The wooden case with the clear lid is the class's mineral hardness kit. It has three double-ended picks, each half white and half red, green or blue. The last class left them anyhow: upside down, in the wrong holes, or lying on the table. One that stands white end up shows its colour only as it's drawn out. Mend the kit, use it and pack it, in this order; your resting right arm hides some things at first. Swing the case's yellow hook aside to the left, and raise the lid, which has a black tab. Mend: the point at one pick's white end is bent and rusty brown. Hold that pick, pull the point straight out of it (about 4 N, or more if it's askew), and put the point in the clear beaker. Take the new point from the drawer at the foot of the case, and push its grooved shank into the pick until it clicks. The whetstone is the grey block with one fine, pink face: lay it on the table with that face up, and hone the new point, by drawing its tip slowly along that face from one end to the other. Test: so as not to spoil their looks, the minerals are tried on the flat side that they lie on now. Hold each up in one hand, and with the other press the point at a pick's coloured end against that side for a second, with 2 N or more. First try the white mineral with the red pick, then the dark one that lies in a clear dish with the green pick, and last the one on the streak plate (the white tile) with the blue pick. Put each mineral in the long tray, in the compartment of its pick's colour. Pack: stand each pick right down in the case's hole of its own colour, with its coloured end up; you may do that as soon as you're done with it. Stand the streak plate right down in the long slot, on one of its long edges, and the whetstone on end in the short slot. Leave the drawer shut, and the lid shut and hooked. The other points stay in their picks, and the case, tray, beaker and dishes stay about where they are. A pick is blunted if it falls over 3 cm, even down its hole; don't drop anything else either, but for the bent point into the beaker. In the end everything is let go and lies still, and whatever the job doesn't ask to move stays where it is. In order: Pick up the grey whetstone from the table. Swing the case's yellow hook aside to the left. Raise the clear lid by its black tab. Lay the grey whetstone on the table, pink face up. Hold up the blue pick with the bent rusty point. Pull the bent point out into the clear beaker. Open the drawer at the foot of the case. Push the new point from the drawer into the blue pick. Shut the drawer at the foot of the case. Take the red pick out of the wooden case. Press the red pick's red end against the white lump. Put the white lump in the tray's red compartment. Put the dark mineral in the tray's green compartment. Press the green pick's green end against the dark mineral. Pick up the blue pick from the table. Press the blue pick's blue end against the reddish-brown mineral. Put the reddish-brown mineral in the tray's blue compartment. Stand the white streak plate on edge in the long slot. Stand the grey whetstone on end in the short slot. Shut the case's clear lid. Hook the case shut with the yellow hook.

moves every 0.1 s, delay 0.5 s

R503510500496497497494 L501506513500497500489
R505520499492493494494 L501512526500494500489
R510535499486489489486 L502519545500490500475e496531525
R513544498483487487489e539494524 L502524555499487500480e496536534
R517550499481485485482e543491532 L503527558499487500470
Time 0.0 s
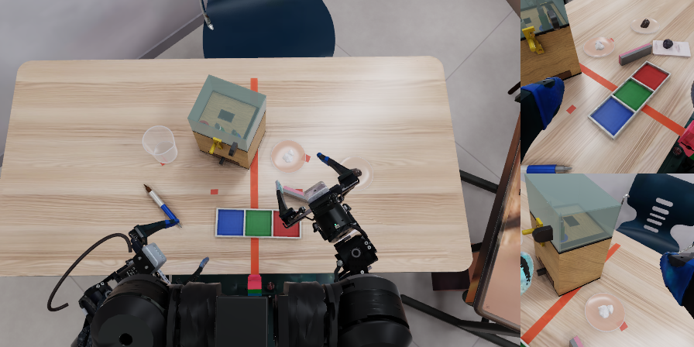C573 R517704316453520586583477550091e546694217 L463716284575530559562499421091e426674205

R516555497479483483487 L503527560499486500479
R517555498479484484482 L504526558499487499472e515534542
R517554498479484484487e522493546 L503524556500488500481e516527544
R516548499481485485484e525485550 L502520541499491500483
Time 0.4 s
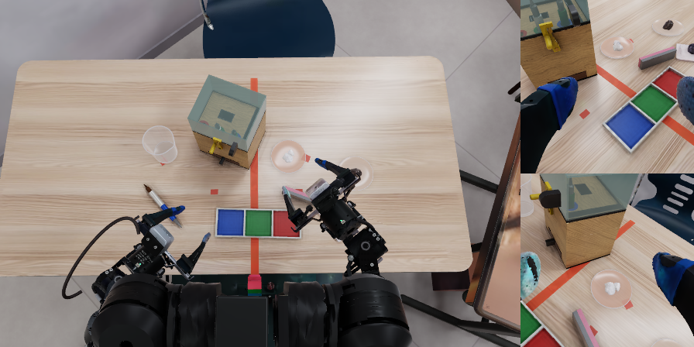C573 R520716315446540574573478565076e553694223 L464723300567531568572499430063e427684212

R516543498483486486490 L502514529499493500492
R512532499487490490491 L500508514499496500500
R509522500491493493495 L501503504
R505510501496496496500
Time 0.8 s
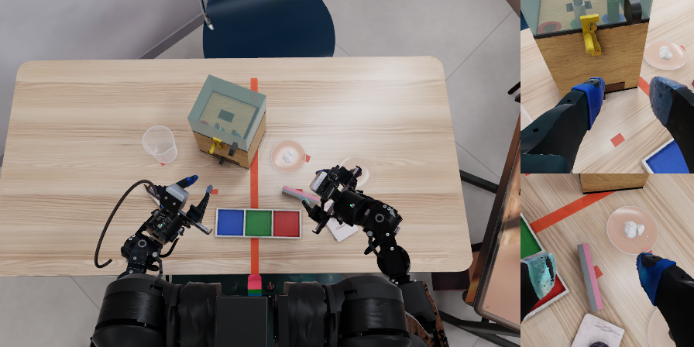C573 R526737314444571544551488585052e564691237 L465734323553532579583498445025e432697227

R503503500
hold
hold
hold
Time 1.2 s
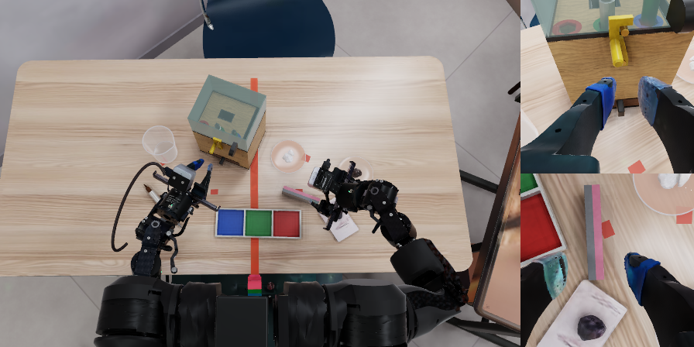C573 R531751314450584521537499593038e570687252 L465737330548532582587498450018e436701234

hold
hold
hold
R497511498 L502500507
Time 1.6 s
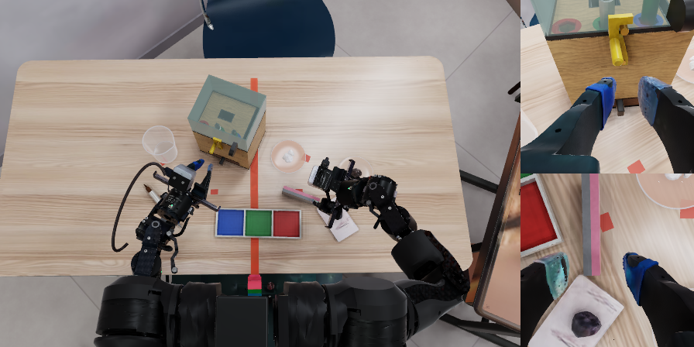C573 R531752314451585520536499593038e571685255 L465737330548532582587497450018e436701235

R494522497 L504500514
R493526496 L505499518500499501500
R494524497e493503512 L505500517
R496519500e496499514 L505500514
R498514501 L503499512
R498507502 L501499507
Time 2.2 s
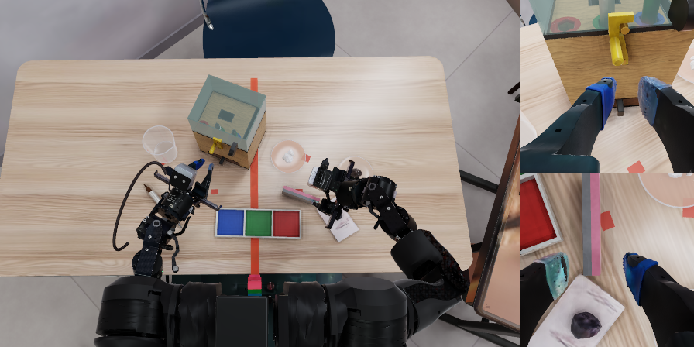C573 R531755313451585520536499593038e570686256 L466738333548532582587497450018e437702236

R499502501 L501499503
R499501501500500500468 L497502502495497491500
R499500501500500500468 L493504503491494482500
R499500501500500500482 L489506505488491477500
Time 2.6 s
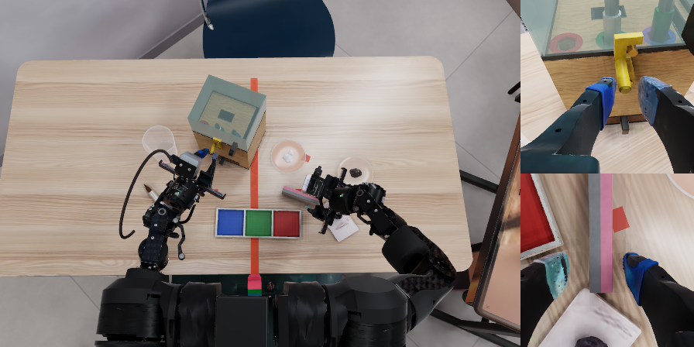C573 R529763313451585519536500593038e567688259 L468738338547533582587498451018e438703241

R499500501500500500491e503494507 L488507506486490474500
R499500500500500500491e504493509 L490510505486490473500
R500500499500499500491 L490512505486490473500
L494511503488492478500e499500506
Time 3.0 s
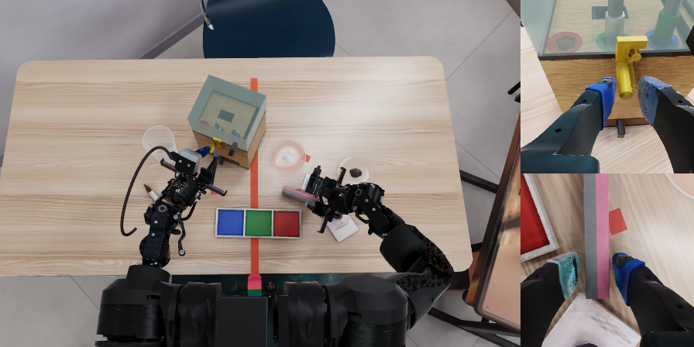C573 R529764313451585519536500593016e567688260 L468739339548533581588484455018e440703243

L496508502491493484500e496499504
L497505501496497493500
Re502495505 L497502500
Re502495506 L493498490501501504500
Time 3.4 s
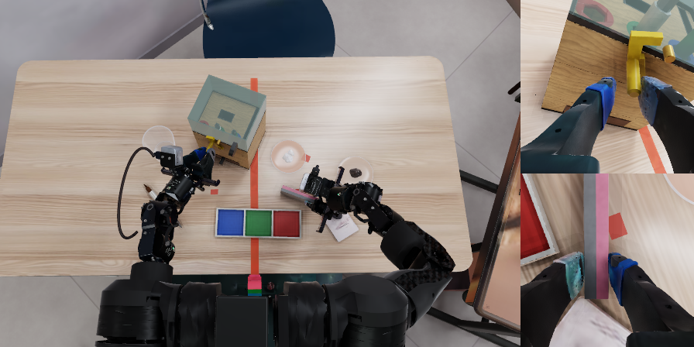C573 R528764313451585519536499593016e567687261 L467743339551531581577443473018e443704244

L488496480503502507500
L494495478508503512500
L503491483513503515500
L515487488519505518492
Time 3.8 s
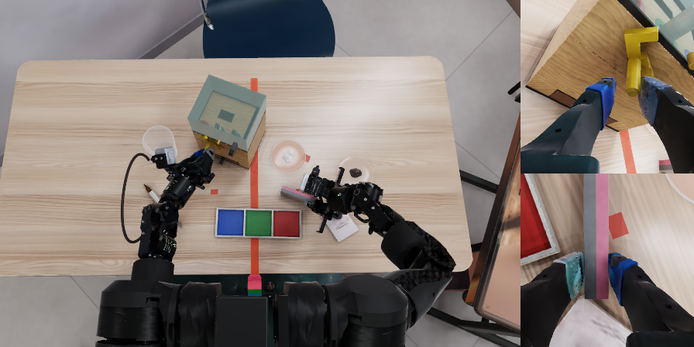C573 R528764313451585519536500593016e567686262 L468745339551529581569430482018e443704244

L522487489522506521492e495497490
L525487489522506522494e495497493
L525487489521507523500
L518490492516505517494
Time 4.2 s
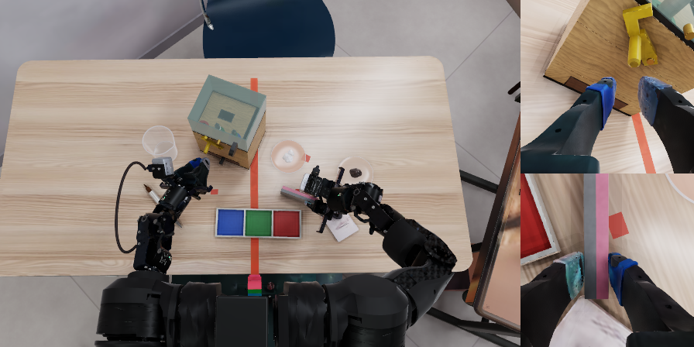C573 R528764313451585519535500594016e568685262 L465744333548529583579444474018e441703239

L513492494512504512500
L506495496507502506500
L502498498
hold
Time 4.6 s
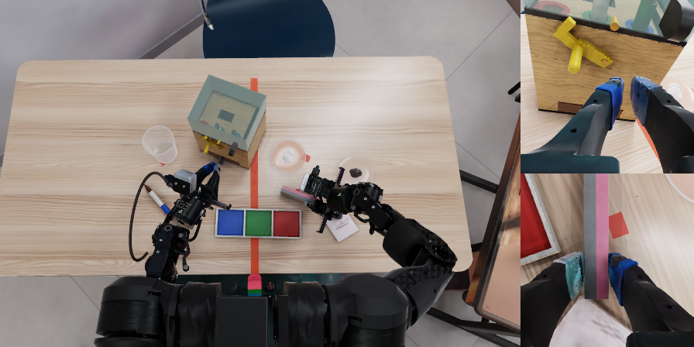C573 R528764313451585519535500594016e568685263 L473739330547517586588484455005e441703235

hold
hold
hold
hold
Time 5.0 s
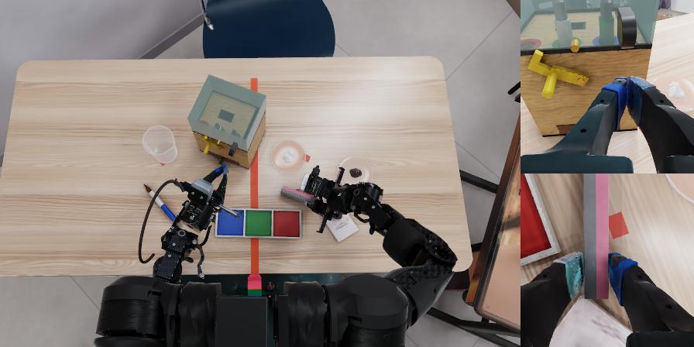C573 R528764313451585519535500594016e568685263 L477736329549513586587497451000e441703235

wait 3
R501488501 L504501507
R500476501 L508502515
R491468502505496503490 L510499520
R482466502509493506490 L511497519
R471472499515487510490 L507490512498500501500
R464478496520483513490 L504481506
R460482492520481514490 L503465507498500501500
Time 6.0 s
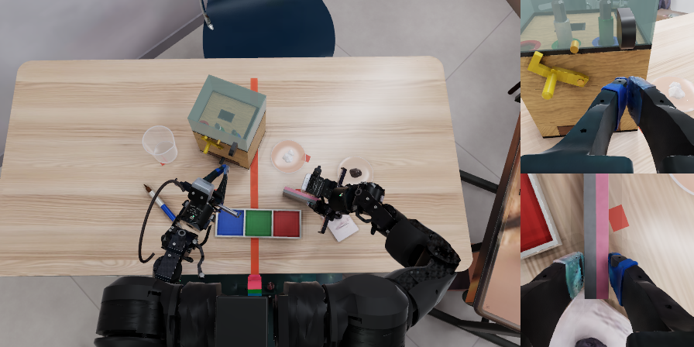C573 R530761312453587518537500593016e570683262 L478736331549512586587498451000e441703237

R459484490520480514490 L503454511498499501500
R458483492521480515490 L506441520500499500500
R459483492521481515490 L509439526500500499500
R462484493521481514490 L512443533500500499500
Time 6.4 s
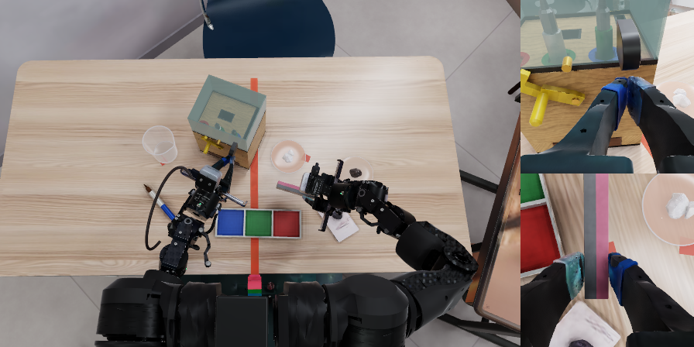C573 R521749315440575528522483596016e573681260 L481736335549518585587499451000e443704240

R461483494521481514490 L513447536500500500500e506501544
R462483496520482513490e478517507 L514455539500499500500e507497549
R464483496520483513490e475517507 L516461541501500500500
R473486499515489512490 L519472544
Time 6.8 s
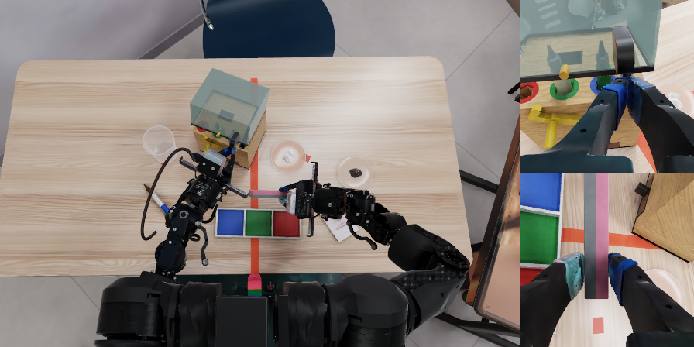C573 R504742311420553527500455589016e570684261 L482723338548531582587498450000e443704243

R481492498510492508490 L520479545
R491495500505496503490 L519489541
R495496501 L517495536e506481536
R497497500 L513500527e501483528
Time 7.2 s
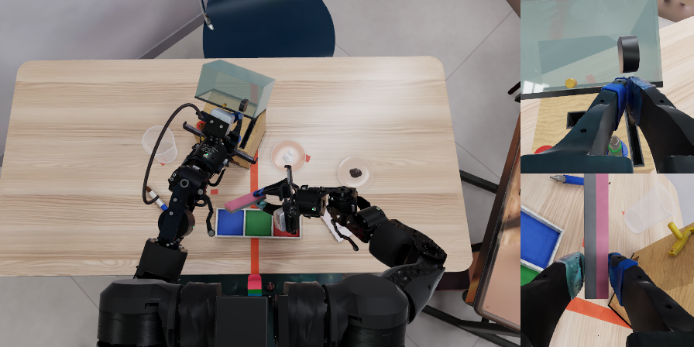C573 R489735309406531516488429570016e564688264 L487708353546535582587499451000e446703258

R497497499 L509501520
R497498499 L497497500
R497497499 L492490481
R498498499 L485486466498501499514
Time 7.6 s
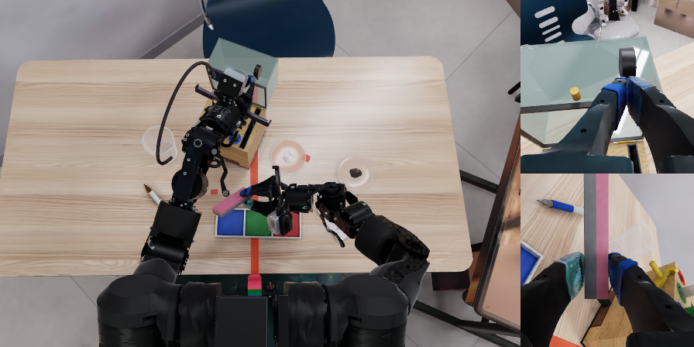C573 R485734309404524512488423563016e559691266 L494703369547533582587498451000e451698273

R499499500e497504496 L479488458495501500506e470510475
R499500500e497504496 L479498452488504500506e469506476
L483510448481508501500
L484519447475510501513
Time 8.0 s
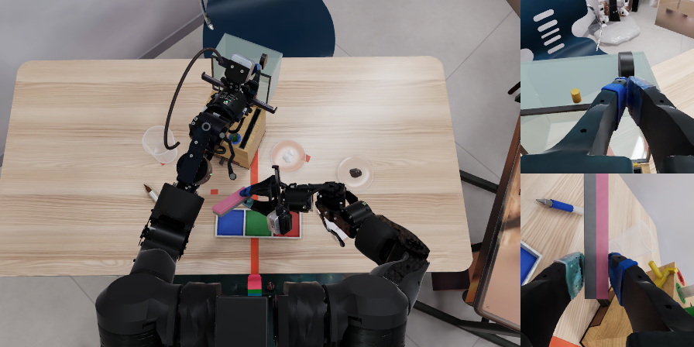C573 R485734309404524511488423563016e559691266 L495702370547533582587499450000e449696276

L482522448473510502511
L482524447473510502516
L483524447473510502511
L483525447472510502515
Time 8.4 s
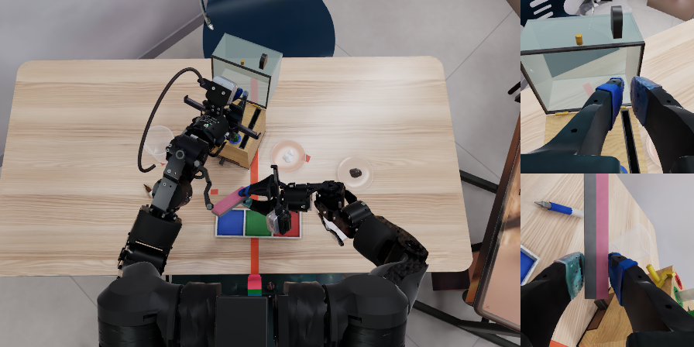C573 R484733309403524511488423562016e559691266 L486704350551549571584490447009e439698267

L482525447472510502511
L483523452474508502513e472485491
L485520458477507501508e472482494
L488516470483506502507
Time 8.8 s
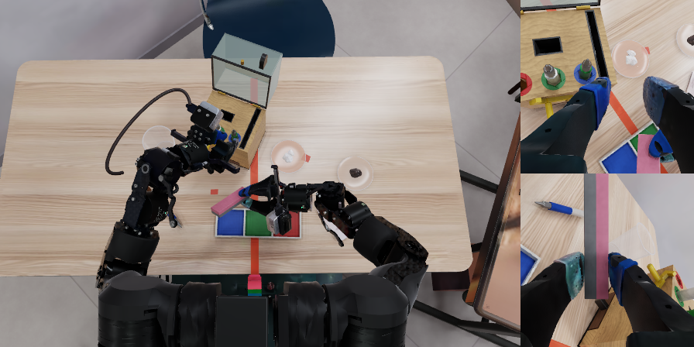C573 R484733309404524511488423562016e559692265 L479715326557573537576470443029e430697261

L493512478488504501500
L498505489494502500500
L499502495497502500500e493494501
Le494494502
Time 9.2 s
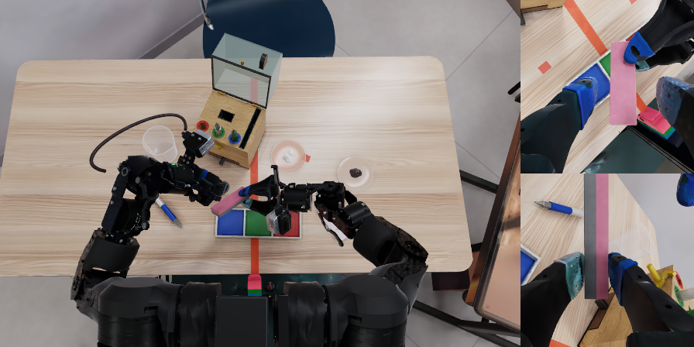C573 R484733309404524511488423562016e558692265 L472723305558582502570451448046e422694257

L499499501
L500499502
hold
hold
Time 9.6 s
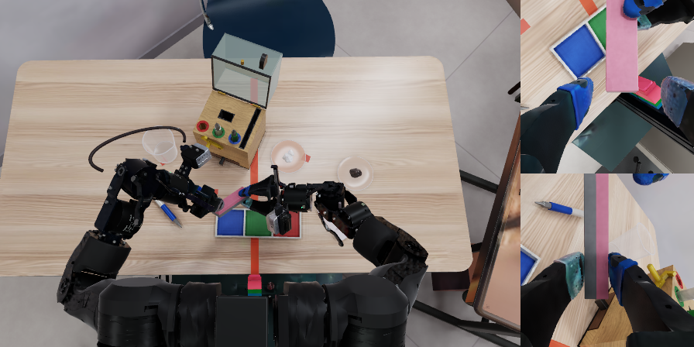C573 R484733309403524511488423562016e558692265 L471727298557582490569446451050e419692256

hold
hold
hold
hold
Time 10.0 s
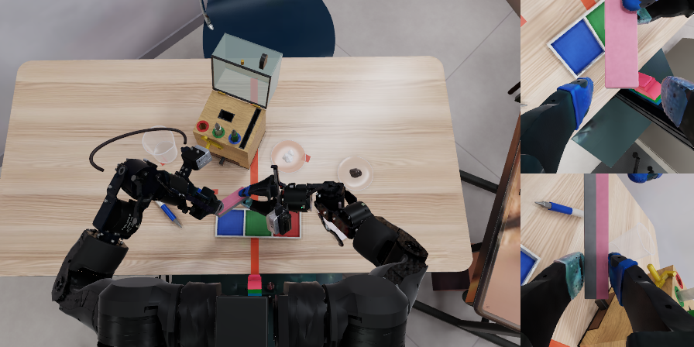C573 R484733309403524511488423562016e558692265 L470727298556582489569447451050e418691256

L504505501501499500500
L508510501
L510515499
L510516499499499500500e498497503
L509515499e496495504
L504512499
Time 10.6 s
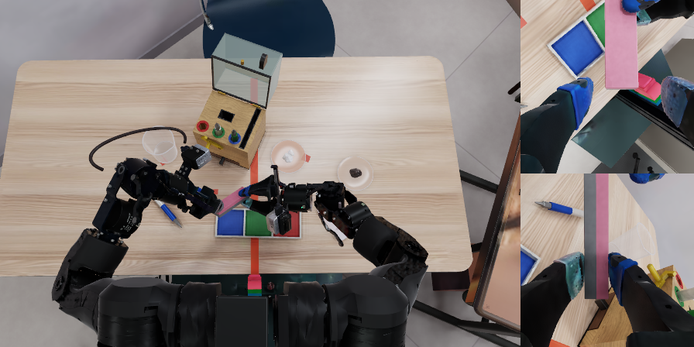C573 R484733309403524511488423562016e558692265 L471727300557582491569447451050e418691257

L502507500
L501503500
L501501500500500501465
L501501499500500501465
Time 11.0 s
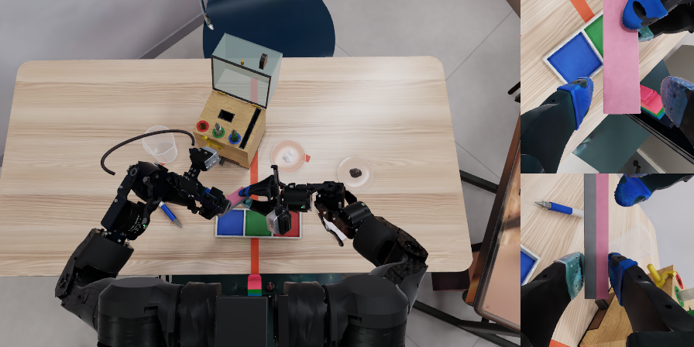C573 R484733309403524511488423562016e558692265 L475732299557581491569446451050e419691257

L501501499500500500479
L500501499500500501488
L500501500500500501488
L500501499500500501487
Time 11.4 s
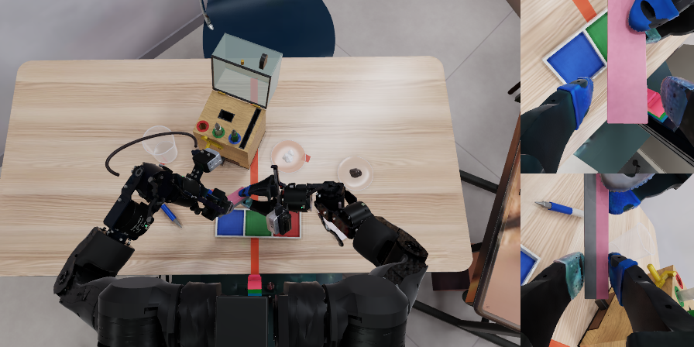C573 R484733309403524511488423562016e558692265 L475734300557582492570447452036e419691258

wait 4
R500499500500500500520
R500499500500500500520
R501500500500500500514
L502498499
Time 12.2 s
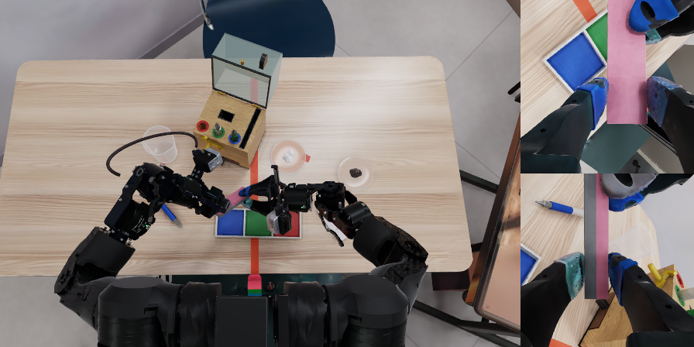C573 R484733309404524511488423562016e558692265 L475734300556582492570447452028e419691258

L501499500
L501499500
hold
R511498500
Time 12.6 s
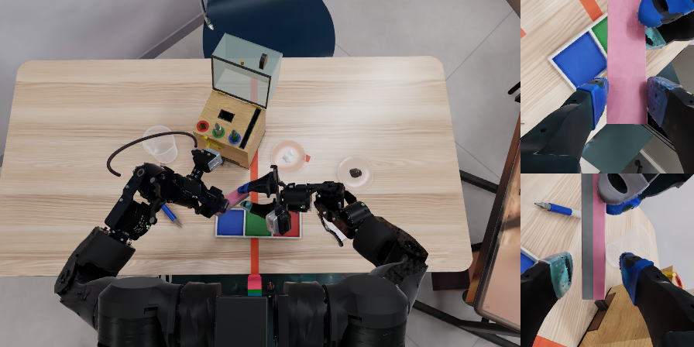C573 R484733309403523511488423562035e558692265 L475734300555583492571449452028e419691258

R522496499
R526495499 L494506497505495502490
R522496497 L488513493509491505490
R511497498 L479521487514485510490
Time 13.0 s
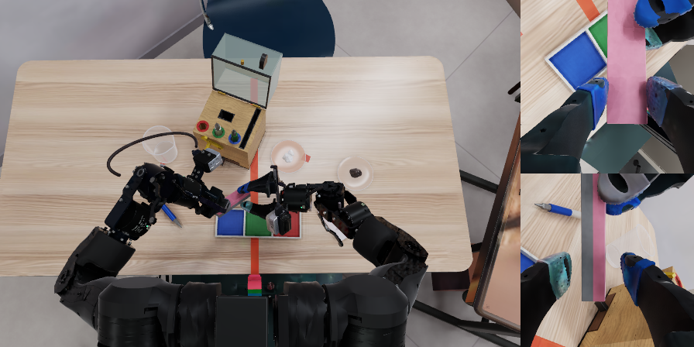C573 R484733309403523511488423562035e559691265 L475734300556583492571448452028e419691257

R503499499 L477524487519482511490
L476526482519481512490
L475526482519481512490
L475525482520481511490
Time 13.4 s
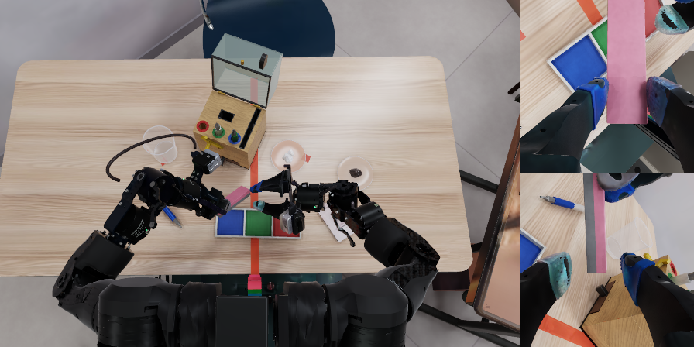C573 R493731308403524511488423562035e563689264 L473737299553585500575453454028e417690252

L476526481519480511490
L481529481515484509490
L484531484511487508490
L491528491506493505490
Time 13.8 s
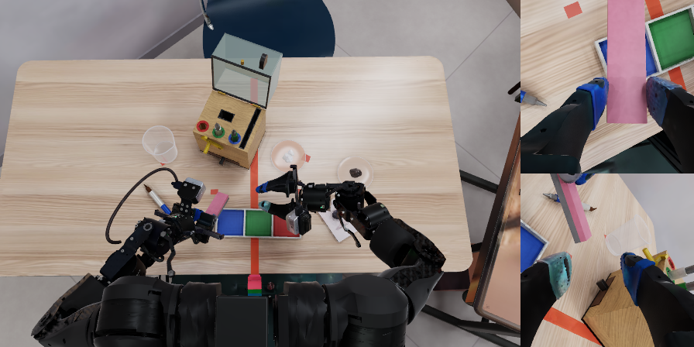C573 R494731308404524511488423562035e564688263 L462748295533586539592479468028e415687235

L497526496502498503490
L500520500e514510499
L501513504e513508500
L499505504
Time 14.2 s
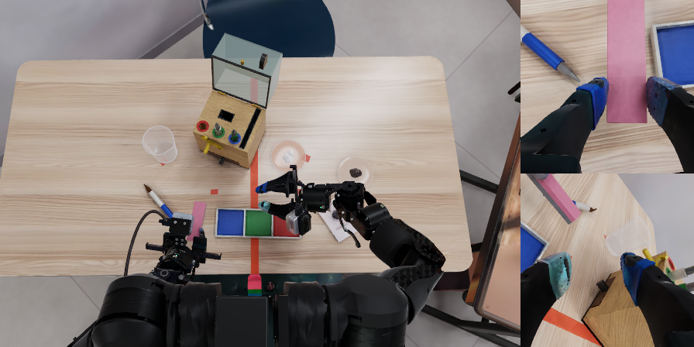C573 R494731308404524511488423562035e564688263 L454758291510576564599496489028e421687222

L498500505
L498499503
L498499503
L498499503
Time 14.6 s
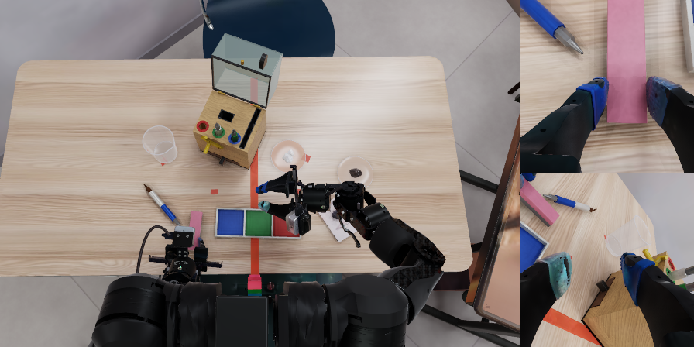C573 R494731308404524511488423562035e564688263 L453768288508576564600498491028e426691220

L499499503
L499499502
L500499502
hold
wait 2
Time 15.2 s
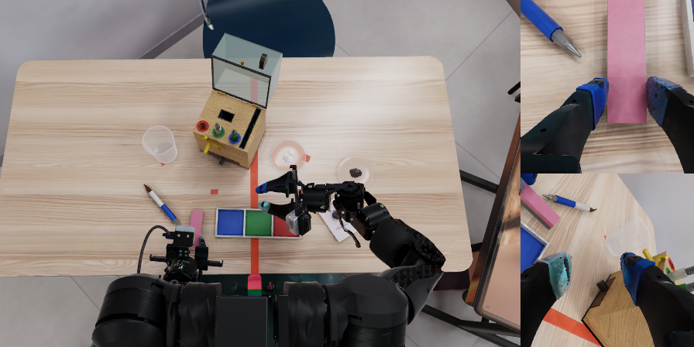C573 R494731308404524511488423562035e564688263 L453768289507576565600498491028e427691220

hold
L500500500500500500522
L500500500500500499522
L500500500500500499515
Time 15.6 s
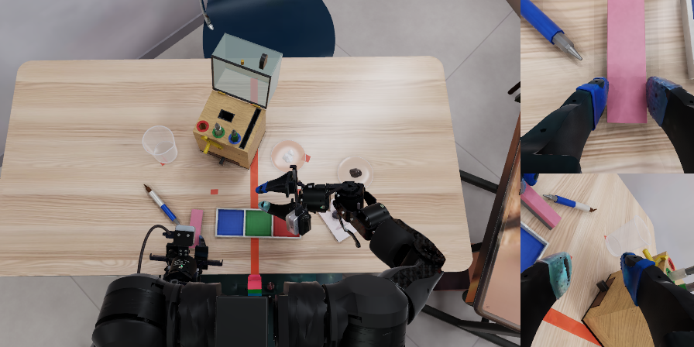C573 R494731308404524511488423562035e564688263 L453768289507575565600499491028e427691220

hold
hold
hold
hold
L499488495
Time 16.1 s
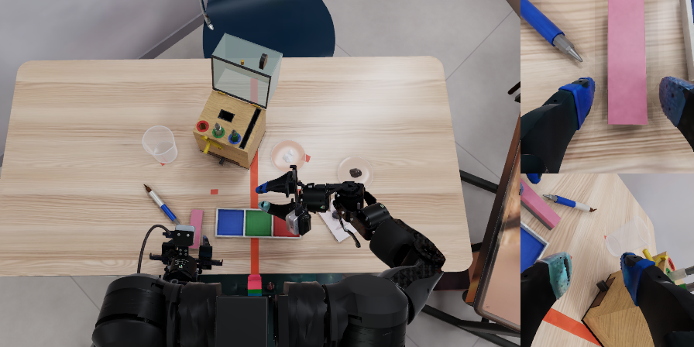C573 R494731308404524511488423562035e564688263 L453767290507575566600499490049e427691220

L499476490
L494476494494496499500
L489482501489493498500
L480488518484488496500
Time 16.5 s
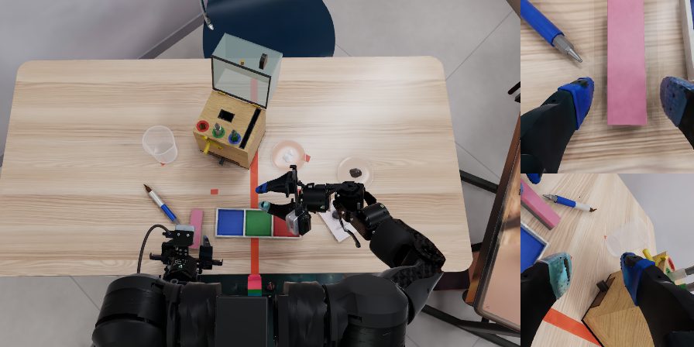C573 R494731308404524511488423562035e564688263 L453767289508575566600498491049e427690220

L475494527478484493500e501516524
L470492538478481493494e504523537
L471494538477480492494
L470497536475480493494
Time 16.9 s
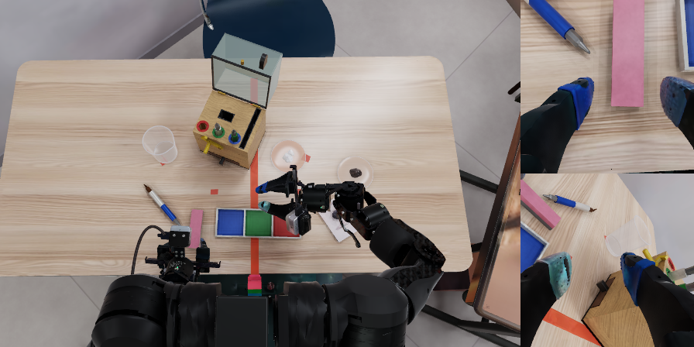C573 R494731308404524511488423562035e564688263 L450760287505580559600496496049e424689220

L467497536474480494500
L468496534475480494500e504499569
L470497530475481494500e508490570
L480500522481485494500
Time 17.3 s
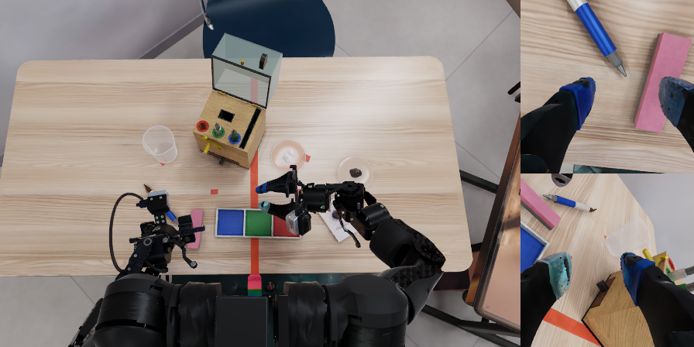C573 R494731308404524511488423562035e564688263 L442758296504596528597489523044e423693234

L485500516486490496500
L494502504491495498500
L499501499496498500500
L502501497
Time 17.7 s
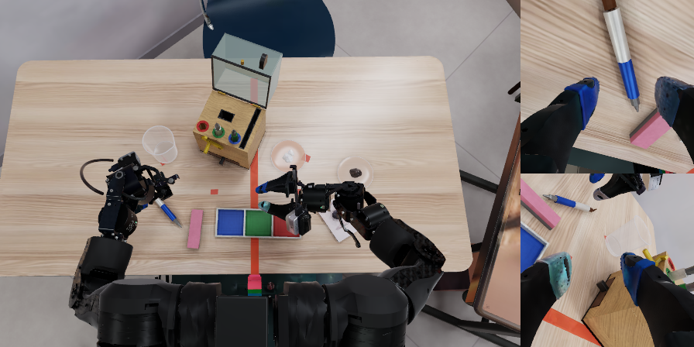C573 R494731308404524511488423562035e564688263 L430755309510599494585495552041e424694258

L502501497
L502501497
L501501498
L501501498
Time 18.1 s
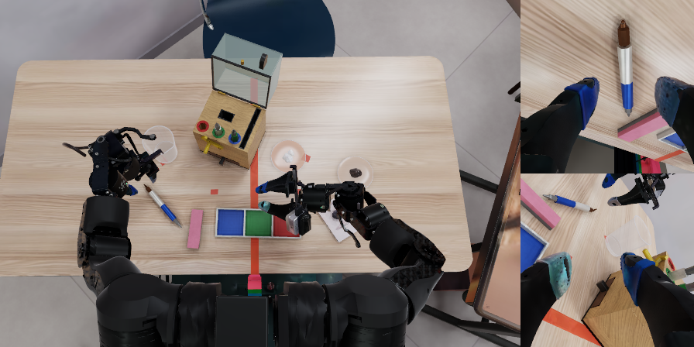C573 R494731308404524511488423562035e564688263 L426754314514598484580498560041e426690272

hold
hold
hold
L501511499
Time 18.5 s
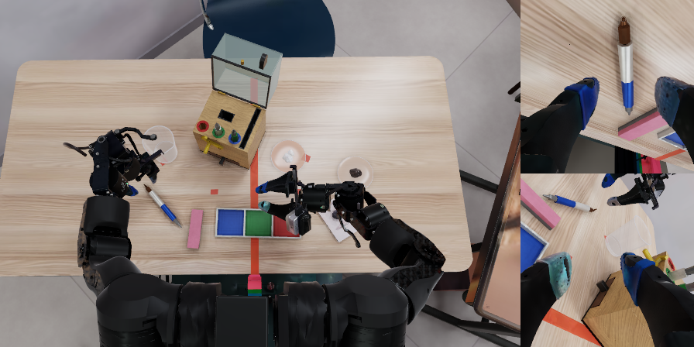C573 R494731308404524511488423562035e564688263 L427755313514598483580499560041e427690272

L503522498
L504525497
L503521499
L501515501
L502512501
L501506502
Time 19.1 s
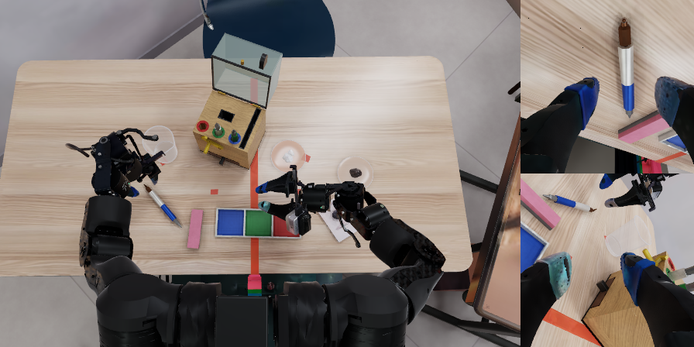C573 R494731308404524511488423562035e564688263 L427759312513598482580500560041e428691273

L502502503
L501499504501500499466
L501499503501500499466
L501499503501500499481
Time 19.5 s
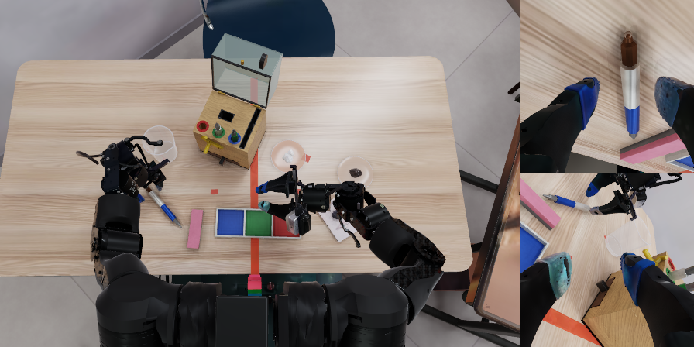C573 R494731308404524511488423562035e564688263 L427766311512597481580501560041e431691275

L501500502501500499493
L501500502501500499494
L500500502501500499494
L500500501
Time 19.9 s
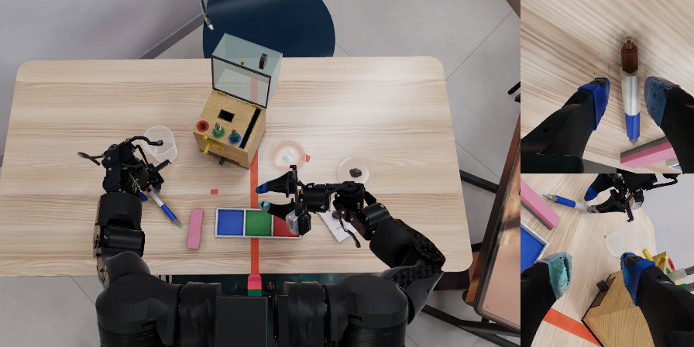C573 R494731308404524511488423562035e564688263 L428767311513597481580501560014e432691276

hold
hold
hold
R501500492509495502500 L500487500
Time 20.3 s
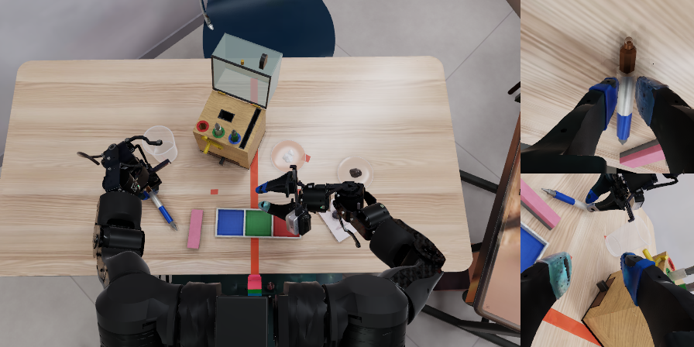C573 R494731308404524511488423562035e564688263 L428767311514597482580500560014e432691276

R501499483517491504500 L500473500
R501501476523488505500 L503466500502500498490
R501501470526485506500 L509467497504501496490
R501501470527485506506 L527472492508502489490
R501501471527485507506 L540476488512503483490
R501501477521488505500 L550477483514504478490
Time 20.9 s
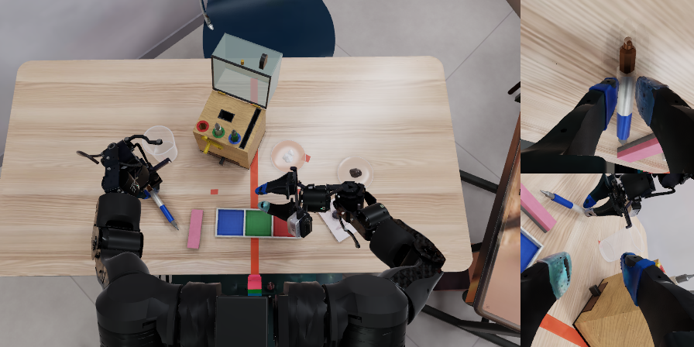C573 R493729306402519508488415551035e564689263 L429762312515597482580499560014e430692273

R501502483516491503500 L554476482515503476490e495507459
R500500491508495502500e497505493 L557475483516503476490e500506460
R500500497e496506492 L556476480515504477490
L553477484515504478490
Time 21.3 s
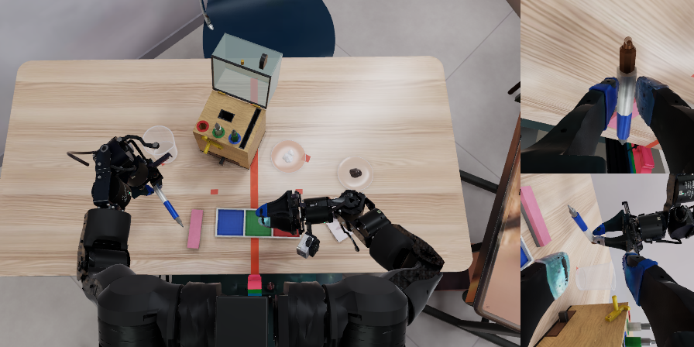C573 R493728293401510492490401509040e564690261 L439750310530595493580479557014e425694262

L550478484513503479490
L534484489510502485490
L524489492506502489490
L511495497503500495490
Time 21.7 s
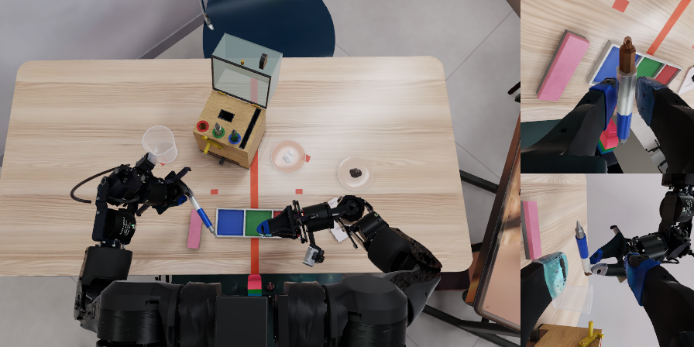C573 R493728288402508485492400494040e563691260 L462741304561579510568442545014e426698247

L504498498
hold
hold
L501499498
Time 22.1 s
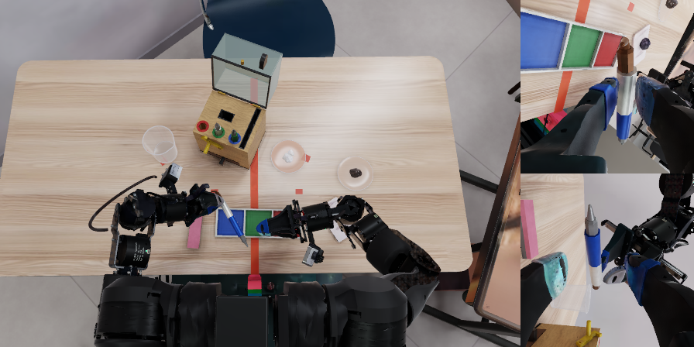C573 R493728288401508485492400495040e563691259 L478734300578560518553422533014e433701238

L501499498
hold
hold
hold
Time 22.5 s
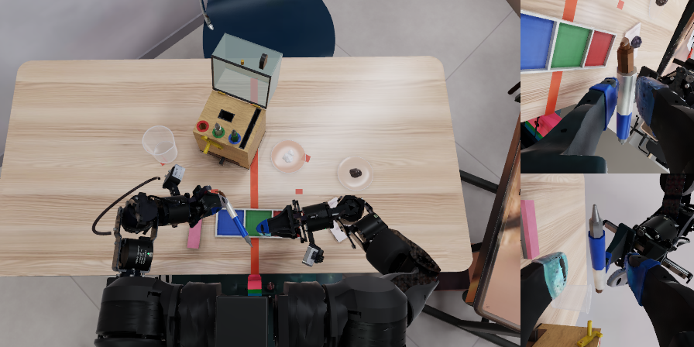C573 R493728288402509485492400495040e563691259 L479734300579559519552421532014e434701237

R493501498
R488501497
R484500497
R483500496
R485500496e491508494
R487500496e492508493
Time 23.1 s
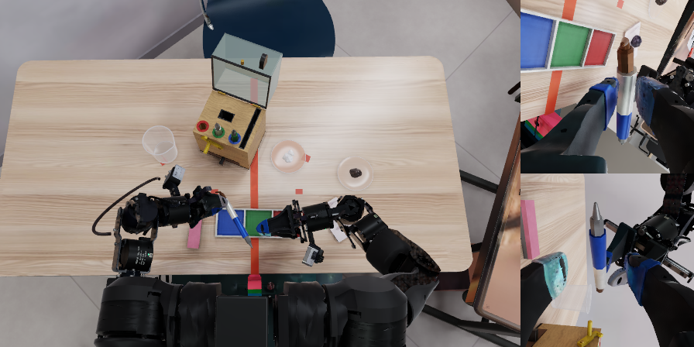C573 R493729288402509485491401495040e562692259 L479734299579559519552421532014e434701237

R492498499
R497498500
R500499501500501500465
R500499501500501500465
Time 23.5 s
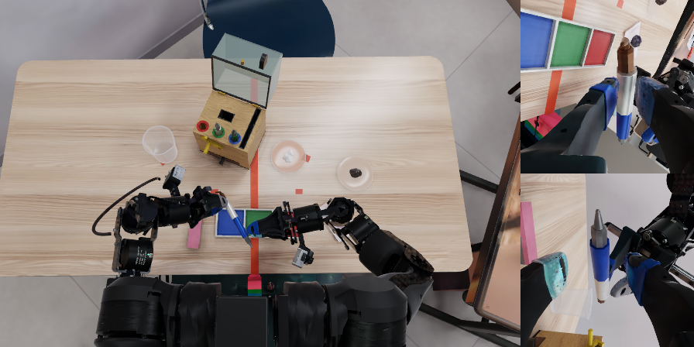C573 R487730287402510484491401495040e560693259 L479734299579559519552421532014e434701237

R499499500500500500480
R500499500500500500492
R500500500500500500492
R500500500500500500493
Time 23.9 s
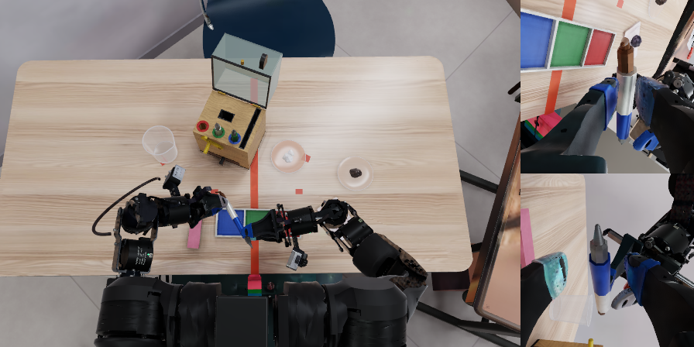C573 R485730287402509485492400495026e558695258 L479734299579559519552421532014e434701237

hold
hold
hold
hold
L501500500500500500518
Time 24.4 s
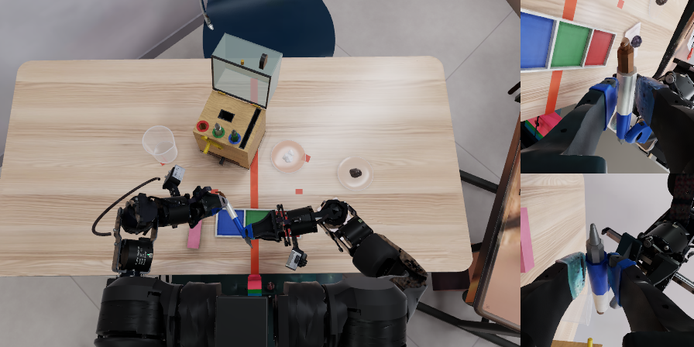C573 R485729287401509485492400495014e558695257 L479734299579559519552421532014e434701237

L500500500500500500518
L500500500500500500513
L499502500
hold
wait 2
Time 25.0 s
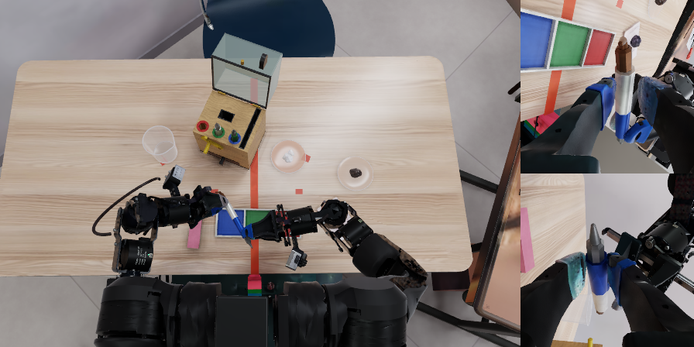C573 R485729287401509485492400496014e558695257 L479734299579558519551420532029e434701237

L496500506501498502500
L492500512503496503500
L490500515504495502500
L490500515504494502500
L494500509502496501500e508503502
L497500504e507503502
L499500502
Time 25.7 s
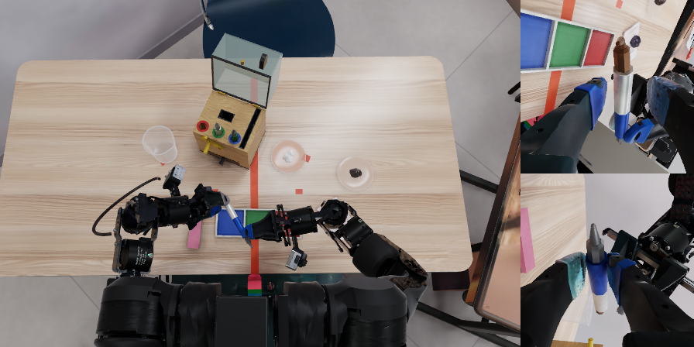C573 R485729287401509485492400496014e558695257 L479734300578559521552421532030e434701237

hold
hold
hold
hold
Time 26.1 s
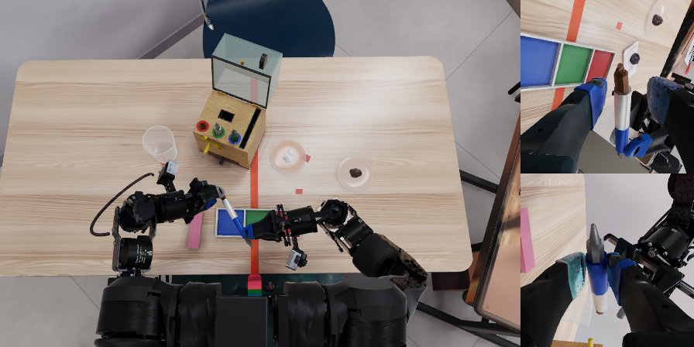C573 R485729287401509485492400495014e558695257 L477734304576559527551420531030e436702237

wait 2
L501502501
L502505503499500501500
L502504502
L502502500
L501501499500500500470
L501501499500500500470
L501501499499500500485
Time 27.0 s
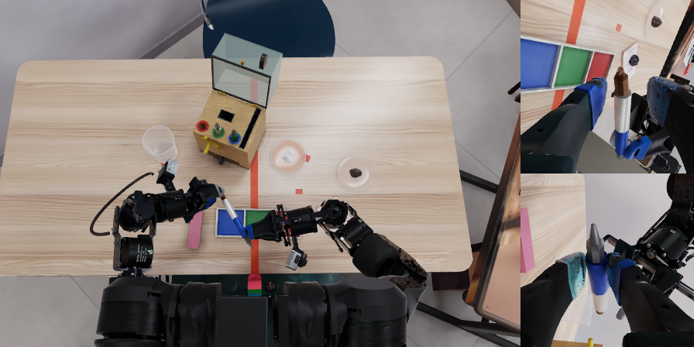C573 R485729287401509485492400495014e558695257 L476735305575560527552421532030e436702238

L501501499499500500492
L501501499500500500492
L501501499500500500492
hold
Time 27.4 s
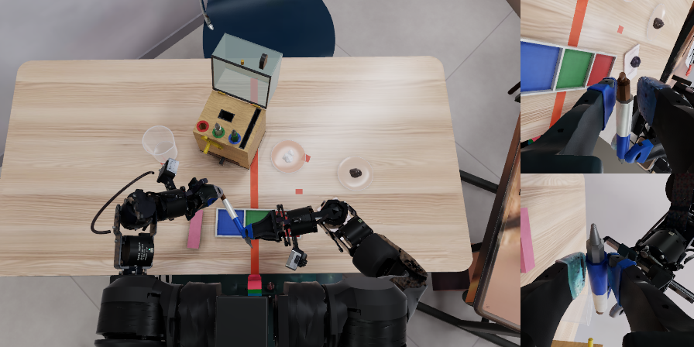C573 R485729287401509485492400495014e558695257 L476735306575560527552421532010e436702239

hold
hold
hold
R500501498 L499500502
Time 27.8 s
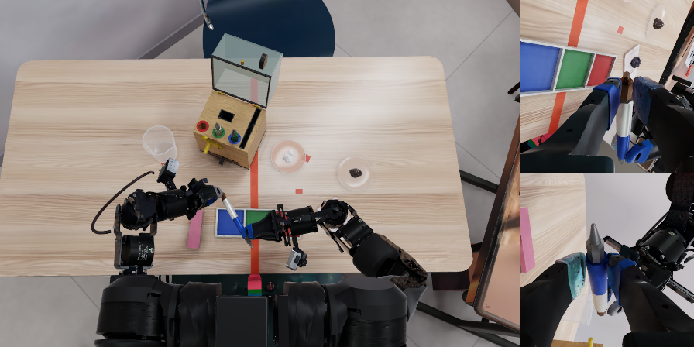C573 R485729287401509486492400495014e558695257 L476735306575560527552421532010e436702239

R501501496500498499490 L498500503501499501492
R501502494 L497500503
R501502494500497499490 L496499505502498501492
R501502492499497499490 L495499507502498502492
R502503491499496499490e497503494 L494499508502497502492
R502504489499496499490e497503494 L493499509503497502492
R502505488499496499490 L491498511504496503492
R502504488499496499490 L490498513503496503492e504502504
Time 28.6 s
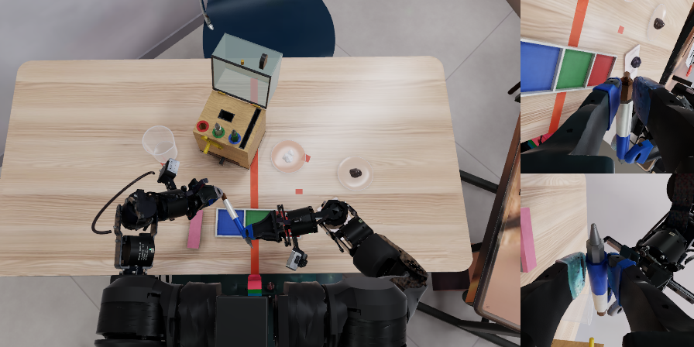C573 R485730287402510485491401495014e558695257 L477735306575560527552421532010e436702239

R501504489499496499490 L490498513503497502492e504502506
R500501497 L496498506
L497500502
L498499502
L498499502
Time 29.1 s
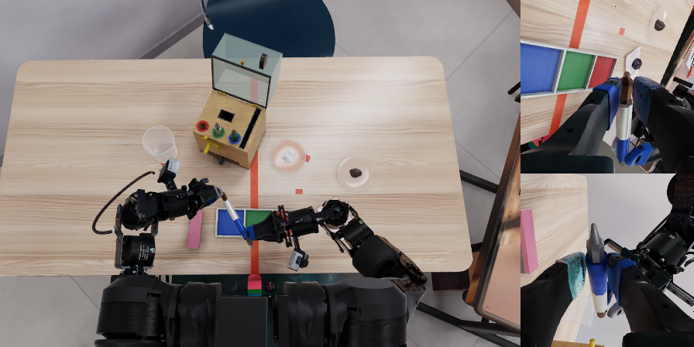C573 R486731284402511481490401495014e558695256 L475736308572562530554422532010e437702239

L498499501
L499499501
hold
hold
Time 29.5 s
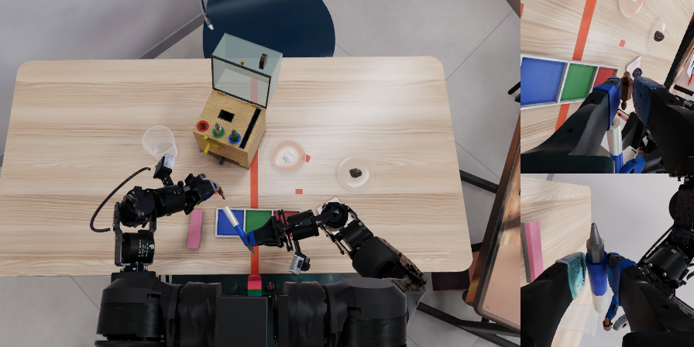C573 R486731283403511480490401496014e558695256 L474735309573561531553421531010e437703240

L490501509499501506492
L481503516498502513492
L467504528497504522492
L460506534494506527492
L452506541495506531492
L450507542494506532492e480470556
L451507540494506532492e489467553
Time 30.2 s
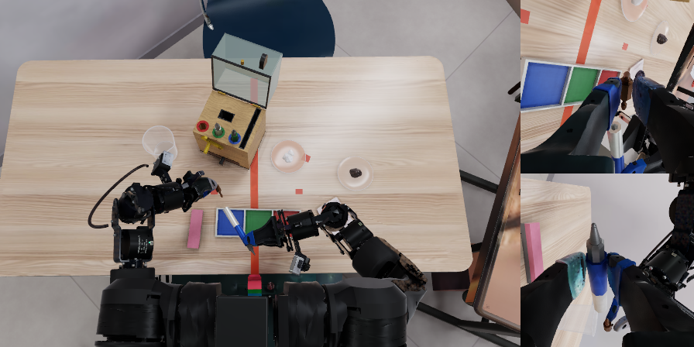C573 R486731283403511480490401496014e558695256 L470736313567567530560426531010e435701246

L450507540494505532492
L461507531495504525492
L472507524496503518492
L484512512498502510492
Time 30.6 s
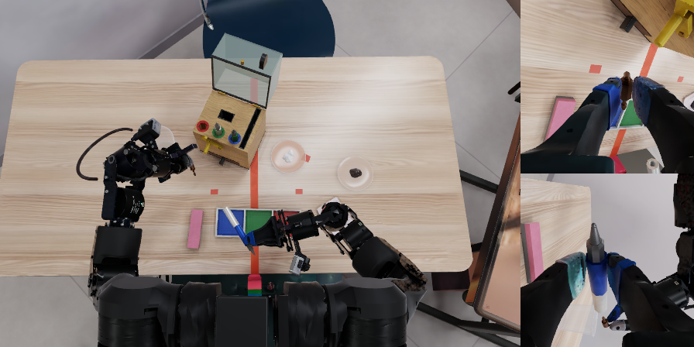C573 R486731283403511480490401496014e558695256 L452739328537591519587459528010e429694265

L493516504499500504492
L498512499
L499505499
hold
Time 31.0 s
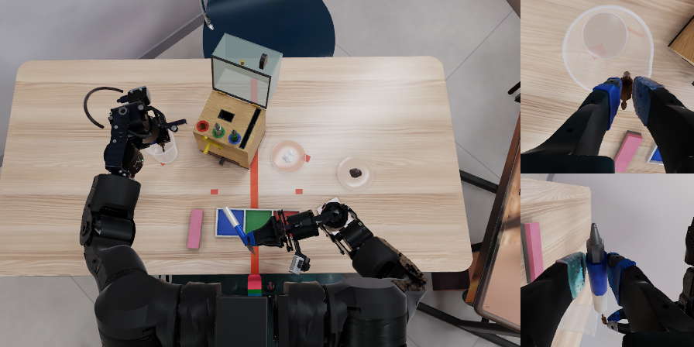C573 R486731283403511480490401496014e558695256 L434741342502599513597495524009e430685281

hold
hold
hold
hold
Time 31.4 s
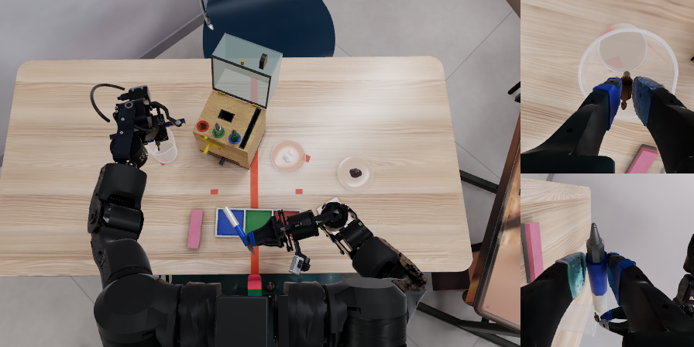C573 R486731283403511480490401496014e558695256 L432745343499599511597498524009e433683284

hold
R505496496 L500500500500500500524
R511493493 L500500500500500500524
R513493492 L500500500500500500517
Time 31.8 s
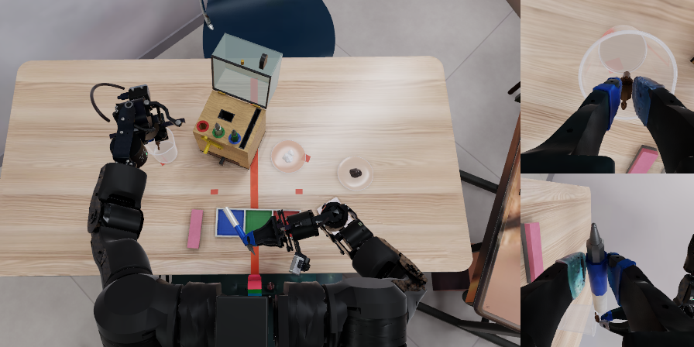C573 R486731283403511480490401496014e558695256 L432745343499599512597498524009e433683284

R510493494
R505495497
R502498499
hold
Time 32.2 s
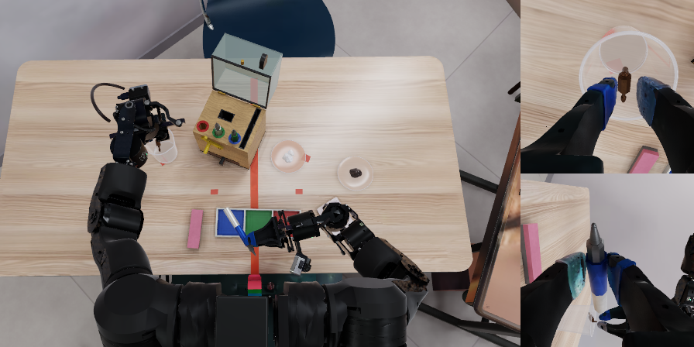C573 R488730281403511480490401495014e559695255 L432745343499599512597499524030e433683285

hold
L502491498501501500500
L503483496502502500500
L510484487508505500500
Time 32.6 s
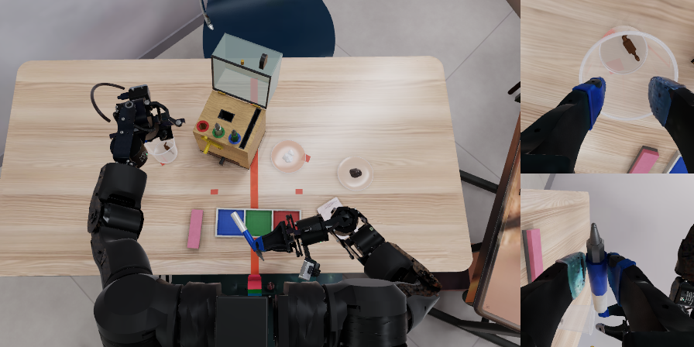C573 R490729279403511480490401496014e563693253 L432745343499599512597499524032e433683284

L516492477513508499500
L527498464518513498500
L532497462524515498500
Re497503496 L536506464525517497500
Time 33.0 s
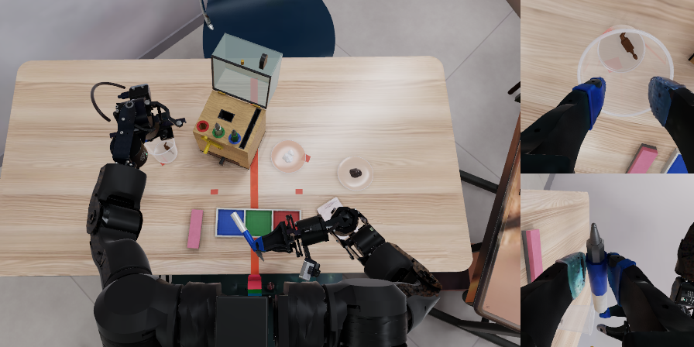C573 R490728279403511480490401495014e563693253 L433741343499599514598498522032e430685281

Re497503496 L537513470526517497500
L535526481525517498500
L535536489524517498500
L532542495520514498500
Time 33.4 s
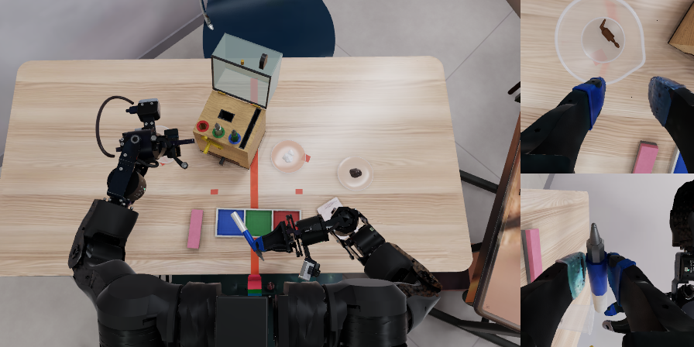C573 R490728280403511480490401495014e563693252 L442740333504592539600494504032e423691264

L527545495516512499500
L518533499512508500500
L511523500508505500500
L503509503504503500500
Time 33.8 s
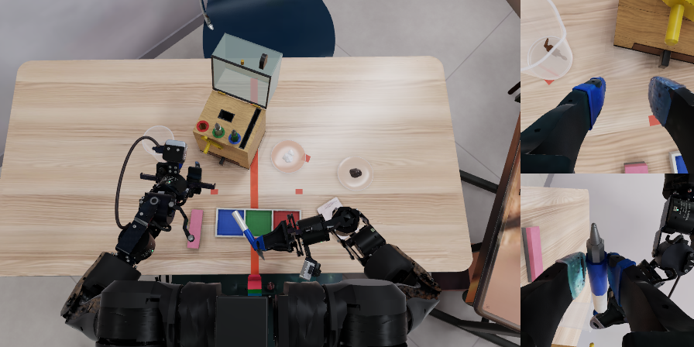C573 R491728280402511481490401495014e562693252 L457747331522567571597493476032e423696247

L500505500
L498500501
hold
hold
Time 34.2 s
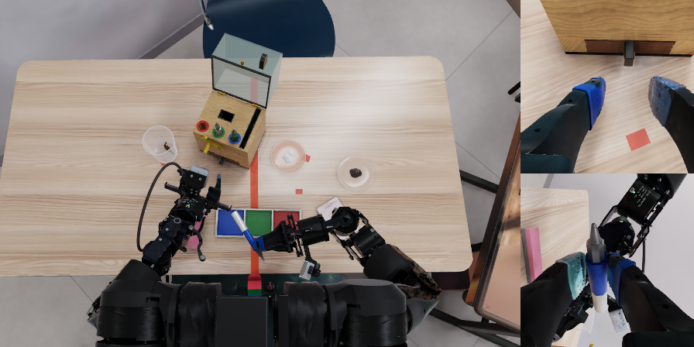C573 R491728280403511480490401496014e562693252 L466760330533551579593498462032e430700246

L501504506
L504508512
L507509516
L508509516
L506508513
L505507511
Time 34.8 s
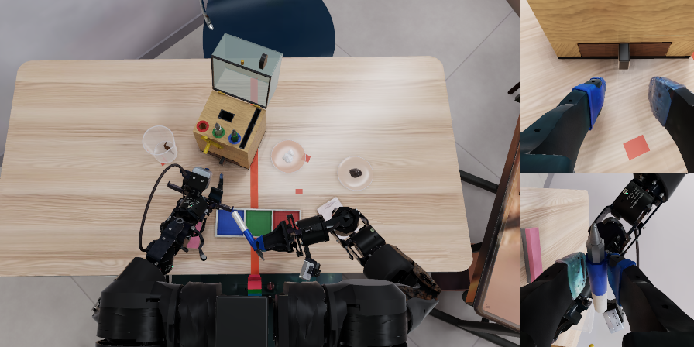C573 R491728280403511480490401496014e562693252 L466762331534552578592498461032e433701249

L503505505
L501502502
L500501499500500500475
L501499500500500500475
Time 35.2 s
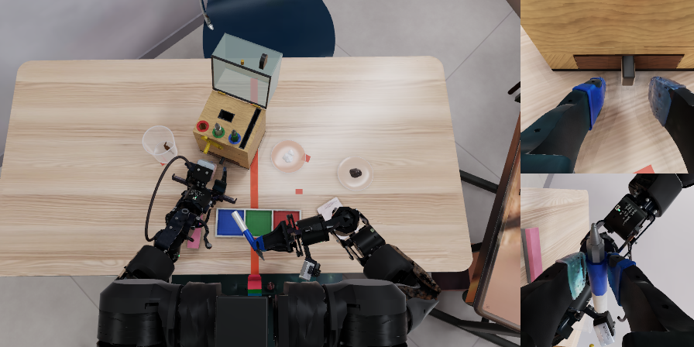C573 R491728280403511480490401496014e562693252 L469765337534552579592498461032e437702255

L502499500500500500488
hold
L498501500
hold
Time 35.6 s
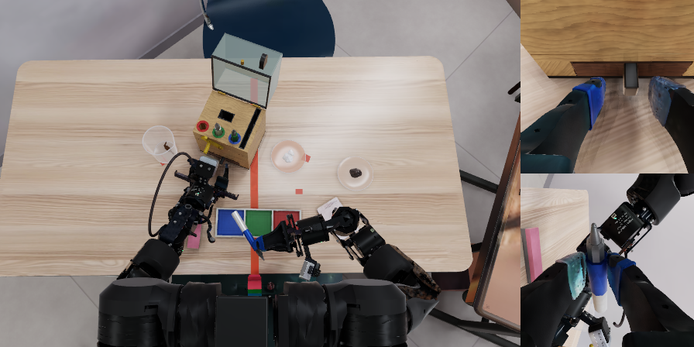C573 R491728280403511480490401496014e562693252 L469766339534552578592498461020e439702257

L495500491499499501500
L492500481497499502500
L489500474496500502500
L489500473495500501500
L489500472495500501500
L489500471495500502500
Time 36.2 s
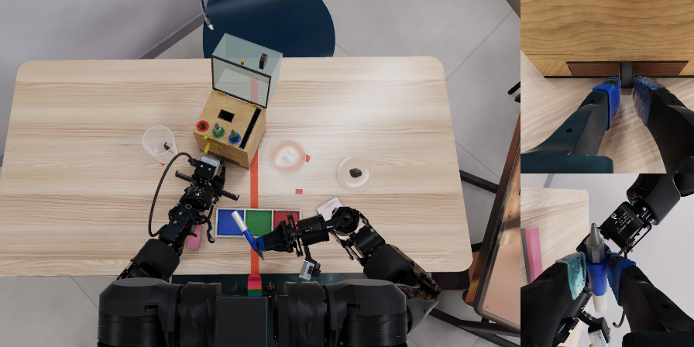C573 R491728280403511480490401496014e562693252 L470766338534553578592498461010e438702255

L490500475495500502500
L491500478496500501500
L495500487
L498500495
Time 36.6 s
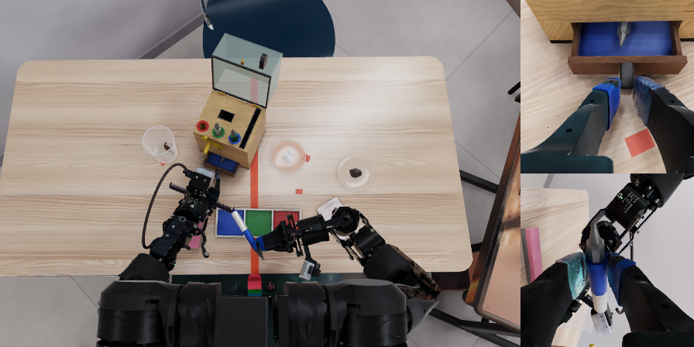C573 R491728280403511480490401496014e562693252 L465767327533558575592498461010e432701248

hold
hold
hold
hold
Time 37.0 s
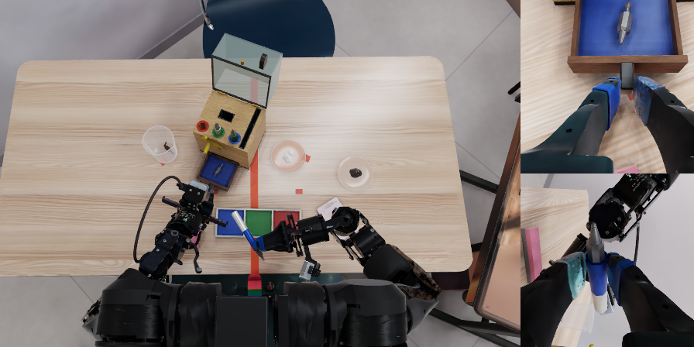C573 R491728280403511480490401496014e562693252 L462767319531562572592499461010e428699243

hold
hold
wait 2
L500500500500500500517
L500500500500500500517
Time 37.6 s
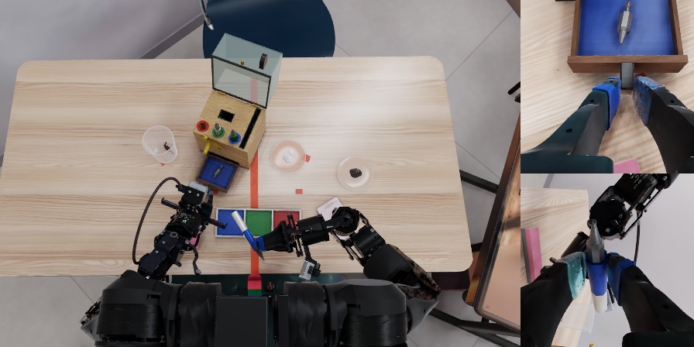C573 R491728280403511480490401496014e562693252 L462767319531562572592498461010e428699242

L500500500500500500511
hold
hold
hold
hold
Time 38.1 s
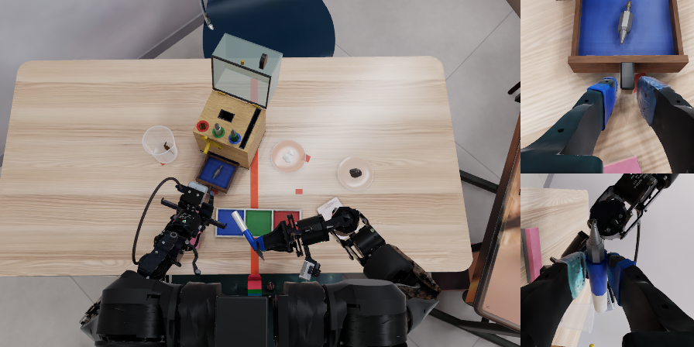C573 R491728280403511480490401496014e562693252 L462767319531562572592498461025e427698242

L499488498
L499476496
L501475503497502502500
L504481508494505503500
L507488522489509506500
L511493532484512508500
L511494531487510507500
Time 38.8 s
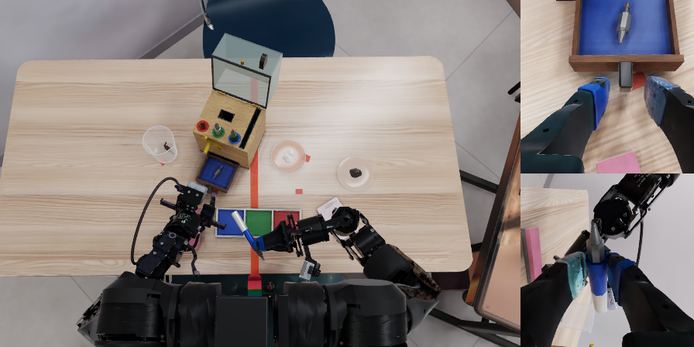C573 R491728280403511480490401496014e562693252 L461762318531563571592498461026e426697242

L508498522490508505500
L506502509494505503500
L503501504
L503501500
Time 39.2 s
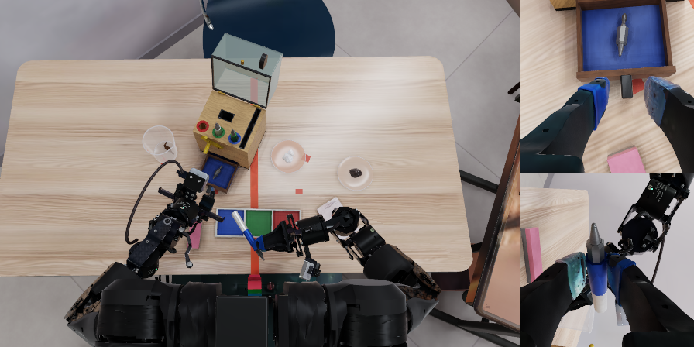C573 R491728280403511480490401496014e562693252 L463758323532578554587498451026e423696247

L502501500
L503501500
L502501501
hold
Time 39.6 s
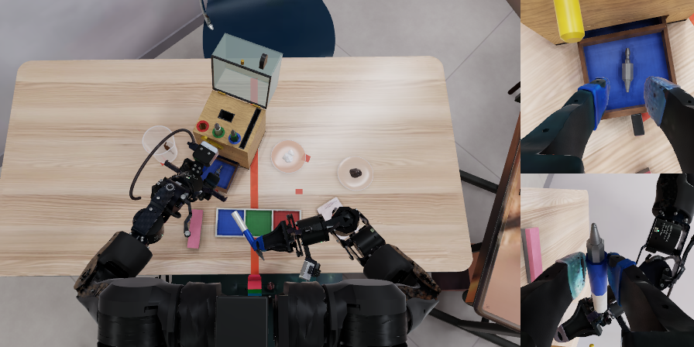C573 R491728280403511480490401496014e562693252 L464757328531583546584498446026e425696257

hold
hold
hold
L502506503
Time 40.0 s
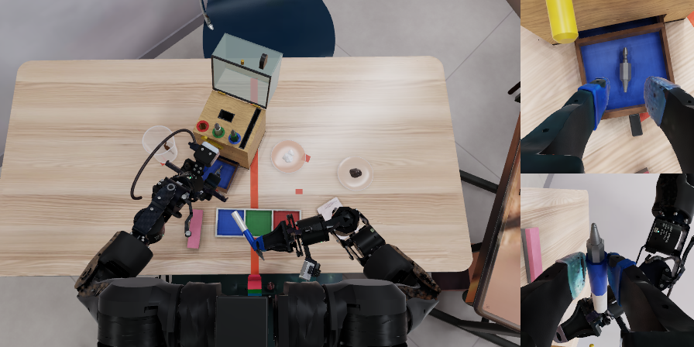C573 R491728280403511480490401496014e562693252 L465758328531584545584498446026e425696258

L504512506
L506513506499499500500
L505512506
L502510503
L499509499
L498508498
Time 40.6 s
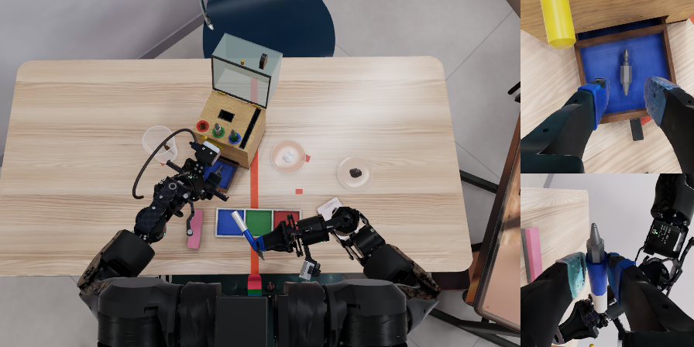C573 R491728280403511480490401496014e562693252 L465760329531584545584498446026e427697259

L500507498
L500505498
L501502499
L501501499500500500474
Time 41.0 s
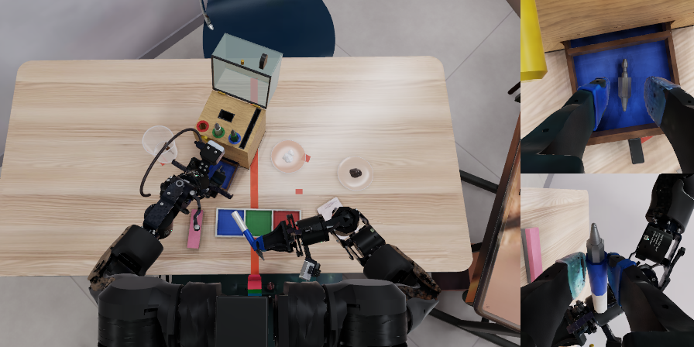C573 R491728280403511480490401496014e562693252 L466764331530584545585498447026e430698261

L501500499500500500474
L501500500500500500488
L501500499500501500492
L500500499500500500492
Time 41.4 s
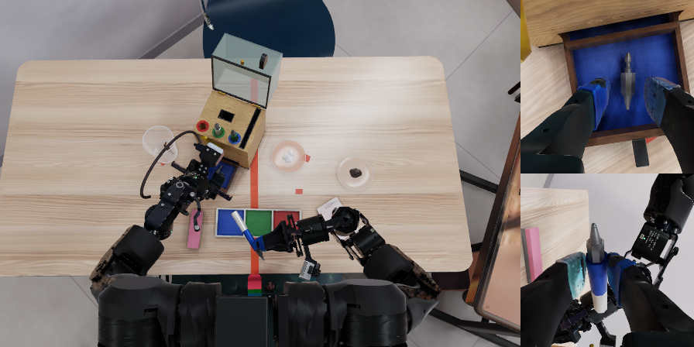C573 R491728280403511480490401496014e562693252 L466766330530584545585498447026e431698261

L500500500500500500492
hold
hold
hold
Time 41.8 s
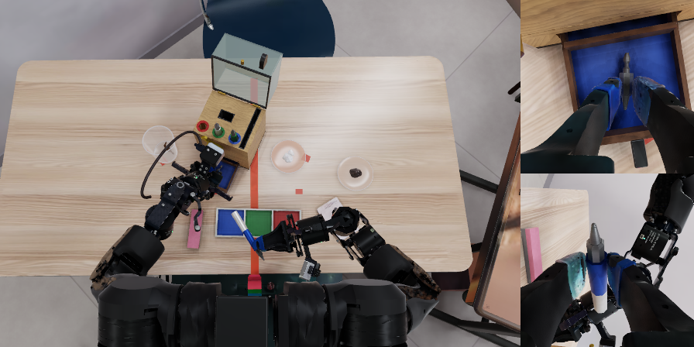C573 R491728280403511480490401496014e562693252 L466766330530584545585498447010e430698260

hold
R500491505493503502490 L499489500
R500483510485505504490 L499478499
R500473516479507507490 L497469497502500499492
R502468520474509508490 L494469493
R502466522472510508490 L497468491511504495492
R502466520472510508490 L503465492521508491492
R502465519472510508490 L505470490525510490492
R501464519472509509490 L508471491528512489492
R501465519472509509490 L508472491528512489492
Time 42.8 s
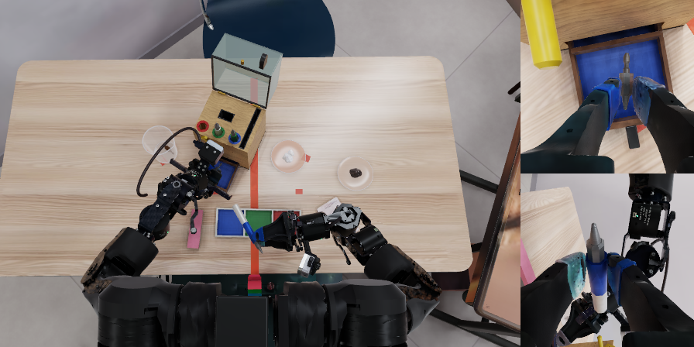C573 R491719286401497490500404527014e563693251 L466756328530584545584499446010e425696257

R501465519472509509490 L507474491528511490492
R501465518472509509490 L506474493528511489492e504503491
R501464518472509509490 L505477492528511490492
R501465516474508508490 L505476493528510489492
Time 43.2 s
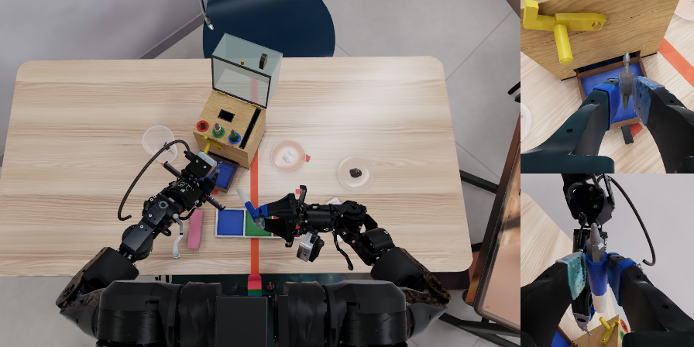C573 R492706296402483509519424563014e566691248 L470743328550557565576508435010e419693249

R501466515476508508490 L506476494528511489492
R500473510482506506490 L507474495529511489492
R499480506488504504490 L507474495529510489492
R500490503494502502490 L508476495525509491492
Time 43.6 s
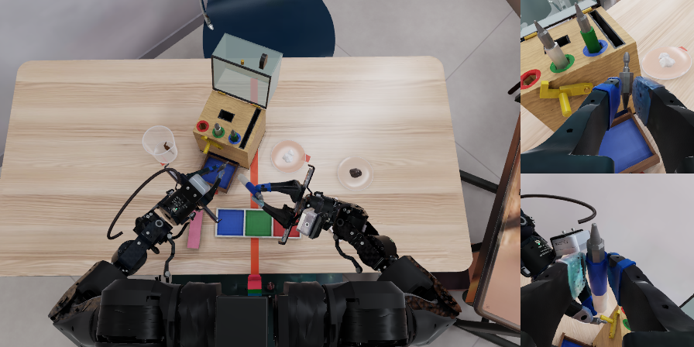C573 R493694305408479533539461584014e568689244 L475729326570516570566525429010e419693245

R500495500 L508478496520508492492
L508480497512504495492
L508483497504501499492
L504489497
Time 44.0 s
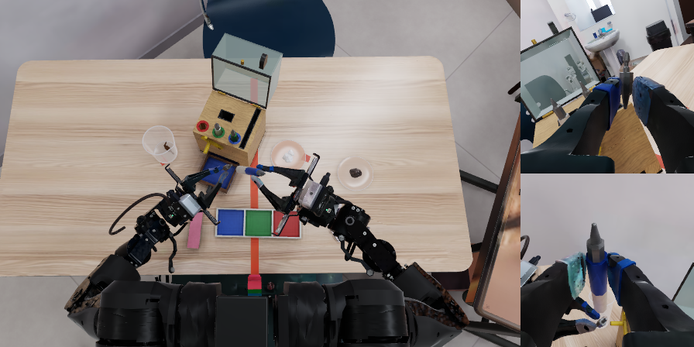C573 R494684310414483548550491586014e569688241 L479716323579476556560543433010e423696250

L499497498
L498500501
L498501501
L498501501
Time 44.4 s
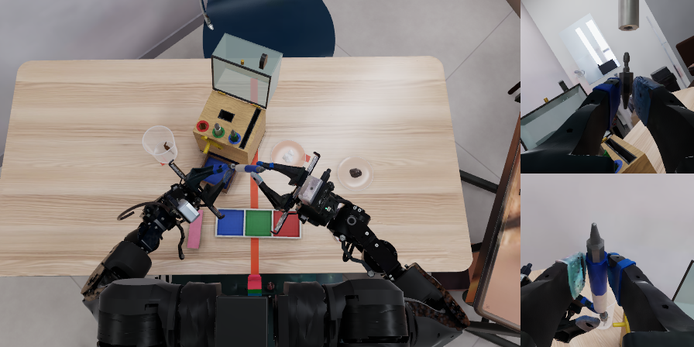C573 R494683310414483548550492586014e570688241 L484707321581461544559551437010e427698254

L498501501
L498500501
hold
hold
hold
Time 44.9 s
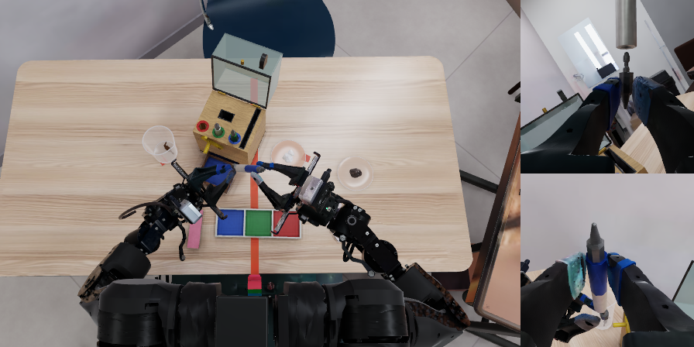C573 R494683310414483548550492586014e570688241 L484706320581461543558551437010e426697254

hold
L498503500
L496505500499500499492
L499500499
L503493497
L504494497
L501497499
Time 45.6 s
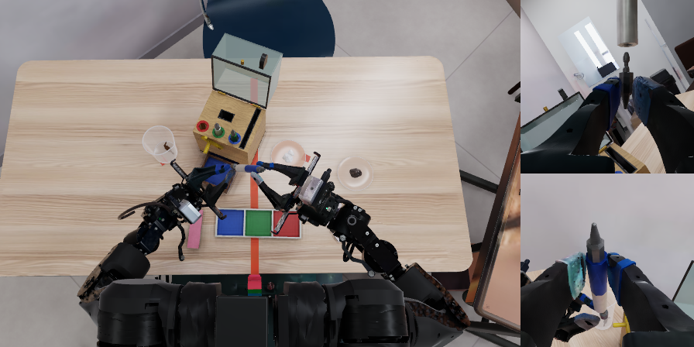C573 R494683310414483548550492586014e570688241 L483707320581461544559551437010e426697253

hold
hold
L501497499
L502495499500501499492
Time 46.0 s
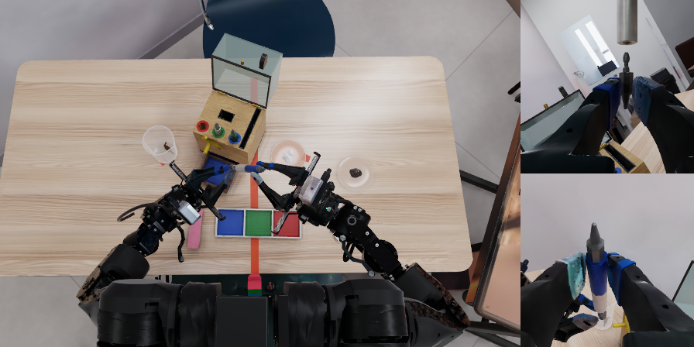C573 R494683310414483548550492586014e570688241 L483706320581461544559550437010e426697253

L503494498
L503495498
L503495498
L502495498
L501496499
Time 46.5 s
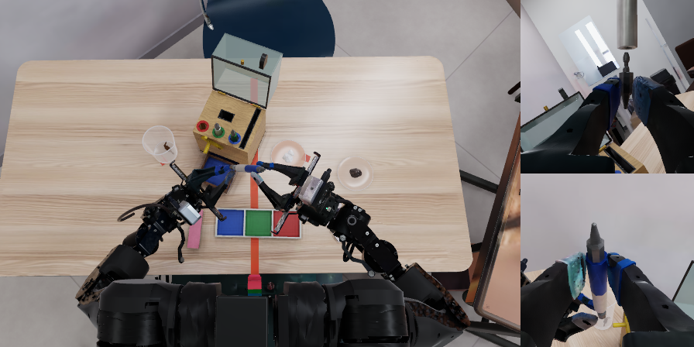C573 R494683310414483548550492586014e570688241 L483706320581460544559550437010e425697252

L501498499
hold
hold
hold
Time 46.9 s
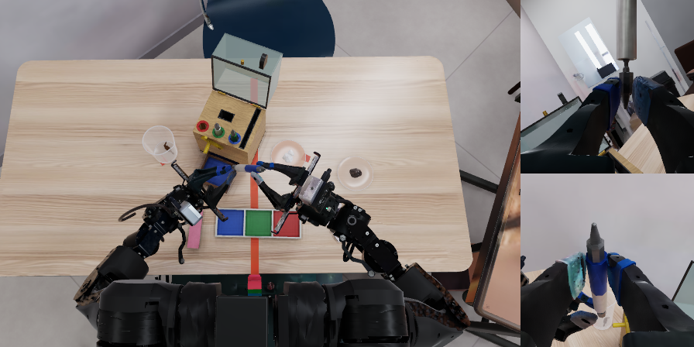C573 R494683310414483548550492586014e570688241 L484704319581460544559550437010e425697252

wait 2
L501497499
L502496499
R500502500 L502495498
R499504500499500498490 L502494497502501499492
R500505500 L502494497502501498492
R500506500499500498490 L502494498502501498492
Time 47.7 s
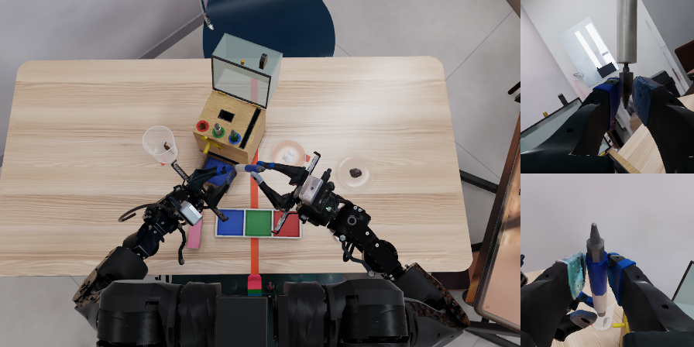C573 R494683310414482548550492586014e570688241 L485703319581461544559550437010e424697251

R500507500 L502493498502501498492
R499508500498500497490 L502491497502502497492
R499509500498500497490 L502492497502502497492
R499509500498500497490 L502493497503501498492
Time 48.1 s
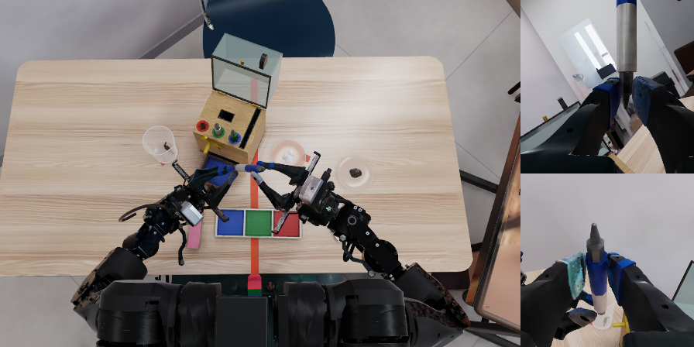C573 R494683310414483548550492586014e570688241 L485702319581460544559550436010e424696251

R500505500499500498490 L502495498502501499492
R500502500500500499490 L501498498501501499492
R500500500500500500490 L500500499500500500492
R500498500501500501490 L500502499
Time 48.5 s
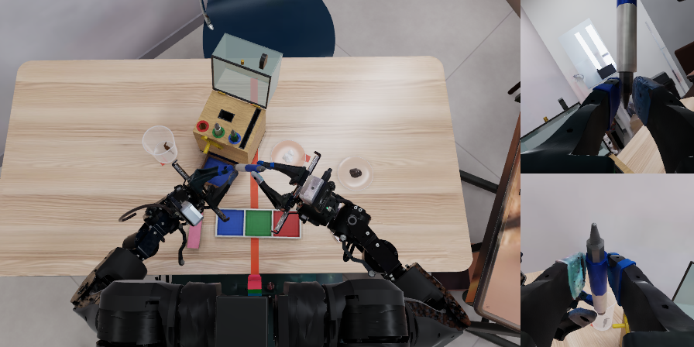C573 R494683310414483548550492586014e570687241 L485702319581460544559550436010e424696251

L500500500
hold
hold
hold
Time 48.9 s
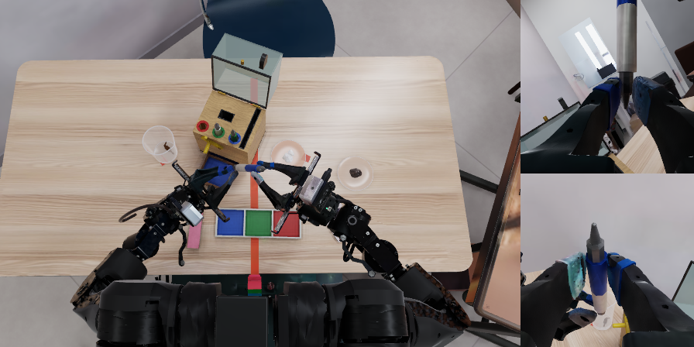C573 R494683310414483548550492586014e570687241 L485702319581460544559550436010e424696251

L500501500500500501520
L500500500500500500520
L500501500500500500514
hold
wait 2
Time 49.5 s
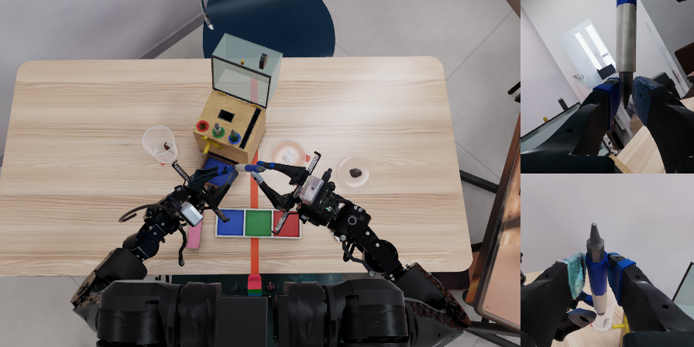C573 R494682310414482548550492586014e570687241 L485702318581460544559550436014e424696251

hold
L491505495
L482511490
L477521491493497502500
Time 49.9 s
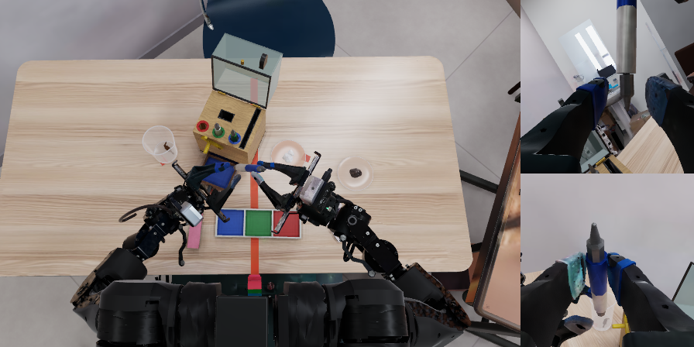C573 R494683310414482548550492586014e570687241 L485702318581460543559550436028e424696250

L478526495488493503500
L483533498480489505494
L485540502474486506494
L486540500473486505492
L486540500472485505495
L486540500471485505492
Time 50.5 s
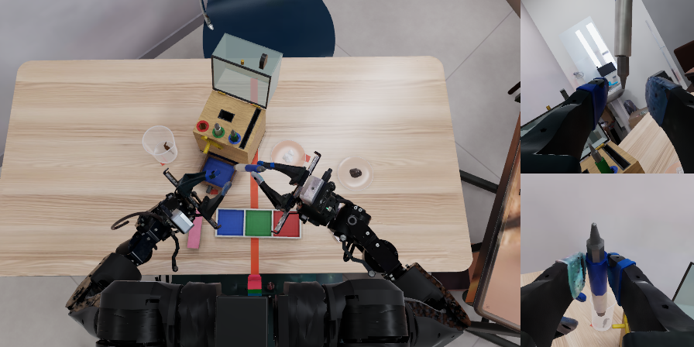C573 R494683310414482548550492586014e570687241 L478708315580463548561546435028e422695247

L487539500472486505494
L487538500473486505494
L487539500473485506500e507502488
L487539500473485505500e510505491
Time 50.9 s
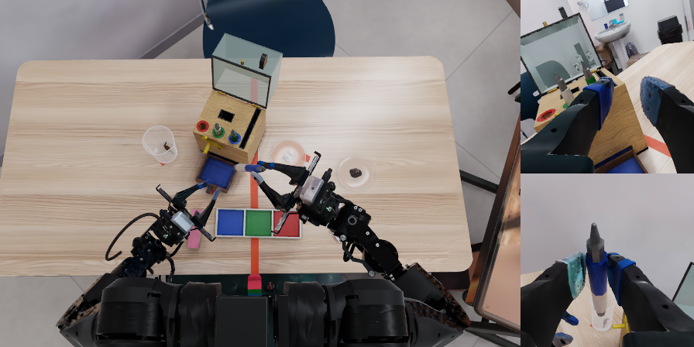C573 R494683310414482548550492586014e570687241 L471727316568495573572527436019e420693239

L488537500473484504500
L490534501477487504491
L494530503482490502491
L498524509492494501500
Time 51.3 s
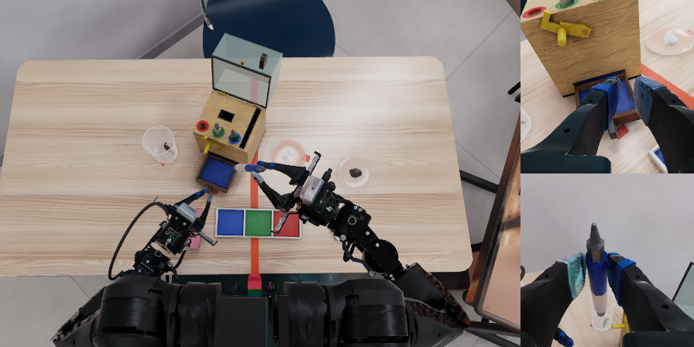C573 R494683310414482548550492586014e570687241 L464746315550533580582510444010e420693234

L500523509498497500500
L506514515501500499500
L510506521503501499500
L513499528505500498500
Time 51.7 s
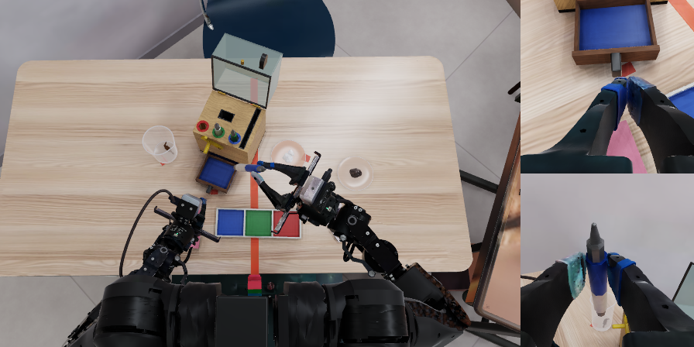C573 R494683310414482548550492586014e570687241 L460760313534561572591499459000e424695234

L513500528505500497500
L514500529505501497500
L513500528505501498500
L511499522504501499500
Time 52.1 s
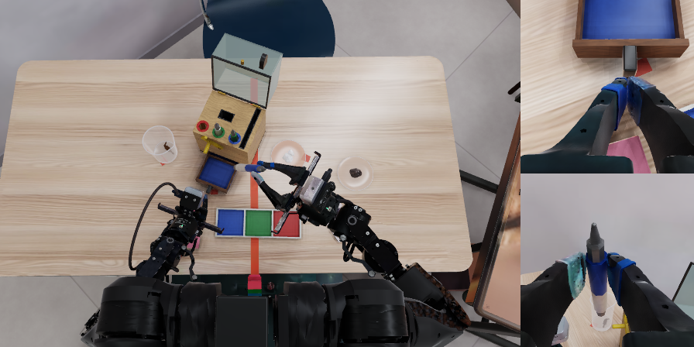C573 R494683310414482548550492586014e570687241 L461766319531561573592499462000e430699240

L508499516503501499500
L507500512
L506500511502500499500
R492509495498497497490 L505499506
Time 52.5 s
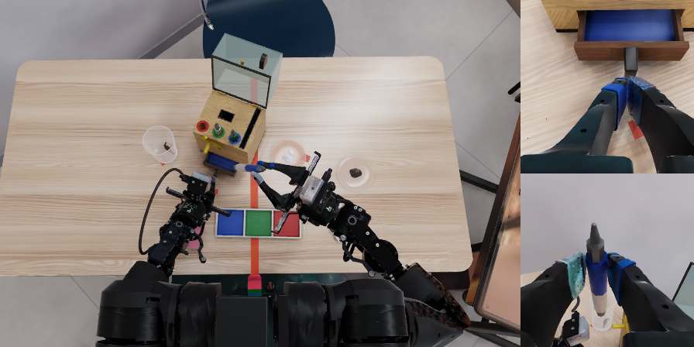C573 R494683310414482548550492586014e570687241 L466766330533555577592498462000e435702248

R483518490497494494490 L504499502
R472530483496491490490 L499492491
R465536480495488488490 L495486481
R461540477494486487490 L487485478499502500514
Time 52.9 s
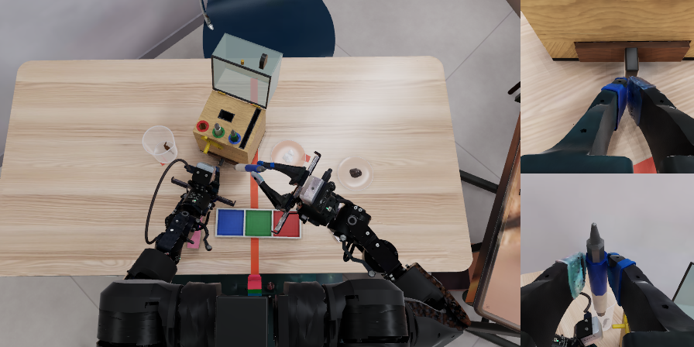C573 R494683310414482548550492586014e569688241 L468766336533552579593499462000e438703252

R460541477495487486490 L483484483498502500506
R459542476495487486490 L476474500499504500505
R459541475494486487490 L472468511499506499500e476488498
R460541476494486487490 L467458522500508500509e474485507
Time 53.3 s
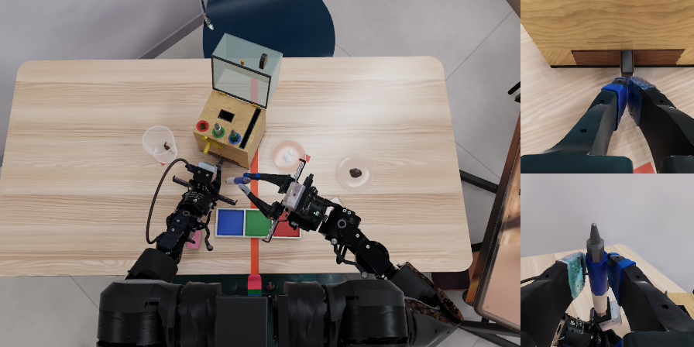C573 R484694304408497538538491592014e566691243 L468764333534551579592499461000e436702250

R461541476495486486490e473509523 L470451527499510501507
R470538482496489489490e477506522 L479447532499511502511
R479535487498492492490 L489446532500511502508
R490531495499497495490 L496459523500509502507
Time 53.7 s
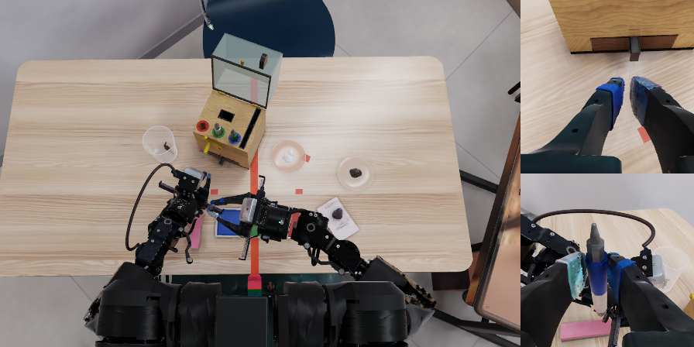C573 R467711295404518519518494598014e558696249 L459755331539553575590497456008e426698246

R497525498 L497471517500506502500
R501515500 L499487508500503501500
R500506501e501498506 L499495504
Re502498506
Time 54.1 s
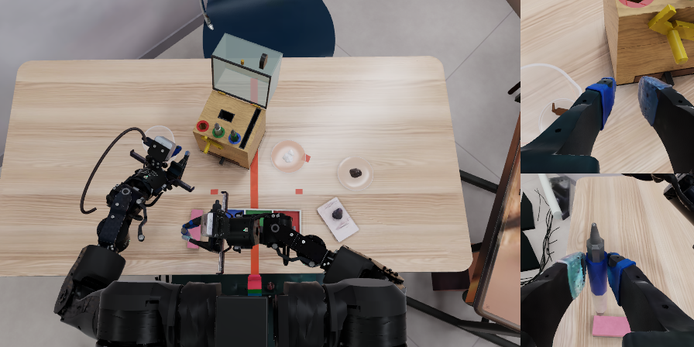C573 R454726287406533503502498600014e549700255 L451737341549557566582496443021e418692252

hold
hold
hold
R502502501
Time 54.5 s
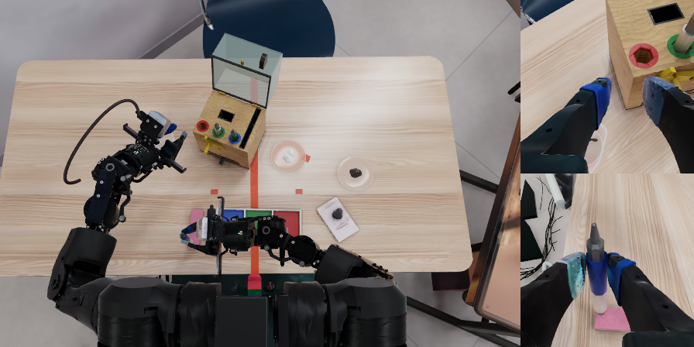C573 R453733286406535502501499600014e546700256 L451729346552556565579498438024e417689257

R503504502
R503506502
R501505501
R500505500
R500504500
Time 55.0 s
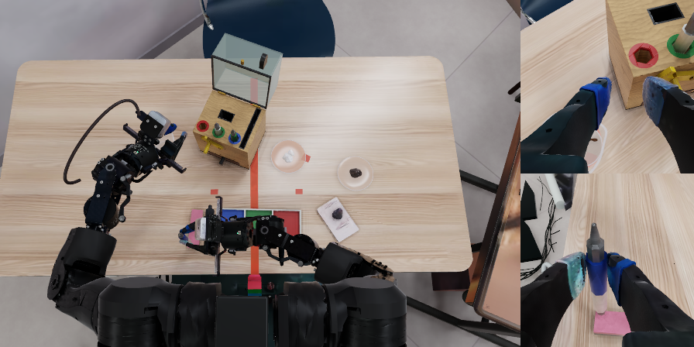C573 R452733286406534502501498600014e546700257 L451729346552556564579498438024e417689257

R500504500
R499503500
R499504500
R500505499
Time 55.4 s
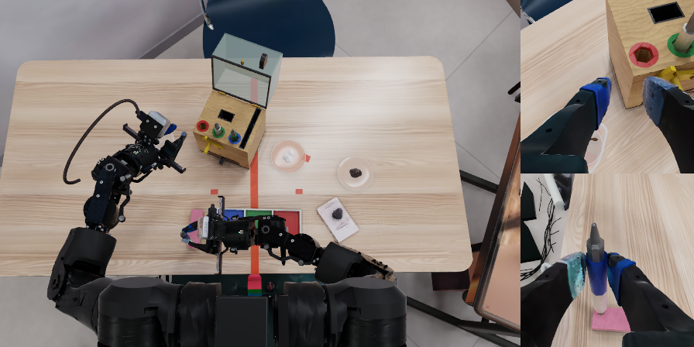C573 R453735287406535502502499600014e546700258 L450729346552556564579498438024e417689257

R500500500500500500490
hold
hold
hold
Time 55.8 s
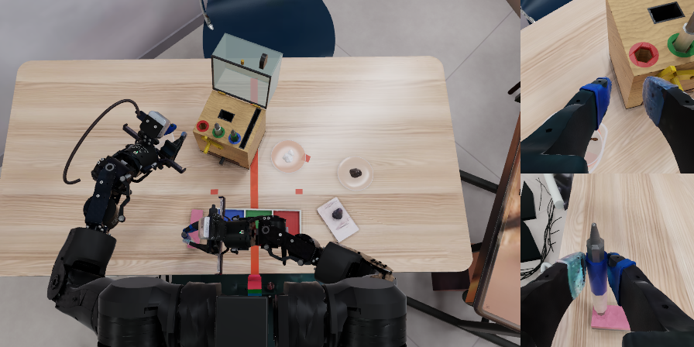C573 R453736287406534502502499600014e546700258 L450729346552556564579498438024e417689257

hold
R500501502
R501501505
R501501507
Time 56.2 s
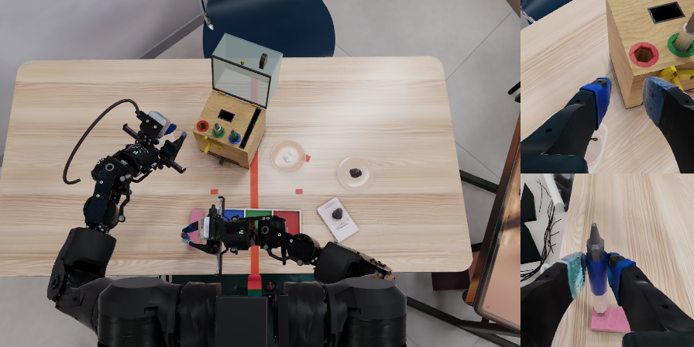C573 R453736287406533502502499600014e545700258 L450729346552556564579498438024e417689257

R501502508
R501502509
R502502510
R502502510
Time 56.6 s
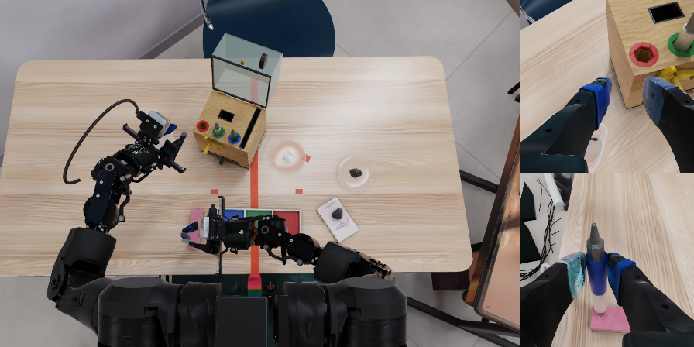C573 R453736288406534502501499600014e545700258 L450729346552556564579498438024e417689257

R502502510
R502502509
R502502509e501496510
R502502509e501496510
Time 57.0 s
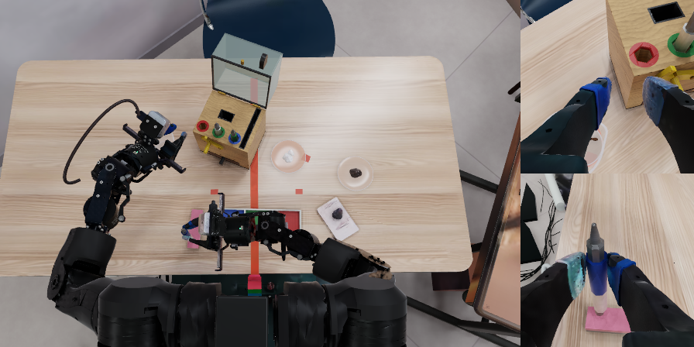C573 R453736290406533501501500600014e545700260 L450729346552556564579498438024e417689257

R502502508
R502504508
R501504508
R502504508
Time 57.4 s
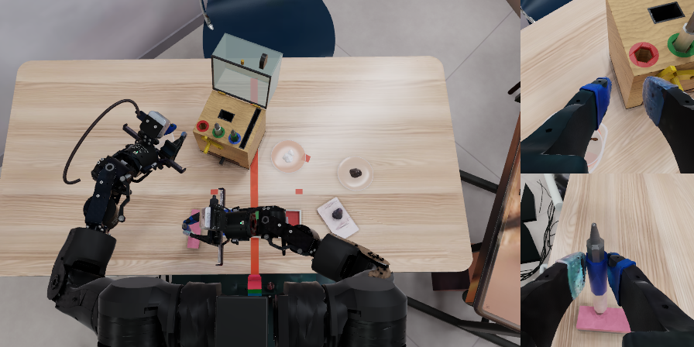C573 R453736293406533502502499600014e544699262 L450729346552556564579498438024e417689257

R503504509
R502505509
R502505509
R503505509
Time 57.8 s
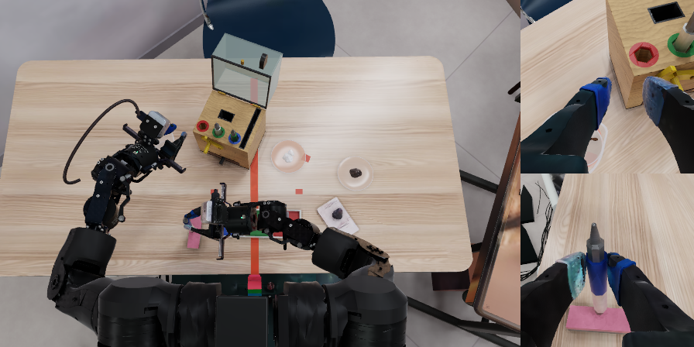C573 R454736295405532501501500600014e544699264 L450729346552556564579498438024e417689257

R504505509
R504505510
R504505510
R504505510
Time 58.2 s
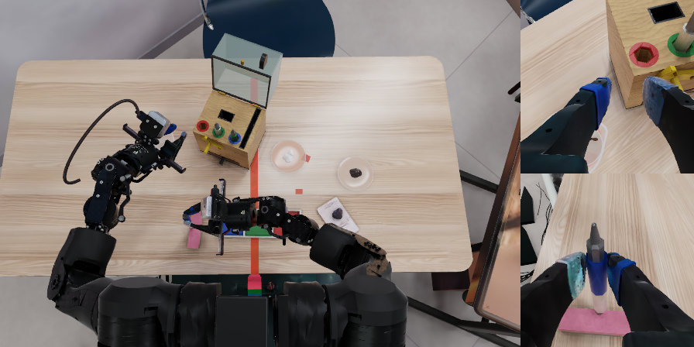C573 R453736298405532501501500600014e543698266 L450729346552556564579498438024e417689257

R504505510
R504505510
R504505511
R504505510
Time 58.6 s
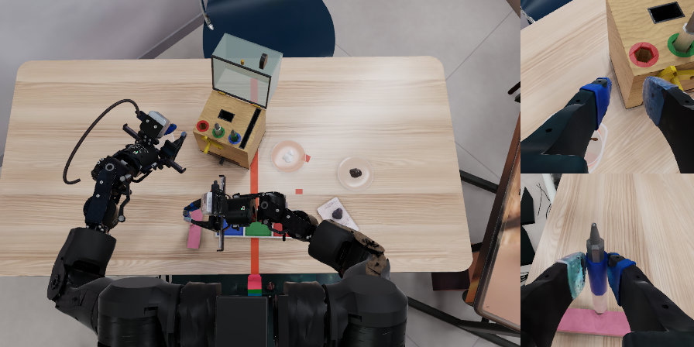C573 R454736300405531500500500600014e542698267 L450729346552556564579498438024e417689257

R504505510
R504505510e499495508
R504505510e499495509
R503506509
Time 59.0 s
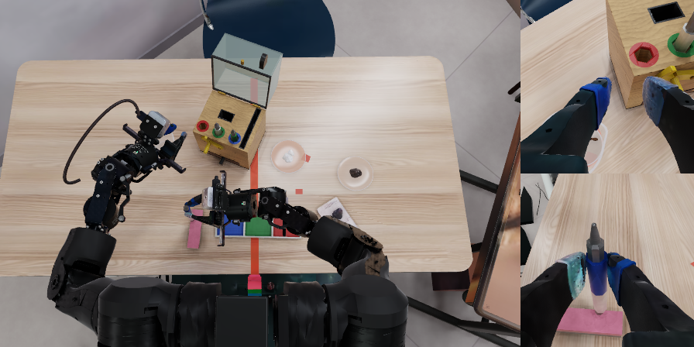C573 R454736302405531500500500600014e541697269 L450729346552556564579498438024e417689257

R503506509
R503506506
R503506503
R503506501
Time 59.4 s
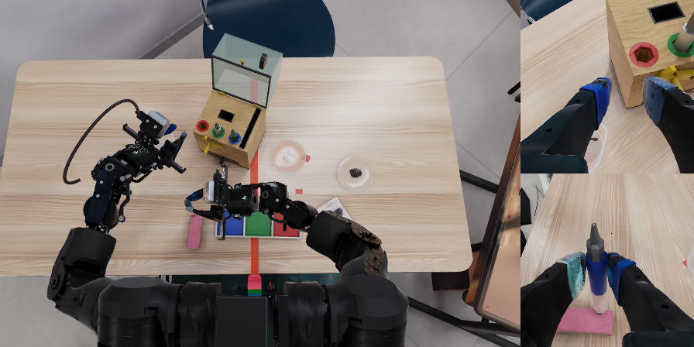C573 R455736306405532501501500600014e540696271 L450729346552556564579498438024e417689257

R503506501
R503506501
R503506501
R503505501
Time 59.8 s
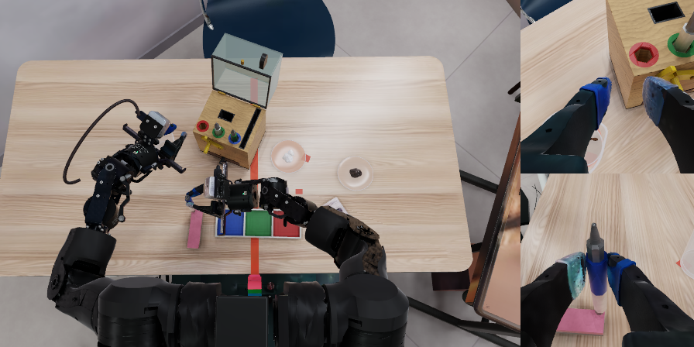C573 R454736307405531501501500600014e539695273 L450729346552556564579498438024e417689257

R503505501
R503504501
R503503501
R503503501
R503502502
R503502502
R503502501
R503501501
R503501502
R502501502
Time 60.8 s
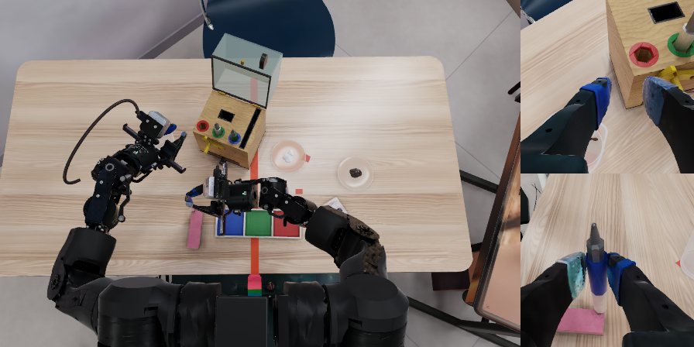C573 R454736307405532501501499600014e540695273 L450729346552556564579498438024e417689257

R501500501
hold
hold
R501499499
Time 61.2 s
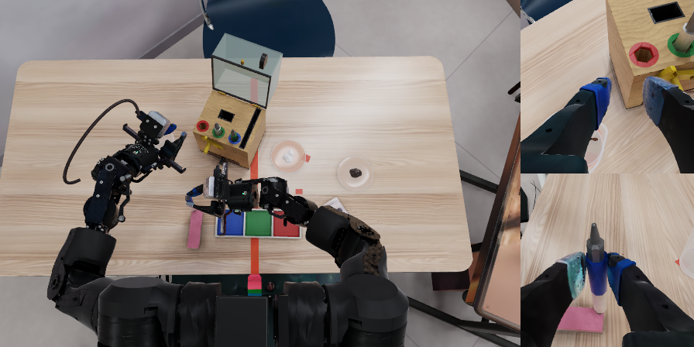C573 R455736308405532502501499600014e540695273 L450729346552556564579498438024e417689257

hold
hold
R499498500
R499498500
R499486500
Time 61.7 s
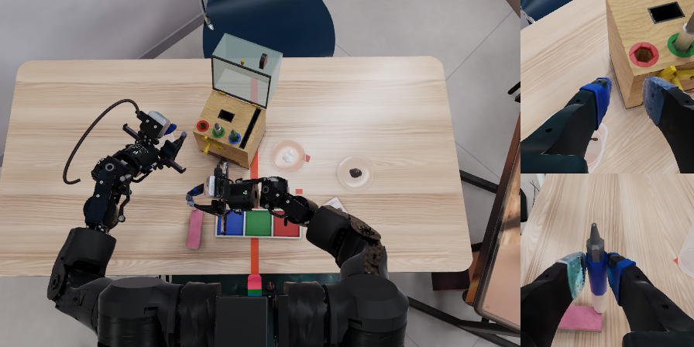C573 R455736308406533502502499600014e540695273 L450729346552556564579498438024e417689257

R500475499
R506473499497503501490 L510500498502502498500
R509473498495505502490 L519501496504504496500
R525486496490509497490 L531504492506506494500
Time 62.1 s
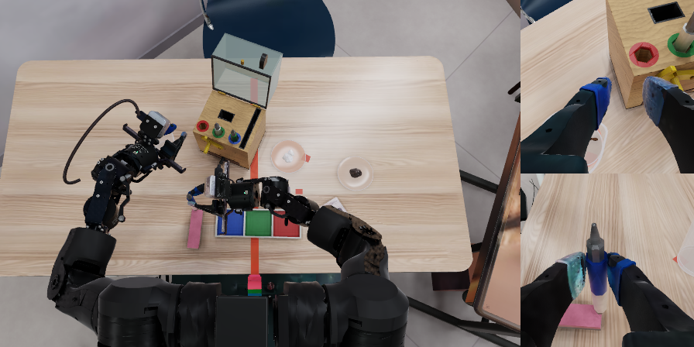C573 R456736308406533502502499600014e542695272 L450729346552556564579498438024e417689257

R539497497486513492490e536490487 L538505489507507493500e506506497
R549503497484517489490e539486485 L532505491505505494500e504504499
R552504496483518487490 L522504494503504497500
R553504495483518487490 L512502497502502498500
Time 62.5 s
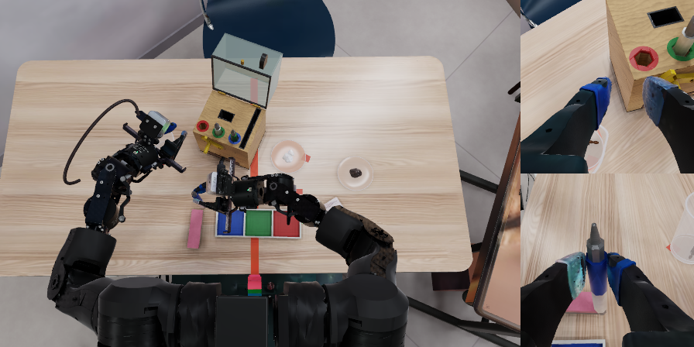C573 R461732309409542505507502600014e549694270 L452728346554553566578499437024e417690257

R553504497483518487490 L506501498
R553505498483519487490 L503501498
R553506499483519486490 L503501499
R554508500483519485490 L502501499
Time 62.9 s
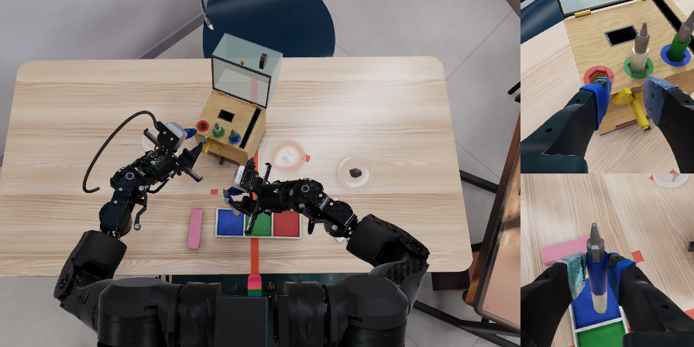C573 R484737307424563514534521592014e562689265 L464729344562543565573499431024e419692256

R554508502484519485490e507493493 L502501499e496496502
R554509504485520485490e504497496 L502501499e496496503
R554511503484521486490
R556513501483520485490 L498496503
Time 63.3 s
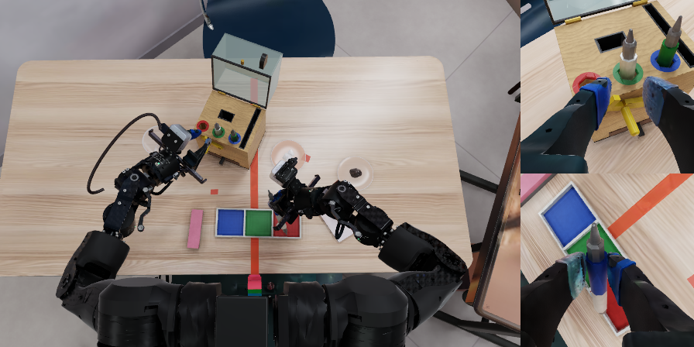C573 R511742304447584512565531570014e571683259 L465729343563542565572499431024e419692256

R557512505484520484490 L499498502
R554511506485520484490 L499499502
R550513505486519485490 L500500500
R537515505490514489490
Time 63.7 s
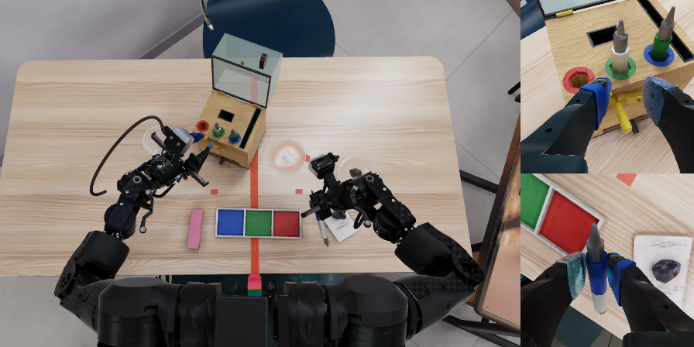C573 R536747302473596498588526540014e574680258 L466731342564543564572498430024e419691256

R526518505493510493490
R508522505497504498490
R498526506
R493522506 Le496496503
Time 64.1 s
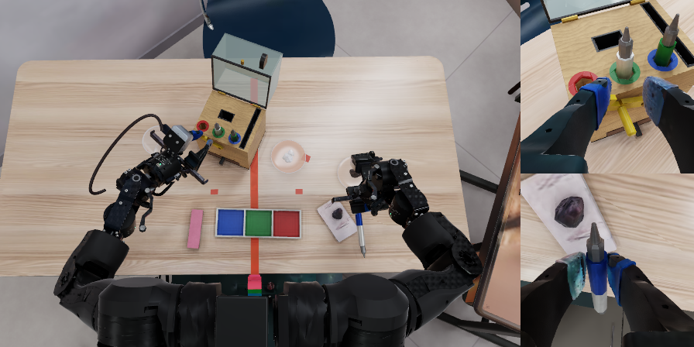C573 R561751300495597477599508508014e573679263 L466730343563542565572498431024e419691257

R493516505 Le496495503
R494508506503500502490
R494503506503500501490
R493501507503499502490
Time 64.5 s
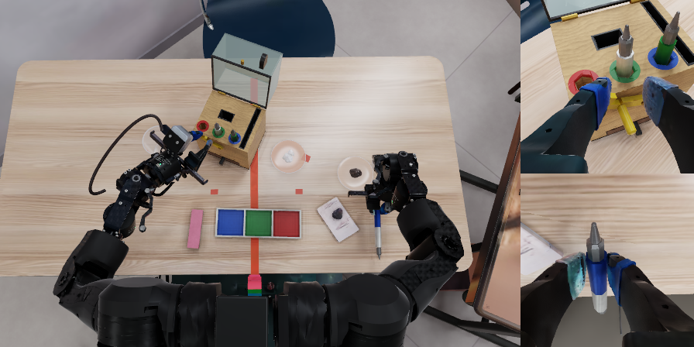C573 R569760300500595469600500499014e567682268 L466730343563543565572498431024e418691257

R492501507503499502490
R492501507503499502490
R492501507503498502490
R493501505502499502490
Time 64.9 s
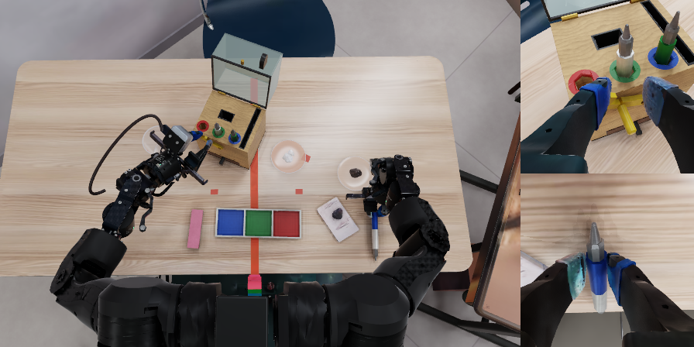C573 R569763299500595469600499498014e564684270 L466730343563543565572498431024e417690257

R496501503
R499500502
hold
hold
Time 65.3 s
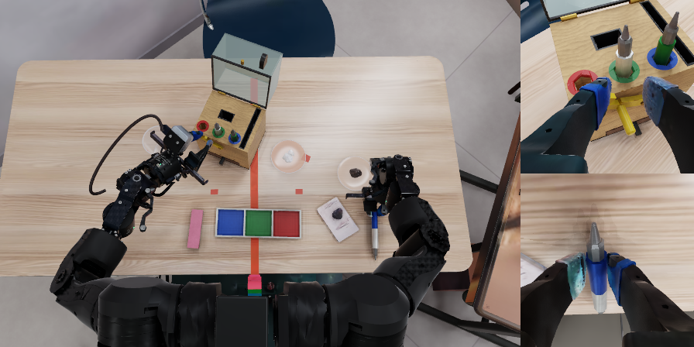C573 R569764300500595470600500498014e564684270 L466730343563543565572498431024e417690257

hold
hold
hold
hold
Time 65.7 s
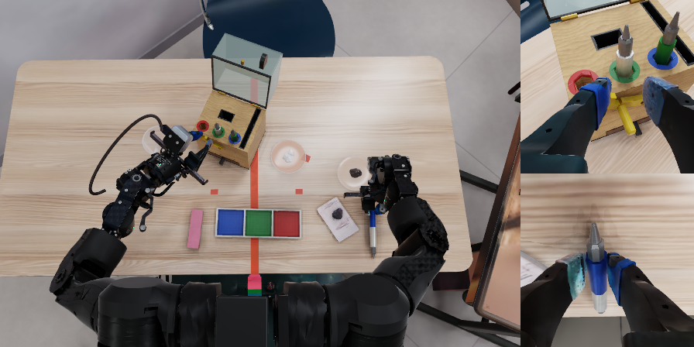C573 R568764301500596471600500499014e564684271 L466730343563543565572498431024e417690257

R500500500500500500514 L505503506
R500500500500500500513 L511506511
R500500500500500500509 L514507512
L512508510
L509507509
L509507508
R500487500 L507504504
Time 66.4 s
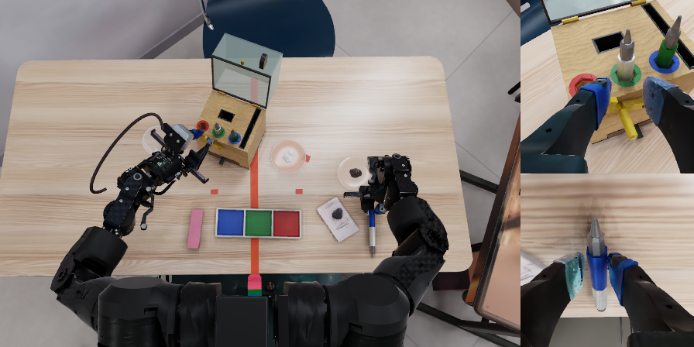C573 R568764301499596471600501499025e564684271 L468730345563542565572498431024e419691259

R500474500 L504502501
R501472501 L502501500500501500482
R499475501 L502501499500501500482
R499486500 L501502500500500500492
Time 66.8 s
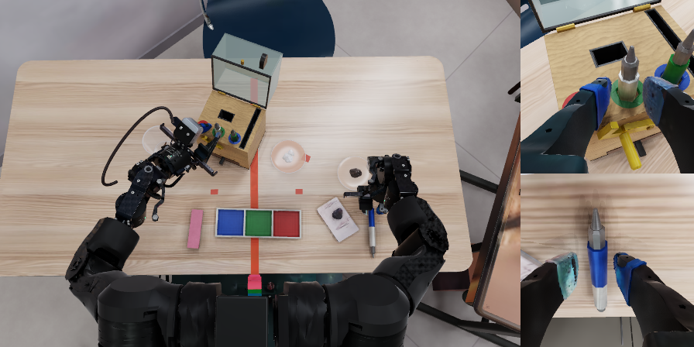C573 R568764301499596471600501499025e565683270 L471733349563542565573498431024e423692263

R500495501 L501502500500500500492
L501501500499500500492
hold
hold
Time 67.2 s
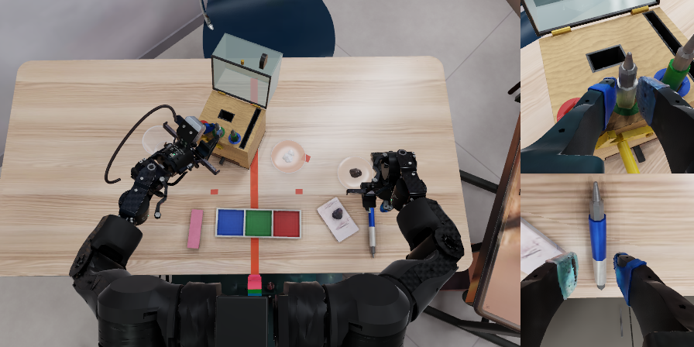C573 R568754301499595470600501499025e569681268 L472733349564542565572498430015e424693264

hold
hold
hold
L500497500
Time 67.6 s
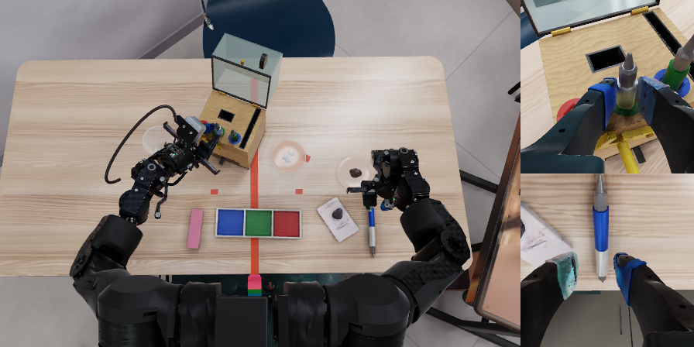C573 R568753301499596471600501500025e570680267 L472733349564542565572498430015e424693264

L501494500
L499488501
L500481501
L500471502
L500465502
L500456501
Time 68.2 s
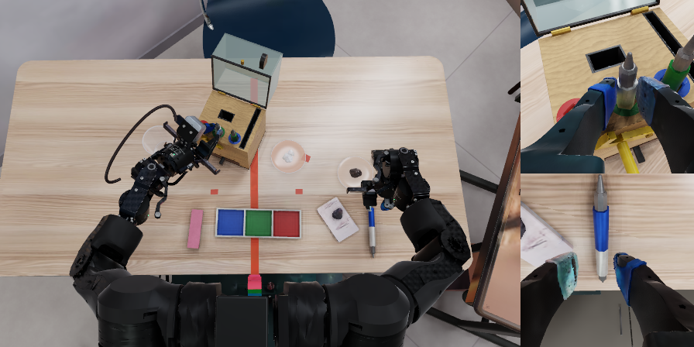C573 R568753301499596471600501500025e570680267 L472733349563543564572498431015e423692264

L500450501
Re502495503 L500450500
Re502495503 L499453499503501500490
R502499501 L496466489
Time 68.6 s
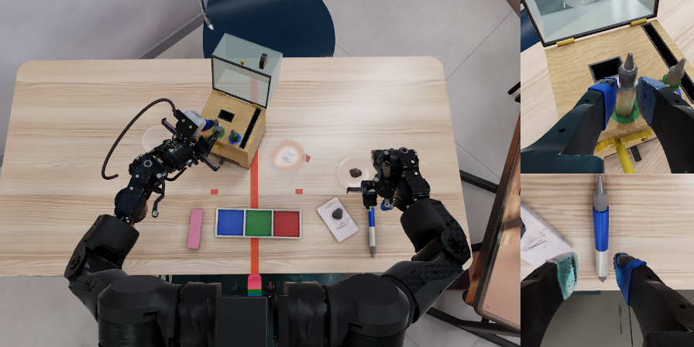C573 R568753301499596471600501500025e570680267 L472725349563544564572497431015e421691264

L493474481
L499487471507503501490
L506494467513506502490
R488494504501502504500 L518500462520510504490
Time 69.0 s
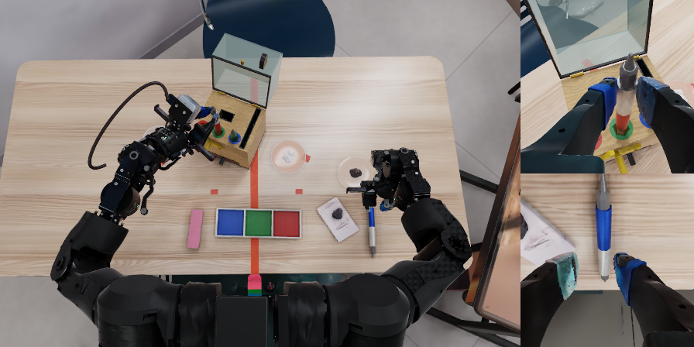C573 R567753301499596471600501499025e571679267 L472708349563544564572497431015e416687263

R475487507503504508500 L523501462526512505490
R459478513506506514505 L528505461527514505490e505509474
R449472516507508517505 L528510462527514506490e508511479
R444469517507508519507 L529513468527513504490
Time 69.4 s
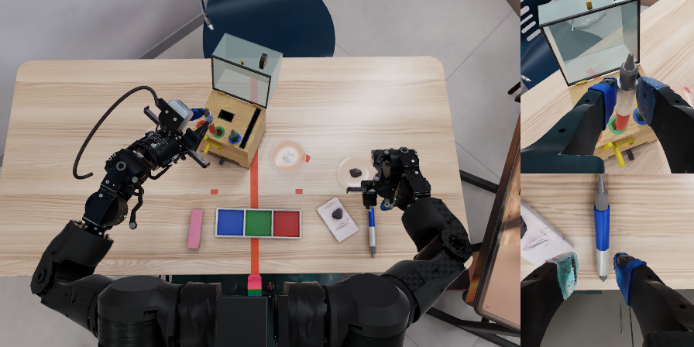C573 R568752301499596471600501499025e571679267 L471701340565537566570506429015e412684256

R442468517507508519505 L528518473527513504490
R443468517508509519506e490517495 L527528480525513505490
R441468517508509520500e484523495 L527530484526513505490
R442470514507508520505 L526534492528512505490
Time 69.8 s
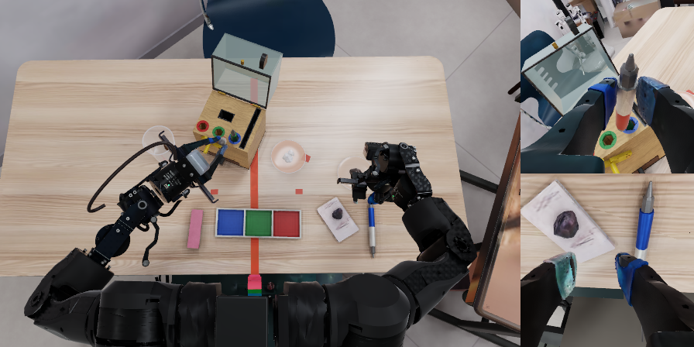C573 R553745306480596480598518490029e572678267 L481700328574515565555543428015e412686248

R447472514506508518500 L526539496527512505490
R461479510504506513500 L524540500525511506490
R473486506503503509500e480518498 L523538501524511506490
R486494503502501504500e482516497 L517528502517508504490
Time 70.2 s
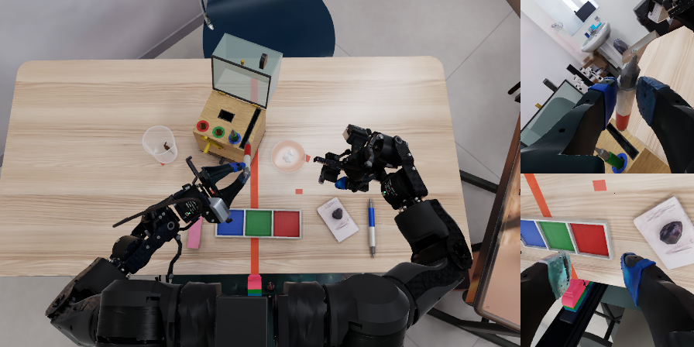C573 R530732314453588495587545481037e569682266 L493707319585496552538573443015e420693248

R492497499500501503500 L511520502510505503490
R499500498 L504510501505502502490
L501504501
hold
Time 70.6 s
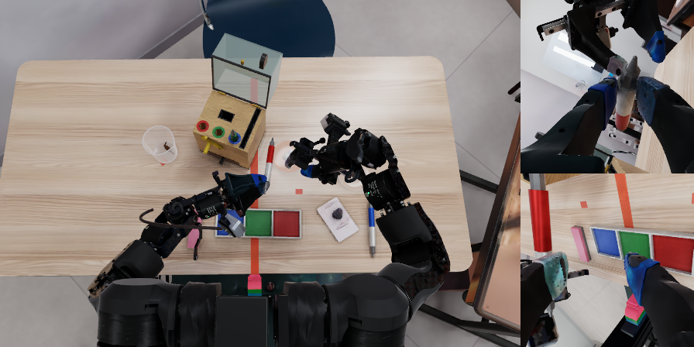C573 R514724319439579506576561479040e564688266 L504720317593484532526593472015e432699257

hold
R496507500
R492512501
R489516502499500501500
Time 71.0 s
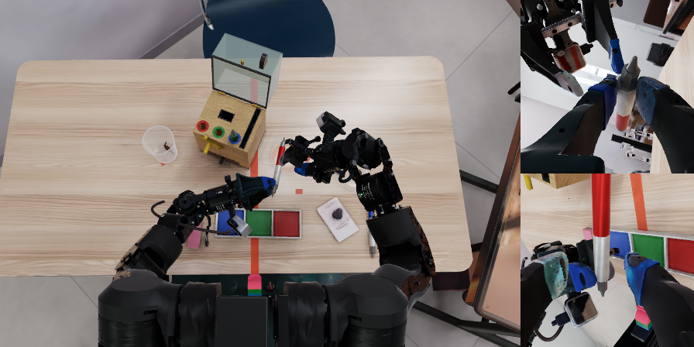C573 R512723319436577507574564479040e560691265 L507725317595484527522595480015e440700264

R488518501e482510500
R490516501e483510500
R490511500498501502500
R496506501
R499503501
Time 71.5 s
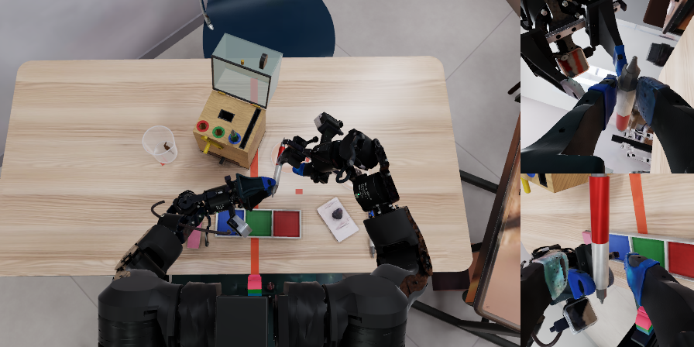C573 R510726320436576507574564478040e558692265 L507725317595484527522595480015e440700264

R500501501500500500466
R500501501500500500466
R500501501500500500480
R500501501500500500492
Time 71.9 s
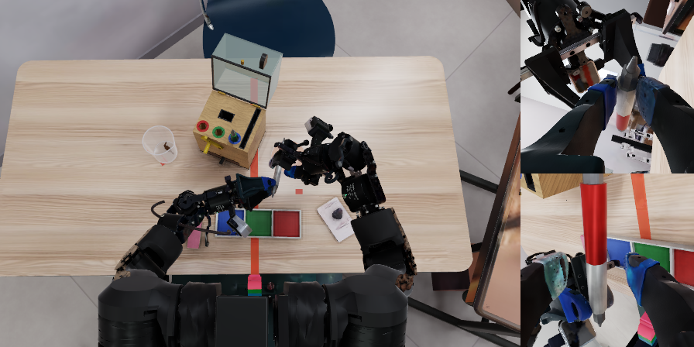C573 R506731320436576506573564477040e554694265 L507725317595484527522595480015e440700264

R500501501500500500492
R501501500500500500492
hold
hold
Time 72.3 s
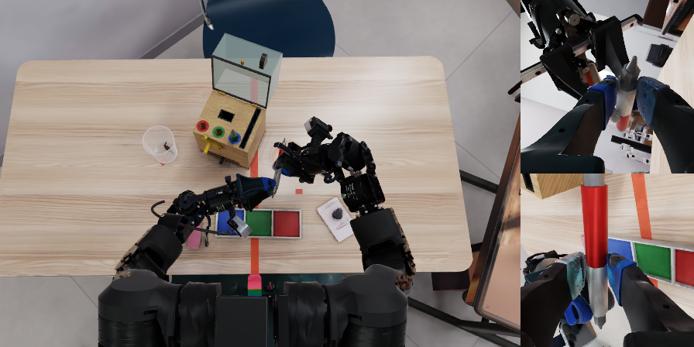C573 R506731320435576506573564477014e553695265 L507725317595484527522595479015e440700264

hold
hold
L500499500500500499522
L500499500500500499522
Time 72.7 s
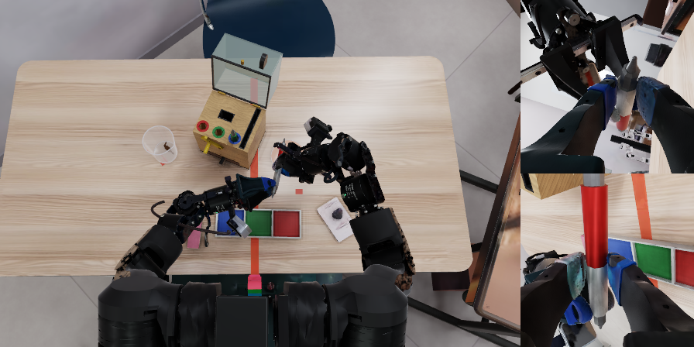C573 R506731320435576506573564477014e553695265 L507725317595484527521595479015e440700264

L501501500500500500516
R498499500 L501501499
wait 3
L488504496
L475506493
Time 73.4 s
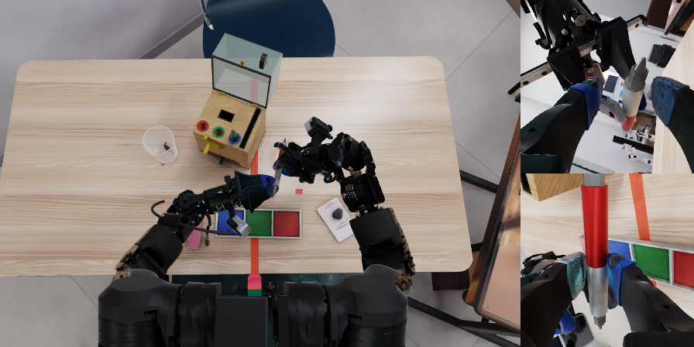C573 R507732320436576506574564477014e553695265 L508724317595483527523595480036e440700264

R504499499510500496490 L468508494498499501500
R509499499521501493490 L470508494496499502500
R512498495528500491490 L486501498487498501500
R512498494531500490490 L499497501478497501500
R511497493531500490490e505503452 L512489502473498500500
R511497492531500491490e503500452 L518488501469499500500
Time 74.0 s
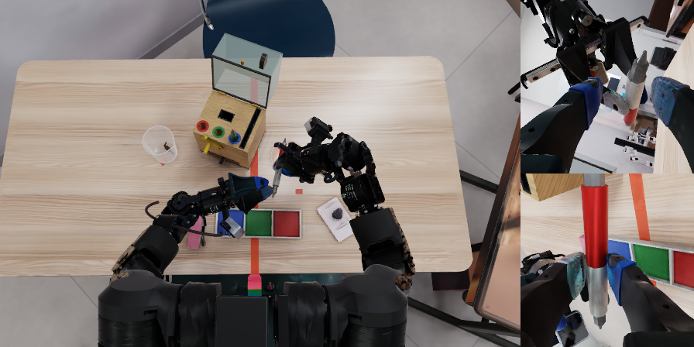C573 R507731321437577511575564480014e554695262 L501725315595483526523595480036e437700262

R512497492532501491490 L520487502468498500500e494500486
R512498491531501490490 L520487502468498500500e499502488
R512499491530501490490 L518485505468497500500
R512499492530500490490 L520484504468497500500
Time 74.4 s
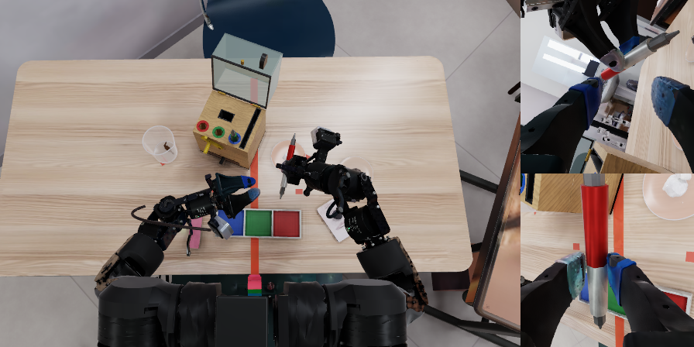C573 R513732321450574546585553506014e558696248 L498726317594494534522586454036e431699258

R513503491529501490490 L520484504468497500505
R513504492529501490490 L520484503468497499505
R510504493523501492490 L519484505469497499500
R508504495517501494490 L519484505469498500500e515501518
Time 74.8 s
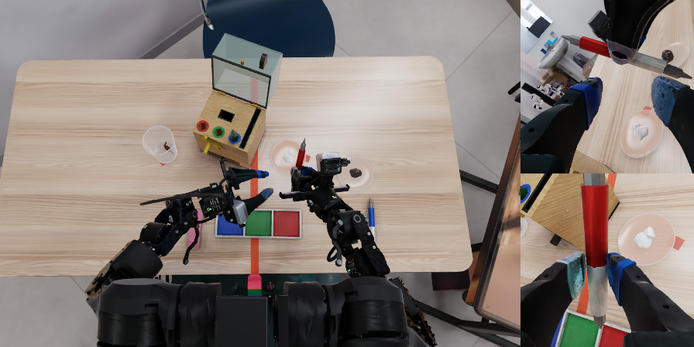C573 R519729321462549578592531525014e558695232 L506725318592514535522555419036e430699254

R504502497509501497490 L516486505476498500500e504496523
R501502500 L512489503484499501500
L506496500491501501500
R499498501 L504498499
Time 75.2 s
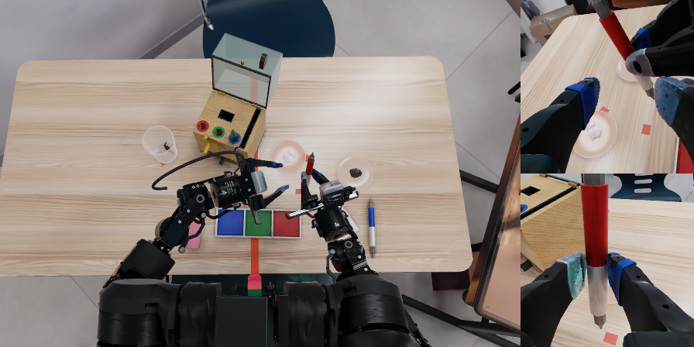C573 R525729319468518593595504532014e557694227 L513723318590532528527510404041e435701256

R499498501
R499498501 L501500498
hold
hold
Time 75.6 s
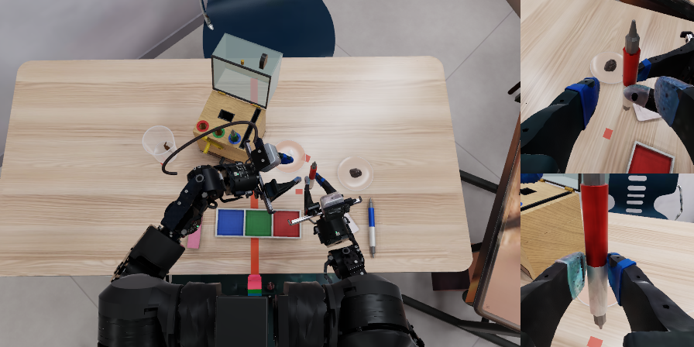C573 R526729318469512594595499531014e556694226 L518719319590539521529484406041e439701261

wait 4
L506503501
L513505502
L517506503499500499500
L516506504e503496514
L514506505e499494515
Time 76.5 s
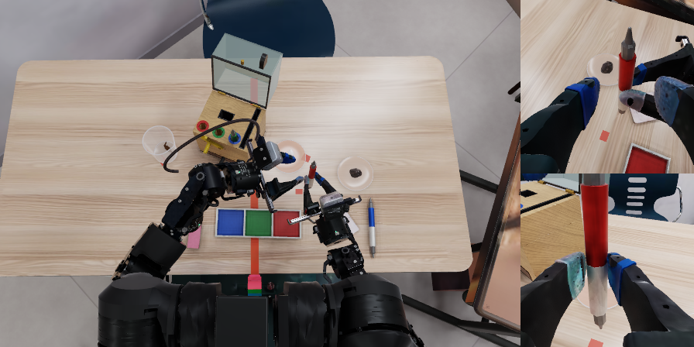C573 R526729319469512594595499531014e556694227 L518718319590539520528484405041e440701262

L511505504
L505504503
L503500501
L500499502500500500466
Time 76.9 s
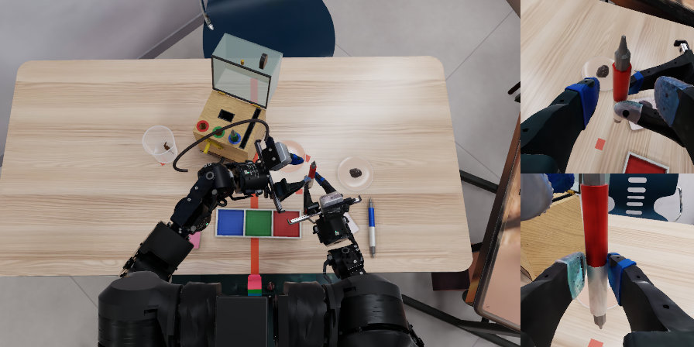C573 R526729319469512594595499531014e556695227 L525720319590538519528483405041e442701264

L500499502500500500466
L500499502500500499480
L501500499500500499493
L501500499500500500493
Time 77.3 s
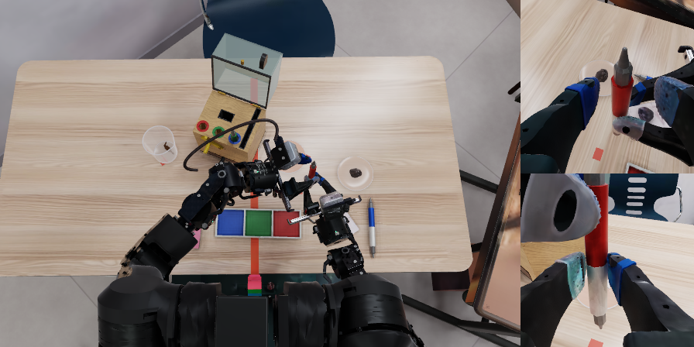C573 R526729319469512594595499531014e556695227 L527722319590539519527483405041e443700267

L501499500500500500493
hold
hold
hold
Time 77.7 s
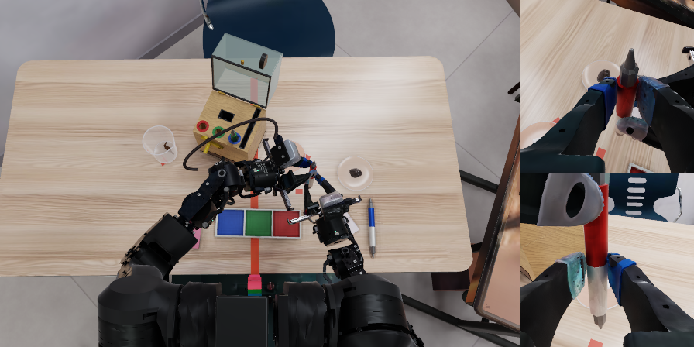C573 R526729319469512594595499531014e556695227 L527722320590539520528483406015e443700267

hold
R500500500500500500522
R500500500500499500521
R500500500500499500515
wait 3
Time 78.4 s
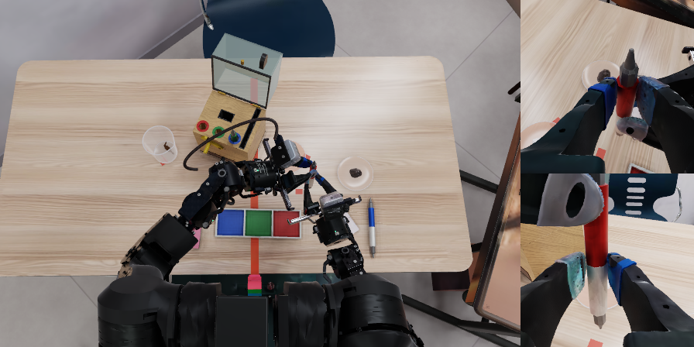C573 R526729319470512595595499531020e556695227 L527722320590539520528483406015e443700267

hold
R504499489
R508498478
R509501474 L490503494505503501490
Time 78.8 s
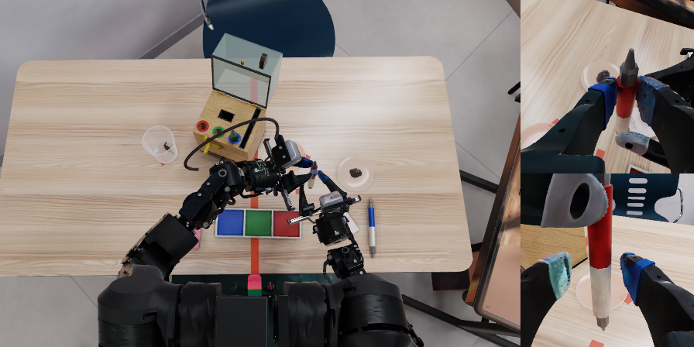C573 R526729319469511594595499531035e556694226 L527722320590539519528483405015e443700267

R508500477 L480506487510506502490e472493497
R505500487 L466512477516510504490e457488492
R502500495 L459514471521513505490
R497508508493500497500 L458513470521513505490
R494515517487500495500 L461514469519513505490
R490520528480498492509 L472509476514510503490e471480494
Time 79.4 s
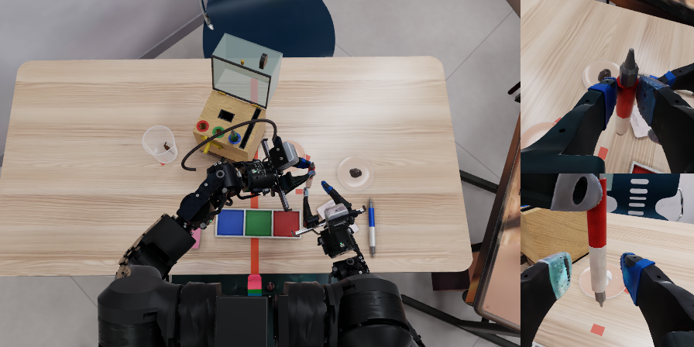C573 R528728311468511594595499533035e558691222 L523723318590539519525489404015e438698266

R486527535475497490509 L480507484510506502490e479482499
R485526541474497489511 L491501492506504501490
R483527543473497489508 L498497499
R484527541474497489509 L502496501
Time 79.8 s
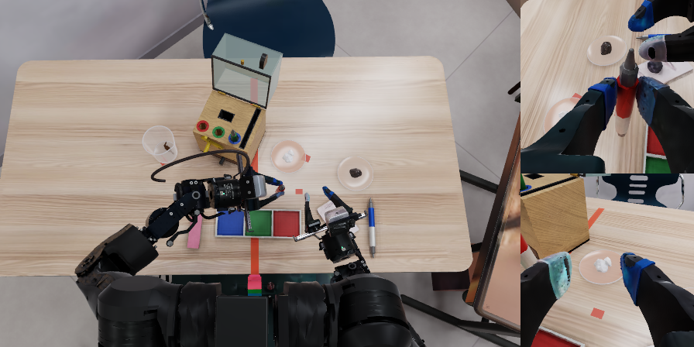C573 R528732312469523592595498532035e559691224 L506728309591540515507521402015e423693261

R486526539475497490506 L501498500
R490519530482498492505
R494512522488499494500 L501498500e497494507
R497508509493499497500 L501498500e497494507
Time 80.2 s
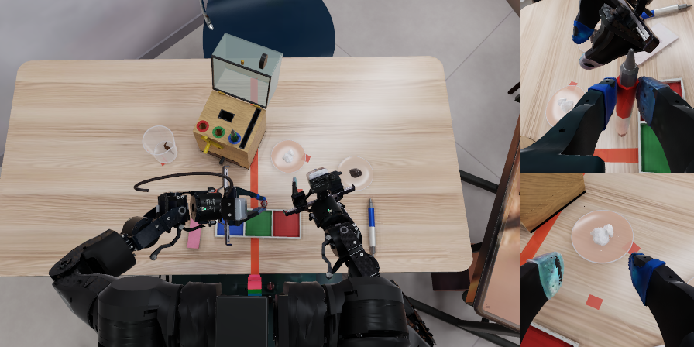C573 R523745325472563573593498537049e556696240 L501730305590541513501528404015e416688260

R499504502
R500502499
R500502498
R499502498
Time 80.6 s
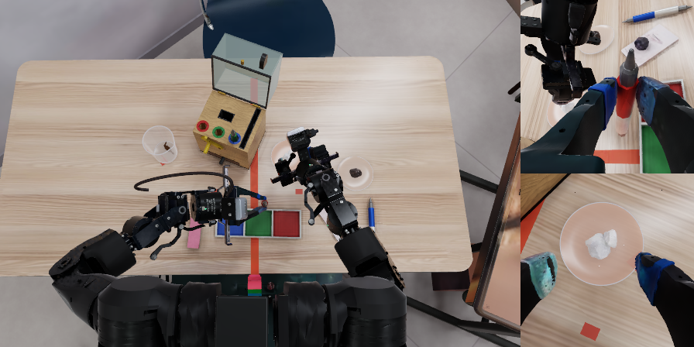C573 R519753338478583552592499540057e548699259 L502730305591541513501528404015e416688260

R499502498
hold
hold
hold
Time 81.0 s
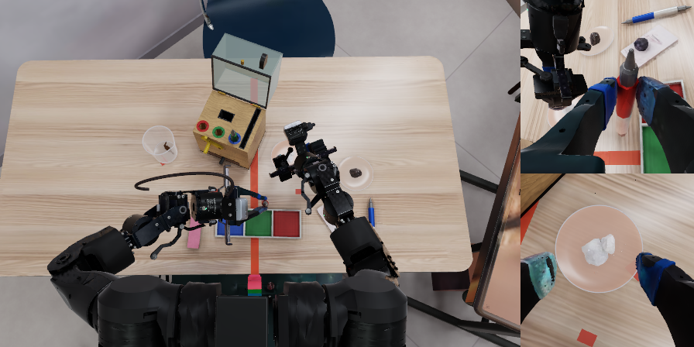C573 R519753339479584550591499541057e547698262 L501729305591541512500529404015e416687262

R498511502500500500495
R497521504500500501495
R497523504499500500495
R500519506
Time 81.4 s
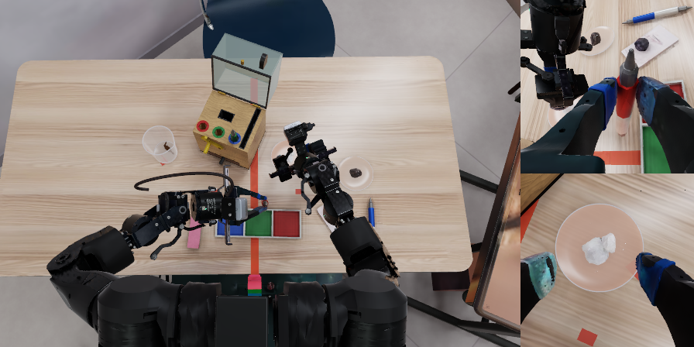C573 R518753338479584550591499541057e546698263 L501729305591540513501529404015e416687262

R499515507
R500513506
R501507504
R501501502
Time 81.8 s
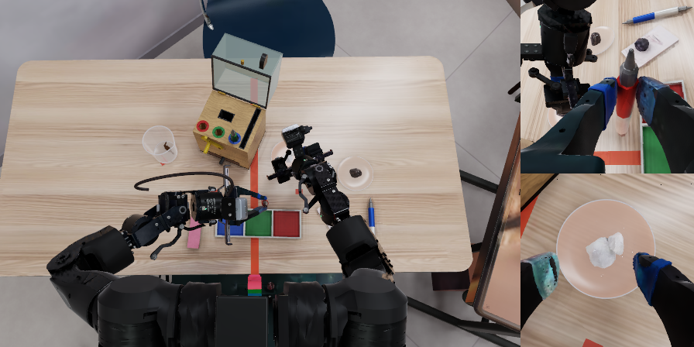C573 R517760339478584549591501540052e544698264 L501729305591540513501529404015e416687262

R501500501500500500463
R501500501501500500463
R501499501501500500478
R501499501500500500481
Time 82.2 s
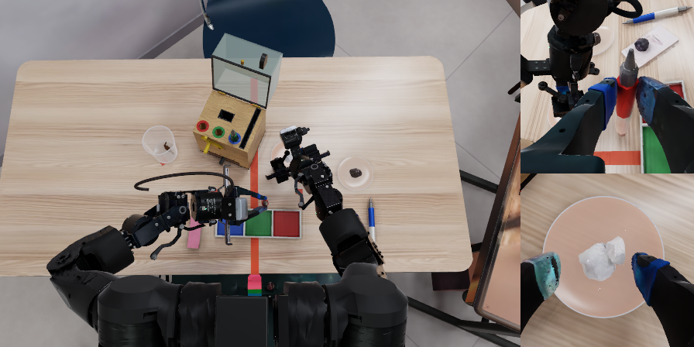C573 R516765341478584549592501540051e540698268 L501729305591540513501529404015e416687262

R501499501500500500481
R500499501500500500481
hold
hold
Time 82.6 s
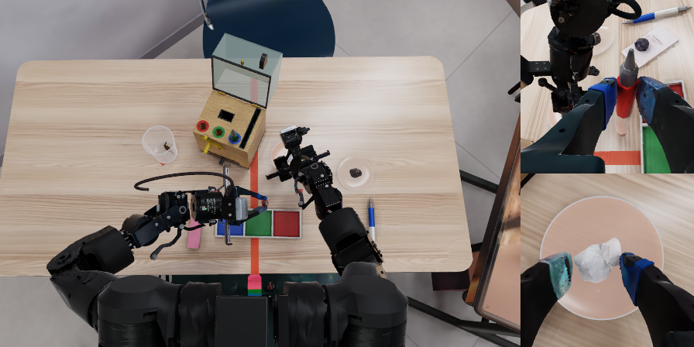C573 R516765341478584549592501540034e540698268 L501729305591540513501529404015e415687262

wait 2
R500488500 L487503505503498502490
R500476500 L473505510506497505490
R495468497505496500490 L454510516510496509490
R489467491507491500490 L443512521513495510490
R480470477511483500490 L438514524513493511490
R472470470515478500490 L441513522512493511490
R467472462516474499490 L458509515509495508490
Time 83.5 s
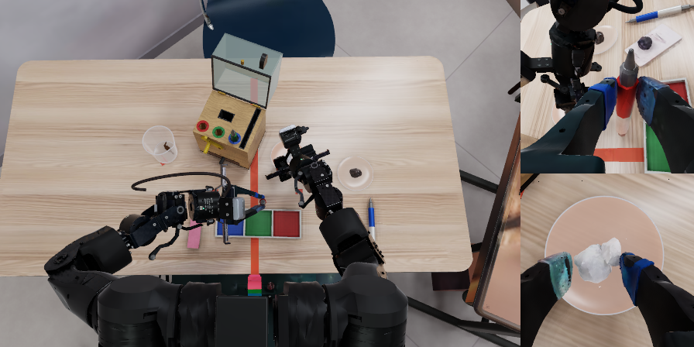C573 R516761341478585548591500541033e543698266 L497730306589542516501532405015e413684261

R466470461516473500490 L472508509506497507490
R467469462516473500490 L494502501503499504490
R468469462516474500490 L509498496
R467469461516473500490 L509498496
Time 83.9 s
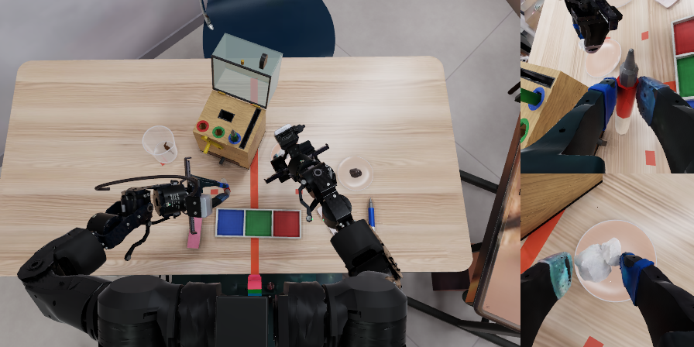C573 R511748335469577556581491558033e550698259 L474732316582548531503551414015e408678258

R467469461516473500490 L504499499
R470472465515476500490e508495495 L499502502
R473474468513479500490e505497497 L499501501
R481482476509485500490 L498501501
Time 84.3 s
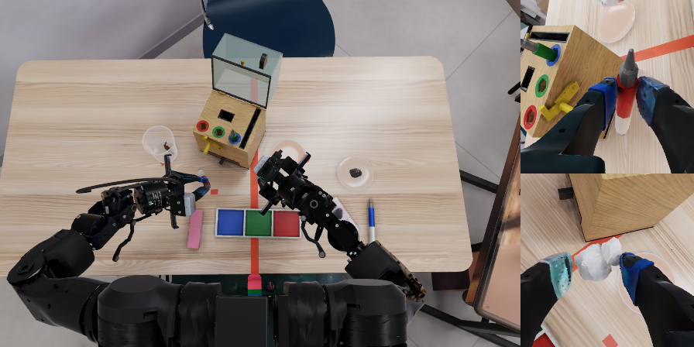C573 R498735322449564557554472579033e558696252 L469733318578551535501555417015e406676257

R487487484506489500490 L499501501
R494494492503494500490
R497496497
R500499499
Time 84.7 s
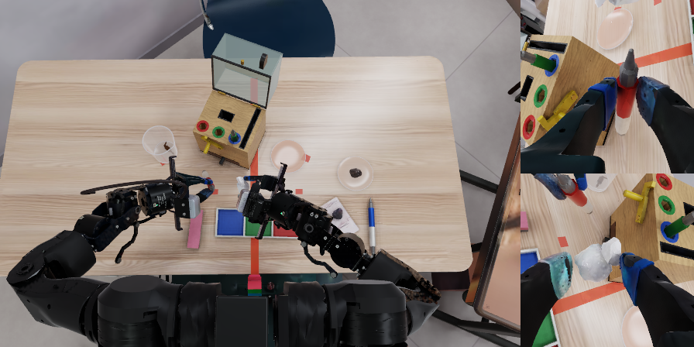C573 R485723310431553549525453585033e562694250 L470733317579551535501555417015e406676257

hold
hold
hold
hold
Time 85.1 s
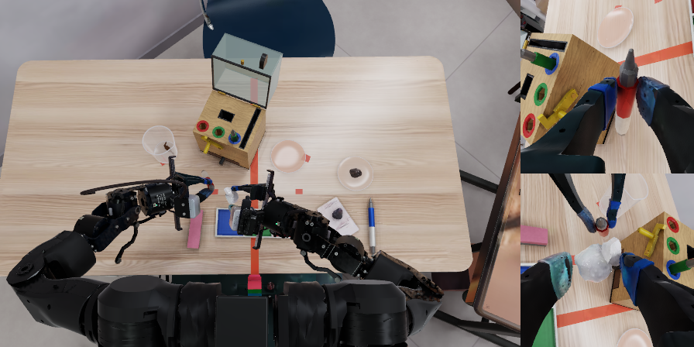C573 R482720306427551545516448584033e563693250 L470733317578551535501555417015e406676257

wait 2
L508503499
L517505498500500499490
L525504495
L526504494
L518500492
L513494490
L507493492
L503494495
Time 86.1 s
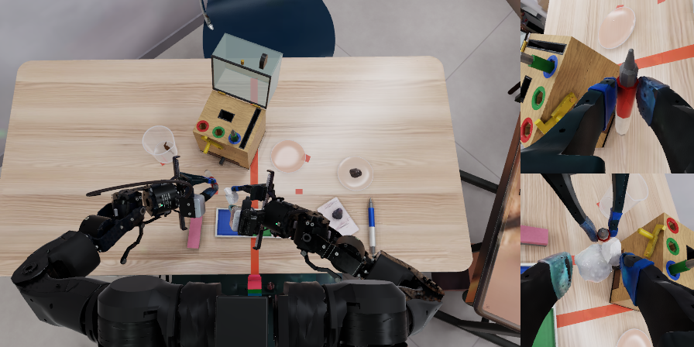C573 R482720306426550545516448584033e563693250 L474734318578551537503556417015e407678257

L501495496
L501495496
L501495496
L501494496
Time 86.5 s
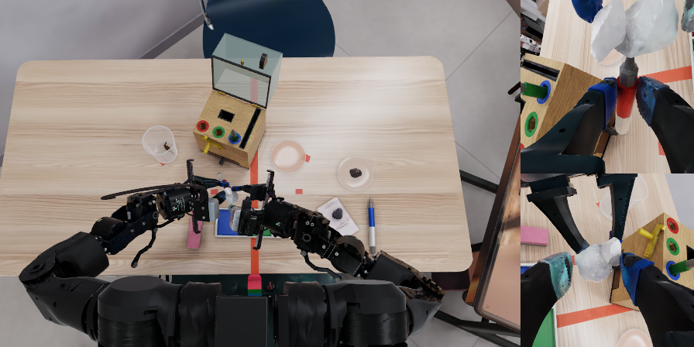C573 R482720306426550545516448584033e563693250 L480733315579550536502556417015e408679257

L502495497
L503497497
R501502501 L503497498
R501502501 L503497498
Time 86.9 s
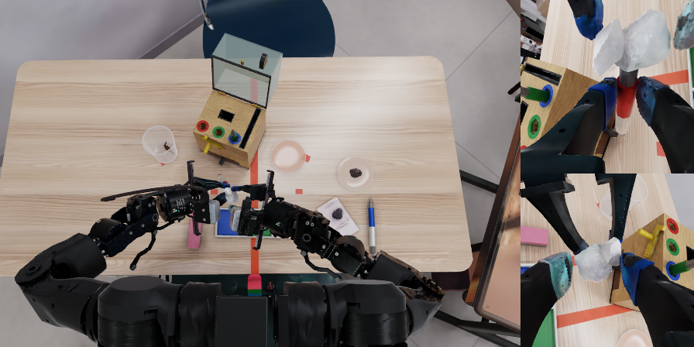C573 R481720306426550545516448584033e563693250 L480732314578551536502556417015e408678257

L503497498
L503497498
L503497498
L503497498
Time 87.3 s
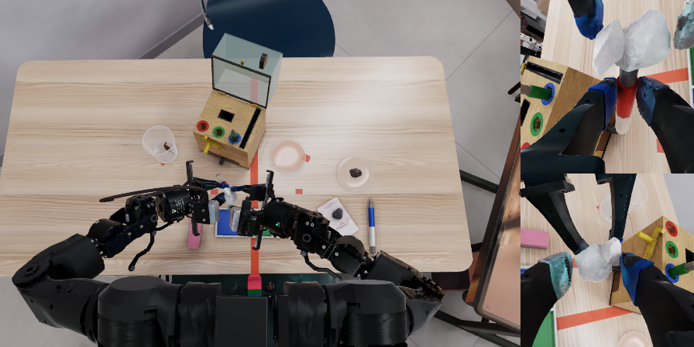C573 R481719306426550545516448584033e563693250 L479731314577552537502556417015e407678256

L503497498
L503498499
R501502501 L503498499
R501502501 L502498498
R501502501 L503498498
R501502501 L503498499
R501502501 L502498499
R502502501 L502499498
R502502501 L502498499
R501502501 L502498499
R501502500 L500506504
R501502500 L498514509
R509509499496505499490 L492517514500498499490
R514514496491508499490 L484518519500494501490
R525526493485514498490 L473508524498487500490
R531531492482518499490 L466497526496481498490
R536537490479520498490 L456486531495474496490
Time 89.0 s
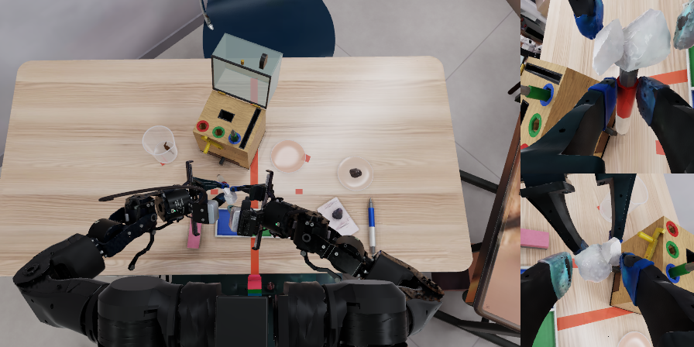C573 R481720306426551545516448584033e564693249 L481732315580549534502555416015e408679257

R537537490478522498490 L450483531493470494490
R537537490478522498490 L454479532493469493490
R537537490478521498490 L458480531492469494490
R531535493482518498490 L468479529492470493490
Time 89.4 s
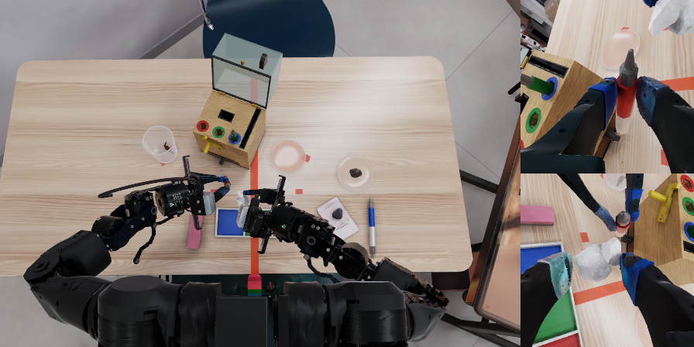C573 R491731304437561547531464588033e565692245 L477730322581541542518551416015e409680257

R525533496486515499490 L475479529492470492490e502504494
R512530498493508500490 L487479528491471491490e508515500
R503527500498503500490 L495478528491471490490
R497520500 L504477527491472489490
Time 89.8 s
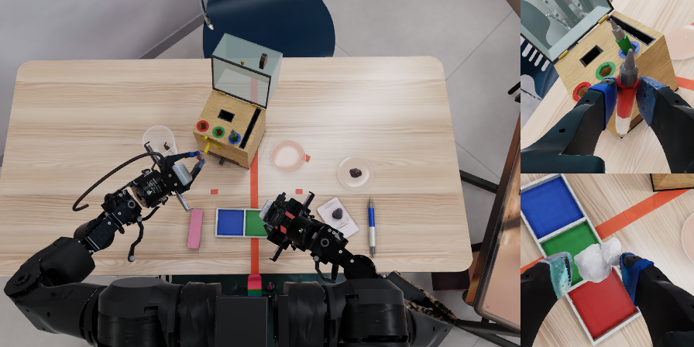C573 R507747299454579541557491582033e566691240 L461719334564534569559536427015e406677253

R496513501 L506473529493471489490
R496505502 L507480523494477491490
R496499501 L506490518494482494490
R496497501 L500510510494489498490e525518510
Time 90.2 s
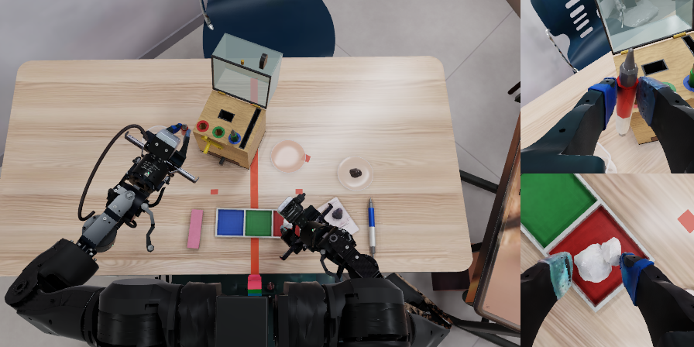C573 R515761297461585536568500573033e564692239 L456709344537535586588516455015e409680254

R496497501 L498521506495494500490e521519496
R496497501 L490533501493495501490
R496497501 L491531500494497502490
R496497501 L491522500495497503490
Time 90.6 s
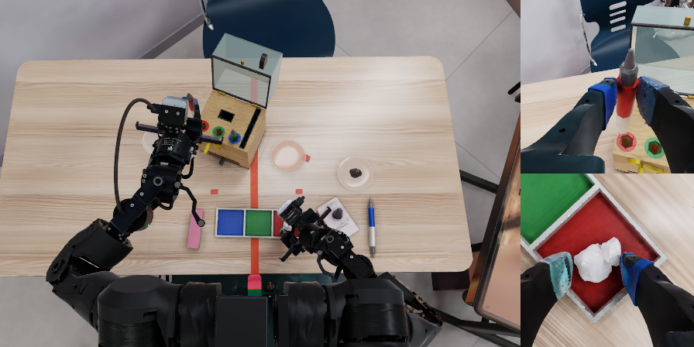C573 R515765296462585536568500573033e562694239 L461698352514535593599499486015e418689262

R498498501 L493516499495498503490e505505496
R498498501 L493512499496499503490e504504496
L492513499495498502490
L492513500495497502490
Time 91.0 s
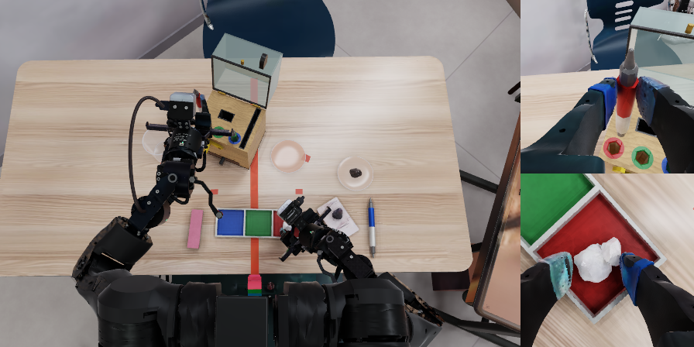C573 R515765297461585536568500573033e562694239 L462702354511535593599497489015e425694263

L493513500495498502490
L495508499497499502490
L497504500
L498503500
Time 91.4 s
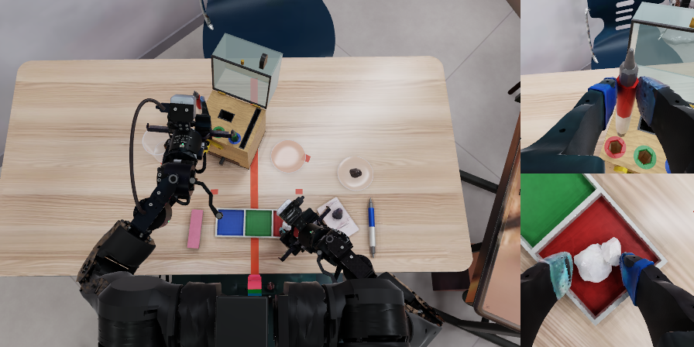C573 R515764297461585536568501573033e562694239 L462703354511535593599497489015e426695262

L498502500
hold
hold
R500500500500500501514
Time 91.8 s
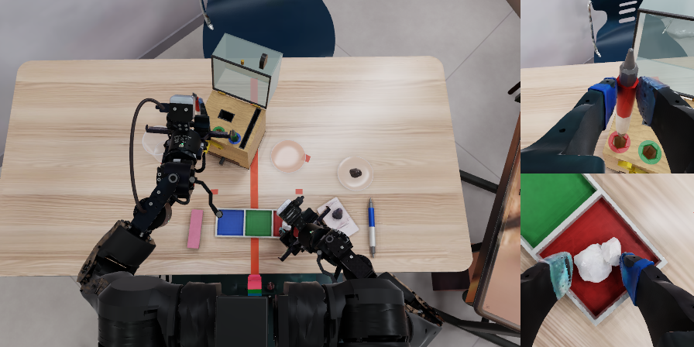C573 R514764297461585536568501573033e562694239 L461706354510538592600498490015e426695262

R500500500500500500513
R501501499500500499509
hold
hold
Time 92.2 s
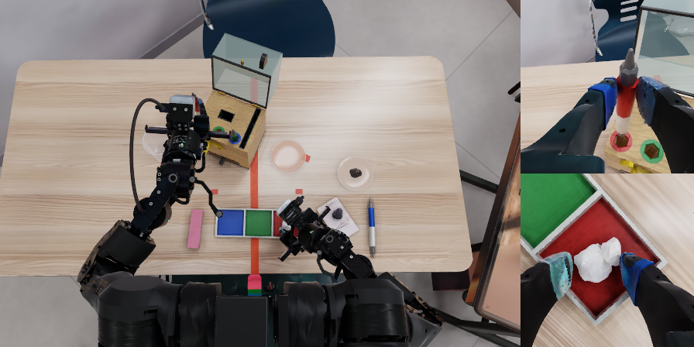C573 R514764297461585536568501573033e562694239 L461706354509538592600498491015e426695262

hold
R501488501
R501475501
R507474506501501501500
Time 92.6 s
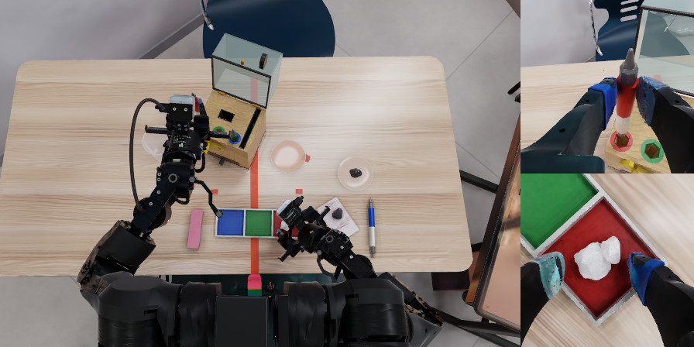C573 R514764297460584536568501573045e562694239 L461706354509538592600498491015e426695262

R514478509
R531489518500504499500
R542495527500505499500
R552499533501506499505
R556499536501507499505
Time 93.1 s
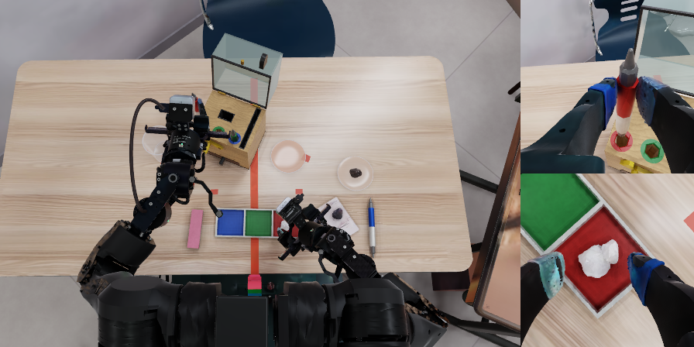C573 R515757298460584537568501573045e565691239 L461706354509538592600498491015e426695262

R557500536500507498500
R557500537501507498500
R555499535501508499500
R553499532500508499500
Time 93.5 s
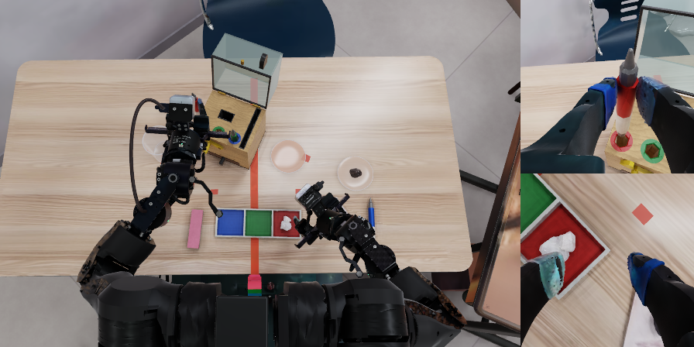C573 R529754306461584539572501570047e569688241 L460706354509538592600498491015e426695262

R540499525501506500500
R527498519501504500500
R511500508
R504500503
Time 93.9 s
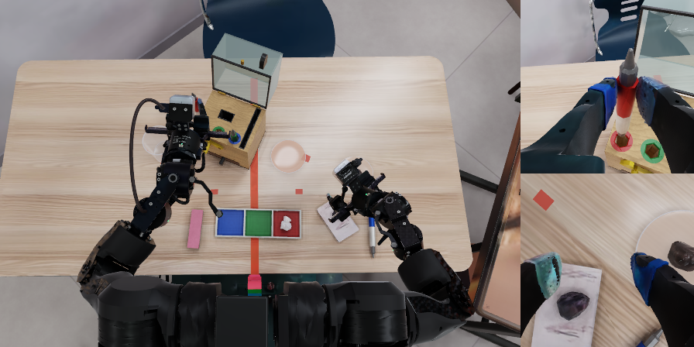C573 R550754319465584542577500564049e571686248 L460706354509538592600498491015e426695262

hold
hold
R497511502500500500496
R495522504
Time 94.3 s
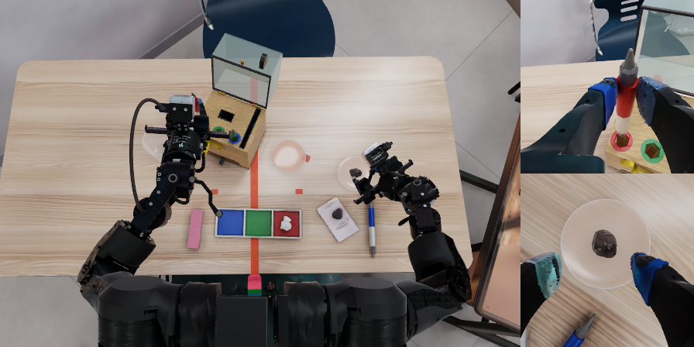C573 R563753326468584545581499558049e571685254 L460706354509538592600498491015e426695262

R493524504499500501494
R496520504
R499515504
R499514503
R500508502
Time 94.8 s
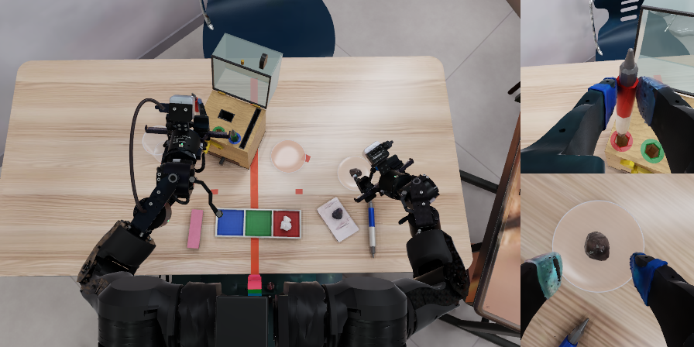C573 R561757327468583545581499559046e569687256 L460706354509538592600498491015e426695262

R500503501e501497505
R501500500500501500466e504496502
R503500499499500499466
R503500500500500499481
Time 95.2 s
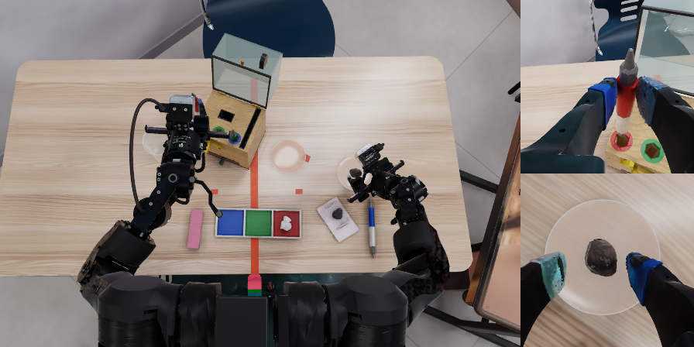C573 R560764329468583545581500559043e564689261 L460706354509538592600498491015e426695262

R501500501500500499486
R501500500500500500486
R500500500500500500486
hold
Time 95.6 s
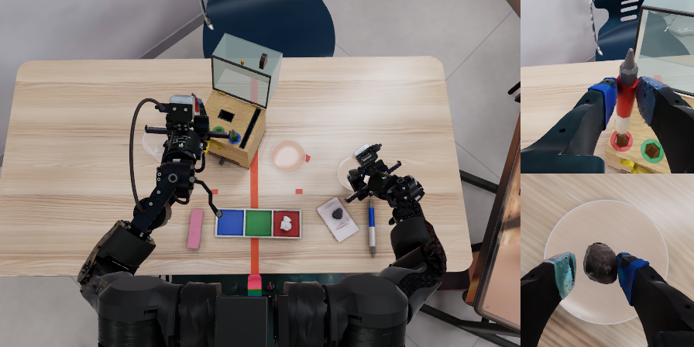C573 R559765329468584544581500559024e564689263 L460706354509538592600498491015e426695262

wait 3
L501502498
L501504495
L501504495
L501504497e509507493
L501503498e511509492
L503504498
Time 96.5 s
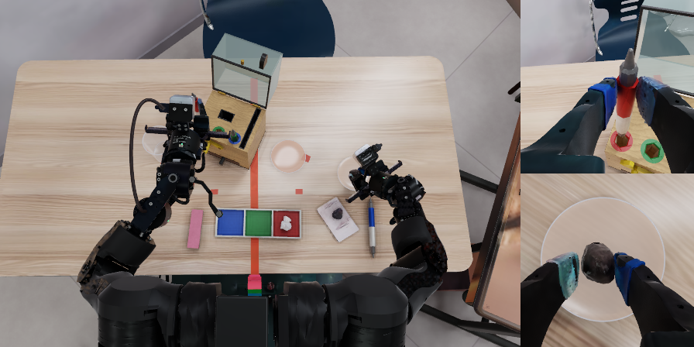C573 R559765329468584544581500559024e564689264 L460706354509539592600498491015e426695261

L502505499
L502505500
L502504500
L502505500e511506495
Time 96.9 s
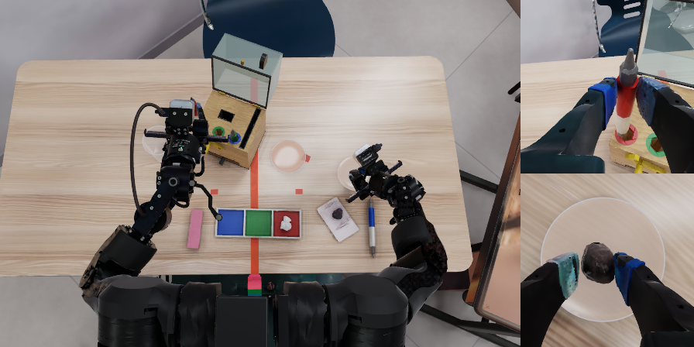C573 R559765329468584544581500559024e564689264 L460709352508539592600499491015e427697259

L502505501e512507495
L501505500
L501504500
L501506500
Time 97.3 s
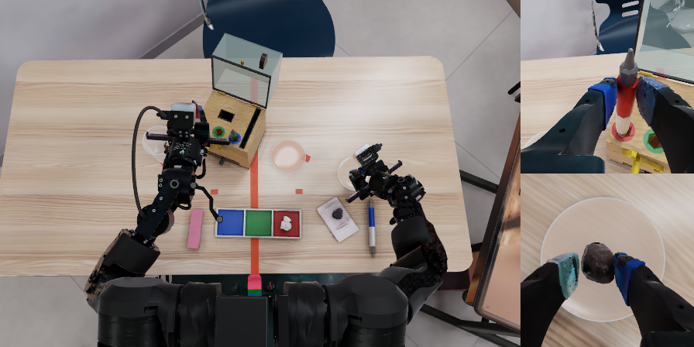C573 R559765329468584544581500559024e564689264 L460711352508539592600499491015e429698257

L501505500
L501506500
L501507500
L502506499
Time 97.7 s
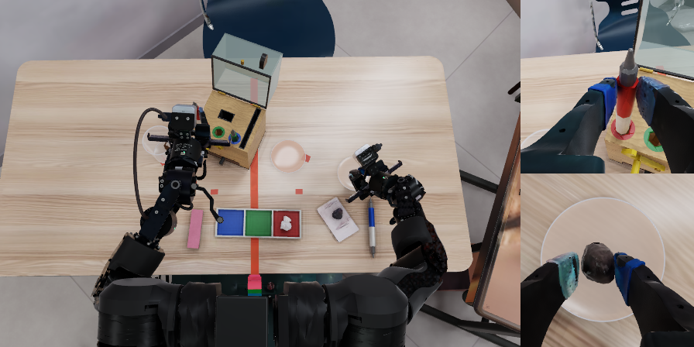C573 R559765329468584544581500559024e564689264 L460713352509539592600499491015e431700256

L502507499e508504497
L502509500e508504497
L501507500
L501509500
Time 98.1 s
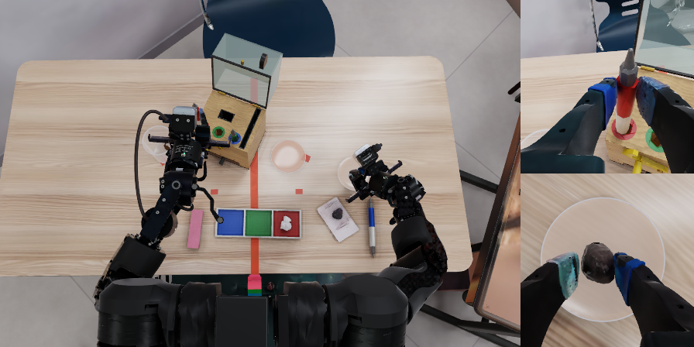C573 R559765329468584544581500559024e564689264 L460715352509538592600499491015e432700255

L500510500
L500508499
L501505499
L501503499
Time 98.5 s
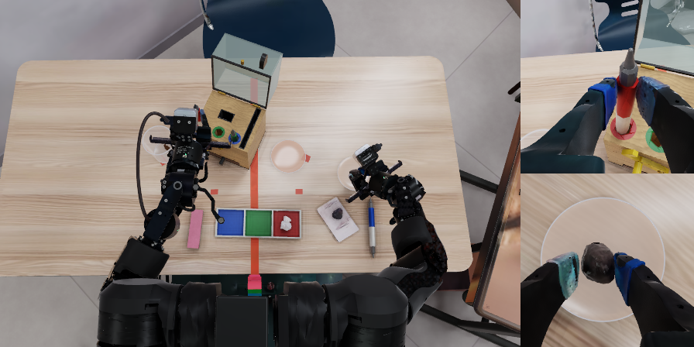C573 R559765329468584544581500559024e564689264 L461716353509537592600499490015e434701255

L501503499
L501502499
L501502499
hold
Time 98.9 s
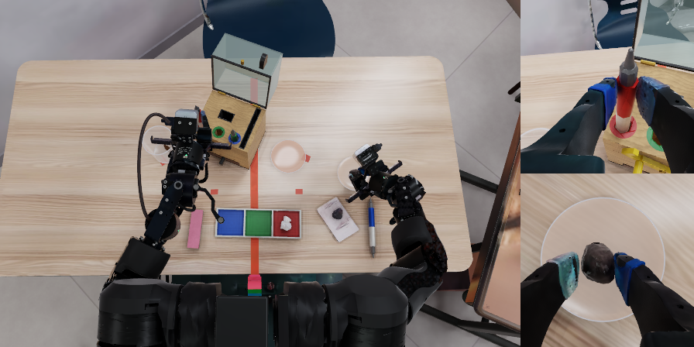C573 R559765329468584544581500559024e564689264 L461718353509538592600499490015e434701254

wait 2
L500512500
L499524501
L500531500
L501530501
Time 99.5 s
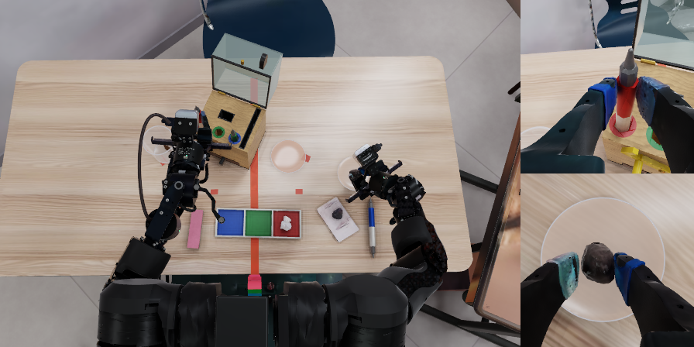C573 R559765329468584544581500559024e564689264 L461718353509538592600499491015e435701254

L501523501
L500516501
L500507502
L500502501
hold
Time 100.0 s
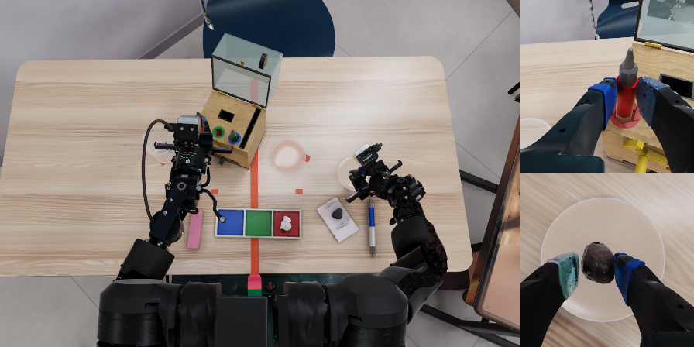C573 R559765329468584544581500559024e564689264 L460729353509538592600498491015e437702254

hold
L500499502
hold
hold
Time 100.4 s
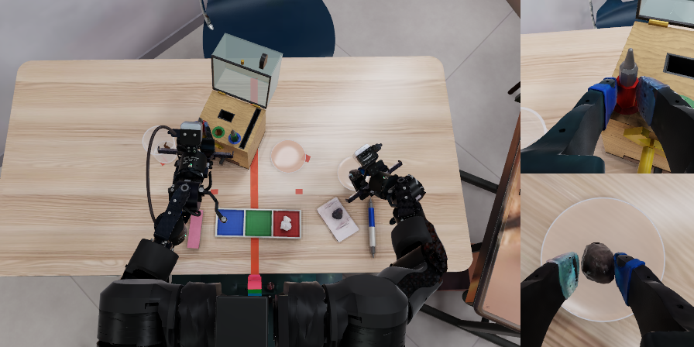C573 R559765329468584544581500559024e564688263 L460734353509538592600498491015e438702254

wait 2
R500488500 L500499500500500500514
R500477500 L500499500500500500511
R501473502 L501499500500500500507
R499476501
R498487500
R499495500
L500496490
L499493480
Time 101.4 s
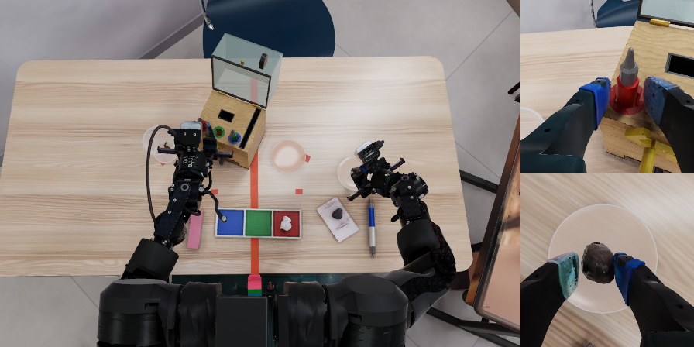C573 R560758329468584544581500559024e567687260 L460734353509539592600499491025e438702254

Re504494503 L503491473
Re505493503 L507490472
L520487473499501500500
R500498502 L529488472497501501500
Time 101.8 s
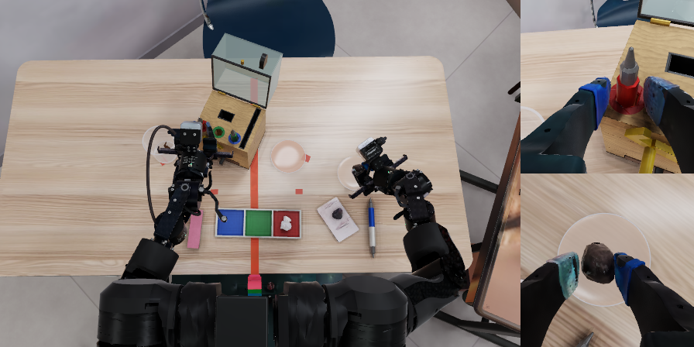C573 R559755329468584544580500560024e570685258 L460733352508539592600498492025e438702252

L534494481
L536501489499501498500e529507492
L528507496e530507495
L520512498
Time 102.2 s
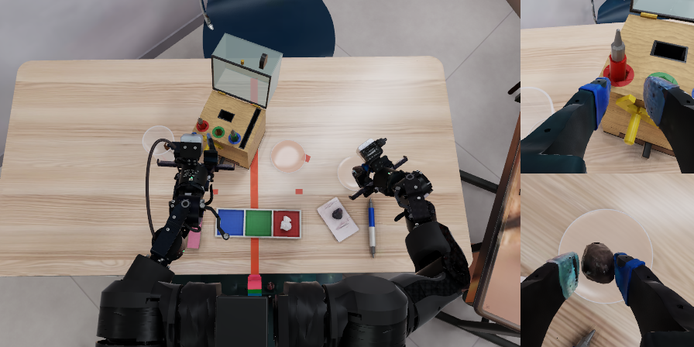C573 R560755328468584543581500559024e571684258 L463729342507540591600499492025e437703246

L508509500
Re503496503 L504503500
Re502496503
L500498501
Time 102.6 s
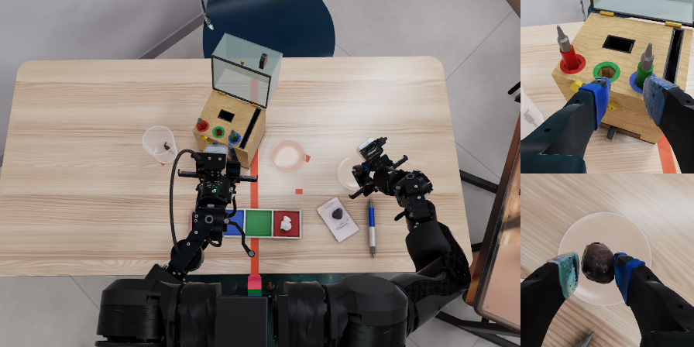C573 R559755329468584544581500559024e571684259 L477727336510541591600498491025e442704243

hold
hold
hold
hold
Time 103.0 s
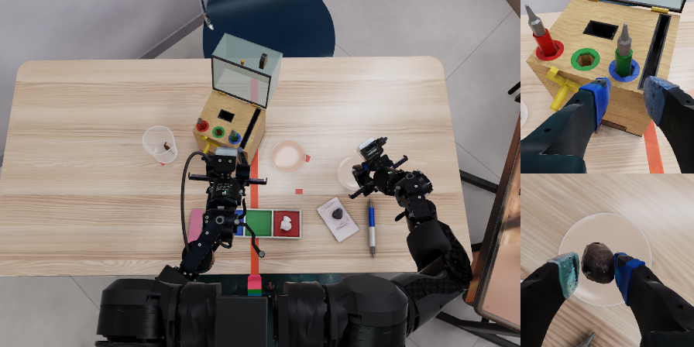C573 R559755329468584544581500559024e571683259 L478730336509543590600498491025e446705242

hold
hold
hold
hold
L500503507
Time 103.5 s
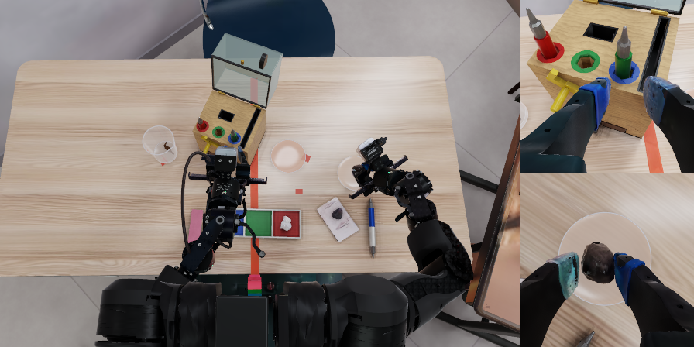C573 R559755329468584544581500559024e572683259 L479730336509542590600498491025e446705242

L501506515
L501507517
L500507516
L499507513
L499506511
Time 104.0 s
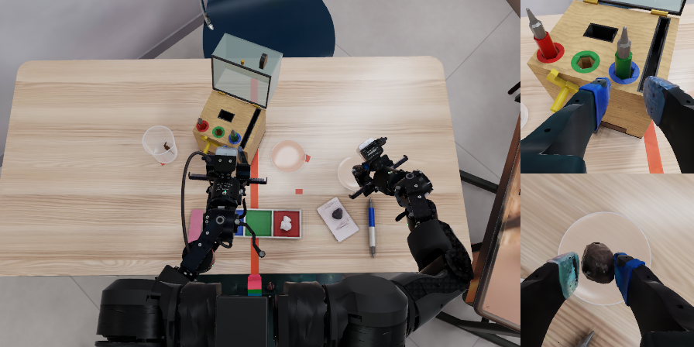C573 R559755329468584544581500559024e572683259 L479730337508542591600499491025e447705244

L499504506
L500501502
L500501500499500499482
L500501500499500499482
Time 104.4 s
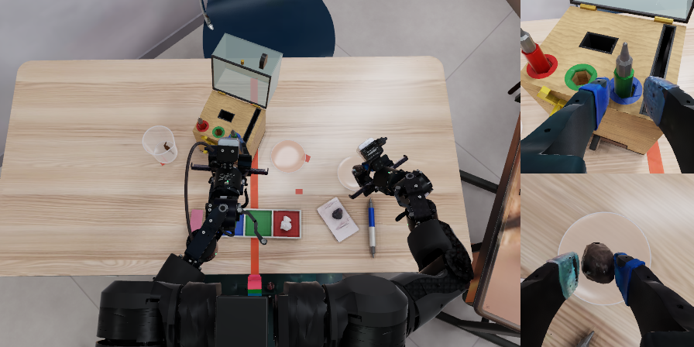C573 R559755329468584544581500559024e572683259 L479733343508541591600499491025e449705248

L500501500499500499492
L499501500499500499492
L499501500499500500492
hold
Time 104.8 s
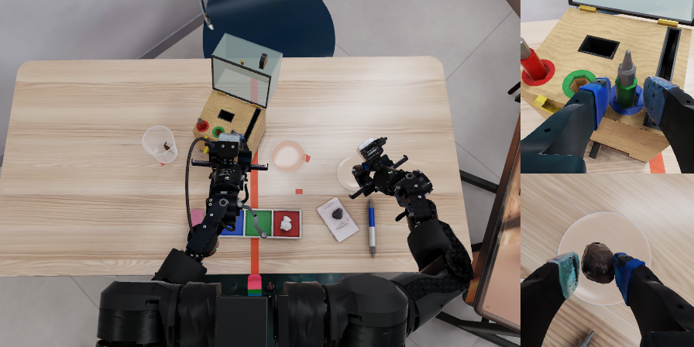C573 R559755329468584544581500559024e572683259 L479733345508542591600499491015e449705250

hold
hold
hold
R491495496504496500490 L500496501
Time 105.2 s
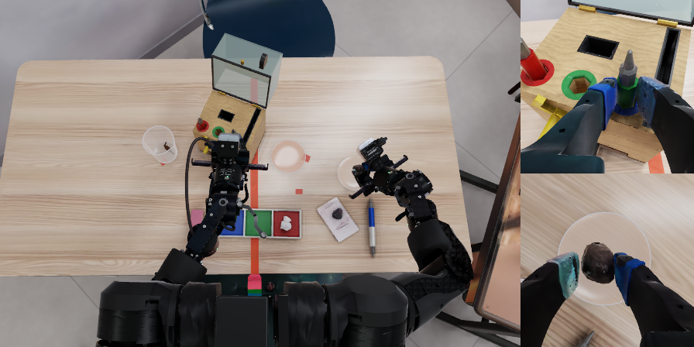C573 R559755329468584544581500559024e572683259 L479733345508542590600499491015e449705250

R482490491507491501490 L500492501
R468486481511484502490 L500486502
R459482475514480501490 L500480502
R450479470516477502490 L501470502
R447476469517475503490 L501463502503501500490
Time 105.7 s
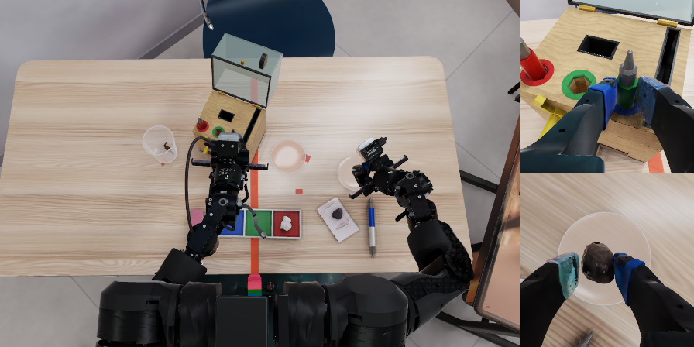C573 R559753329467582546580498560024e573682258 L479733345508543590600499491015e449705250

R447476469517475502490 L500455502504501500490
R449475470518476502490 L500450501504500500490
R448474469518476503490 L500450500504500500490
R449475469517476503490 L500453498503500500490
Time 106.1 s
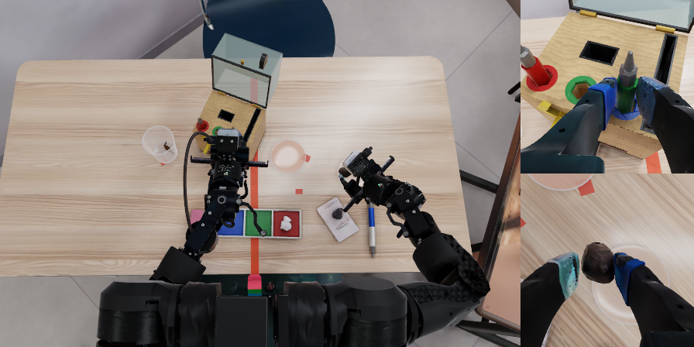C573 R544745323454571553562484577024e577678252 L479728345508546588600498491015e448705251

R448475470517476503490 L496466489503501501490
R449474471518476503490 L493475481504501501490e496502488
R453475474516478503490 L493494474503508506490e485501474
R459477479515481503490 L494507471503514510490
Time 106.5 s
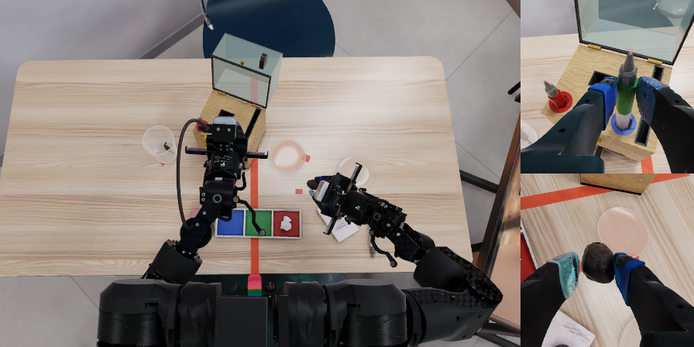C573 R523734313435556551533461586024e579676248 L479711345509545589600498491015e447704254

R470483485511487502490 L494516472505520515490
R479488489507491502490 L497521473506525518490
R490494495504495501490 L496525473505526519490
R496498498 L497525474505525519490
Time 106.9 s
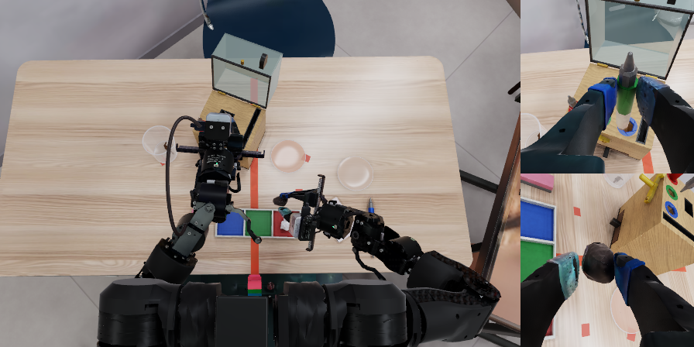C573 R503725302419544538505441580024e578677248 L477702339512543590599502486015e442703252

L497525474506525519490
L498527474505526519490
L497530473504526520490
L499529472505527520490
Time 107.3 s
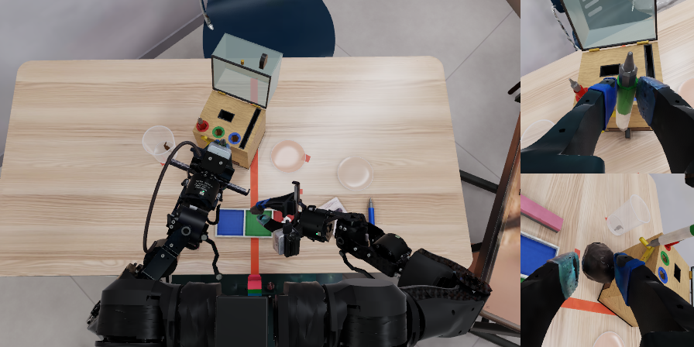C573 R494719298413538531496432573024e577679250 L474710329531542586586527456015e426697242

L498529471504527519490
L498529471503526519490
L502523477503521515490e495493502
L507515482502516511490e500500501
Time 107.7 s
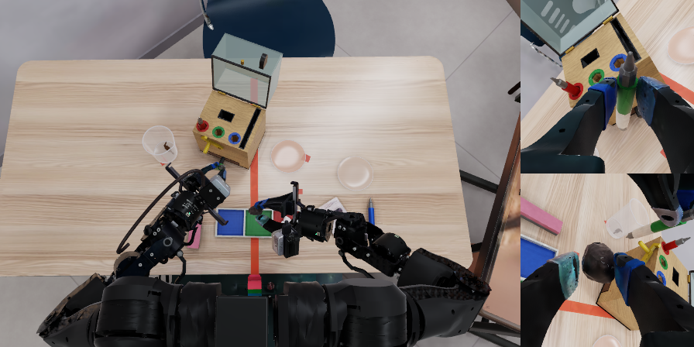C573 R493719298413538531496431573024e577679250 L474718320549545575555552434015e413687239

L514505490502509505490
L520499494501504500490
L514498497
L508497497
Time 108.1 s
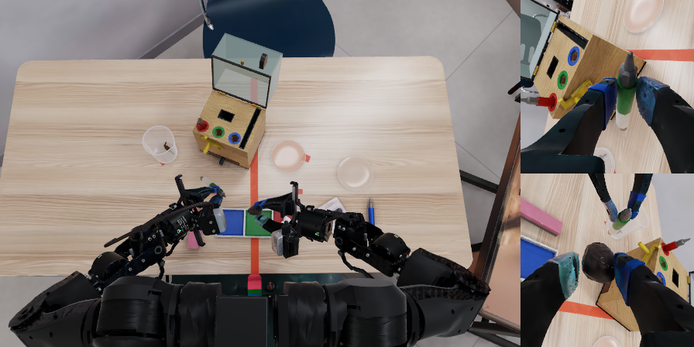C573 R493719298413538531496431572024e577679250 L473729310559556559513565425015e408680241

L504498498
L504498498
L504498498
L504498498
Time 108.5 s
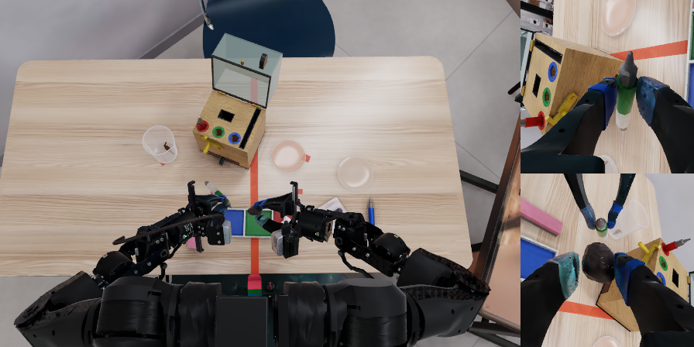C573 R493719298413538531496431572024e577679250 L477730308559558556505567426015e409682241

L503499498
L502499499
L502500499
hold
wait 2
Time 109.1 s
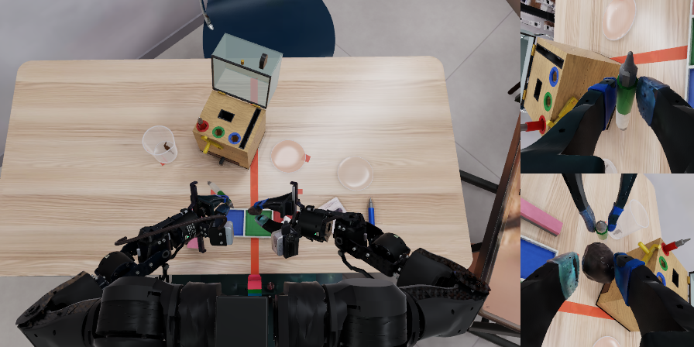C573 R493719298413538531496431572024e577679250 L478730308560558555504567426015e409682241

hold
L508501502
L516503504500499501490
L519504505
L519504504
L514500501
L508497497
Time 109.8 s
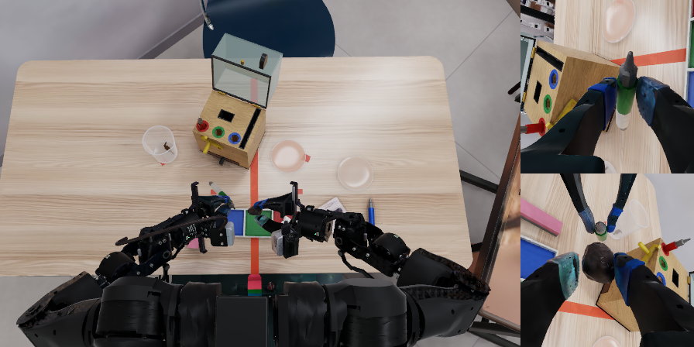C573 R493719298413538531496431572024e577679250 L480730308561557555504567426015e410684241

L503496496
L504495495
L502497496
L502498495
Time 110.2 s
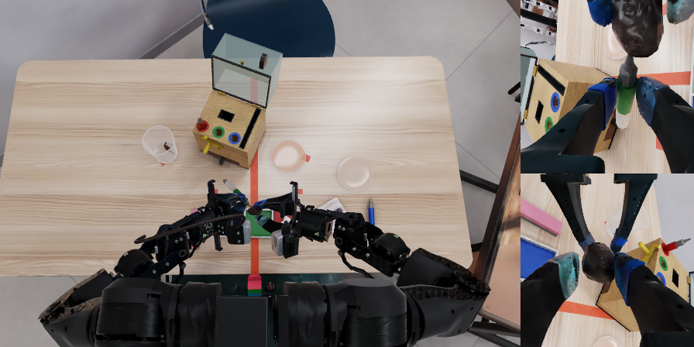C573 R493719298413538531496431572024e577679250 L488730309560557556505567426015e415689242

L503497494
L505496494
L505497494
L505497494
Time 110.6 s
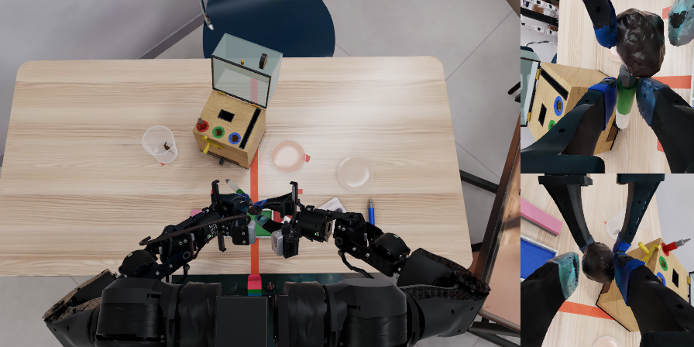C573 R493719298412538530496431572024e577679250 L488728309559558557504568427015e415690242

L505497494
L505497495
L506497495
L506497495
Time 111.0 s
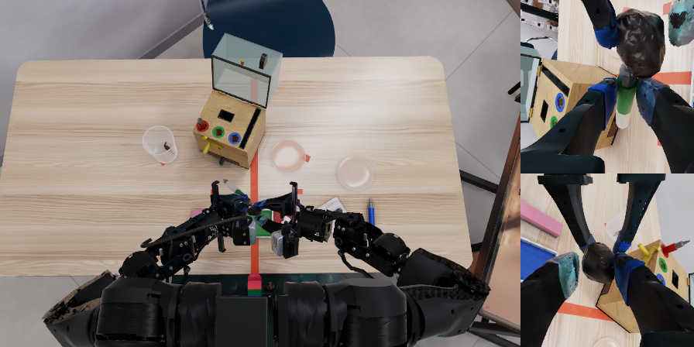C573 R493719298412537530496431572024e577679250 L488728308557559558504568427015e415690242

L505497495
L505497496
L505497496
L505497496
L505497496
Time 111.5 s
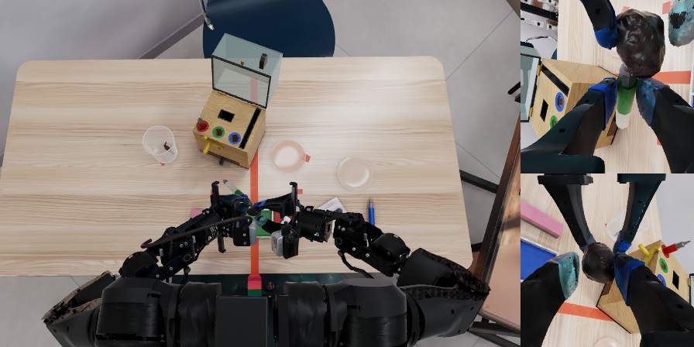C573 R493719298412537530495431573024e577679250 L488728308557559558504568427015e415690242

L505497496
L505497497
L505497497
L505497497
L505497497
L505497497
L505497497
L500504503
L496511509
R501509502494503496490 L490511516499497497490
R501517502489506493490 L483509523499491498490
R501527501483508490490 L480491530498483494490
R500534500478509489490 L479476535497477490490
R500536500477509488490 L478465538497472486490
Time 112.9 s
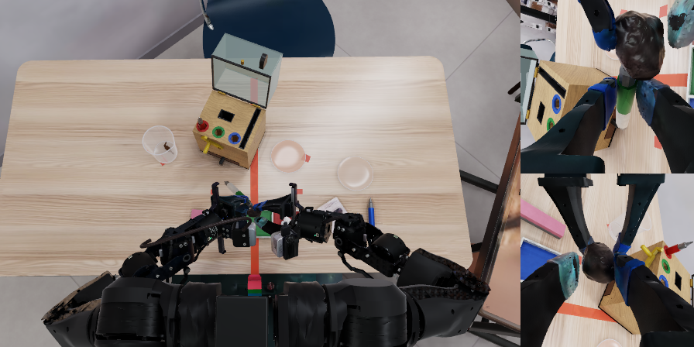C573 R493719297412538529495432573024e576679250 L489729308561557555504567426015e416690242

R500536501477509488490 L478465537495470484490
R500537501476510488490 L477466538495469484490
R500538503476511487490 L477469538494469484490
R500536503480509489490 L478472538494469483490e539522512
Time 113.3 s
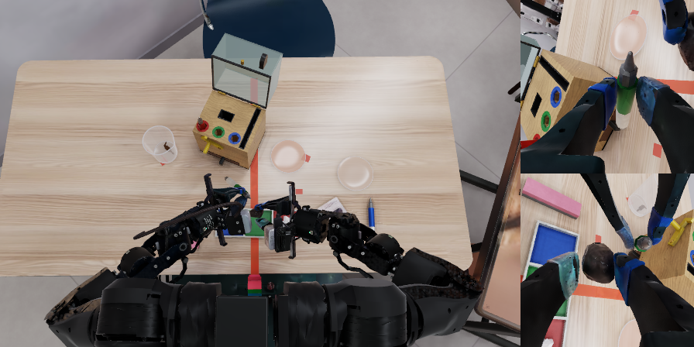C573 R494731298423557528496452588024e573683251 L486725316559551562526561425015e418692242

R500535503484507492490 L479474537495469482490e543520517
R501532502491504496490e486505515 L479481536493469481490
R501528501497501499490e491501513 L479485536493470482490
R501521500 L480492532492473484490
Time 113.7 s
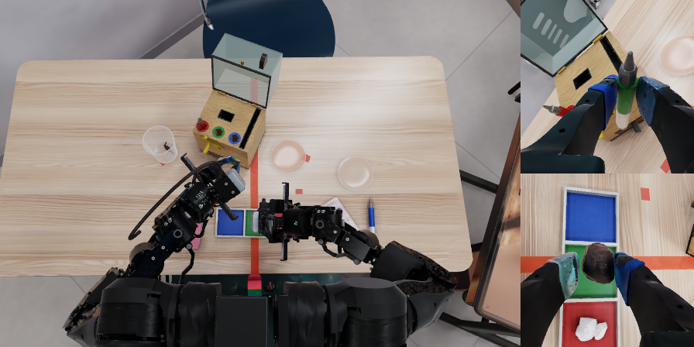C573 R495748297440578514505486599024e566690255 L479711328543544579567542440015e426697243

R501516501 L482495529492475485490
R499507501 L486509519494483491490
R500502501 L491520510495491496490e494498508
L492530503494495500490e484499501
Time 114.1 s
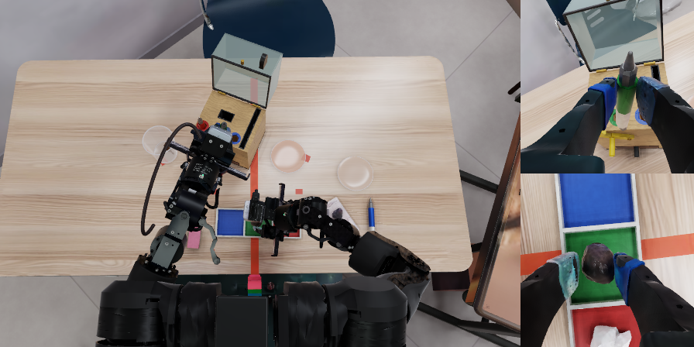C573 R495760298445583506511500599024e559694260 L474700341521539590595515472015e442703250

L495529501495498503490
L495519500496499502490
L495515499495499501490
L494511500496499502490
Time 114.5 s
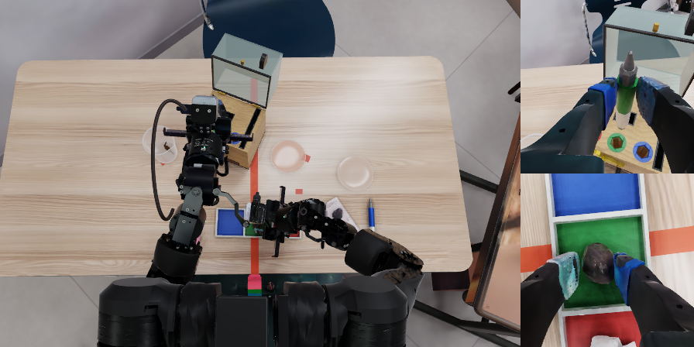C573 R495764298446584505511501599023e557694261 L471699349506540591600496495015e451704257

L494510500497498502490
L494510500496498502490
L494511500496499502490
L495507500497499501490
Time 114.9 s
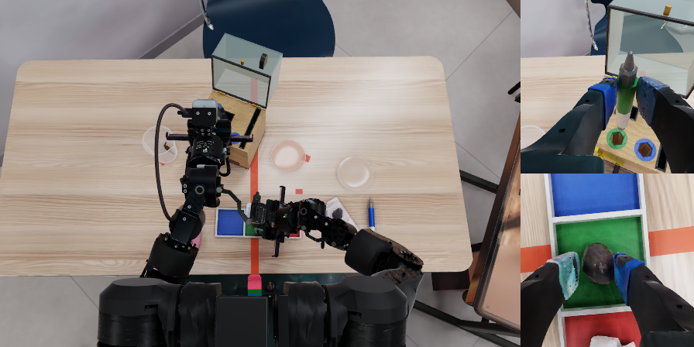C573 R495764298446584505511501599023e557694261 L471703349506541591600497495015e448704257

L497503500
L498502500
L499501500
hold
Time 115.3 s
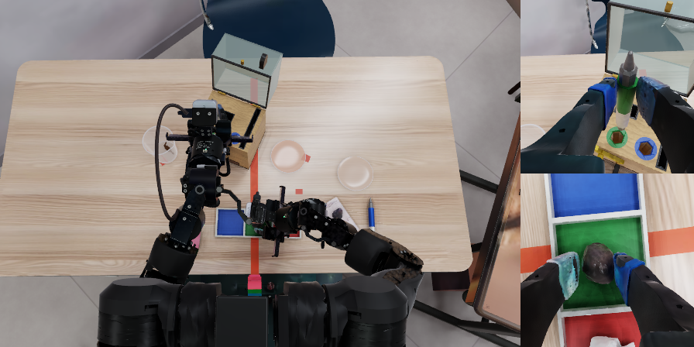C573 R495764298445584505511501599023e557694261 L470705349505543590600498495015e448704257

hold
hold
hold
R500500500500500500514
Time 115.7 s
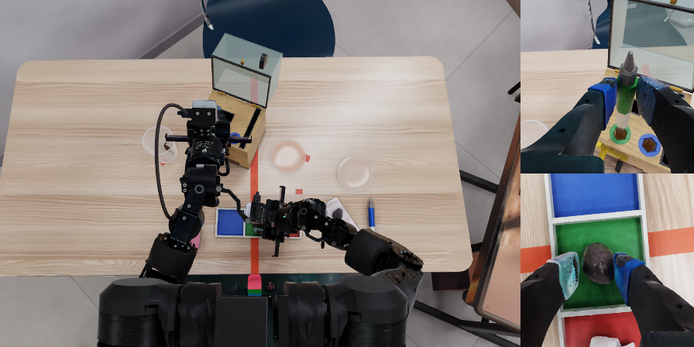C573 R495764298445584505511501599023e557694261 L470706349505544590600498496015e448704257

R500500500500500500513
R500500500500501500509
hold
hold
hold
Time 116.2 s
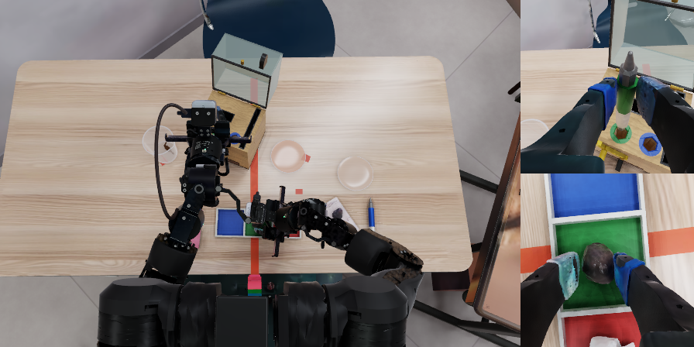C573 R495764298445584505511501599026e557694261 L470706349505544590600498496015e448704257

R500488499
R500476500
R506473499500504500500
R514477498500508499500
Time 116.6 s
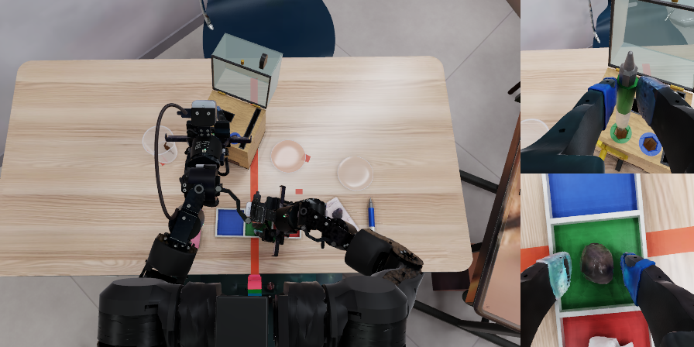C573 R495764299445584506511500599035e558694261 L470706349505544589600498496015e448704257

R530488494498517498500
R541495491496524498500e528482476
R551500487495529496500e529478472
R553499487495530495500
R553499486495530496500
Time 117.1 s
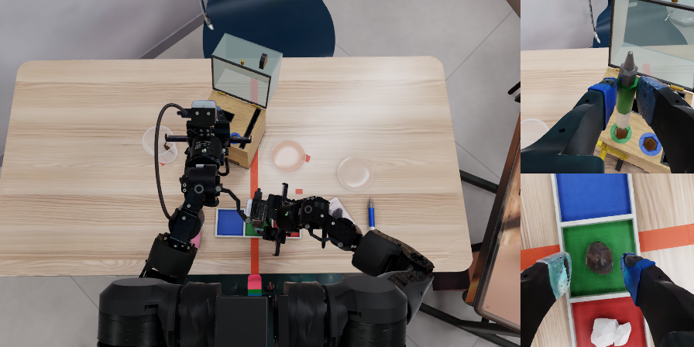C573 R498756298448585509517500599035e563691258 L470706349505544589600498496015e448704257

R554499487495531496500
R555500487495531496500
R554500487495531496500
R555500487495531495500
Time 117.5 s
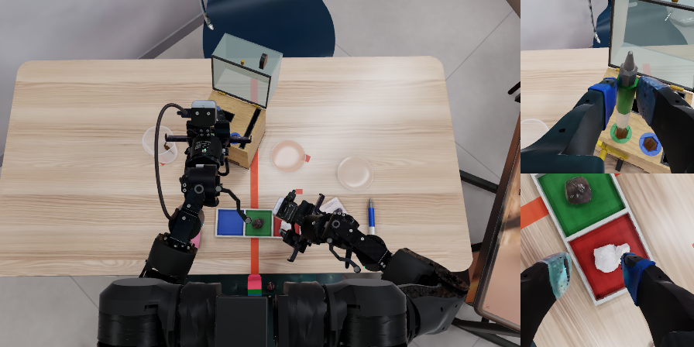C573 R518754294458588523555504584035e573683248 L470706349505544590600498496015e448704257

R555499487495530495500
R551499488495527495500
R547500489496525495500
R536500492497519496500
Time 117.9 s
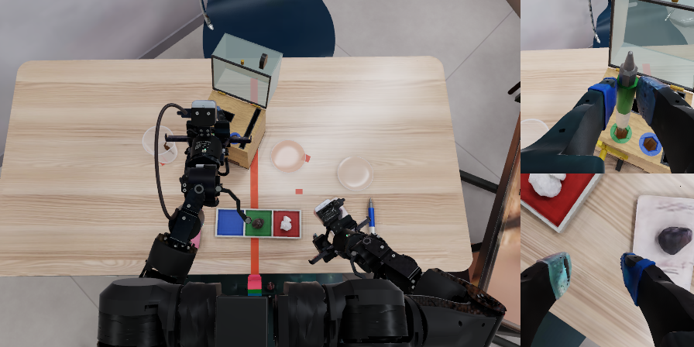C573 R541754288476591533587505550035e580672241 L470706349505544590600498496015e448704257

R526501494497512497500
R513500498499506499500e500499494
R506500499e499502493
R501501498
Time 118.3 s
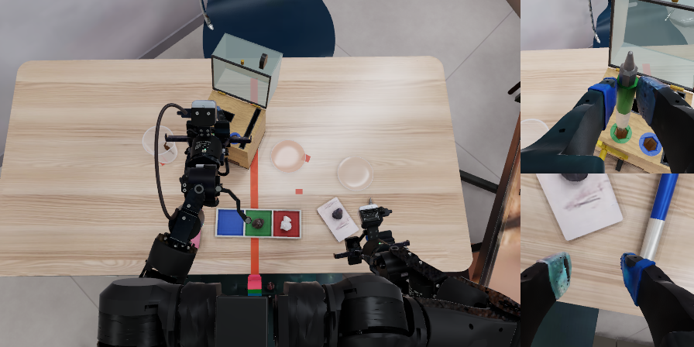C573 R560753282494594533599503510035e583664239 L470706349505544590600498496015e448704257

R499501497
hold
hold
hold
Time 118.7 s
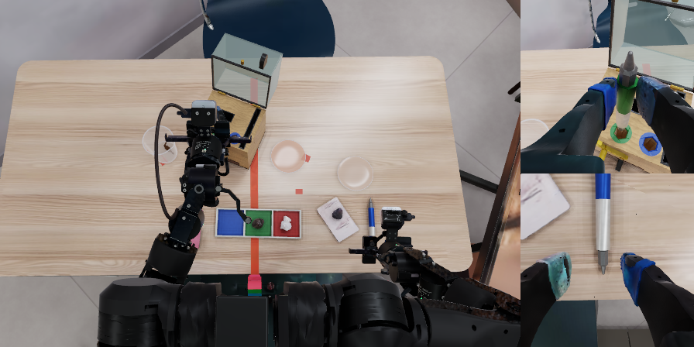C573 R567753282501595532600500498035e584661238 L470706349505544590600498496015e448704257

R501511501
R501522503
R502524503
R502521504
R502517504
R501513503
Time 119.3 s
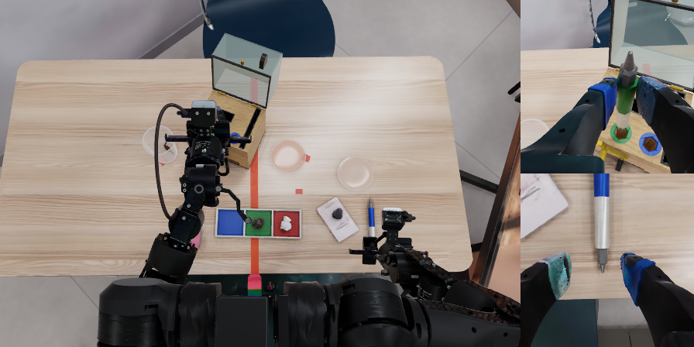C573 R567755281500595531600500499035e583664237 L470706349505544590600498496015e448704257

R501507502
R500502501
R500501500500499500471
R500500500500499500471
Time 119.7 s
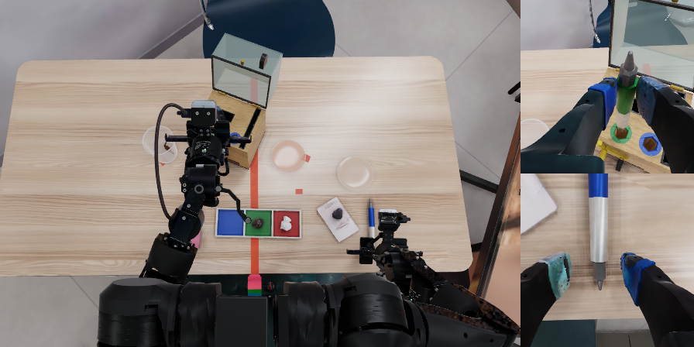C573 R567763282500595531600500499035e580671236 L470706349505544589600498496015e448704257

R500500500500500500484
R500500501500500500493e498502497
R500500501500500500493
R500500500500500500493
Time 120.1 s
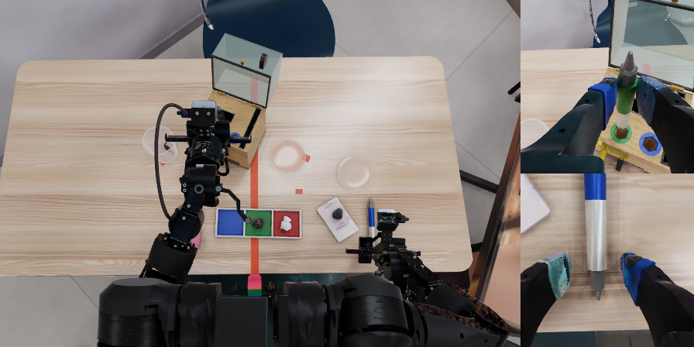C573 R567765282500595531600500499022e579674235 L470706349505544589600498496015e448704257

hold
hold
hold
hold
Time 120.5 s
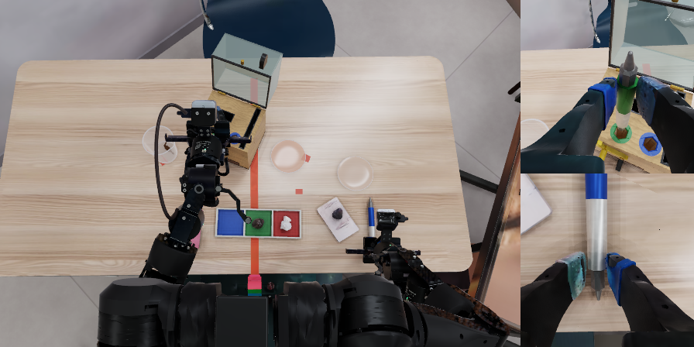C573 R567765282500595531600500499014e579674235 L470706349505544589600498496015e448704257

hold
L501502498
L501504496
L502505496
L501505497
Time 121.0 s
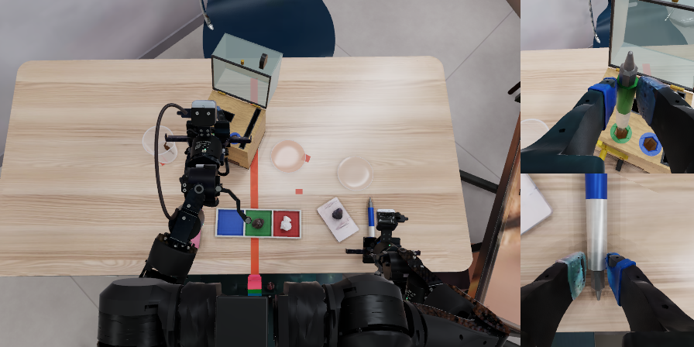C573 R567765282500595531600500499014e579674235 L470706349505544589600498496015e448704256

L502506498500500501490e492499500
L502505498e491499501
L502505499
L502505501
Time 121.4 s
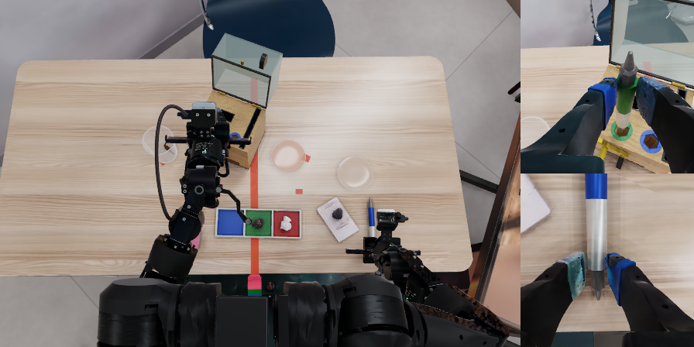C573 R567765282500595531600500499014e579674235 L469708348504545589600498496015e448704256

L502506500
L502506500
L502508499
L502507499
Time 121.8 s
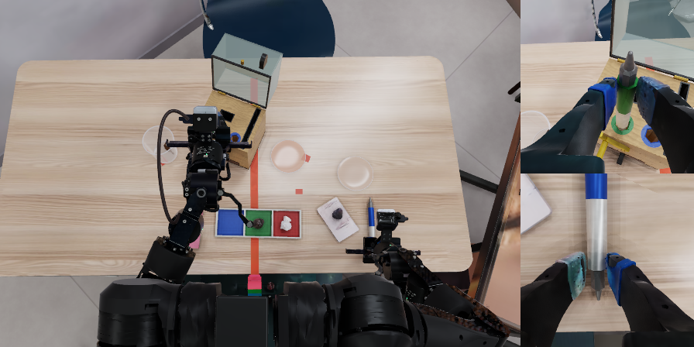C573 R567765282500595531600500499014e579674235 L469709347503545589600499497015e446704255

L502507499
L502507499
L502507499
L503508499
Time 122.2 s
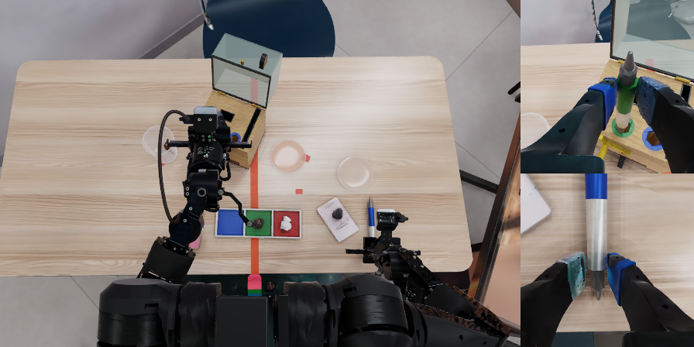C573 R567765282500595531600500499014e579674235 L469711348503544590600499497015e446704255

L502507500
L502507499
L502507499
L502509499
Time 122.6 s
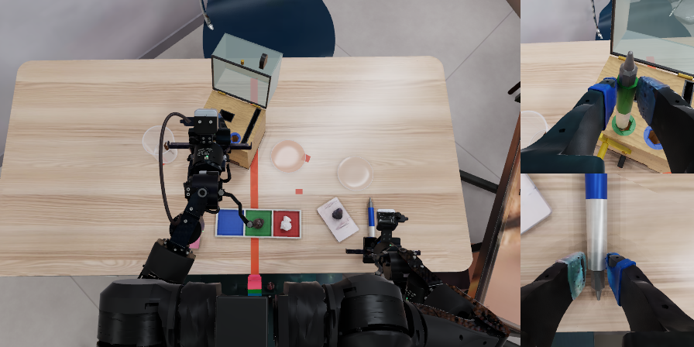C573 R567765282500595531600500499014e579674235 L469713348503545589600499497015e446704254

L502508499
L502510499
L502512499
L502512498
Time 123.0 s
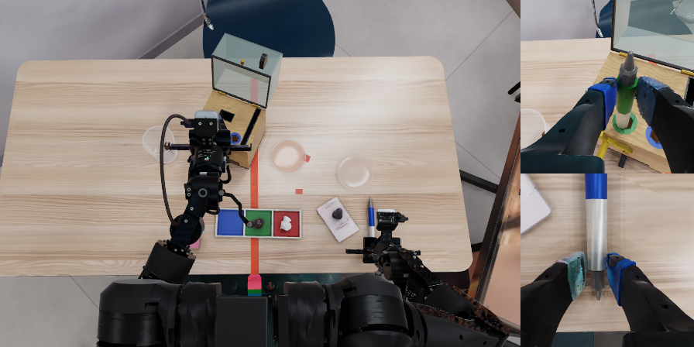C573 R567765282500595531600500499014e579674235 L469715348503544590600499497015e446704253

L502512497497501499490
L502512497496501499490
L502512496496501499490
L502512496496501499490
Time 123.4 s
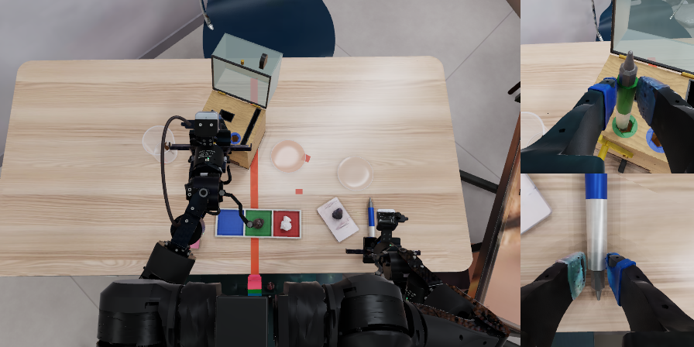C573 R567765282500595531600500499014e579674235 L469715349503541591600500497015e446704253

L502512496496501500490
L503512496496501500490
L502512496496501499490
L502512496496501500490
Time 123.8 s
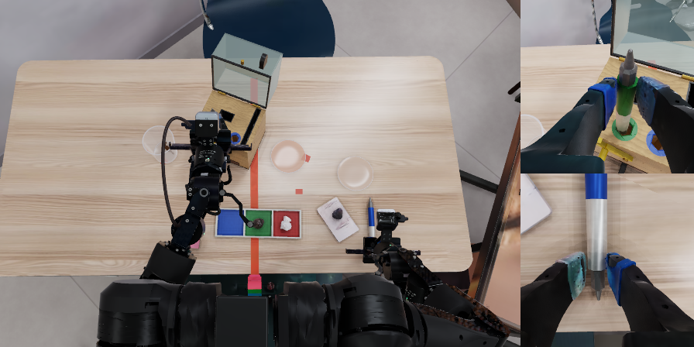C573 R567765282500595531600500499014e579674235 L469715349503540591600499497015e446704253

L502512496496501500490
L503510495496501499490
L504507494497501499490
L504507494
L504504494498501500490
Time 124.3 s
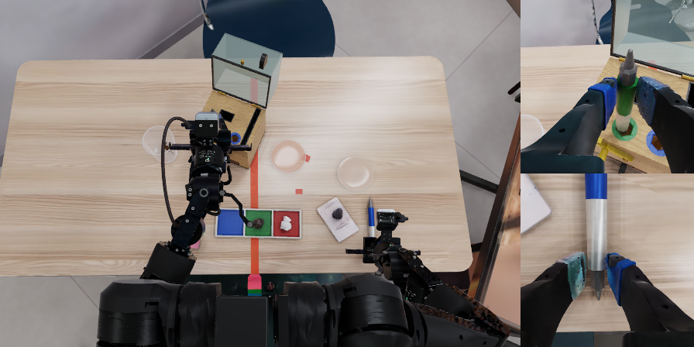C573 R567765282500595531600500499014e579674235 L469715349503540592600499497015e446704252

L504500494499501500490
L504503494
L504507496
L503510497
L503509497
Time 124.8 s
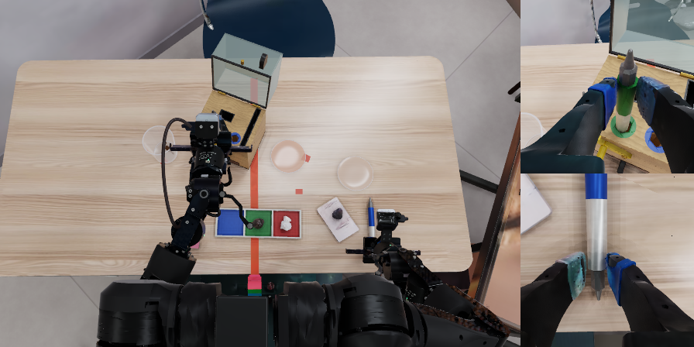C573 R567765282500595531600500499014e579674235 L470716348503541591600499497015e446704252

L503511498
L503513498
L503512498
L502508497
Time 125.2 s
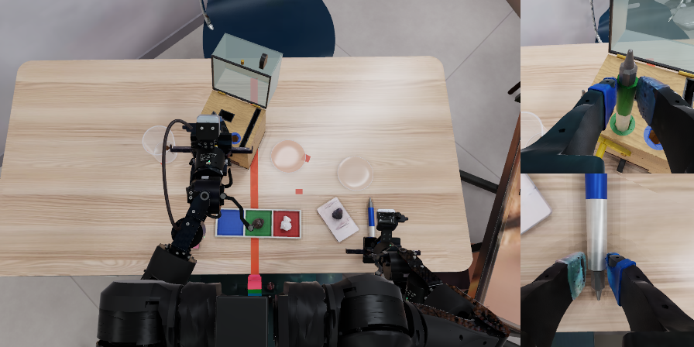C573 R567765282500595531600500499014e579674235 L470715348503540592600500497015e446705251

L502506497
L502506497
L502506497
L502506497
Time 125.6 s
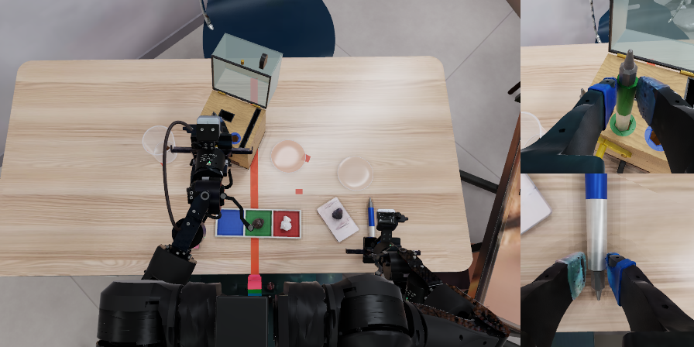C573 R567765282500595531600500499014e579674235 L470717348503540592600500497015e446705251

L502506497
L502506498
L502505498
L502504498
L502501499
hold
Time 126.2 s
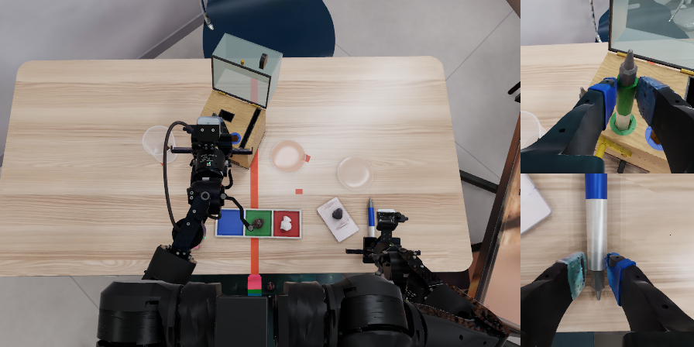C573 R567765282500595531600500499014e579674235 L470717348503540592600500497015e446705251

hold
hold
L501511501
L500522502
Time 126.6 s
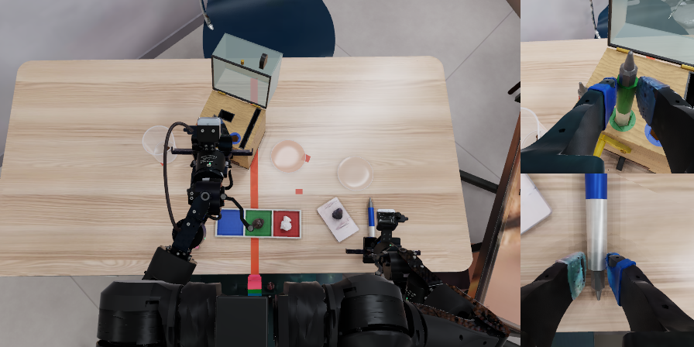C573 R567765282500595531600500499014e579674235 L470719347504541591600499496015e446705251

L499528502501500500490
L499530502
L499525501
L499518501
L499509501e496499503
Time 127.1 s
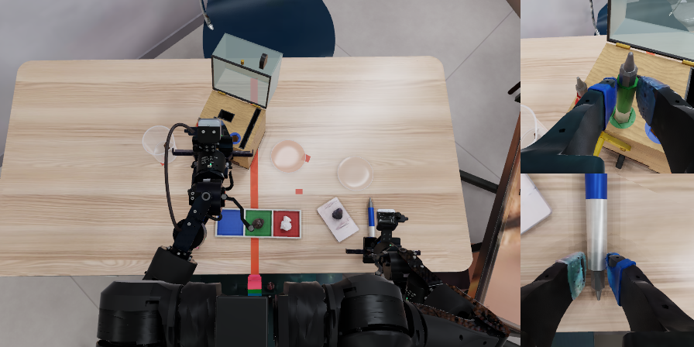C573 R567765282500595531600500499014e579674235 L470723348503541591600499497015e447705250

L499503501e495499503
hold
hold
hold
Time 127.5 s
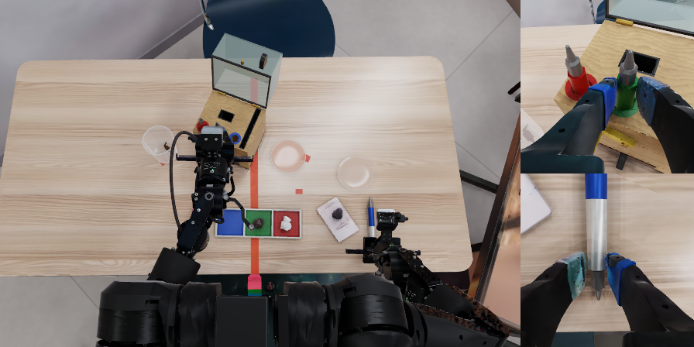C573 R567765282500595531600500499014e579674235 L470732348503541591600499497015e448705250

hold
hold
hold
hold
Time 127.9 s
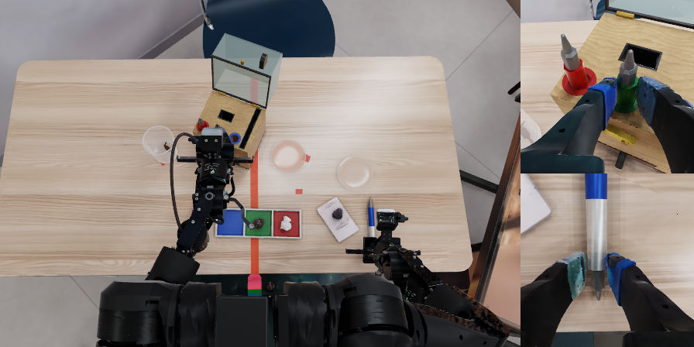C573 R567765282500595531600500499014e579674235 L470733348503541591600499497015e447705250

R500487500 L500499501501500500514
R499473500 L500499501501500500510
R494466506504498500490 L499498501501500500507
R487466511506497502490 L497496502
R473472519511494504490 L497496502
R464476529517491504490 L498497502
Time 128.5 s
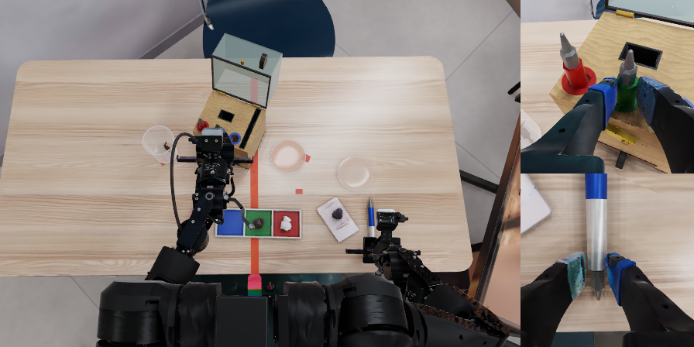C573 R567764282500595530600500499014e580672235 L470734348504542591600499496018e447705250

R453477534521490506490e492520490 L498494490
R450475539523489506490e488527490 L498490478e489499482
R450475540524490507490 L504489477498502498500e489499483
R450474541524490507490 L512489481495504496500
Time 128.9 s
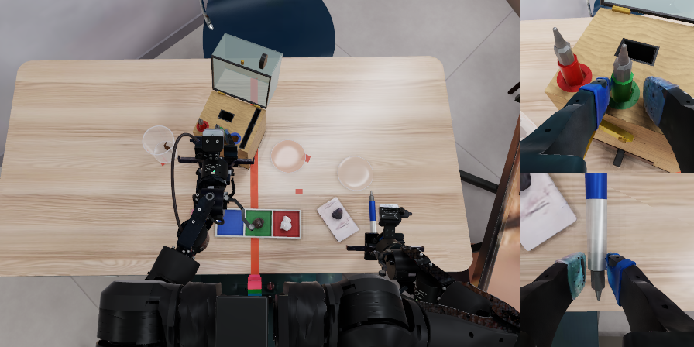C573 R564751287498592538600501503014e582666235 L471734348505542591600498495025e447705250

R449475539523489507490 L526482488490508491506
R451475540524489507490 L538478492485512488506
R456477538523490506490 L548469496483515485509
R459479535520491505490 L553464497481516482506
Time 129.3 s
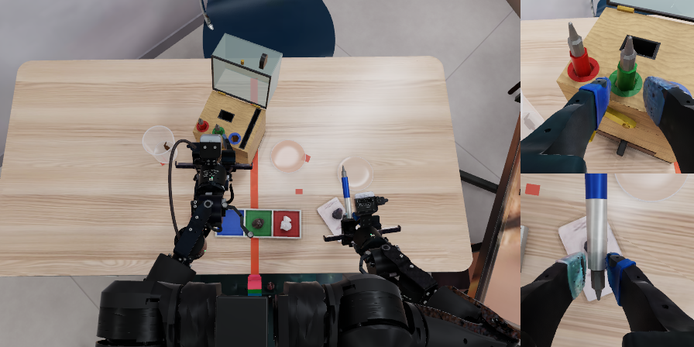C573 R545743302485576564598504519014e578674234 L470732342505543590600498495025e445705247

R470484526514494503490 L552465497483515482508
R480488518510496503490 L544468498484513485505
R491494509506498501490 L531477499488509489505
R497498504 L521484501492506492500
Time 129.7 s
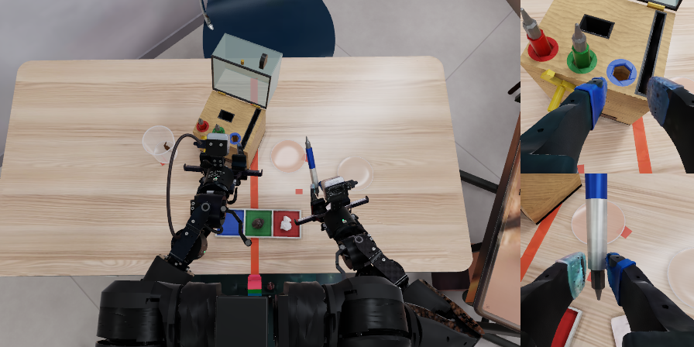C573 R525734318467549581593503536014e571685237 L483726336524561576597481484033e446704250

L510494500495503496500e496495514
R500498501 L504497501e493497508
R499498501
R500498501
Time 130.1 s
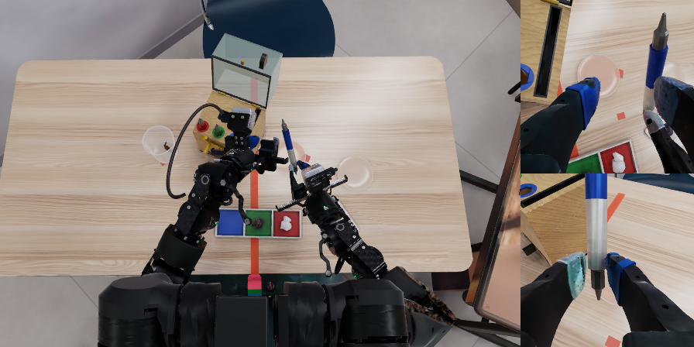C573 R517730326461535585591500542014e566691241 L503714333551567553586457473041e451703263

hold
hold
hold
L503504504
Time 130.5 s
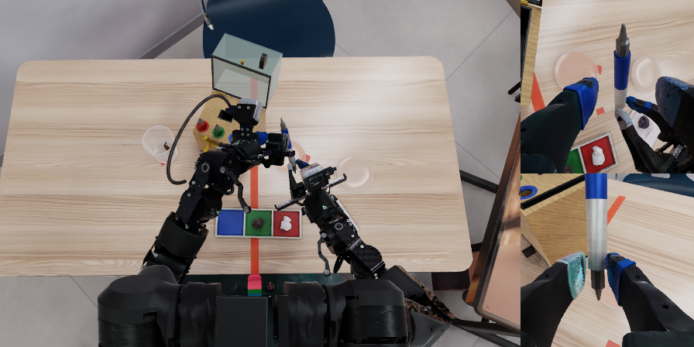C573 R516730326461535585591500542014e565692241 L506713332555568548583452473042e452701267

L506508508
L508510509
L511509509
L509508508e498496509
L509508506e495496509
L502505505
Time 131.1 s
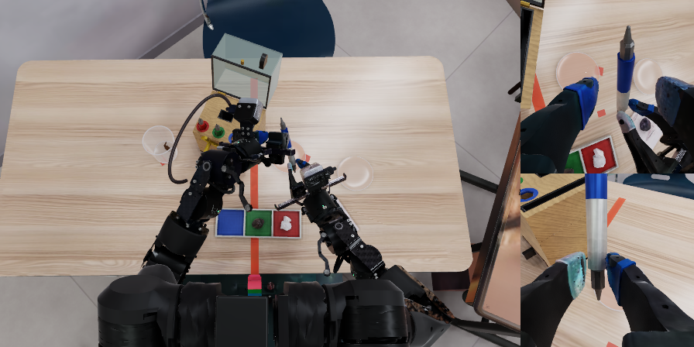C573 R516729326461535585591500542014e565692241 L506715334554568549584453474042e452701268

L500503501
L500500500500499500464
L500500500500499500464
L500500500500500500479
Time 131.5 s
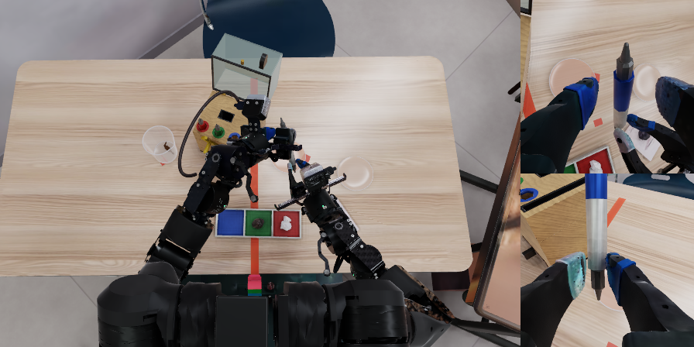C573 R516729326461535585591500542014e565692241 L510718337555567549583452472042e453700270

L500500499500500500493
L500500499500500500493
L500500500500500500493
hold
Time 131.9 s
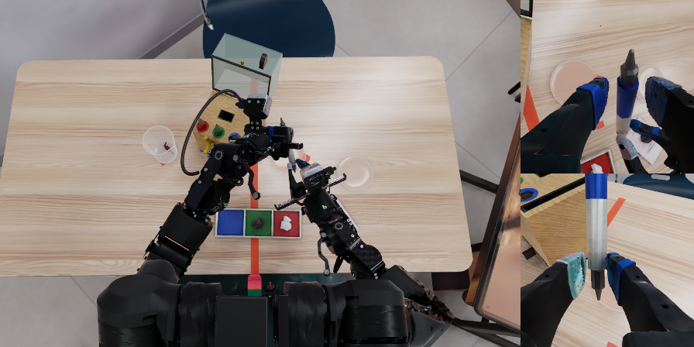C573 R516729326461535585591500542014e565692241 L510718338555568549583452473014e453699271

hold
hold
hold
R500500500500500500522
R500500500500500500522
R500501500499500500515
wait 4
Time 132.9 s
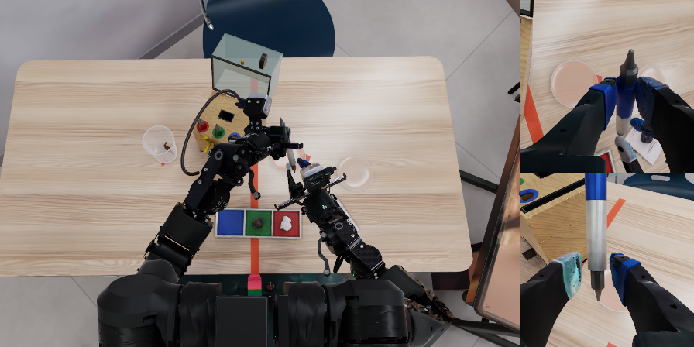C573 R516729326460534585591500542033e565692241 L510718338555568549584452473014e453699271

R505496489
R510492479
R514497474497503500500
R515502476494506500500
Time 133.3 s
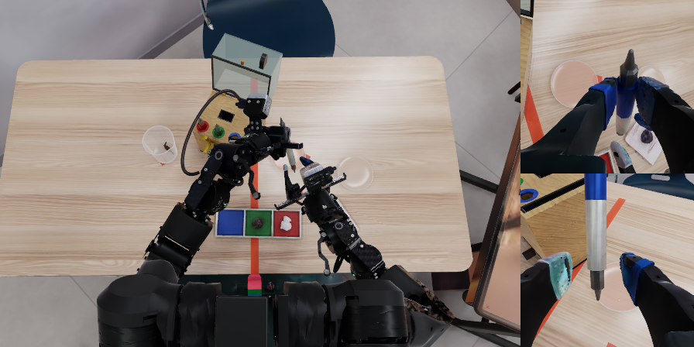C573 R516729326461535585591500542034e566691240 L510718338555568549584452473014e453699271

R519513478488514500505 Le493498504
R523522480484520500505 Le492497504
R525528479481523500506
R526529479480525500500 L501498501
R526528479480525500506e479512481
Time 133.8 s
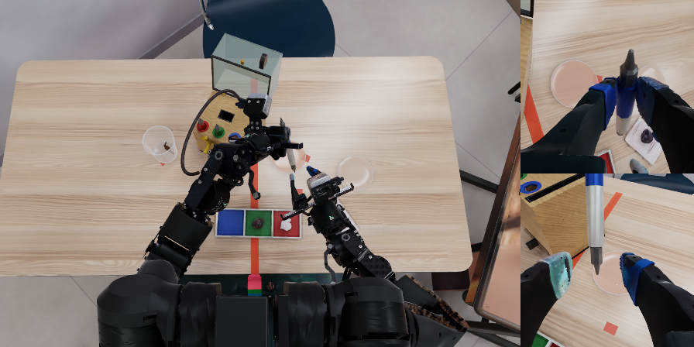C573 R521728318464538585592501539034e569687236 L510718338555568549584452473014e452699271

R525528479480525500505e475514482
R527527480481525500506
R526526482483523500500
R520520486487518500500
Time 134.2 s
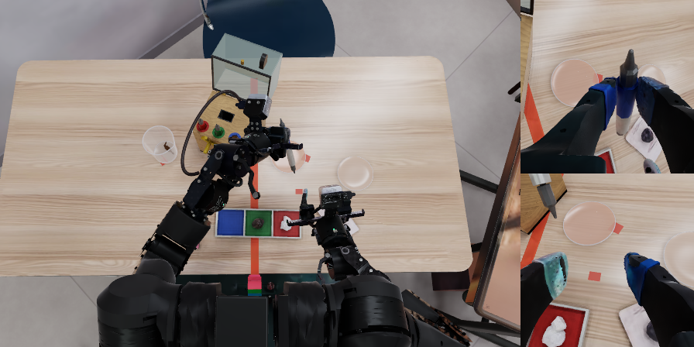C573 R532738309493560580600505506041e567688230 L510719338554568549584452474014e451699271

R514516488490514500500e471511492 Le494498503
R508508494495507500500e483506496 Le494498503
R502504496498503501500
R502501498
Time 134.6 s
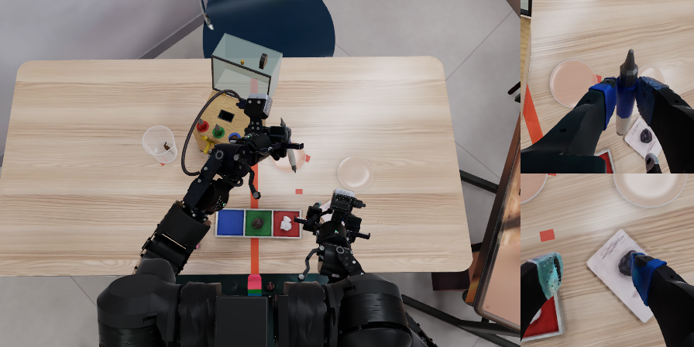C573 R541749300516579559596502471049e558693225 L510718338555568549584452473014e451699272

R502501498
R501501498
hold
hold
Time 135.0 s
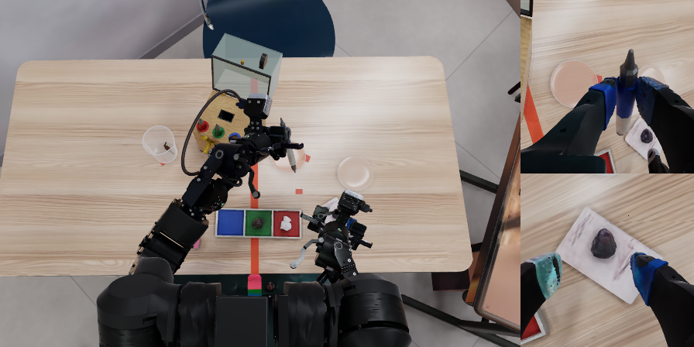C573 R544752297522584550591500460049e549696223 L510718338555568549584452473014e450698272

hold
hold
R501511503
R503521506
R503523506499500500495
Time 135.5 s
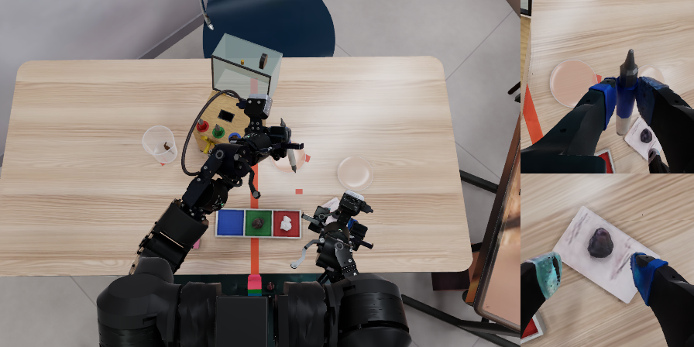C573 R545752297522584550591500459049e549696223 L510718338555568549584452473014e450698273

R503519506500500500495e478508504
R502515506e476508502
R502515504
R503508504
R501502503
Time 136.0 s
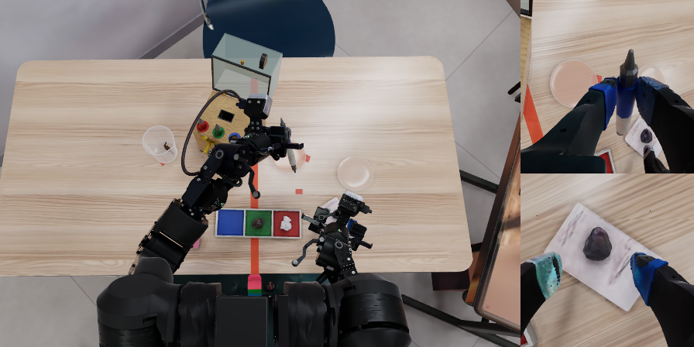C573 R546759298523584549592498460047e546697224 L510718338555568549584452474014e450698273

R498499502500500500465
R499499502500500500465
R499499501500500500480
R500499500500500500484
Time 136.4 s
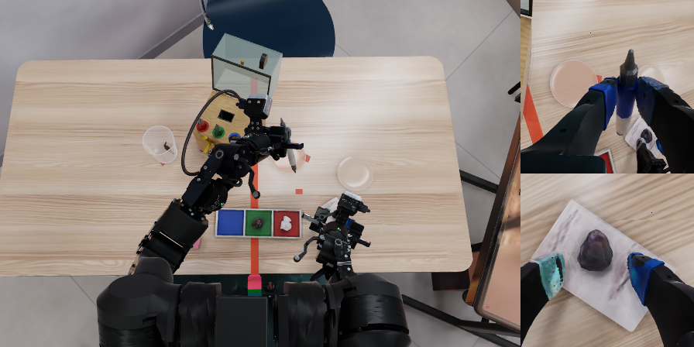C573 R547764299523584549591499460045e541699225 L510718338555568549584452474014e450698273

R500500500500500500484
R500500500500500500484
hold
hold
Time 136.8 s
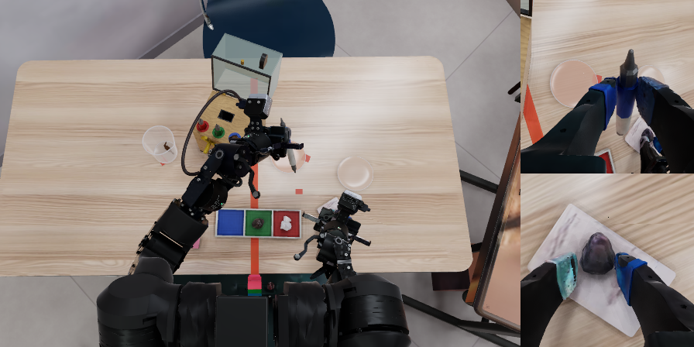C573 R547764300523584549591499459026e541699226 L510718338555568549584452474014e449698272

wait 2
R500487500 L500504495507507501490
R500474500 L500508491513513502490
R495466502504490496490 L499516483517518503490
R489466500506481494490e505490481 L500517480520522504490
R482473497506473493490e508487479 L499519479521523505490
R481477496507471492490 L499518481522522504490
R483478496508469490490 L499519481522522504490
R480479496508468490490 L497522480521522505490
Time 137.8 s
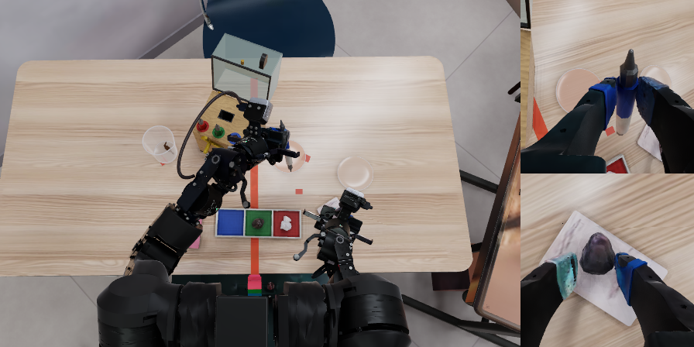C573 R546756300523583551593498463026e543698223 L510720337561560551579460452014e444699269

R480479496508469490490 L498521480521522505490
R479479495508469491490 L498522480521522505490
R480479495508468491490 L498521481521522505490
R480479496507468490490 L498518484522522505490
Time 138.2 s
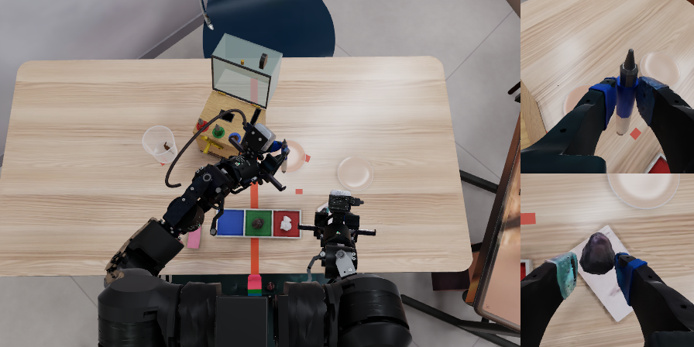C573 R540745301508575565599487502026e550692218 L510725331576545547558487420014e435699264

R480479496507468490490 L498518483522522505490
R479478496508468491490 L498519483522522505490
R481479495508469490490 L499515485519518505490
R481479496508470491490 L503510486515515504490
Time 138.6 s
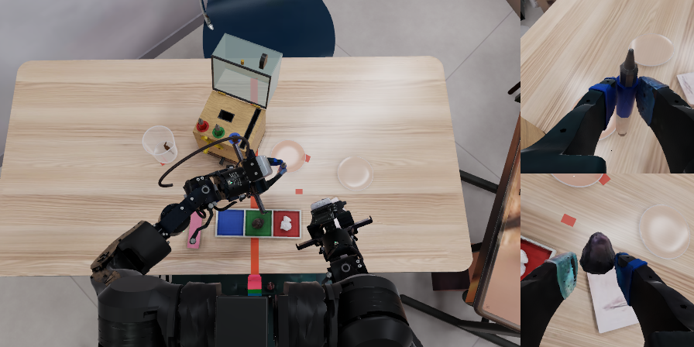C573 R533737301487567573586470542026e562685218 L511732324587536534529518406014e430696265

R484482497506476493490 L511500486508509501490
R489486499505482495490 L516494488503503500490
R493492499503490497490 L511495492
R497497500501497499490 L505498495
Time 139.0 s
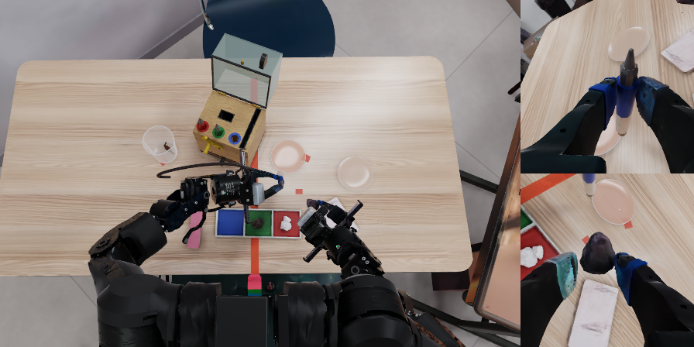C573 R526728300465564569553453571026e572677223 L510738318592535518499548412014e430694269

L501502498
L501501498
L501501498
L502501498
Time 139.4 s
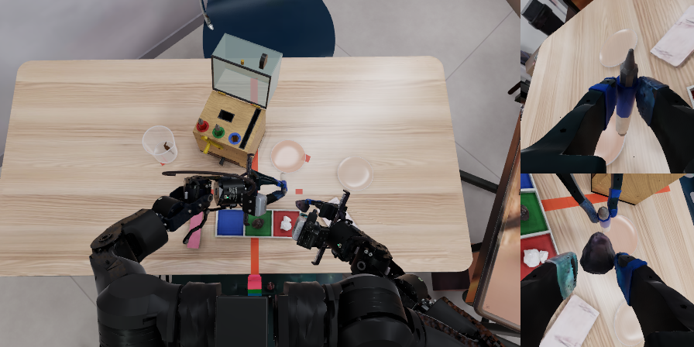C573 R521722300453562562530445578026e577673228 L514736314593534513491555417014e430693271

hold
hold
hold
hold
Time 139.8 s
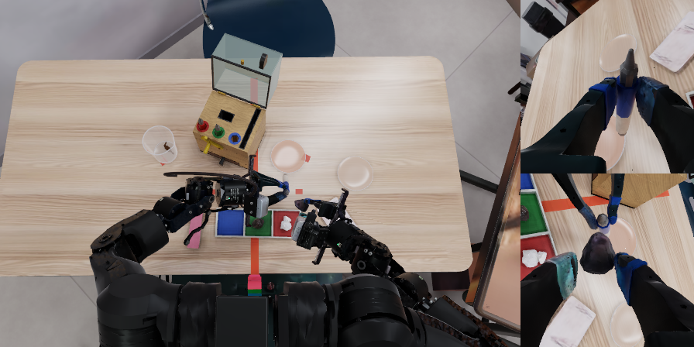C573 R520722300452563562529445578026e578673228 L514736314593534513491555417014e431694270

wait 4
L508500497
L515501495
L520499491
L519499491
L512496491
L506492491
L501492493
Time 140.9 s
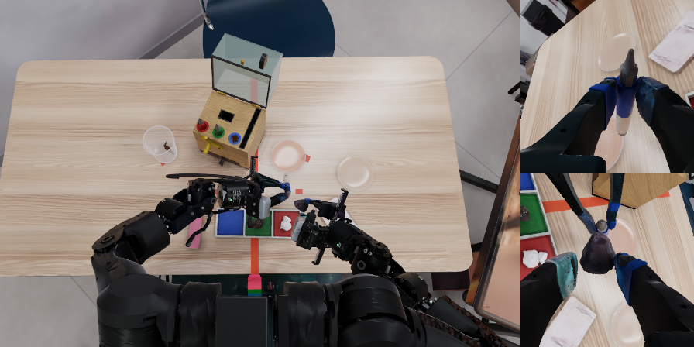C573 R520722300452563562529445578026e578673228 L517737313593534514492555417014e432694270

L498494496
L497496498
L498495499
L499494498
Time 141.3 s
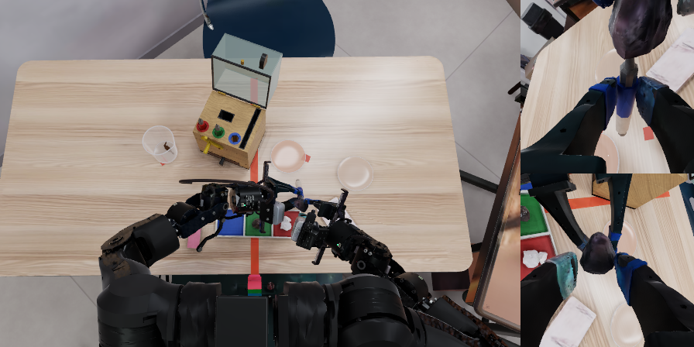C573 R520722300452563562529445578026e578673228 L523735310593533513492555417014e434696270

L499492498
L500492498
R502501500 L501494498499501497490
R503502500 L501495498499501497490
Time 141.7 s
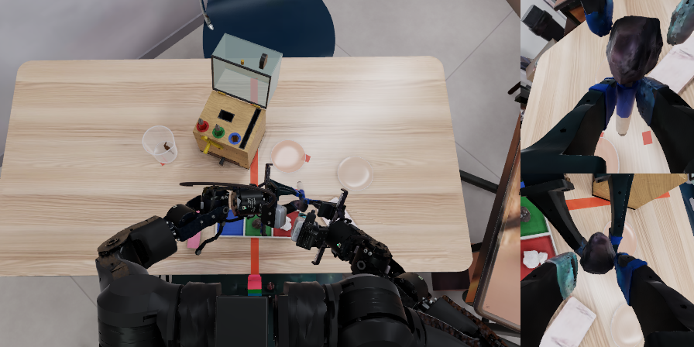C573 R520722300452562562529445578026e578673228 L523734309593535513491555417014e432695269

R502502500 L501495498499501497490
R502502500 L501495498499501497490
R502502500 L501495498499501497490
R502502500 L501495498
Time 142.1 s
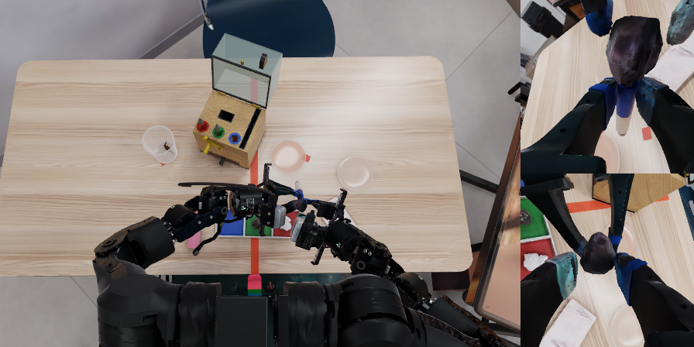C573 R519722300451562562529445578026e578673228 L522733309592536514491555417014e431695268

R502502501 L502495498
R502502501 L502496499
R503502500 L502496499
R503502500 L502496499
R502502500 L502496499
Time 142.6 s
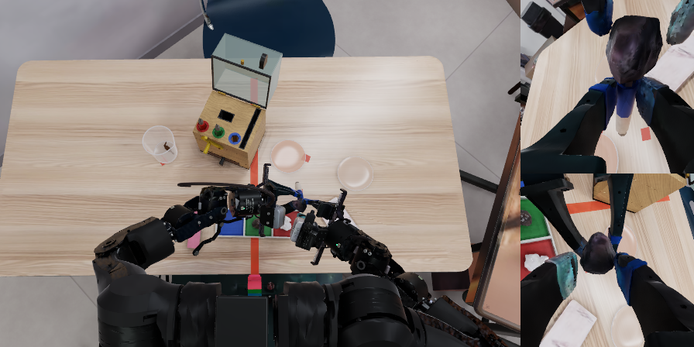C573 R519722300451562561529445578026e578673228 L522733309593535514492555417014e431695268

R502502500 L502497499
R503502501 L502497499
R503502501 L502497499
R503503500 L502497498
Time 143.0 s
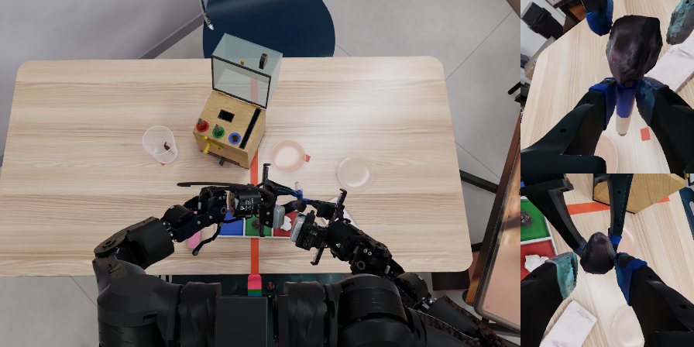C573 R519721300450561561529445578026e578673228 L521733309593535514492554417014e432695269

R503503500 L502497498
R503503500 L502497499
R503503500 L503506504
R503503500 L503516508
R502502500 L500518514500499501490
R500500500 L495518518500496504490
R498499499 L484503523497489505490
R497498500 L477490523494485505490
R497498500 L468473528492481504490
R498498500 L464467528490479503490
R489505500497497500490 L462461530489477502490e479496480
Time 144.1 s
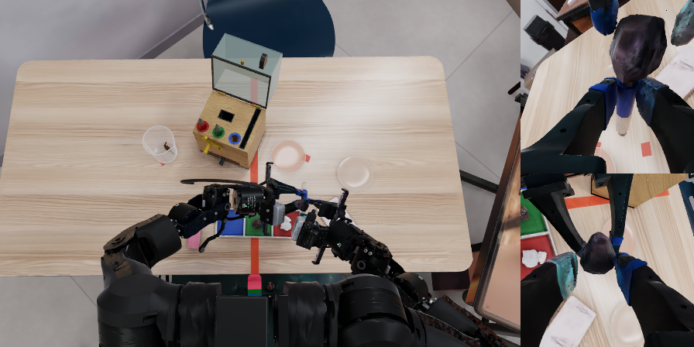C573 R521723300453563562529445578026e578673228 L525733310596526511495553416014e434696269

R479514499492496500490 L461463530488477503490e485497482
R466523500487494500490 L457469533486474501490
R457529500484492499490 L453476536484471501490
R451531501483490499490 L451491537482469501490
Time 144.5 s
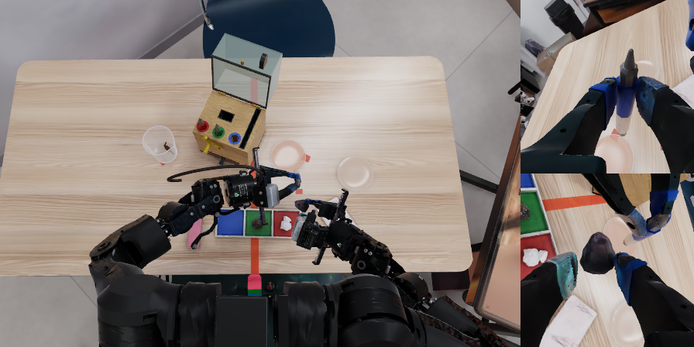C573 R521723300452563562529445578026e576675229 L516718320593524528517542411014e428695266

R450533502482490499490 L451498537481469500490
R450534502481490499490e462526547 L455509532481473501490
R450535501480490499490e461517551 L462511527484477501490
R461535502484491497490 L474521518489485502490
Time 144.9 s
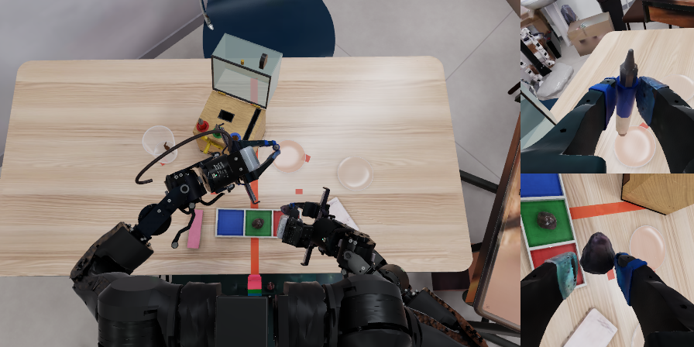C573 R509732299449574544521461590026e569686235 L502699332581524553549521416014e424694261

R468533501488493498490 L482529510493492504490
R483532500493496499490 L487537505493496506490
R494530500497498499490e492496521 L490538502493498507490
R501525500e500494518 L493530500494499506490
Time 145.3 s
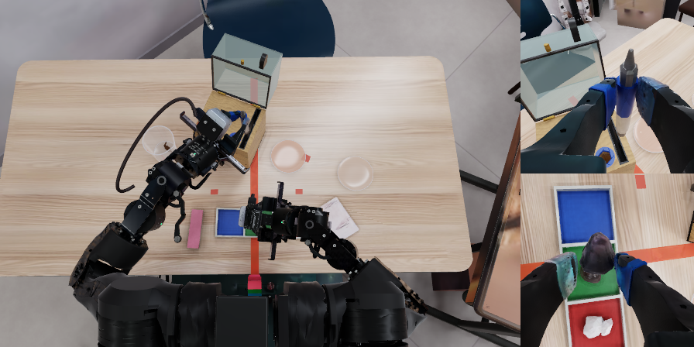C573 R488747299445582514507488599026e554698248 L486696343560533573578500437014e424694261

R503518502 L493524499494499506490
R502509502 L493520499495499507490
R500502501 L493519499495499507490
R498499501 L493519499494499507490
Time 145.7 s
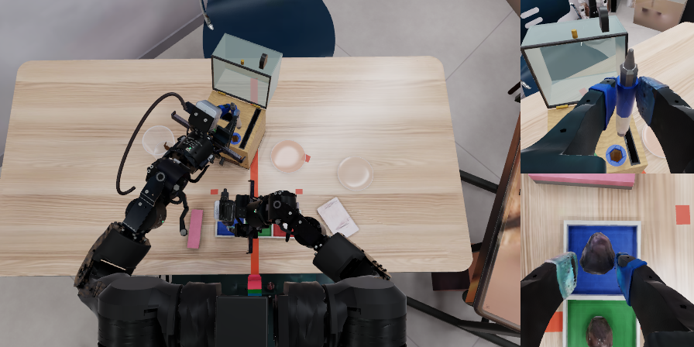C573 R478760298444583501501500600026e544700259 L483700346556532576581497442014e425695261

R498499501 L493519499494499507490
R498499500 L494514499496499505490
L496507500498499503490
L497505500
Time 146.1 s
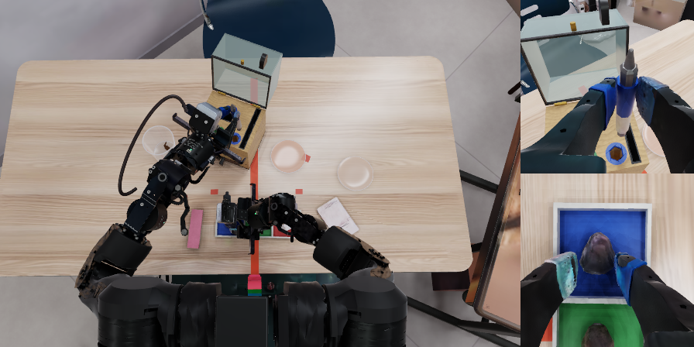C573 R479765299446584500500500600026e544699263 L483701346556532576581496442014e425695260

L498503500
L499502500
hold
hold
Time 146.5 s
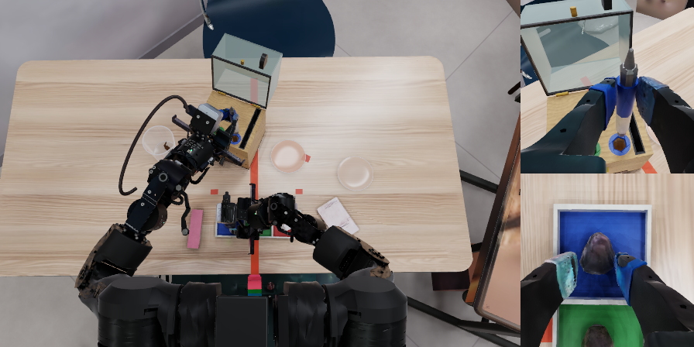C573 R479764299445584500500500600026e543699263 L482705346554537576582498443014e425695260

hold
hold
R500500500500500500514
R500500501500500500513
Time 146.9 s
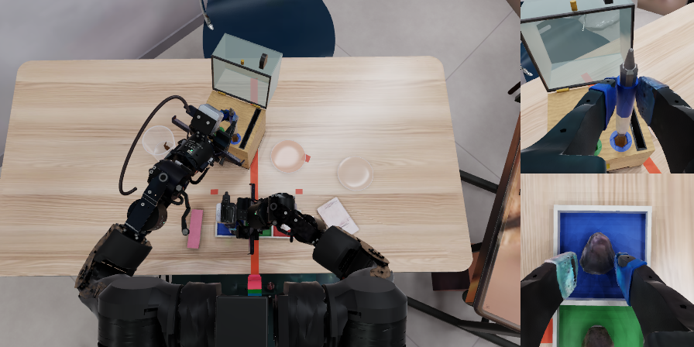C573 R479764299445584500500500600026e543699263 L482706346554538575582498443014e425695260

R500500501500500500509
hold
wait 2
R501488499
R501474500
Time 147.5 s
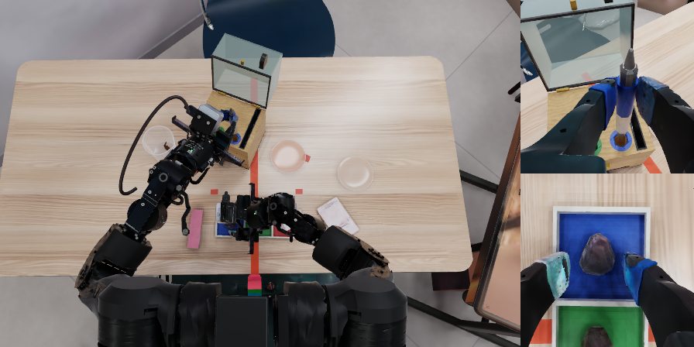C573 R479764299445584500500500600037e544699263 L482706346554538575582498443014e425695260

R508471500500504500500
R518478499500508499500e527492497
R538490496498515497511e537488490
R552497495498518495511
R561500494497522494515
R563500492497524494510
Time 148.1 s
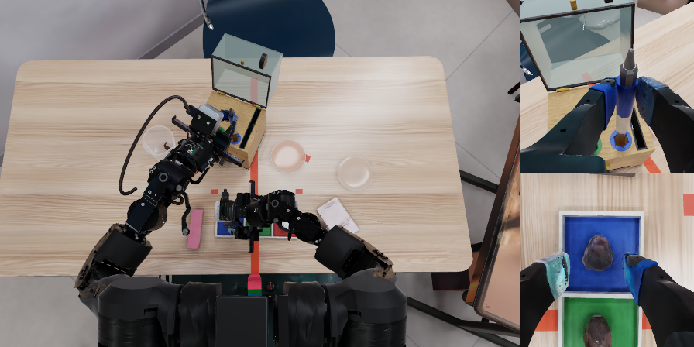C573 R480757299446584501502500600037e548698261 L482706346554538575582498443014e425695260

R565500492497525494513
R565500492496525494509
R564499492496524494513
R565499493497524494510
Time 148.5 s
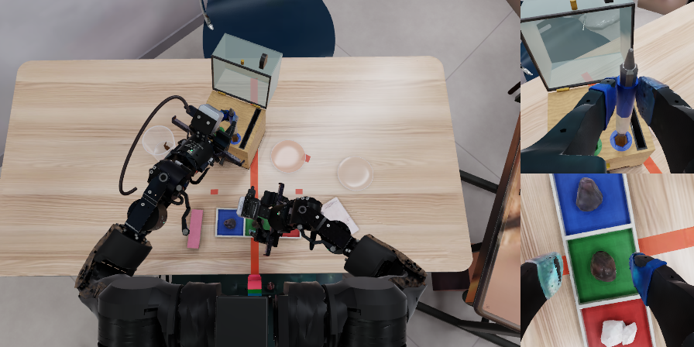C573 R500755297453588511528503596052e561693254 L482706346554538575582498443014e425695260

R561500493497523494512
R558501493497521494508
R542501495498516496507
R532501496498511496500e504490493
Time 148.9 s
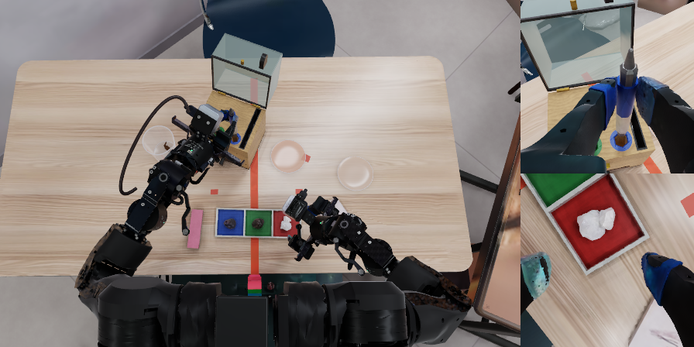C573 R527755294467592521561503579069e574683244 L482706346553538575582498443014e425695260

R514500498499505498500
R505500498
hold
hold
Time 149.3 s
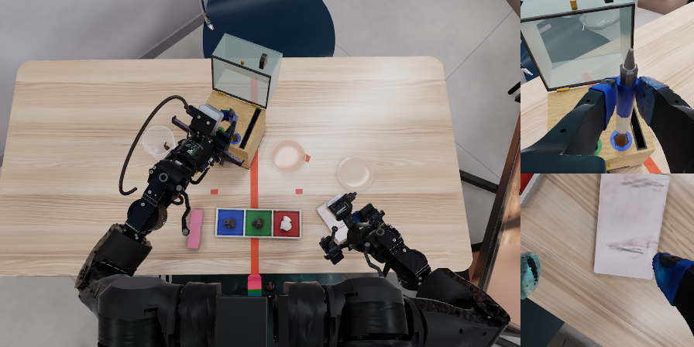C573 R549754290481595526582500558082e580674240 L482706346553538575582498443014e425695260

hold
hold
R499511502
R497521504
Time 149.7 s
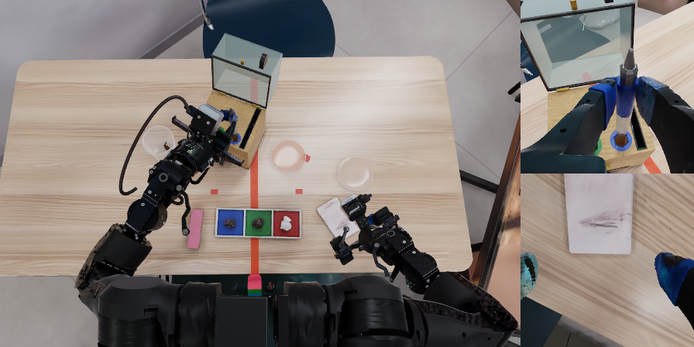C573 R553754290484595526584500554083e580673238 L482706346553538575582498443014e425695260

R497524503
R498522504
R499517504
R499514503
R500507502
R500503500
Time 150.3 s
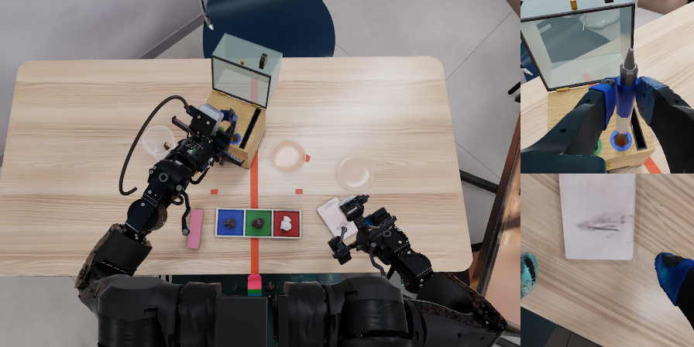C573 R552761290484595526585500553083e578677238 L482706346553538575582498443014e425695260

R500501499500499500465
R500501499500499500465
R501501500500500500479
R501501500500500500488
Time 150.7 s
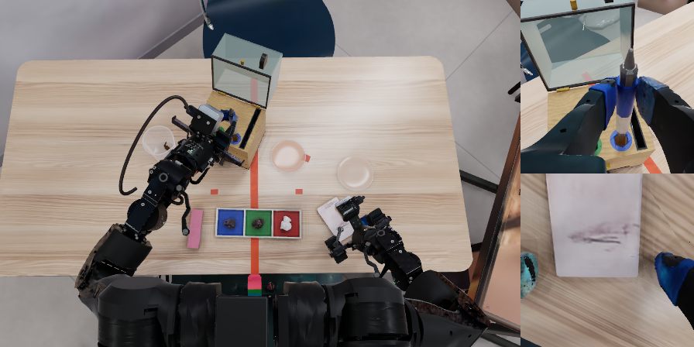C573 R552766292484595526585500553083e575681239 L482706346553538575582498443014e425695260

R501501500500500500488
R501501499500500500488
hold
hold
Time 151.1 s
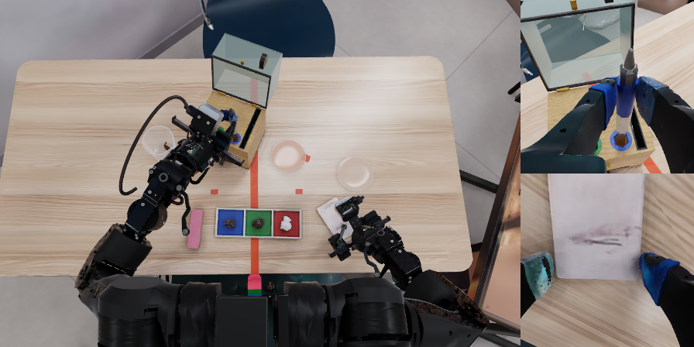C573 R551766291483595526584500554061e575682239 L482706346553538575582498443014e425695260

hold
hold
hold
hold
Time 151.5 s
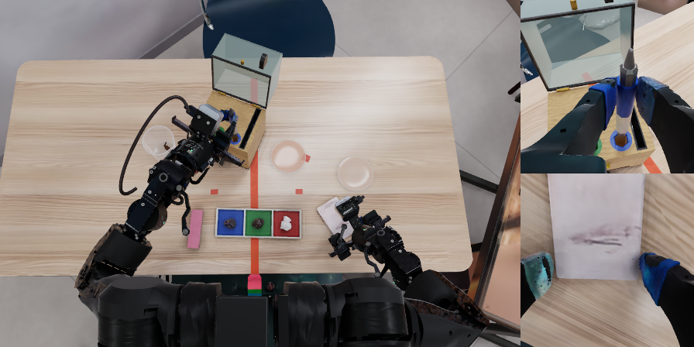C573 R551766292483595526584500554061e575682239 L482706346553538575582498443014e425695260

L498502498
L497504497
L498503497
L499503498
L499505498500500500490
L499504499
L499504500
L500506500
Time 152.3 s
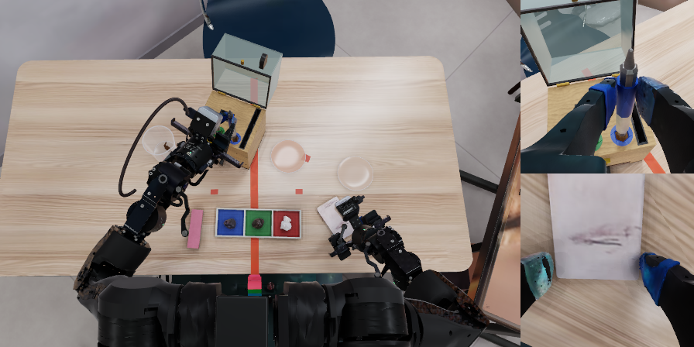C573 R551766292483595526584500554061e575682239 L481708345553540575582498443014e425695259

L501506499
L501506499
L502505499
L502505499
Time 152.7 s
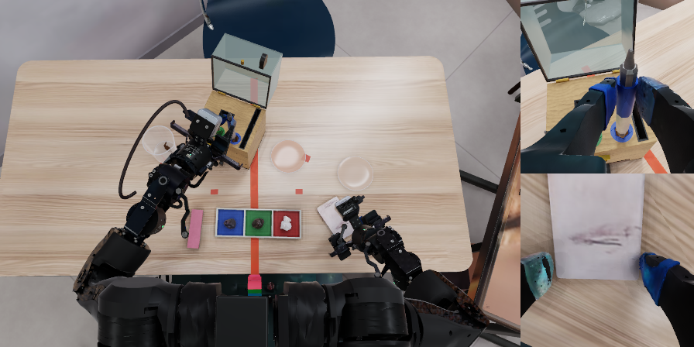C573 R551766292483595526584500554061e575682239 L480709345553539575582498444014e425695258

L502506499
L502509499
L502508498
L501509498
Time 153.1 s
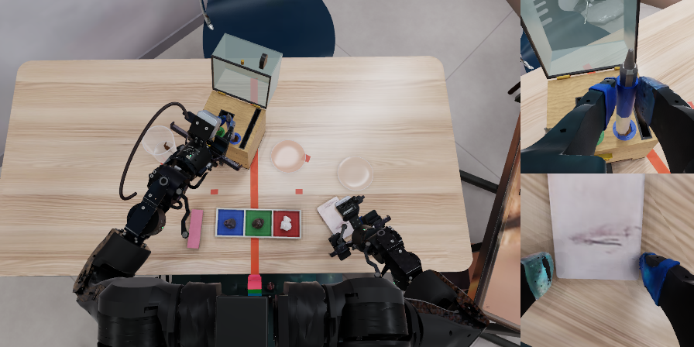C573 R551766292483595526584500554061e575682239 L480711345552539576583499444014e425696258

L501509498
L501509498
L501509499
L501510499
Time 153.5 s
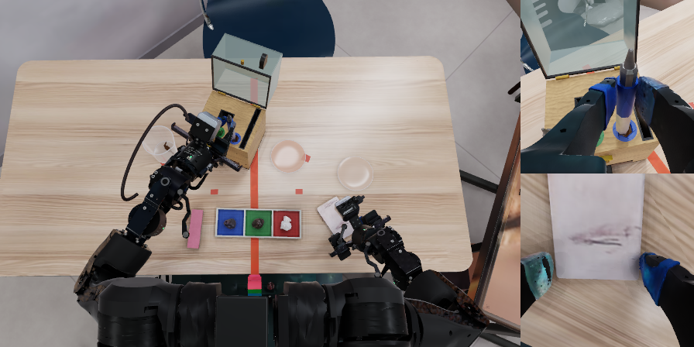C573 R551766292483595526584500554061e575682239 L480713345553539576582499443014e425696257

L501509499
L501509499
L501512499
L501512498
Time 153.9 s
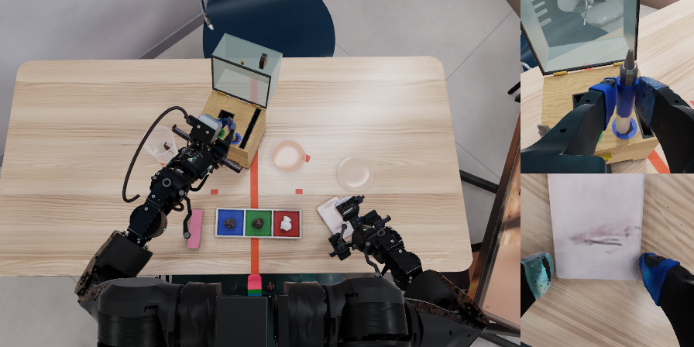C573 R551766292483595526584500554061e575682239 L480715345553538576582499443014e425696257

L500500500500500500490
L500500500
hold
hold
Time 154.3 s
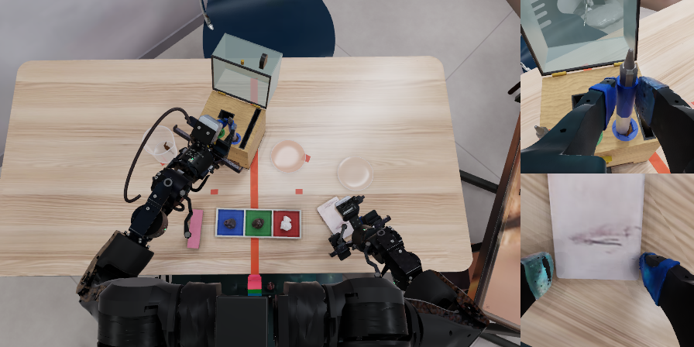C573 R551766292483595526584500554061e575682239 L481715346553536576582499443014e426696257

L501501497
L501501494
L501503493
L500506495498500500490
L499509497
L499508497
L500509498
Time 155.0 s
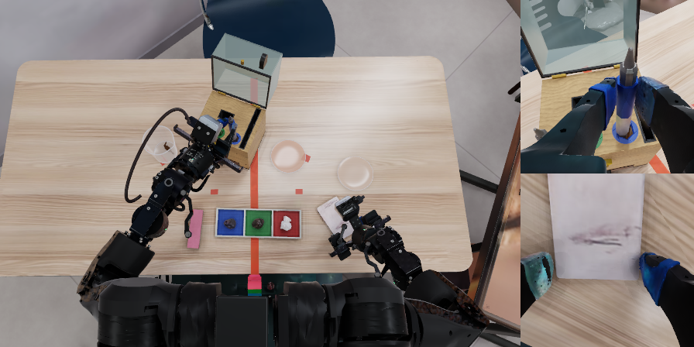C573 R551766292483595526584500554061e575682239 L481715345553536577582499443014e426697257

L500512499
L500512498
L500508498
L500505498
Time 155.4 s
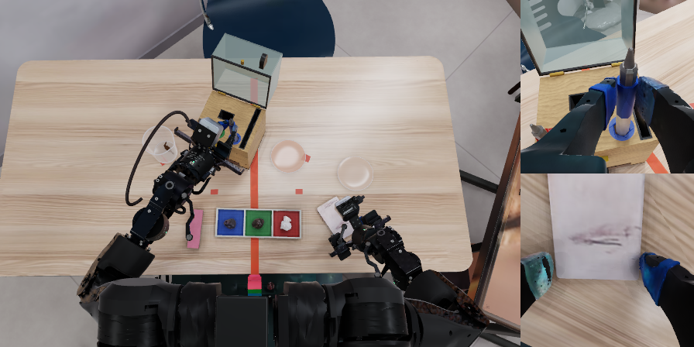C573 R551766292483595526584500554062e575682239 L481716345553535577582499443014e426697256

L500505498
L500504498
L500504498
L500504499
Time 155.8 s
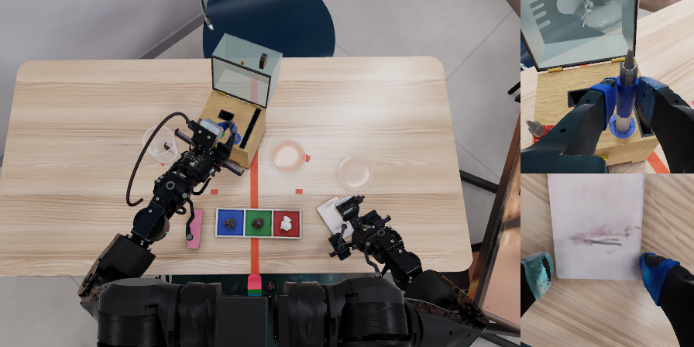C573 R551766292483595527584500554062e575682239 L481718345553536577582498443014e426697256

L500504499
L500502499
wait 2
L501512500
L501524501
L501529502
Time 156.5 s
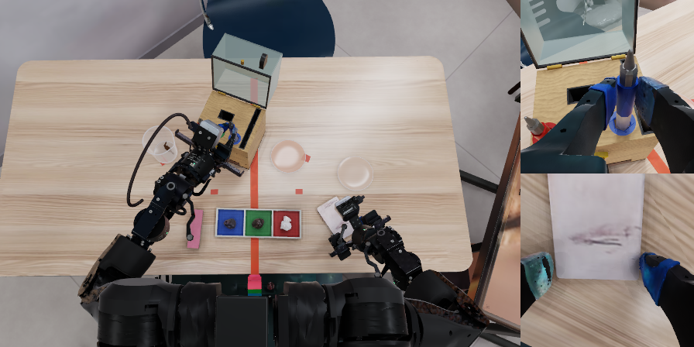C573 R551766292483595527584500554062e575682239 L481719345553536576582498443014e427697256

L501529503
L500524503
L500516503
L500506503
L500500502
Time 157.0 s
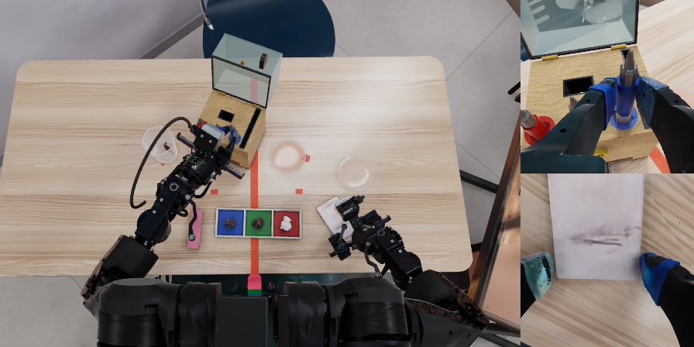C573 R551766292483595527584500554062e575682239 L481726345553536577582498443014e428698256

hold
L501499502
L501499502
L501500502
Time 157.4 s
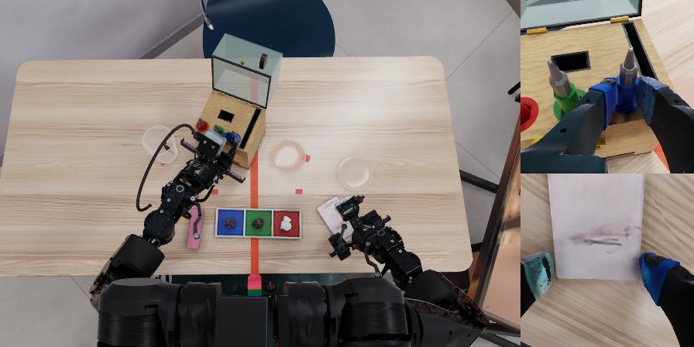C573 R551766292483595527584500554062e575682239 L481733345553537576582498443014e430699256

hold
R500487500 L500500501500500500514
R500473500 L501500501500500500511
R489464506501501506490 L501498502500500500508
R479463511502503511490 L501495502
R464466518502507520490 L501496501
R453468523502511527490 L500497501
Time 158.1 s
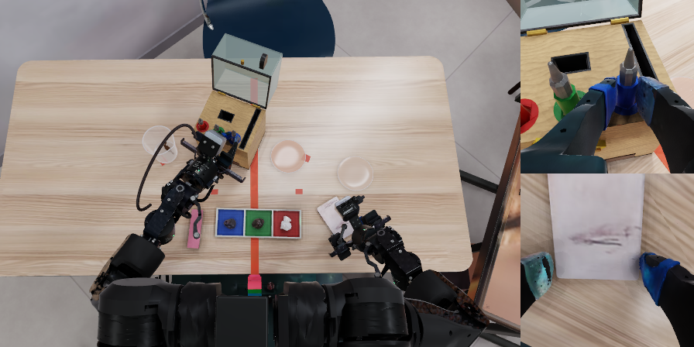C573 R552765291484595525584500554062e576680239 L481734345553537576582498443016e431699256

R446467527502512532490 L493494491
R445465530503512533490 L487491482
R450466530503512530490 L489492478497498498500
R454469527503512528490 L498492479493497495500
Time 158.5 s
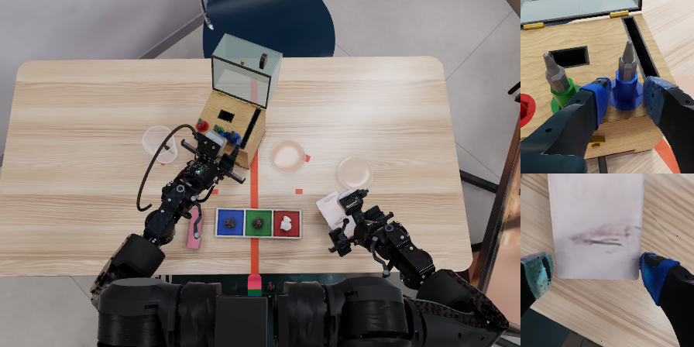C573 R546753294472592526587513548062e578676239 L481735345553538576582498443024e430699256

R466476520503509521490e477524495 L515490479486496488500
R477483514502505514490e479520494 L525491478480494483500
R490491508501503507490 L533489476477493480500
R497495503501501503490 L535489474476492479500
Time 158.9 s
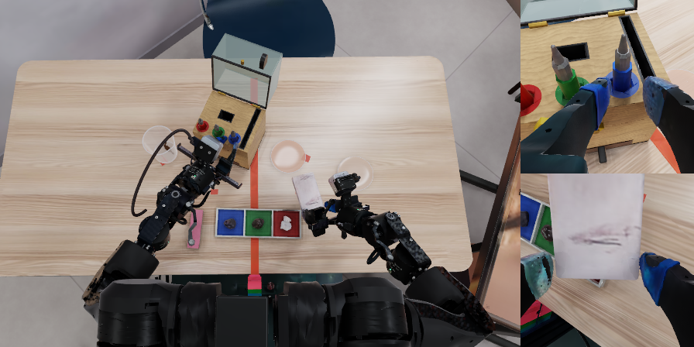C573 R524742303440572535580550532062e574682239 L478733339553539575583496444024e428698252

R500496502 L533488475477492479500
R500497501 L533489476477493480500
R499497501e492506495 L524492483483494485500
R499496502e490507494 L517493488488496489500
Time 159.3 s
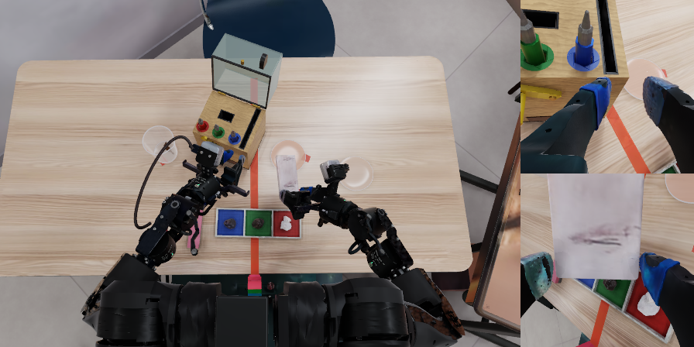C573 R513736309430557543570566527062e567689238 L488731328556549567583465456024e430700247

R499496502 L507497494493498494500
L501497499
L498499501e504501496
Le504501496
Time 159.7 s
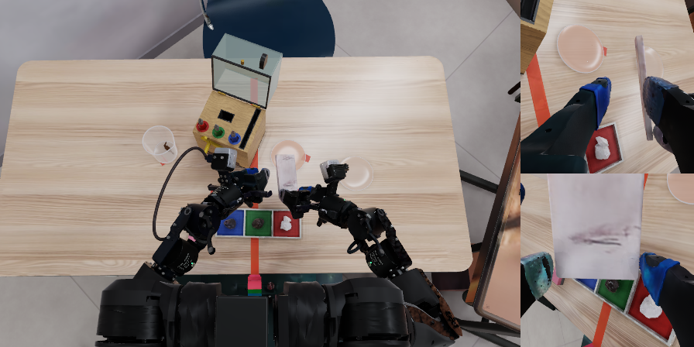C573 R514736309430557543570566527062e566690238 L502727318563553556573435480024e438703243

hold
hold
hold
hold
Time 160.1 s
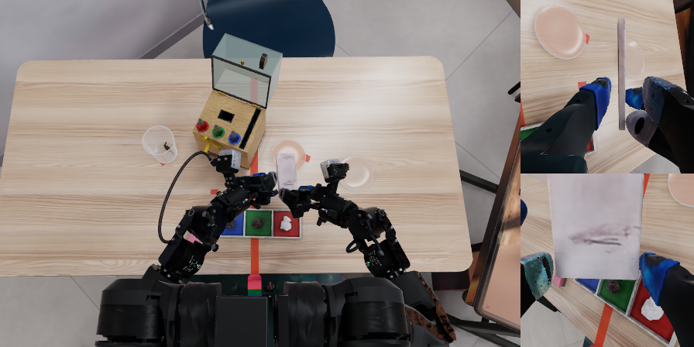C573 R513735310430556544570566527062e565691237 L504727316565554554570430485024e440704242

hold
hold
hold
L504503504
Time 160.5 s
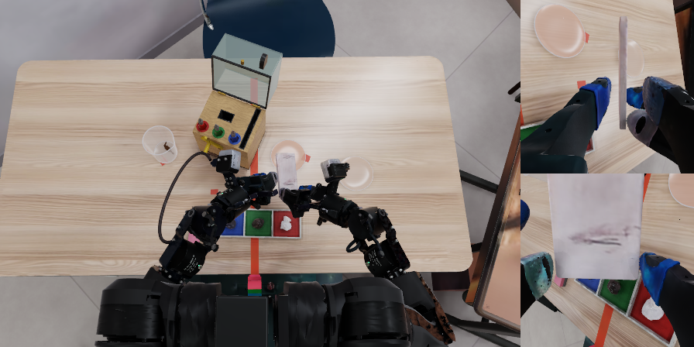C573 R513735310430556543570567527062e565692237 L504727316565554554570430486024e441704242

L508507509
L511510511500499500500
L512510512
L512509510
L509508509499500500500
L506504505e499500510
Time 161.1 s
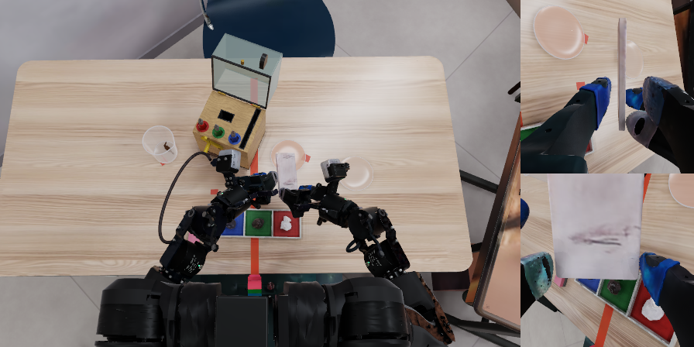C573 R513735310430556543570567527062e565692237 L505728317565553554570430486024e443704243

L504501502e496499507
L501501501500500501476
L500502500500500501476
L500501500500500501490
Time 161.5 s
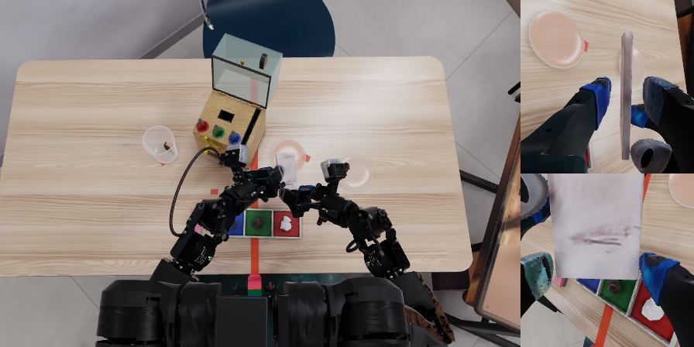C573 R513735310430556544570567527062e565692237 L508731321564554555570429487024e446705246

L502500500500501500495
L502500500500501500495
L501500500500500500495
hold
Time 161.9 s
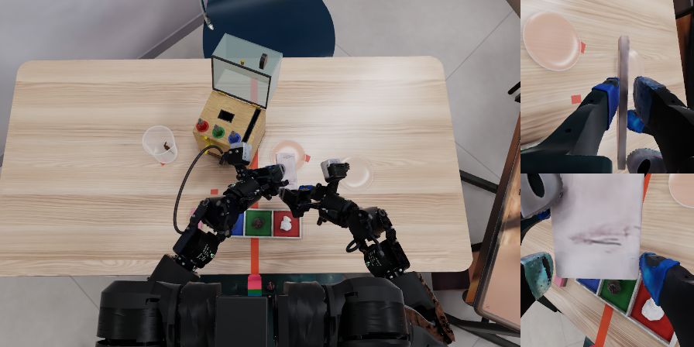C573 R513735310430556544570567527062e565692237 L509731322564554555570430488006e446705247

hold
hold
hold
R500501499500500500514
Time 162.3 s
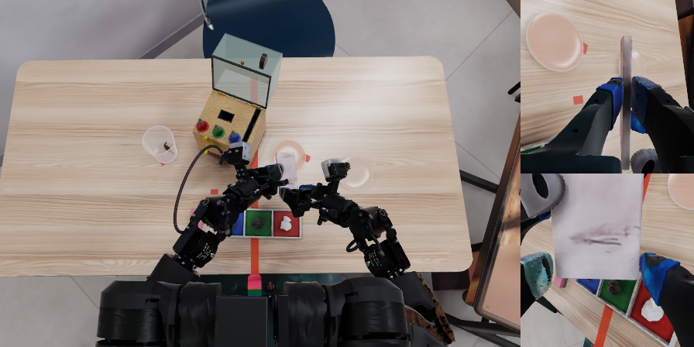C573 R514735310430556544570567527062e565692237 L509731322564554555570430487006e446705248

R500501499500500500512
R500500500500500500508
hold
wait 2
R508494495
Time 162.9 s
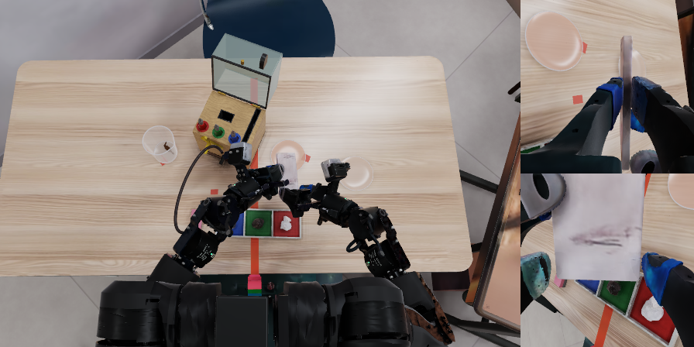C573 R514735310430556544570567527072e565691236 L510731321564554555570430487006e446705248

R517487489
R526485490502501495500 L492494508499503507496
R529484492504502492500e509485481 L485489516498505513496
R535484498508505485496e507485479 L475477532499508521496
R542485504512508478500 L472470538498512526495
R545482506514508475493 L473471546498513530496
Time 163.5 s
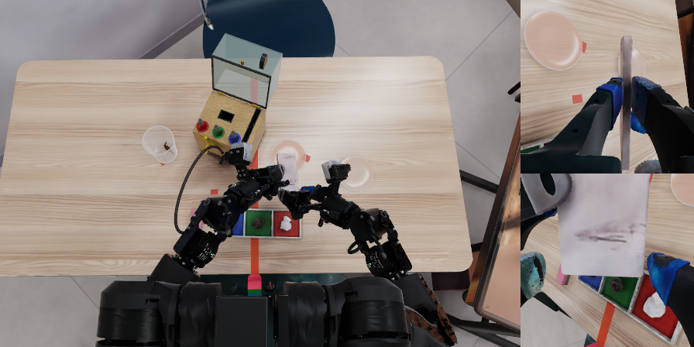C573 R516733308429556544569567527072e566689234 L510731321564554555570430487006e445704250

R546482506514508474495 L476480545496512532496
R543483505513507476494 L483489541496512531496
R540485504511507478500 L490494539496512528495
R530489503508505484500 L496502526496508520496
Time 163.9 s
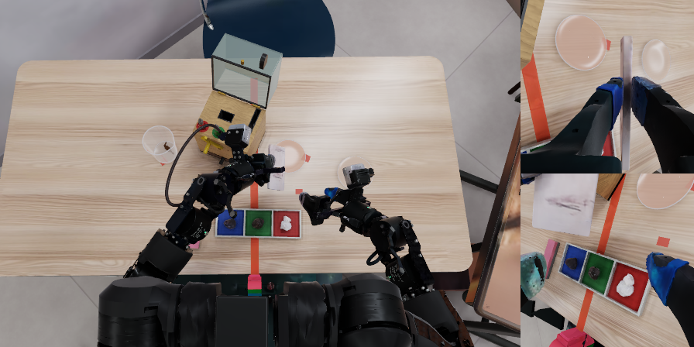C573 R531726307446564555583547528069e570682227 L500725330553573543584450481006e442698266

R519492502506503489500 L496504517498504513496
R510496501503502495500 L497509507499502506495
R503498501 L499510502
L500506501e497497501
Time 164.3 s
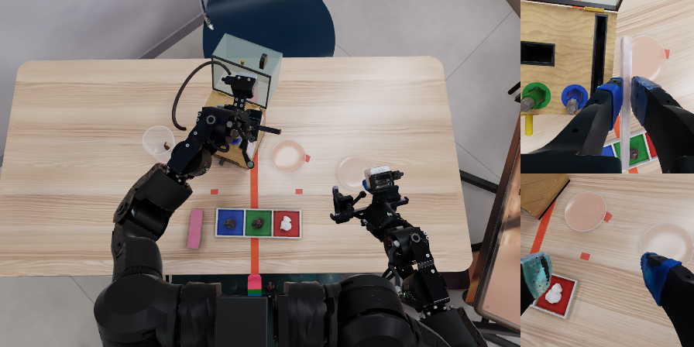C573 R549719309476566571597509523062e573675221 L491720347524592531593488466006e445684288

L501504499e498496502
L498501501
L497498504
L498498503
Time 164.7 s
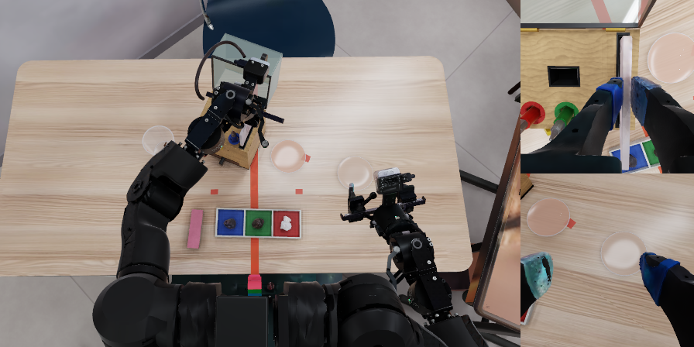C573 R554717310484564575598499521062e573674219 L489722351515594530593497463006e450678293

L498498503
L499499502
hold
hold
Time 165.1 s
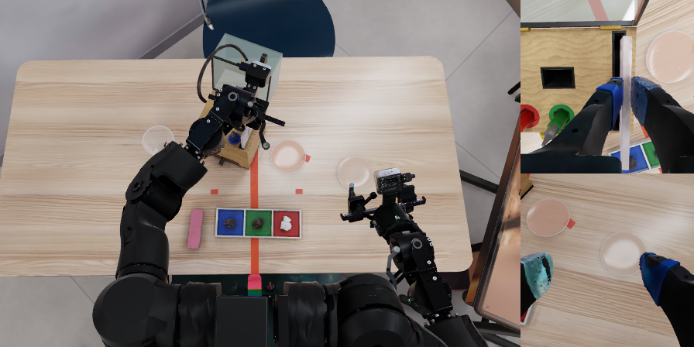C573 R554717310484565575598499521062e573674219 L490724350515595528592497462006e450677293

hold
L499502499
L499504499501500501496
L499507498
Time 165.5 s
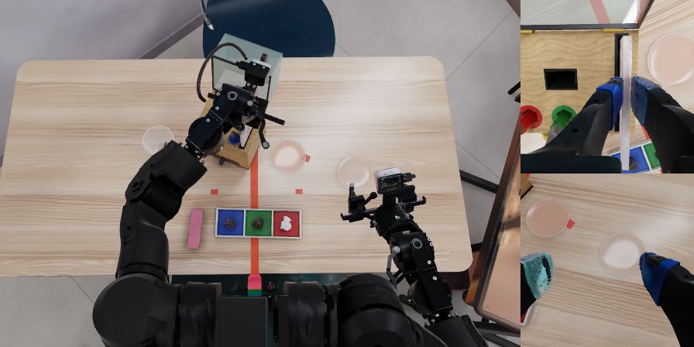C573 R554717310485564575598499521062e573674219 L489723351514594529593498462006e450677293

L500509498
L501510498
L501510498
L500510497e497499501
L499513497e497499500
L500500500500500500495
L500500500
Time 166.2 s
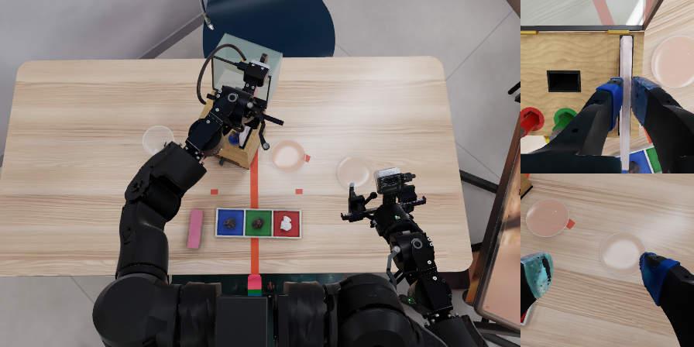C573 R554717310485564575598499521062e573674219 L489724352514594531593499463006e450677293

hold
L501502498
L500501496
L500500493498501500496
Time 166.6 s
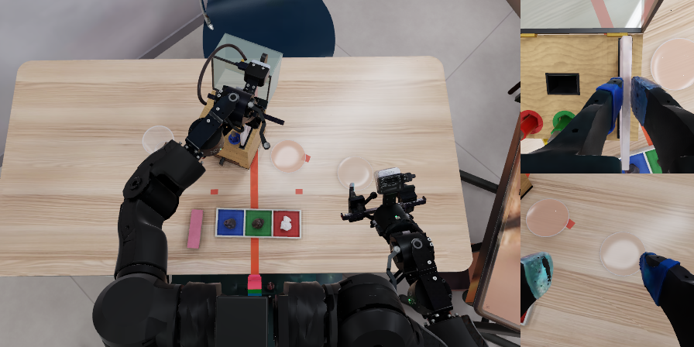C573 R554717310485564575598499521062e573674219 L490725352514594532593498463006e449677294

L498502494
L499504495
L500507495
L499509496
L499511497
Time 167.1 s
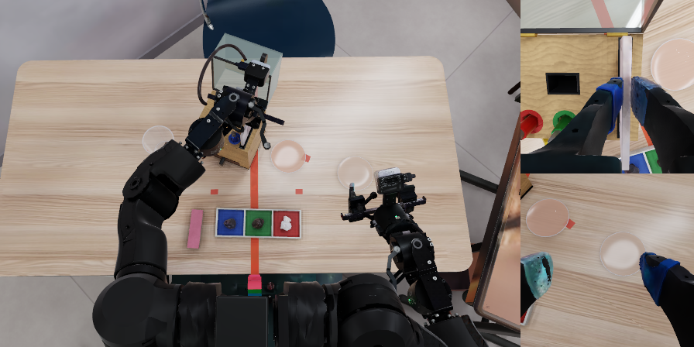C573 R554717310485564575598499521062e573674219 L489724352514594532593499463006e449677294

L499511497e499499500
L500508497e498498501
L499508497
L499508497
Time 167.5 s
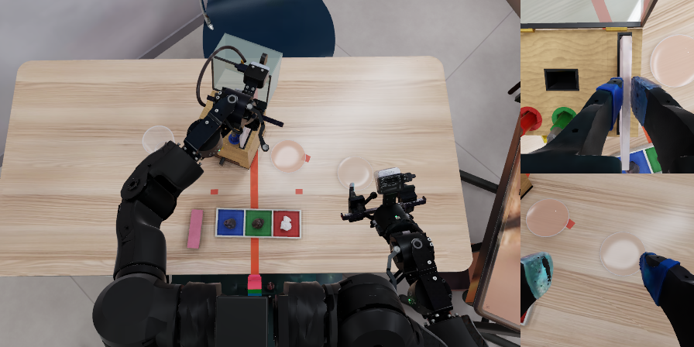C573 R554717310485564575598499521062e573674219 L489725351515594531593498463006e448677294

L500508497
L501509498
L500511498
L500509498
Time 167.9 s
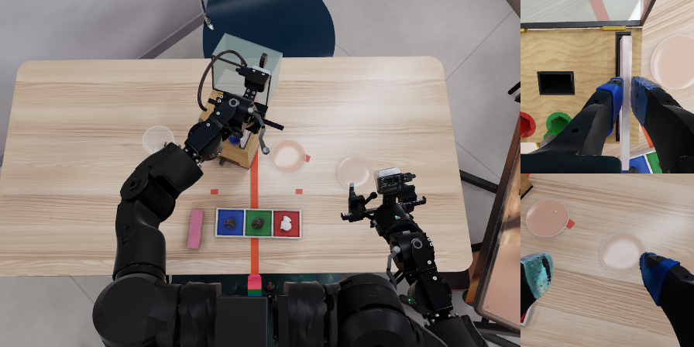C573 R554717310485564575598499521062e573674219 L489728351515594532593498462006e448677293

L500508498
L500509498
L500508498
L500508498
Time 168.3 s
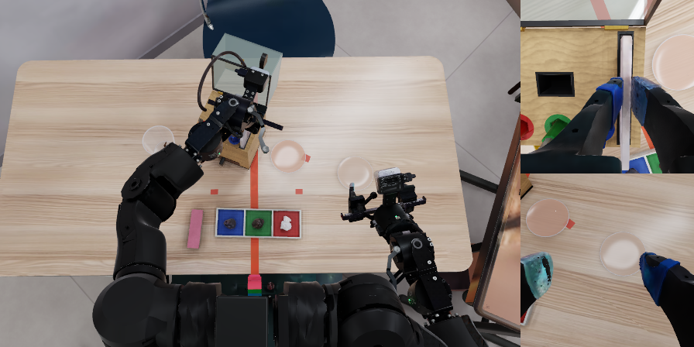C573 R554717310485564575598499521062e573674219 L489730351515594531593498463006e448677293

L501509499
L501507498
L500504498
L501503498
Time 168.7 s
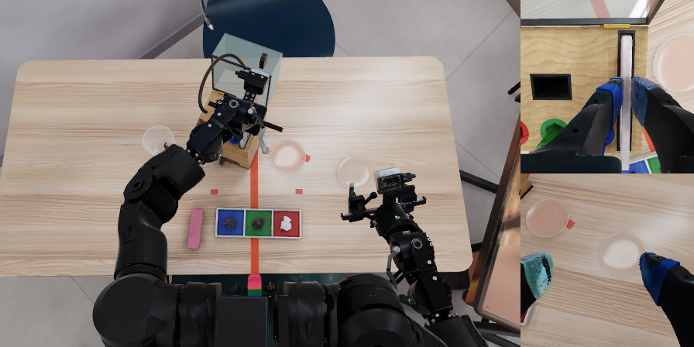C573 R554717310485564575598499521062e573674219 L489732351515594531593498463006e449678293

L501502498
L501502498
L501502498
L501502498
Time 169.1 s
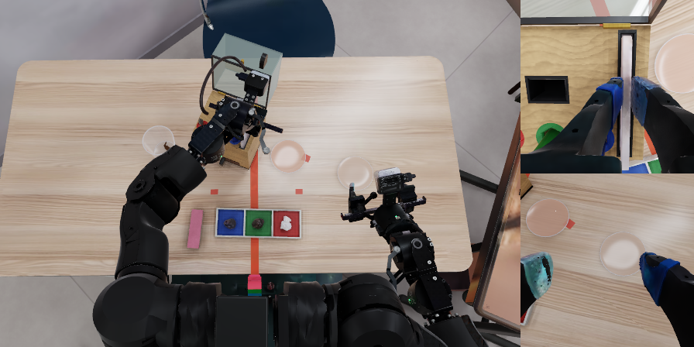C573 R554717310485564575598499521062e573674219 L489734351514594531593498463006e450679293

L501502499
L501501499
L500501499
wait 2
L500501499500500500514
L500501499500500500509
L500500500500500500505
L500497502
L500497502
hold
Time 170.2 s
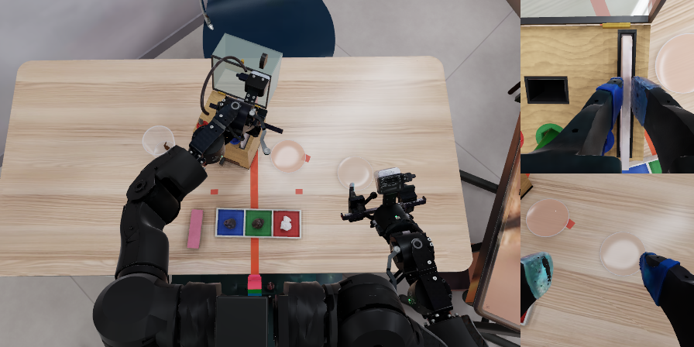C573 R554717310485564575598499521062e573674219 L489735351514594531593498463009e450679293

L499487496
L497475492
L493465490
L490462488500501500500
L481463484497500501507
L475464481496500501507
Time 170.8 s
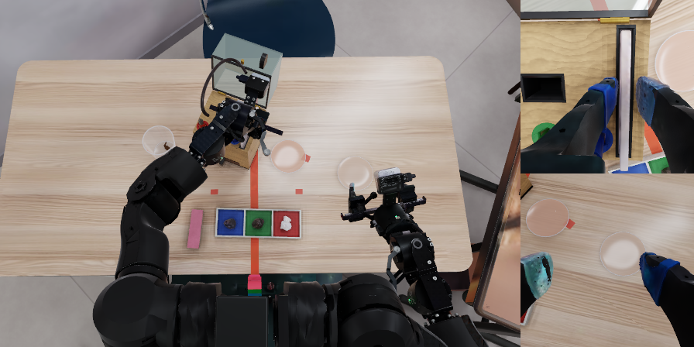C573 R554717310485564575598499521062e573674219 L489734349514595529593498463015e448679292

L468481476493497502510
L465496470490494502507
L463517463486491503509e468494486
L461532459484490504506e470497482
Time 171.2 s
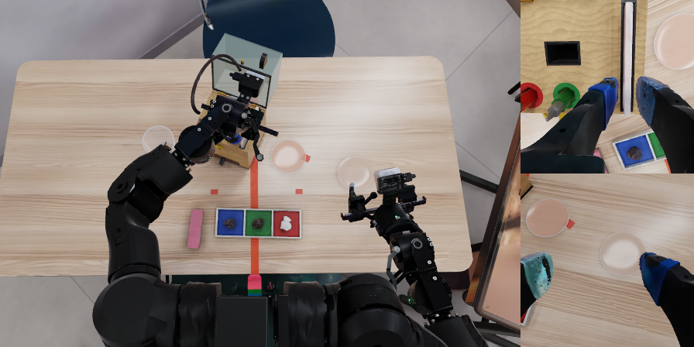C573 R554717310485564575598499521062e573674219 L484721343512596526593499462017e440676292

L460540459483490506508
L463542459483489504505
L470547458480488504509
L474551460477488504507
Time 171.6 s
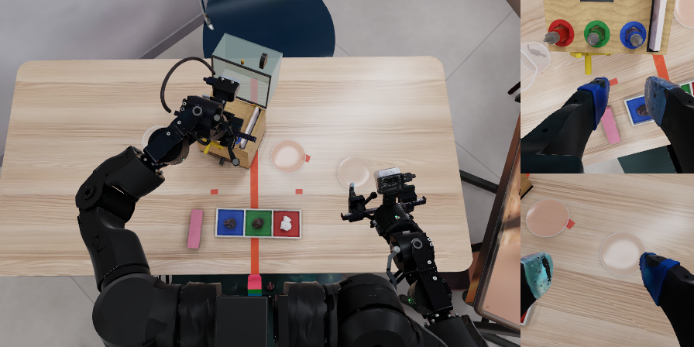C573 R554717310485564575598499521062e573674219 L470718331508599513596496471030e429673289

L487552466475489503509
L498551471474490502506
L504538480480493501505
L501526485486494502500
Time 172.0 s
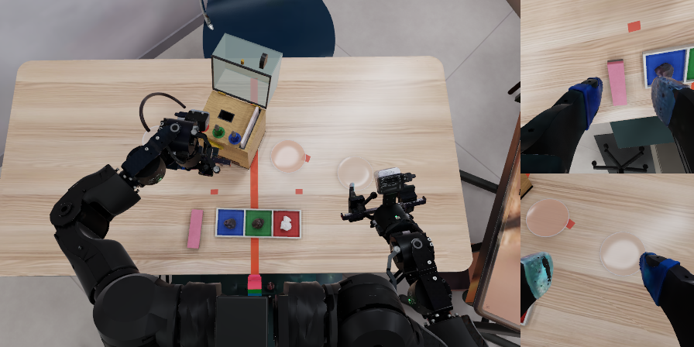C573 R554717310485564575598499521062e573674219 L456734314501599489599498486040e422676283

L500512492493497501500
L501505495497499500500
L501501498
L501501498
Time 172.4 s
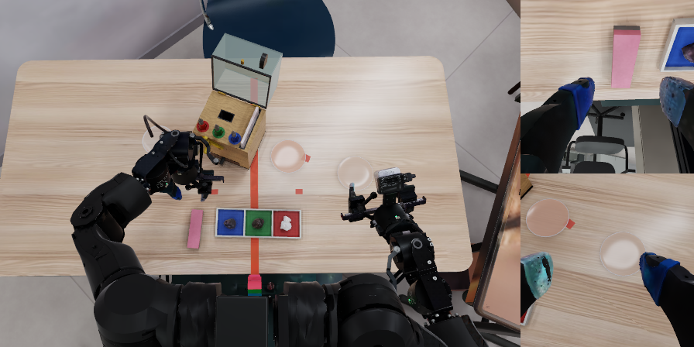C573 R554717310485564575598499521062e573674219 L453751302501591459600499499049e427682282

L501500498
L501500498
L501501498
hold
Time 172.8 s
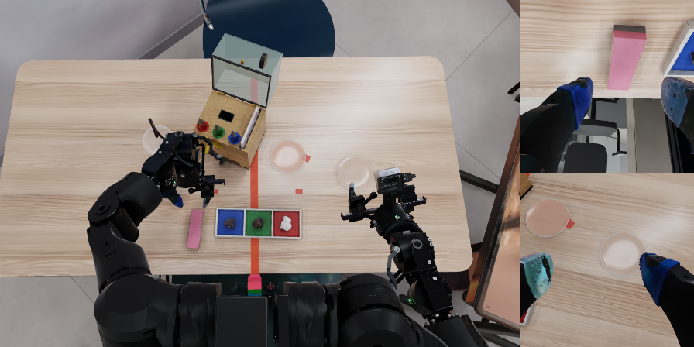C573 R554717310485564575598499521062e573674219 L453754301501589454600500502050e432684283

hold
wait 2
L500511499
L501522497
L501524496
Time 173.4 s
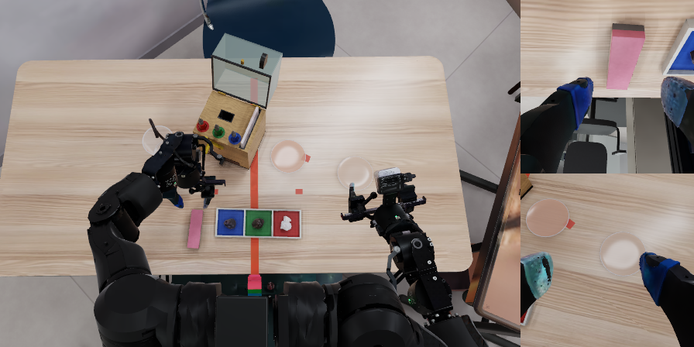C573 R554717310485564575598499521062e573674219 L454754300502588453600499502050e433685283

L500521496
L499517498
L499514498
L499507499
L500502500
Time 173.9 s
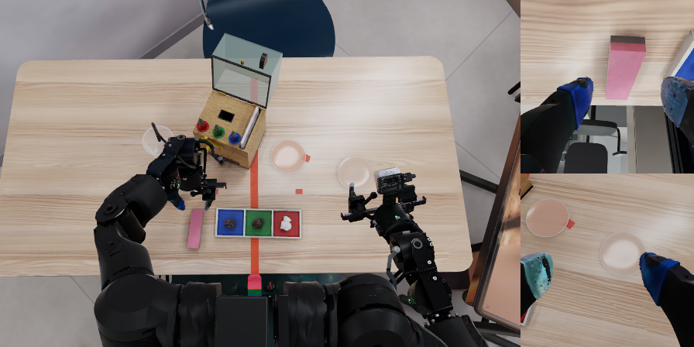C573 R554717310485564575598499521062e573674219 L454760299502588453600499502050e436686283

L500500502501500500465
L500500502501499500465
L500500502501499500479
L500500502501500500486
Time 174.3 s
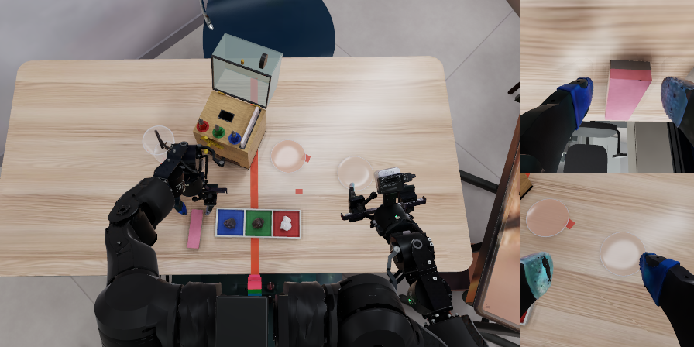C573 R554717310485564575598499521062e573674219 L454766298501588452600500502050e439688283

L500501502501500500486
L500500502501500500486
hold
hold
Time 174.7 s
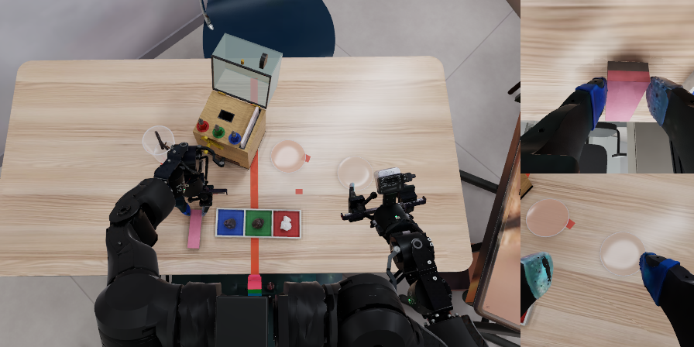C573 R554717310485564575598499521062e573674219 L454766298502588452600499502029e439688283

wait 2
L499487501
L499473501
L500461500505502499490
L502456506513505498490
L504453510523508496490
L506451512529510495490
L506451513532511495490
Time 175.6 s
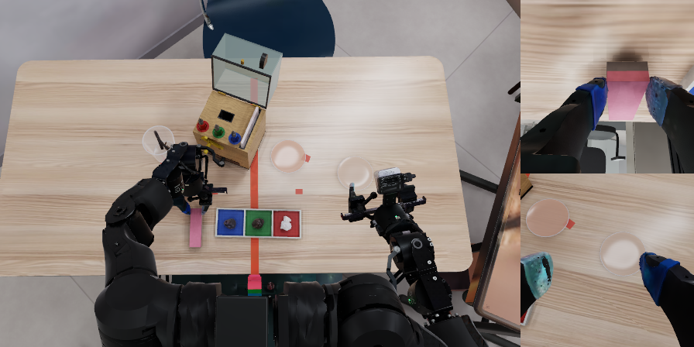C573 R554717310485564575598499521062e573674219 L453762298501588453600500503028e434687281

L506454509531511495490
L506453511532511495490
L507452513532510495490
L509449518532509495490
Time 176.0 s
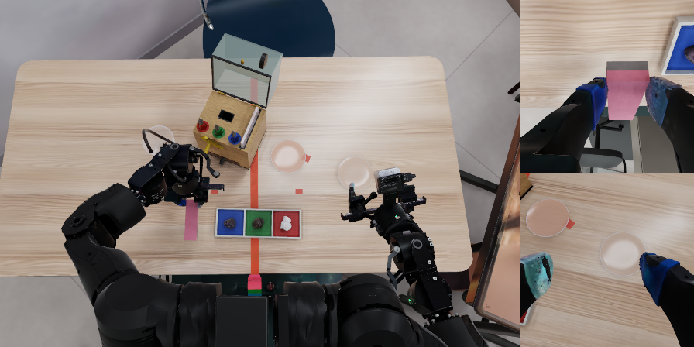C573 R554717310485564575598499521062e573674219 L454745304502599483600497495028e419680275

L511446522532509494490e490495479
L514445529530509493490e497503487
L517447534527508493490
L519457545523505493490
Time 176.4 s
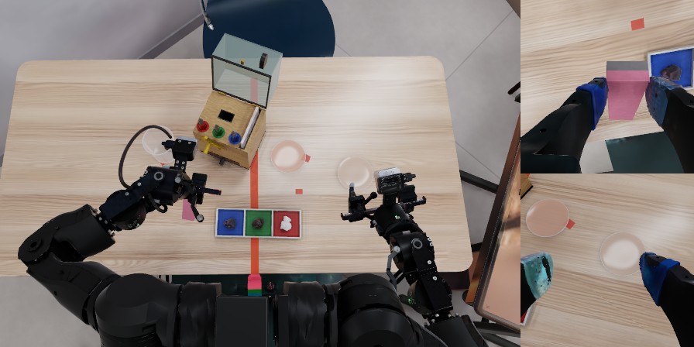C573 R554717310485564575598499521062e573674219 L456728312511595529597495478028e409674266

L523467552520504493490
L519480560516501494490
L519492560512501496490e534524529
L514508546507500498490e531522520
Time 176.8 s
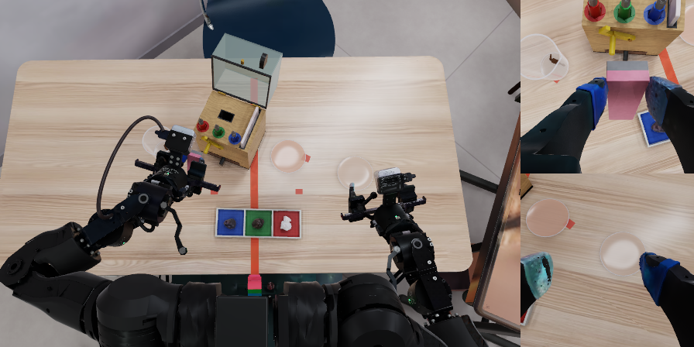C573 R554717310485564575598499521062e573674219 L461707326525573564594498466028e407674263

L509514534505499497490
L503526519503499499490
L501538507
L501537499
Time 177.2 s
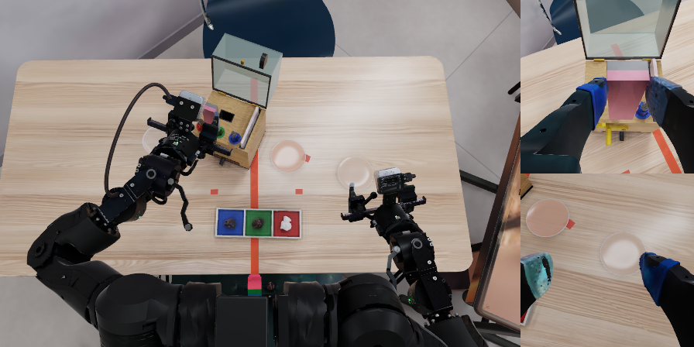C573 R554717310485564575598499521062e573674219 L472698349535553578592499460028e415680270

L501528498
L501516499
L502512499
L502507500
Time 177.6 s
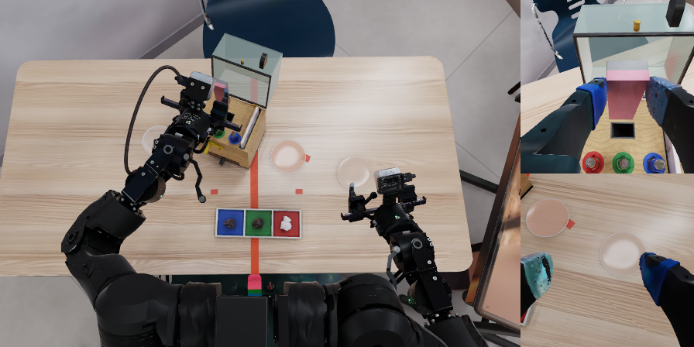C573 R554717310485564575598499521062e573674219 L475706359535546582592498461028e423686273

L502505499
L502501499
L502500499
hold
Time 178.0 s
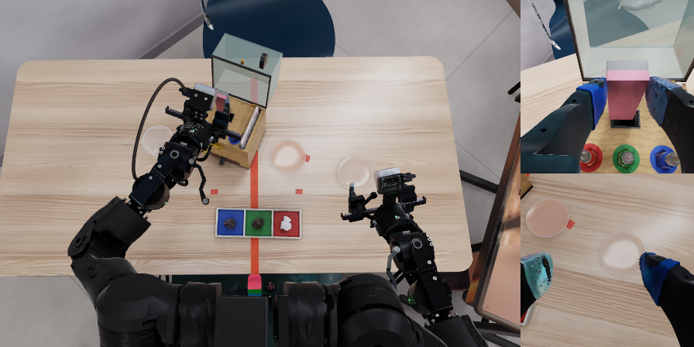C573 R554717310485564575598499521062e573674219 L474714359535546581592498462028e424689272

hold
hold
hold
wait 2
L501501498
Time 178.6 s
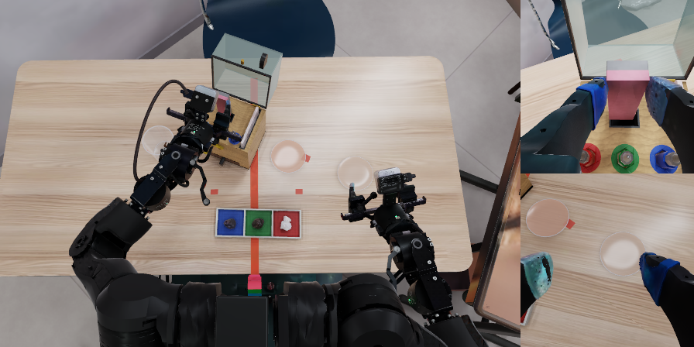C573 R554717310485564575598499521062e573674219 L474715358535547581592498462028e424689271

L501502496498500501490
L500503496
L501501497499501500490
L499504498
L499506499
L499508499
L499509499
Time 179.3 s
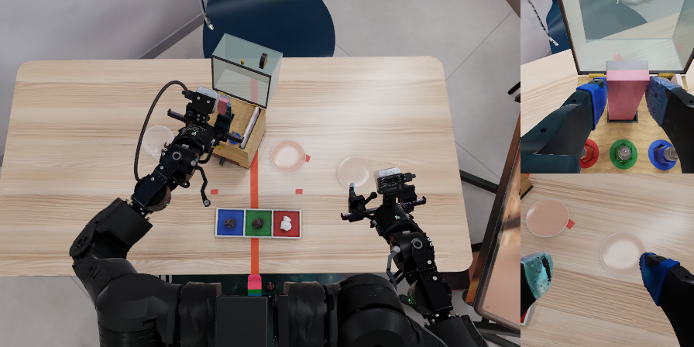C573 R554717310485564575598499521062e573674219 L475717357535549580592498461028e424689271

L500510499
L500510499
L500508499
L500507499
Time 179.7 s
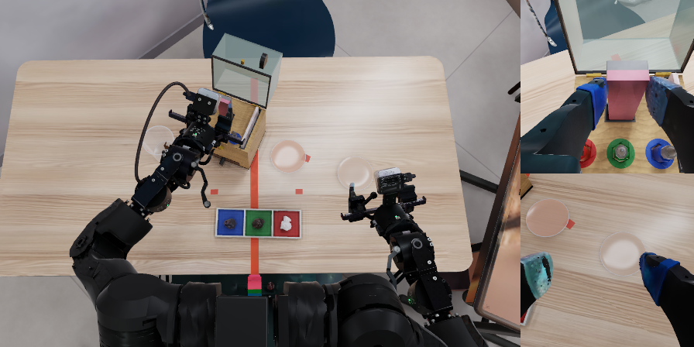C573 R554717310485564575598499521062e573674219 L475717357535549580592499460028e424689271

L500508499
L500507499
L500507500
L500508500
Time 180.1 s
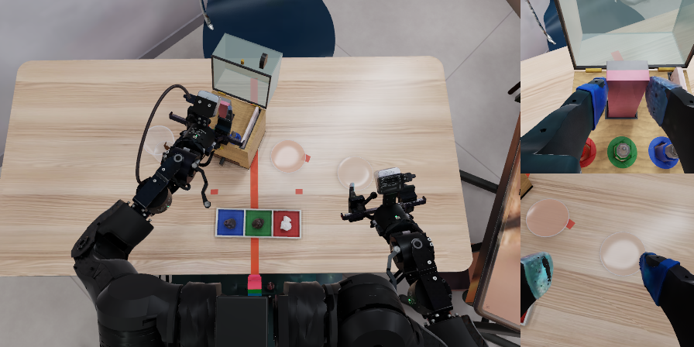C573 R554717310485564575598499521062e573674219 L475720357535549580592498460028e425690271

L500506500
L500502500
hold
hold
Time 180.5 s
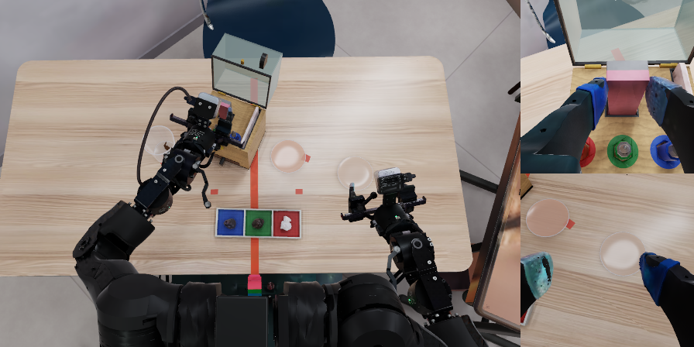C573 R554717310485564575598499521062e573674219 L475722357535549579592498460028e425690270

L500501499500499500514
L500501499500499500510
L501501499500500500506
hold
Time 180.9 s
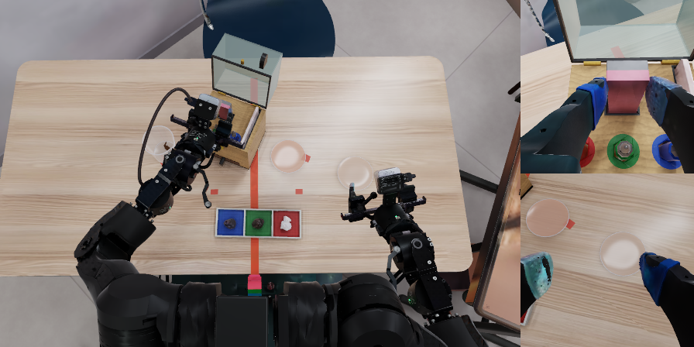C573 R554717310485564575598499521062e573674219 L475723357535549579592498460028e426691270

hold
hold
L495495490
L491489479
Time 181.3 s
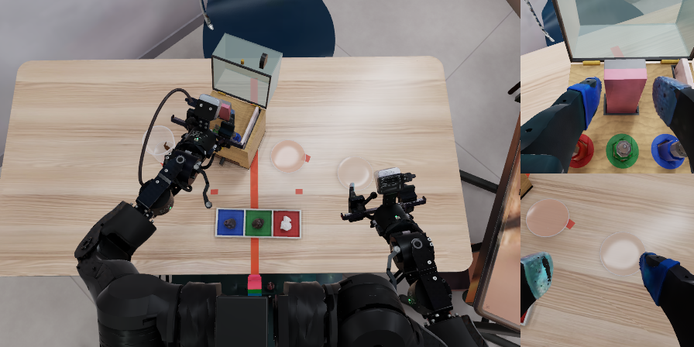C573 R554717310485564575598499521062e573674219 L475724357535549580592498460038e425691270

L490486477
L492483481
L504481497499500500500
L513481511
L527471528499500500493
L535469536497499501493
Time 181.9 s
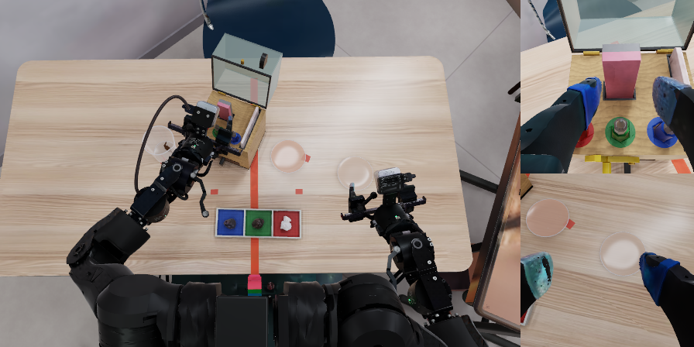C573 R554717310485564575598499521062e573674219 L473721351535549579592499460038e422690267

L538465540499499501493
L536467538499500501500
L525476529
L516483521499499501500
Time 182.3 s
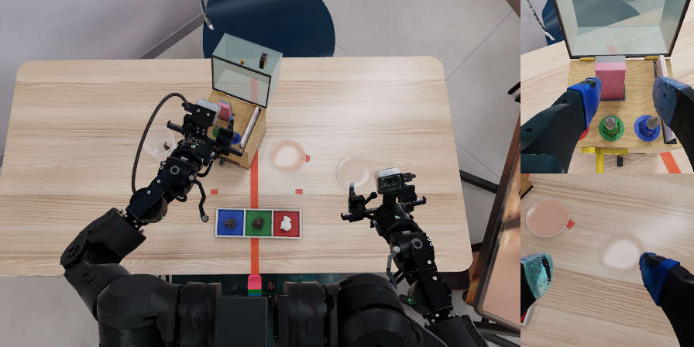C573 R554717310485564575598499521062e573674219 L478714353535552578592498460035e425688272

L506494510
L502498503
hold
hold
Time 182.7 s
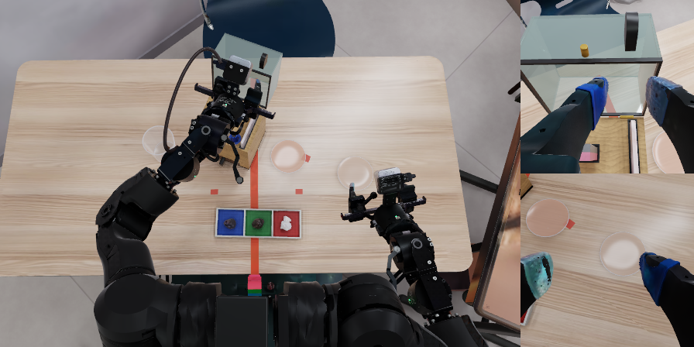C573 R554717310485564575598499521062e573674219 L493701367535553577592498460028e437684286

hold
hold
hold
hold
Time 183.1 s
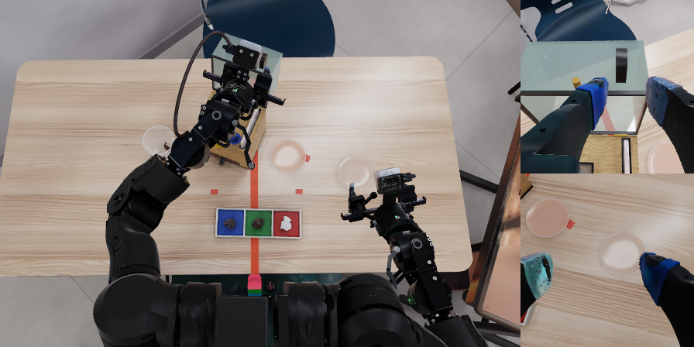C573 R554717310485564575598499521062e573674219 L494700369534554577592498461028e441682289

hold
L502504507
L505508513
L507511517
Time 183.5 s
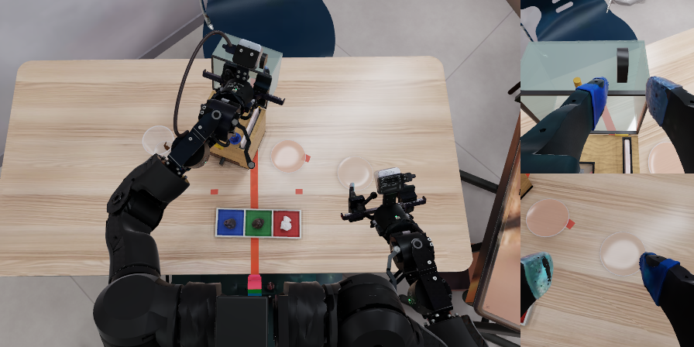C573 R554717310485564575598499521062e573674219 L494700369533555577592498461028e442681290

L507512518
L506510515
L504508512
L503504507
L501501503
L501499501500500499481
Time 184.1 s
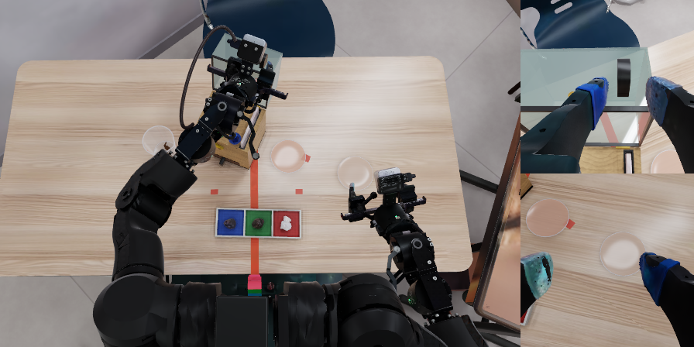C573 R554717310485564575598499521062e573674219 L497704375533555577592499461028e446680291

L502498500500501499481
L502498500500501499491
hold
hold
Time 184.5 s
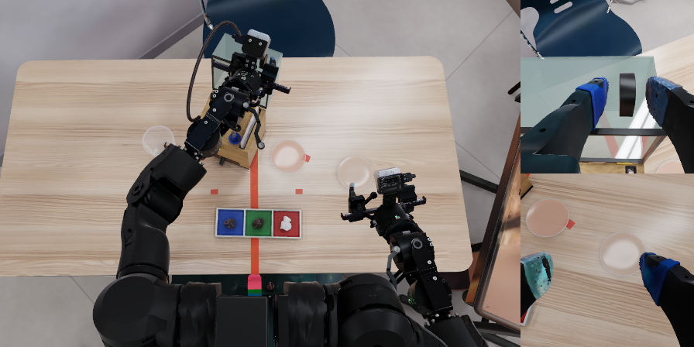C573 R554717310485564575598499521062e573674219 L497706378533555577592499462028e450679292

hold
L497495492508500497500
L494492484515500494500
L490491472523500491500
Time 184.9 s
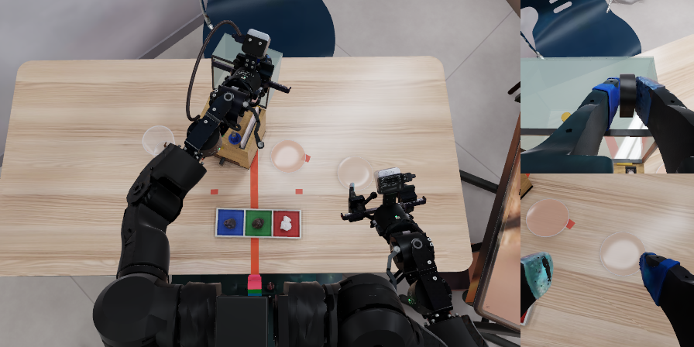C573 R554717310485564575598499521062e573674219 L498706378533555576592498461010e448681291

L487492465527500490500
L485498460528500489500
L484501460528500488500
L483508459525500490500
L483514460522500492500
L484521462511500496500
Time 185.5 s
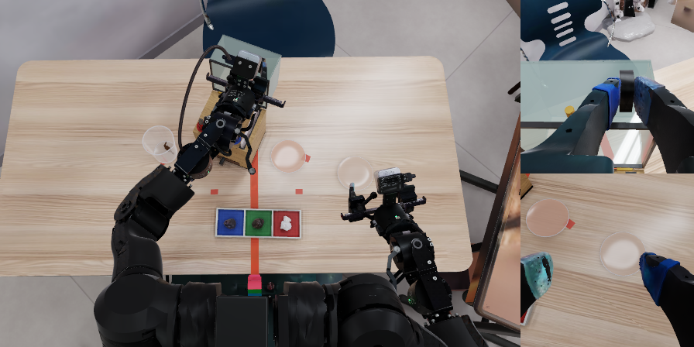C573 R554717310485564575598499521062e573674219 L495701371538525589592499461010e441689282

L486526464
L485528467494499503500
L487531468490500505500
L488536473486500507500
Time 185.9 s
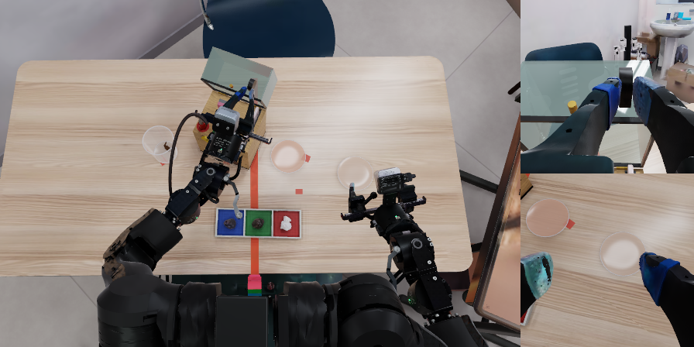C573 R554717310485564575598499521062e573674219 L489700356539483590592499460010e435697266

L490541477482500508500
L494533484485500506500e495499484
L496526489489500505500e500501489
L496521494492499503500
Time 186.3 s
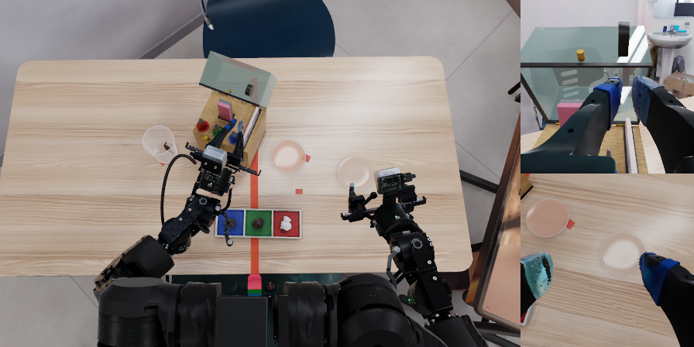C573 R554717310485564575598499521062e573674219 L483711343540487591592499460009e431699256

L497520495492499503500
L497521495492499504500
L497523494491499504500
L498523494492500503500
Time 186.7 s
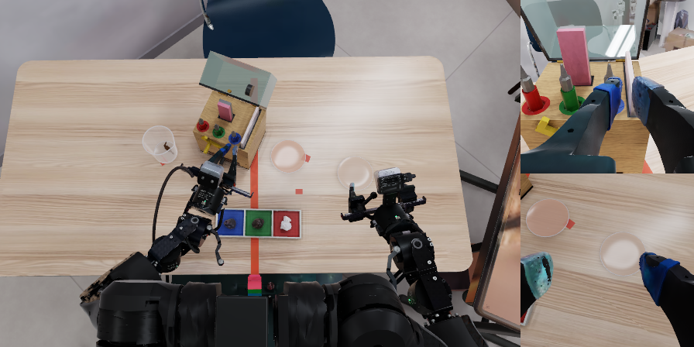C573 R554717310485564575598499521062e573674219 L480725336540510591592499460009e427698250

L498521495492500503500
L499514496495500502500
L500506497
L500504497499499501518
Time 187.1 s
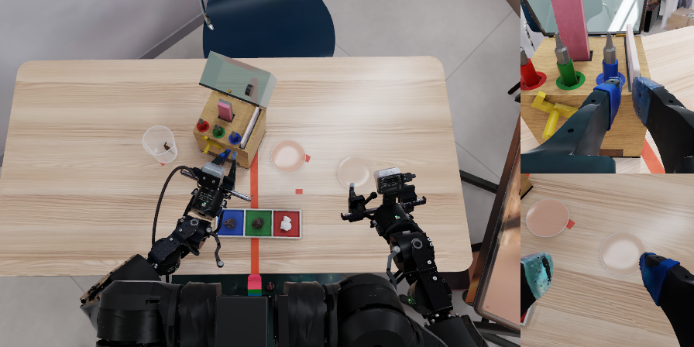C573 R554717310485564575598499521062e573674219 L480731335540519590592499460009e427698249

L500503498499500501518
L500502498499500500509
L499502498
L499502499
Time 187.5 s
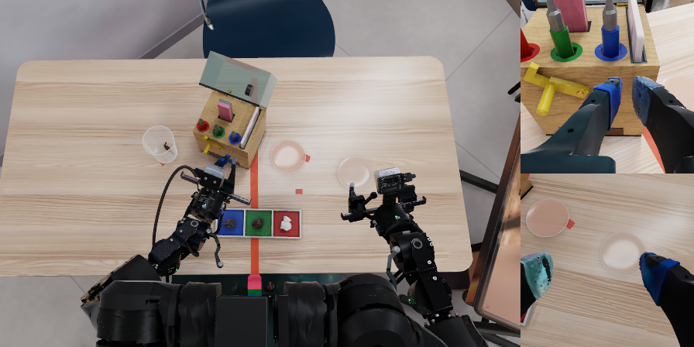C573 R554717310485564575598499521062e573674219 L479736334539525589592499460009e427698249

L499502499
L495498488
L490495477
L485496479496498492500
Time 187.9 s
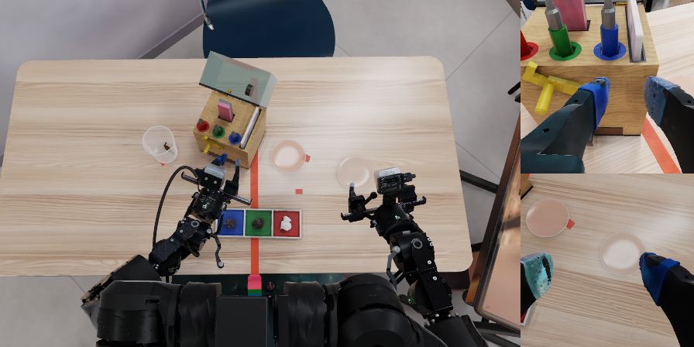C573 R554717310485564575598499521062e573674219 L479736333539525589592499460026e426698248

L483498487492497484500
L480501499488495477500
L479504506486494472500
L478505510486493471500
L476509509484492473500e502501495
L477510509484493473500e504503496
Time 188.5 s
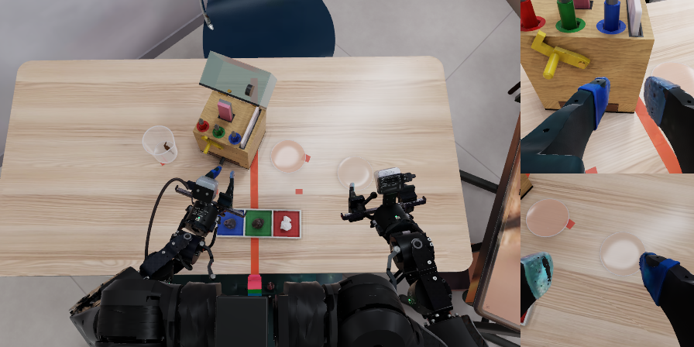C573 R554717310485564575598499521062e573674219 L475737325540529587592485463026e423696244

L479508509485493471500
L483507508488494477500
L486505508491495484500
L492500506496498491500e510506497
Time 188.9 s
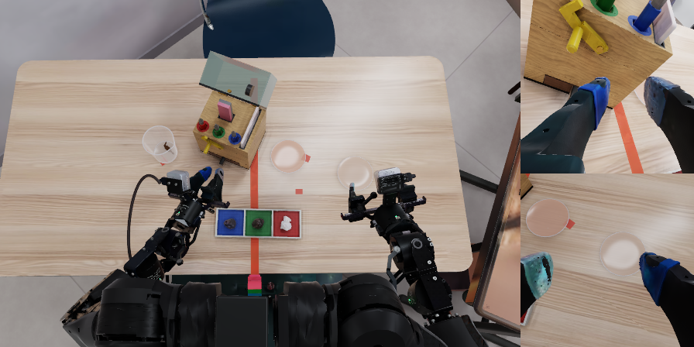C573 R554717310485564575598499521062e573674219 L470739326546530583578442478026e421695242

L496498505e510506495
L498499502
hold
hold
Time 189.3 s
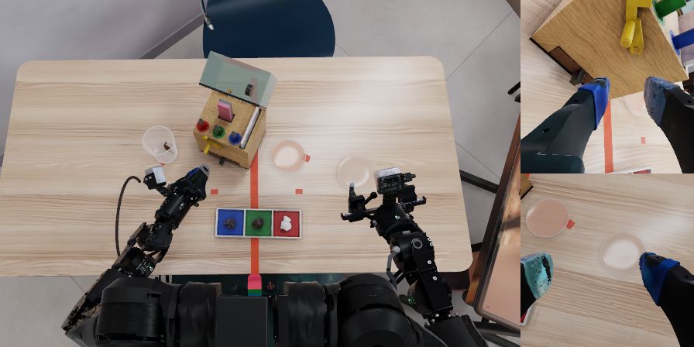C573 R554717310485564575598499521062e573674219 L465743327550531581555416498026e422695241

hold
hold
hold
hold
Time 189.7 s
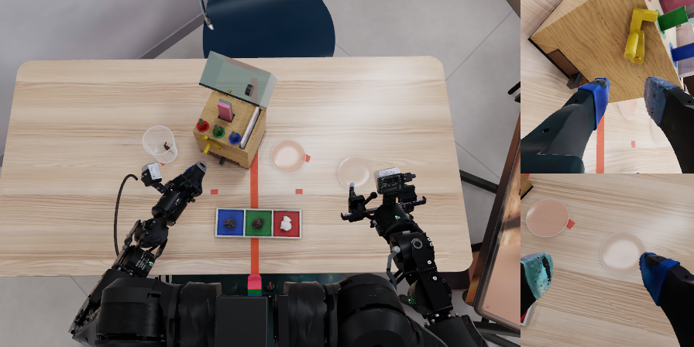C573 R554717310485564575598499521062e573674219 L465742329551530581552415498026e424697240

L505489502501502506500
L510478504502504511500
L519458508505508518500
L524449510505510523500e497499506
L532439515507512526500e500501520
L530436522508511527500
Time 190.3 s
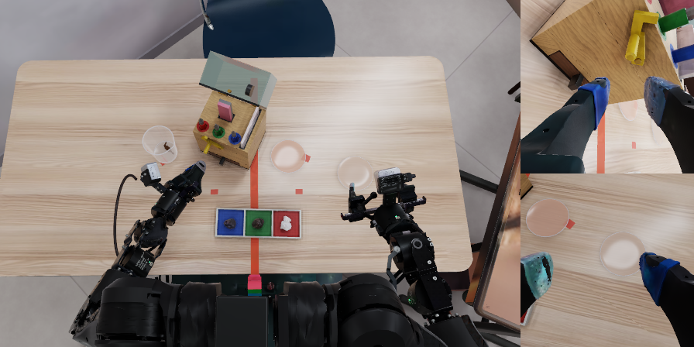C573 R554717310485564575598499521062e573674219 L464743329549533581556417500026e424696241

L534440525508513528500
L532446528508513529500
L530454530507513527500
L528459530506511525500
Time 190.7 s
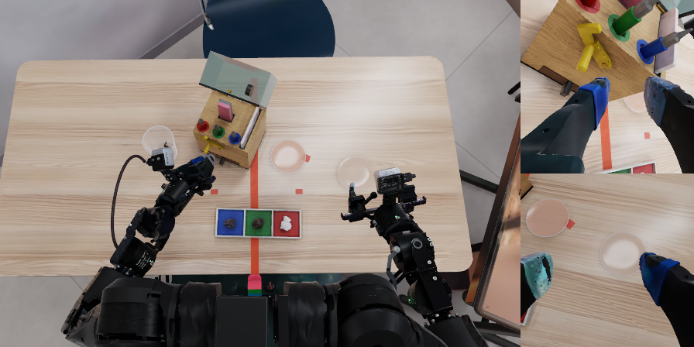C573 R554717310485564575598499521062e573674219 L470727332546546576579440489026e422694246

L518474523504507519500e522486541
L513481516504505513500e520493524
L506493507500502506500
L502494504
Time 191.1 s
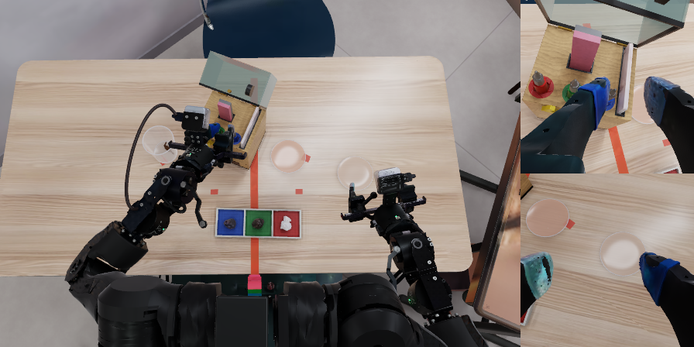C573 R554717310485564575598499521062e573674219 L482706343539556573592478467026e424691266

hold
hold
hold
L503503505
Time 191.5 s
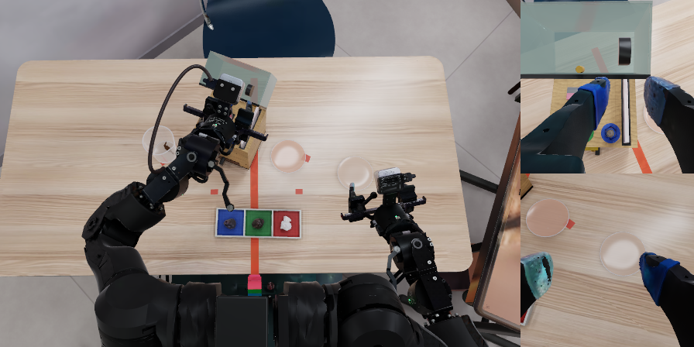C573 R554717310485564575598499521062e573674219 L486698350533561573592498461026e430686280

L505508511
L506510514
L506510514
L506509512e513506501
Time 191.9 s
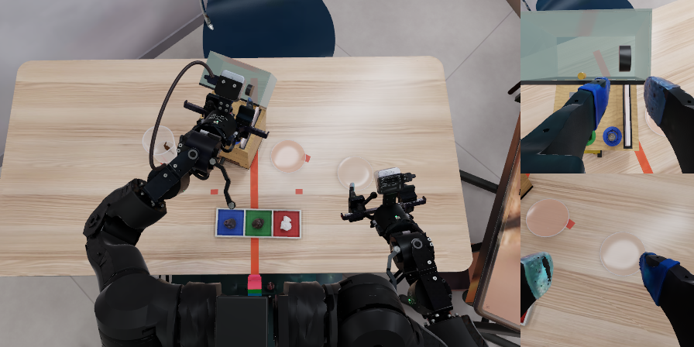C573 R554717310485564575598499521062e573674219 L486698350532561573592498461026e431686281

L505508511e512506501
L502504506
L499502502
L499499501501499499481
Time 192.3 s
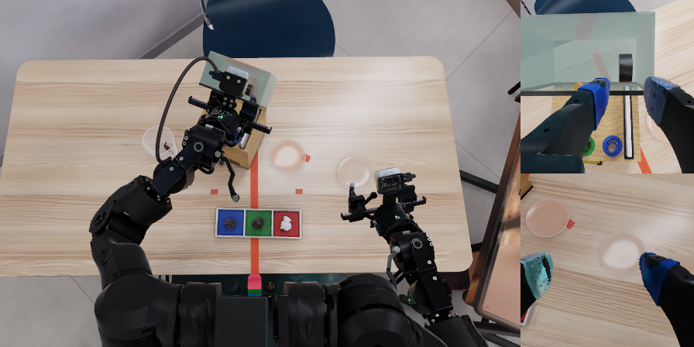C573 R554717310485564575598499521062e573674219 L488702355532561572592498461026e434686282

L499500501501499499481
L499500501500499499492
L501500500
hold
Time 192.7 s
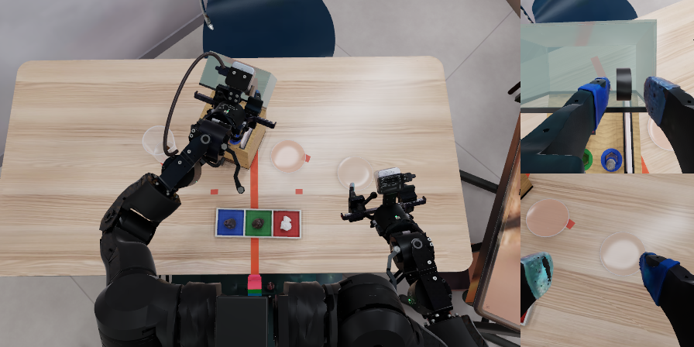C573 R554717310485564575598499521062e573674219 L490704357532561572592499460026e437687283

hold
L496504489505500498500
L492507479509500496500
L488515470511500496500
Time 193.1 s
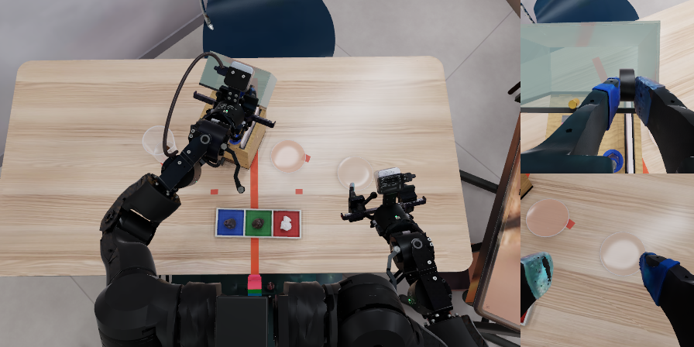C573 R554717310485564575598499521062e573674219 L489704357532561573592499461010e436689280

L487520467512500496500
L487526467511501495500
L488530469511501496500
L489535472510500496500e496509455
L489538475510500496500e502508461
L492537480508500497500
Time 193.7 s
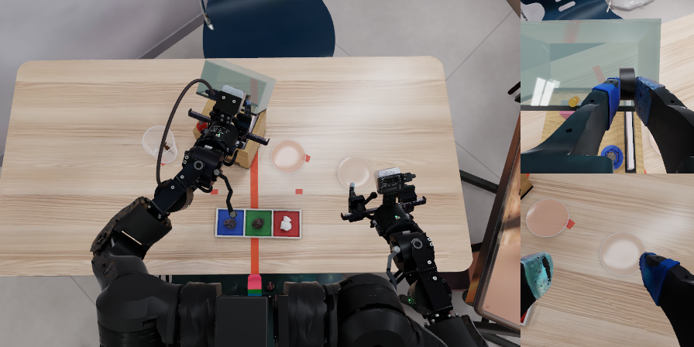C573 R554717310485564575598499521062e573674219 L486707350536543583592499461010e431694269

L493538484505500498500
L495534489503500499500
L496533491500500501500
L497531493498500501500
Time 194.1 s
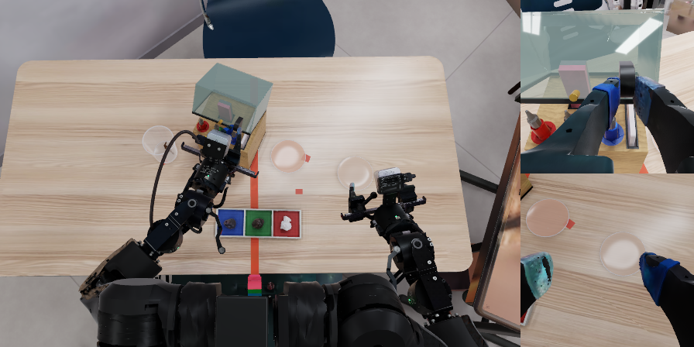C573 R554717310485564575598499521062e573674219 L482715341539520590592498460010e427698253

L497531493497500502500
L498524495496500502500
L499515498496499502500
L499509499497500502500
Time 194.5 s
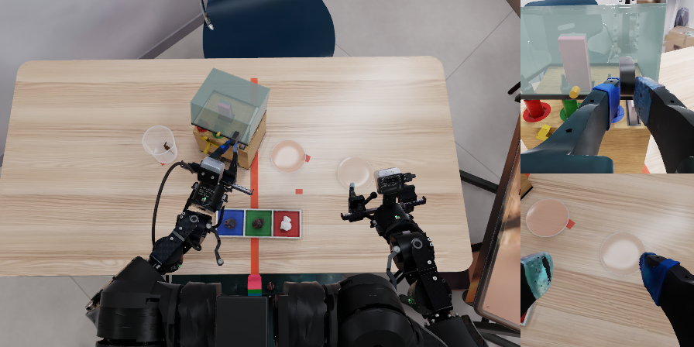C573 R554717310485564575598499521062e573674219 L481722337540505591592499460010e430700247

L500508499497500501500
L499508499497500502500
L499508499497500502500
L499508499497500502500
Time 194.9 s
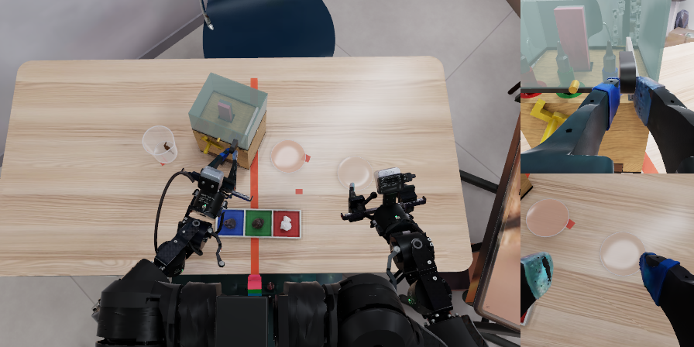C573 R554717310485564575598499521062e573674219 L480728336540505591592499460010e432701247

L500508499497500501500
L500508499497500501500
L500505499
L500504500
L500504500
L499506499
L499508498
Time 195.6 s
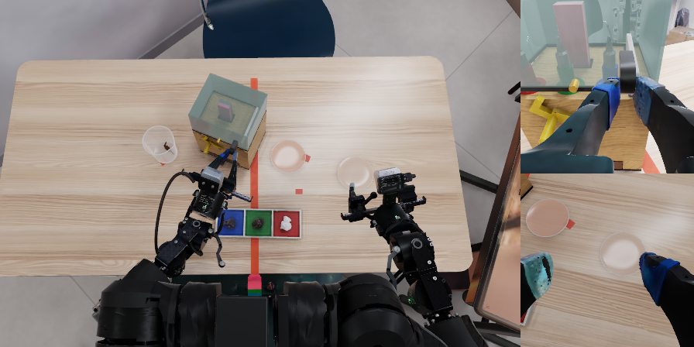C573 R554717310485564575598499521062e573674219 L480729336540506591592499460010e432701247

L499509498
L499508498
L499505498
L499504498
L499504498499500501517
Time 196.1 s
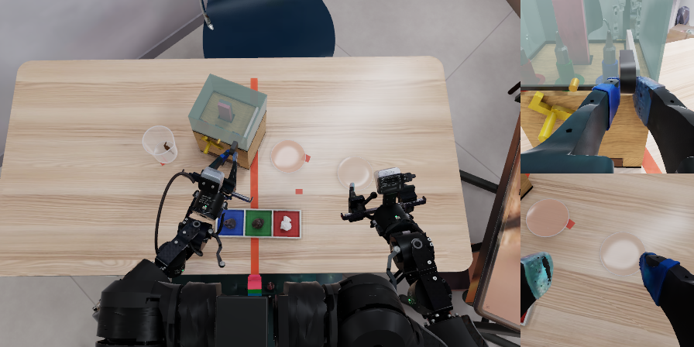C573 R554717310485564575598499521062e573674219 L480730336540507591592499460010e432701247

L499504498499500501517
L500500499500500500511
L500497500
L500497500
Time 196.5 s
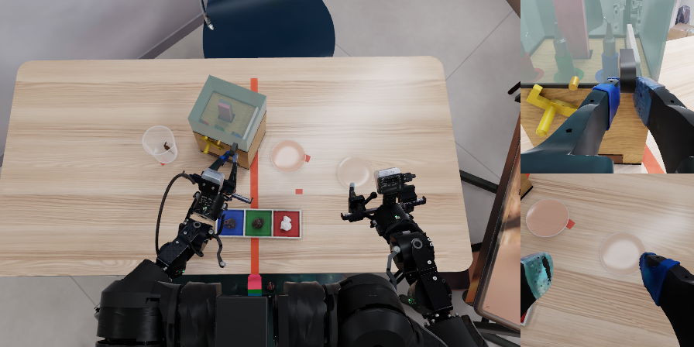C573 R554717310485564575598499521062e573674219 L480731335540507591592499460010e433701247

hold
hold
L495499490
L491499480
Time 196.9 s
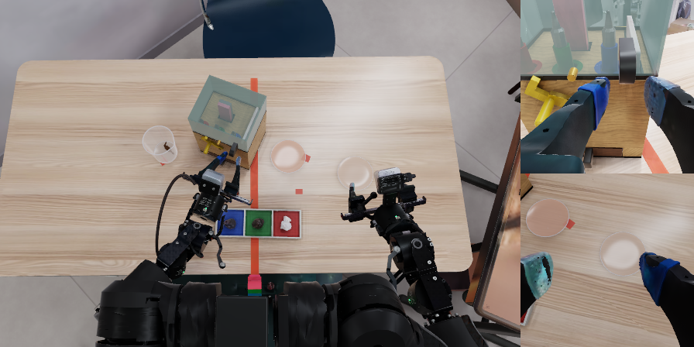C573 R554717310485564575598499521062e573674219 L480733335540509591592499460026e432701246

L487501480497500495500
L486500486493499490500
L483501496489498483500
L483504502485498478500
L482506506483497478500
L482506507483497477500
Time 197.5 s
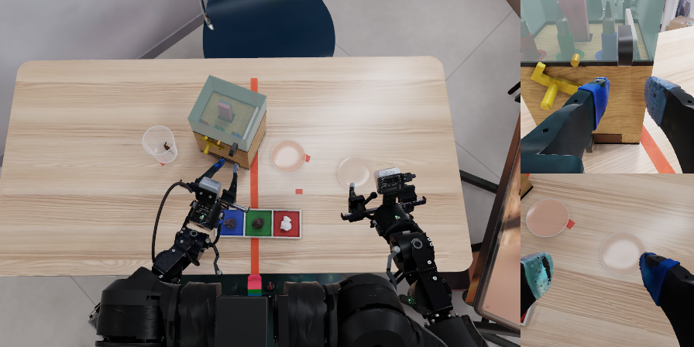C573 R554717310485564575598499521062e573674219 L477735328540511591591495460026e430700242

L483505507484497477500
L482506507484497478500
L482507507484497478500
L482506508484497478500
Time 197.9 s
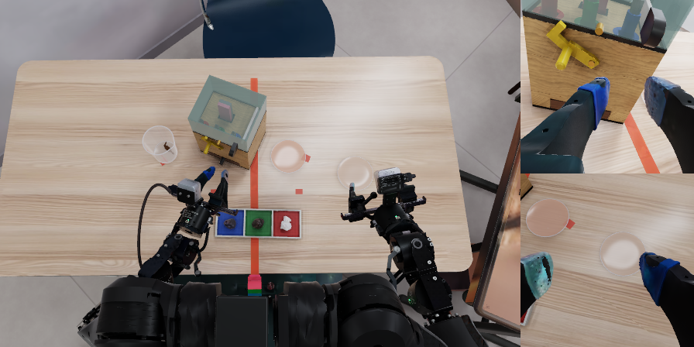C573 R554717310485564575598499521062e573674219 L472738327542519589586461468026e426698239

L485504507488498483500e507504498
L488500508492499488500e511506497
L493500505496498493500
L497501501
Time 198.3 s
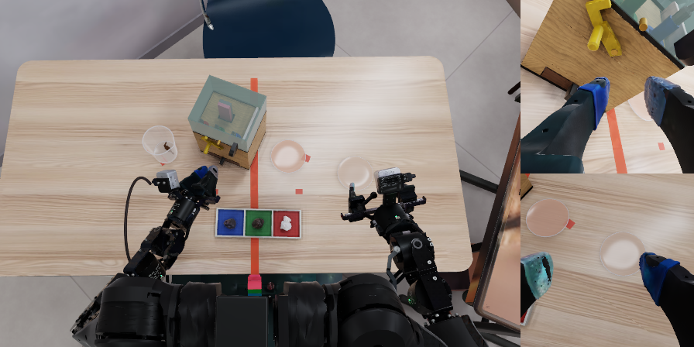C573 R554717310485564575598499521062e573674219 L468741327547527584567427486026e425697239

hold
hold
hold
hold
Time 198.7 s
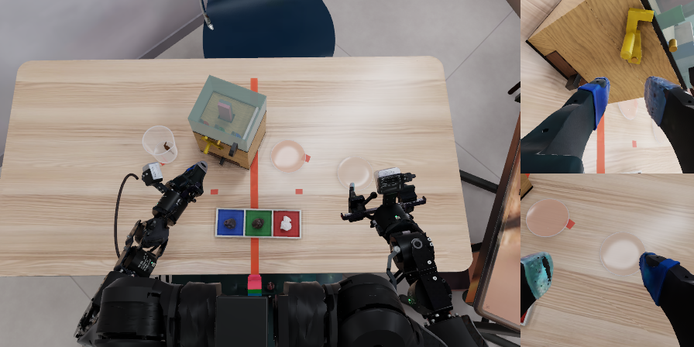C573 R554717310485564575598499521062e573674219 L464742329551530581553415498026e426698239

hold
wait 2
L503500507
L506501514
L507499519
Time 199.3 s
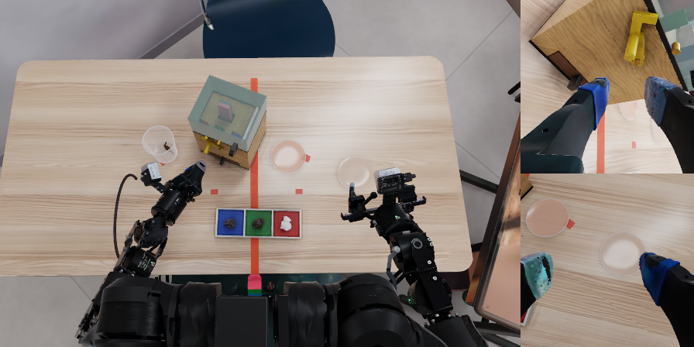C573 R554717310485564575598499521062e573674219 L464742329551529581553415498026e427698240

L508500518e521510511
L507501514e523510507
L503499514
L499498509
L499498505
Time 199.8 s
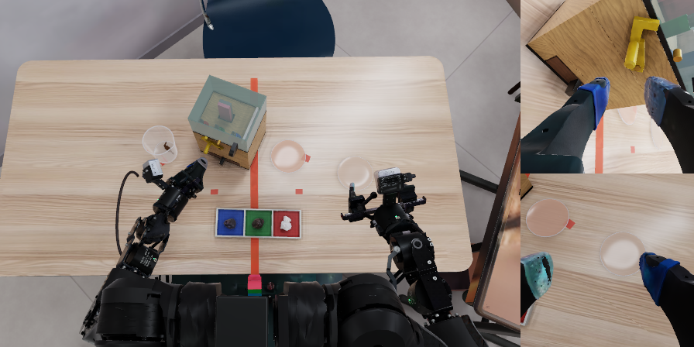C573 R554717310485564575598499521062e573674219 L466742333550529581552415498026e430699242

L501497501504502509491
L502493501509505517491
L505490501513508522494
L505490500514509525500
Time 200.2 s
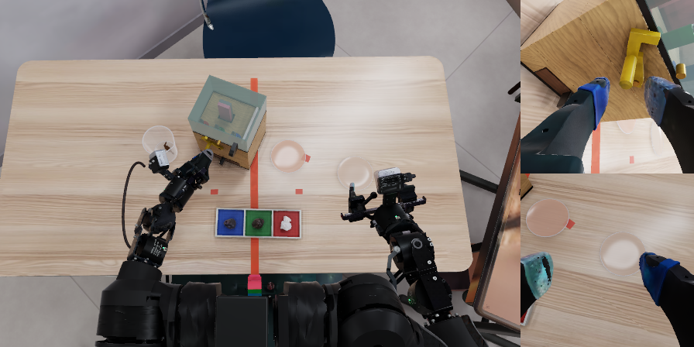C573 R554717310485564575598499521062e573674219 L468742337551529581552415498026e434702244

L508490499514509525500e496498498
L510490498514509524500e497499498
L511491498514509524500
L513492497515511524500
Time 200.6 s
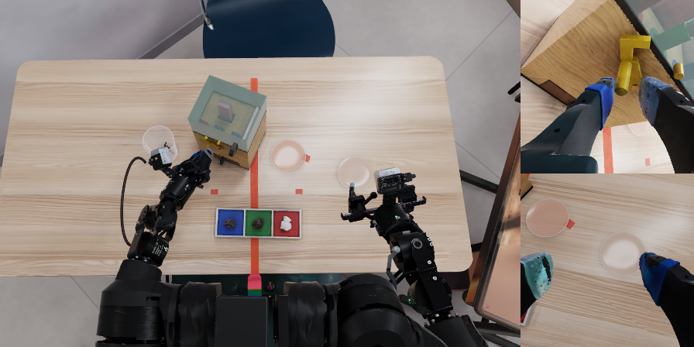C573 R554717310485564575598499521062e573674219 L467742338549532581568428487018e434702245

L512494497512510520500
L511497497509508516500
L508496498506505509500
L506497499502502502500
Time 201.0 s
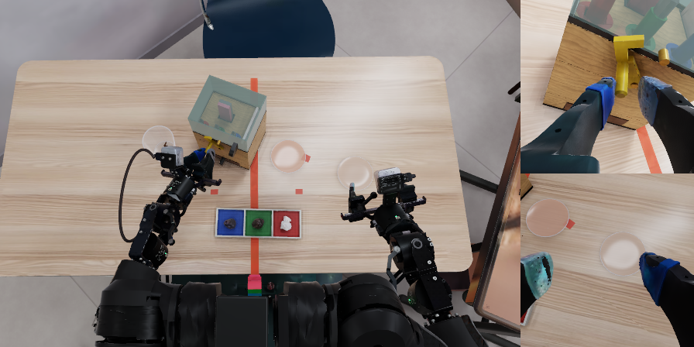C573 R554717310485564575598499521062e573674219 L468740338546534582587462467018e431701244

L504497500
L504497500
L504497500
L504497500
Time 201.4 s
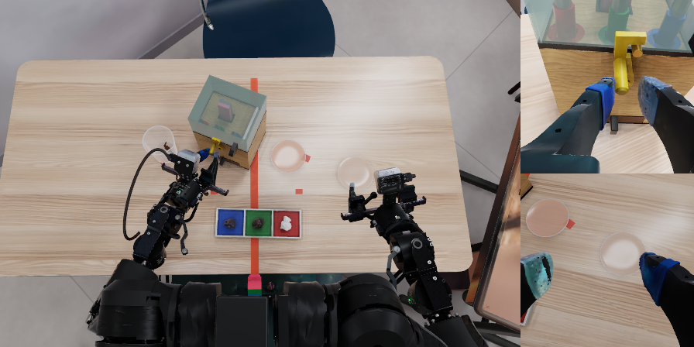C573 R554717310485564575598499521062e573674219 L469739337546534582589487456018e430700245

L504497500
L504497500
L503497500
L503497500
L503498500
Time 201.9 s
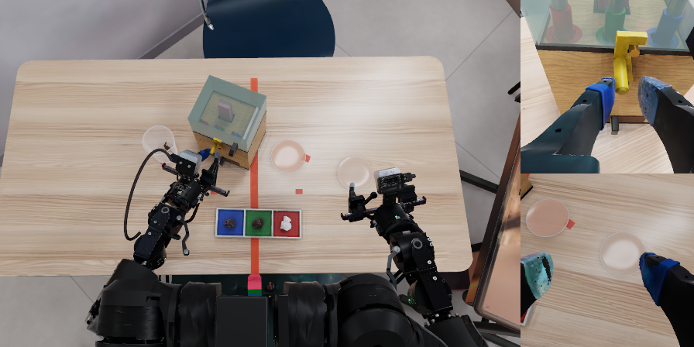C573 R554717310485564575598499521062e573674219 L469739337545534582589487456018e429700245

L494491493501501500510
L485484486501501500510
L472479479500500500521
L460481476498497502517
L463485482499496503516
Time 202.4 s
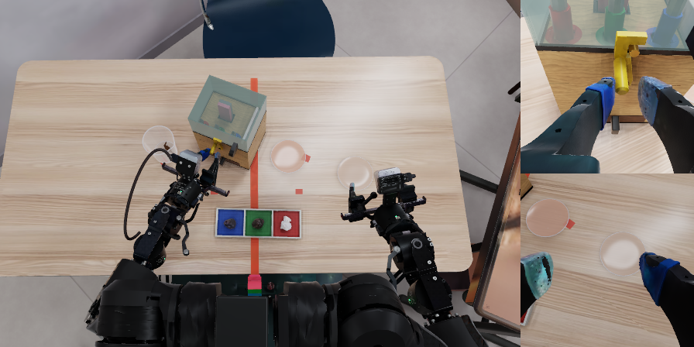C573 R554717310485564575598499521062e573674219 L469739337545535582589488456018e428699243

L472491487499497503508
L481498494499497502500
L486501500499497502500
L490503501499497502500
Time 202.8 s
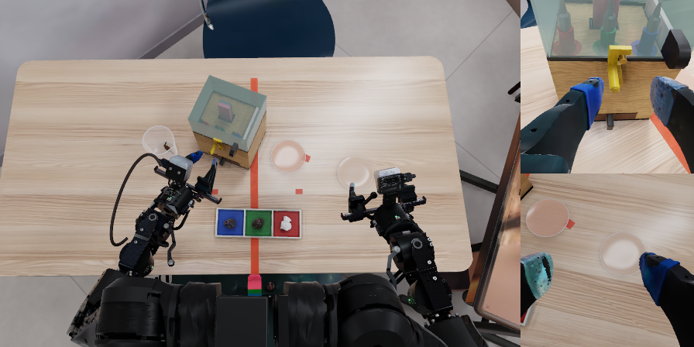C573 R554717310485564575598499521062e573674219 L463729330549531581587486452042e422694238

L489504502499497502500
L489505502499496502500
L489504502499496502500
L492503501499497502500
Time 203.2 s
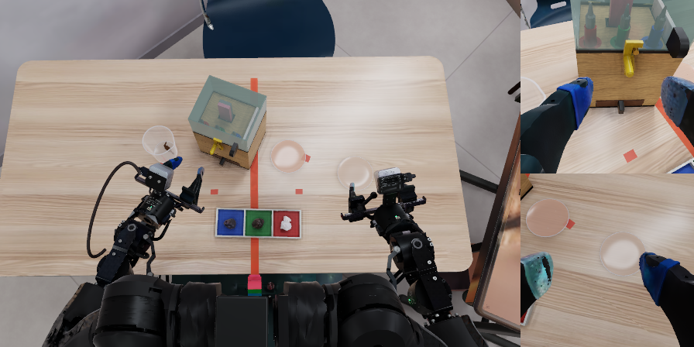C573 R554717310485564575598499521062e573674219 L459726326550532581587487452050e417689234

L495503501
L497502500
L498501500
hold
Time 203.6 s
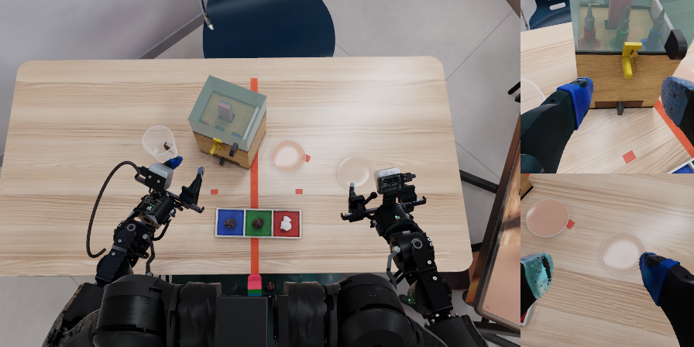C573 R554717310485564575598499521062e573674219 L458726327549532581587487453050e417689234

hold
hold
hold
hold
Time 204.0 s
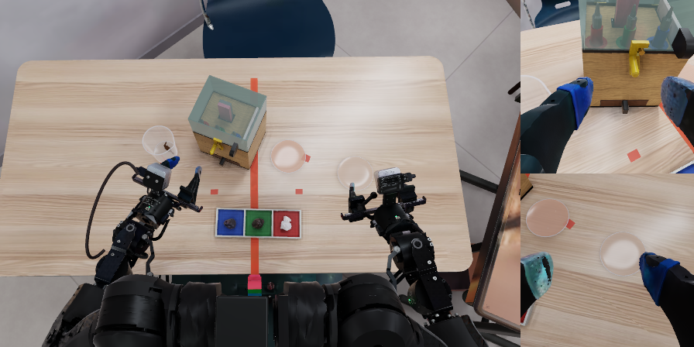C573 R554717310485564575598499521062e573674219 L457726327547532582588488454050e417689233

hold
hold
hold
hold
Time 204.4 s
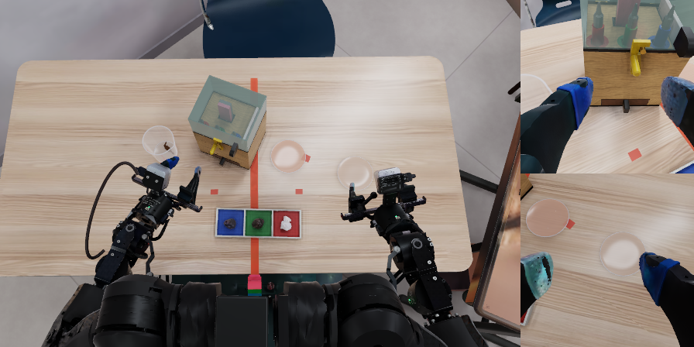C573 R554717310485564575598499521062e573674219 L457726327547533582588488454050e417689233

hold
hold
hold
hold
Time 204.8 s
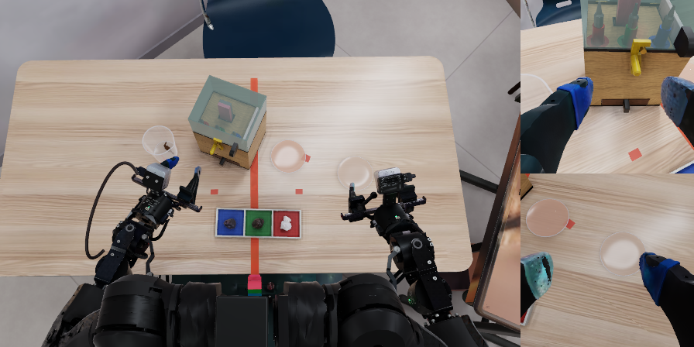C573 R554717310485564575598499521062e573674219 L457726327547533582588488454050e417689233

done
